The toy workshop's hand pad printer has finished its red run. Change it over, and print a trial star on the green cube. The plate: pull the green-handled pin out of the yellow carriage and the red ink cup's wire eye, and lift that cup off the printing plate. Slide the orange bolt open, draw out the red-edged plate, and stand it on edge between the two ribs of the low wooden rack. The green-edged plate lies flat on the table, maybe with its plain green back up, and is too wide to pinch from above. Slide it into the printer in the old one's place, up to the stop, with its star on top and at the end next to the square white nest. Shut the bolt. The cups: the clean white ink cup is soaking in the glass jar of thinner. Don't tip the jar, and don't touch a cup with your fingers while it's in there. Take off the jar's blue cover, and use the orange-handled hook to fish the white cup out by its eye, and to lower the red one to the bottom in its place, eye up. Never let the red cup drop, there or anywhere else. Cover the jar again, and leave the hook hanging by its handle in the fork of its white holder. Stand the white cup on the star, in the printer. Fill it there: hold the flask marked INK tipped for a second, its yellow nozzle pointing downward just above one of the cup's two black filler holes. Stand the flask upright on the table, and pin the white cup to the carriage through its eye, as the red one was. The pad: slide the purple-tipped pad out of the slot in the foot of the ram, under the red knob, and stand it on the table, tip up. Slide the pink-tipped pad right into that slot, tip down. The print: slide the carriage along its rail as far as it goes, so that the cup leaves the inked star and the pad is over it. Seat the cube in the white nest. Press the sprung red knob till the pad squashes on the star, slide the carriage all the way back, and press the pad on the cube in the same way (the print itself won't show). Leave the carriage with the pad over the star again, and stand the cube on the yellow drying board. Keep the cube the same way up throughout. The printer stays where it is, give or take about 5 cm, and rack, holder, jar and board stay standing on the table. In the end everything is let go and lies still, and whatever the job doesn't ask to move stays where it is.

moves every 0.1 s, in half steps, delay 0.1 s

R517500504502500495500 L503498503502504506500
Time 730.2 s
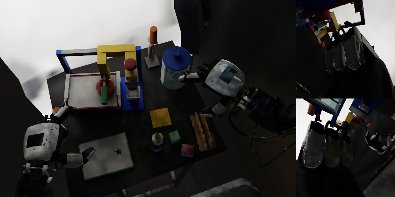C564 R534668337422559479555549433094 L454663308582527550457472586095

R534498509505498491500 L506498504505510511500
R556494513506498489500 L509494507508516518500
R569490514507498486500 L510492509511518526500
R567472526506500493500 L513492510513520525500
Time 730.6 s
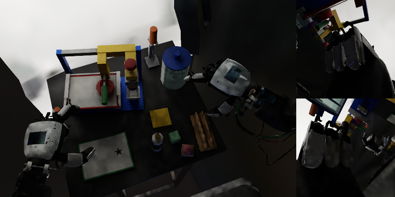C564 R540668338425563478559548435094 L455663308582533546466465587095

R560456539503502501500 L512494508513520525500
R545458539 L507496506509516520500
R522476556500508504500 L509496505508516518500
R501492569494512511500 L509496505509518522500
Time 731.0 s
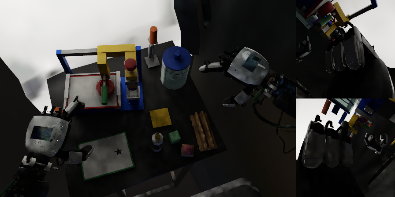C564 R549662344425562479558549435094 L456661310581543539483454587095

R492500562494512511500 L507498506508514518500
R485502552492510506500 L507498506509516520500
R479500548491508504500 L509498507511520526500
R483500531494504502500 L509496507513524531491
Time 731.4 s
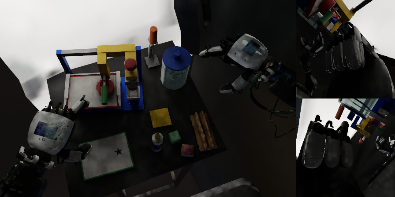C564 R548661354420557482551548429094 L457660311578552534499447585095

R494500516 L509496507513524531491
L507496506513524529488
L508494508513524529492
L506494508513524531489
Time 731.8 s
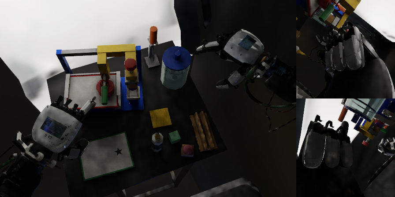C564 R547661357419556482550548427094 L459659312571565527524441577085

L506494508513524531492
L506494508513524531488
L508492509513526529491
L510490513513526529487
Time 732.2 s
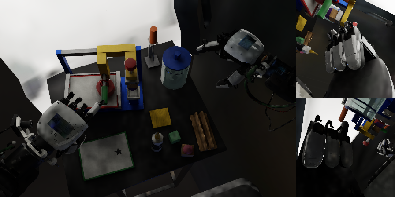C564 R547661357419556482549548427094 L460657313560576523548442566073

L511490515513524531491
L512490517515524530487
L513488516515526530491
L515488520515524530486
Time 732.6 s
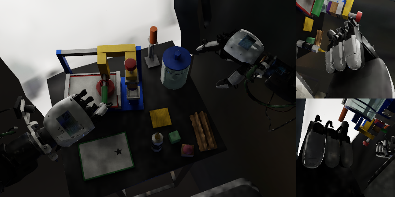C564 R547661357419556482549547427094 L462655315548585521569449551059

L516486522515524530490
L518488523515524530486
L517488523518524532491
L519490524515524530491
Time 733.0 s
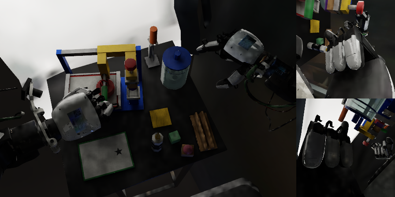C564 R547661357419556482549547427094 L464652319533592523585461534043

L519492524515524530495
L518496527514522529500
L517498523511520526500
L512500519509516520500
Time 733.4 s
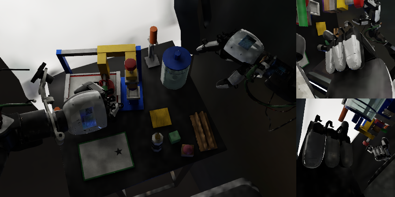C564 R547661357419556482549547427094 L466651323519594528595476518037

L511504515506512515500
L508508514505508511500
L508510514505508511500
L508510514504508509500
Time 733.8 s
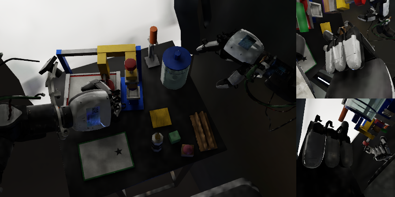C564 R547661357419556482549547427094 L468652325512595530598485510037

L508506508502504506500
L506502504
hold
hold
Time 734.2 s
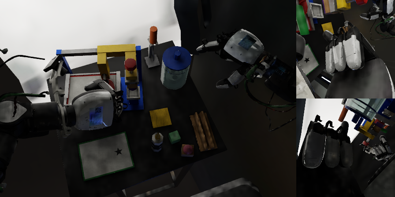C564 R547661357419556482549547427094 L469653326510595531599488507037

hold
L499512509
L500524515
L501532517
L501530513
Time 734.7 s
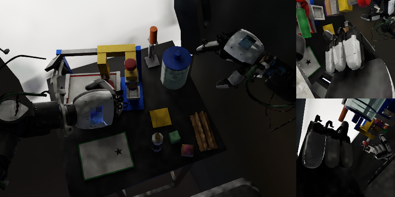C564 R547661357419556482549547427094 L468656328509594532599488507037

L505524511
L505516507
L502514506
L502514506
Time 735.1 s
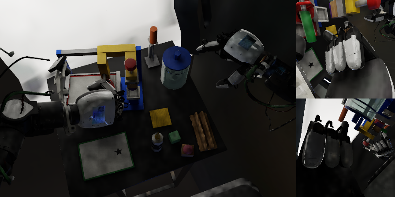C564 R547661357419556482549547427094 L469659330509594532599488507037

L501516506
L502516506
L503514507
L502510504498502501465
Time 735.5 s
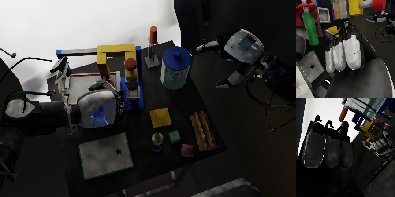C564 R547661357419556482549547427094 L469662331509594532599488507037

L501506502498502501465
L500502500500500500477
L502502499500500500491
L502502499500500500491
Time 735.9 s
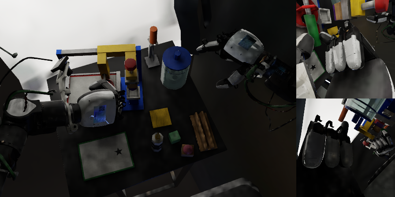C564 R547661357419556482549547427094 L469662331509595531599488507013

L500502500500500500491
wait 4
L500500480
L501500462
L504500448
L505502439
L500498448
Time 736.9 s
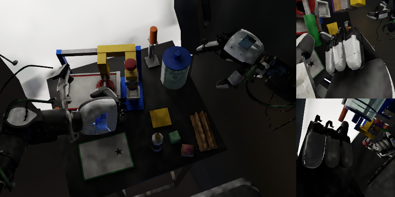C564 R547661357419556482549547427094 L470663325509595531599489506012

L499494452
L495494452
L497496451
L497492447504494494492
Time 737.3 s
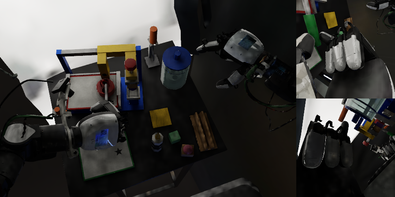C564 R547661357419556482549547427094 L471663316509595531599489505012

L499488442509488490492
L512500436510482487492
L526512433509476485492
L521514452502482488492
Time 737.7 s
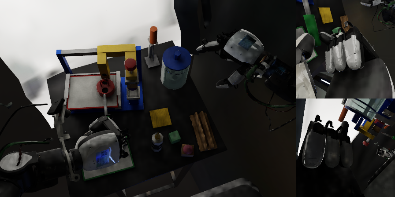C564 R547661357419556482549547427094 L473662306512590541598482511012

L530522459493484490492
L540524467499482492492
L549532462495484493492
L555538461491482493492
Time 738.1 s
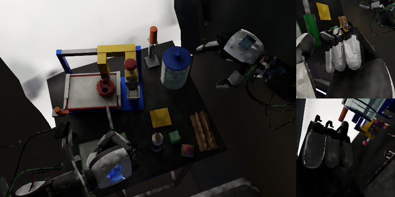C564 R547661357419556482549547427094 L478666299511589544595478521011

L559542464491480495492
L553540466489482496492
L560540468486486497492
L566538476487486501492
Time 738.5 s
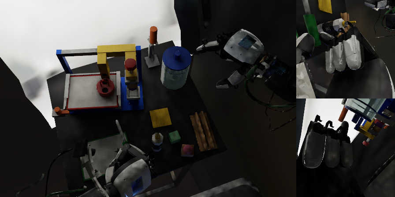C564 R547661357419556482549547427094 L487673293506590542592479533011

L557532480487490501492
L560536483485496500492
L554534494489498505492
L551532498489498505492
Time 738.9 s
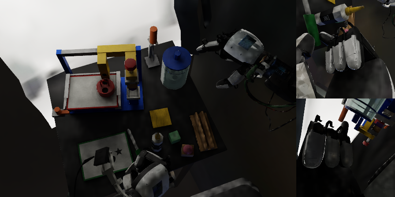C564 R547661357419556482549547427094 L496680290499593537591485539011

L534534494491500499492
L517532495494500496492
L503528501
L499522503
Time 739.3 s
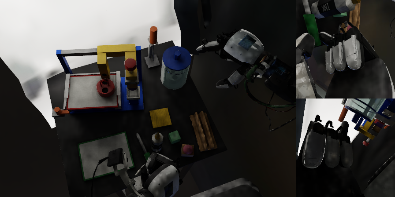C564 R547661357419556482549547427094 L502686289498595532591488540011

L499516503
L503508501
L503508503
L502510504
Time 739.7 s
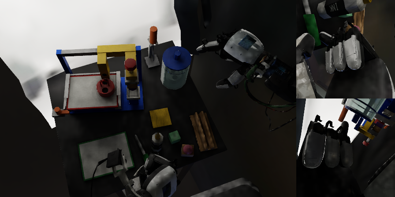C564 R547661357419556482549547427094 L501689289498595532591488540011

L501514502
L501514502
L501508502
L500506500
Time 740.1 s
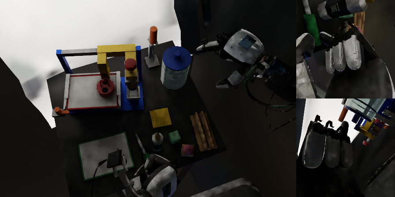C564 R547661357419556482549547427094 L501691290498594534591487540011

L499506498
L499506498
L499506498
L499506498
L499506498
L499506498
L498506496
L498500496498500501514
L499494498498500501513
L497490499498500501523
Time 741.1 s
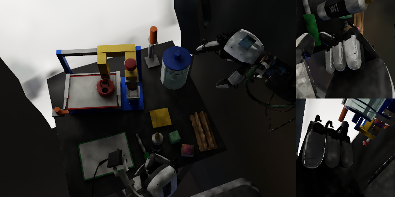C564 R547661357419556482549547427094 L501691290498594535591487540012

L497488499498500501519
L498472496500500500515
L498458494502500499510
L499440494504500498507
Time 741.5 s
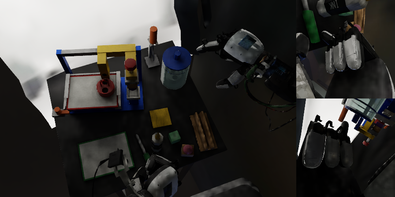C564 R547661357419556482549547427094 L502689288498595531591489540026

L504430494506500499505
L490422498512500502505
L478420501514500503500
L456432525521502504506
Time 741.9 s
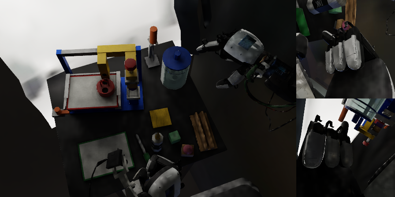C564 R547661357419556482549547427094 L502679286498595532591488539029

L443444544528504505505
L435450556533506510505
L454462539525504507500
L463462540521506504506
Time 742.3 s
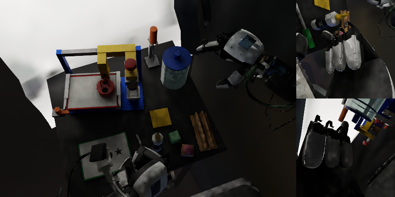C564 R547661357419556482549547427094 L492671292496590544592487536030

L463456546522510499506
L457446557529514501506
L466458543523510503505
L471462543518512501507
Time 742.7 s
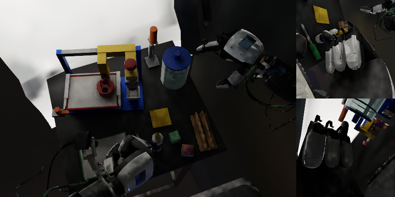C564 R547661357419556482549547427094 L485665300498585553594483530032

L474458550514516498506
L465450565520518502506
L477464543517514504505
L481470541511514504507
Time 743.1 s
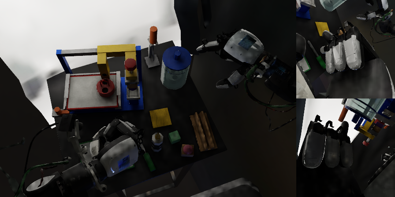C564 R547661357419556482549547427094 L478659309502581559596482522035

L482470549506518504506
L472460566511518506506
L479470548511512506505
L486474548507512510506
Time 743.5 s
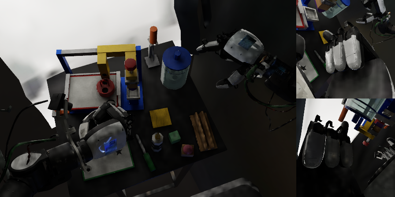C564 R547661357419556482549547427094 L472655319504579561598484515037

L496476547503514512506
L493470555506512513505
L492478547505510511505
L500484530504510509500
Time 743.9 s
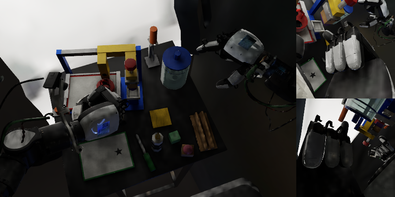C564 R547661357419556482549547427094 L469651328502580560599490510039

L505496522503508507500
L506502519501506508500
L507506517501506506500
L506502515502506506500
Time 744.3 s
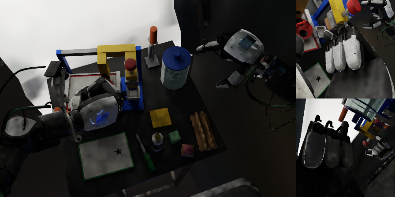C564 R547661357419556482549547427094 L468652333499580560599495508039

L507502512501506506500
L507502510501506506500
L507500512502506506500
L505502511502504504500
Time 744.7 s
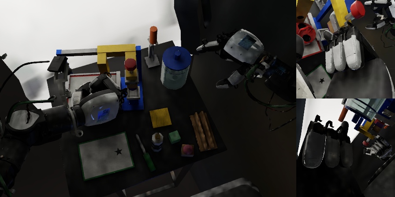C564 R547661357419556482549547427094 L468653336497580560600498507039

L506500504
L506498499
L505496496
L505496496
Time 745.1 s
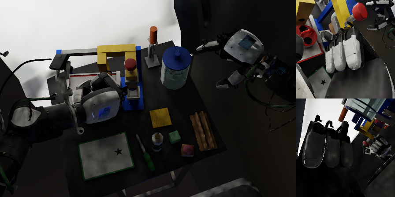C564 R547661357419556482549547427094 L468653338496579561600499507039

L505496496
L505496496
L503498497
hold
hold
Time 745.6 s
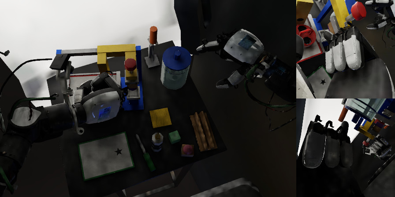C564 R547661357419556482549547427094 L468653337497579561600499506039

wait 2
L499512509
L498526516501502502500
L499536518
L502536514496502502500
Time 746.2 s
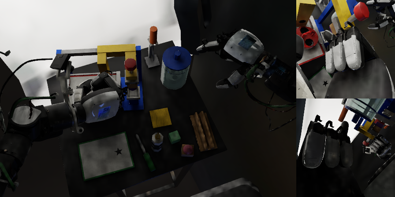C564 R547661357419556482549547427094 L468655339496578562600500505039

L505528511
L503516507
L503514507
L501516508
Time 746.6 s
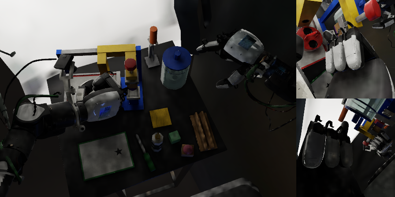C564 R547661357419556482549547427094 L468659341496579561600501504039

L501518506
L501518506
L501518508
L501514506
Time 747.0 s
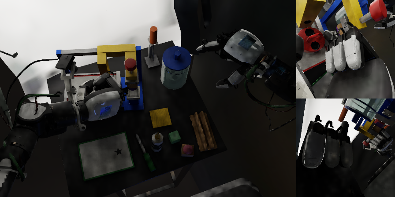C564 R547661357419556482549547427094 L468662343496579561600501504039

L503510501499502498460
L502504499499502498460
L499504498500500500472
L500504500500498500479
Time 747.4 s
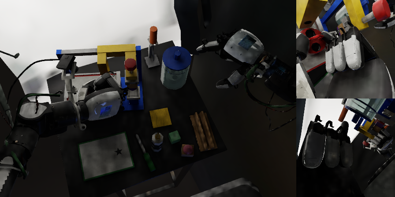C564 R547661357419556482549547427094 L468662343498579561600500503025

L499504498498500501479
L499504498498500501479
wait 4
L499488494
L499472487
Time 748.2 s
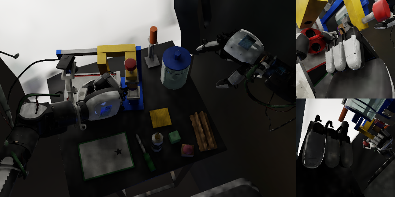C564 R547661357419556482549547427094 L468662343497579561600500504025

L501466478
L500464474
L497462458
L495458441504502498490
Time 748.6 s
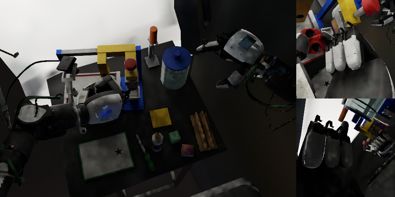C564 R547661357419556482549547427094 L469659338498580560600501503025

L519464444505510496490
L542470456504514494490
L559476464502518495490
L551480476502514495490
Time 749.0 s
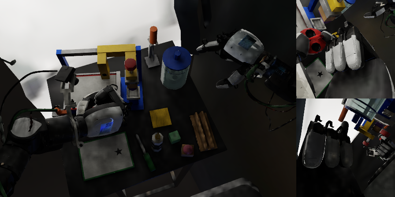C564 R547661357419556482549547427094 L473655328502580560600500497025

L552482484502518495490
L562484487502522495490
L575482483503526492490
L554486490502518495490
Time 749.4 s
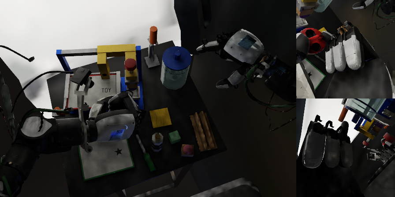C564 R547661357419556482549547427094 L484653324512580559599497485025

L560486494502518495490
L569484499504520494490
L582482498506524493490
L565484498504520494490
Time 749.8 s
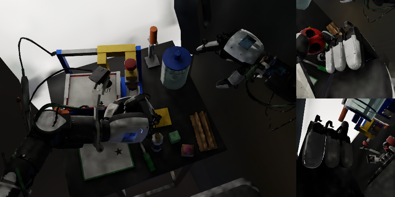C564 R547661357419556482549547427094 L495652322521580557596495472025

L562494513504516494490
L566502528505514496490
L574508536505514496490
L565504524503514497490
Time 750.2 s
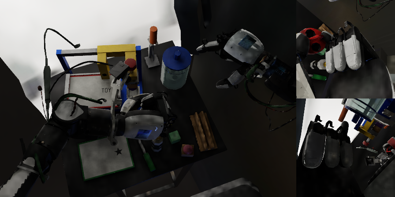C564 R547661357419556482549547427094 L506653325528578556593493463025

L558514529502510499490
L551524543
L550530555504500500490
L540522542
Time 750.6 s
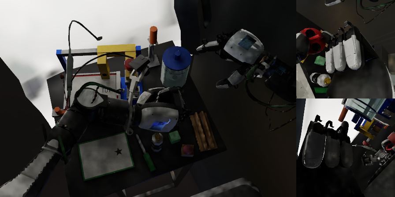C564 R547661357419556482549547427094 L515657332530578555591494458025

L540530533503500501490
L535542535502498504490
L531554543502496504490
L527538532
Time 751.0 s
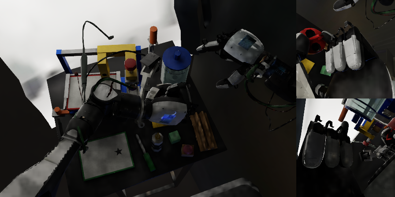C564 R547661357419556482549547427094 L520665339527578556591497459025

L525540522501496502490
L520542517501496502490
L516546517500496504490
L511534511
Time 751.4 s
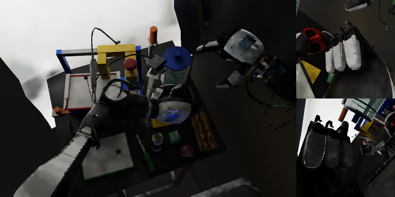C564 R547661357419556482549547427094 L523675343523579556592500462025

L509522507
L508516503
L505518502
L505516502
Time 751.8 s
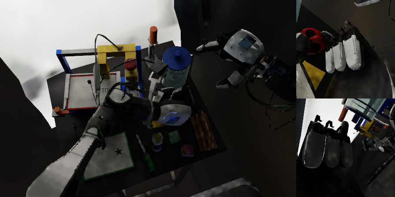C564 R547661357419556482549547427094 L524681343522580556593501462025

L503508503
L503504503
L504504505
L504506505
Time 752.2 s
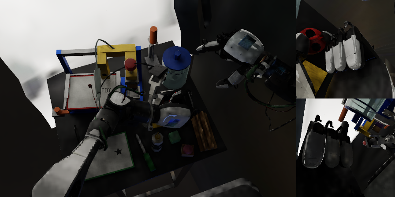C564 R547661357419556482549547427094 L524684343522580556593501462025

L503510503
L504508500
L504508498
L501508497
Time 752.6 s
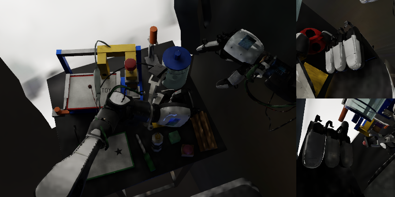C564 R547661357419556482549547427094 L524684344523579557593500462025

L501508497
L503508497
L501506497
L501508497
L501506497
L501506497
L501502497500500500514
L499500498500500500511
L497498499501498502520
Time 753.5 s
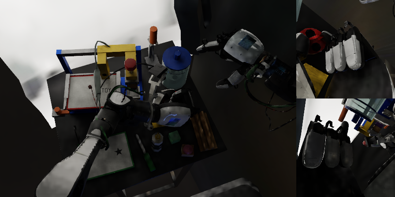C564 R547661357419556482549547427094 L524684344524579557593500462025

L496494500501500502516
L492482497500500500514
L488470492500500500510
L488454488500500500507
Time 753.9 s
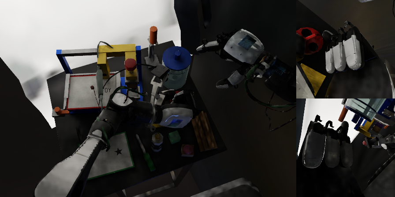C564 R547661357419556482549547427094 L525684343523579556593500462036

L484438487504500498506
L486422493507500497505
L483416496508498494500
L481396502513502490500
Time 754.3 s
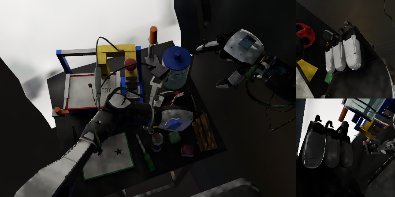C564 R547661357419556482549547427094 L524677338523580555592500461039

L478378505517506484500
L459378485519512479500
L440386461518514477500
L424426450509510481496
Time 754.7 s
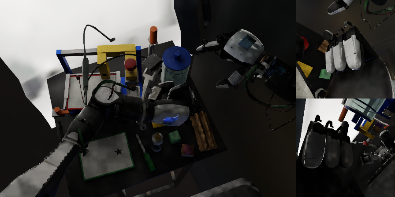C564 R547661357419556482549547427094 L521659335534572561589495455039

L420454456503504486500
L424468459502502488500
L447474473502502490500
L444482476501498491500
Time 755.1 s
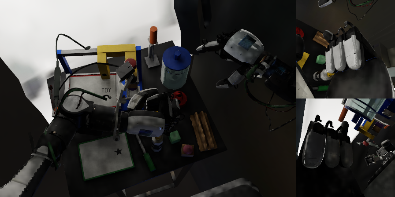C564 R547661357419556482549547427094 L509653326543568560586490450039

L434488478499496494500
L426492469497496493500
L445488482500496496500
L440490493500490496500
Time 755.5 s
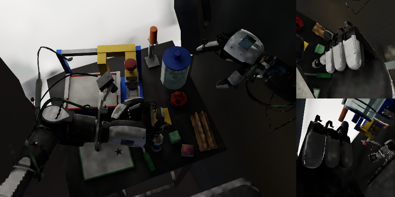C564 R547661357419556482549547427094 L498654320544568558586486451039

L432490494500488496500
L422496490497486497500
L439492495500490500500
L439490500502486499500
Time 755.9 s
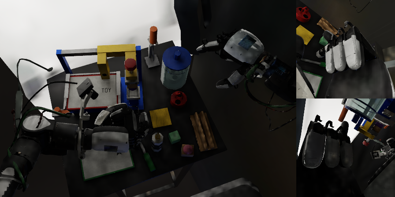C564 R547661357419556482549547427094 L488656318541570559589485457039

L430492499500484500500
L420496495498482501500
L413494500500478504500
L411492505502476504500
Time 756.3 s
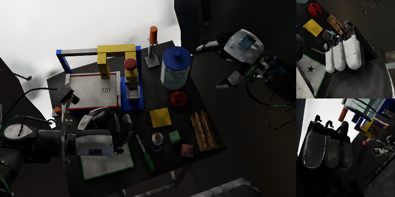C564 R547661357419556482549547427094 L476658317534572560593485465039

L414492506502476504500
L414492506502476506500
L414490508503476507500
L415488510503476507500
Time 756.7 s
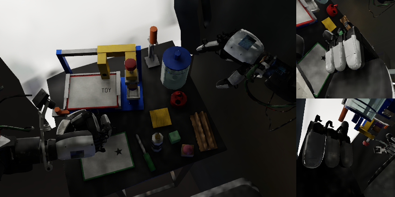C564 R547661357419556482549547427094 L461660317522575563597489479039

L418486511503476507500
L424482511505478507500
L437482510505482507500
L449482509504484505500
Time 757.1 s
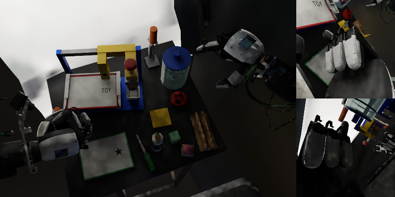C564 R547661357419556482549547427094 L447661318508576564600495493039

L465482509505490502500
L472486510504492500500
L477490512504492500500
L479490511504492500500
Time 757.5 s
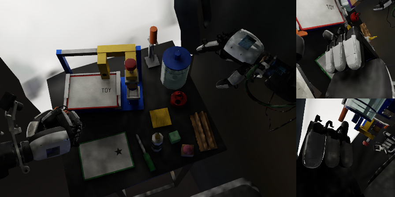C564 R547661357419556482549547427094 L440661319501577564600499500039

L483490512504494500500
L483490512506494499500
L485490511506494499500
L487492510504496500500
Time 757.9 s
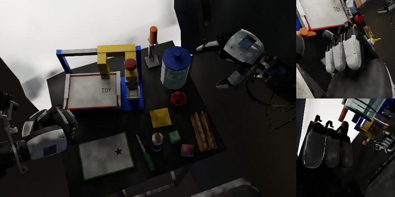C564 R547661357419556482549547427094 L437662319497576565600501504039

L489488509
L495486509
L499484507506498498500
L501484506505498496500
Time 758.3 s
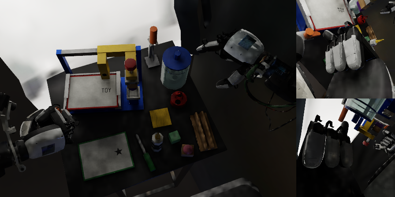C564 R547661357419556482549547427094 L435663320495576565600502505039

L500484504
L500484504
L500488504
L500490504
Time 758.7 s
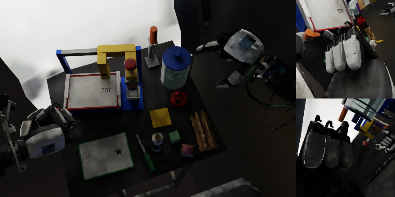C564 R547661357419556482549547427094 L435662320496576565600501506039

L501494502
hold
hold
hold
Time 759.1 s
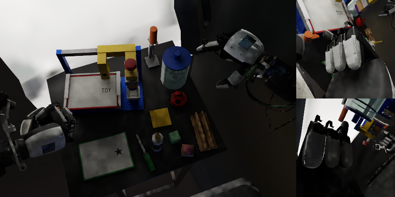C564 R547661357419556482549547427094 L436662321496575566600500506039

hold
L499512507
L498522512
L497528514
L504522509
L503518507
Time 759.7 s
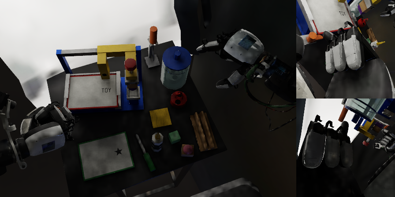C564 R547661357419556482549547427094 L435664323496575566600500506039

L502516506
L499518507
L501518508
L501518508
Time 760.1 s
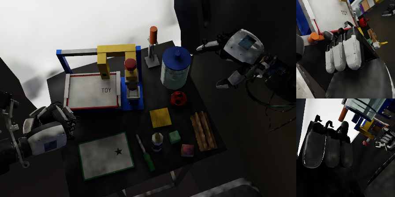C564 R547661357419556482549547427094 L435666324496575566600500506039

L501516506
L502512504500500500462
L503506501500500500462
L500504500500500500476
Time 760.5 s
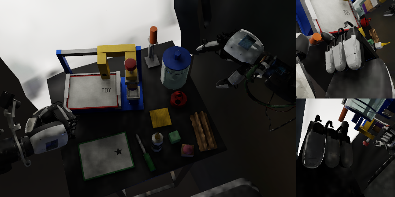C564 R547661357419556482549547427094 L435668325496575566600500506020

L500502500498500501489
L500502500498500501489
L500502500500500500489
hold
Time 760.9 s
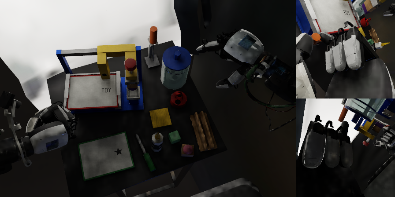C564 R547661357419556482549547427094 L435668325496575566600500506014

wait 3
L493502499
L487502499
L482502499
L482500499
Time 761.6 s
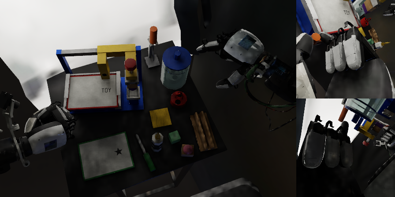C564 R547661357419556482549547427094 L434668325497574567600500505014

L482500499
L482500499
L487500499
L491500499
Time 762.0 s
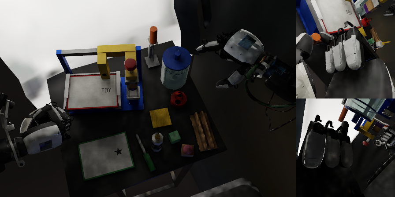C564 R547661357419556482549547427094 L431668325497574567600500505014

L493500499
L493500499
L494502501
L494502501
L494500501
L494500501
L496502500
L496502500
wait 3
R496498495495504504500 L498502501498500501523
R492496491488508507500 L498502501498500501523
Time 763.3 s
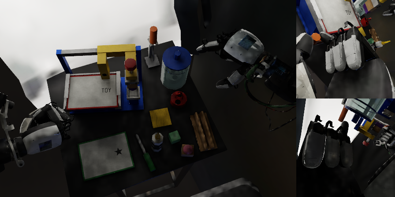C564 R547661358419556482549547427094 L431668325498574567600499505014

R483492481480512515500 L498502501501500502517
R476488475476514519500 L504496500502502499511
R470482471473516523500 L508480492501502497507
R465480469472516525500 L508466488502502499506
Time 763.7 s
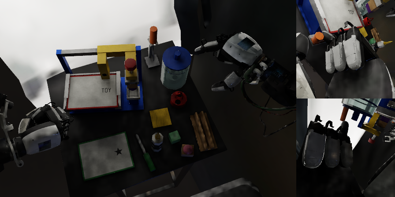C564 R543660354413545482538541417094 L430669325496575566600500506027

R461474465473514529500 L505450481502502499505
R457472462474514531500 L503442477
R452470460475512533500 L502458484
R445468458475510533500 L501476491
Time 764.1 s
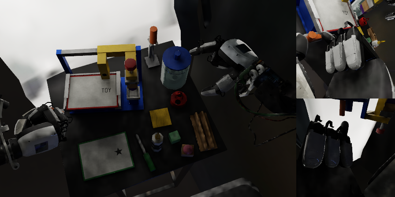C564 R536655348404525486522531408094 L430662321496575565600500506028

R443464457477510534492 L503490497
R440460456476510536492 L508494499
R461474471485506522494 L511496500
R459474470485504522493 L511496500
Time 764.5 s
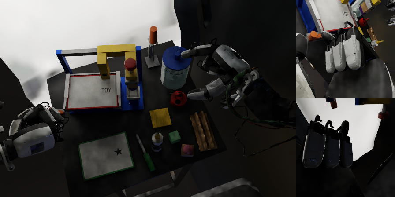C564 R526649342400502491510521403089 L429661321494575566600501507028

R452466468481506528495 L506496499
R463472474488504523500 L504498500
R456474469486504523494
R452468468479506528494
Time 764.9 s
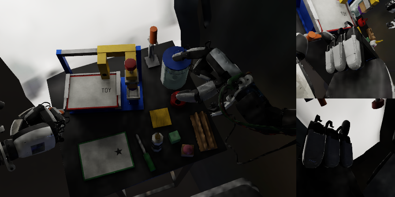C564 R520644337401487495503513401083 L430660321496575566600501506028

R461474475485504522495
R457476471485502522493
R450470469479504527494
R441464464473506533491
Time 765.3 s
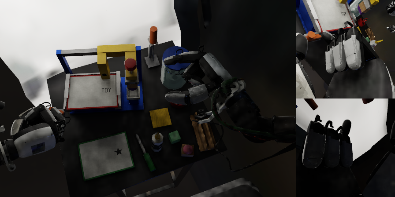C564 R513639333404472502498501400076 L430661321496575566600500506028

R434468458471502534494
R433476459470502530491
R434478463469502529493
R433482466468502527491
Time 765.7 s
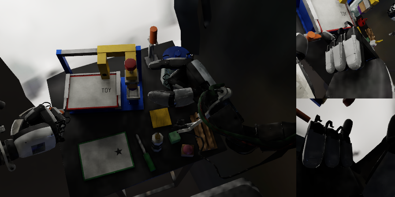C564 R502633328412454513495482402067 L430661321496575566600500506028

R433488470467502525494
R433496470465502524491
R433502470464502522493
R433512474464502518491
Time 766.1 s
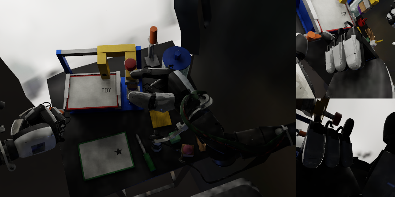C564 R491631323422444527498459409058 L430661321496575566600500506028

R433516474463502516494
R434524478461502515492
R436528477460504513494
R440536482461506510492
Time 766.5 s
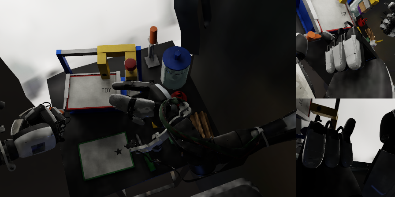C564 R480635320429445544501437422049 L430661321496575566600500506029

R442538481462506508494
R445546484461506506492
R449548487461508506494
R454554489461510506500
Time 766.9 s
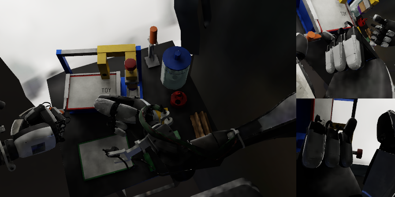C564 R470643318436455562501419442041 L430661321496575566600500506029

R457556490460512504500
R464562492461514501500
R468564492461514501500
R473566494462516503500
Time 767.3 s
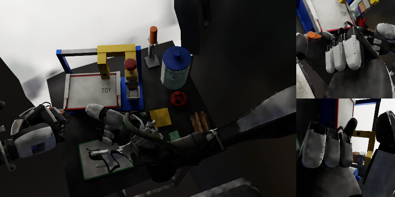C564 R464654318444472578499406465039 L430661321496575566600500506029

R476564499464516502500
R484544498478510501500
R490536502483510501500
R493538505480510500500
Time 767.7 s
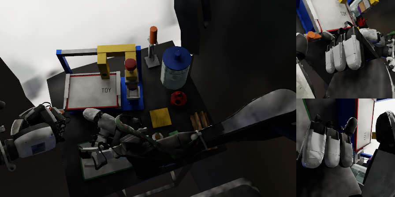C564 R460663318452487587498401484039 L430661321496575566600500506029

R494540507480510500500
R496530506485508500500
R498520510489506500500
R498514512492506501500
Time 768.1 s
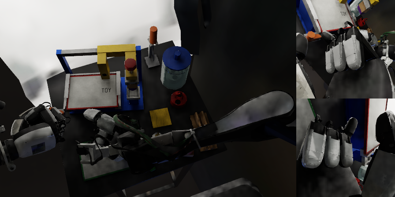C564 R460669319457497590498400496039 L430661321496575566600500506029

R500512515494506501500
R499510513496504500500
R498510512496504500500
R498510512494502501500
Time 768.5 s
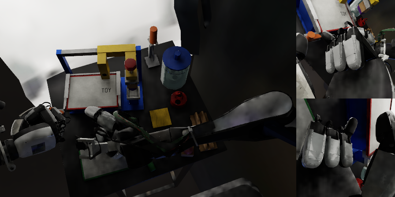C564 R460671322461500592498400499039 L430661321496575566600500506029

R498508510
R501504506
hold
hold
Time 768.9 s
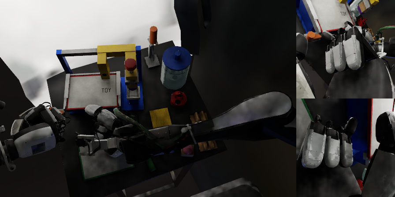C564 R459672324461502592498400502039 L430661321496575566600500506029

hold
R499502513
R501502523
R503502532500504500500
R503502523
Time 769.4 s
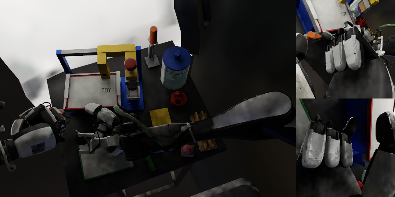C564 R459673325460503592498400502039 L430661321496575566600500506029

R502500519
R500500515
R499498518
R500498520
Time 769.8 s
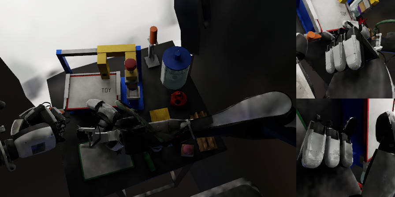C564 R459674329461503592498400502039 L430661321496575566600500506029

R500498520
R499500513
R501500506500500500463
R499498503500500500463
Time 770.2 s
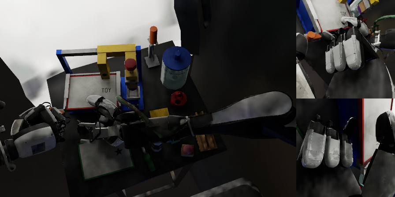C564 R459674332462503592498400502032 L430661321496575566600500506029

R500498500500500500477
hold
hold
hold
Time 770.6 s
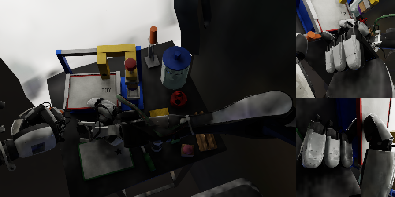C564 R459673332462503592498400502007 L430661321496575566600500506029

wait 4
R501502482
R503504462
R501504447
R500502444
R499502446
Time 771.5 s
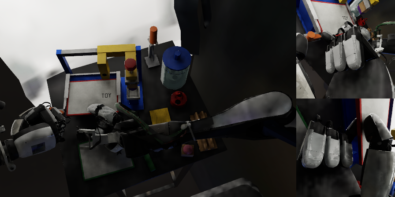C564 R460673326463502593499400502007 L430661321496575566600500506029

R498502444
R498502444
R500502444
R500500444
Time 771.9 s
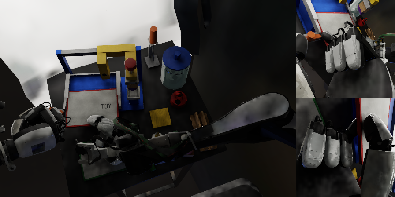C564 R460673318463502593498400502007 L430661321496575566600500506029

R499500446
R495488448
R494476450
R506478447496496502497
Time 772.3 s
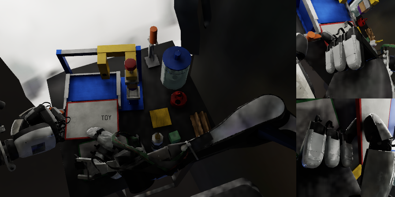C564 R461673309463503593497400503007 L430661321496575566600500506029

R516484445493496503497
R536496441486498508497
R550506444480500513497
R540506461485498511497
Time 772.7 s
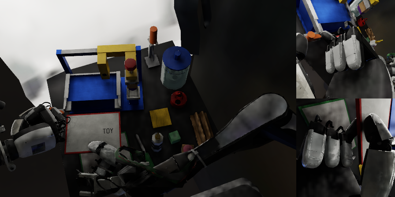C564 R464671298462508592502400510007 L430661321496575566600500506029

R542490467482500514497
R549472466477504523497
R534474479484502518497
R529466487484502520497
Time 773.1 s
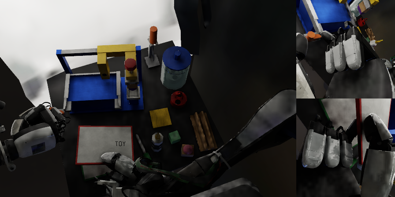C564 R472669290462517591513404523007 L430661321496575566600500506029

R532452493481508526497
R535440491476508530497
R533436495477508532497
R531434506477510534497
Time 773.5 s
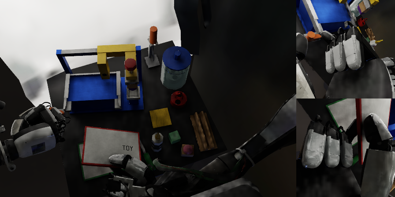C564 R478662287463524590529412536007 L430661321496575566600500506029

R531434511479512533497
R529430516480512535497
R528430519480512535497
R527430523480512535497
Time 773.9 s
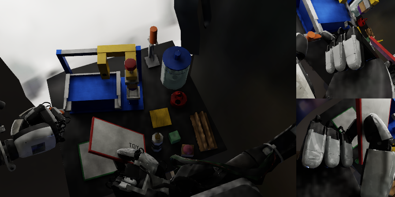C564 R483650288464531588551427546007 L430661321496575566600500506029

R529432527481512532497
R530432530481512532497
R534434533479514533497
R537436536479514533497
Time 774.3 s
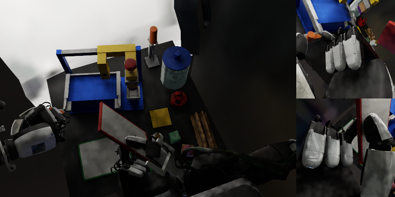C564 R488638292464537586568448551007 L430661321496575566600500506029

R539438540479514533497
R546444546478514531497
R551450552478514529497
R559466557473516524497
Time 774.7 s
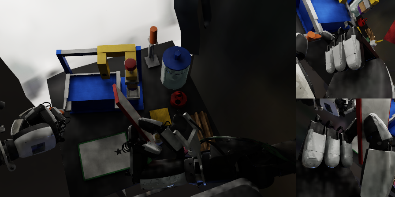C564 R495628299463543582581472551007 L430661321496575566600500506029

R565480559472518521497
R547490543480512513497
R550502542480512509497
R557514541475510507497
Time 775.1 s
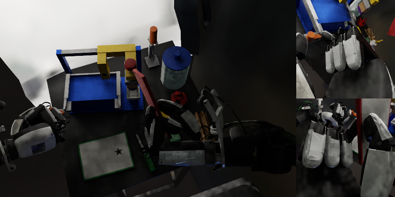C564 R504625307464553577588492547007 L430661321496575566600500506029

R551508537482508503497
R553512538488510498497
R555522533482510499497
R550526526480510500497
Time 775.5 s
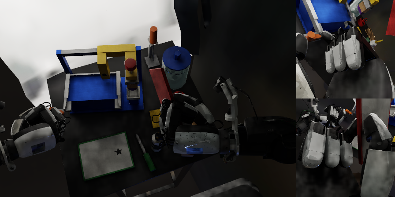C564 R513629313467565569591502542007 L430661321496575566600500506029

R555534527479512496497
R558542523475512493497
R552536519480510493497
R554536518482510493497
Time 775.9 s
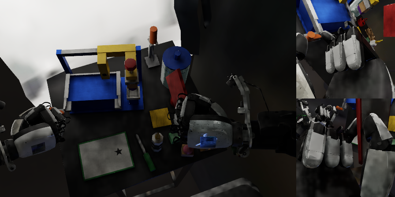C564 R523637316473577558594506535007 L430661321496575566600500506029

R556542513477512492497
R553542512477512492497
R556540509478512490497
R558542503478510490497
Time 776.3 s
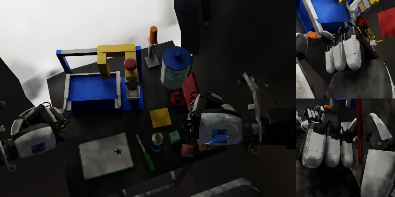C564 R532645318481586547596506527007 L430661321496575566600500506029

R556538504482510488497
R542540502483510492497
R525536502491506495497
R515538496488504497497
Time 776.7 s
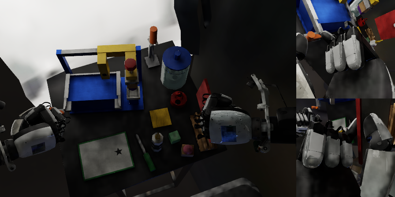C564 R541652319490591539598502521007 L430661321496575566600500506029

R510532493489502496497
R507524495492502497497
R503516497
R499512498
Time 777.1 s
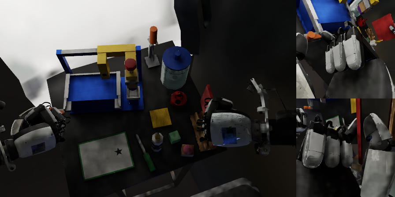C564 R543658318493594534598500519007 L430661321496575566600500506029

R497514499
R497516499
R499518498
R497516499
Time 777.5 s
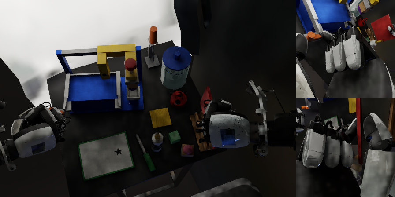C564 R543660318493594534598500519007 L430661321496575566600500506029

R497512499
R497504499
hold
hold
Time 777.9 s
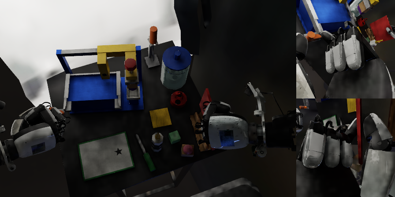C564 R543662317493594533598500519007 L430661321496575566600500506029

hold
R497504499497498503497
R495510498495496504497
R497512497495496504497
R497514497
R497516499496498502497
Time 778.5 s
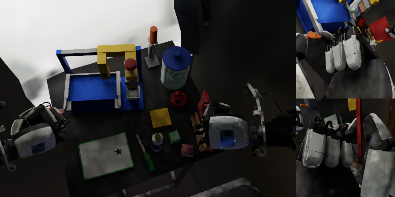C564 R543664317490595531598503521007 L430661321496575566600500506029

R497514499
R497512499
R497514499
R499514498
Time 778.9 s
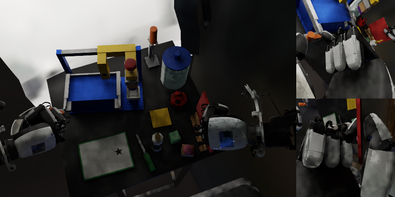C564 R542666317490595530597504522007 L430661321496575566600500506029

R499514498
R499514498
R499514498
R499508498
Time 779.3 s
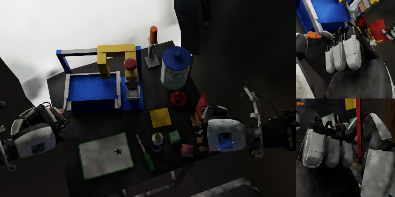C564 R542668317489595530597504522007 L430661321496575566600500506029

R499506498
R499506498
R499506498
R499506498
R500500500500500500497
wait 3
R500500500500500500533 L513506475493500499509
R500502500500500500533 L527512451488498497509
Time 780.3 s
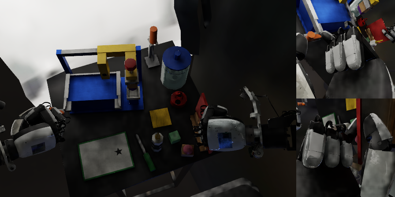C564 R542668317488595530597505522008 L430661320496575566600500506029

R500500500500500500526 L549524457481498495537
R501498502500500500515 L555528476479494496535
R501496502502500499510 L563526495481492497527
R503488501502500499507 L568534501481492495534
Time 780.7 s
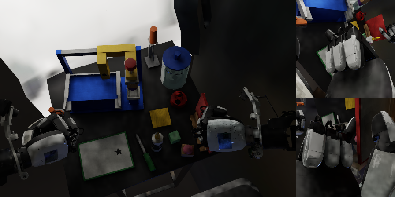C564 R542669317489595529597504522028 L439666314496583555600498509054

R501480497501500502506 L568540506479492496528
R501474497503500501505 L563544510480490498521
R501470493 L565542514482488499519
R501462491 L569544514483486496515
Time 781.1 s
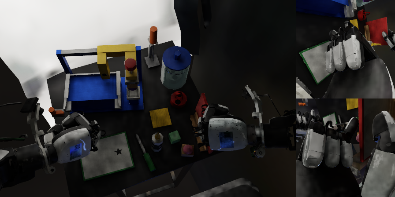C564 R543666317489595530597504522030 L450673315495591542598497517079

R502462490 L565540516485488496511
R514450496 L549550512486490497508
R524440501504502500500 L531560511489490500506
R545448524511502500500 L517544504494492501505
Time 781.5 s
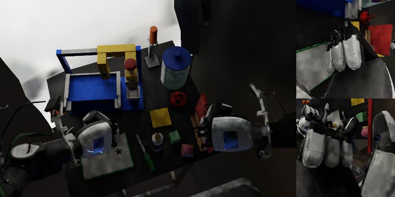C564 R543659314489595528597505522030 L460682318494594532597497526088

R564466538513504499500 L508522499
R572482541509506496500 L506504498
R572488541508508492500
R561490535507504491500
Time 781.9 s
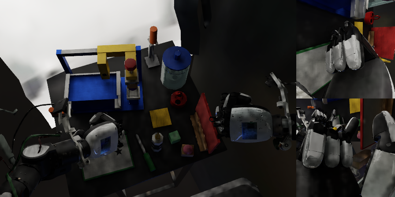C564 R553653320490593535598503521030 L463686318494595530596498528088

R552492530507504491500
R541492526505504491500
R529496516502504495500
R521494513505502496500
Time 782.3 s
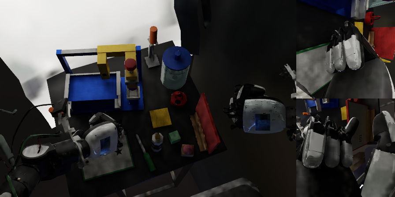C564 R562652325496592538598497518030 L463686318493595530596498528089

R519496509502502495500
R519494509
R517494510502500495500
R517496508502500495500
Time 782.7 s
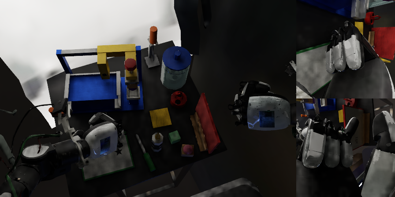C564 R566651327499592539598494517030 L462686318493595530596498528089

R515494509505500496500
R515494509
R511496506501502497500
R506496504
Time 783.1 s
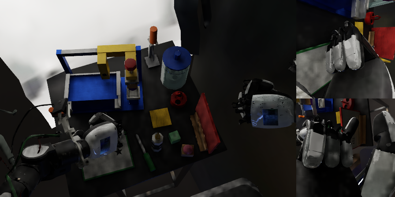C564 R568650328501591541598491517030 L462686318493595530596498528089

hold
hold
hold
hold
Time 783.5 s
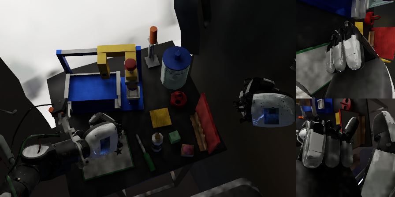C564 R569650329502591541598490517030 L462686318493595530596498528089

L498512501
L498524501
L498526496
L505522491
L507512486
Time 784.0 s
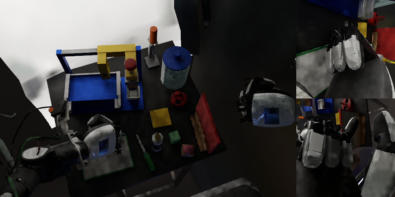C564 R569650329502591541598490516030 L461689318492595530596499529089

L508506483
L508506479
L509506476
L512506467
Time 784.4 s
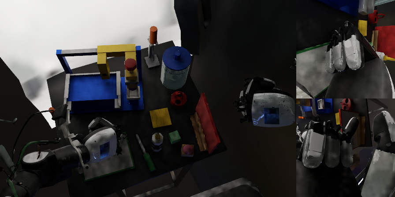C564 R569650329502591541598490516030 L461689316492594532596498529089

L514506457
L516508445493500499500
L517508443493500499500
L516510441493500499500
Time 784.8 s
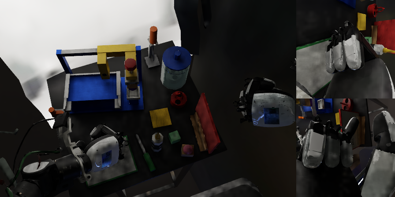C564 R569650329502591541598490516030 L464689309492594532596498529089

L515512439494500501500
L512512456494498501500
L511514459493498499500
L511514459493500499500
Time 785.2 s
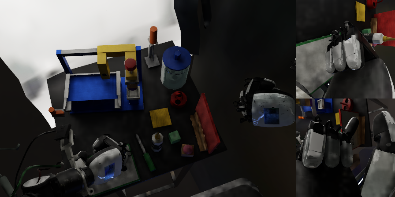C564 R569650329502591541598490516030 L466688302492594533596498528089

L512514456493500499500
L510514467493498499500
L510516472490498498500
L510516472491500499500
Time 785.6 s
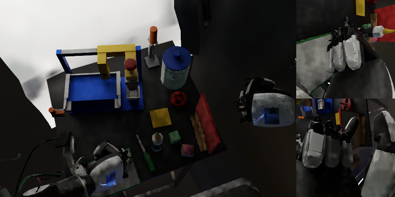C564 R569650329502591541598490516031 L467688298492594534596498528089

L509516470493500499500
L511516469493500499500
L511516469490498498500
L511516469491498499500
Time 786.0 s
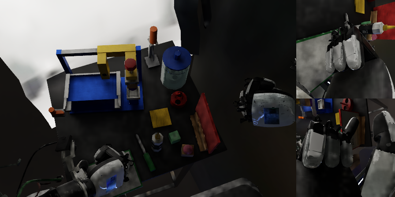C564 R569650329502591541598490516031 L467688295492594534596498528089

L509516475493498499500
L507516480493500499500
L506516484490500498500
L504516485491498499500
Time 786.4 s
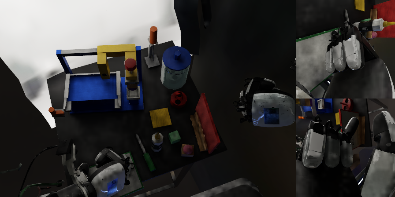C564 R569650329502591541598490516031 L468688293492594534596498528089

L505516487493498499500
L505516487493498499500
L505516487493500499500
L505516487493500499500
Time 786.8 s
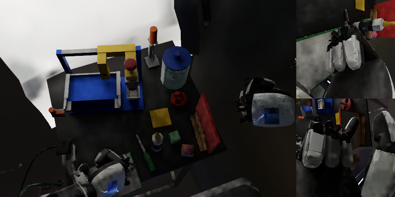C564 R569650329502591541598490516031 L468688293492594533596498528089

L503516488493498499500
L504516489493498499500
L506516489493500499500
L507516482494500501500
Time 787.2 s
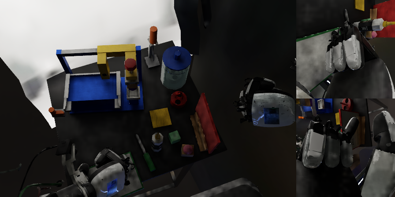C564 R569650329502591541598490516031 L468688293493594533596498528089

L508516477494498501500
L510516472491498499500
L508516473491498499500
L507514480493500499500
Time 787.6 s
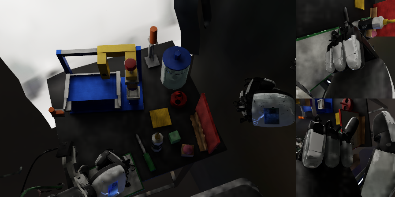C564 R569650329502591541598490516031 L468688291492594534596498528089

L506514482493500499500
L504516485493498499500
L505516487493498499500
L505516487491498499500
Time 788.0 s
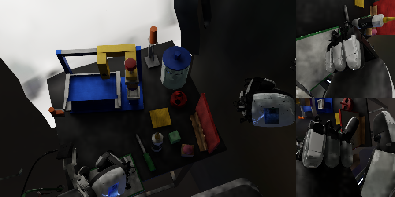C564 R569650329502591541598490516031 L469688291492594534596498528089

L505514487491500499500
L503514488493498499500
L503514488493498499500
L505516487493498499500
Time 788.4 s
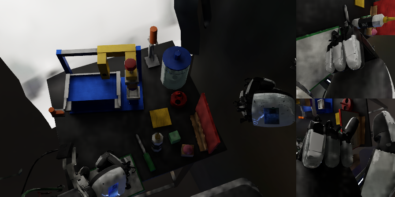C564 R569650329502591541598490516031 L469688290493594533596498528089

L504514489494500501500
L504514489494500501500
L501502497494498501500
L497488508
L497470508
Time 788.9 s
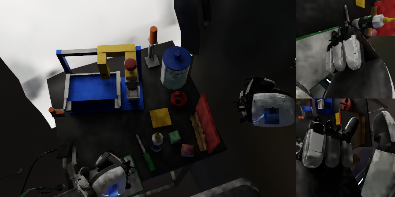C564 R569650329502591541598490516031 L469688290493595531596498529089

L499454509
L490440528511496495500
L475436548515486489500
L468440553511476480500
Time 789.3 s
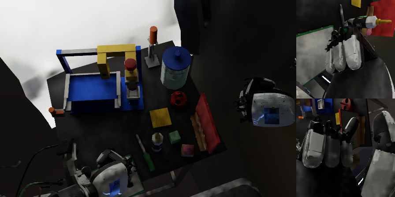C564 R569650329502591541598490516031 L470683291495596527595496531089

L471440549509472475500
L482440540507472471500
L488442533506472469500
L486446528504472468500
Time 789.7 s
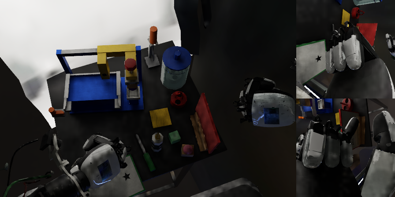C564 R569650329502591541598490516031 L466675298506596528585480548089

L487446525504472468500
L486448523504474468496
L487448521504474468500
L484450520504474468500
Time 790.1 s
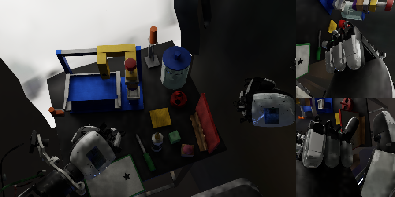C564 R569650329502591541598490516031 L464668301522593528569464563089

L486450517504474468500
L485452515504474468500
L486454513501476467500
L485454511501476467495
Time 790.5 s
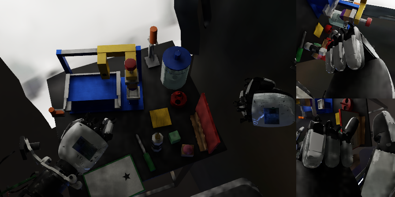C564 R569650329502591541598490516031 L463661303538587531547453575089

L483454512504476468495
L482454510504476468494
L482458508502476469500
L482458508502474469500
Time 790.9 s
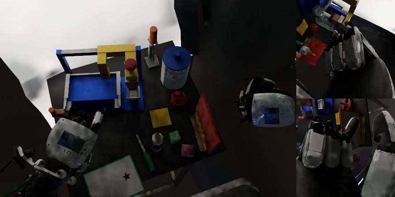C564 R569650329502591541598490516031 L462656303553577535523447582084

L481458506504474468500
L481460506504476468500
L480460504504476468500
L478460505504476468495
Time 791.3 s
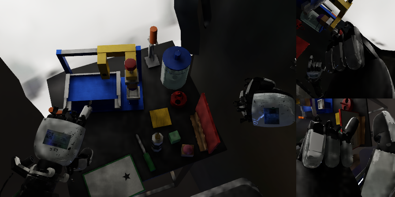C564 R569650329502591541598490516031 L460651303564564543497446584083

L477462503504476468495
L477464501504476468494
L476466499504476468500
L475466498504474470500
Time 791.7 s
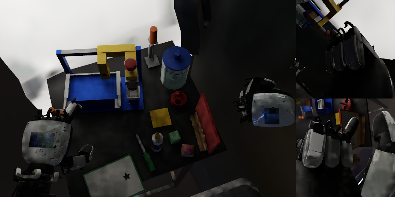C564 R569650329502591541598490516031 L458646303571547552471452583078

L473468498504474470500
L475468498504474470500
L472470497504474470500
L471472493504474470495
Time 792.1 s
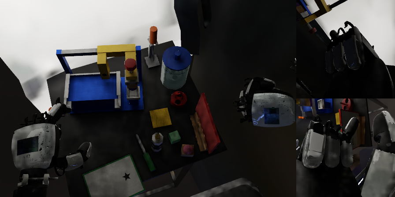C564 R569650329502591541598490516031 L456643302571531563448462577077

L468474492504474470495
L470476491504474470494
L469476489505474472500
L468480487505474472500
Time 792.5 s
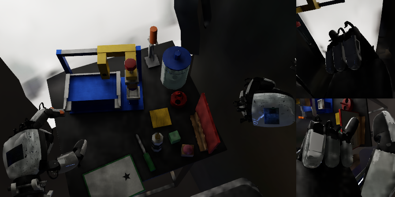C564 R569650329502591541598490516031 L452640300566513574429477567071

L468482486505472472500
L467484484505472472500
L468484481505472472500
L467488479504470474495
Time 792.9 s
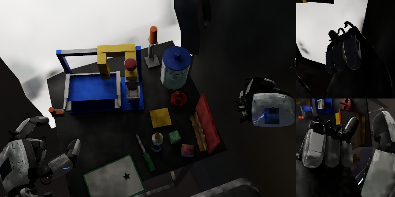C564 R569650329502591541598490516031 L448639297554498584416495554071

L468490477504470474495
L469492474506470473494
L468494470506470473500
L467496468504470474500
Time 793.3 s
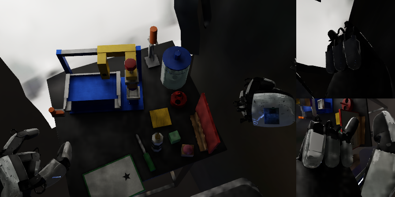C564 R569650329502591541598490516031 L444638292536486592408513537065

L468498466503470477500
L469500463506468478495
L470502461506468478495
L473508457503468477495
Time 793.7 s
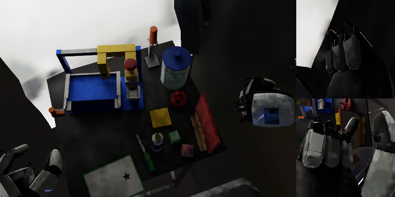C564 R569650329502591541598490516031 L439639285513478597407531519062

L477510456503468477500
L479512450503466477495
L480512448502466480500
L483516444502466480495
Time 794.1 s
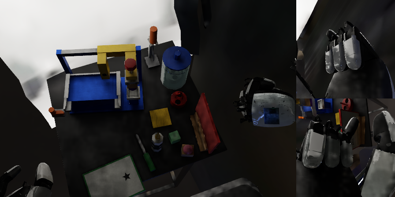C564 R569650329502591541598490516031 L435642276487476596412548500058

L485516444502466480500
L487520438500466480495
L490520437501466482500
L495524433501466482493
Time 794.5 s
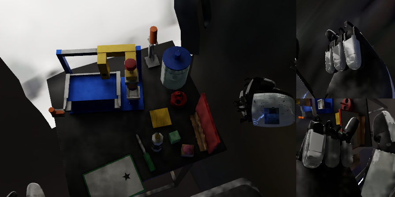C564 R569650329502591541598490516031 L432646264461477589424562482053

L501528432502468480495
L509534435501472478492
L515538439499474478494
L515530459498484486500
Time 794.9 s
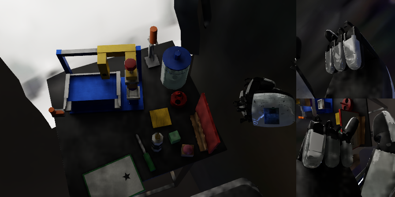C564 R569650329502591541598490516031 L432652251439482577440574469046

L523540473501490482493
L529552481506490478494
L531554487504492479500
L539556501504498479500
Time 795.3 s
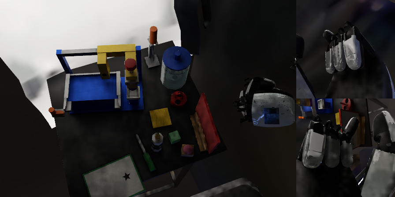C564 R569650329502591541598490516031 L437660244429490569455582465039

L544556512508502477500
L549558518509504475500
L553556521509506475500
L555554527509508476500
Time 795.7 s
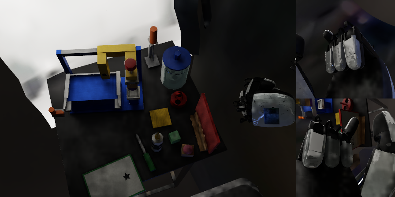C564 R569650329502591541598490516031 L445671245427499568470590469038

L556552530510510478500
L538532523507508486500
L541528524509508485500
L548530530513510484500
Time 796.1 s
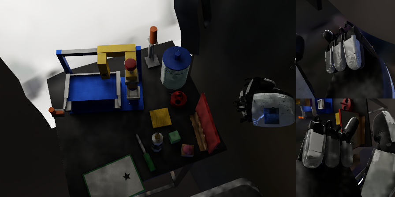C564 R569650329502591541598490516031 L454680248430506571482595474038

L549530533511512485500
L557530532510512483500
L556526535513512484500
L545518533512510486500
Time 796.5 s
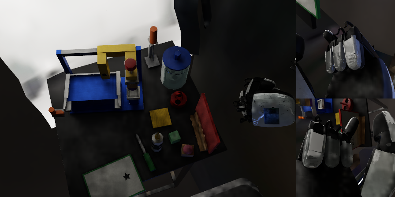C564 R569650329502591541598490516031 L463686252435510575492598480038

L540514528511510489500
L535510526509510492500
L531508526510510493500
L525504522509508496500
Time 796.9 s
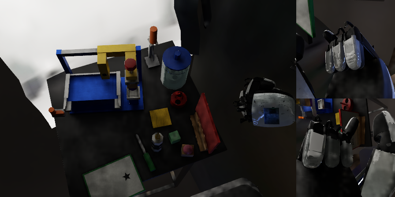C564 R569650329502591541598490516031 L471690255440512579500599485038

L518502523507506497500
L513500520506506498500
L511498521506506499500
L509498522507504501500
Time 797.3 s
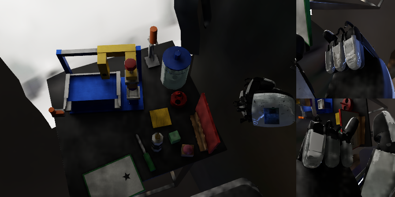C564 R569650329502591541598490516031 L475692257443513581504599487038

L509498522508504499500
L511498521508506499500
L509498520507506501500
L503496516505504502500
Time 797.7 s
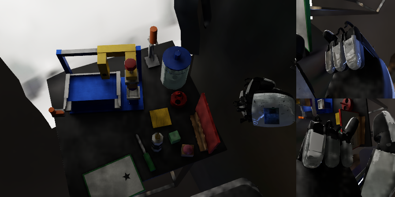C564 R569650329502591541598490516031 L477693259446512583506599490038

L499494513
L496492515
L495492513
L495492513
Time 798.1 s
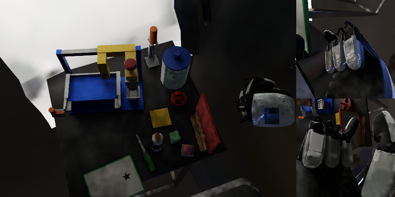C564 R569650329502591541598490516031 L478693259446513583507599490038

L495492513
L496494511
L496496506
hold
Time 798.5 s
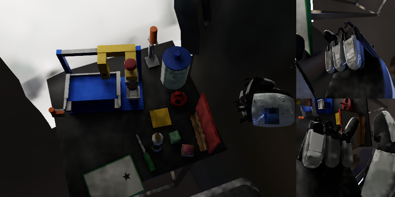C564 R569650329502591541598490516031 L478692260447511584507599491038

hold
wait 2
L493502509500498500500
L486502517
L483500520501496502500
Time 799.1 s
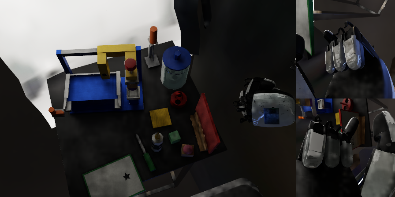C564 R569650329502591541598490516031 L478692262447510584506599492038

L486500513
L491502510
L493504509
L490502513
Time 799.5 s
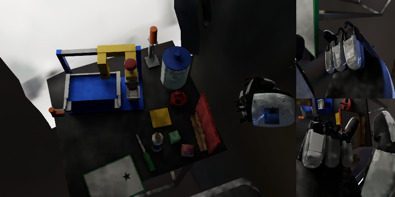C564 R569650329502591541598490516031 L475692264445510583506600492038

L488502514
L488502514
L492502508
L496500502498498501463
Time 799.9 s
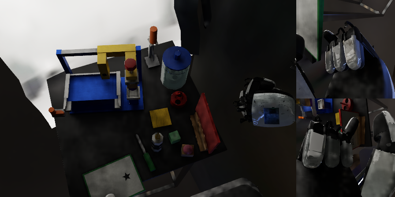C564 R569650329502591541598490516031 L474693267445509583505600492038

L500500500498500501463
L500500500500500500477
hold
hold
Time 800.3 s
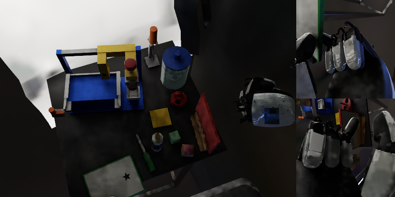C564 R569650329502591541598490516031 L473693267445510583505600492006

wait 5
L506480493
L511460489
L510442487497502499497
L505434491
L482436519495512504497
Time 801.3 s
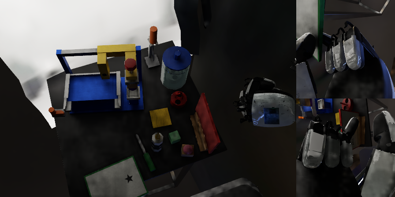C564 R569650329502591541598490516031 L476686265446512583506599490006

L465446545490522507497
L442452564495518504497
L428458570501510502497
L440472554503504501497
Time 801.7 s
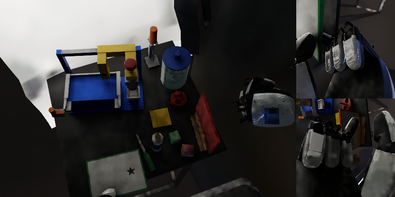C564 R569650329502591541598490516031 L473678272462517591502598482006

L442478553506502498497
L446484558506510498497
L453484557505510496497
L449484559508504499497
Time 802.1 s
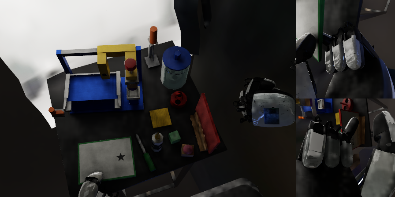C564 R569650329502591541598490516031 L465675282470516594502599483006

L456486554507502497497
L468490548507506497497
L473490540507502495497
L484494524
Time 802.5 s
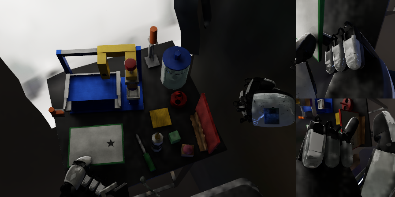C564 R569650329502591541598490516031 L458673291475513596501599487006

L492494521504500498497
L496496521
L497496523
L495496519501500497497
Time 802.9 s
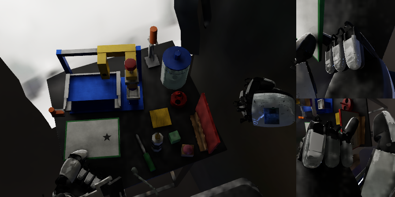C564 R569650329502591541598490516031 L456672295476511596501599489006

L497496519
L497496519501500497497
L497496519504500498497
L499498513
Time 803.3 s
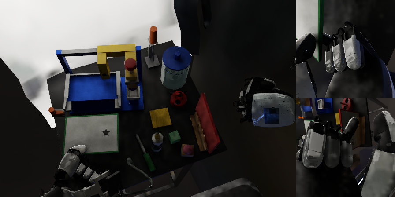C564 R569650329502591541598490516031 L455672298476511597502599489006

L501500506
L502498504
hold
hold
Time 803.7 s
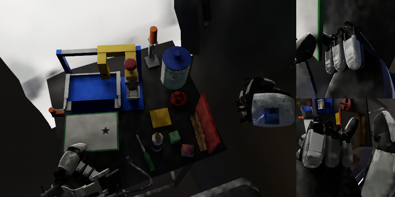C564 R569650329502591541598490516031 L455672299476510597502599490006

hold
L501498508500502500497
L501498513
L497498514497500499497
L499498513
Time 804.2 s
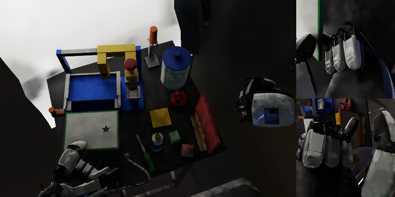C564 R569650329502591541598490516031 L455671301478510597501599490006

L498498516
L500500515
L500502515
L500504515
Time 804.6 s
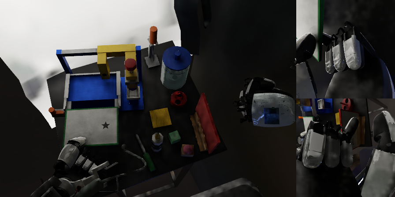C564 R569650329502591541598490516031 L454671303477511597502599489006

L499504513
L501504513
L502504514
L502504514
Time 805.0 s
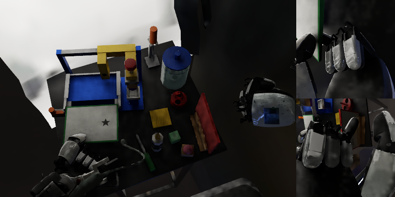C564 R569650329502591541598490516031 L454672306477511597502599489006

L502502514
L502502514
L501500513
L500500515
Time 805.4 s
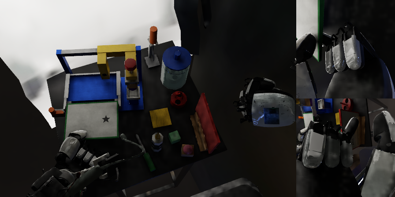C564 R569650329502591541598490516031 L454672309477511597502599489006

L500500515
L500500515
L502502514
L502502514
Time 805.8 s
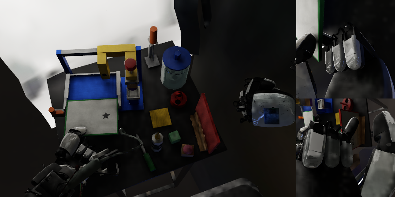C564 R569650329502591541598490516031 L454672311477511597502599489006

L502500514
L502500514
L500500515
L502502514
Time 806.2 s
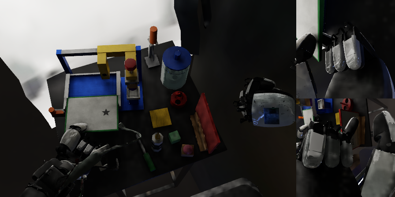C564 R569650329502591541598490516031 L454672314477511597502599489006

L500500515
L502500514
L502500514
L502502514
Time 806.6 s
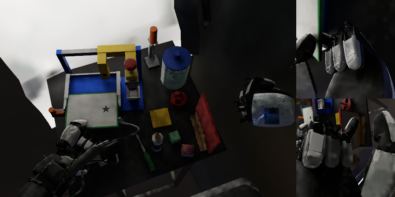C564 R569650329502591541598490516031 L454672316477511597502599489006

L500502515
L502502514
L502500514
L502500514
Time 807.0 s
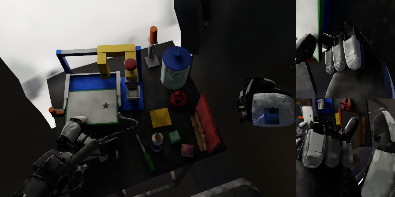C564 R569650329502591541598490516031 L453672319477511597502599489006

L502502514
L502502514
L502502514
L502500514502500499497
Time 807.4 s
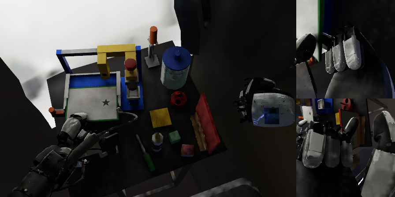C564 R569650329502591541598490516031 L453673322477511597502599489006

L502500514
L502500514
L502500514
L502500514
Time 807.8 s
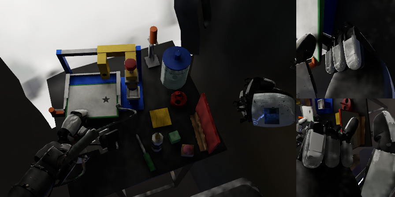C564 R569650329502591541598490516031 L453673324477511597502599490006

L503500516
L503500516
L503500516
L502500514
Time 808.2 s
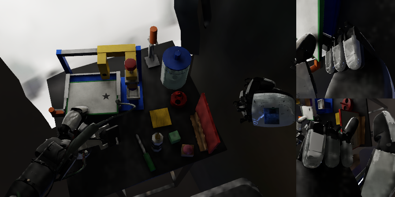C564 R569650329502591541598490516031 L453673327477510597501599490006

L502500514
L502500514502500499497
L503502516
L502502514
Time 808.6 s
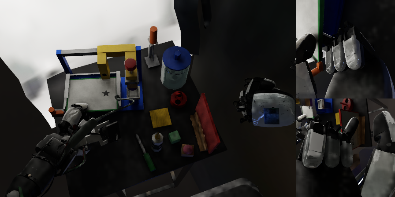C564 R569650329502591541598490516031 L453673330477510597502600490006

L502500514
L503500516
L502500514
L501500508
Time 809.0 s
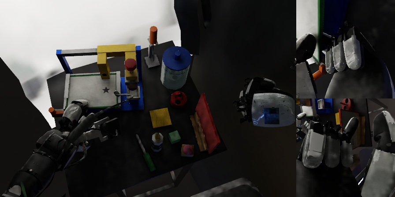C564 R569650329502591541598490516031 L453673332477510597502600490006

L503500507
L500500500
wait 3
L501500502500500500533
L501500502500500500533
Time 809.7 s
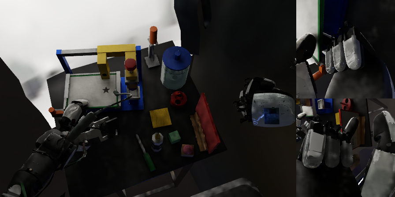C564 R569650329502591541598490516031 L453673332478510597502599490007

L500500500500500500526
L499500498498500501515
L499502498498500501510
L500500500500500500507
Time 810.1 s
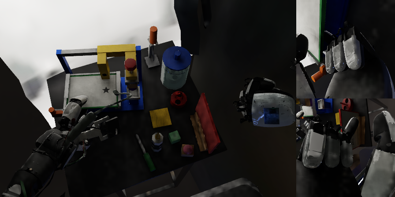C564 R569650329502591541598490516031 L453673332477510597502600491028

L500500500500500500505
hold
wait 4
L500502485
L499502468498500501500
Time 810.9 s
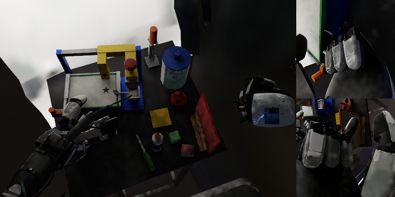C564 R569650329502591541598490516031 L453673332477510597502600491030

L503504451
L500502444
L488496446498508512500
L480490452500514520500
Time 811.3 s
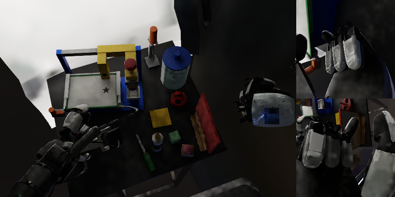C564 R569650329502591541598490516031 L454674324479511597501599489030

L466482462501516528500
L461480469501518532500
L460480473500520535500
L462480477500520535500
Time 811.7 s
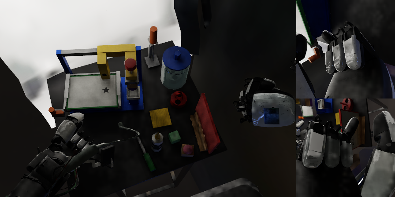C564 R569650329502591541598490516031 L450671317490508599482598490030

L465478480502518534500
L466480482502518534500
L470480485502522534500
L469480489502522534500
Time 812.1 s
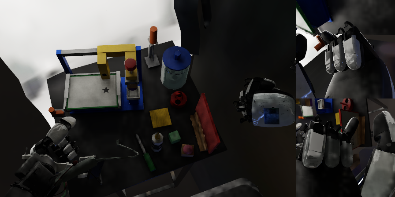C564 R569650329502591541598490516031 L444668314503507600458591495030

L471480493501520532500
L473480494501520532500
L472480497503520532500
L471482499503520533500
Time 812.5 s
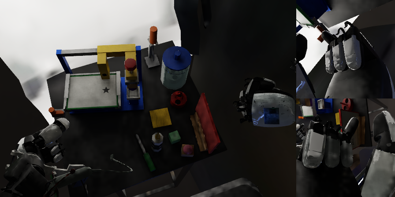C564 R569650329502591541598490516031 L440665312517509598439579503030

L474482500502522534500
L477484503501524532500
L481484506503522532500
L479484507501522532500
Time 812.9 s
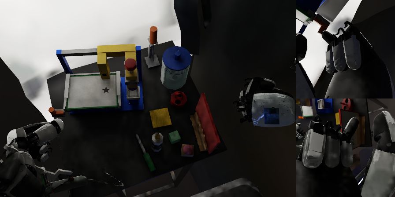C564 R569650329502591541598490516031 L436662312530515594424563514030

L483486507501524532500
L484486509502524530500
L487492510500524530500
L488492512500524530500
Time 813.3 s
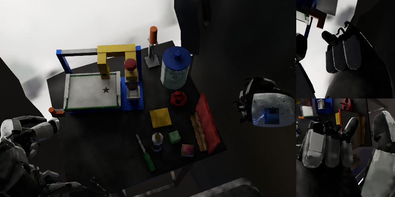C564 R569650329502591541598490516031 L433660313542523588416546528030

L490492513498524531500
L490492513497524529500
L492494517499524529500
L492496517499526529500
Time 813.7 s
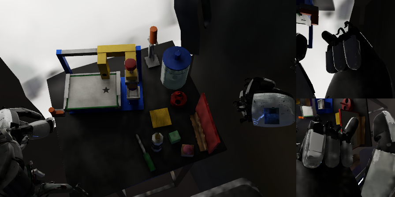C564 R569650329502591541598490516031 L430659315549535580413528541030

L492500517496526530500
L493500518496524530500
L495502519497524528500
L497504519498522525500
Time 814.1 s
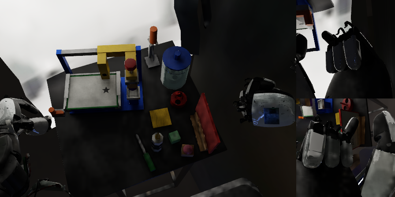C564 R569650329502591541598490516031 L428659318553548570417511555030

L497502514498516516500
L500506511498510512500
L502510510498508510500
L503514512498510512500
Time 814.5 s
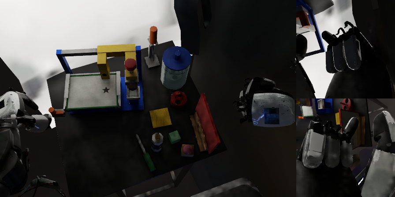C564 R569650329502591541598490516031 L427660320554555563422503563030

L504512509498508510500
L502508504498504505500
L503504501
hold
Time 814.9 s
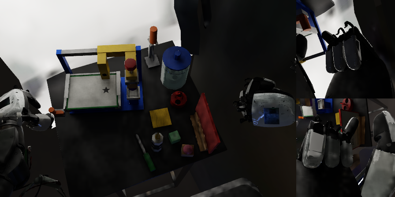C564 R569650329502591541598490516031 L428661321554559561425500566030

hold
hold
L505512507
L509522511
L514526512
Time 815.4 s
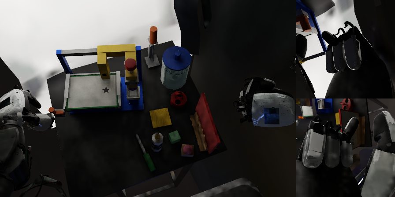C564 R569650329502591541598490516031 L428662322554558561425500566030

L511516506
L507512506
L505512507
L503514507
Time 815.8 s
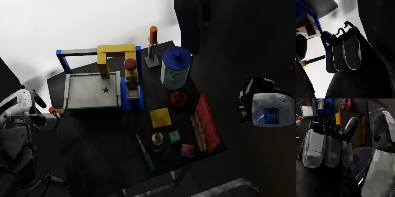C564 R569650329502591541598490516031 L430665324554558561425500566030

L508516508
L508516508
L507514506
L503506503500502500468
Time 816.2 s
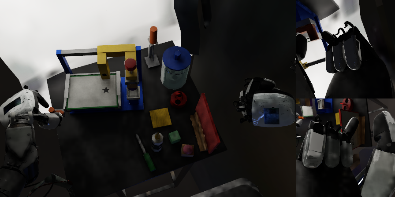C564 R569650329502591541598490516031 L431668325554558561425500566030

L503502501500500500468
L497500499500500500480
L497500499500500500489
L497500499500500500489
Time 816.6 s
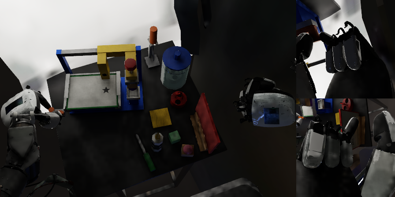C564 R569650329502591541598490516031 L431669325554558560426500567014

L497500499500498500489
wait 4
L509500501
L516500502
L519498503
L520498502
L522498501
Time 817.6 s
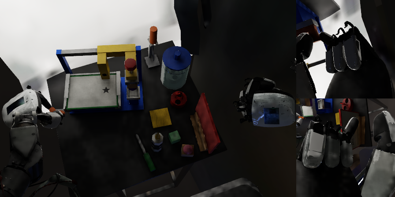C564 R569650329502591541598490516031 L432669325553559561425500566014

L522498501
L524500501
L520500502
L513500501
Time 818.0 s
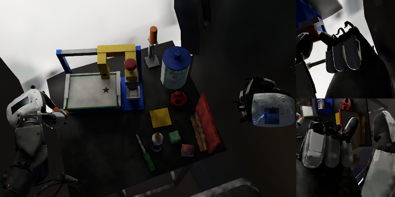C564 R569650329502591541598490516031 L435669325553559561425499566014

L509498501
L509498501
L509500501
L509500501
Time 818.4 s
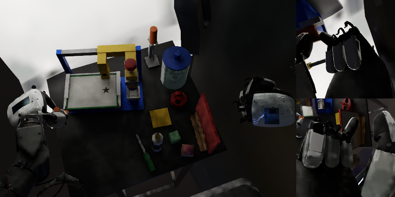C564 R569650329502591541598490516032 L435669325553559561425499566014

L506498499
L506498499
L506500499
L507500501
L507500501
L504500500499502498523
L504500500499502498523
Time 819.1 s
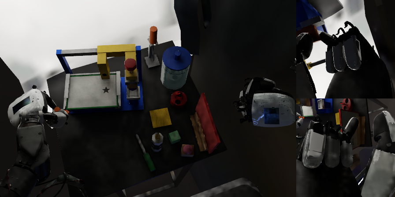C564 R569650329502591541598490516032 L435669325553559561425500566014

L504500500499502498517
L496500502501500502511
L492500501501500502507
L491500499499500503505
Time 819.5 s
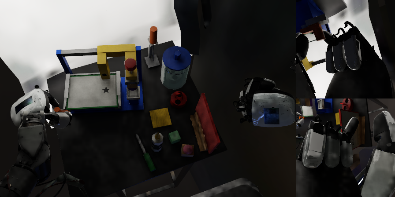C564 R569650329502591541598490516032 L438668325555558560426502567027

L493500499501498502505
L494500501
L496500500
hold
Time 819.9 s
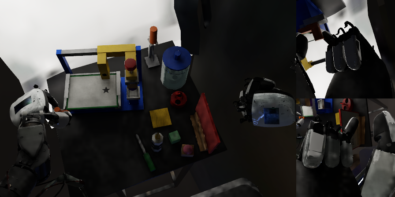C564 R569650329502591541598490516032 L437668326555558561425501566028

hold
L492488492
L484476487
L476462480
L470452476
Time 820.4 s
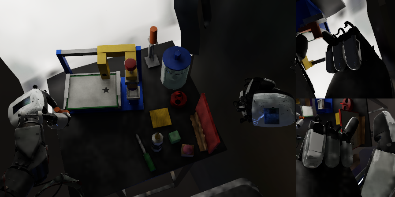C564 R569650329502591541598490516032 L436666324555559559426501568029

L497456493504498498500
L526462515507500497500
L559456536509502496500
L581446546509506496500
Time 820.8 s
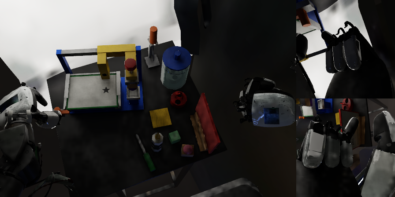C564 R569650329502591541598490516032 L434659323553558562425498566029

L594434551511506495505
L597430550512506497505
L596426546506504499506
L595424544504506500505
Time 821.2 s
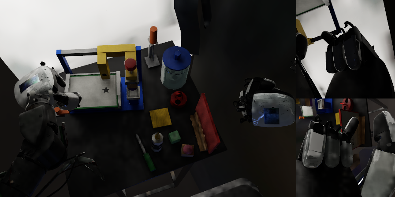C564 R569650329502591541598490516032 L449647332555555563427494568030

L601424544502506499506
L604426540497508503506
L597440534495508504507
L590450531495508504506
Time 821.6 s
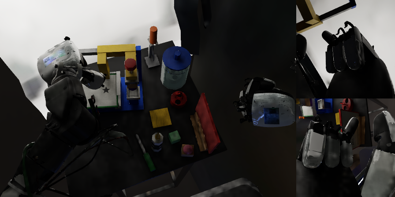C564 R569650329502591541598490516032 L465634339555557561430493571032

L582460528493508505505
L554474520494506502505
L558484523494506502506
L566492528491506504506
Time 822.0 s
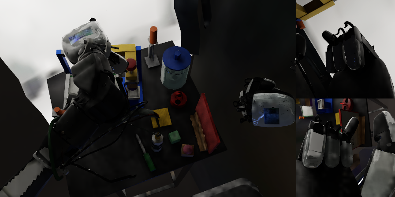C564 R569650329502591541598490516032 L478628344556562556433494574034

L573494534490504507505
L565490524495506504505
L567502524495506504506
L568516527493506503506
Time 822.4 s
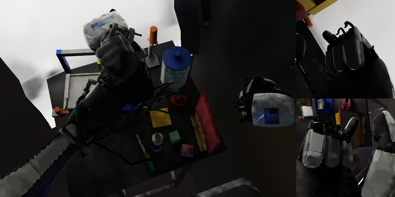C564 R569650329502591541598490516032 L488628349555567551435496576036

L569524534489504505505
L551518524493504503505
L557522521494504502505
L560532524495504504505
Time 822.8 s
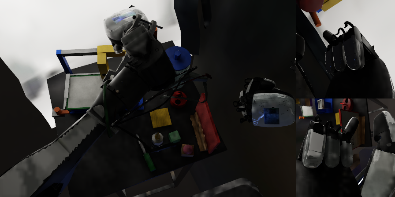C564 R569650329502591541598490516032 L498631354554570546437498577037

L563544530493502505500
L547528519
L551528517
L549532518498502501500
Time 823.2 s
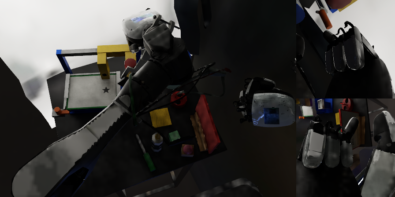C564 R569650329502591541598490516032 L507638358553573543437500578038

L542540517
L536536513
L529520507
L523514508500502500500
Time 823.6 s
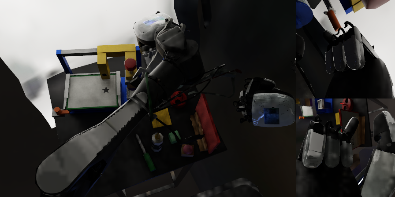C564 R569650329502591541598490516032 L513644361553574542437500578038

L516514506
L513518505
L512518503
L513514505498502501500
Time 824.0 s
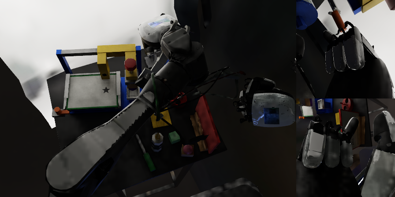C564 R569650329502591541598490516032 L515647362553574542437501578038

L513512505
L512510503
L512512502
L507508501
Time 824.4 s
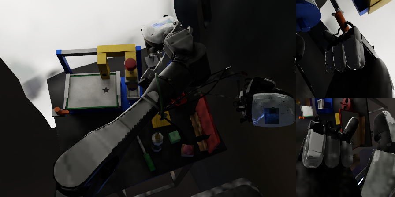C564 R569650329502591541598490516032 L517649362553575541438501578038

L503502503
hold
hold
hold
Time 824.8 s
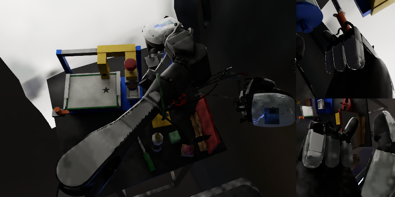C564 R569650329502591541598490516032 L517650363553575541438501578038

hold
L509510505
L513524510
L515532511
L514532507500502500500
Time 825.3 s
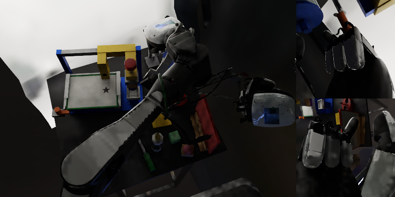C564 R569650329502591541598490516032 L518652364553574541438500578038

L513524505
L506512504
L504510505
L504512505
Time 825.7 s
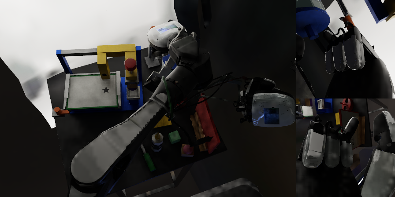C564 R569650329502591541598490516032 L520656365553574541439501579038

L506516504
L507518501
L508516503
L505510502500500500460
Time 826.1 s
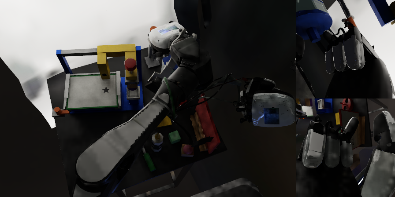C564 R569650329502591541598490516032 L521659366553574541439500579038

L503504501500500500460
L500500500500500500474
L500500500500500500486
L500500500500500500486
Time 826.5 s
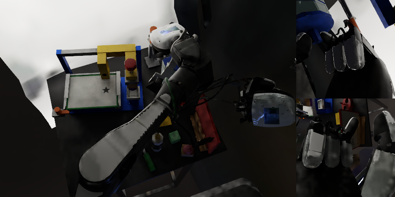C564 R569650329502591541598490516032 L522659366553574541439500579018

L500500500500500500486
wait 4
L498476501
L497452503
L500430500
L505422496
L504438468
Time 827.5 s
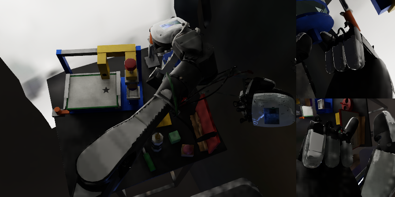C564 R569650329502591541598490516032 L523652366553575540439501579018

L497454442498500496490
L491468432
L474480433498498501490
L462488431
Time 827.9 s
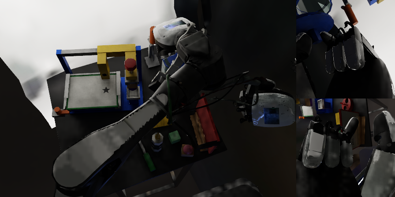C564 R569650329502591541598490516032 L524644355554574539440502580018

L457494429500498504490
L465496454
L463502459500498504490
L460508452
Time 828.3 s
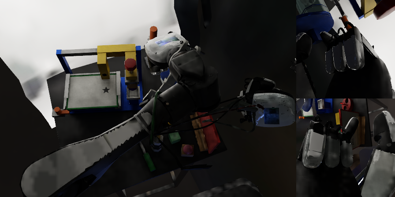C564 R569650329502591541598490516032 L518644344552576538439502580018

L456514438502498504490
L462512457
L457514460502498504490
L453516455503498503490
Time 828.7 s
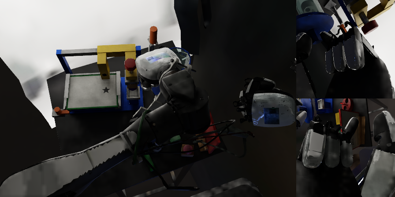C564 R569650329502591541598490516032 L512646334551577539439500579018

L448522444502498506490
L460516463
L459516465503496503490
L453518461505498502490
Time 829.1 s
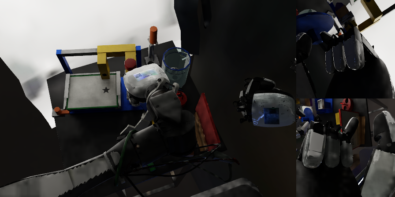C564 R569650329502591541598490516032 L505650326548578540438498579018

L447530447503500503490
L457522466
L455520471
L452524468507498501490
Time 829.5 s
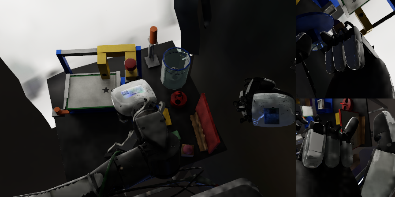C564 R569650329502591541598490516032 L497654319547578542438496578018

L446536456
L452526468
L452526479
L449532483504500498490
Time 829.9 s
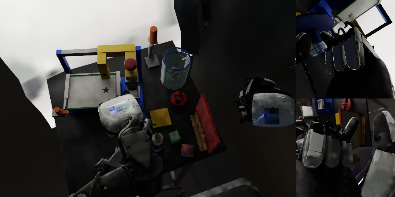C564 R569650329502591541598490516032 L489660313547577544438494578018

L443546472501502497490
L451532477
L448528490500498500490
L446534495
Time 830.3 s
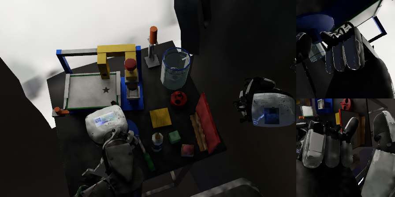C564 R569650329502591541598490516032 L482667309549576544438495578018

L437548490497502497490
L445534493
L456534499497498499490
L472540501
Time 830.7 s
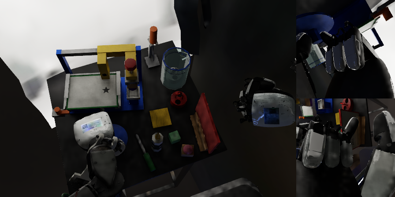C564 R569650329502591541598490516032 L473674308551575542438498579018

L479550496497502497490
L486534497
L492526501
L501522502
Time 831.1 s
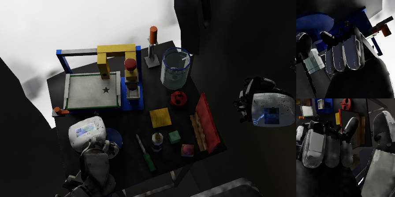C564 R569650329502591541598490516032 L470682307553574541438500579018

L502526499
L503522501
L501514502
L501512502
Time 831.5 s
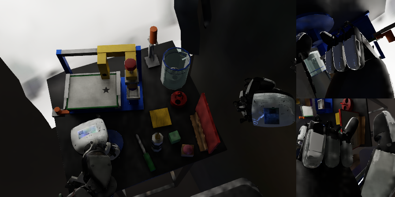C564 R569650329502591541598490516032 L470686307553574541439500579018

L500514500
L498516501
L498512501
L497510499
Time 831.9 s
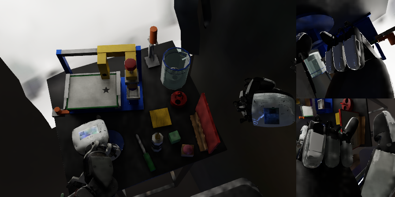C564 R569650329502591541598490516032 L470688308553574542439499579018

L498508496
L498508496
L498508496
L498508496
L498508496
L498508496
L498508494
L498504496496498500514
L498502496497498499514
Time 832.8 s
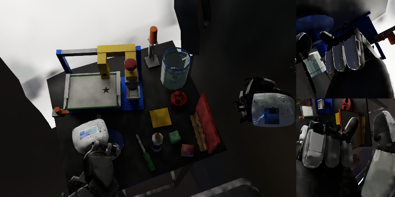C564 R569650329502591541598490516032 L470688308553573542439499579018

L498500496497498499526
L498496496500500500522
L496482495500500500517
L491470489499500498511
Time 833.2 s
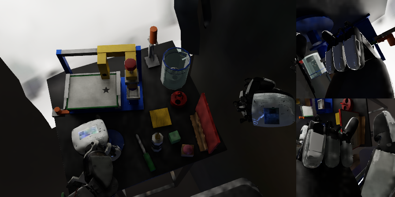C564 R569650329502591541598490516032 L470688308553574541438500579032

L485454485501500497508
L475444482502498499506
L467440494504502505505
L462440508507506510505
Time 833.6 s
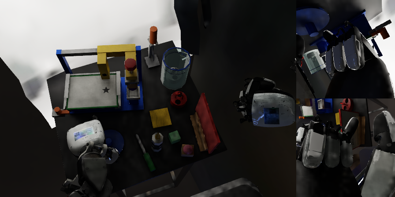C564 R569650329502591541598490516032 L468681305553575540440501580037

L462438529513514516500
L464438544518520521500
L468436553519526524500
L468434557519526524500
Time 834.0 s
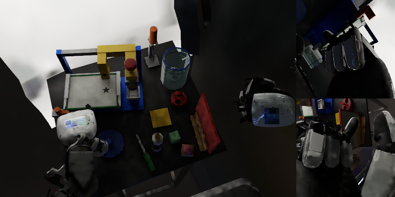C564 R569650329502591541598490516032 L462671310549578539451488586038

L473432559521524524500
L478432561523524523500
L487434560522526525500
L489436561522526525500
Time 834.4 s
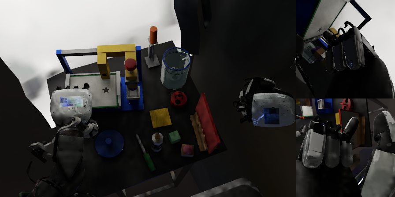C564 R569650329502591541598490516032 L458659321543581541470470590038

L494436563521526524500
L497436564520526526500
L507438567518528527500
L515442570516528528500
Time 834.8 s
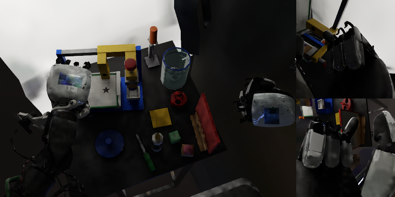C564 R569650329502591541598490516032 L456647333536582545492455589038

L524450570513526525500
L532458569510526524500
L529470553506520519500
L532476554502518521500
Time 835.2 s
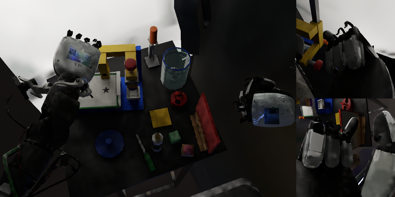C564 R569650329502591541598490516032 L459639345530584546515449585038

L540480559500518520500
L543480560502518519500
L556488559498516520500
L558494560494516522500
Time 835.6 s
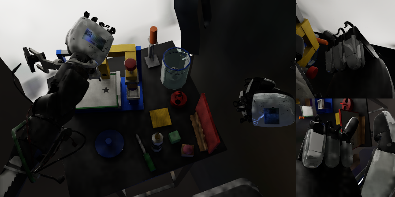C564 R569650329502591541598490516032 L465636356522588543530452582038

L563496562492514523500
L544492542496508517500
L546492541497506523500
L552498545493504525500
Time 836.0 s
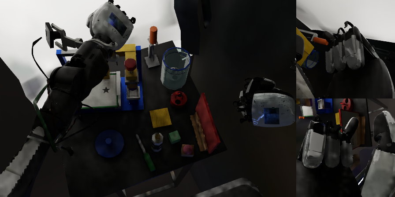C564 R569650329502591541598490516032 L474636365516592536541460582038

L554498555494504533500
L577498552494504531500
L587502546491502530500
L580500540493502529500
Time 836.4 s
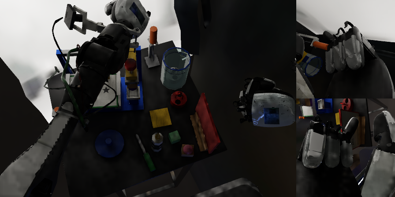C564 R569650329502591541598490516032 L482638374499595530546474585038

L581504533495498528500
L579508527495494528500
L566506522497496529500
L565508509498498525500
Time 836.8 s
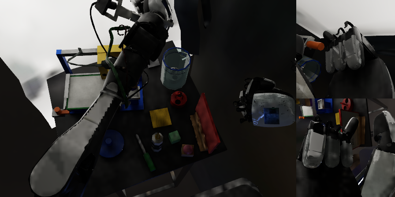C564 R569650329502591541598490516032 L494639380480595525547487587038

L555508502499498522500
L545506503501498522500
L536506502501498517500
L527504502500498511500
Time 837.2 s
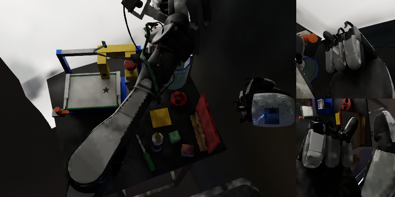C564 R569650329502591541598490516032 L503641380467591524547494588038

L518506501499498509500
L513506501499498509500
L511510500500498511500
L511512500500498511500
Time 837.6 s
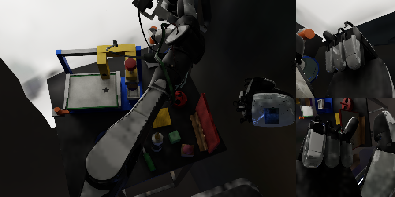C564 R569650329502591541598490516032 L506643381460589523545498589038

L514510498500500511500
L513506499
L509500501
L501496502
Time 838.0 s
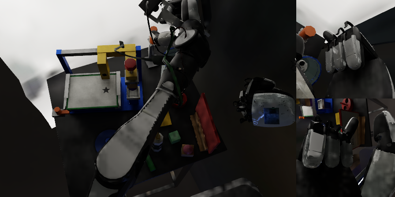C564 R569650329502591541598490516032 L508645380456587522545500589038

L498496501
L498496501
L499496503
hold
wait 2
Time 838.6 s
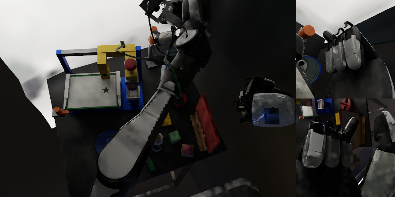C564 R569650329502591541598490516032 L508645380455587522545500589038

hold
L493512503
L488524507
L485530506
L488524503
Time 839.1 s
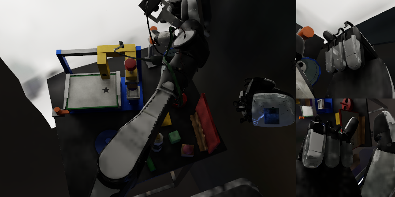C564 R569650329502591541598490516032 L507646381456587523546499589039

L492518501
L494514502
L495516504
L493520503
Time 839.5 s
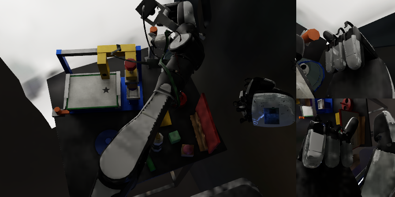C564 R569650329502591541598490516032 L505649382456587523545500589039

L492520501
L496518502
L501512502
L501506502500500500460
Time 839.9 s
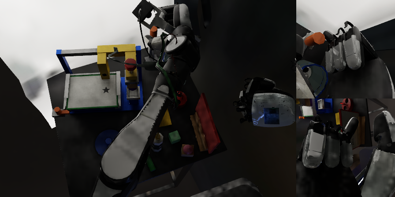C564 R569650329502591541598490516032 L503653382455587522544500590039

L502504499500500500460
L502502499500500500474
L502502499500500500484
L502502499500500500484
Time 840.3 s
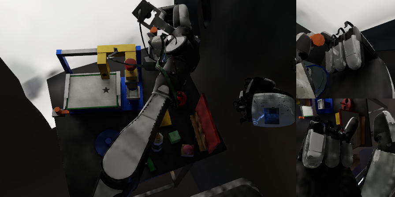C564 R569650329502591541598490516032 L503653383455587522544500590019

L502502499500500500484
hold
hold
hold
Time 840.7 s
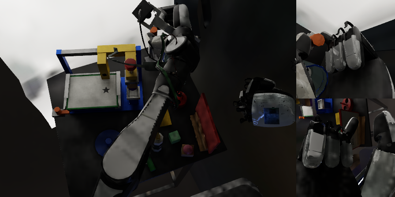C564 R569650329502591541598490516032 L503653383455587522544500590019

hold
L499488498
L500476496
L502472488
L504470485
L505474472
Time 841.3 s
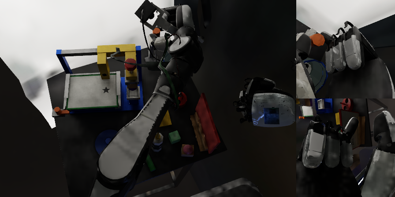C564 R569650329502591541598490516032 L505651380456587521545501589019

L507478460
L492464456501500508490
L477446457501500513490
L473410468501502517490
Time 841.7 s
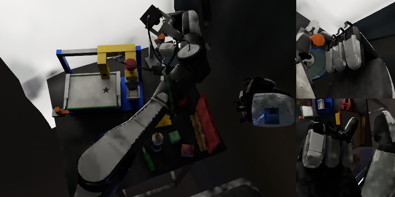C564 R569650329502591541598490516032 L508648372454586521545502589019

L478386475501506522490
L512380477504512514490
L542388476505516507490
L557426476505516496490
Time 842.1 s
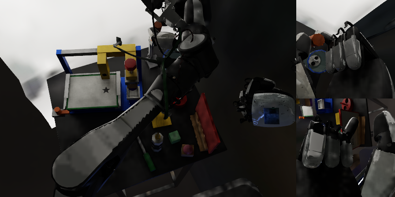C564 R569650329502591541598490516032 L506629367445580524549508587019

L559460479502512490490
L546480485501510491490
L536486487501506491490
L528484490501506493490
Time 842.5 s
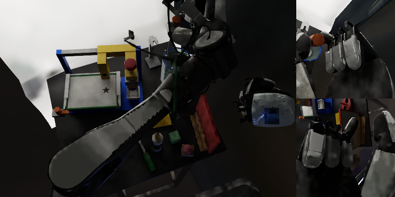C564 R569650329502591541598490516032 L516622363451582529557504582019

L515482496
L509494496502502495490
L507502497499500494490
L507504497499500494490
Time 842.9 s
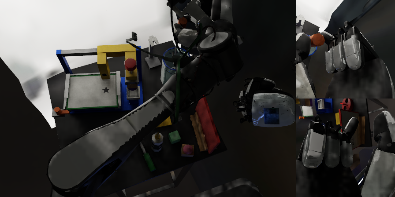C564 R569650329502591541598490516032 L520621362455584530558502581019

L507506497499500494490
L507506497
L507506497500502496490
L504502500
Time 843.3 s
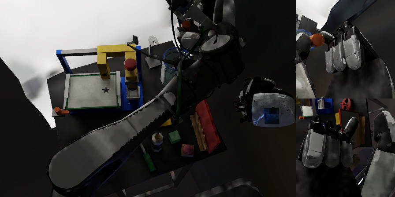C564 R569650329502591541598490516032 L522623361459586529559501581019

hold
L496496502
L498496501
L496496502
L496496502
L498496501
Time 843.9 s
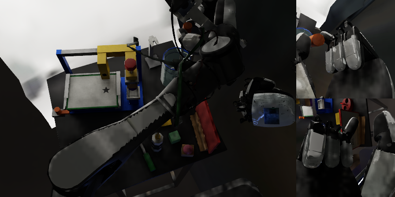C564 R569650329502591541598490516032 L522624361460587530559500581019

hold
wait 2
L500506504496502500490
L499516507489504500490
L496536506490502498490
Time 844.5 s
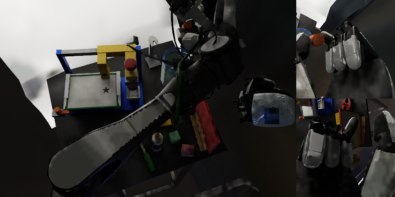C564 R569650329502591541598490516032 L522624361459587529560502580019

L496548502
L499560498
L501566497
L498564501
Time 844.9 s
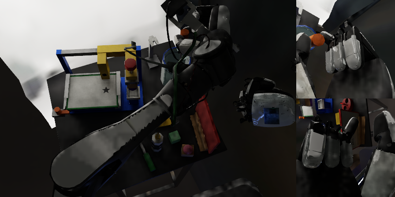C564 R569650329502591541598490516032 L522633362461588526560503580019

L498560501
L498548501
L500540500
L501530502
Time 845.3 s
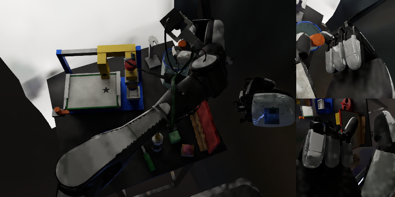C564 R569650329502591541598490516032 L522643362461588526560503580019

L504526505
L500516511
L499508518
L502502521
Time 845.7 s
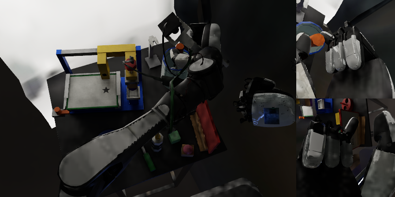C564 R569650329502591541598490516032 L521647363460588526560503580019

L502498521
L504488514
L505480507
L503474503
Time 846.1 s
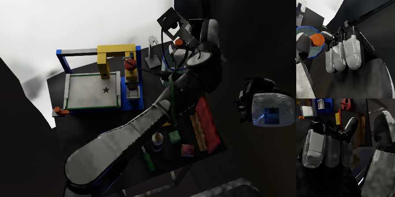C564 R569650329502591541598490516032 L520646366460588526560504580019

L501474502
L500474500
L499474498
L500466500
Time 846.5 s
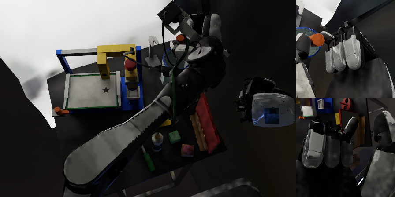C564 R569650329502591541598490516032 L521642366460588525560504580019

L503458501
L503468503
L503484501
L502496499
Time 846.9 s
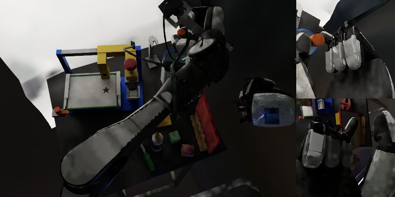C564 R569650329502591541598490516032 L521637366461588526560504580019

hold
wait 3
L502484504
L502468506
L502454506
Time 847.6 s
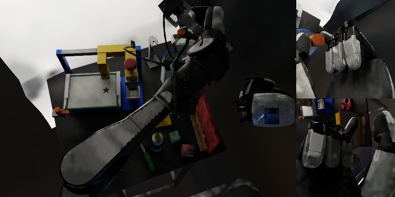C564 R569650329502591541598490516032 L520636366460588525560504580019

L505450502
L504444500
L504436500
L503424501
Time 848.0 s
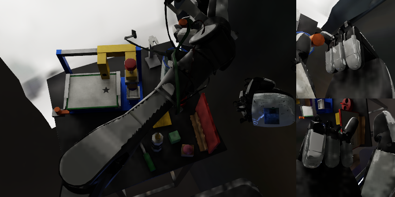C564 R569650329502591541598490516032 L521626367460588526560504580019

L507418501
L504416500
L499416498502500499490
L480416489505502502490
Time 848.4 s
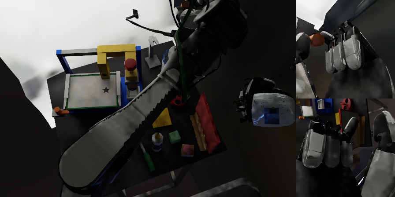C564 R569650329502591541598490516032 L520611367460588526560504580019

L463416479509504505490
L451420471507502506490
L436424468504500505490
L433430461
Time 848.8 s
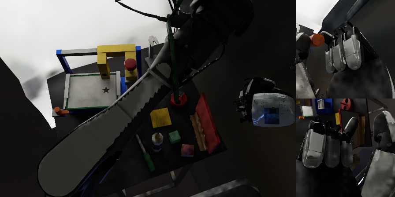C564 R569650329502591541598490516032 L516595363458585531563503578019

L432434457503498503490
L435446456
L440458456499500503490
L450472465
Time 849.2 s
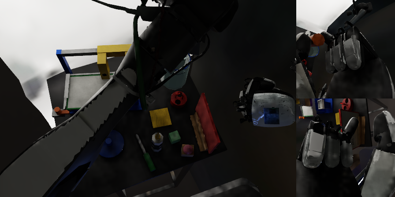C564 R569650329502591541598490516032 L504583355455583532562503578019

L447476462
L444480456498498501490
L448482459
L444490461496498502490
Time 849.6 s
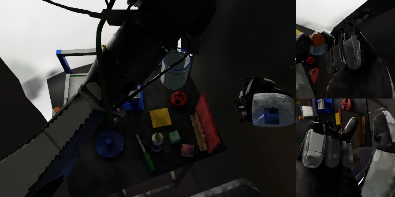C564 R569650329502591541598490516032 L495579347455584531562505578019

L442500455496500500490
L444504456495500498490
L442522462495500498490
L443540468493502499490
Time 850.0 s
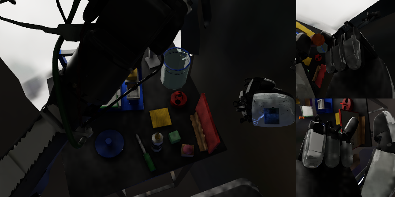C564 R569650329502591541598490516032 L485578340454584529562507578019

L448548470492502497490
L453560481493500494490
L460568493495502493490
L467566499496502495490
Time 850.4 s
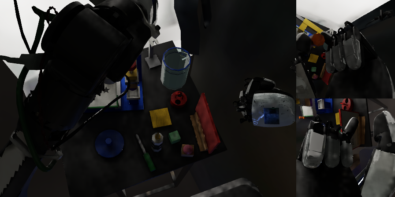C564 R569650329502591541598490516032 L477587335456586526564509577019

L472570505498502494490
L475572513500502496490
L481564512500502496490
L482562514500502496490
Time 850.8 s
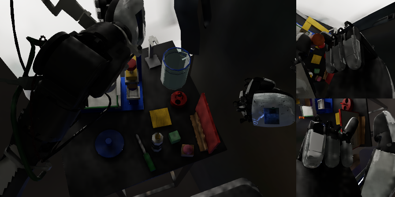C564 R569650329502591541598490516032 L472600337459588526566508575019

L483554516
L485550515503500497490
L488540512
L491532508504502498490
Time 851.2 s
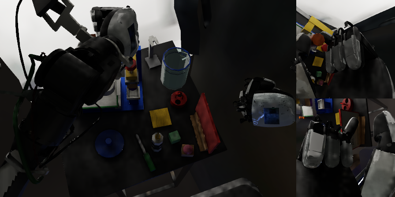C564 R569650329502591541598490516032 L470610339461588527566506575019

L492526508
L495524504
L497520503
L499516503503500501490
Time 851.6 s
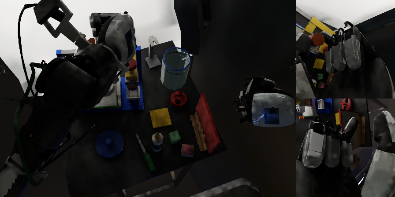C564 R569650329502591541598490516032 L468614340462588528567505574019

L499516503
L497516503
L497516503
L497508503
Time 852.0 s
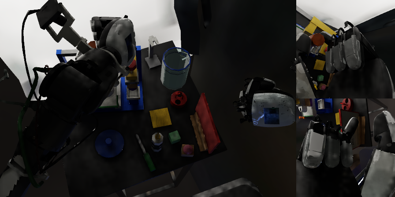C564 R569650329502591541598490516032 L468617341462588529567504574019

L498504501
hold
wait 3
L501504508502498499490
L499510513503496497490
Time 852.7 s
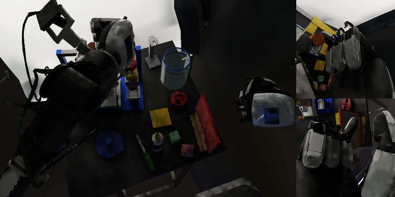C564 R569650329502591541598490516032 L468618341462588529566504575019

L498512516502494499490
L497514514502494499490
L501514508
L502514504
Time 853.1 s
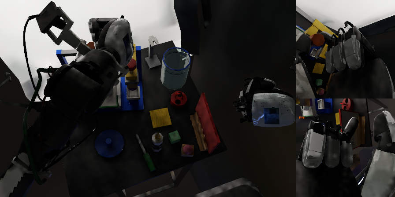C564 R569650329502591541598490516032 L467621343462588529563502577019

L500516500
L500516500
L500516500
L500518500
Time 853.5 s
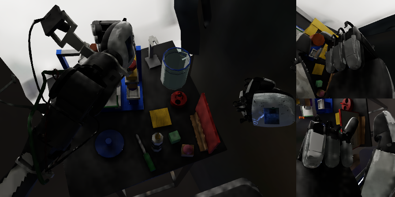C564 R569650329502591541598490516032 L467623344462587530564502577019

L499514498
L499514498
L499516498
L499514498
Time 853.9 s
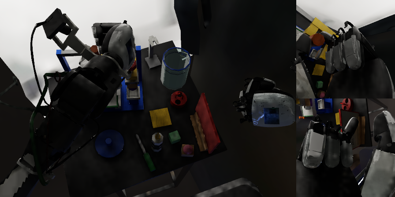C564 R569650329502591541598490516032 L468625344462587530564501577019

L499510498
L497504499
hold
hold
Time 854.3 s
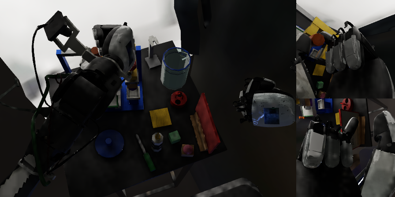C564 R569650329502591541598490516032 L467626344462587530564502577019

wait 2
L501502491
L501500482
L502500475
L500500474
L500490480
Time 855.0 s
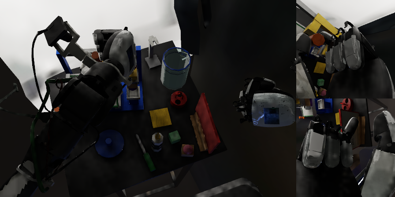C564 R569650329502591541598490516032 L468627341462588529564502577019

L500484485
L499464492
L497448497
L505434496500502500490
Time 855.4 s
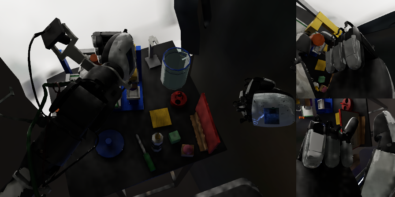C564 R569650329502591541598490516032 L468623338461588529564503577019

L516432491498504501490
L548462484494510502490
L572490480492514506490
L577508478490514507490
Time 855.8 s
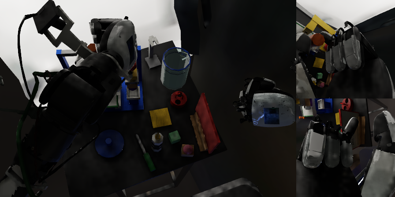C564 R569650329502591541598490516032 L471614336461588529566504575019

L579514486492516506490
L577518493493516503490
L578522495494516502490
L579526501497518499490
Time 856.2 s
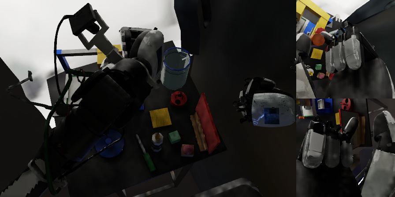C564 R569650329502591541598490516032 L484617333461588527572511569019

L579532507499518498490
L572532511498516496490
L571534513499514498490
L570534516502514495490
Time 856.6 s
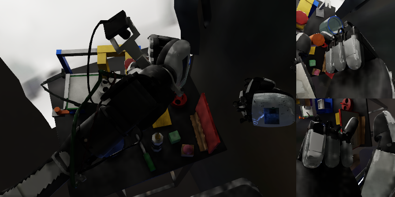C564 R569650329502591541598490516032 L498623334466589529579510561019

L572534515503516497490
L569534514505516496490
L561530515505514496490
L552526515506512498490
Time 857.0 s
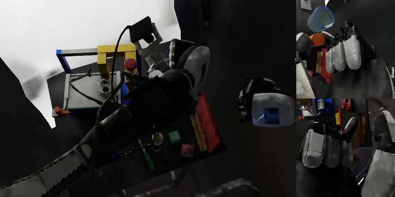C564 R569650329502591541598490516032 L510630337472590534584507553019

L542520512504508498490
L529512507504506498490
L524510505504506498490
L519512505504504500490
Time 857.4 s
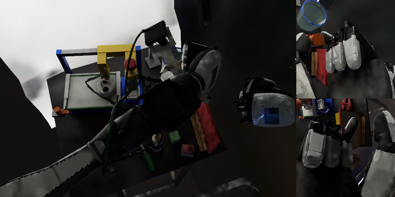C564 R569650329502591541598490516032 L517633339475589538587504549019

L517514504503504501490
L517512504
L515508504502504499490
L515508504504504500490
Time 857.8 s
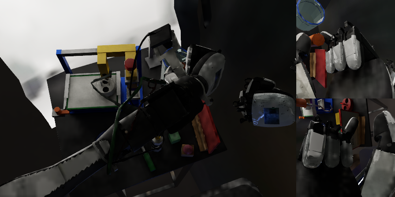C564 R569650329502591541598490516032 L519636340475589539588504547019

L514510503
L512508502
L507504501
L505500502
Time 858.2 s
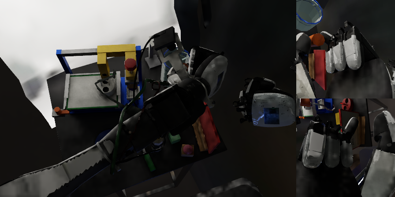C564 R569650329502591541598490516032 L521637340476588541589503546019

hold
hold
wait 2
L504508498
L506518498500496500490
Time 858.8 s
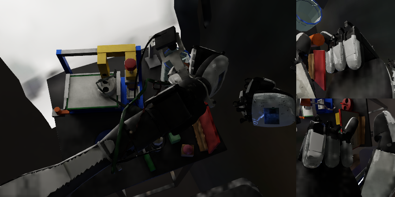C564 R569650329502591541598490516032 L522637340476588541589503546019

L504532498500494500490
L502536499
L502536499
L500532500
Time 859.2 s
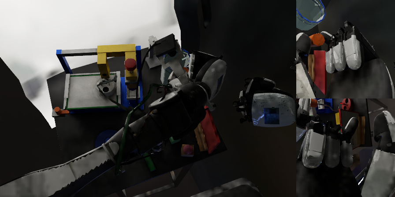C564 R569650329502591541598490516032 L522643340475588540587503549019

L502526504
L502522506
L506512513
L508502518
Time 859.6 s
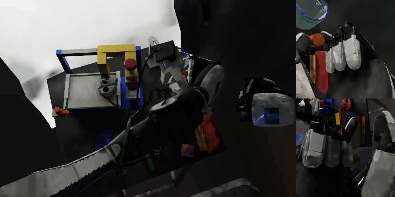C564 R569650329502591541598490516032 L522648341475588540587503549019

L509496520
L510492519
L508484514
L505478507
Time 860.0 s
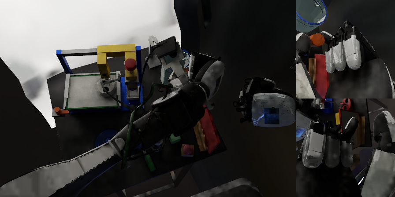C564 R569650329502591541598490516033 L523648344474588540587503549019

L503472501
L500472500502498499490
L498472501
L498472501
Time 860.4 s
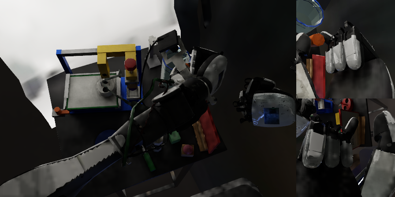C564 R569650329502591541598490516033 L523644345475588540587503549019

L501462502
L503454501
L503466501
L502484499
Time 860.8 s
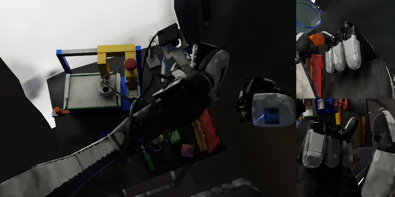C564 R569650329502591541598490516033 L523639345474588540587503549019

L500496500
hold
hold
L500496500
L500496500
L502496499
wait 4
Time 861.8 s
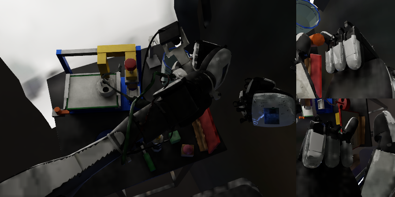C564 R569650329502591541598490516033 L524638344475588540587503549019

hold
hold
L501476502498492501490
L503452501498486501490
L506430504503482501490
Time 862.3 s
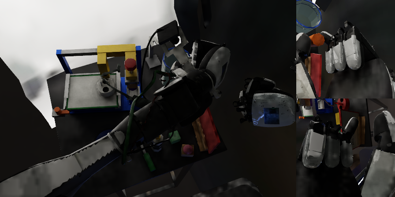C564 R569650329502591541598490516033 L523636344473589538585503553019

L509424501503482503490
L506426499502480504490
L506426498499480503490
L506430499499484503490
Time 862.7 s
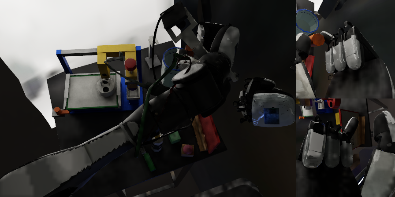C564 R569650329502591541598490516033 L523622344468588534577503564019

L506436499499488503490
L506450513
L503458527
L498482542
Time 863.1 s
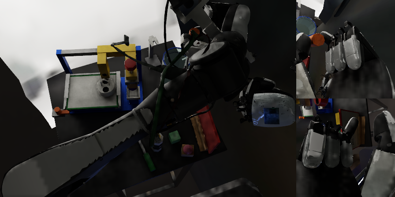C564 R569650329502591541598490516033 L524610346464588532572504569019

L495500550
L496512552
L498516551
L500512530
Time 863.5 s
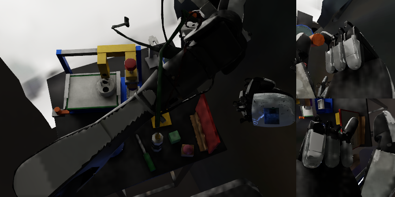C564 R569650329502591541598490516033 L522609355464588532572504569019

L503508527
L504506529
L503508532
L500508520
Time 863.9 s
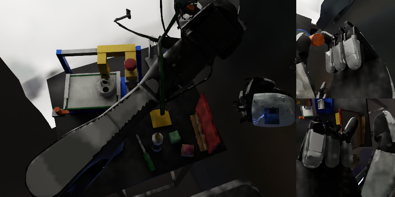C564 R569650329502591541598490516033 L522609361464588532572504569019

L500508515
L502506514
L503508516
L503508516
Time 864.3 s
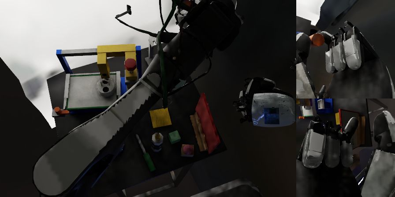C564 R569650329502591541598490516033 L521610364464588532572504569019

L503508516
L502506514
L502506510
L502506506
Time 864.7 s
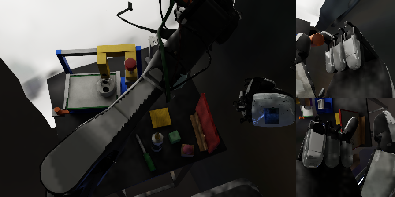C564 R569650329502591541598490516033 L521610367464588532572504569019

L503506501
L503506501
L502504499
L502504499
L502504499
hold
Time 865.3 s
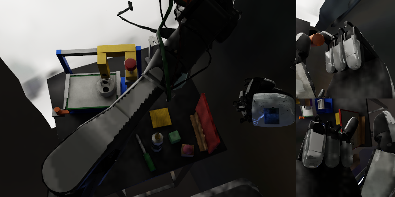C564 R569650329502591541598490516033 L521611368464588531572504569019

hold
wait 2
L500508500
L498518501500502500490
L496538502
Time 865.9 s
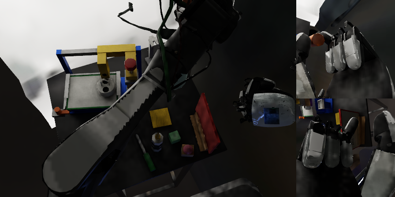C564 R569650329502591541598490516033 L522611368465588531572504569019

L496554502
L492568501
L491570499
L494568501
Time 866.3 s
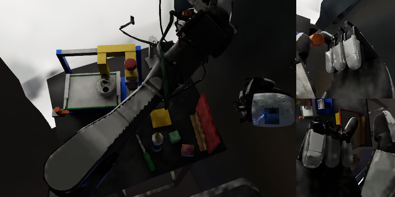C564 R569650329502591541598490516033 L523622368465588531573504568019

L494564502
L494562502
L494560501
L494538501
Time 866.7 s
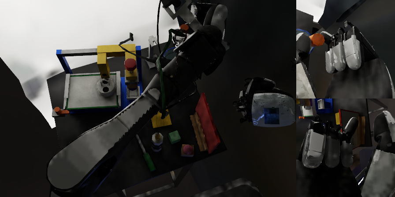C564 R569650329502591541598490516033 L522635367465588531573504568019

L494522502
L496514502
L496518502
L494524502
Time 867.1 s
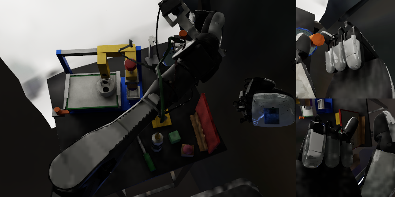C564 R569650329502591541598490516033 L522640368465588532573504568019

L494524502
L494522502
L496510502
L496510502
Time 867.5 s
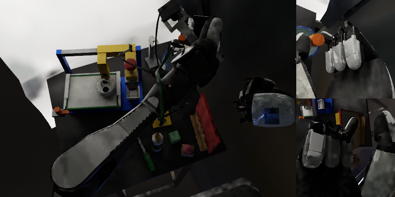C564 R569650329502591541598490516033 L522644368465588532573504568019

L497514499
L497516499
L496518500
L496520500
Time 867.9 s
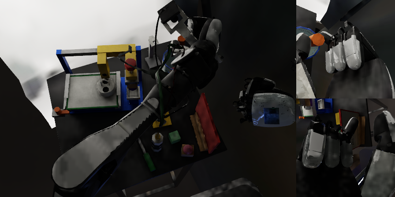C564 R569650329502591541598490516033 L522645368465588533573504568019

L496518500
L496512500
L497506499
L497504499
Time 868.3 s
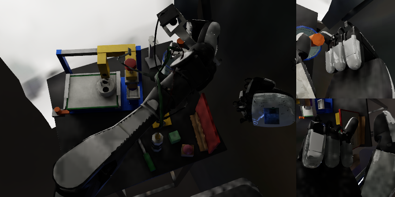C564 R569650329502591541598490516033 L522647368465588532573504568019

L497504499
L497504499
hold
L498502490
L496502480
L500502474
L501502476
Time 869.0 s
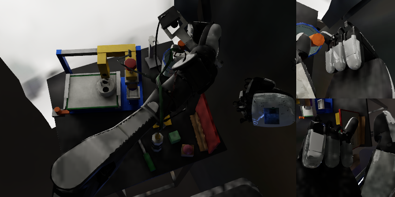C564 R569650329502591541598490516033 L523648365465588532573504568019

L497490484
L495478489
L496456495
L497438499
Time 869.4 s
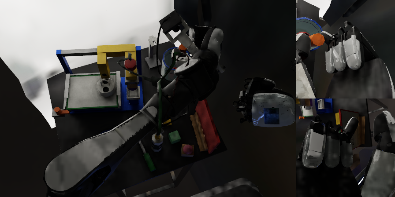C564 R569650329502591541598490516033 L523646362464588531573505568019

L501430502
L505432502
L506434499
L503434497
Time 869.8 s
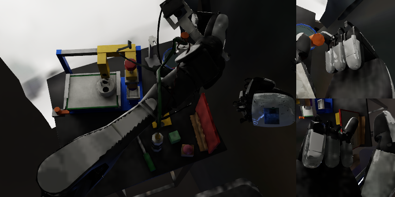C564 R569650329502591541598490516033 L522633363464588532573505568019

L499428503503500501490
L489424511504498505490
L462452523504492509490
L441482530504488514490
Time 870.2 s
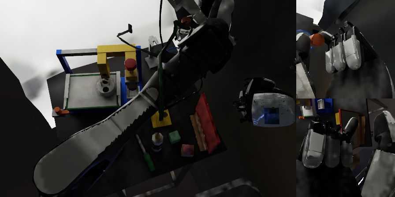C564 R569650329502591541598490516033 L521620364462586534572505569019

L440504528501488513490
L443532520498486510490
L449550518495486509490
L460552513495488509490
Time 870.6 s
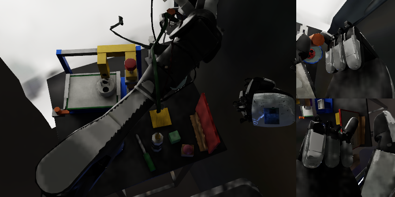C564 R569650329502591541598490516033 L511621369453583531566510574019

L466560508495490504490
L474566505496490500490
L483554505497494499490
L490554507497494497490
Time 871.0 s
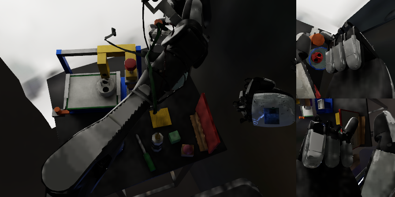C564 R569650329502591541598490516033 L505633370449583525560513579019

L495550509498496494490
L500544511499498494490
L501538508499498494490
L502524504
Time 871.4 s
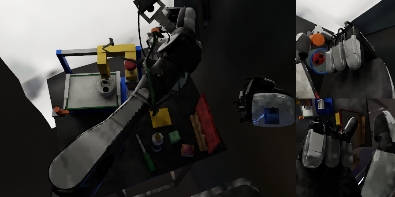C564 R569650329502591541598490516033 L503642371452585522559512580019

L506514508503500497490
L509510511504500494490
L510510513504500494490
L509512511502500495490
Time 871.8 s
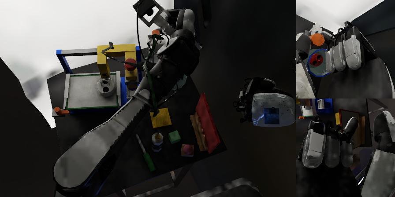C564 R569650329502591541598490516033 L504645373455586523558509581019

L508512509502502495490
L508512509502502495490
L508512509502502495490
L505508507
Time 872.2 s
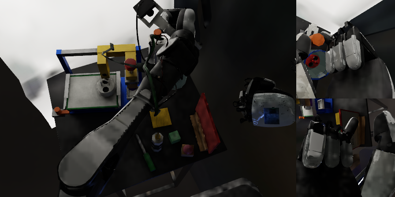C564 R569650329502591541598490516033 L506647375458587525559506580019

L503504501
hold
hold
hold
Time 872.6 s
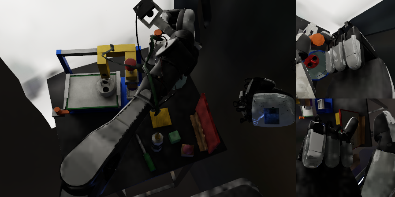C564 R569650329502591541598490516033 L506648376459587525559505580019

L498504505
L498508510499498498490
L499510509
L499510509
L500510511
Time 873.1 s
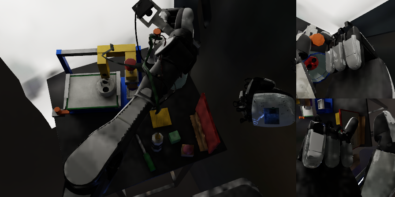C564 R569650329502591541598490516033 L505648377459588525559505581019

L500508511
L500506511
L501506513
L500506511
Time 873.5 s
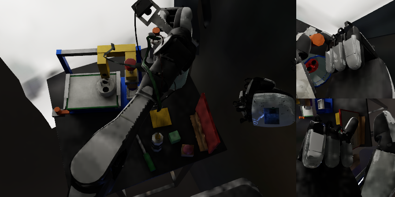C564 R569650329502591541598490516033 L505649379459587525559505581019

L500506511
L498506512
L498506512
L500508511
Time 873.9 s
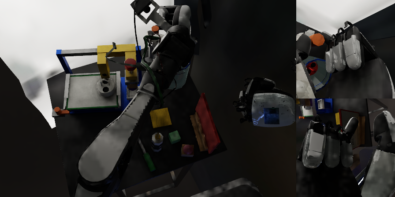C564 R569650329502591541598490516033 L504650382459588525559505581019

L499512509
L501512506
L503514503
L503514501
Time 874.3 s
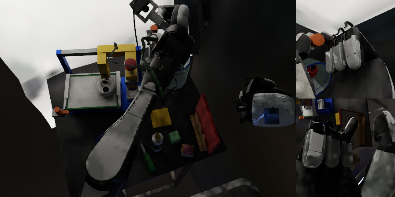C564 R569650329502591541598490516033 L503652383459588525559505581019

L502512499
L502508499
L500504500
L502506499
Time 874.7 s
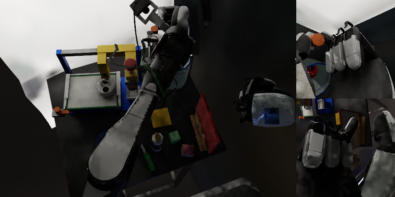C564 R569650329502591541598490516033 L504653384459588525559504581019

L501506497
L501504497
L499504498
L500504500
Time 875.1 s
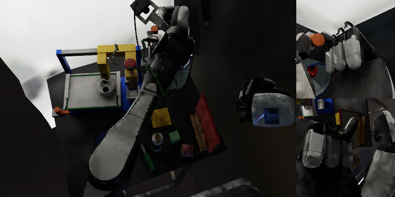C564 R569650329502591541598490516033 L504653384459587525559504581019

L500504500
L499504498
hold
hold
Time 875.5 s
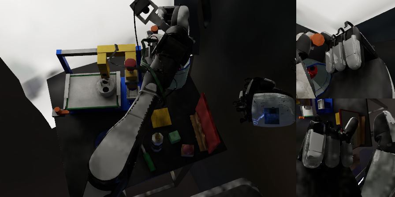C564 R569650329502591541598490516033 L504653384459588526559504581019

hold
L500502500500500500527
L500502500500500500527
L499502498500500500521
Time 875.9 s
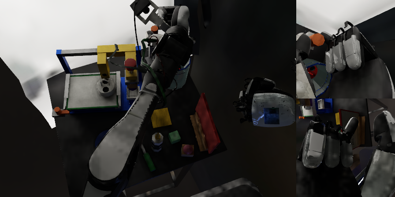C564 R569650329502591541598490516033 L504653384459588525559504581024

L500496500502500499513
L502490504503500501509
L500492504503500501506
L499494503502500499505
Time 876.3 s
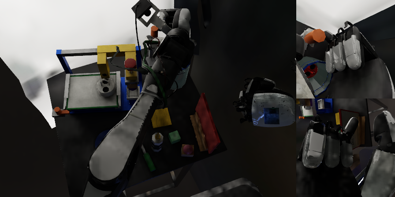C564 R569650329502591541598490516033 L505655383460588525559505580036

L499494503
hold
hold
hold
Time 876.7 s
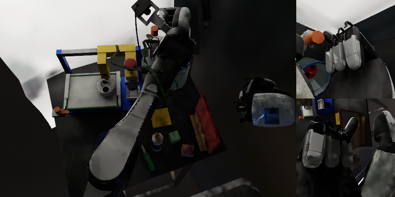C564 R569650329502591541598490516033 L505654383459588526559504580037

L503486497
L507470495
L511450495
L516442497
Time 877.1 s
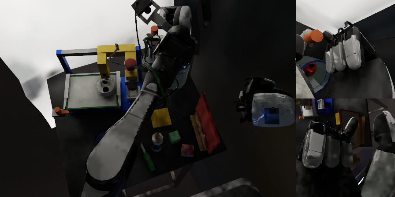C564 R569650329502591541598490516033 L505651383460588525559504581037

L521450478500502496500
L524460459499504487500
L516478441495506489500
L501492430492502491500
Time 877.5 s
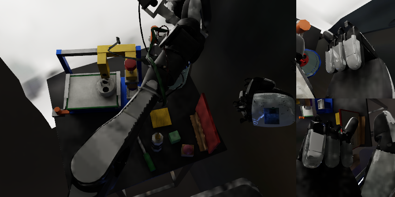C564 R569650329502591541598490516033 L511642377466591525561500579037

L492498425490502491500
L485502424491500493500
L480502424491496495500
L477504425490496498500
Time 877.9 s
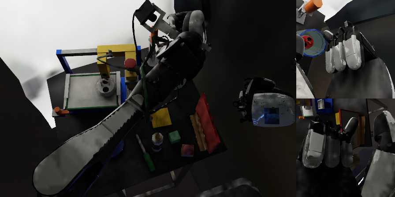C564 R569650329502591541598490516033 L512642363474595519561501579037

L481502451494498501500
L480506452496496500500
L477512442494492501500
L472518429492492501500
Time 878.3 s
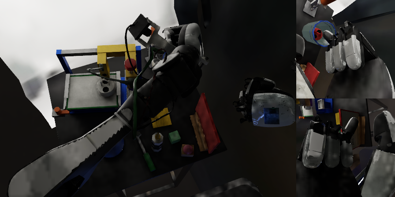C564 R569650329502591541598490516033 L509643352475596514559504581037

L480512452494496502500
L473514453496494502505
L467516442496490502505
L460520432497488503500
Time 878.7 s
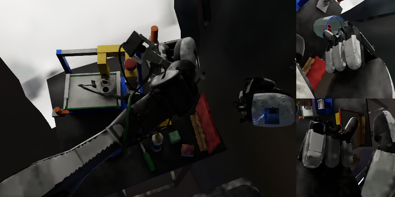C564 R569650329502591541598490516033 L506645341475596509555506583037

L470514456497492503500
L467516458499492503500
L463520448500488500500
L455526436499486503500
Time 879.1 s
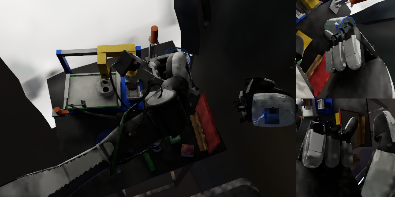C564 R569650329502591541598490516033 L501648332474596507549507587038

L465518458500490504500
L463518464503490503500
L456524458504486500500
L448532444504484500500
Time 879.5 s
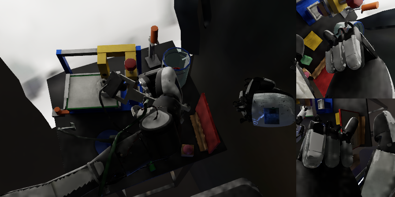C564 R569650329502591541598490516033 L495651323474596505542506590038

L459524461501490502500
L457526471505492502500
L451534471509492501500
L446544460507492501500
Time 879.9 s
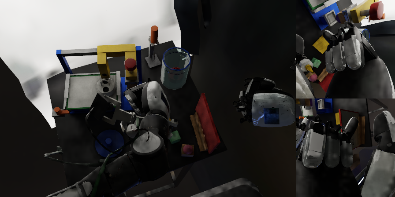C564 R569650329502591541598490516033 L487657316475596507535503594038

L455530471503494503500
L457532481504500505500
L461538484506504504500
L461546480503504503500
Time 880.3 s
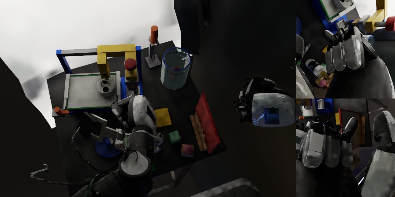C564 R569650329502591541598490516033 L480663311474596510533499594038

L462538482
L472520490502502506500
L484520494
L492522497499504503500
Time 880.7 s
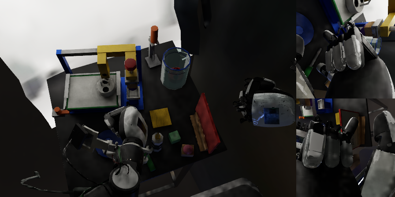C564 R569650329502591541598490516033 L474670308473596511534498594038

L494524496
L492520497499504503500
L493518499
L495518498
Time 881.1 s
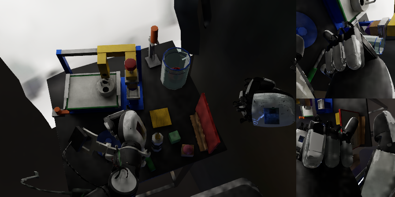C564 R569650329502591541598490516033 L474674307473595512536499593038

L493516499499502503500
L495516498
L497510497
L497506499
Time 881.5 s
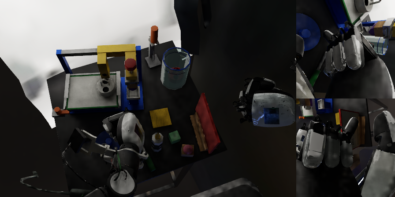C564 R569650329502591541598490516033 L472676307472595512537500593038

hold
hold
hold
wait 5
L498516501500502500500
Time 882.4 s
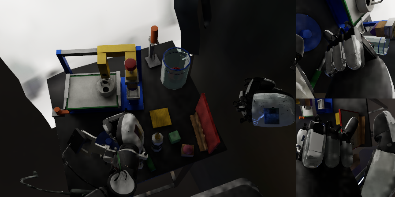C564 R569650329502591541598490516033 L472676307471595511537500593038

L498530501
L496538500
L496534502
L496526502500502500500
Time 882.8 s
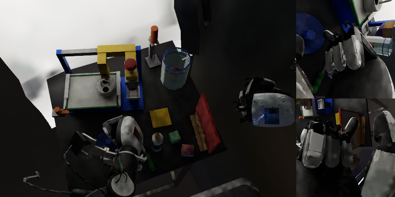C564 R569650329502591541598490516033 L471682307472595511537500593038

L498514501
L498510501
L499512503
L498516501
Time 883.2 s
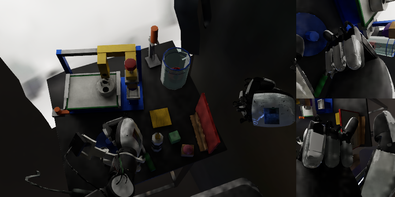C564 R569650329502591541598490516033 L471685307472595512538500593038

L498516501
L496516502
L499512503
L498506501500500500460
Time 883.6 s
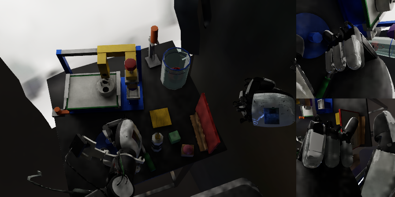C564 R569650329502591541598490516033 L470688308472595512538500592038

L500502500500500500460
L500500500498500501474
L500500500498500501487
L500500500499500498487
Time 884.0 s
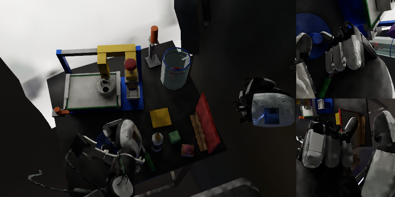C564 R569650329502591541598490516033 L470688308472595512538500592016

L500500500500500500487
hold
hold
hold
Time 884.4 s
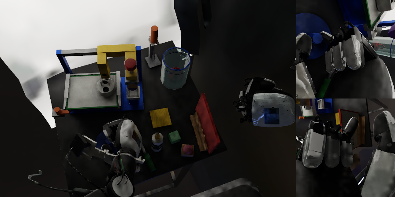C564 R569650329502591541598490516033 L470688308472595512538500592016

hold
L497476499
L495452498
L503434501502498495490
L504426509504494494490
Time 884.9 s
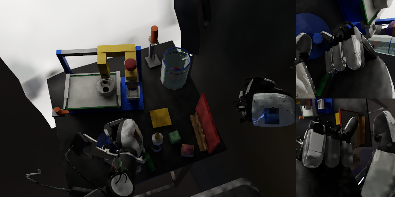C564 R569650329502591541598490516033 L471684307473596510539501592016

L533424521502490488490
L559422531498486481490
L580418533496488480490
L596418526493494483490
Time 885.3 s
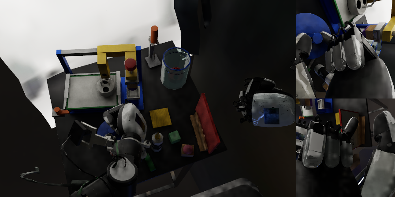C564 R569650329502591541598490516033 L476670311478597508531499595016

L599418523489502489490
L600416525488508497490
L595420544490512502490
L593424560492514508490
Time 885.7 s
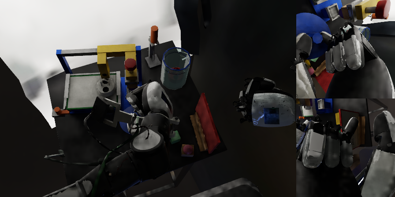C564 R569650329502591541598490516033 L493655316482598500533506594016

L577448567497510508490
L563468567501508506490
L551480568503506507490
L535488546502504506490
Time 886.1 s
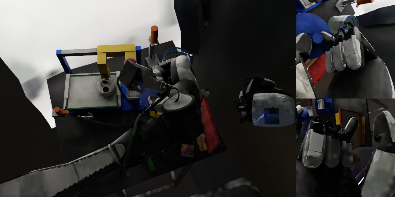C564 R569650329502591541598490516033 L506646328477597499539510592016

L530492550504502505490
L532498560506502504490
L536502574507502506490
L529502548504502505490
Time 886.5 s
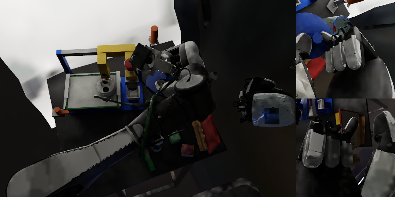C564 R569650329502591541598490516033 L510645339474597501539509592016

L530506546505502502490
L529512557508502503490
L530512574509500505490
L523508549505500502490
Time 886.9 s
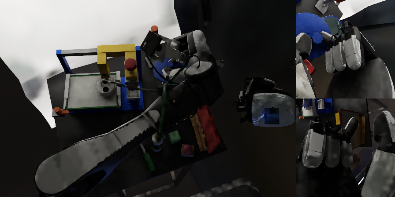C564 R569650329502591541598490516033 L514647349472596504539507592016

L527508543506500499490
L526510545507500501490
L522510547507500501490
L520510537505500502490
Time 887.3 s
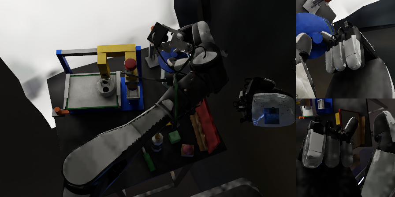C564 R569650329502591541598490516033 L518650358472596507538504592016

L517506530
L514508522504500500490
L511510515
L507512512504502500490
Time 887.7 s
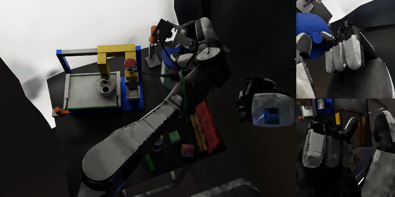C564 R569650329502591541598490516033 L521652363472596509538502593016

L504512509
L502510510
L502510510
L502506510504500500490
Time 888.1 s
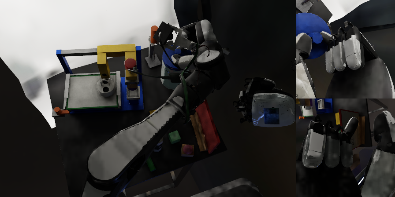C564 R569650329502591541598490516033 L521655365472596510538502592016

L503502507
L502498504
L500494504
L499494503
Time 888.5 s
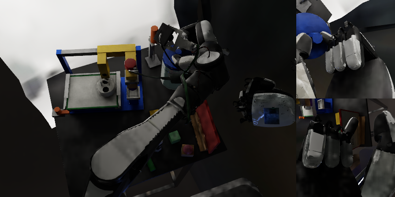C564 R569650329502591541598490516033 L522657365472596511538500592016

L499496503
L499494503
L499496503
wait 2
L498500505
L493502509
L492504508
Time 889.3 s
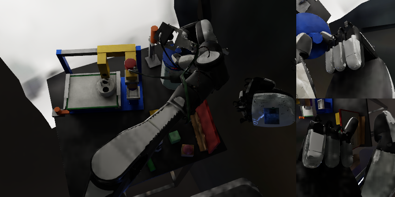C564 R569650329502591541598490516033 L522656366472595512538500592016

L497510503
L502516499
L502514499
L501516497
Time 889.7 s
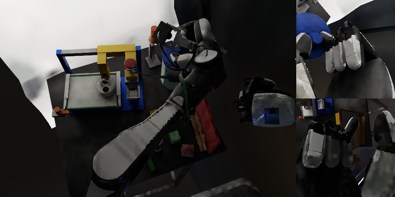C564 R569650329502591541598490516033 L521657367472595512538499592016

L499518498
L500518500
L500520500
L499518498
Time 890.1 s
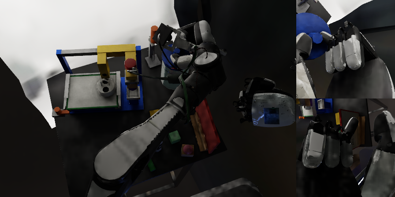C564 R569650329502591541598490516033 L521658368472595513539499592016

L498516496
L500500500500500500490
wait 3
L498494501
L498486501
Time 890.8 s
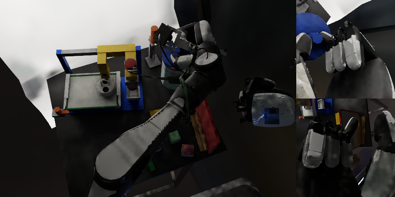C564 R569650329502591541598490516033 L521658368471595513539499592016

L498488501
L498490501
L498492501
L501494502
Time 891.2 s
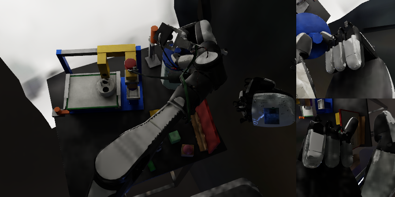C564 R569650329502591541598490516033 L522658367472595513539499592016

L499494503
L498494501
L498494501
L499494503
hold
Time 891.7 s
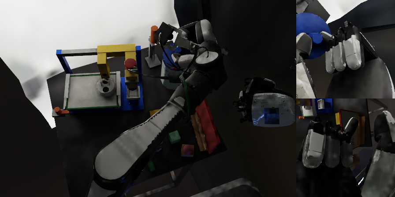C564 R569650329502591541598490516033 L522657368472595513539499592016

hold
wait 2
L501506502
L500512504497498499490
L500514504
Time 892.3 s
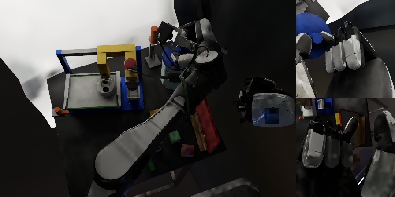C564 R569650329502591541598490516033 L521657368472595513539499592016

L503516501
L506518499
L506518498
L506522498
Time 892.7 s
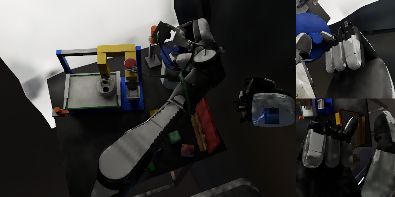C564 R569650329502591541598490516033 L521658369472595513538499593016

L503520497
L502518495
L501518493
L501518493
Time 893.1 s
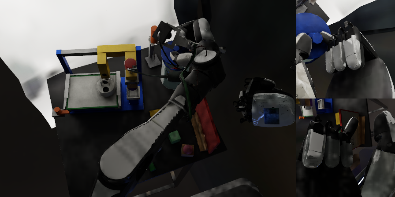C564 R569650329502591541598490516033 L521658370471595514538498592016

L501518493
L501518493
L501518493
L500500500500500500490
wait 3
L499494498
L497486499497500499490
L499484494
L502484490
L503484492
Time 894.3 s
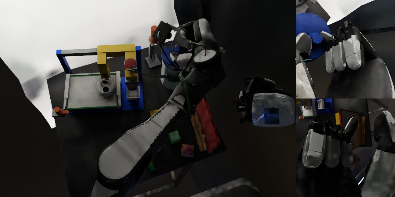C564 R569650329502591541598490516033 L521658369472595512539500592016

L503486492
L503486492
L503486492
L500484500
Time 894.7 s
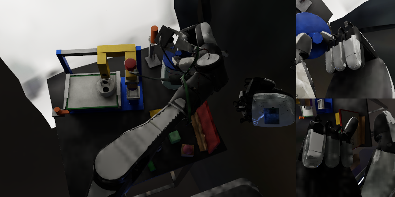C564 R569650329502591541598490516033 L522659366473596511538500592016

L499482503
L498482505
L500482504
L500484504
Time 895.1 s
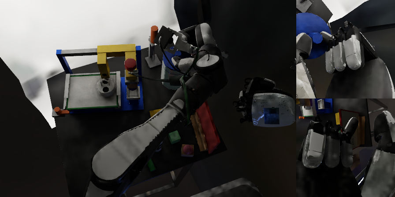C564 R569650329502591541598490516033 L522659365472595512539500592016

L500484504
L500486504
L500488504
L500490504
L500492504
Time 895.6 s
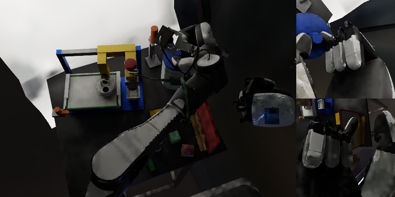C564 R569650329502591541598490516033 L522658365472595512538500592016

L501496502
hold
hold
hold
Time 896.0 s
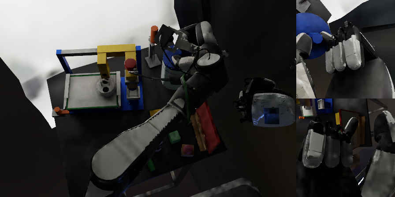C564 R569650329502591541598490516033 L522657366472595512538499592016

hold
L503506501
L503510501
L502516499
L504518498
L504520498
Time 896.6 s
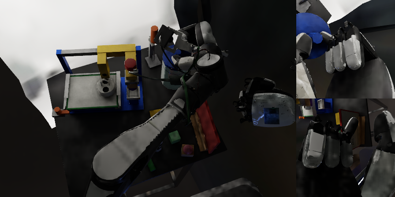C564 R569650329502591541598490516033 L522658366472595513538499593016

L502518499
L502512499
L501510497
L501510497
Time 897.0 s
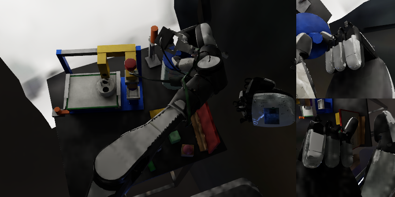C564 R569650329502591541598490516033 L522660366472595513538498592016

L501510497
L501510497
L501510497
L500500500
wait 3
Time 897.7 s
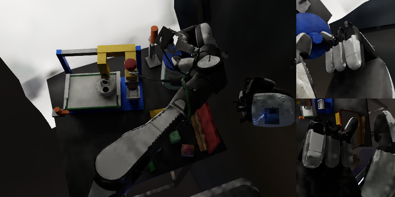C564 R569650329502591541598490516033 L522660366472595513538499592016

hold
L500500500502500499531
L500500500502500499531
L500500500500500500525
L499500498500500500515
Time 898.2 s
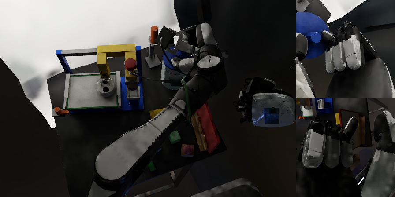C564 R569650329502591541598490516033 L523660367472595514539498592030

L499502498500498500509
L497502499500498500507
L499502498500500500505
L497502499500500500505
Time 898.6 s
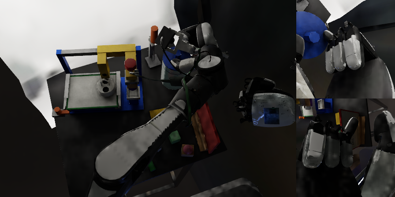C564 R569650329502591541598490516033 L523659367472595514539498592037

hold
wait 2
L502484499
L504468498
L507448497
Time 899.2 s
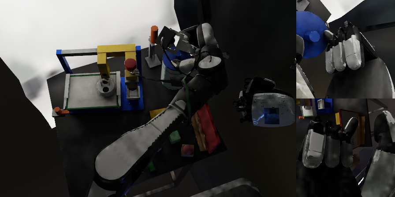C564 R569650329502591541598490516033 L523659366472595513539499592038

L511432500
L509430501505504502500
L506436499504508505500
L498454494507518510500
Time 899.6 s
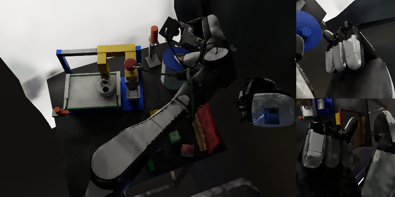C564 R569650329502591541598490516033 L525649365471595514540499592038

L490468491508526514500
L480480489510534513505
L474488489511534511505
L467498484513534510505
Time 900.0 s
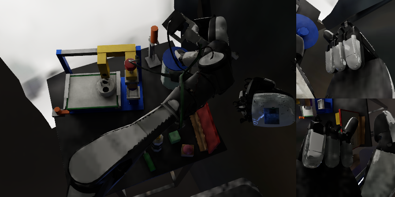C564 R569650329502591541598490516033 L525644363467591525558499582039

L467502479512536508505
L466508471513536505505
L465508465514536503505
L463514455516536502506
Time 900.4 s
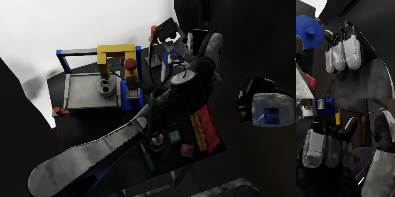C564 R569650329502591541598490516033 L522646358470586540577497564040

L462516447517534499505
L461518439517534499506
L461514434519532498505
L468506455512520497505
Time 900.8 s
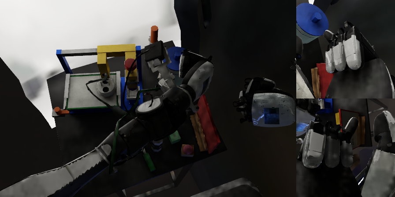C564 R569650329502591541598490516033 L518650346483582555590491542042

L470502454516520502505
L472500445518522501505
L481504436517522499505
L472508436513516494506
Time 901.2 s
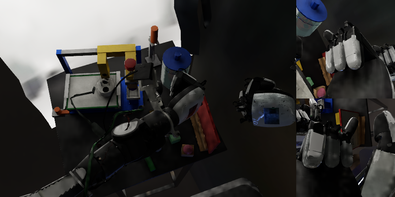C564 R569650329502591541598490516033 L514652336492575566596489524043

L470510430510516493505
L471506427516518497505
L474500429520518502506
L476500428519518503505
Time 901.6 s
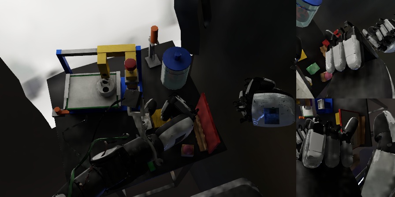C564 R569650329502591541598490516033 L510654323502568573598486511044

L477500425519518503505
L483498455512512503500
L483504455512512503505
L481504445518514507500
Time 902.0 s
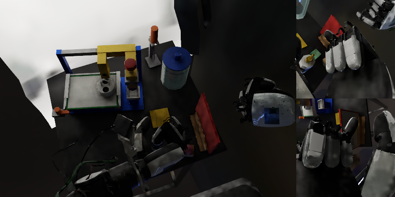C564 R569650329502591541598490516033 L507655311508561579599487499046

L480516432517518508500
L485532444517516508500
L493542457517516508500
L498548466509514507500
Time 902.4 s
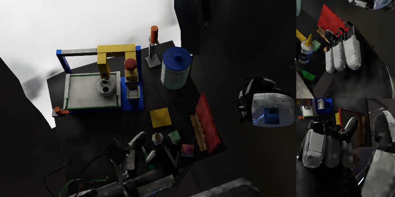C564 R569650329502591541598490516033 L504659299514551585599494488046

L504538474509512505500
L506520484505508502500
L507516501
L507514510504504500500
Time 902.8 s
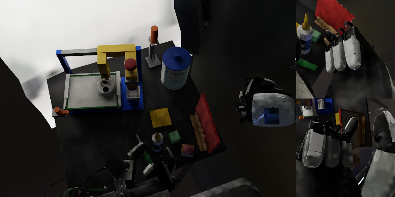C564 R569650329502591541598490516033 L503666295517549586598498482046

L506514515
L507512512
L507510510
L506508508
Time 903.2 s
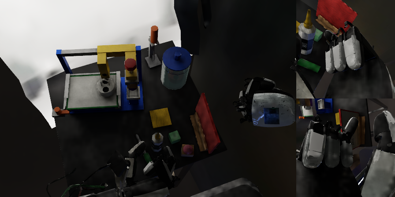C564 R569650329502591541598490516033 L504670297517548586598499481046

L507508510504504500500
L507508510
L507504506
L505498502
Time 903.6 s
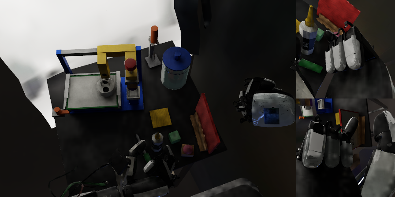C564 R569650329502591541598490516033 L504672299518548586598500480046

L505494502
L503494503
L503494503
L503494503
L503496501
L501496502
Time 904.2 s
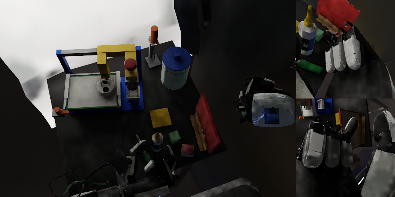C564 R569650329502591541598490516033 L504672299518547586598499479046

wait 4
L501510508
L503520518
L505526522
L508522518
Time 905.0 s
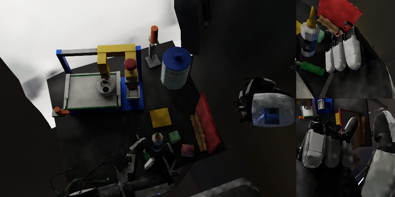C564 R569650329502591541598490516033 L504674301519547586598499479046

L508518514
L506512508
L505510507
L505510507
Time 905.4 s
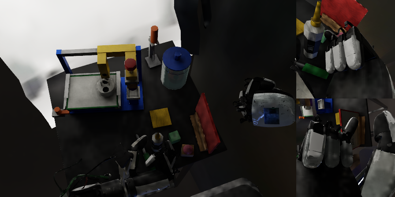C564 R569650329502591541598490516033 L505677304518547586598500479046

L504512509
L504514509
L503512507
L503506503498500501460
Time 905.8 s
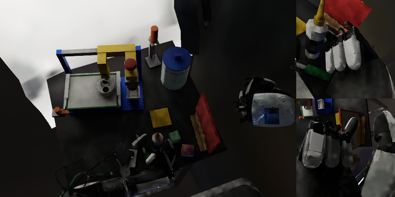C564 R569650329502591541598490516033 L505679305518547586598500479046

L504502500498500501460
L502500499500500500464
L500500500500500500475
L500500500500500500475
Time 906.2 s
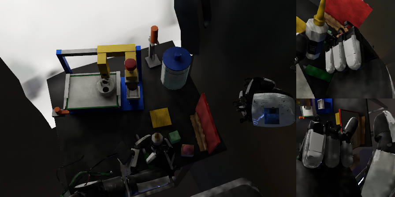C564 R569650329502591541598490516033 L506680306518547586598500479028

L500500500500500500475
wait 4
L499478498
L499454498
L498438501500500496490
L492436506499498492490
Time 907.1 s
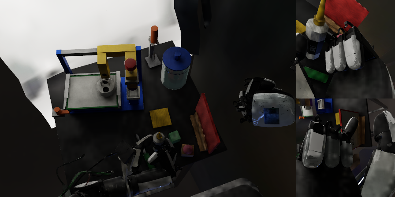C564 R569650329502591541598490516033 L507675305519548585598499479028

L486454513492494482490
L487464514486494473490
L486474517482494468490
L486476519483494466490
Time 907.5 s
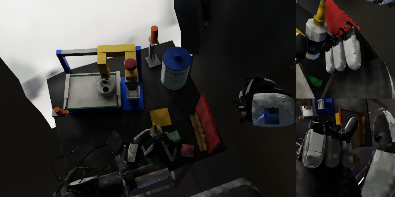C564 R569650329502591541598490516033 L505668307524553582597484482028

L482482523481492467490
L481486521481492465490
L481488521481492467490
L481490521479490466490
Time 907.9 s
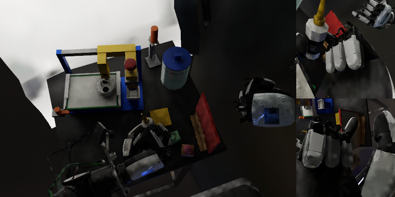C564 R569650329502591541598490516033 L501665311532557576591461492028

L479494522480490467490
L479494522480490467490
L479496522480492467490
L479496522479492466490
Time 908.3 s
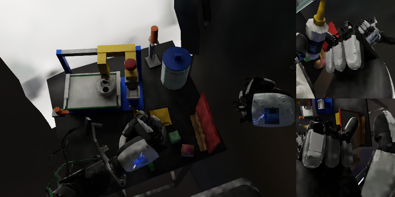C564 R569650329502591541598490516033 L497663315540560569580441505028

L482494523481490465490
L483494522481490467490
L485494522481492467490
L483494522481492465490
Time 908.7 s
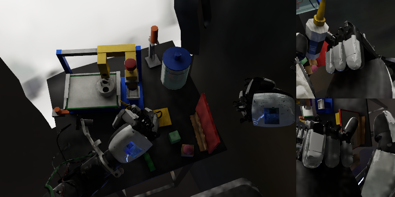C564 R569650329502591541598490516033 L494663319551560562564426519028

L482492523481492465490
L484492524483492466490
L484490524483492466490
L486490523486494467490
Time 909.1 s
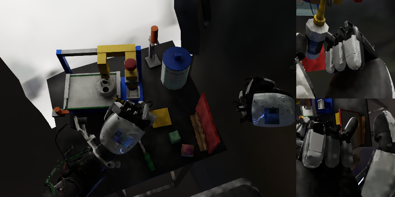C564 R569650329502591541598490516033 L490662323562555556544417533028

L489492515491496478490
L491494515493496483490
L492494512492496482490
L491494515491496480490
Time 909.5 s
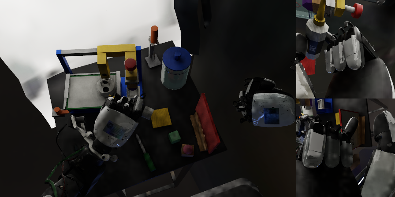C564 R569650329502591541598490516033 L488662326568550554530414541028

L492494512494496485490
L492494512494496485490
L492496512493498483490
L493496509497498488490
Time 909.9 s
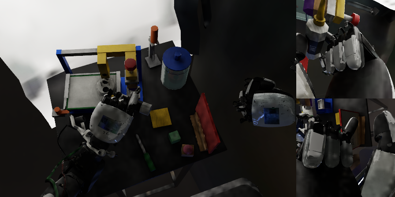C564 R569650329502591541598490516033 L487661328573545552520414547028

L496496506
hold
hold
hold
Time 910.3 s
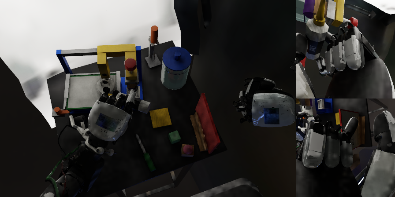C564 R569650329502591541598490516033 L486661329573543553516414548028

hold
L498492501496500491490
L496486502493500483490
L493480505492498475490
L494476507488500468490
L488474514487498464490
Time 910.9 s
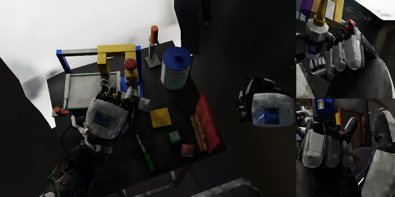C564 R569650329502591541598490516033 L487659329579535550505415553028

L484476518487498464490
L484478520485498465490
L486480519485498465490
L484480518485498465490
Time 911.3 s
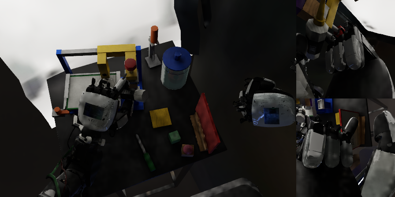C564 R569650329502591541598490516033 L485654332587518547483423561028

L481482517487498464490
L480484515485498465490
L480484513485498465490
L481486510485500465490
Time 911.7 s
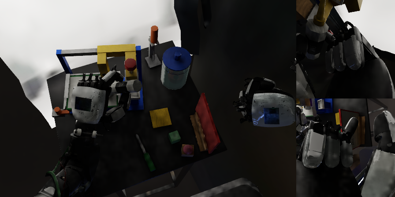C564 R569650329502591541598490516033 L482651335589500546465436568028

L480486509485500465490
L482490508487498471490
L483492505489498474490
L485492504491500478490
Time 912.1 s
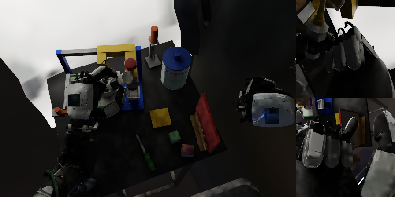C564 R569650329502591541598490516033 L479649336587484547452452574028

L487494506492500482490
L487494506493498483490
L493496503496498491490
L496498500
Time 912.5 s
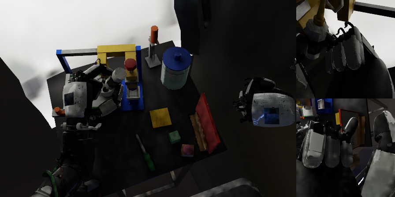C564 R569650329502591541598490516033 L477648337584476548446462575028

hold
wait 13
L508504499501502508490
L512510497504502515490
L517512495509500527490
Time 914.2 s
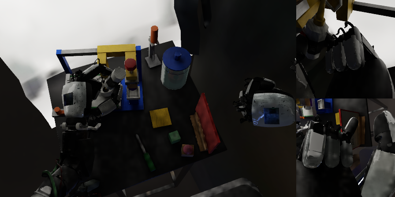C564 R569650329502591541598490516033 L477647337585477548447461575028

L518512492514500533490
L520512491515502535490
L522516491513502536490
L519516490513500536490
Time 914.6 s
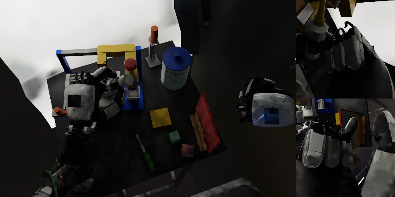C564 R569650329502591541598490516033 L479649336588494547458443571028

L521516489514502538490
L520516485516502537490
L521518482515502535490
L518520481515502535490
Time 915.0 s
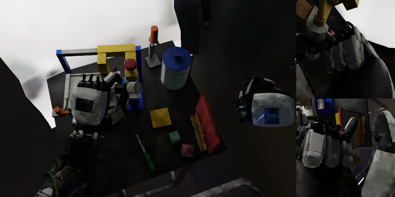C564 R569650329502591541598490516033 L482653334587512548475427564028

L516520482513504536490
L515520485514502538490
L512522486516502537490
L510522487515502535490
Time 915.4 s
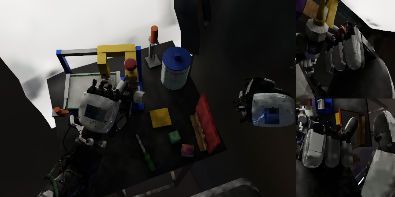C564 R569650329502591541598490516033 L484656331582529550495417556028

L507524491514502538490
L501524493514502538490
L495522493514500538490
L486516488516500537490
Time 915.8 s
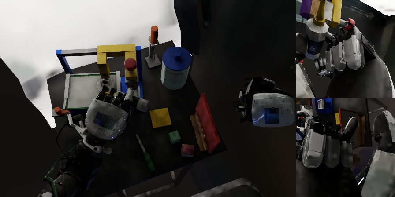C564 R569650329502591541598490516033 L485660329573544553517414547028

L487510484514502538490
L478504483515502539490
L471502484517500539490
L469500483518500538490
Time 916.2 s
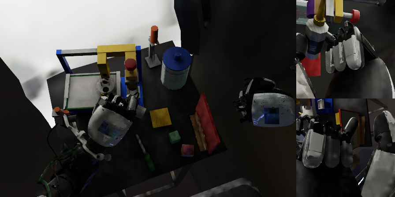C564 R569650329502591541598490516033 L483662326560555558540416538028

L468504481516500537490
L466502482516502537490
L464502483517502539490
L461504486517500539490
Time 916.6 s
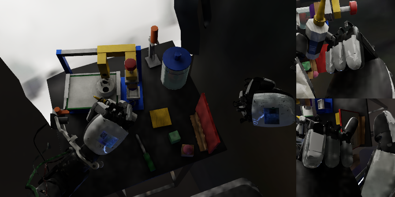C564 R569650329502591541598490516033 L477663323546561565560425528028

L460504487517500539490
L459506485517502539490
L457506486517502539490
L456508488517502539490
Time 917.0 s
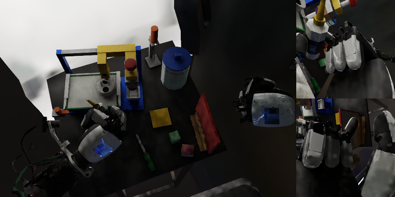C564 R569650329502591541598490516034 L470663320531562572578440519028

L456510488517502539490
L454512489517502539490
L454514489514502538490
L452516490514502538490
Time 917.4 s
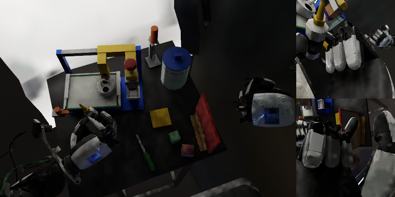C564 R569650329502591541598490516034 L463665317517560579591459512028

L452516490517502539490
L456522488515502539490
L459526489514502538490
L463530490512502534490
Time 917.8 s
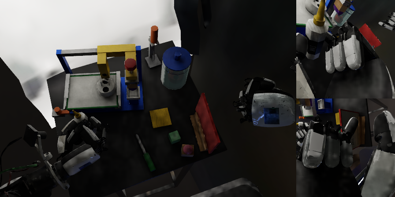C564 R569650329502591541598490516034 L455668315503553585598483507028

L467532488511502530490
L480524493506500519490
L495528498501500506490
L502526499
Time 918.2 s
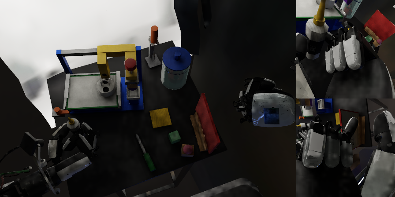C564 R569650329502591541598490516034 L449672314495548588600500505028

L502528499
L503526501
L501518502
L501516502
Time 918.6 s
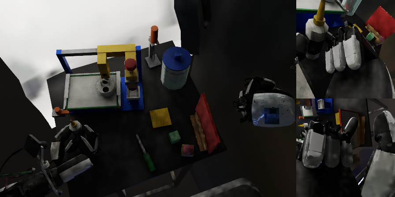C564 R569650329502591541598490516034 L449677314496548588600500505028

L500516500
L500518500
L500516500
L501510502
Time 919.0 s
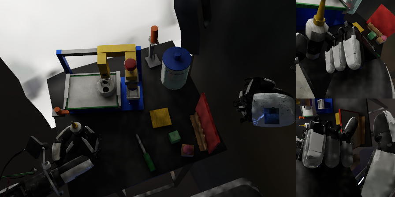C564 R569650329502591541598490516034 L449679314496548588600500505028

L501504502
L500504500
L500504500
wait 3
L500502500501500502527
L500502500501500502527
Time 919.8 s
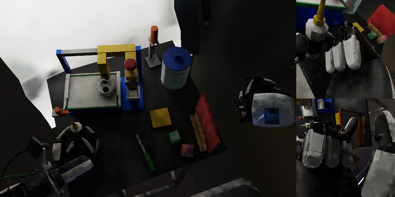C564 R569650329502591541598490516034 L449680314496547588600499505028

L500502500498500501523
L500500500500500500514
L500498500501500502509
L500498500500500500506
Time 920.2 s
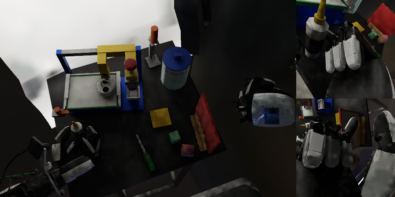C564 R569650329502591541598490516034 L449680314496547588600500505044

L500500500500500500505
L500500500500500500505
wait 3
L501488491
L501476482
L500462470
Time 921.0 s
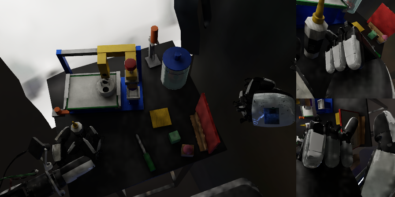C564 R569650329502591541598490516034 L450680313496547588600500505046

L494456466
L496446465496502502500
L499436468490504502500
L520428476480506504500
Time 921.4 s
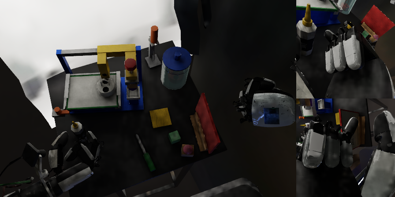C564 R569650329502591541598490516034 L451672306497550587600499504046

L538422486472508505500
L554432488471504508496
L556446485472498512500
L540468487482496510500
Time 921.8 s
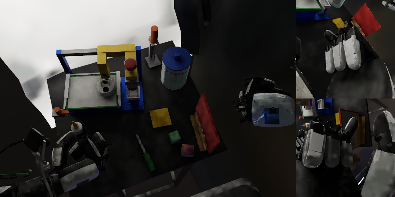C564 R569650329502591541598490516034 L459662303499568573600500501046

L548482490489494509500
L558502488480488509500
L563502490483492507500
L566504491489492509495
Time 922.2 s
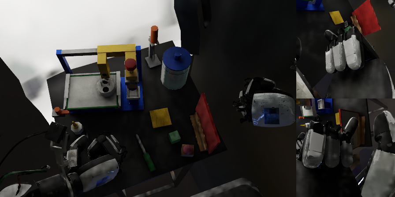C564 R569650329502591541598490516034 L469661300491579561600505507046

L566516491488488512495
L567516493489488511500
L573522488491488510495
L572528485494482511500
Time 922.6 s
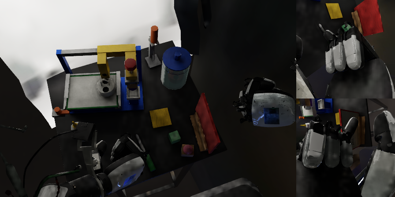C564 R569650329502591541598490516034 L480664298480584551598513517042

L557522486498488510500
L564520481503488503500
L563528475504482500500
L546524480503486497500
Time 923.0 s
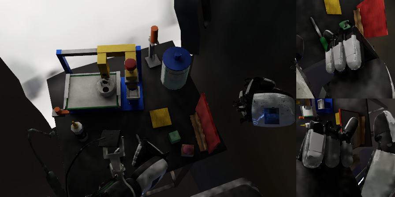C564 R569650329502591541598490516034 L489669295470584545594518530039

L553518477505496491500
L546518476505494487500
L538518477506494489500
L537514480507496491500
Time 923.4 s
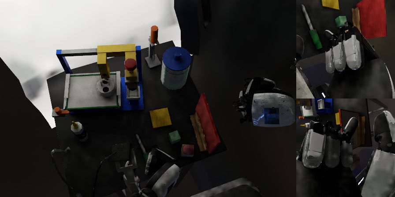C564 R569650329502591541598490516034 L497674291471585544592511538039

L527508486503498492500
L518512490501498493500
L512516493501500493500
L508518492500500496500
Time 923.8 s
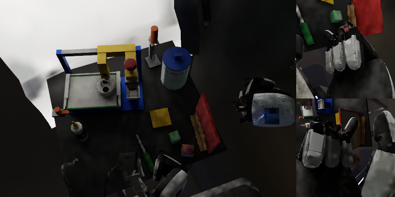C564 R569650329502591541598490516034 L501676288476586545591505540039

L507514495501500497500
L507514495500498496500
L508514494501498493500
L508516494
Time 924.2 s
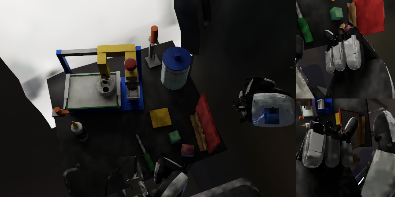C564 R569650329502591541598490516034 L502679287478587544591502541039

L506510498
L502504499
hold
hold
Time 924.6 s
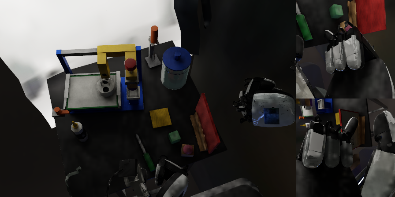C564 R569650329502591541598490516034 L503680287479587545591501541039

hold
L499518507
L497532512
L498528510
L499524507500500500500
L501524508
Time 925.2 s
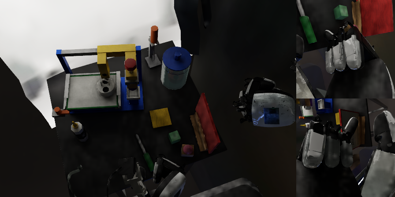C564 R569650329502591541598490516034 L502685289479587545591501542039

L499526507
L500520504
L500516504500500500495
L500514504499500498495
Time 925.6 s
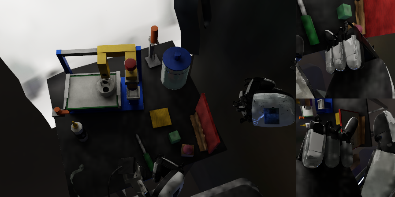C564 R569650329502591541598490516034 L502689290479587545591501542039

L500516504
L499512503
L500510500500500500489
L500510500500500500489
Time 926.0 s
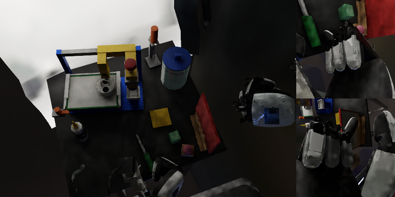C564 R569650329502591541598490516034 L502690291480587545591500542034

L502510499500500500483
L501512497498500501488
L503510497497500499479
L503508497497500499485
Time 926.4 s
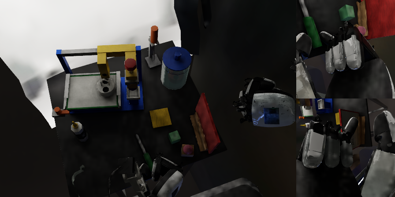C564 R569650329502591541598490516034 L501691291479586547591499542016

L503508497497500499489
L503508497498500501489
L503508497496500502489
L503508497
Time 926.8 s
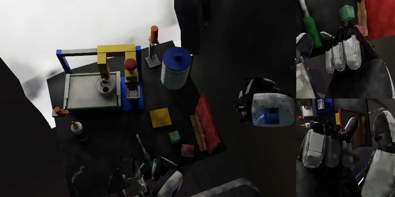C564 R569650329502591541598490516034 L501691291479586547591499542014

L502506495
L502506495
L500506496
L500506496
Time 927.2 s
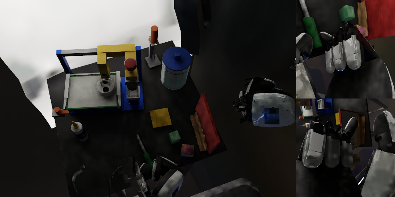C564 R569650329502591541598490516034 L501691291478586547591500542014

L502506495
L502506495
L502506495
L500484496
L500462496
L501440497
L499426503
L470434515499504509490
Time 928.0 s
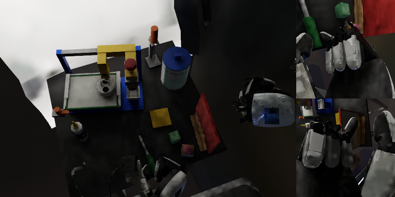C564 R569650329502591541598490516034 L503685290480588543591501541014

L446446525494508518490
L436460529497504519490
L427450538499508518490
L421438545500516520490
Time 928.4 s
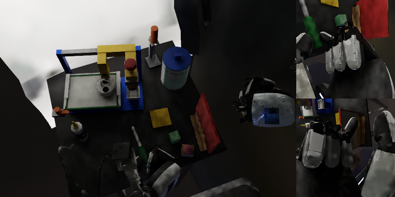C564 R569650329502591541598490516034 L497677293475588541593510535014

L412424555507522521490
L404422561510522518490
L416450547498514505490
L431466542501516506490
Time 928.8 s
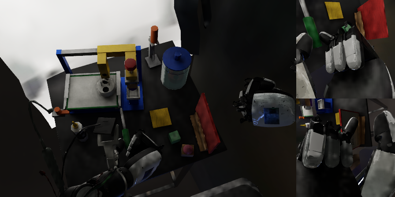C564 R569650329502591541598490516034 L484665302473584547596521519014

L446478536502512506490
L461484530502510504490
L479488518501506502490
L486496517501504502490
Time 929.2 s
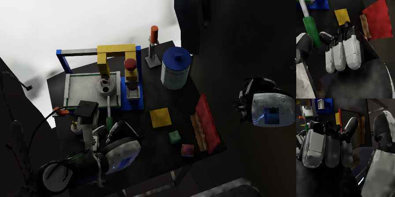C564 R569650329502591541598490516034 L474662308474583549596524511014

L489498520501504502490
L489500520
L489498520503502501490
L491498519501504502490
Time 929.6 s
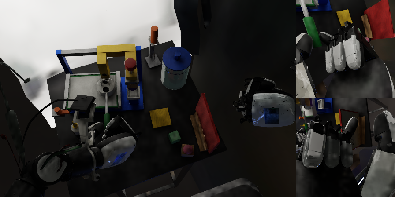C564 R569650329502591541598490516034 L472662310474584549597525508014

L492498517
L491498519
L491498515503502501490
L495496509
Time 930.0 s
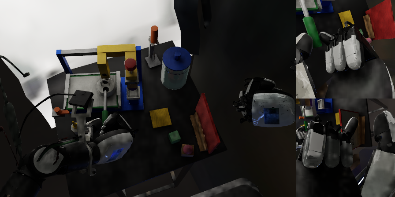C564 R569650329502591541598490516034 L470663313475584548596525506014

L500496504
L500494504
L500494504
L497494503
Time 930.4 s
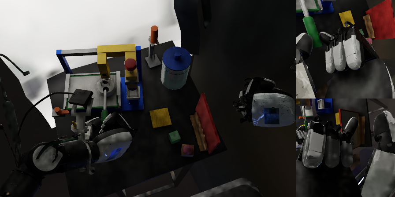C564 R569650329502591541598490516034 L470663313475584548597526505014

L499496503
hold
hold
hold
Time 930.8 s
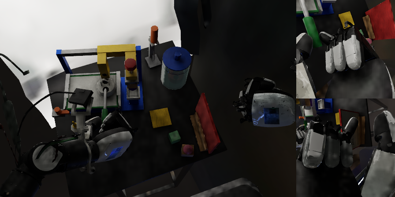C564 R569650329502591541598490516034 L470662314475583549597525506014

hold
L498500505
L498498510503500501490
L497498514
L501500517
L501500513
L501500513
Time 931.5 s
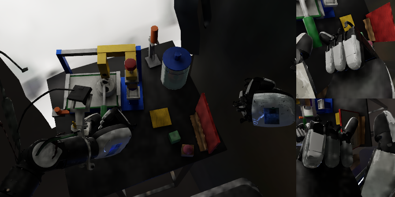C564 R569650329502591541598490516034 L470662316475583550596526507014

L502500514
L501502513
L501502513
L502502514
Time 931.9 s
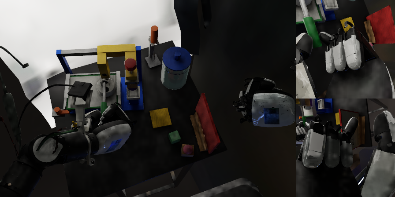C564 R569650329502591541598490516034 L469662319475583550596526506014

L501500513
L502500514
L502500514
L501502513
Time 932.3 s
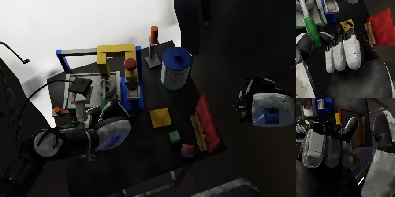C564 R569650329502591541598490516034 L469662321475583550596526506014

L501502513
L502502514
L502500510
L501500508
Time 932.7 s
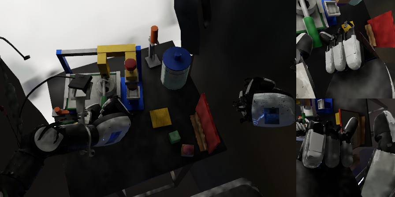C564 R569650329502591541598490516034 L469662324475583550596526506014

L501500506
L501500508
L501500508
L501502508
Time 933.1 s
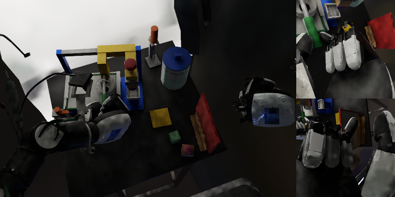C564 R569650329502591541598490516034 L469662325475583550596526507014

L501502506
L502500510
L501500513
L501500517
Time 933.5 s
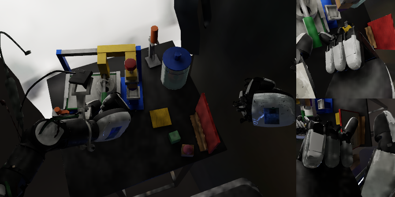C564 R569650329502591541598490516034 L469662327475583550596526506014

L501500517
L502500514
L501500513
L502500514
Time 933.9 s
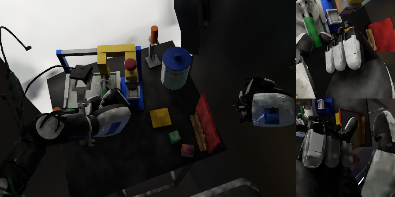C564 R569650329502591541598490516034 L469662329475583550596526506014

L501500513
L502500514
L502500514
L501500513
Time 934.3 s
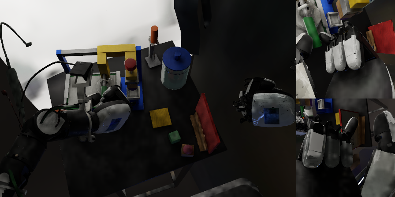C564 R569650329502591541598490516034 L469662332475583550596526506014

L501500508
L500500500
L500500500500500500490
hold
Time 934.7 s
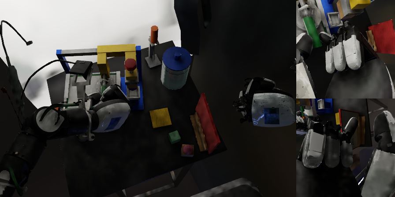C564 R569650329502591541598490516034 L469662332475583549597525506014

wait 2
L501500502500500500524
L501500502500500500524
L501500502500500500518
L499500498500500500511
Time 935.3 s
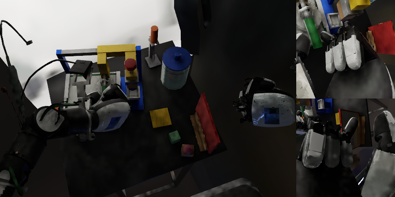C564 R569650329502591541598490516034 L469662332475583549597525506023

L499502498500500500508
L499502498500500500506
L499502498500500500505
hold
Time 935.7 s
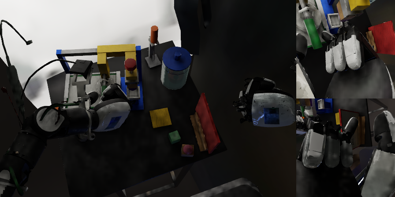C564 R569650329502591541598490516034 L469662332475583550597526506029

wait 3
L502486490
L505474481
L506458473
L505452472
L501452467498496494500
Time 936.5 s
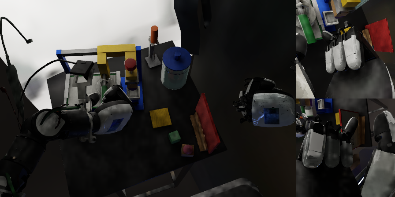C564 R569650329502591541598490516034 L471657329475584549597525506029

L499454461493492488500
L488462457487488480506
L480470454483484475506
R471504493501496506500 L476476454479482472508
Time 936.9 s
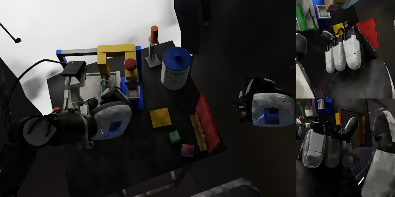C564 R569650329502591541598490516034 L471650321481589541598516510030

R442506488501490513500 L475476456481482471507
R422502490505488511500 L481478465483484475509
R414500493508486508500 L481482471484484478508
R414490502514486507500 L482484477485486480507
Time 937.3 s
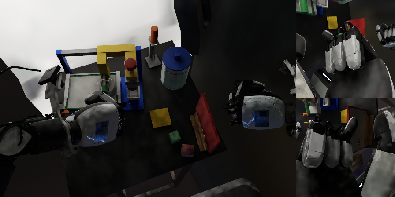C564 R560651328496590542598495521034 L467646313494596527598500520034

R415494504514490503505 L484488478485486480508
R414498502516492497505 L485488480486488482508
R409498502520492496500 L483488481486488482507
R436498497513494499500 L489492489493492488505
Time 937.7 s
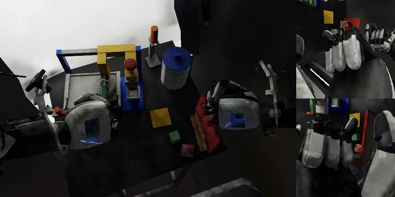C564 R545650329494586550597492524034 L465644309505599516595491529038

R437502494512496497507 L490494491493490488507
R429504498517500493507 L490494487487488486507
R415504499523502492506 L487492486484486483506
R433500490515498496505 L490492491491492489505
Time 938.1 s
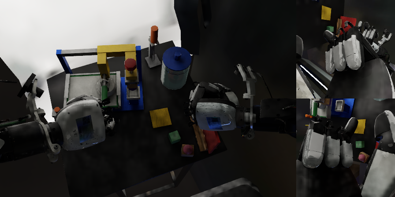C564 R535650330498581559596486522036 L464643306513599508592485536041

R432506488512498502508 L492494492491492489506
R427506497519502503508 L493494490487490484506
R416510497519506505507 L491492489486486482506
R408510489521502508509 L490490487486486482505
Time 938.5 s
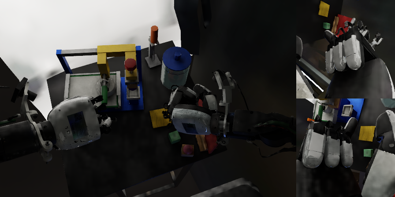C564 R522651330500574567597484517039 L463642304522598501588480544043

R407512485518502512508 L491490489486488482500
R408514487519504514507 L491492489486488482500
R434512487511502511505 L493494494491492489500
R434516489509500511505 L492494492491492489500
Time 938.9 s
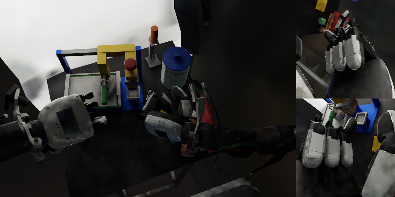C564 R508653329498565576599489512043 L462641302533594494581475553044

R434516498512504512505 L492494491489490485500
R431518501514506512505 L492494491488488483500
R438518492509502511505 L492496492490490487500
R452518499508502508500 L492496491489492489500
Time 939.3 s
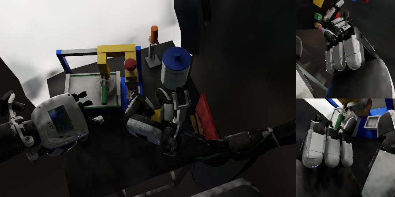C564 R497655330496559581600496508044 L461640300542590489576472559044

R465514510506502504500 L492496491491492489500
R477512517506502504500 L491494493493492490500
R483508516506502504500 L493496494494492492500
R487508514 L494498496493494494500
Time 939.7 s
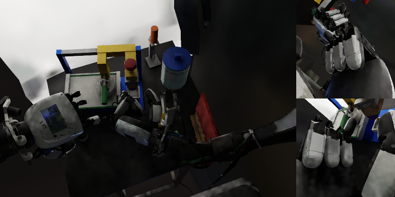C564 R491657332495555583600499507044 L460639298549586486571471564044

R487508510503502501500 L494498496495496493500
R488506507 L495496498496496495500
R493504503 L493496494492494492500
R496502500 L490494491491492489500
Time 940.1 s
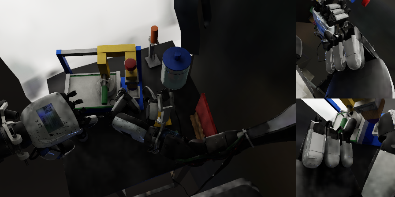C564 R489658334496554584600499505044 L460639298553583484567471568044

L491496493493492490500
L494498496498496494500
L497500497
hold
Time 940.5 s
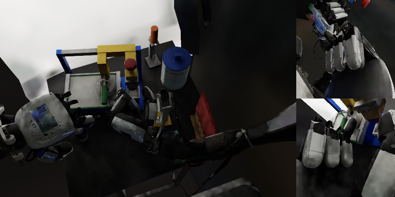C564 R489658334496553584600499505045 L459638297557580483564470571044

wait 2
R501506513
R500512526500498500500
R501510523
R502508521
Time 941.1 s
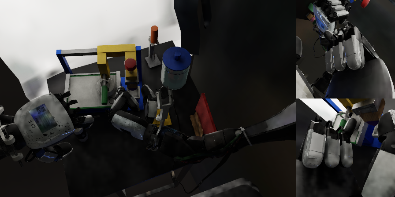C564 R489659336495554584600500506045 L459638297558580483563470571044

R500508520502498499500
R500508520
R502506514
R500506511
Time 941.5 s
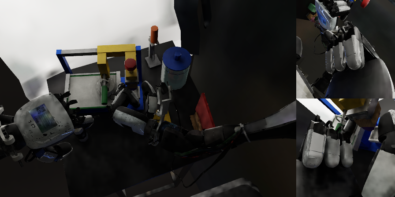C564 R489661340494553585600500507045 L459638297558580483563470571044

R498506512
R497508514
R497508514
R498506510
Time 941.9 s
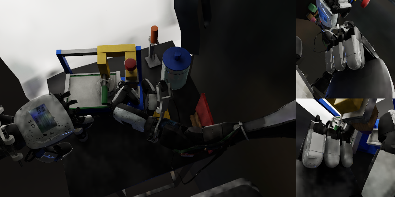C564 R489662342494553585600500507045 L459638297558580483563470571044

R500504504500498500460
R500502500500498500460
R500500500502498499466
R501500502500500500475
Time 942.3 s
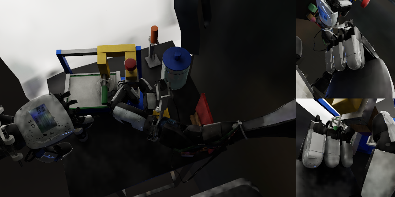C564 R488662343493553584600500508029 L459638297558580483563470571044

R501500502500500500475
R500500500500500500475
R500500500
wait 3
R502500488
R502500475
R502500464
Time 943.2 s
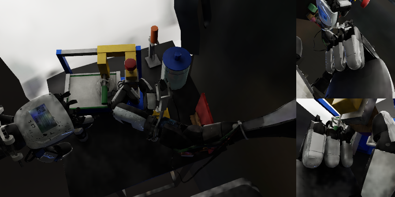C564 R488662342494553585600500508029 L459638297558580483563470571044

R499502461
R500502463
R500500463
R501500462
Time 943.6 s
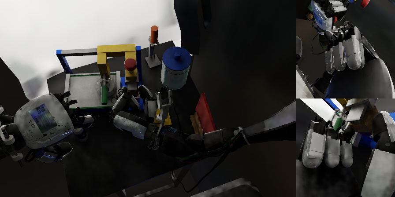C564 R489662336494552585600500508029 L459638297558580483563470571044

R501500462
R496496460503496497490
R491490458510494493490
R486484452519488490490
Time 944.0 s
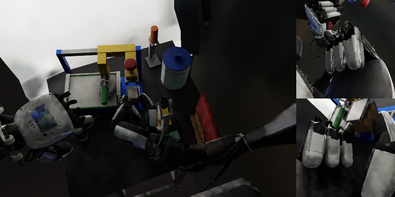C564 R489662330494551586600497508029 L459638297558580483563470571044

R482480447527486486490
R481480445528484484490
R482480447528484484490
R483480451530486483490
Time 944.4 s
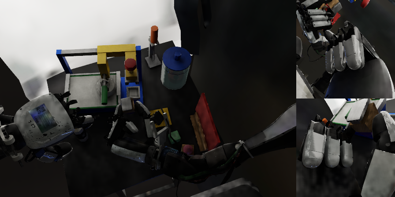C564 R486658321491534594597483516029 L459638297558580483563470571044

R487480454530486483490
R488482457530486483490
R492482462532486482490
R494484466532488484490
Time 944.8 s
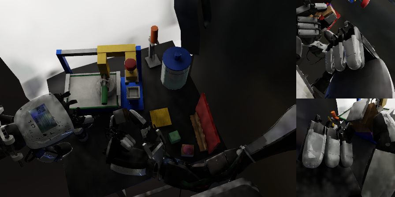C564 R483654313484513598592466519029 L459638297558580483563470571044

R494484466530488485490
R494486470530488485490
R495486474532488484490
R497486477532490484490
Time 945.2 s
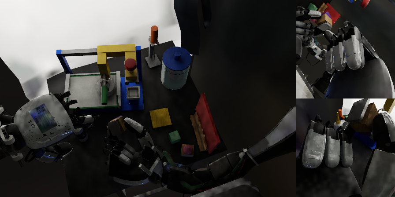C564 R481651306475492597585451518029 L459638297558580483563470571044

R498488481532490484490
R499490483532490484490
R500490485534490483490
R500492489535492485490
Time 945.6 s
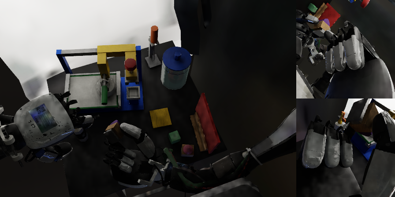C564 R480649302466473590578438511029 L459638297558580483563470571044

R499492494535492485490
R500492496536492487490
R502490499536492487490
R500490500536492487490
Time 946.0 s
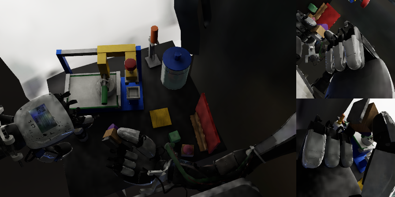C564 R480648299456456578570429499029 L459638297558580483563470571044

R500492500537494489490
R499492503537494489490
R498492501538492488490
R499492503537492491490
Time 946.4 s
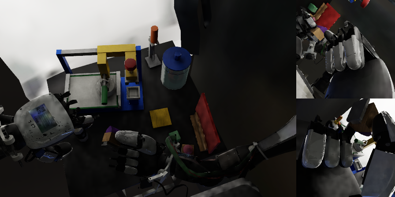C564 R479647298447442562564425484029 L459638297558580483563470571044

R500492504537494491490
R499494503539494490490 L510494509498504505500
R499492503537492491490 L521488519498508510500
R499494503537492491490 L537480526497512519500
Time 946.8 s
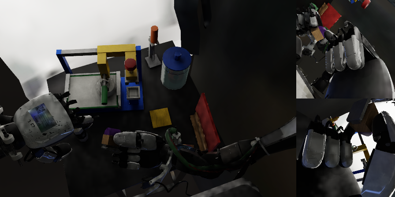C564 R479647297439433541559426468029 L458638297556580481564472572044

R499494503535492491490 L548476525492512523500
R500494504524496496490 L538482518497510519500
R500494504523496497490 L533488512498510516500
R498496501524494496490 L532494504494510516500
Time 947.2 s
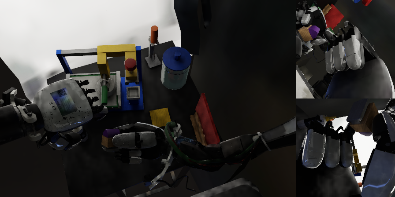C564 R478647297433429523557431456029 L466634300546585474570483569044

R499496503524496494490 L529496503494510518500
R500496504514498498490 L523496503498508512500
R499494503513498499490 L520500500497506508500
R498496501518496497490 L514506498496504506500
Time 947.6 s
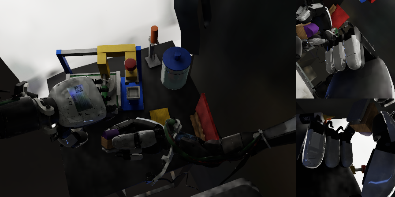C564 R478647297430429512557436449029 L470634301538587469574491567044

R498496501520496496490 L514510496497504508500
R499496503518496497490 L513510494494504507500
R499496503526494495490 L509506496496502506500
R496496502534492494490 L506504499
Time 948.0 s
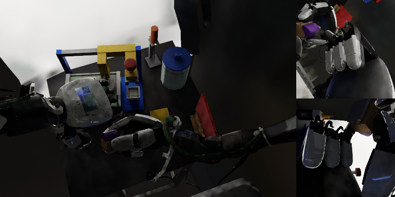C564 R478647296428431500556441442029 L471635300535587466575496566044

R497494503539492494490
R498494505539492494490
R498494505539490494490
R498494505539490494490
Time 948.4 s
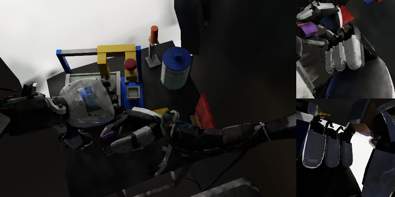C564 R477647296425438477558455432029 L472636300534588466575497566044

R498494505537492495490
R498494505535492496490
R500494504527494497490
R500494504521494498490
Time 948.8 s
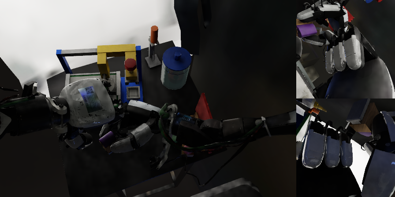C564 R477647296425449458561470427029 L472636300533588466575497566044

R500494504511498500490
R500494504
R499496503
R499494503
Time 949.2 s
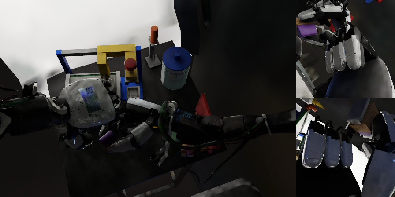C564 R477647297425453453562474426029 L472636300533588466575497566044

R500494500
R500496500
hold
hold
hold
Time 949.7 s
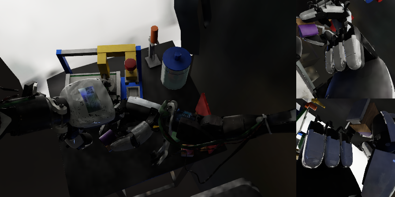C564 R477647297425453454562475426029 L472636300533588466575497566044

L505510496
L510520493
L509524492499502503500
L504516494
L503512497
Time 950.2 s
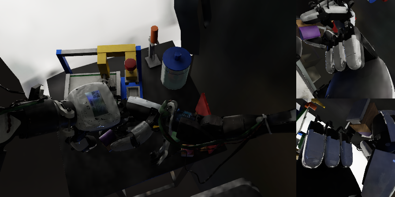C564 R477646297425453454562475426029 L474639299532588465576498565044

L505512496
L506514493
L503512492
L503512492
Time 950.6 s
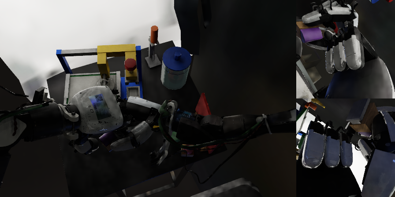C564 R477646297425453454562475426029 L475641298531588465576499564044

L502510495
L501506497500500500460
L499502498500500500460
L500500500500500500467
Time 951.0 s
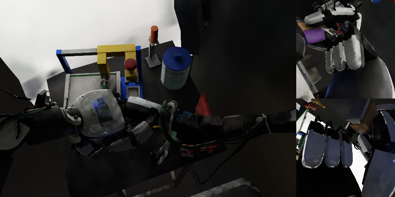C564 R477646297425453454562475426029 L475643297531588465576499564033

L500500500500500500473
L500500500500500500473
L497500499500500500473
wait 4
R500500500500500500525
R500500500500500500525
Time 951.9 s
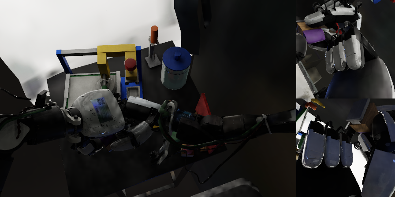C564 R477646297425453454562475426029 L475643297531588465576499564031

R500500500500500500521
R500500500500500500512
R500500500500500500508
R500500500500500500506
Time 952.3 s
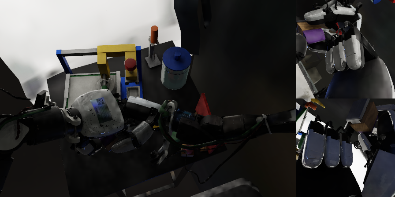C564 R477646297425453454562475426042 L475643297531588465576499565031

R500500500500500500505
R500500500500500500505
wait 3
R509508505
R520516511
R533530521
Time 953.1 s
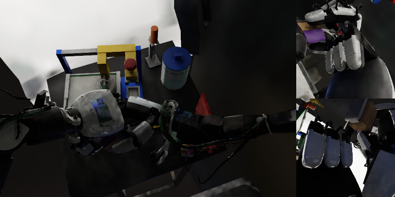C564 R477646297426451454562475426044 L475643297531588465576499565031

R541540530
R553514532501502491500
R563486530497504488500
R550474524496504491500
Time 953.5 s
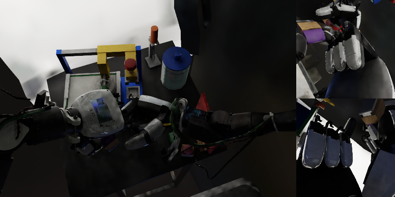C564 R485650301424452455562471427044 L475643297531588465576499565031

R552466519497506493500 L496516506502498499490
R559462512492506492500 L492532512503498501490
R566454507491506493500 L488540514502496504490
R570456511494510496500 L482550514504492505490
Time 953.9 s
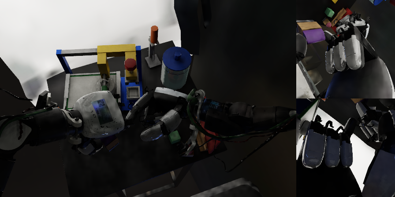C564 R495643304421453460558464427044 L474647299530589466577498564031

R574458510495512498500 L482560514506492504490
R574460505495512498500 L481568510506490504490
R550476505499506498500 L486544504501492502490
R553490517505506496500 L491542508504492505490
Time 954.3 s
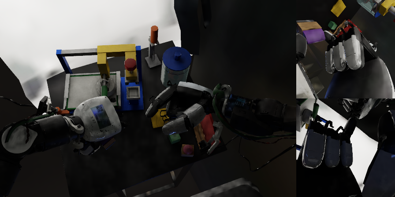C564 R507636305419451468553460426044 L471658302528592472574498567031

R561500522507506495500 L493552518510492509490
R578504530508508494500 L489568520509488511490
R558504523507506497500 L496548511505492507490
R555516522509504492500 L499544507502494506490
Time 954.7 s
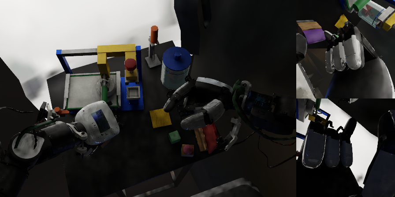C564 R517634307417452470551460424044 L468667305524595480570498572031

R561524522511502489500 L495550509503494507490
R573532523511502485500 L491562508503492512490
R550520520509504490500 L497540503501494506490
R551516517510502487500 L504528498
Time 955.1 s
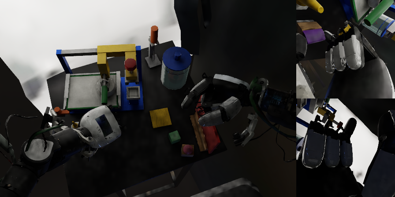C564 R528639311414459469547461421044 L466676307518597484567500574031

R560516518509500485500 L504526500
R574524521511500480500 L503532497
R576516526513502479500 L503528497
R568508521511502480500 L504520498
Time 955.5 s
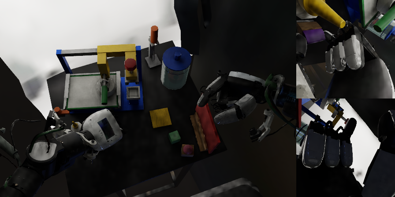C564 R539642314411469467544461419044 L466681307518597484567500574031

R556502515510500483500 L502516499
R547502513509500485500 L500512500
R534502509507500491500 L500508500
R527500508505500491500 L500506500
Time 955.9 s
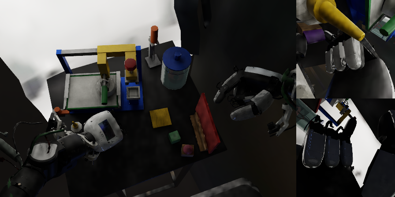C564 R548643316408479466540461417044 L467684307519597484567499575031

R522498506503500492500 L502506499
R522498506506500493500 L501504497
R520498507506500493500 L501504497
R519498505504500494500
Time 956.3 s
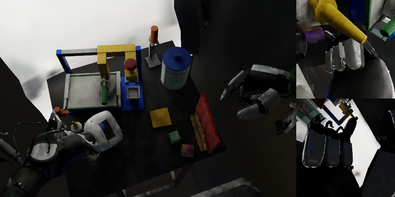C564 R552643317408484465538461416044 L467684307519597484567499575031

R518498506504500494500
R518498506502500495500
R512498503
R507500501
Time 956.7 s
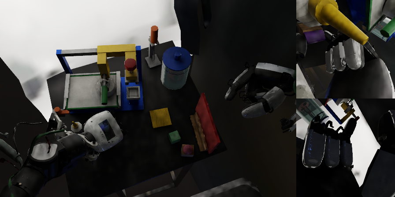C564 R555642318407487465537462415044 L467684307519597484567499575031

hold
hold
hold
L500500500498500501522
L500500500498500501522
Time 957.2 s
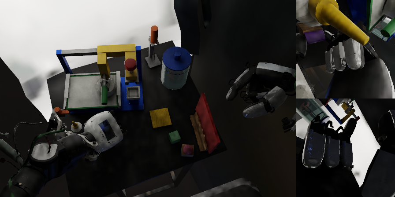C564 R555642318407487465537462416044 L467684307519597484566500575031

L501500502500502500519
L501498502501500497512
L499496503502500499508
L498498501500498500506
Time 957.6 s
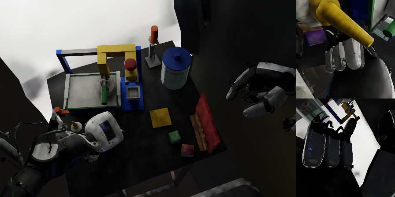C564 R555642318407488465537462415044 L467685307518597483567500574042

L499498503500500500505
hold
hold
hold
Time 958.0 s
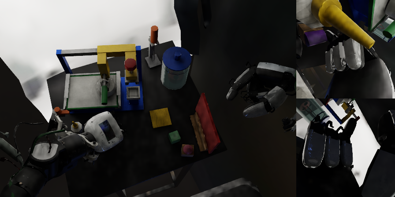C564 R555642318407488465537462415044 L467685306518597483567500574044

hold
L498488501
L496478502
L493462505
L490452507
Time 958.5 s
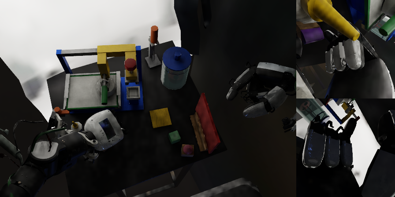C564 R555642318407488465537462415044 L467682307519596482567500574044

L490446507
L490446507504500500500
L500458500509498492500
L509472496511494485500
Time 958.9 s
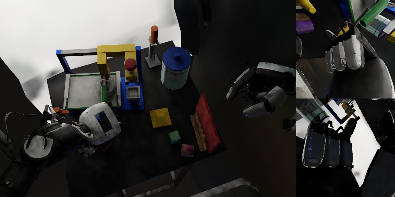C564 R555642318407488465537462415044 L466673308520597485567498574044

L522486486505486476505
L529492486504484474505
L537498484499480472505
L544504486495480472505
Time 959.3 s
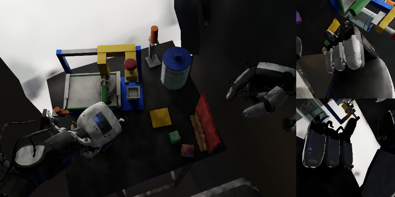C564 R555642318407488465537462415044 L471669308533594494561484578045

L550508485490480472505
L555512485487480471505
L559514486487482471505
L565516485486482471500
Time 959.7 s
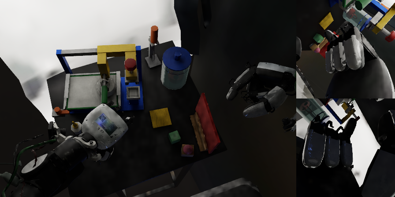C564 R555642318407488465537462415044 L478670306549587497547477585046

L574516484483482470505
L578516484480484469500
L581516485480484469505
L580514488481486471500
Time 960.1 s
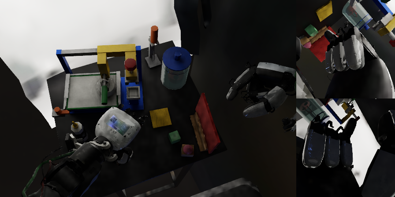C564 R555642318407488465537462415045 L490672305563578497532477592047

L584510488479486472505
L584506492481486476500
L587504491478484475500
L586504492479486476500
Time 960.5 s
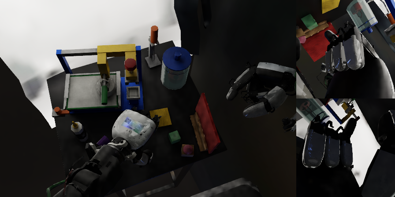C564 R555642318407488465537462415045 L502674304573568497520483597048

L560502492486492482500
L550504490486494488500
L544506490488494492500
L543504493487492490500
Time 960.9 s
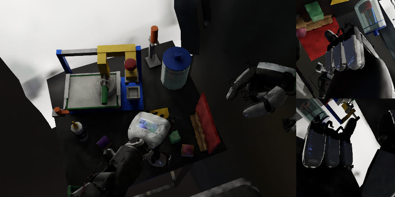C564 R555642318407488465537462415045 L513675303579562496512490599048

L538504492489496494500
L534506492491498495500
L525506493492498497500
L519510494495498498500
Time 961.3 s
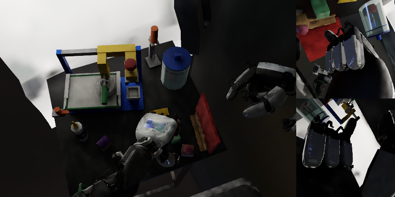C564 R555642318407488465537462415045 L518676303580560495509496600048

L517508495494498496500
L515510496495498498500
L517510495494498501500
L512508497
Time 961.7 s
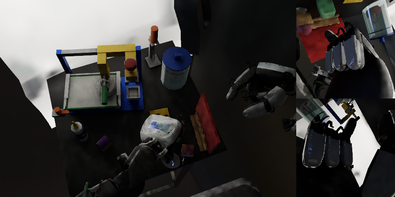C564 R555642318407488465537462415045 L521678302581559494508499600048

L509504496
hold
hold
hold
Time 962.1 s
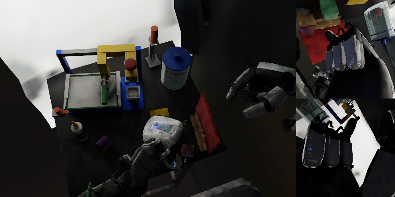C564 R555642318407488465537462415045 L522679301581559494507500600048

hold
L511510500
L520522500
L523528497
L522526495
L520522496499500498500
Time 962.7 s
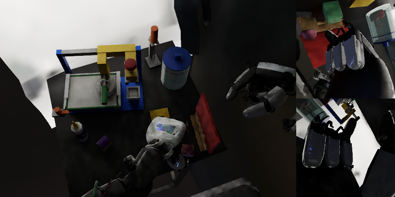C564 R555642318407488465537462415045 L525682302581559494507501600048

L512514497
L507512497
L508512499
L508514499
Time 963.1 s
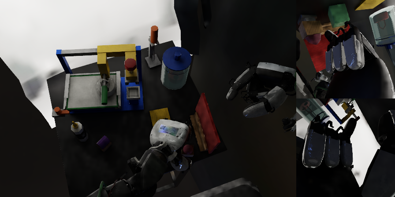C564 R555642318407488465537462415045 L527684301581558494506501600048

L510514498
L510514498
L506510498500500500460
L502504499500500500460
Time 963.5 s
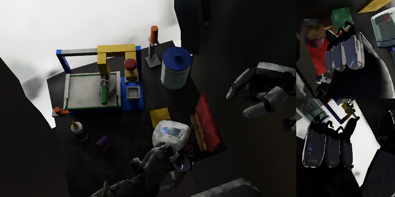C564 R555642318407488465537462415045 L528687301581558494506501600044

L499502498500500500461
L500502500500500500475
L500500500501500502475
L500500500501500502475
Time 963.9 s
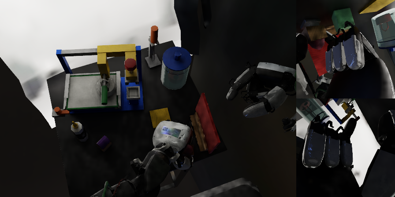C564 R555642318407488465537462415045 L529687301581558495506501600028

hold
hold
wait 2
L498478501
L498454501
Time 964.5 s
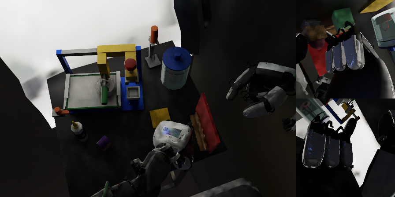C564 R555642318407488465537462415045 L529687301581559495506500600028

L498438501502502499490
L493436503507502501490
L477454497513508510490
L467470488518514516490
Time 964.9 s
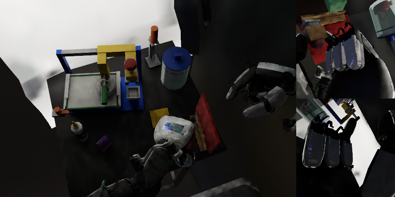C564 R555642318407488465537462415045 L528677301579561494509497600028

L457482486522516521490
L452486486525516524490
L452492484527516528490
L451496482525516528490
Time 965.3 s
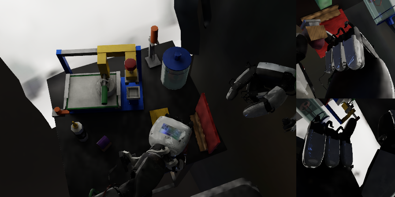C564 R555642318407488465537462415045 L521673299569572496521485597028

L453498481523514529490
L450498480523514529490
L451498477523514529490
L449500478524514531490
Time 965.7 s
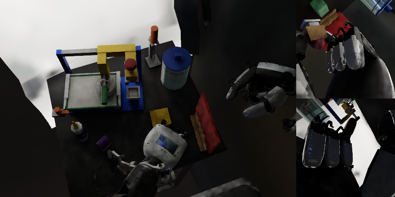C564 R555642318407488465537462415045 L513673295554584502535475590028

L449502478523512529490
L450500480523512529490
L450500480524514531490
L452500479524514531490
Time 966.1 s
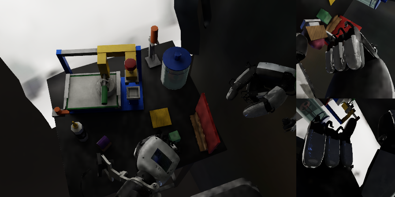C564 R555642318407488465537462415045 L504674291537592512549470582028

L449502478524514531490
L449502478524514531490
L446504480524516531490
L444504481522516530490
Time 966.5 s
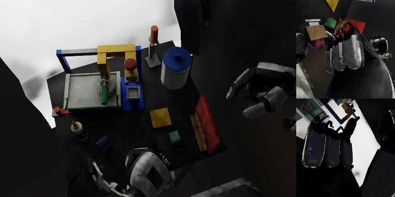C564 R555642318407488465537462415045 L495674287520595524563469571028

L442506481522516532490
L440510482522518532490
L438514483520520531490
L436514484518520532490
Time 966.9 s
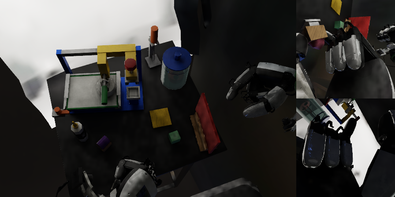C564 R555642318407488465537462415045 L485676282505593536577474559028

L433514485518520532490
L431516486517522530490
L429520487515522530490
L429520487513522531490
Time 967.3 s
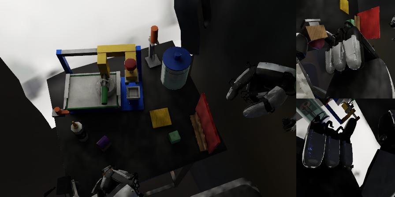C564 R555642318407488465537462415045 L473679280492588547588484544028

L435520491511520526490
L446518495509516522490
L461512499506510515490
L484520498502506506490
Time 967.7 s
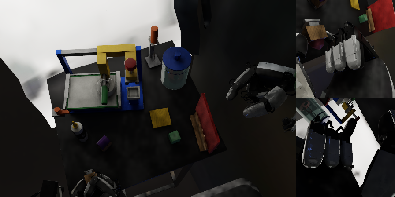C564 R555642318407488465537462415045 L461682278483582555594498533028

L497524499
L504528498
L504524498
L504520498
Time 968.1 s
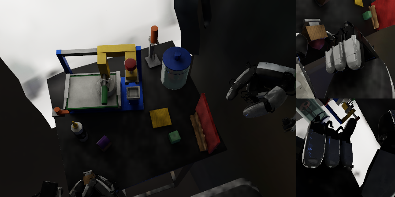C564 R555642318407488465537462415045 L460686278483581556595499531028

L502516499
L500516500
L500518500
L500516500
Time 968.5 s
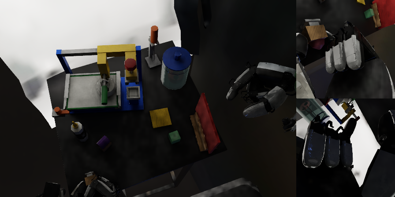C564 R555642318407488465537462415045 L460689278483581556595499531028

L500510500
L500504500
L499504498
L499504498
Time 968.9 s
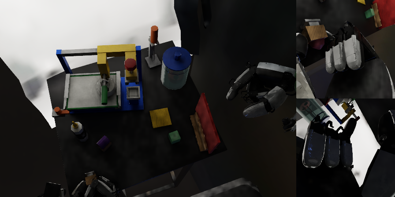C564 R555642318407488465537462415045 L460690279484580557595498530028

L499504498
L499504498
L499504498
L499504498
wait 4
L499502498498500501529
L499502498499500503529
L499502498499500503523
L496502500500498500515
L494502501498498501510
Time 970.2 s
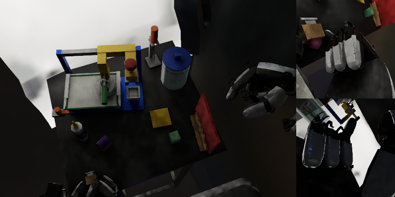C564 R555642318407488465537462415045 L462690278484580557596498529043

L491502499499498503507
L491502499499498503506
L493504499499498503505
L493504499499498503505
L493502499499498503505
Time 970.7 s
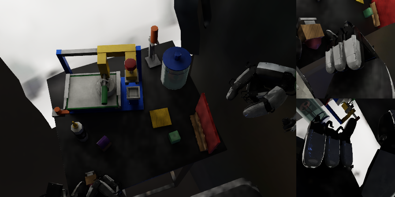C564 R555642318407488465537462415045 L462690279485580558596497529046

L494502501498498501505
L496490495498498501505
L498476490498498501505
L504460483500500500505
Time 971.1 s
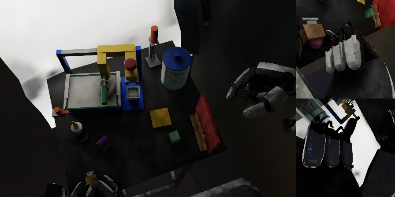C564 R555642318407488465537462415045 L460690278482581556595499532047

L517442484506504498500
L524428490506508493500
L521426493505508491500
L511436504496512486500
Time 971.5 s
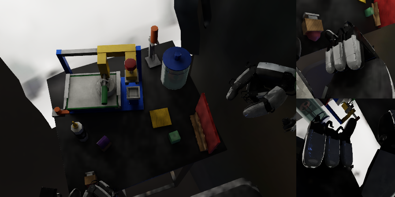C564 R555642318407488465537462415045 L459684273481584551594501533048

L506450513489516479500
L502456521487518480500
L501462523484518478500
L506466519481518480500
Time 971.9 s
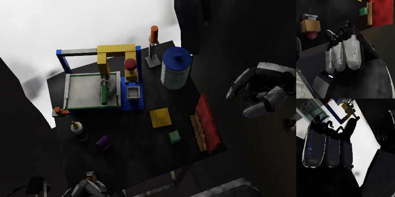C564 R555642318407488465537462415045 L458679273494593536595494531048

L505470517479516481500
L507476517479516481500
L511482515477516482500
L514486513476514484500
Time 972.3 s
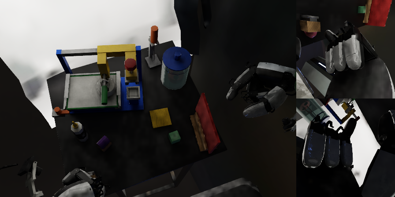C564 R555642318407488465537462415045 L455677275507599515594489531048

L516486513476514484500
L519490514474514485500
L520492517473516488500
L526494519473516492500
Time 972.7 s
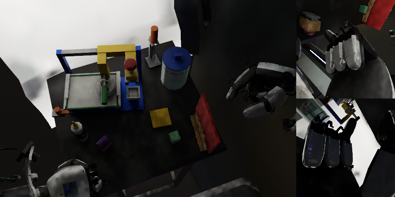C564 R555642318407488465537462415045 L454677277517598490593488534048

L528496519473516494500
L523496512488516497500
L520496511488516498500
L519498505478514501500
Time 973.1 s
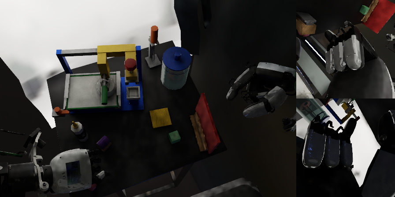C564 R555642318407488465537462415045 L456676281520594472593491535048

L517496510482514503500
L520502507485516504500
L517508499483516505500
L514508496491514504500
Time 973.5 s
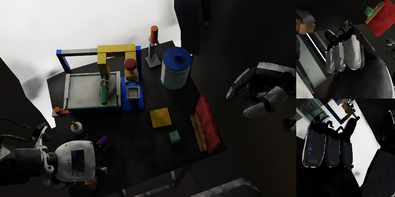C564 R555642318407488465537462415045 L458677283518589458593498536048

L511502495500514500500
L508498492502512499500
L505498491500512500500
L505498491500512500500
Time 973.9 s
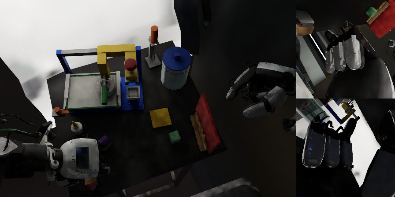C564 R555642318407488465537462415045 L459678283517588455594500534048

L505498491502510499500
L504498494502508499500
L502498495
hold
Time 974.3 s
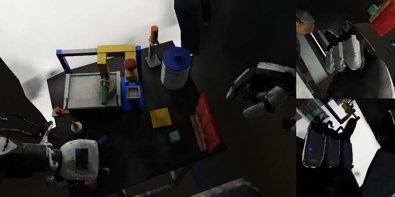C564 R555642318407488465537462415045 L459678282515588455595500531048

hold
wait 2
L500514496500506500500
L499530492500510500500
L502538488498514501500
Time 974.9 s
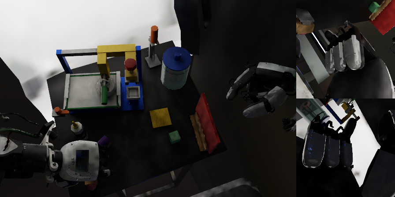C564 R555642318407488465537462415045 L459679282514588455596499528048

L502534488498514501500
L505526491497512499500
L503522492497506499500
L502520495
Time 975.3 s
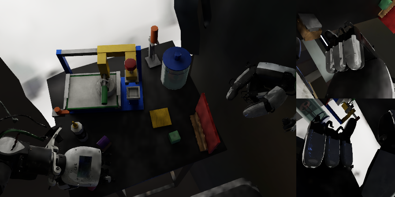C564 R555642318407488465537462415045 L459684280509588454598500519048

L499518494
L499516494
L500516496
L500512496
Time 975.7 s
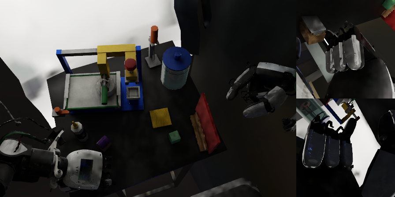C564 R555642318407488465537462415045 L459687279509588454598499518048

L499508498498500501460
L500504500498500501460
L500502500500500500462
L500502500500498500475
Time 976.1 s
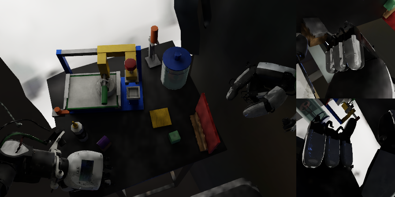C564 R555642318407488465537462415045 L459688279509588453598499518029

L500500500500498500475
L497502499500500500475
hold
hold
hold
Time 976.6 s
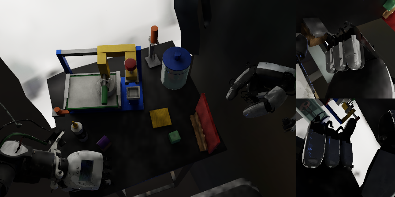C564 R555642318407488465537462415045 L459688279510588453598499519029

hold
L499478498
L499454498
L500442504506500499490
L498442512510498498490
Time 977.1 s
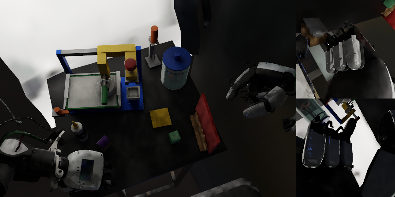C564 R555642318407488465537462415045 L460684279509588453598500518028

L498460516521496498490
L501476522533498495490
L502484519536496498490
L502488514536496498490
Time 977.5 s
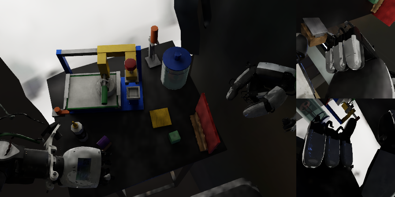C564 R555642318407488465537462415045 L461678282511594468598495518028

L506488515537500500490
L506490515535500500490
L513490520536502502490
L516490522536502502490
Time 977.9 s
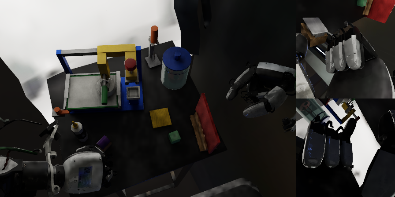C564 R555642318407488465537462415045 L462676286510599495599491513028

L524488527535502500490
L530490529535502500490
L534488533535504500490
L533488536535504500490
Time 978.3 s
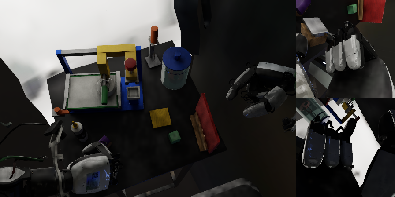C564 R555642318407488465537462415045 L467674292509597521599490507028

L533486542535502500490
L539488544535500500490
L541484550537500500490
L542484552535500500490
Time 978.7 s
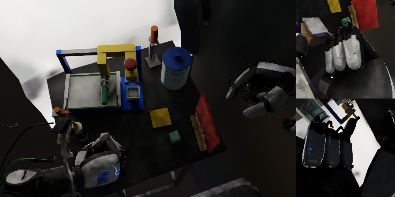C564 R555642318407488465537462415045 L472671301506588547600491503028

L539482555536500502490
L539482560536498502490
L540478563536496502490
L543478564536496502490
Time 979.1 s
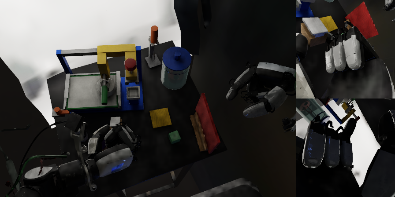C564 R555642318407488465537462415045 L478668312504573568600495500028

L531486541522498499490
L528490536515496500490
L527486538519496503490
L524484542518496501490
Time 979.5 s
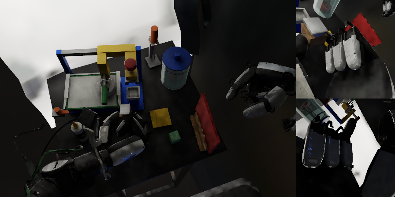C564 R555642318407488465537462415045 L484665320500561580600497502028

L522488532515498500490
L520490526511498500490
L514492522508498499490
L509490522509498501490
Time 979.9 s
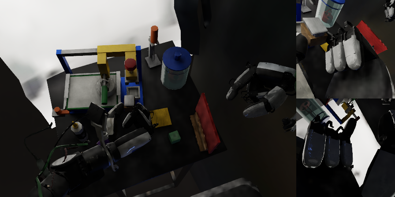C564 R555642318407488465537462415045 L487664326498553585600499503028

L508490518506498499490
L508490518506498499490
L508490518506500499490
L508490518506500499490
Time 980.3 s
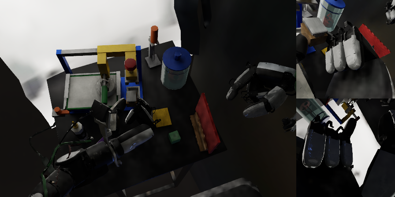C564 R555642318407488465537462415045 L488663329496550587600500505028

L506490513
L505492507
L504494505
L500494504
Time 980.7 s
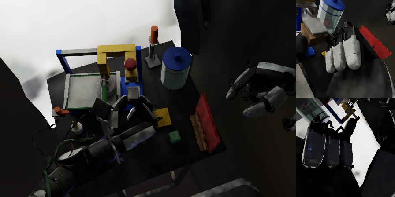C564 R555642318407488465537462415045 L489663330496548587600500504028

L500492504
L500492504
L501494502
hold
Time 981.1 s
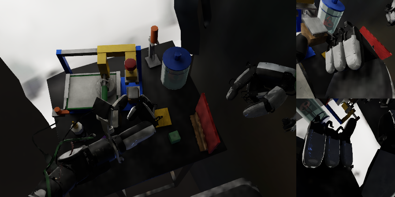C564 R555642318407488465537462415045 L489662331496548588600500504028

hold
hold
L498498505501500502490
L497498508
L496500511503498501490
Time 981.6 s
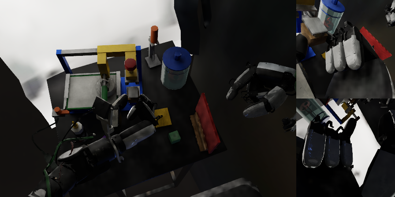C564 R555642318407488465537462415045 L489662331496547588600500505028

L496502511
L499504509
L501502506
L501500506
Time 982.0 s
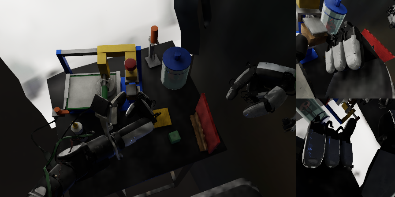C564 R555642318407488465537462415045 L488662333495547588600500506028

L502500506
L502502506
L502500506
L501500506
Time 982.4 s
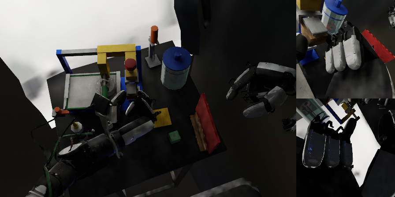C564 R555642318407488465537462415045 L488662334495546588600500505028

L501500508
L500500500
hold
hold
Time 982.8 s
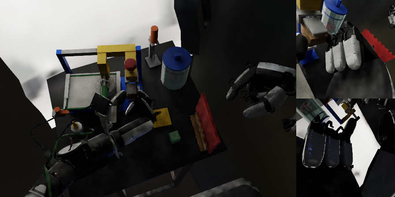C564 R555642318407488465537462415045 L488662334496546588600500505028

hold
hold
L501504497
L503506497
L503506497
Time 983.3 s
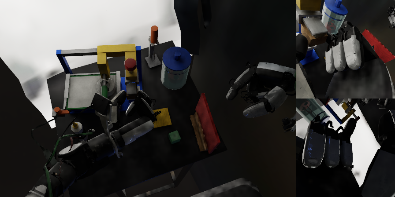C564 R555642318407488465537462415045 L488662334495546589600500505028

L502506499
L501504502
L502502504
L500502504
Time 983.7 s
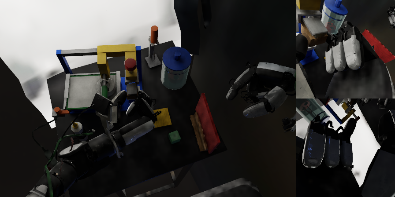C564 R555642318407488465537462415045 L488662334495546589600500505028

L501502506
L501500506
L501500508
L500500511
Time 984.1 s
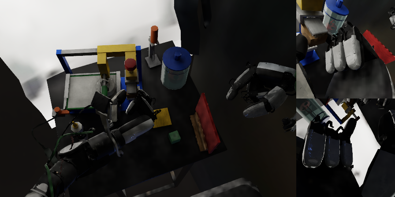C564 R555642318407488465537462415045 L488662335495547588600500506028

L499500513
L498500516
L501500517
L500500515
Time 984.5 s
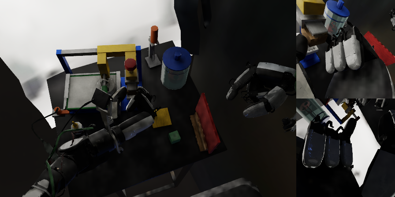C564 R555642318407488465537462415045 L488662338495547588600500505028

L499500513
L500500515
L499500513
L499500513
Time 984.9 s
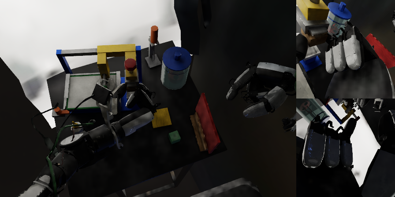C564 R555642318407488465537462415045 L488662340495547588600500505028

L500500515
L501498513
L500500500500500500490
hold
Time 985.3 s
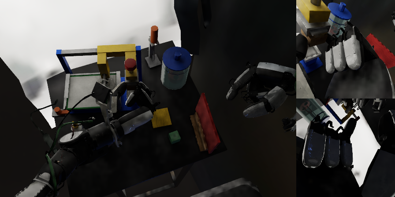C564 R555642318407488465537462415045 L488662341497546589600500504028

hold
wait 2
L500500504
L499500507
L498500512
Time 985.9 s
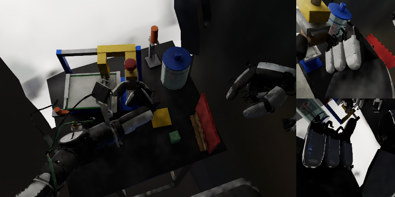C564 R555642318407488465537462415045 L488662341497546589600500504028

L499500513
L500500500
L500500500500500500490
hold
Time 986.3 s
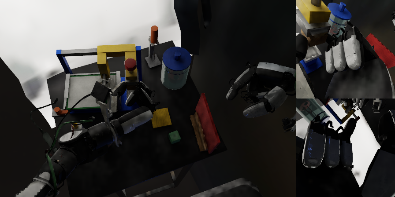C564 R555642318407488465537462415045 L488662341497546589600500503028

hold
hold
hold
L500500500500500500515
L500500500500500500515
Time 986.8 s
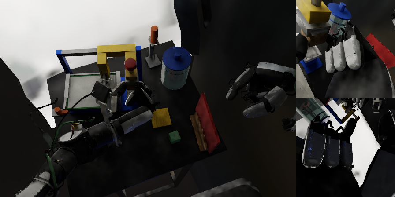C564 R555642318407488465537462415045 L488662342497546589600500503028

L500500500500500500513
L500502500500500500508
L502502499500500500506
L502502499500500500505
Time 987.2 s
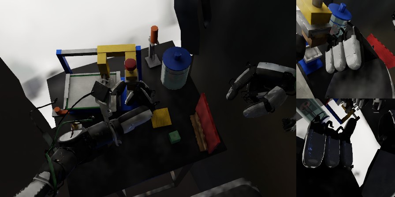C564 R555642318407488465537462415045 L488662342497546589600500503034

hold
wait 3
L498500490
L497500482
L496500476498498501500
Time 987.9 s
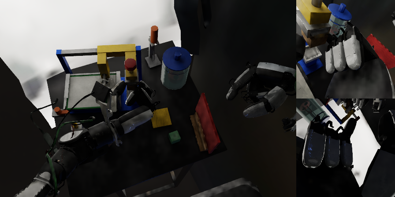C564 R555642318407488465537462415045 L489662341497546589600500503034

L493498479
L492498482
L493500483
L496500485500496500500
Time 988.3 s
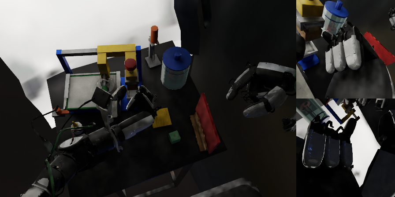C564 R555642318407488465537462415045 L489662337497546589600500503034

L495500489500496500495
L498500490497498499495
L497500497500500500482
L496498502500500500484
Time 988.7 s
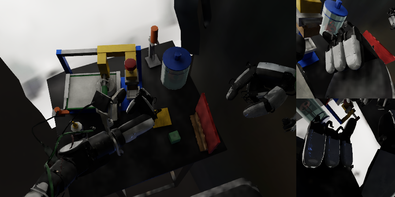C564 R555642318407488465537462415045 L489662335496546589600500505032

L496500502500500500479
L499500503500500500487
L498500501500500500493
hold
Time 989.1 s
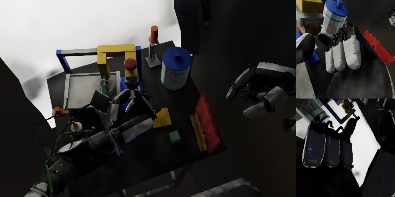C564 R555642318407488465537462415045 L488662336495546589600500505006

hold
hold
L498500505
L498500510
L497498514
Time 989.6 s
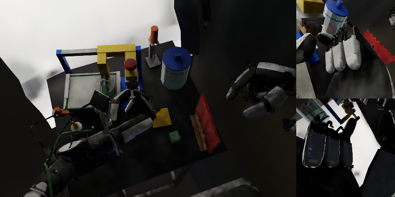C564 R555642318407488465537462415045 L487662336495546588600500505005

L499498513
L501498513
L500498511
L502498510
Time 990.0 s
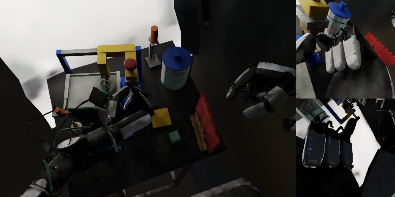C564 R555642318407488465537462415045 L487662338495546588600500505005

L502498510
L503498512
L500500500
L500500500500500500500
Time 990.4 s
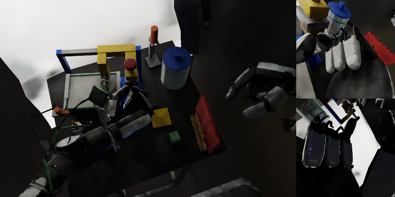C564 R555642318407488465537462415045 L487662338496546589600500504004

hold
hold
hold
hold
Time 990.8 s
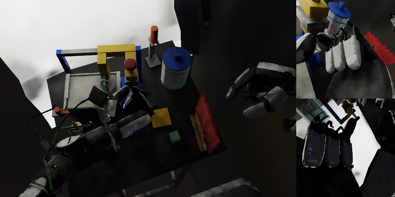C564 R555642318407488465537462415045 L487662338496546589600500504004

L499498478
L499494457
L501464452496512495511
L494434461493520494511
L480394484499524498526
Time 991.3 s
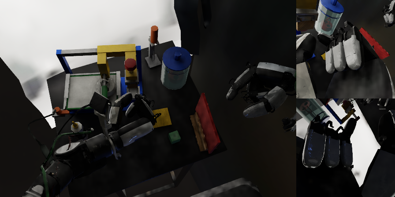C564 R555642318407488465537462415045 L489659332502550587600497499006

L473380498500524500524
L480382519501522506538
L491390534498518510531
L498430536499510509523
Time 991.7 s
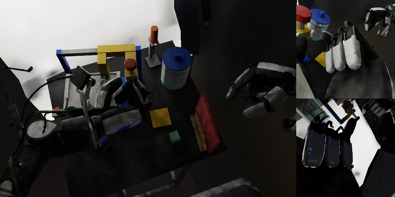C564 R555642318407488465537462415045 L486639333515555582599495485032

L508468523501508506514
L510500513496506506509
L510500513495504504506
L506496515495502504505
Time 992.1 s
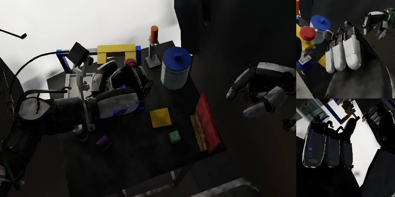C564 R555642318407488465537462415045 L486633337516557580598499482045

L506496515497504503500
L506496508
L503500503
hold
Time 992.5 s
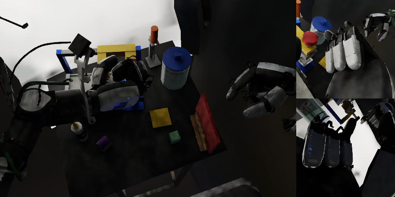C564 R555642318407488465537462415045 L486632340516559579598500481046

hold
hold
L504514505
L505524511
L507528512496502502500
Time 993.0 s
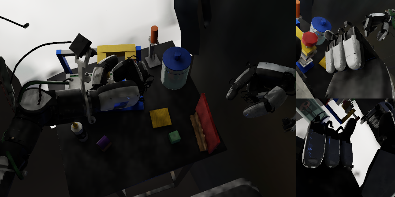C564 R555642318407488465537462415045 L487633341516559579598500480046

L505520507
L505514507
L505514507
L503516507
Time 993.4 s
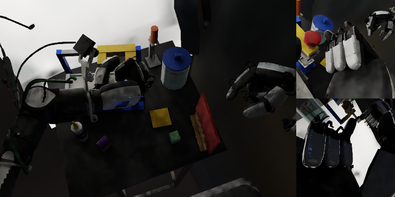C564 R555642318407488465537462415045 L487636343516560579598501480046

L503516507
L503516507
L503516507
L503510503499500498460
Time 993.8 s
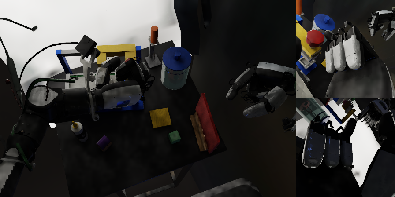C564 R555642318407488465537462415046 L487639344516560579598501480046

L503506501499500498460
L502502499500500500464
L502502499500500500474
L501502497500500500474
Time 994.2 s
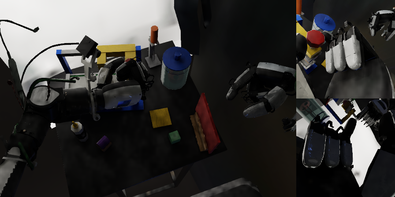C564 R555642318407488465537462415046 L488639344516560579598500480030

L501502497500500500474
L500502500
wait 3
L477500497
L453500496
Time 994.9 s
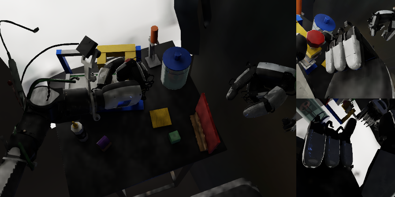C564 R555642318407488465537462415046 L488639344516559579598500480030

L438500496
L427500497
L446500497
L451500497
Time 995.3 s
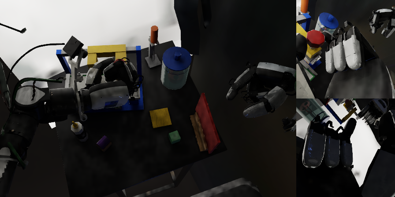C564 R555642318407488465537462415046 L480639344518559579598500478030

L454500498
L451500497
L462500497
L466500497
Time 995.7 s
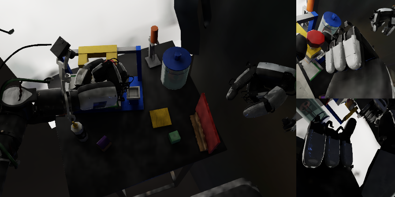C564 R555642318407488465537462415046 L474639344518559579598499478030

L466500497
L464498498
L469498498
L471500499
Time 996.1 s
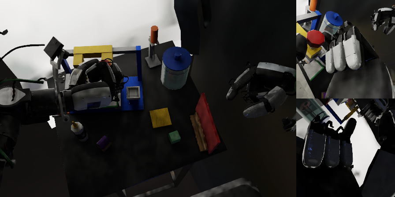C564 R555642318407488465537462415046 L471639344518559579598499478030

L471500499
L471500499
L478500499
L482500499
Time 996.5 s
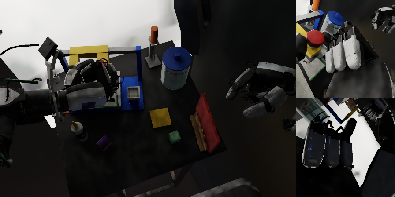C564 R555642318407488465537462415046 L468639343518559579598499478030

L485500500
L485500500
L487500499
L489500500
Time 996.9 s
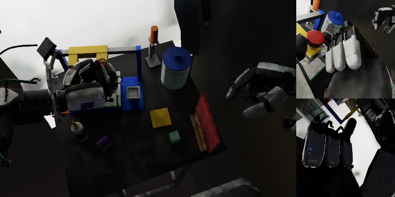C564 R555642318407488465537462415046 L468639343518559579598499478030

L489500500
L491500499
L496498500500500500490
L502498499
L503498501500502500525
L502498499500502500525
L500496500500502500522
L506496499500502500513
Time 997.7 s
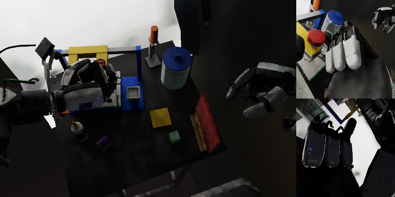C564 R555642318407488465537462415046 L467639343518559578598499478039

L508482492500502500509
L506468482502502499506
L503448477504502498505
L501440476
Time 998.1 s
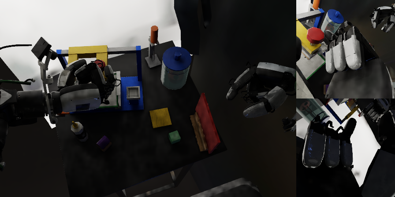C564 R555642318407488465537462415046 L465637341517561578598500479046

L521460458499502498500
L539488440494504501500
L543504443492506501500
L551516456492500501500
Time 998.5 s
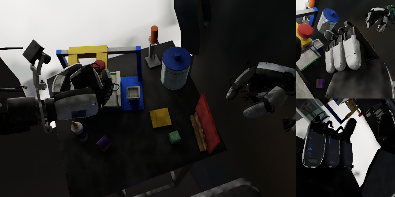C564 R555642318407488465537462415046 L466632332516563576598499479046

L562528467490496502500
L576538463488496503500
L561522474492500501500
L562524482492498501500
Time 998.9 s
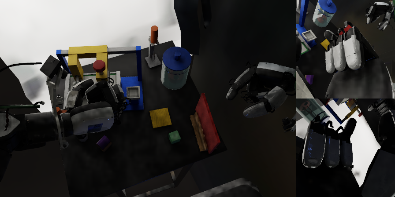C564 R555642318407488465537462415046 L474637326512569571599500484046

L569532488490494502500
L582540484487494501500
L570526485494500501500
L572528485494498501500
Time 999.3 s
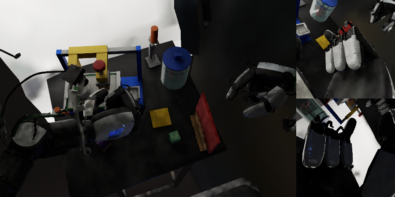C564 R555642318407488465537462415046 L482644324505574567600501491046

L574538486491490499500
L584546482489490500500
L590546477488490498500
L591546474490490498500
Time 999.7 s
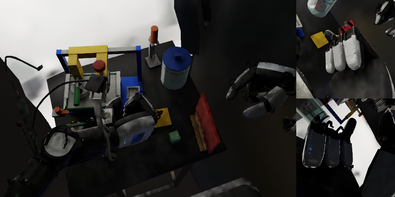C564 R555642318407488465537462415046 L490651322498579562600502502046

L589546475490488498500
L588548471489486496500
L586546468492486497500
L586548463491486495500
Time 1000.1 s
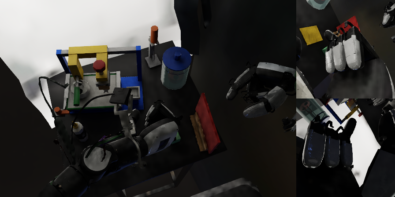C564 R555642318407488465537462415046 L501661318490583555599502515046

L585544459494488496500
L580538457493488494500
L571532459491490495500
L561526465493494494500
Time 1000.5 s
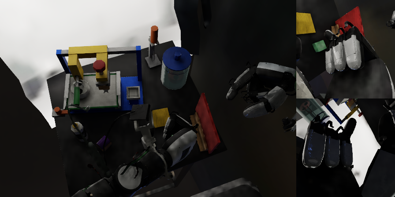C564 R555642318407488465537462415046 L511669313483584551596502527046

L549520472493496494500
L540516483499500498500
L536516487498498496500
L533518486
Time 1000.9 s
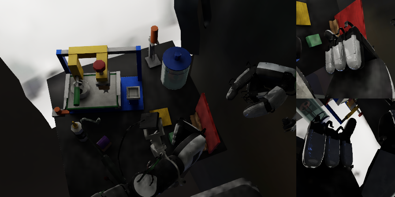C564 R555642318407488465537462415046 L515673310482586547594502533046

L532514488498502496500
L528512490498500496500
L528512490
L528512490498500496500
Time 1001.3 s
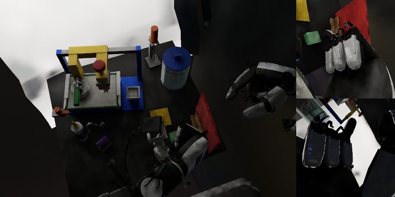C564 R555642318407488465537462415046 L517677309481587546593501536046

L527510491
L525504492
L524500490
L522498491
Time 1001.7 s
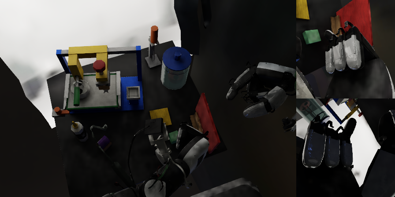C564 R555642318407488465537462415046 L518678309481587546593501537046

L520498491
L520498491
L522498491
L517498495
L511498495
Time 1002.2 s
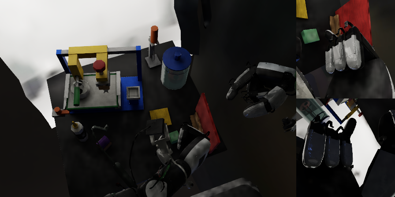C564 R555642318407488465537462415046 L519678309481587546593501536046

L506498498
hold
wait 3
L501514506
L500528511
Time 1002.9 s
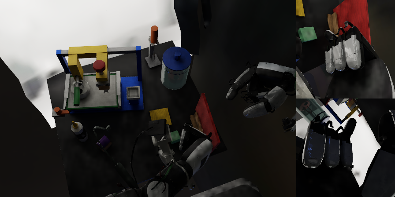C564 R555642318407488465537462415046 L520678308482587545593500536046

L499524509
L497524508503502501500
L499524507
L497526508
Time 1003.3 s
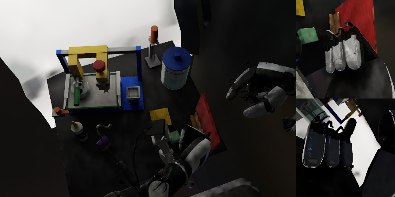C564 R555642318407488465537462415046 L520683310483587546593499536046

L498518505
L497514503
L499516503
L497518503
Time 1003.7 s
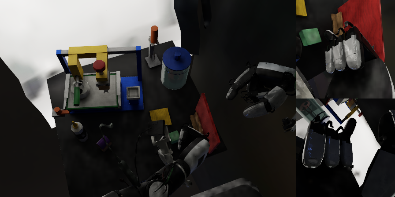C564 R555642318407488465537462415046 L520686311483587546594499535046

L498518505
L498516505
L497512503501502502460
L498506501501502502460
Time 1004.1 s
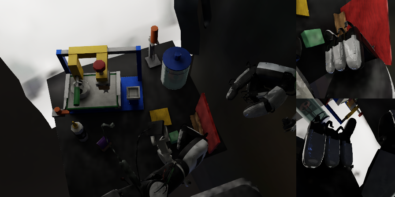C564 R555642318407488465537462415046 L520688312483587546594499535042

L497504499501500502464
L497502499498500501477
L497502499498500501477
L498502501500500500477
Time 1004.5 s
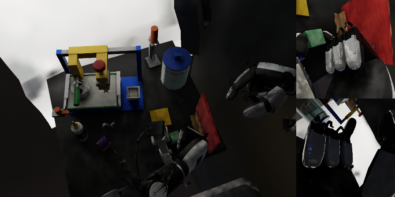C564 R555642318407488465537462415046 L520689312483587547594500534026

hold
hold
hold
hold
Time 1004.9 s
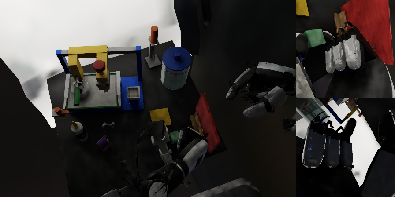C564 R555642318407488465537462415046 L520689312483587547594500534026

L497480499
L497456499
L501438502498494496490
L499430507499490494490
L484450524497476493490
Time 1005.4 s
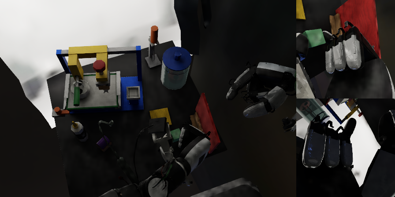C564 R555642318407488465537462415046 L520681312483587547594500534026

L469468544497466493490
L458478550499458494490
L458478549501458497490
L463476540501460497490
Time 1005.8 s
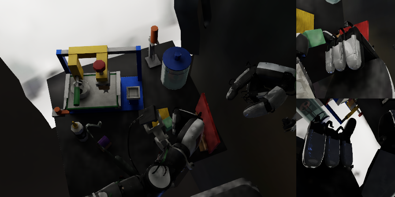C564 R555642318407488465537462415046 L513675319475588541583498555026

L466476538501462497490
L463476535500460500490
L458476535501458502490
L462476534501460502490
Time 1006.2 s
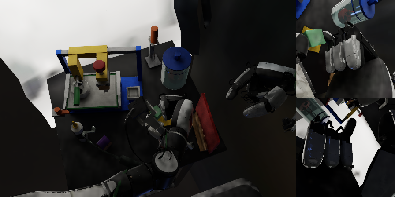C564 R555642318407488465537462415046 L504672326465588532565498576026

L464476533501462502490
L467476534501460502490
L467476534501460502490
L474478535502460504490
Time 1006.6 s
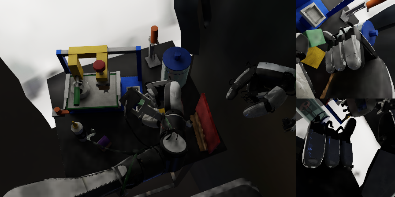C564 R555642318407488465537462415046 L496668332456587521543499591026

L476480534502460504490
L483484536501460502490
L487488536500462500490
L493498535500464500490
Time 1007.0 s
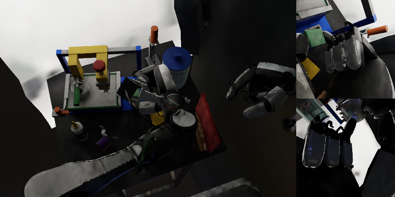C564 R555642318407488465537462415046 L489666338450586508516500599026

L500506530500468500490
L506506519500478500490
L511508511500490500490
L509510507
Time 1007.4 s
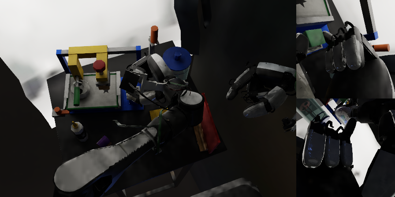C564 R555642318407488465537462415046 L487667343449586498497501600026

L506512504
L501514502500498500490
L501514502
L502512504503498501490
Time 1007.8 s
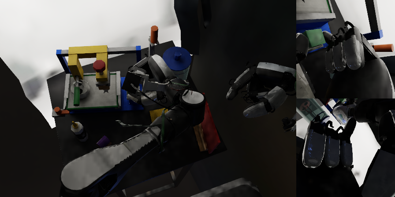C564 R555642318407488465537462415046 L488670343450586497496501600026

L503508503
L503502503
L503498503
L503496501
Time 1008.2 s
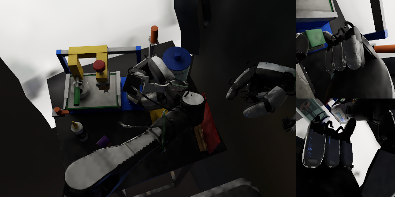C564 R555642318407488465537462415046 L488672344449586497495501600026

L503496501
L503496501
L503496501
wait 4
L501502502
L503506501
L503512501
L500516500
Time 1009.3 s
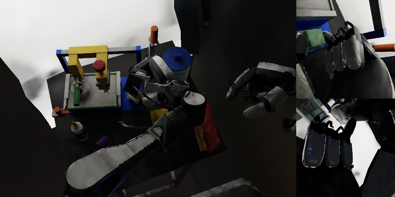C564 R555642318407488465537462415046 L489672344449586498495500600026

L497514499
L497514499
L499516498
L499516498
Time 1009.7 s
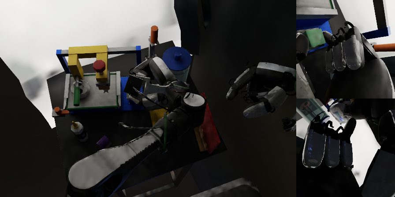C564 R555642318407488465537462415046 L488674344449586498495499600026

L499512498
L499510498
L498510496
L498510496
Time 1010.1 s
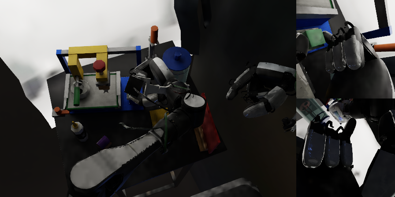C564 R555642318407488465537462415046 L488674345448586499495499600026

L498510496
L498510496
L498508496
L500500500500500500490
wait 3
L500500500500500500525
L500500500500500500525
L500500500500500500522
L499492503501500502513
L498490505503500501509
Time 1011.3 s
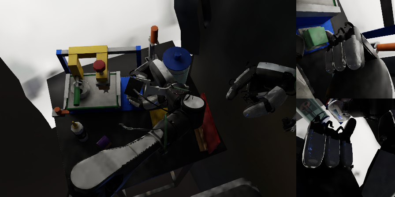C564 R555642318407488465537462415046 L489676344449586498496500600039

L499492503503500501506
L499492503503500501505
L501494502
L501496502
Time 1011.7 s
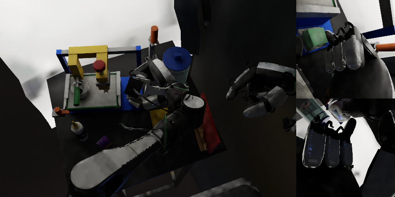C564 R555642318407488465537462415046 L488675344449586498496499600042

hold
hold
L500486500
L502472499
L504456500
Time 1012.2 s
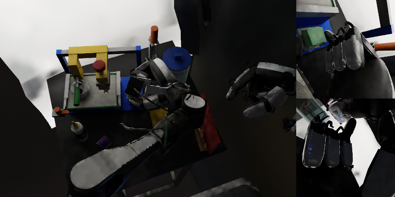C564 R555642318407488465537462415046 L489674344449586499496499600042

L504448498
L501442493497498499500
L500440489
L482424484493496494505
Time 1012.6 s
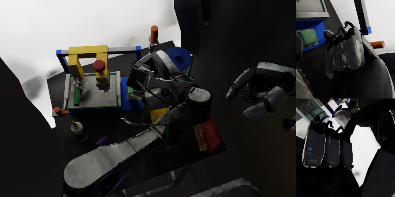C564 R555642318407488465537462415046 L491663344449586499496499600042

L463412479492496491505
L448398490496494486506
L442392501501494487505
L439396509506494482506
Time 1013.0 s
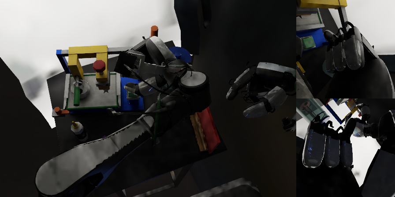C564 R555642318407488465537462415046 L486646342453588495496503600044

L437400511508496477506
L447440508506498482506
L460478502503498488505
L472506497499500492500
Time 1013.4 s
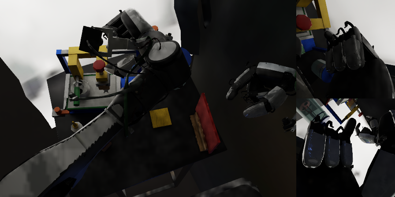C564 R555642318407488465537462415046 L475629344464593499494499600046

L480506498497500493500
L482500499
L483496501502500495500
L483498501502500495500
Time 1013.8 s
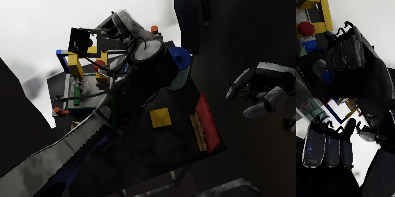C564 R555642318407488465537462415046 L473630343467594498494500600046

L484500498
L490502498
hold
hold
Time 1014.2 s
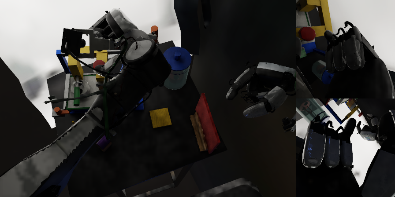C564 R555642318407488465537462415046 L470629343469595498494500600046

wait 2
L498516501
L494528501499502498500
L491534499
L493522499
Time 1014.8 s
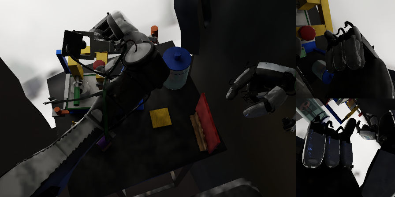C564 R555642318407488465537462415046 L470632343470595499495500600046

L493516499
L496516500
L496518500
L495520498
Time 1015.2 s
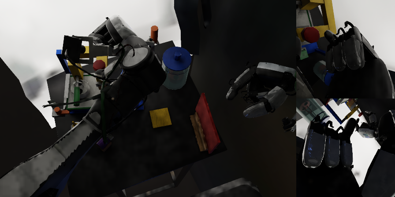C564 R555642318407488465537462415046 L469635343470595499495500600046

L496518500
L496518500
L496514500
L496508500500500500460
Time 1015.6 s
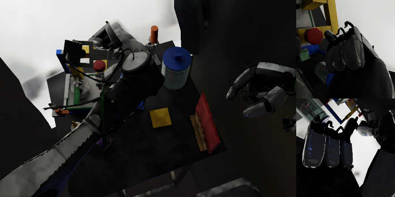C564 R555642318407488465537462415046 L469638343470595498495500600046

L497504499500500500460
L497502499500500500464
L499500498500500500475
L499500498500500500475
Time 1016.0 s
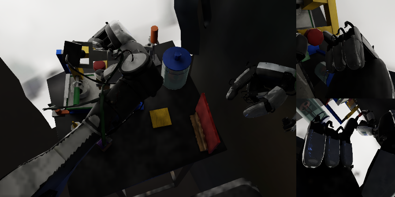C564 R555642318407488465537462415046 L469639343470596499496500600029

L499502498500500500475
L500502500
L500500500
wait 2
L497518499
L497530499
L497536499
L496532500
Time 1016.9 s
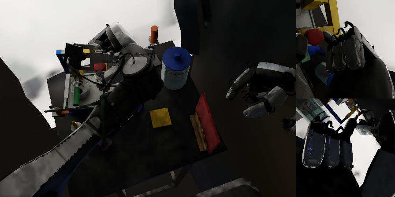C564 R555642318407488465537462415046 L469641343470595500496499600029

L495530498
L495528498
L495524498
L496526500
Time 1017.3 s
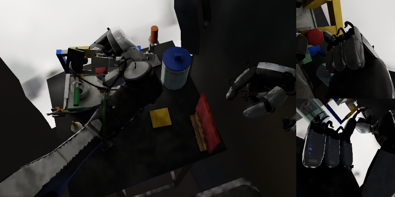C564 R555642318407488465537462415046 L469644343469595500496499600029

L497530499
L497532499
L496532500
L497532499
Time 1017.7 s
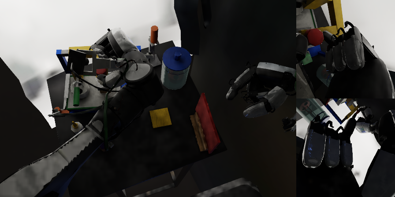C564 R555642318407488465537462415046 L469645343468595501496498600029

L496532500
L497530499
L496532500
L496532500
L496532500
L497530499
L497532499
L500510500
L504490500496500495490
L502470499
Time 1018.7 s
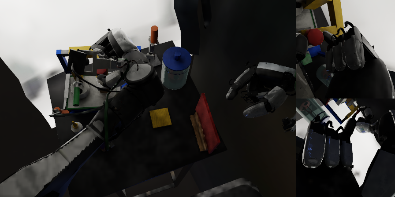C564 R555642318407488465537462415046 L469644343468595501495498600029

L498456501
L524474501
L548496501
L567498504
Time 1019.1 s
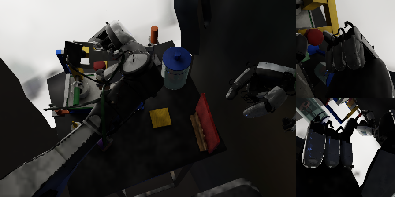C564 R555642318407488465537462415046 L469639343470595499495500600029

L580498505
L566498502
L558498503
L554498503
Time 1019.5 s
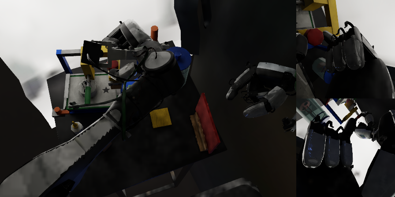C564 R555642318407488465537462415046 L478639344469595498493500600028

L554498503
L542498502
L538498501
L536498502
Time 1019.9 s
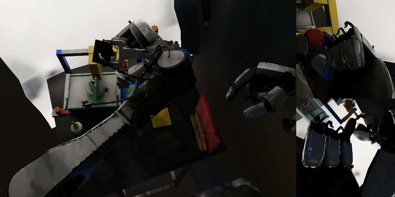C564 R555642318407488465537462415046 L483639344469595498493500600028

L538498501
L536498502
L536498502
L538498501
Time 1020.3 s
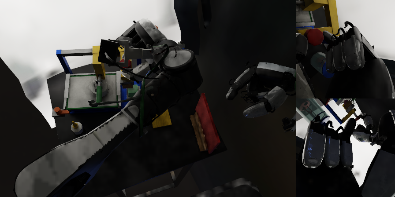C564 R555642318407488465537462415046 L486639344469595498493500600028

L533498501
L526498500
L522498499
L520498500
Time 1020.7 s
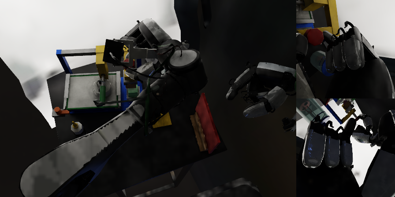C564 R555642318407488465537462415046 L488639345469595498493500600028

L520498500
L522498499
L520498500
L515498500
L513498499
L511498500
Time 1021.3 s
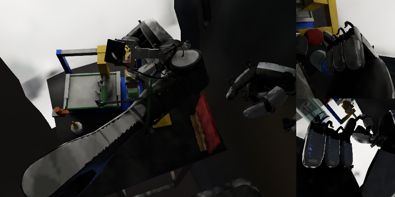C564 R555642318407488465537462415046 L489639345469595498493500600028

L511498500
L513516499
L513530499
L513532499
L513538499
L513538499
L513538499
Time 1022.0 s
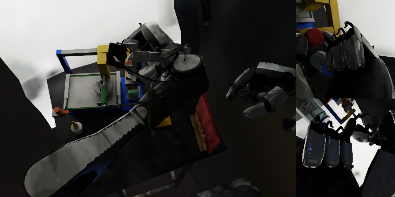C564 R555642318407488465537462415046 L489641345468595499493499600028

L513534499
L513532499
L513534499
L513538499
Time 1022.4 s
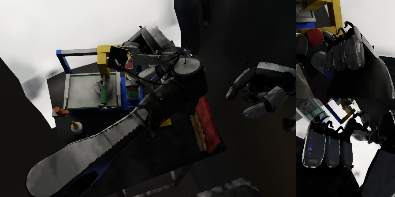C564 R555642318407488465537462415046 L489644345467595499493498600028

L513536499
L513532499
L513530499496502495490
L513530499496502495490
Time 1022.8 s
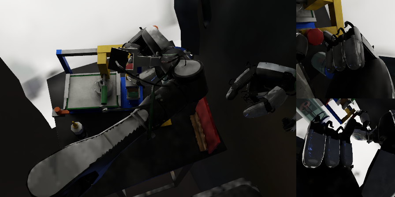C564 R555642318407488465537462415046 L489645345467594500493498600028

L513530499496502495490
L513530499497502493490
L513530499497504493490
L513530499497504493490
L513530499495502493490
L514536498495502493490
L515542500495504493490
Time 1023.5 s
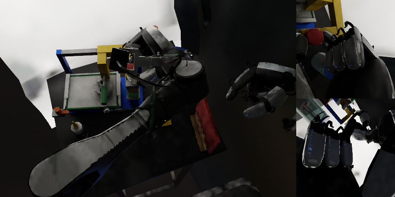C564 R555642318407488465537462415046 L489645345466594500492498600028

L514544498497504493490
L514542498496504491490
L514542498494504492490
L514542498494504492490
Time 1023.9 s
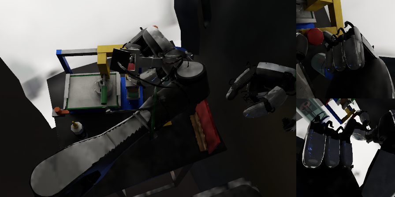C564 R555642318407488465537462415046 L489645345465594500492497600028

L514542498494504492490
L514542498494504492490
L514542498494504492490
L514542498494504492490
L514542498494504492490
L511520500494504492490
L506498499494504492490
L506476499494504492490
L507464501496502491490
L483476501497502493490
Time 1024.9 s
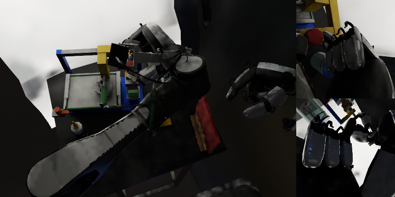C564 R555642318407488465537462415046 L489640345466594499493498600028

L458492498498502494490
L433496496
L416498497
L420498497500492504490
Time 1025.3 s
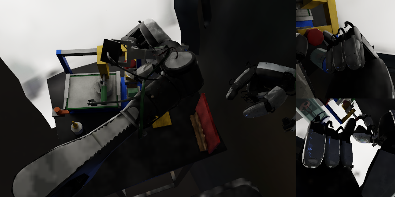C564 R555642318407488465537462415046 L487639344472596500498500600028

L420498495500490504490
L424498495500492504490
L420498495500490504490
L433498496500490504490
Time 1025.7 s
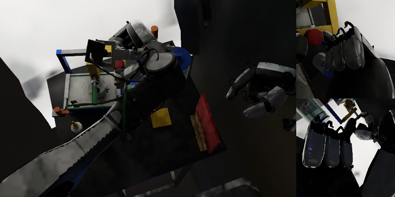C564 R555642318407488465537462415046 L480639344472596500499500600028

L438498496500490504490
L439498495501492506490
L438498496501490506490
L446498497500490504490
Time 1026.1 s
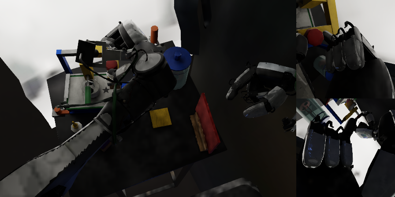C564 R555642318407488465537462415046 L476639344472596500499500600028

L448498496500490504490
L444498496500490504490
L440498497501490506490
L442498497501490506490
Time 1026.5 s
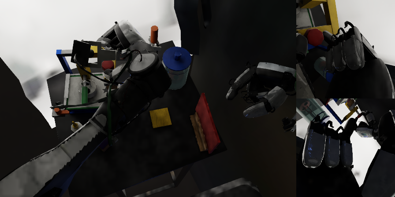C564 R555642318407488465537462415046 L474639344472596500499500600028

L448498496501490506490
L453498496501492506490
L455498497500492504490
L458498498500490504490
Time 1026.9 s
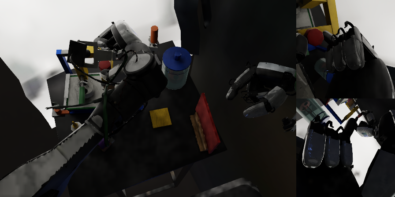C564 R555642318407488465537462415046 L472639344472596500499500600028

L460498498500490504490
L460498498501492506490
L464498498500492504490
L473498498502494504490
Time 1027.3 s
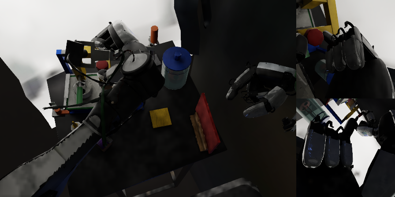C564 R555642318407488465537462415046 L470639344471596499497500600028

L484498498
L489498500
L489498500
L489498500
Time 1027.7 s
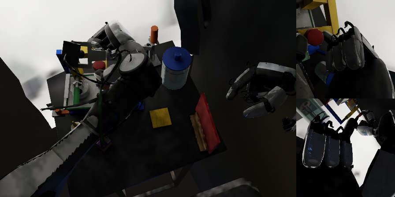C564 R555642318407488465537462415046 L469639343471596499496500600028

L491498499
L497498499500500500490
L503498501499502498490
L503500501499502498527
L503500501499502498527
L502500499500502500523
L522504501499504494514
L541492504499508492509
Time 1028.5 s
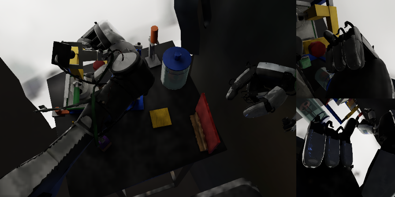C564 R555642318407488465537462415046 L462638342468595497491500600042

L553476508499512492507
L544456507500510496505
L535448505500506496500
L547468504502504495500
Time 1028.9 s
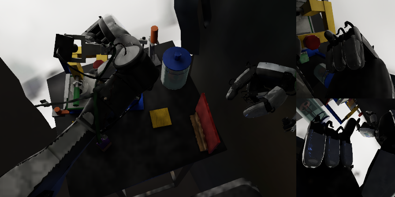C564 R555642318407488465537462415046 L466632343469595498494500600046

L564486503504506494500
L580524498501508493500
L582548493500508489500
L575558492496508491500
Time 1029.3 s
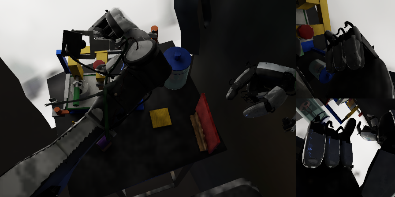C564 R555642318407488465537462415046 L472631343472596500492497600046

L564564492496508491500
L558568493497506488500
L555572492494506487500
L550572496494506487500
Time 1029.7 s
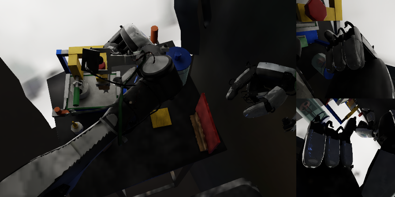C564 R555642318407488465537462415046 L480642342478598499492500600046

L548566501497506488500
L543558503499506487500
L538548503498506490500
L533530501499506492500
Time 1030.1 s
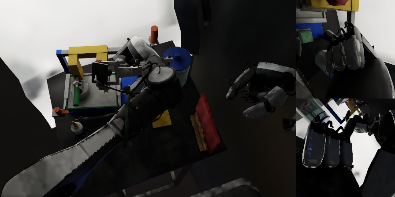C564 R555642318407488465537462415046 L484654342484599498492501600046

L529526503499506494500
L528524503499506494500
L526526504499506494500
L526524504499504492500
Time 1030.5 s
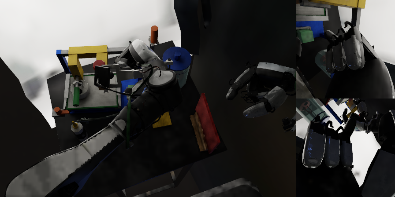C564 R555642318407488465537462415046 L485658343486599499492500600046

L526522504499504494500
L527522502499504494500
L529522501499506494500
L527518502499506494500
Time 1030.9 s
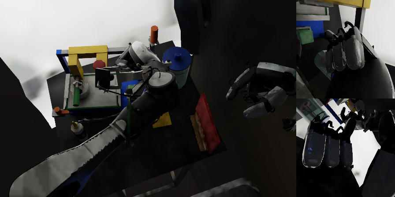C564 R555642318407488465537462415046 L486661344487599499492500600046

L524512501498506494500
L525508498498506494500
L524506496498504494500
L524506496498504494500
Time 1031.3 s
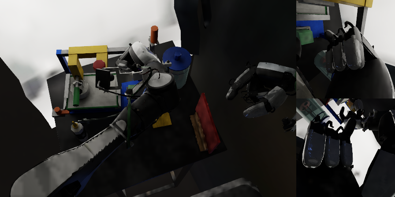C564 R555642318407488465537462415046 L486662345488599500492499600046

L524506496498506494500
L521504498
L513502499
L506502499
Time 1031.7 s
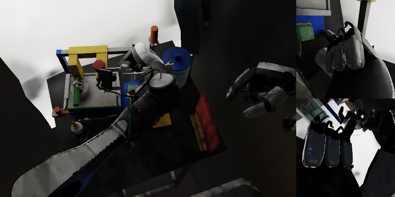C564 R555642318407488465537462415046 L488662344489599499494500600046

hold
hold
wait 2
L500516500
L500532500
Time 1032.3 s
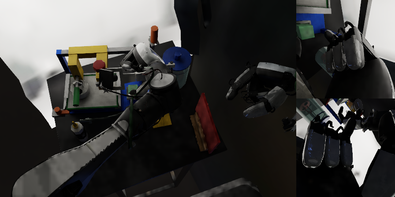C564 R555642318407488465537462415046 L489663344490600499495500600046

L500540500
L497536499
L496526502
L498514501
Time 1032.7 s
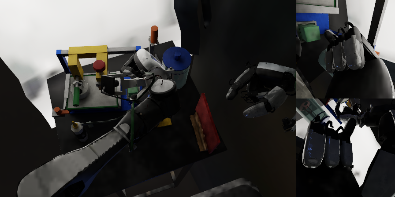C564 R555642318407488465537462415046 L489669344491600499495501600046

L498512501
L499514503
L498516501
L497518499
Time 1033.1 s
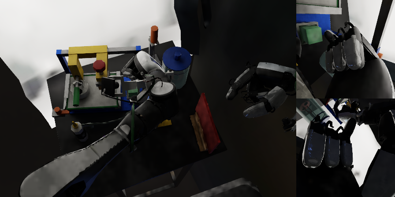C564 R555642318407488465537462415046 L489672344491600499495501600046

L498516501
L498512501
L498506501503500501460
L498502501503500501460
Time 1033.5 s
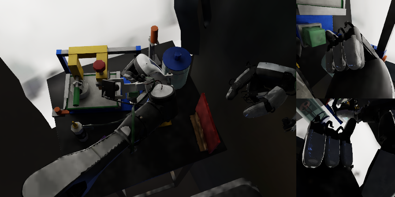C564 R555642318407488465537462415046 L489674344491600499494501600042

L498500501501500502464
L500500500498500501478
L498500501500500500478
L500500500500500500478
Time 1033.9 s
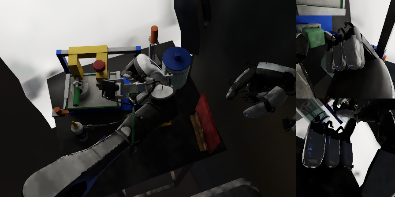C564 R555642318407488465537462415046 L489674344490599500495500600026

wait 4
L494474502
L491448504
L520444491
L543456477
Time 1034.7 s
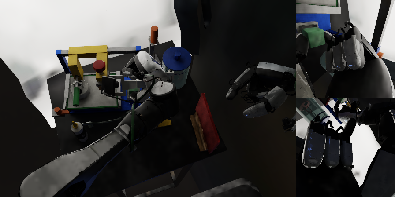C564 R555642318407488465537462415046 L489669344490599499495500600026

L553474471
L561504465
L560526461
L556538459
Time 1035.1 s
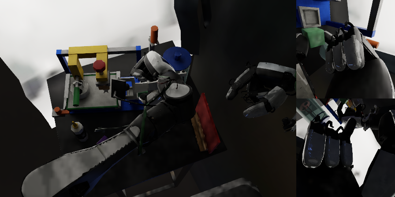C564 R555642318407488465537462415046 L497666339491600500494500600026

L540532467
L535534474
L531536480
L528542479
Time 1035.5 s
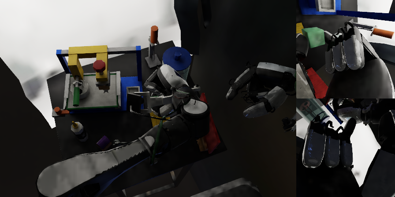C564 R555642318407488465537462415046 L505673333491600500495500600026

L524538481
L520524487
L513520494
L506518498
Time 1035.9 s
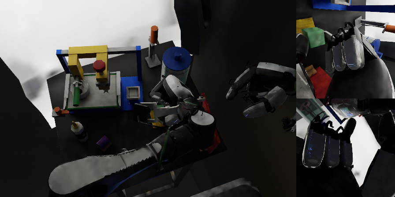C564 R555642318407488465537462415046 L509679330490600499495501600026

L502518499
L503518497
L504516498
L504516498
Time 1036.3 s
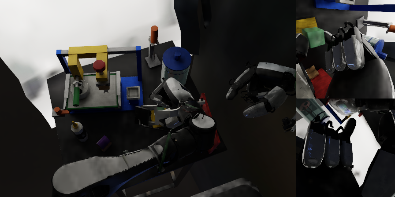C564 R555642318407488465537462415047 L509682329490599499494500600026

L504516498
L504512498
L504506498
hold
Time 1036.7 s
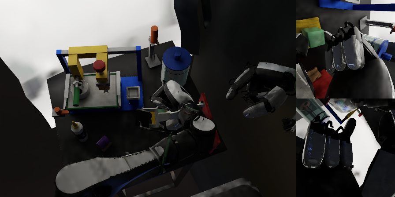C564 R555642318407488465537462415047 L509685329490599499494501600026

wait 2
L501506502501498497490
L502512504
L501510502
L500512500
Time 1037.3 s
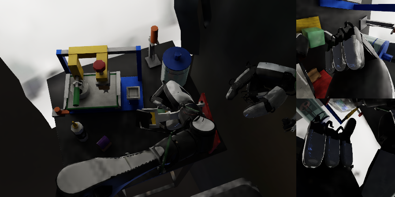C564 R555642318407488465537462415047 L510686329491600499494500600026

L500512500
L500510500
L500512500
L503512501
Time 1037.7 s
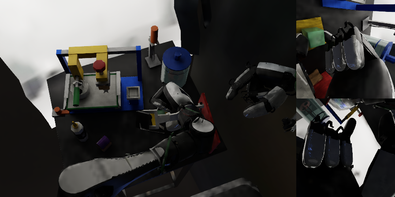C564 R555642318407488465537462415047 L510688329491600499494500600026

L502512499
L500510496
L499510494
L499510494
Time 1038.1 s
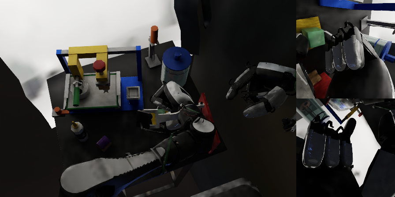C564 R555642318407488465537462415047 L510688330490600501494498600026

L499510494
L499510494
L500500500500500500490
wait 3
L500502500500500500526
L500500500500500500526
L500500500500500500522
L499494503501500502513
L500494504503500501508
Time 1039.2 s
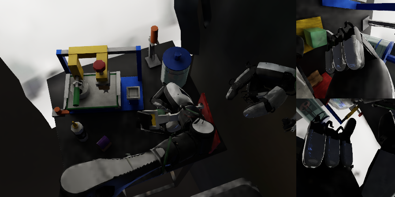C564 R555642318407488465537462415047 L510689330491600500494499600039

L501496502502500499506
L501496502500500500505
L499496503500500500505
L501498502500500500505
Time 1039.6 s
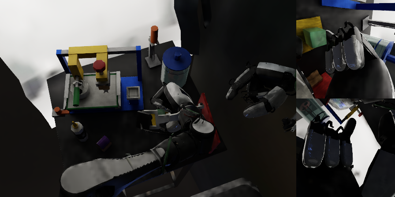C564 R555642318407488465537462415047 L510689330491600500494499600042

hold
hold
L498486501
L498474501
L501456502
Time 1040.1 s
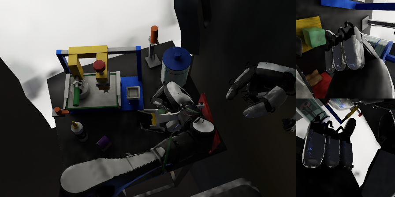C564 R555642318407488465537462415047 L510687330490600500494499600042

L501448502
L501444502
L503444501
L488440492497512499500
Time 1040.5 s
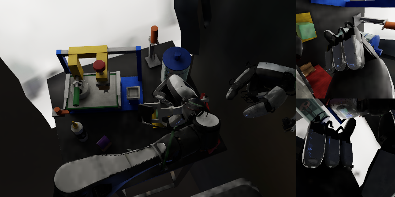C564 R555642318407488465537462415047 L511678330490600501495499600043

L470432485495522498500
L447432473494528496500
L432434464494532496500
L429438450496534495500
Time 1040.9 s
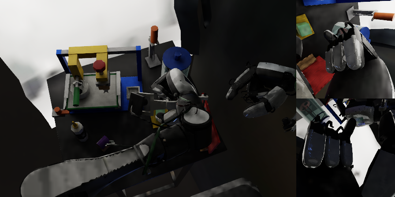C564 R555642318407488465537462415047 L507665327490599499513502599043

L427440442498532494500
L430438434498532496500
L430436428499532494500
L446450434501526493500
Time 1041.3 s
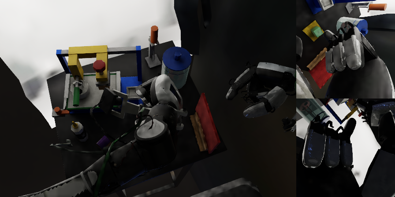C564 R555642318407488465537462415047 L496652316489599500539504592043

L457468445501516493500
L469482457500510496500
L481486465500508496500
L486488473501508497500
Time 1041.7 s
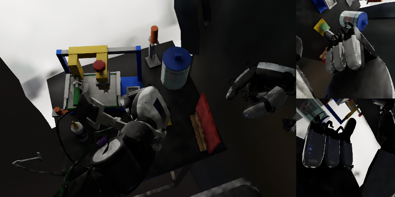C564 R555642318407488465537462415047 L489646307491600503551502586043

L491492478501506497500
L491496480501506497500
L492496482501506497500
L493496483501504497500
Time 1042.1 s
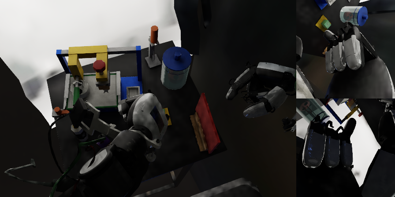C564 R555642318407488465537462415047 L488644303492600505556501583043

L491496484502504499500
L493496483502506499500
L497498488
L498500494
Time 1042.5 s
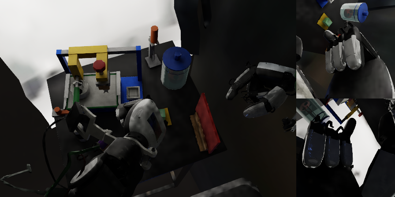C564 R555642318407488465537462415047 L487643301492600506559500580043

hold
hold
hold
hold
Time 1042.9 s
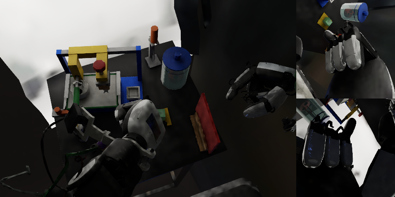C564 R555642318407488465537462415047 L487643300493600506559499581043

hold
hold
hold
hold
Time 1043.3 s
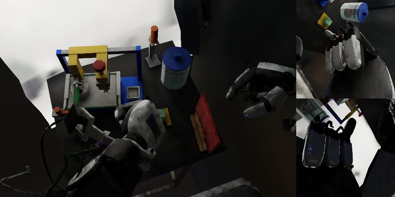C564 R555642318407488465537462415047 L487643300493600506559499580043

hold
hold
hold
hold
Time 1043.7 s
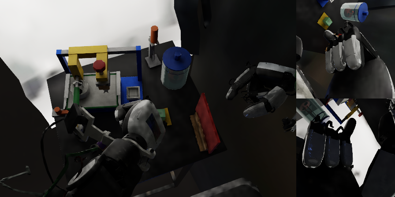C564 R555642318407488465537462415047 L487643300493600506559499580043

hold
hold
hold
hold
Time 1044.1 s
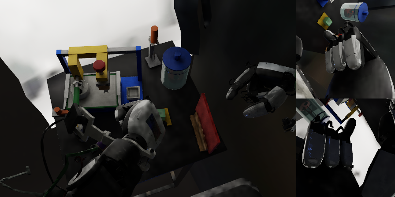C564 R555642318407488465537462415047 L487643300493600506559499580043

done
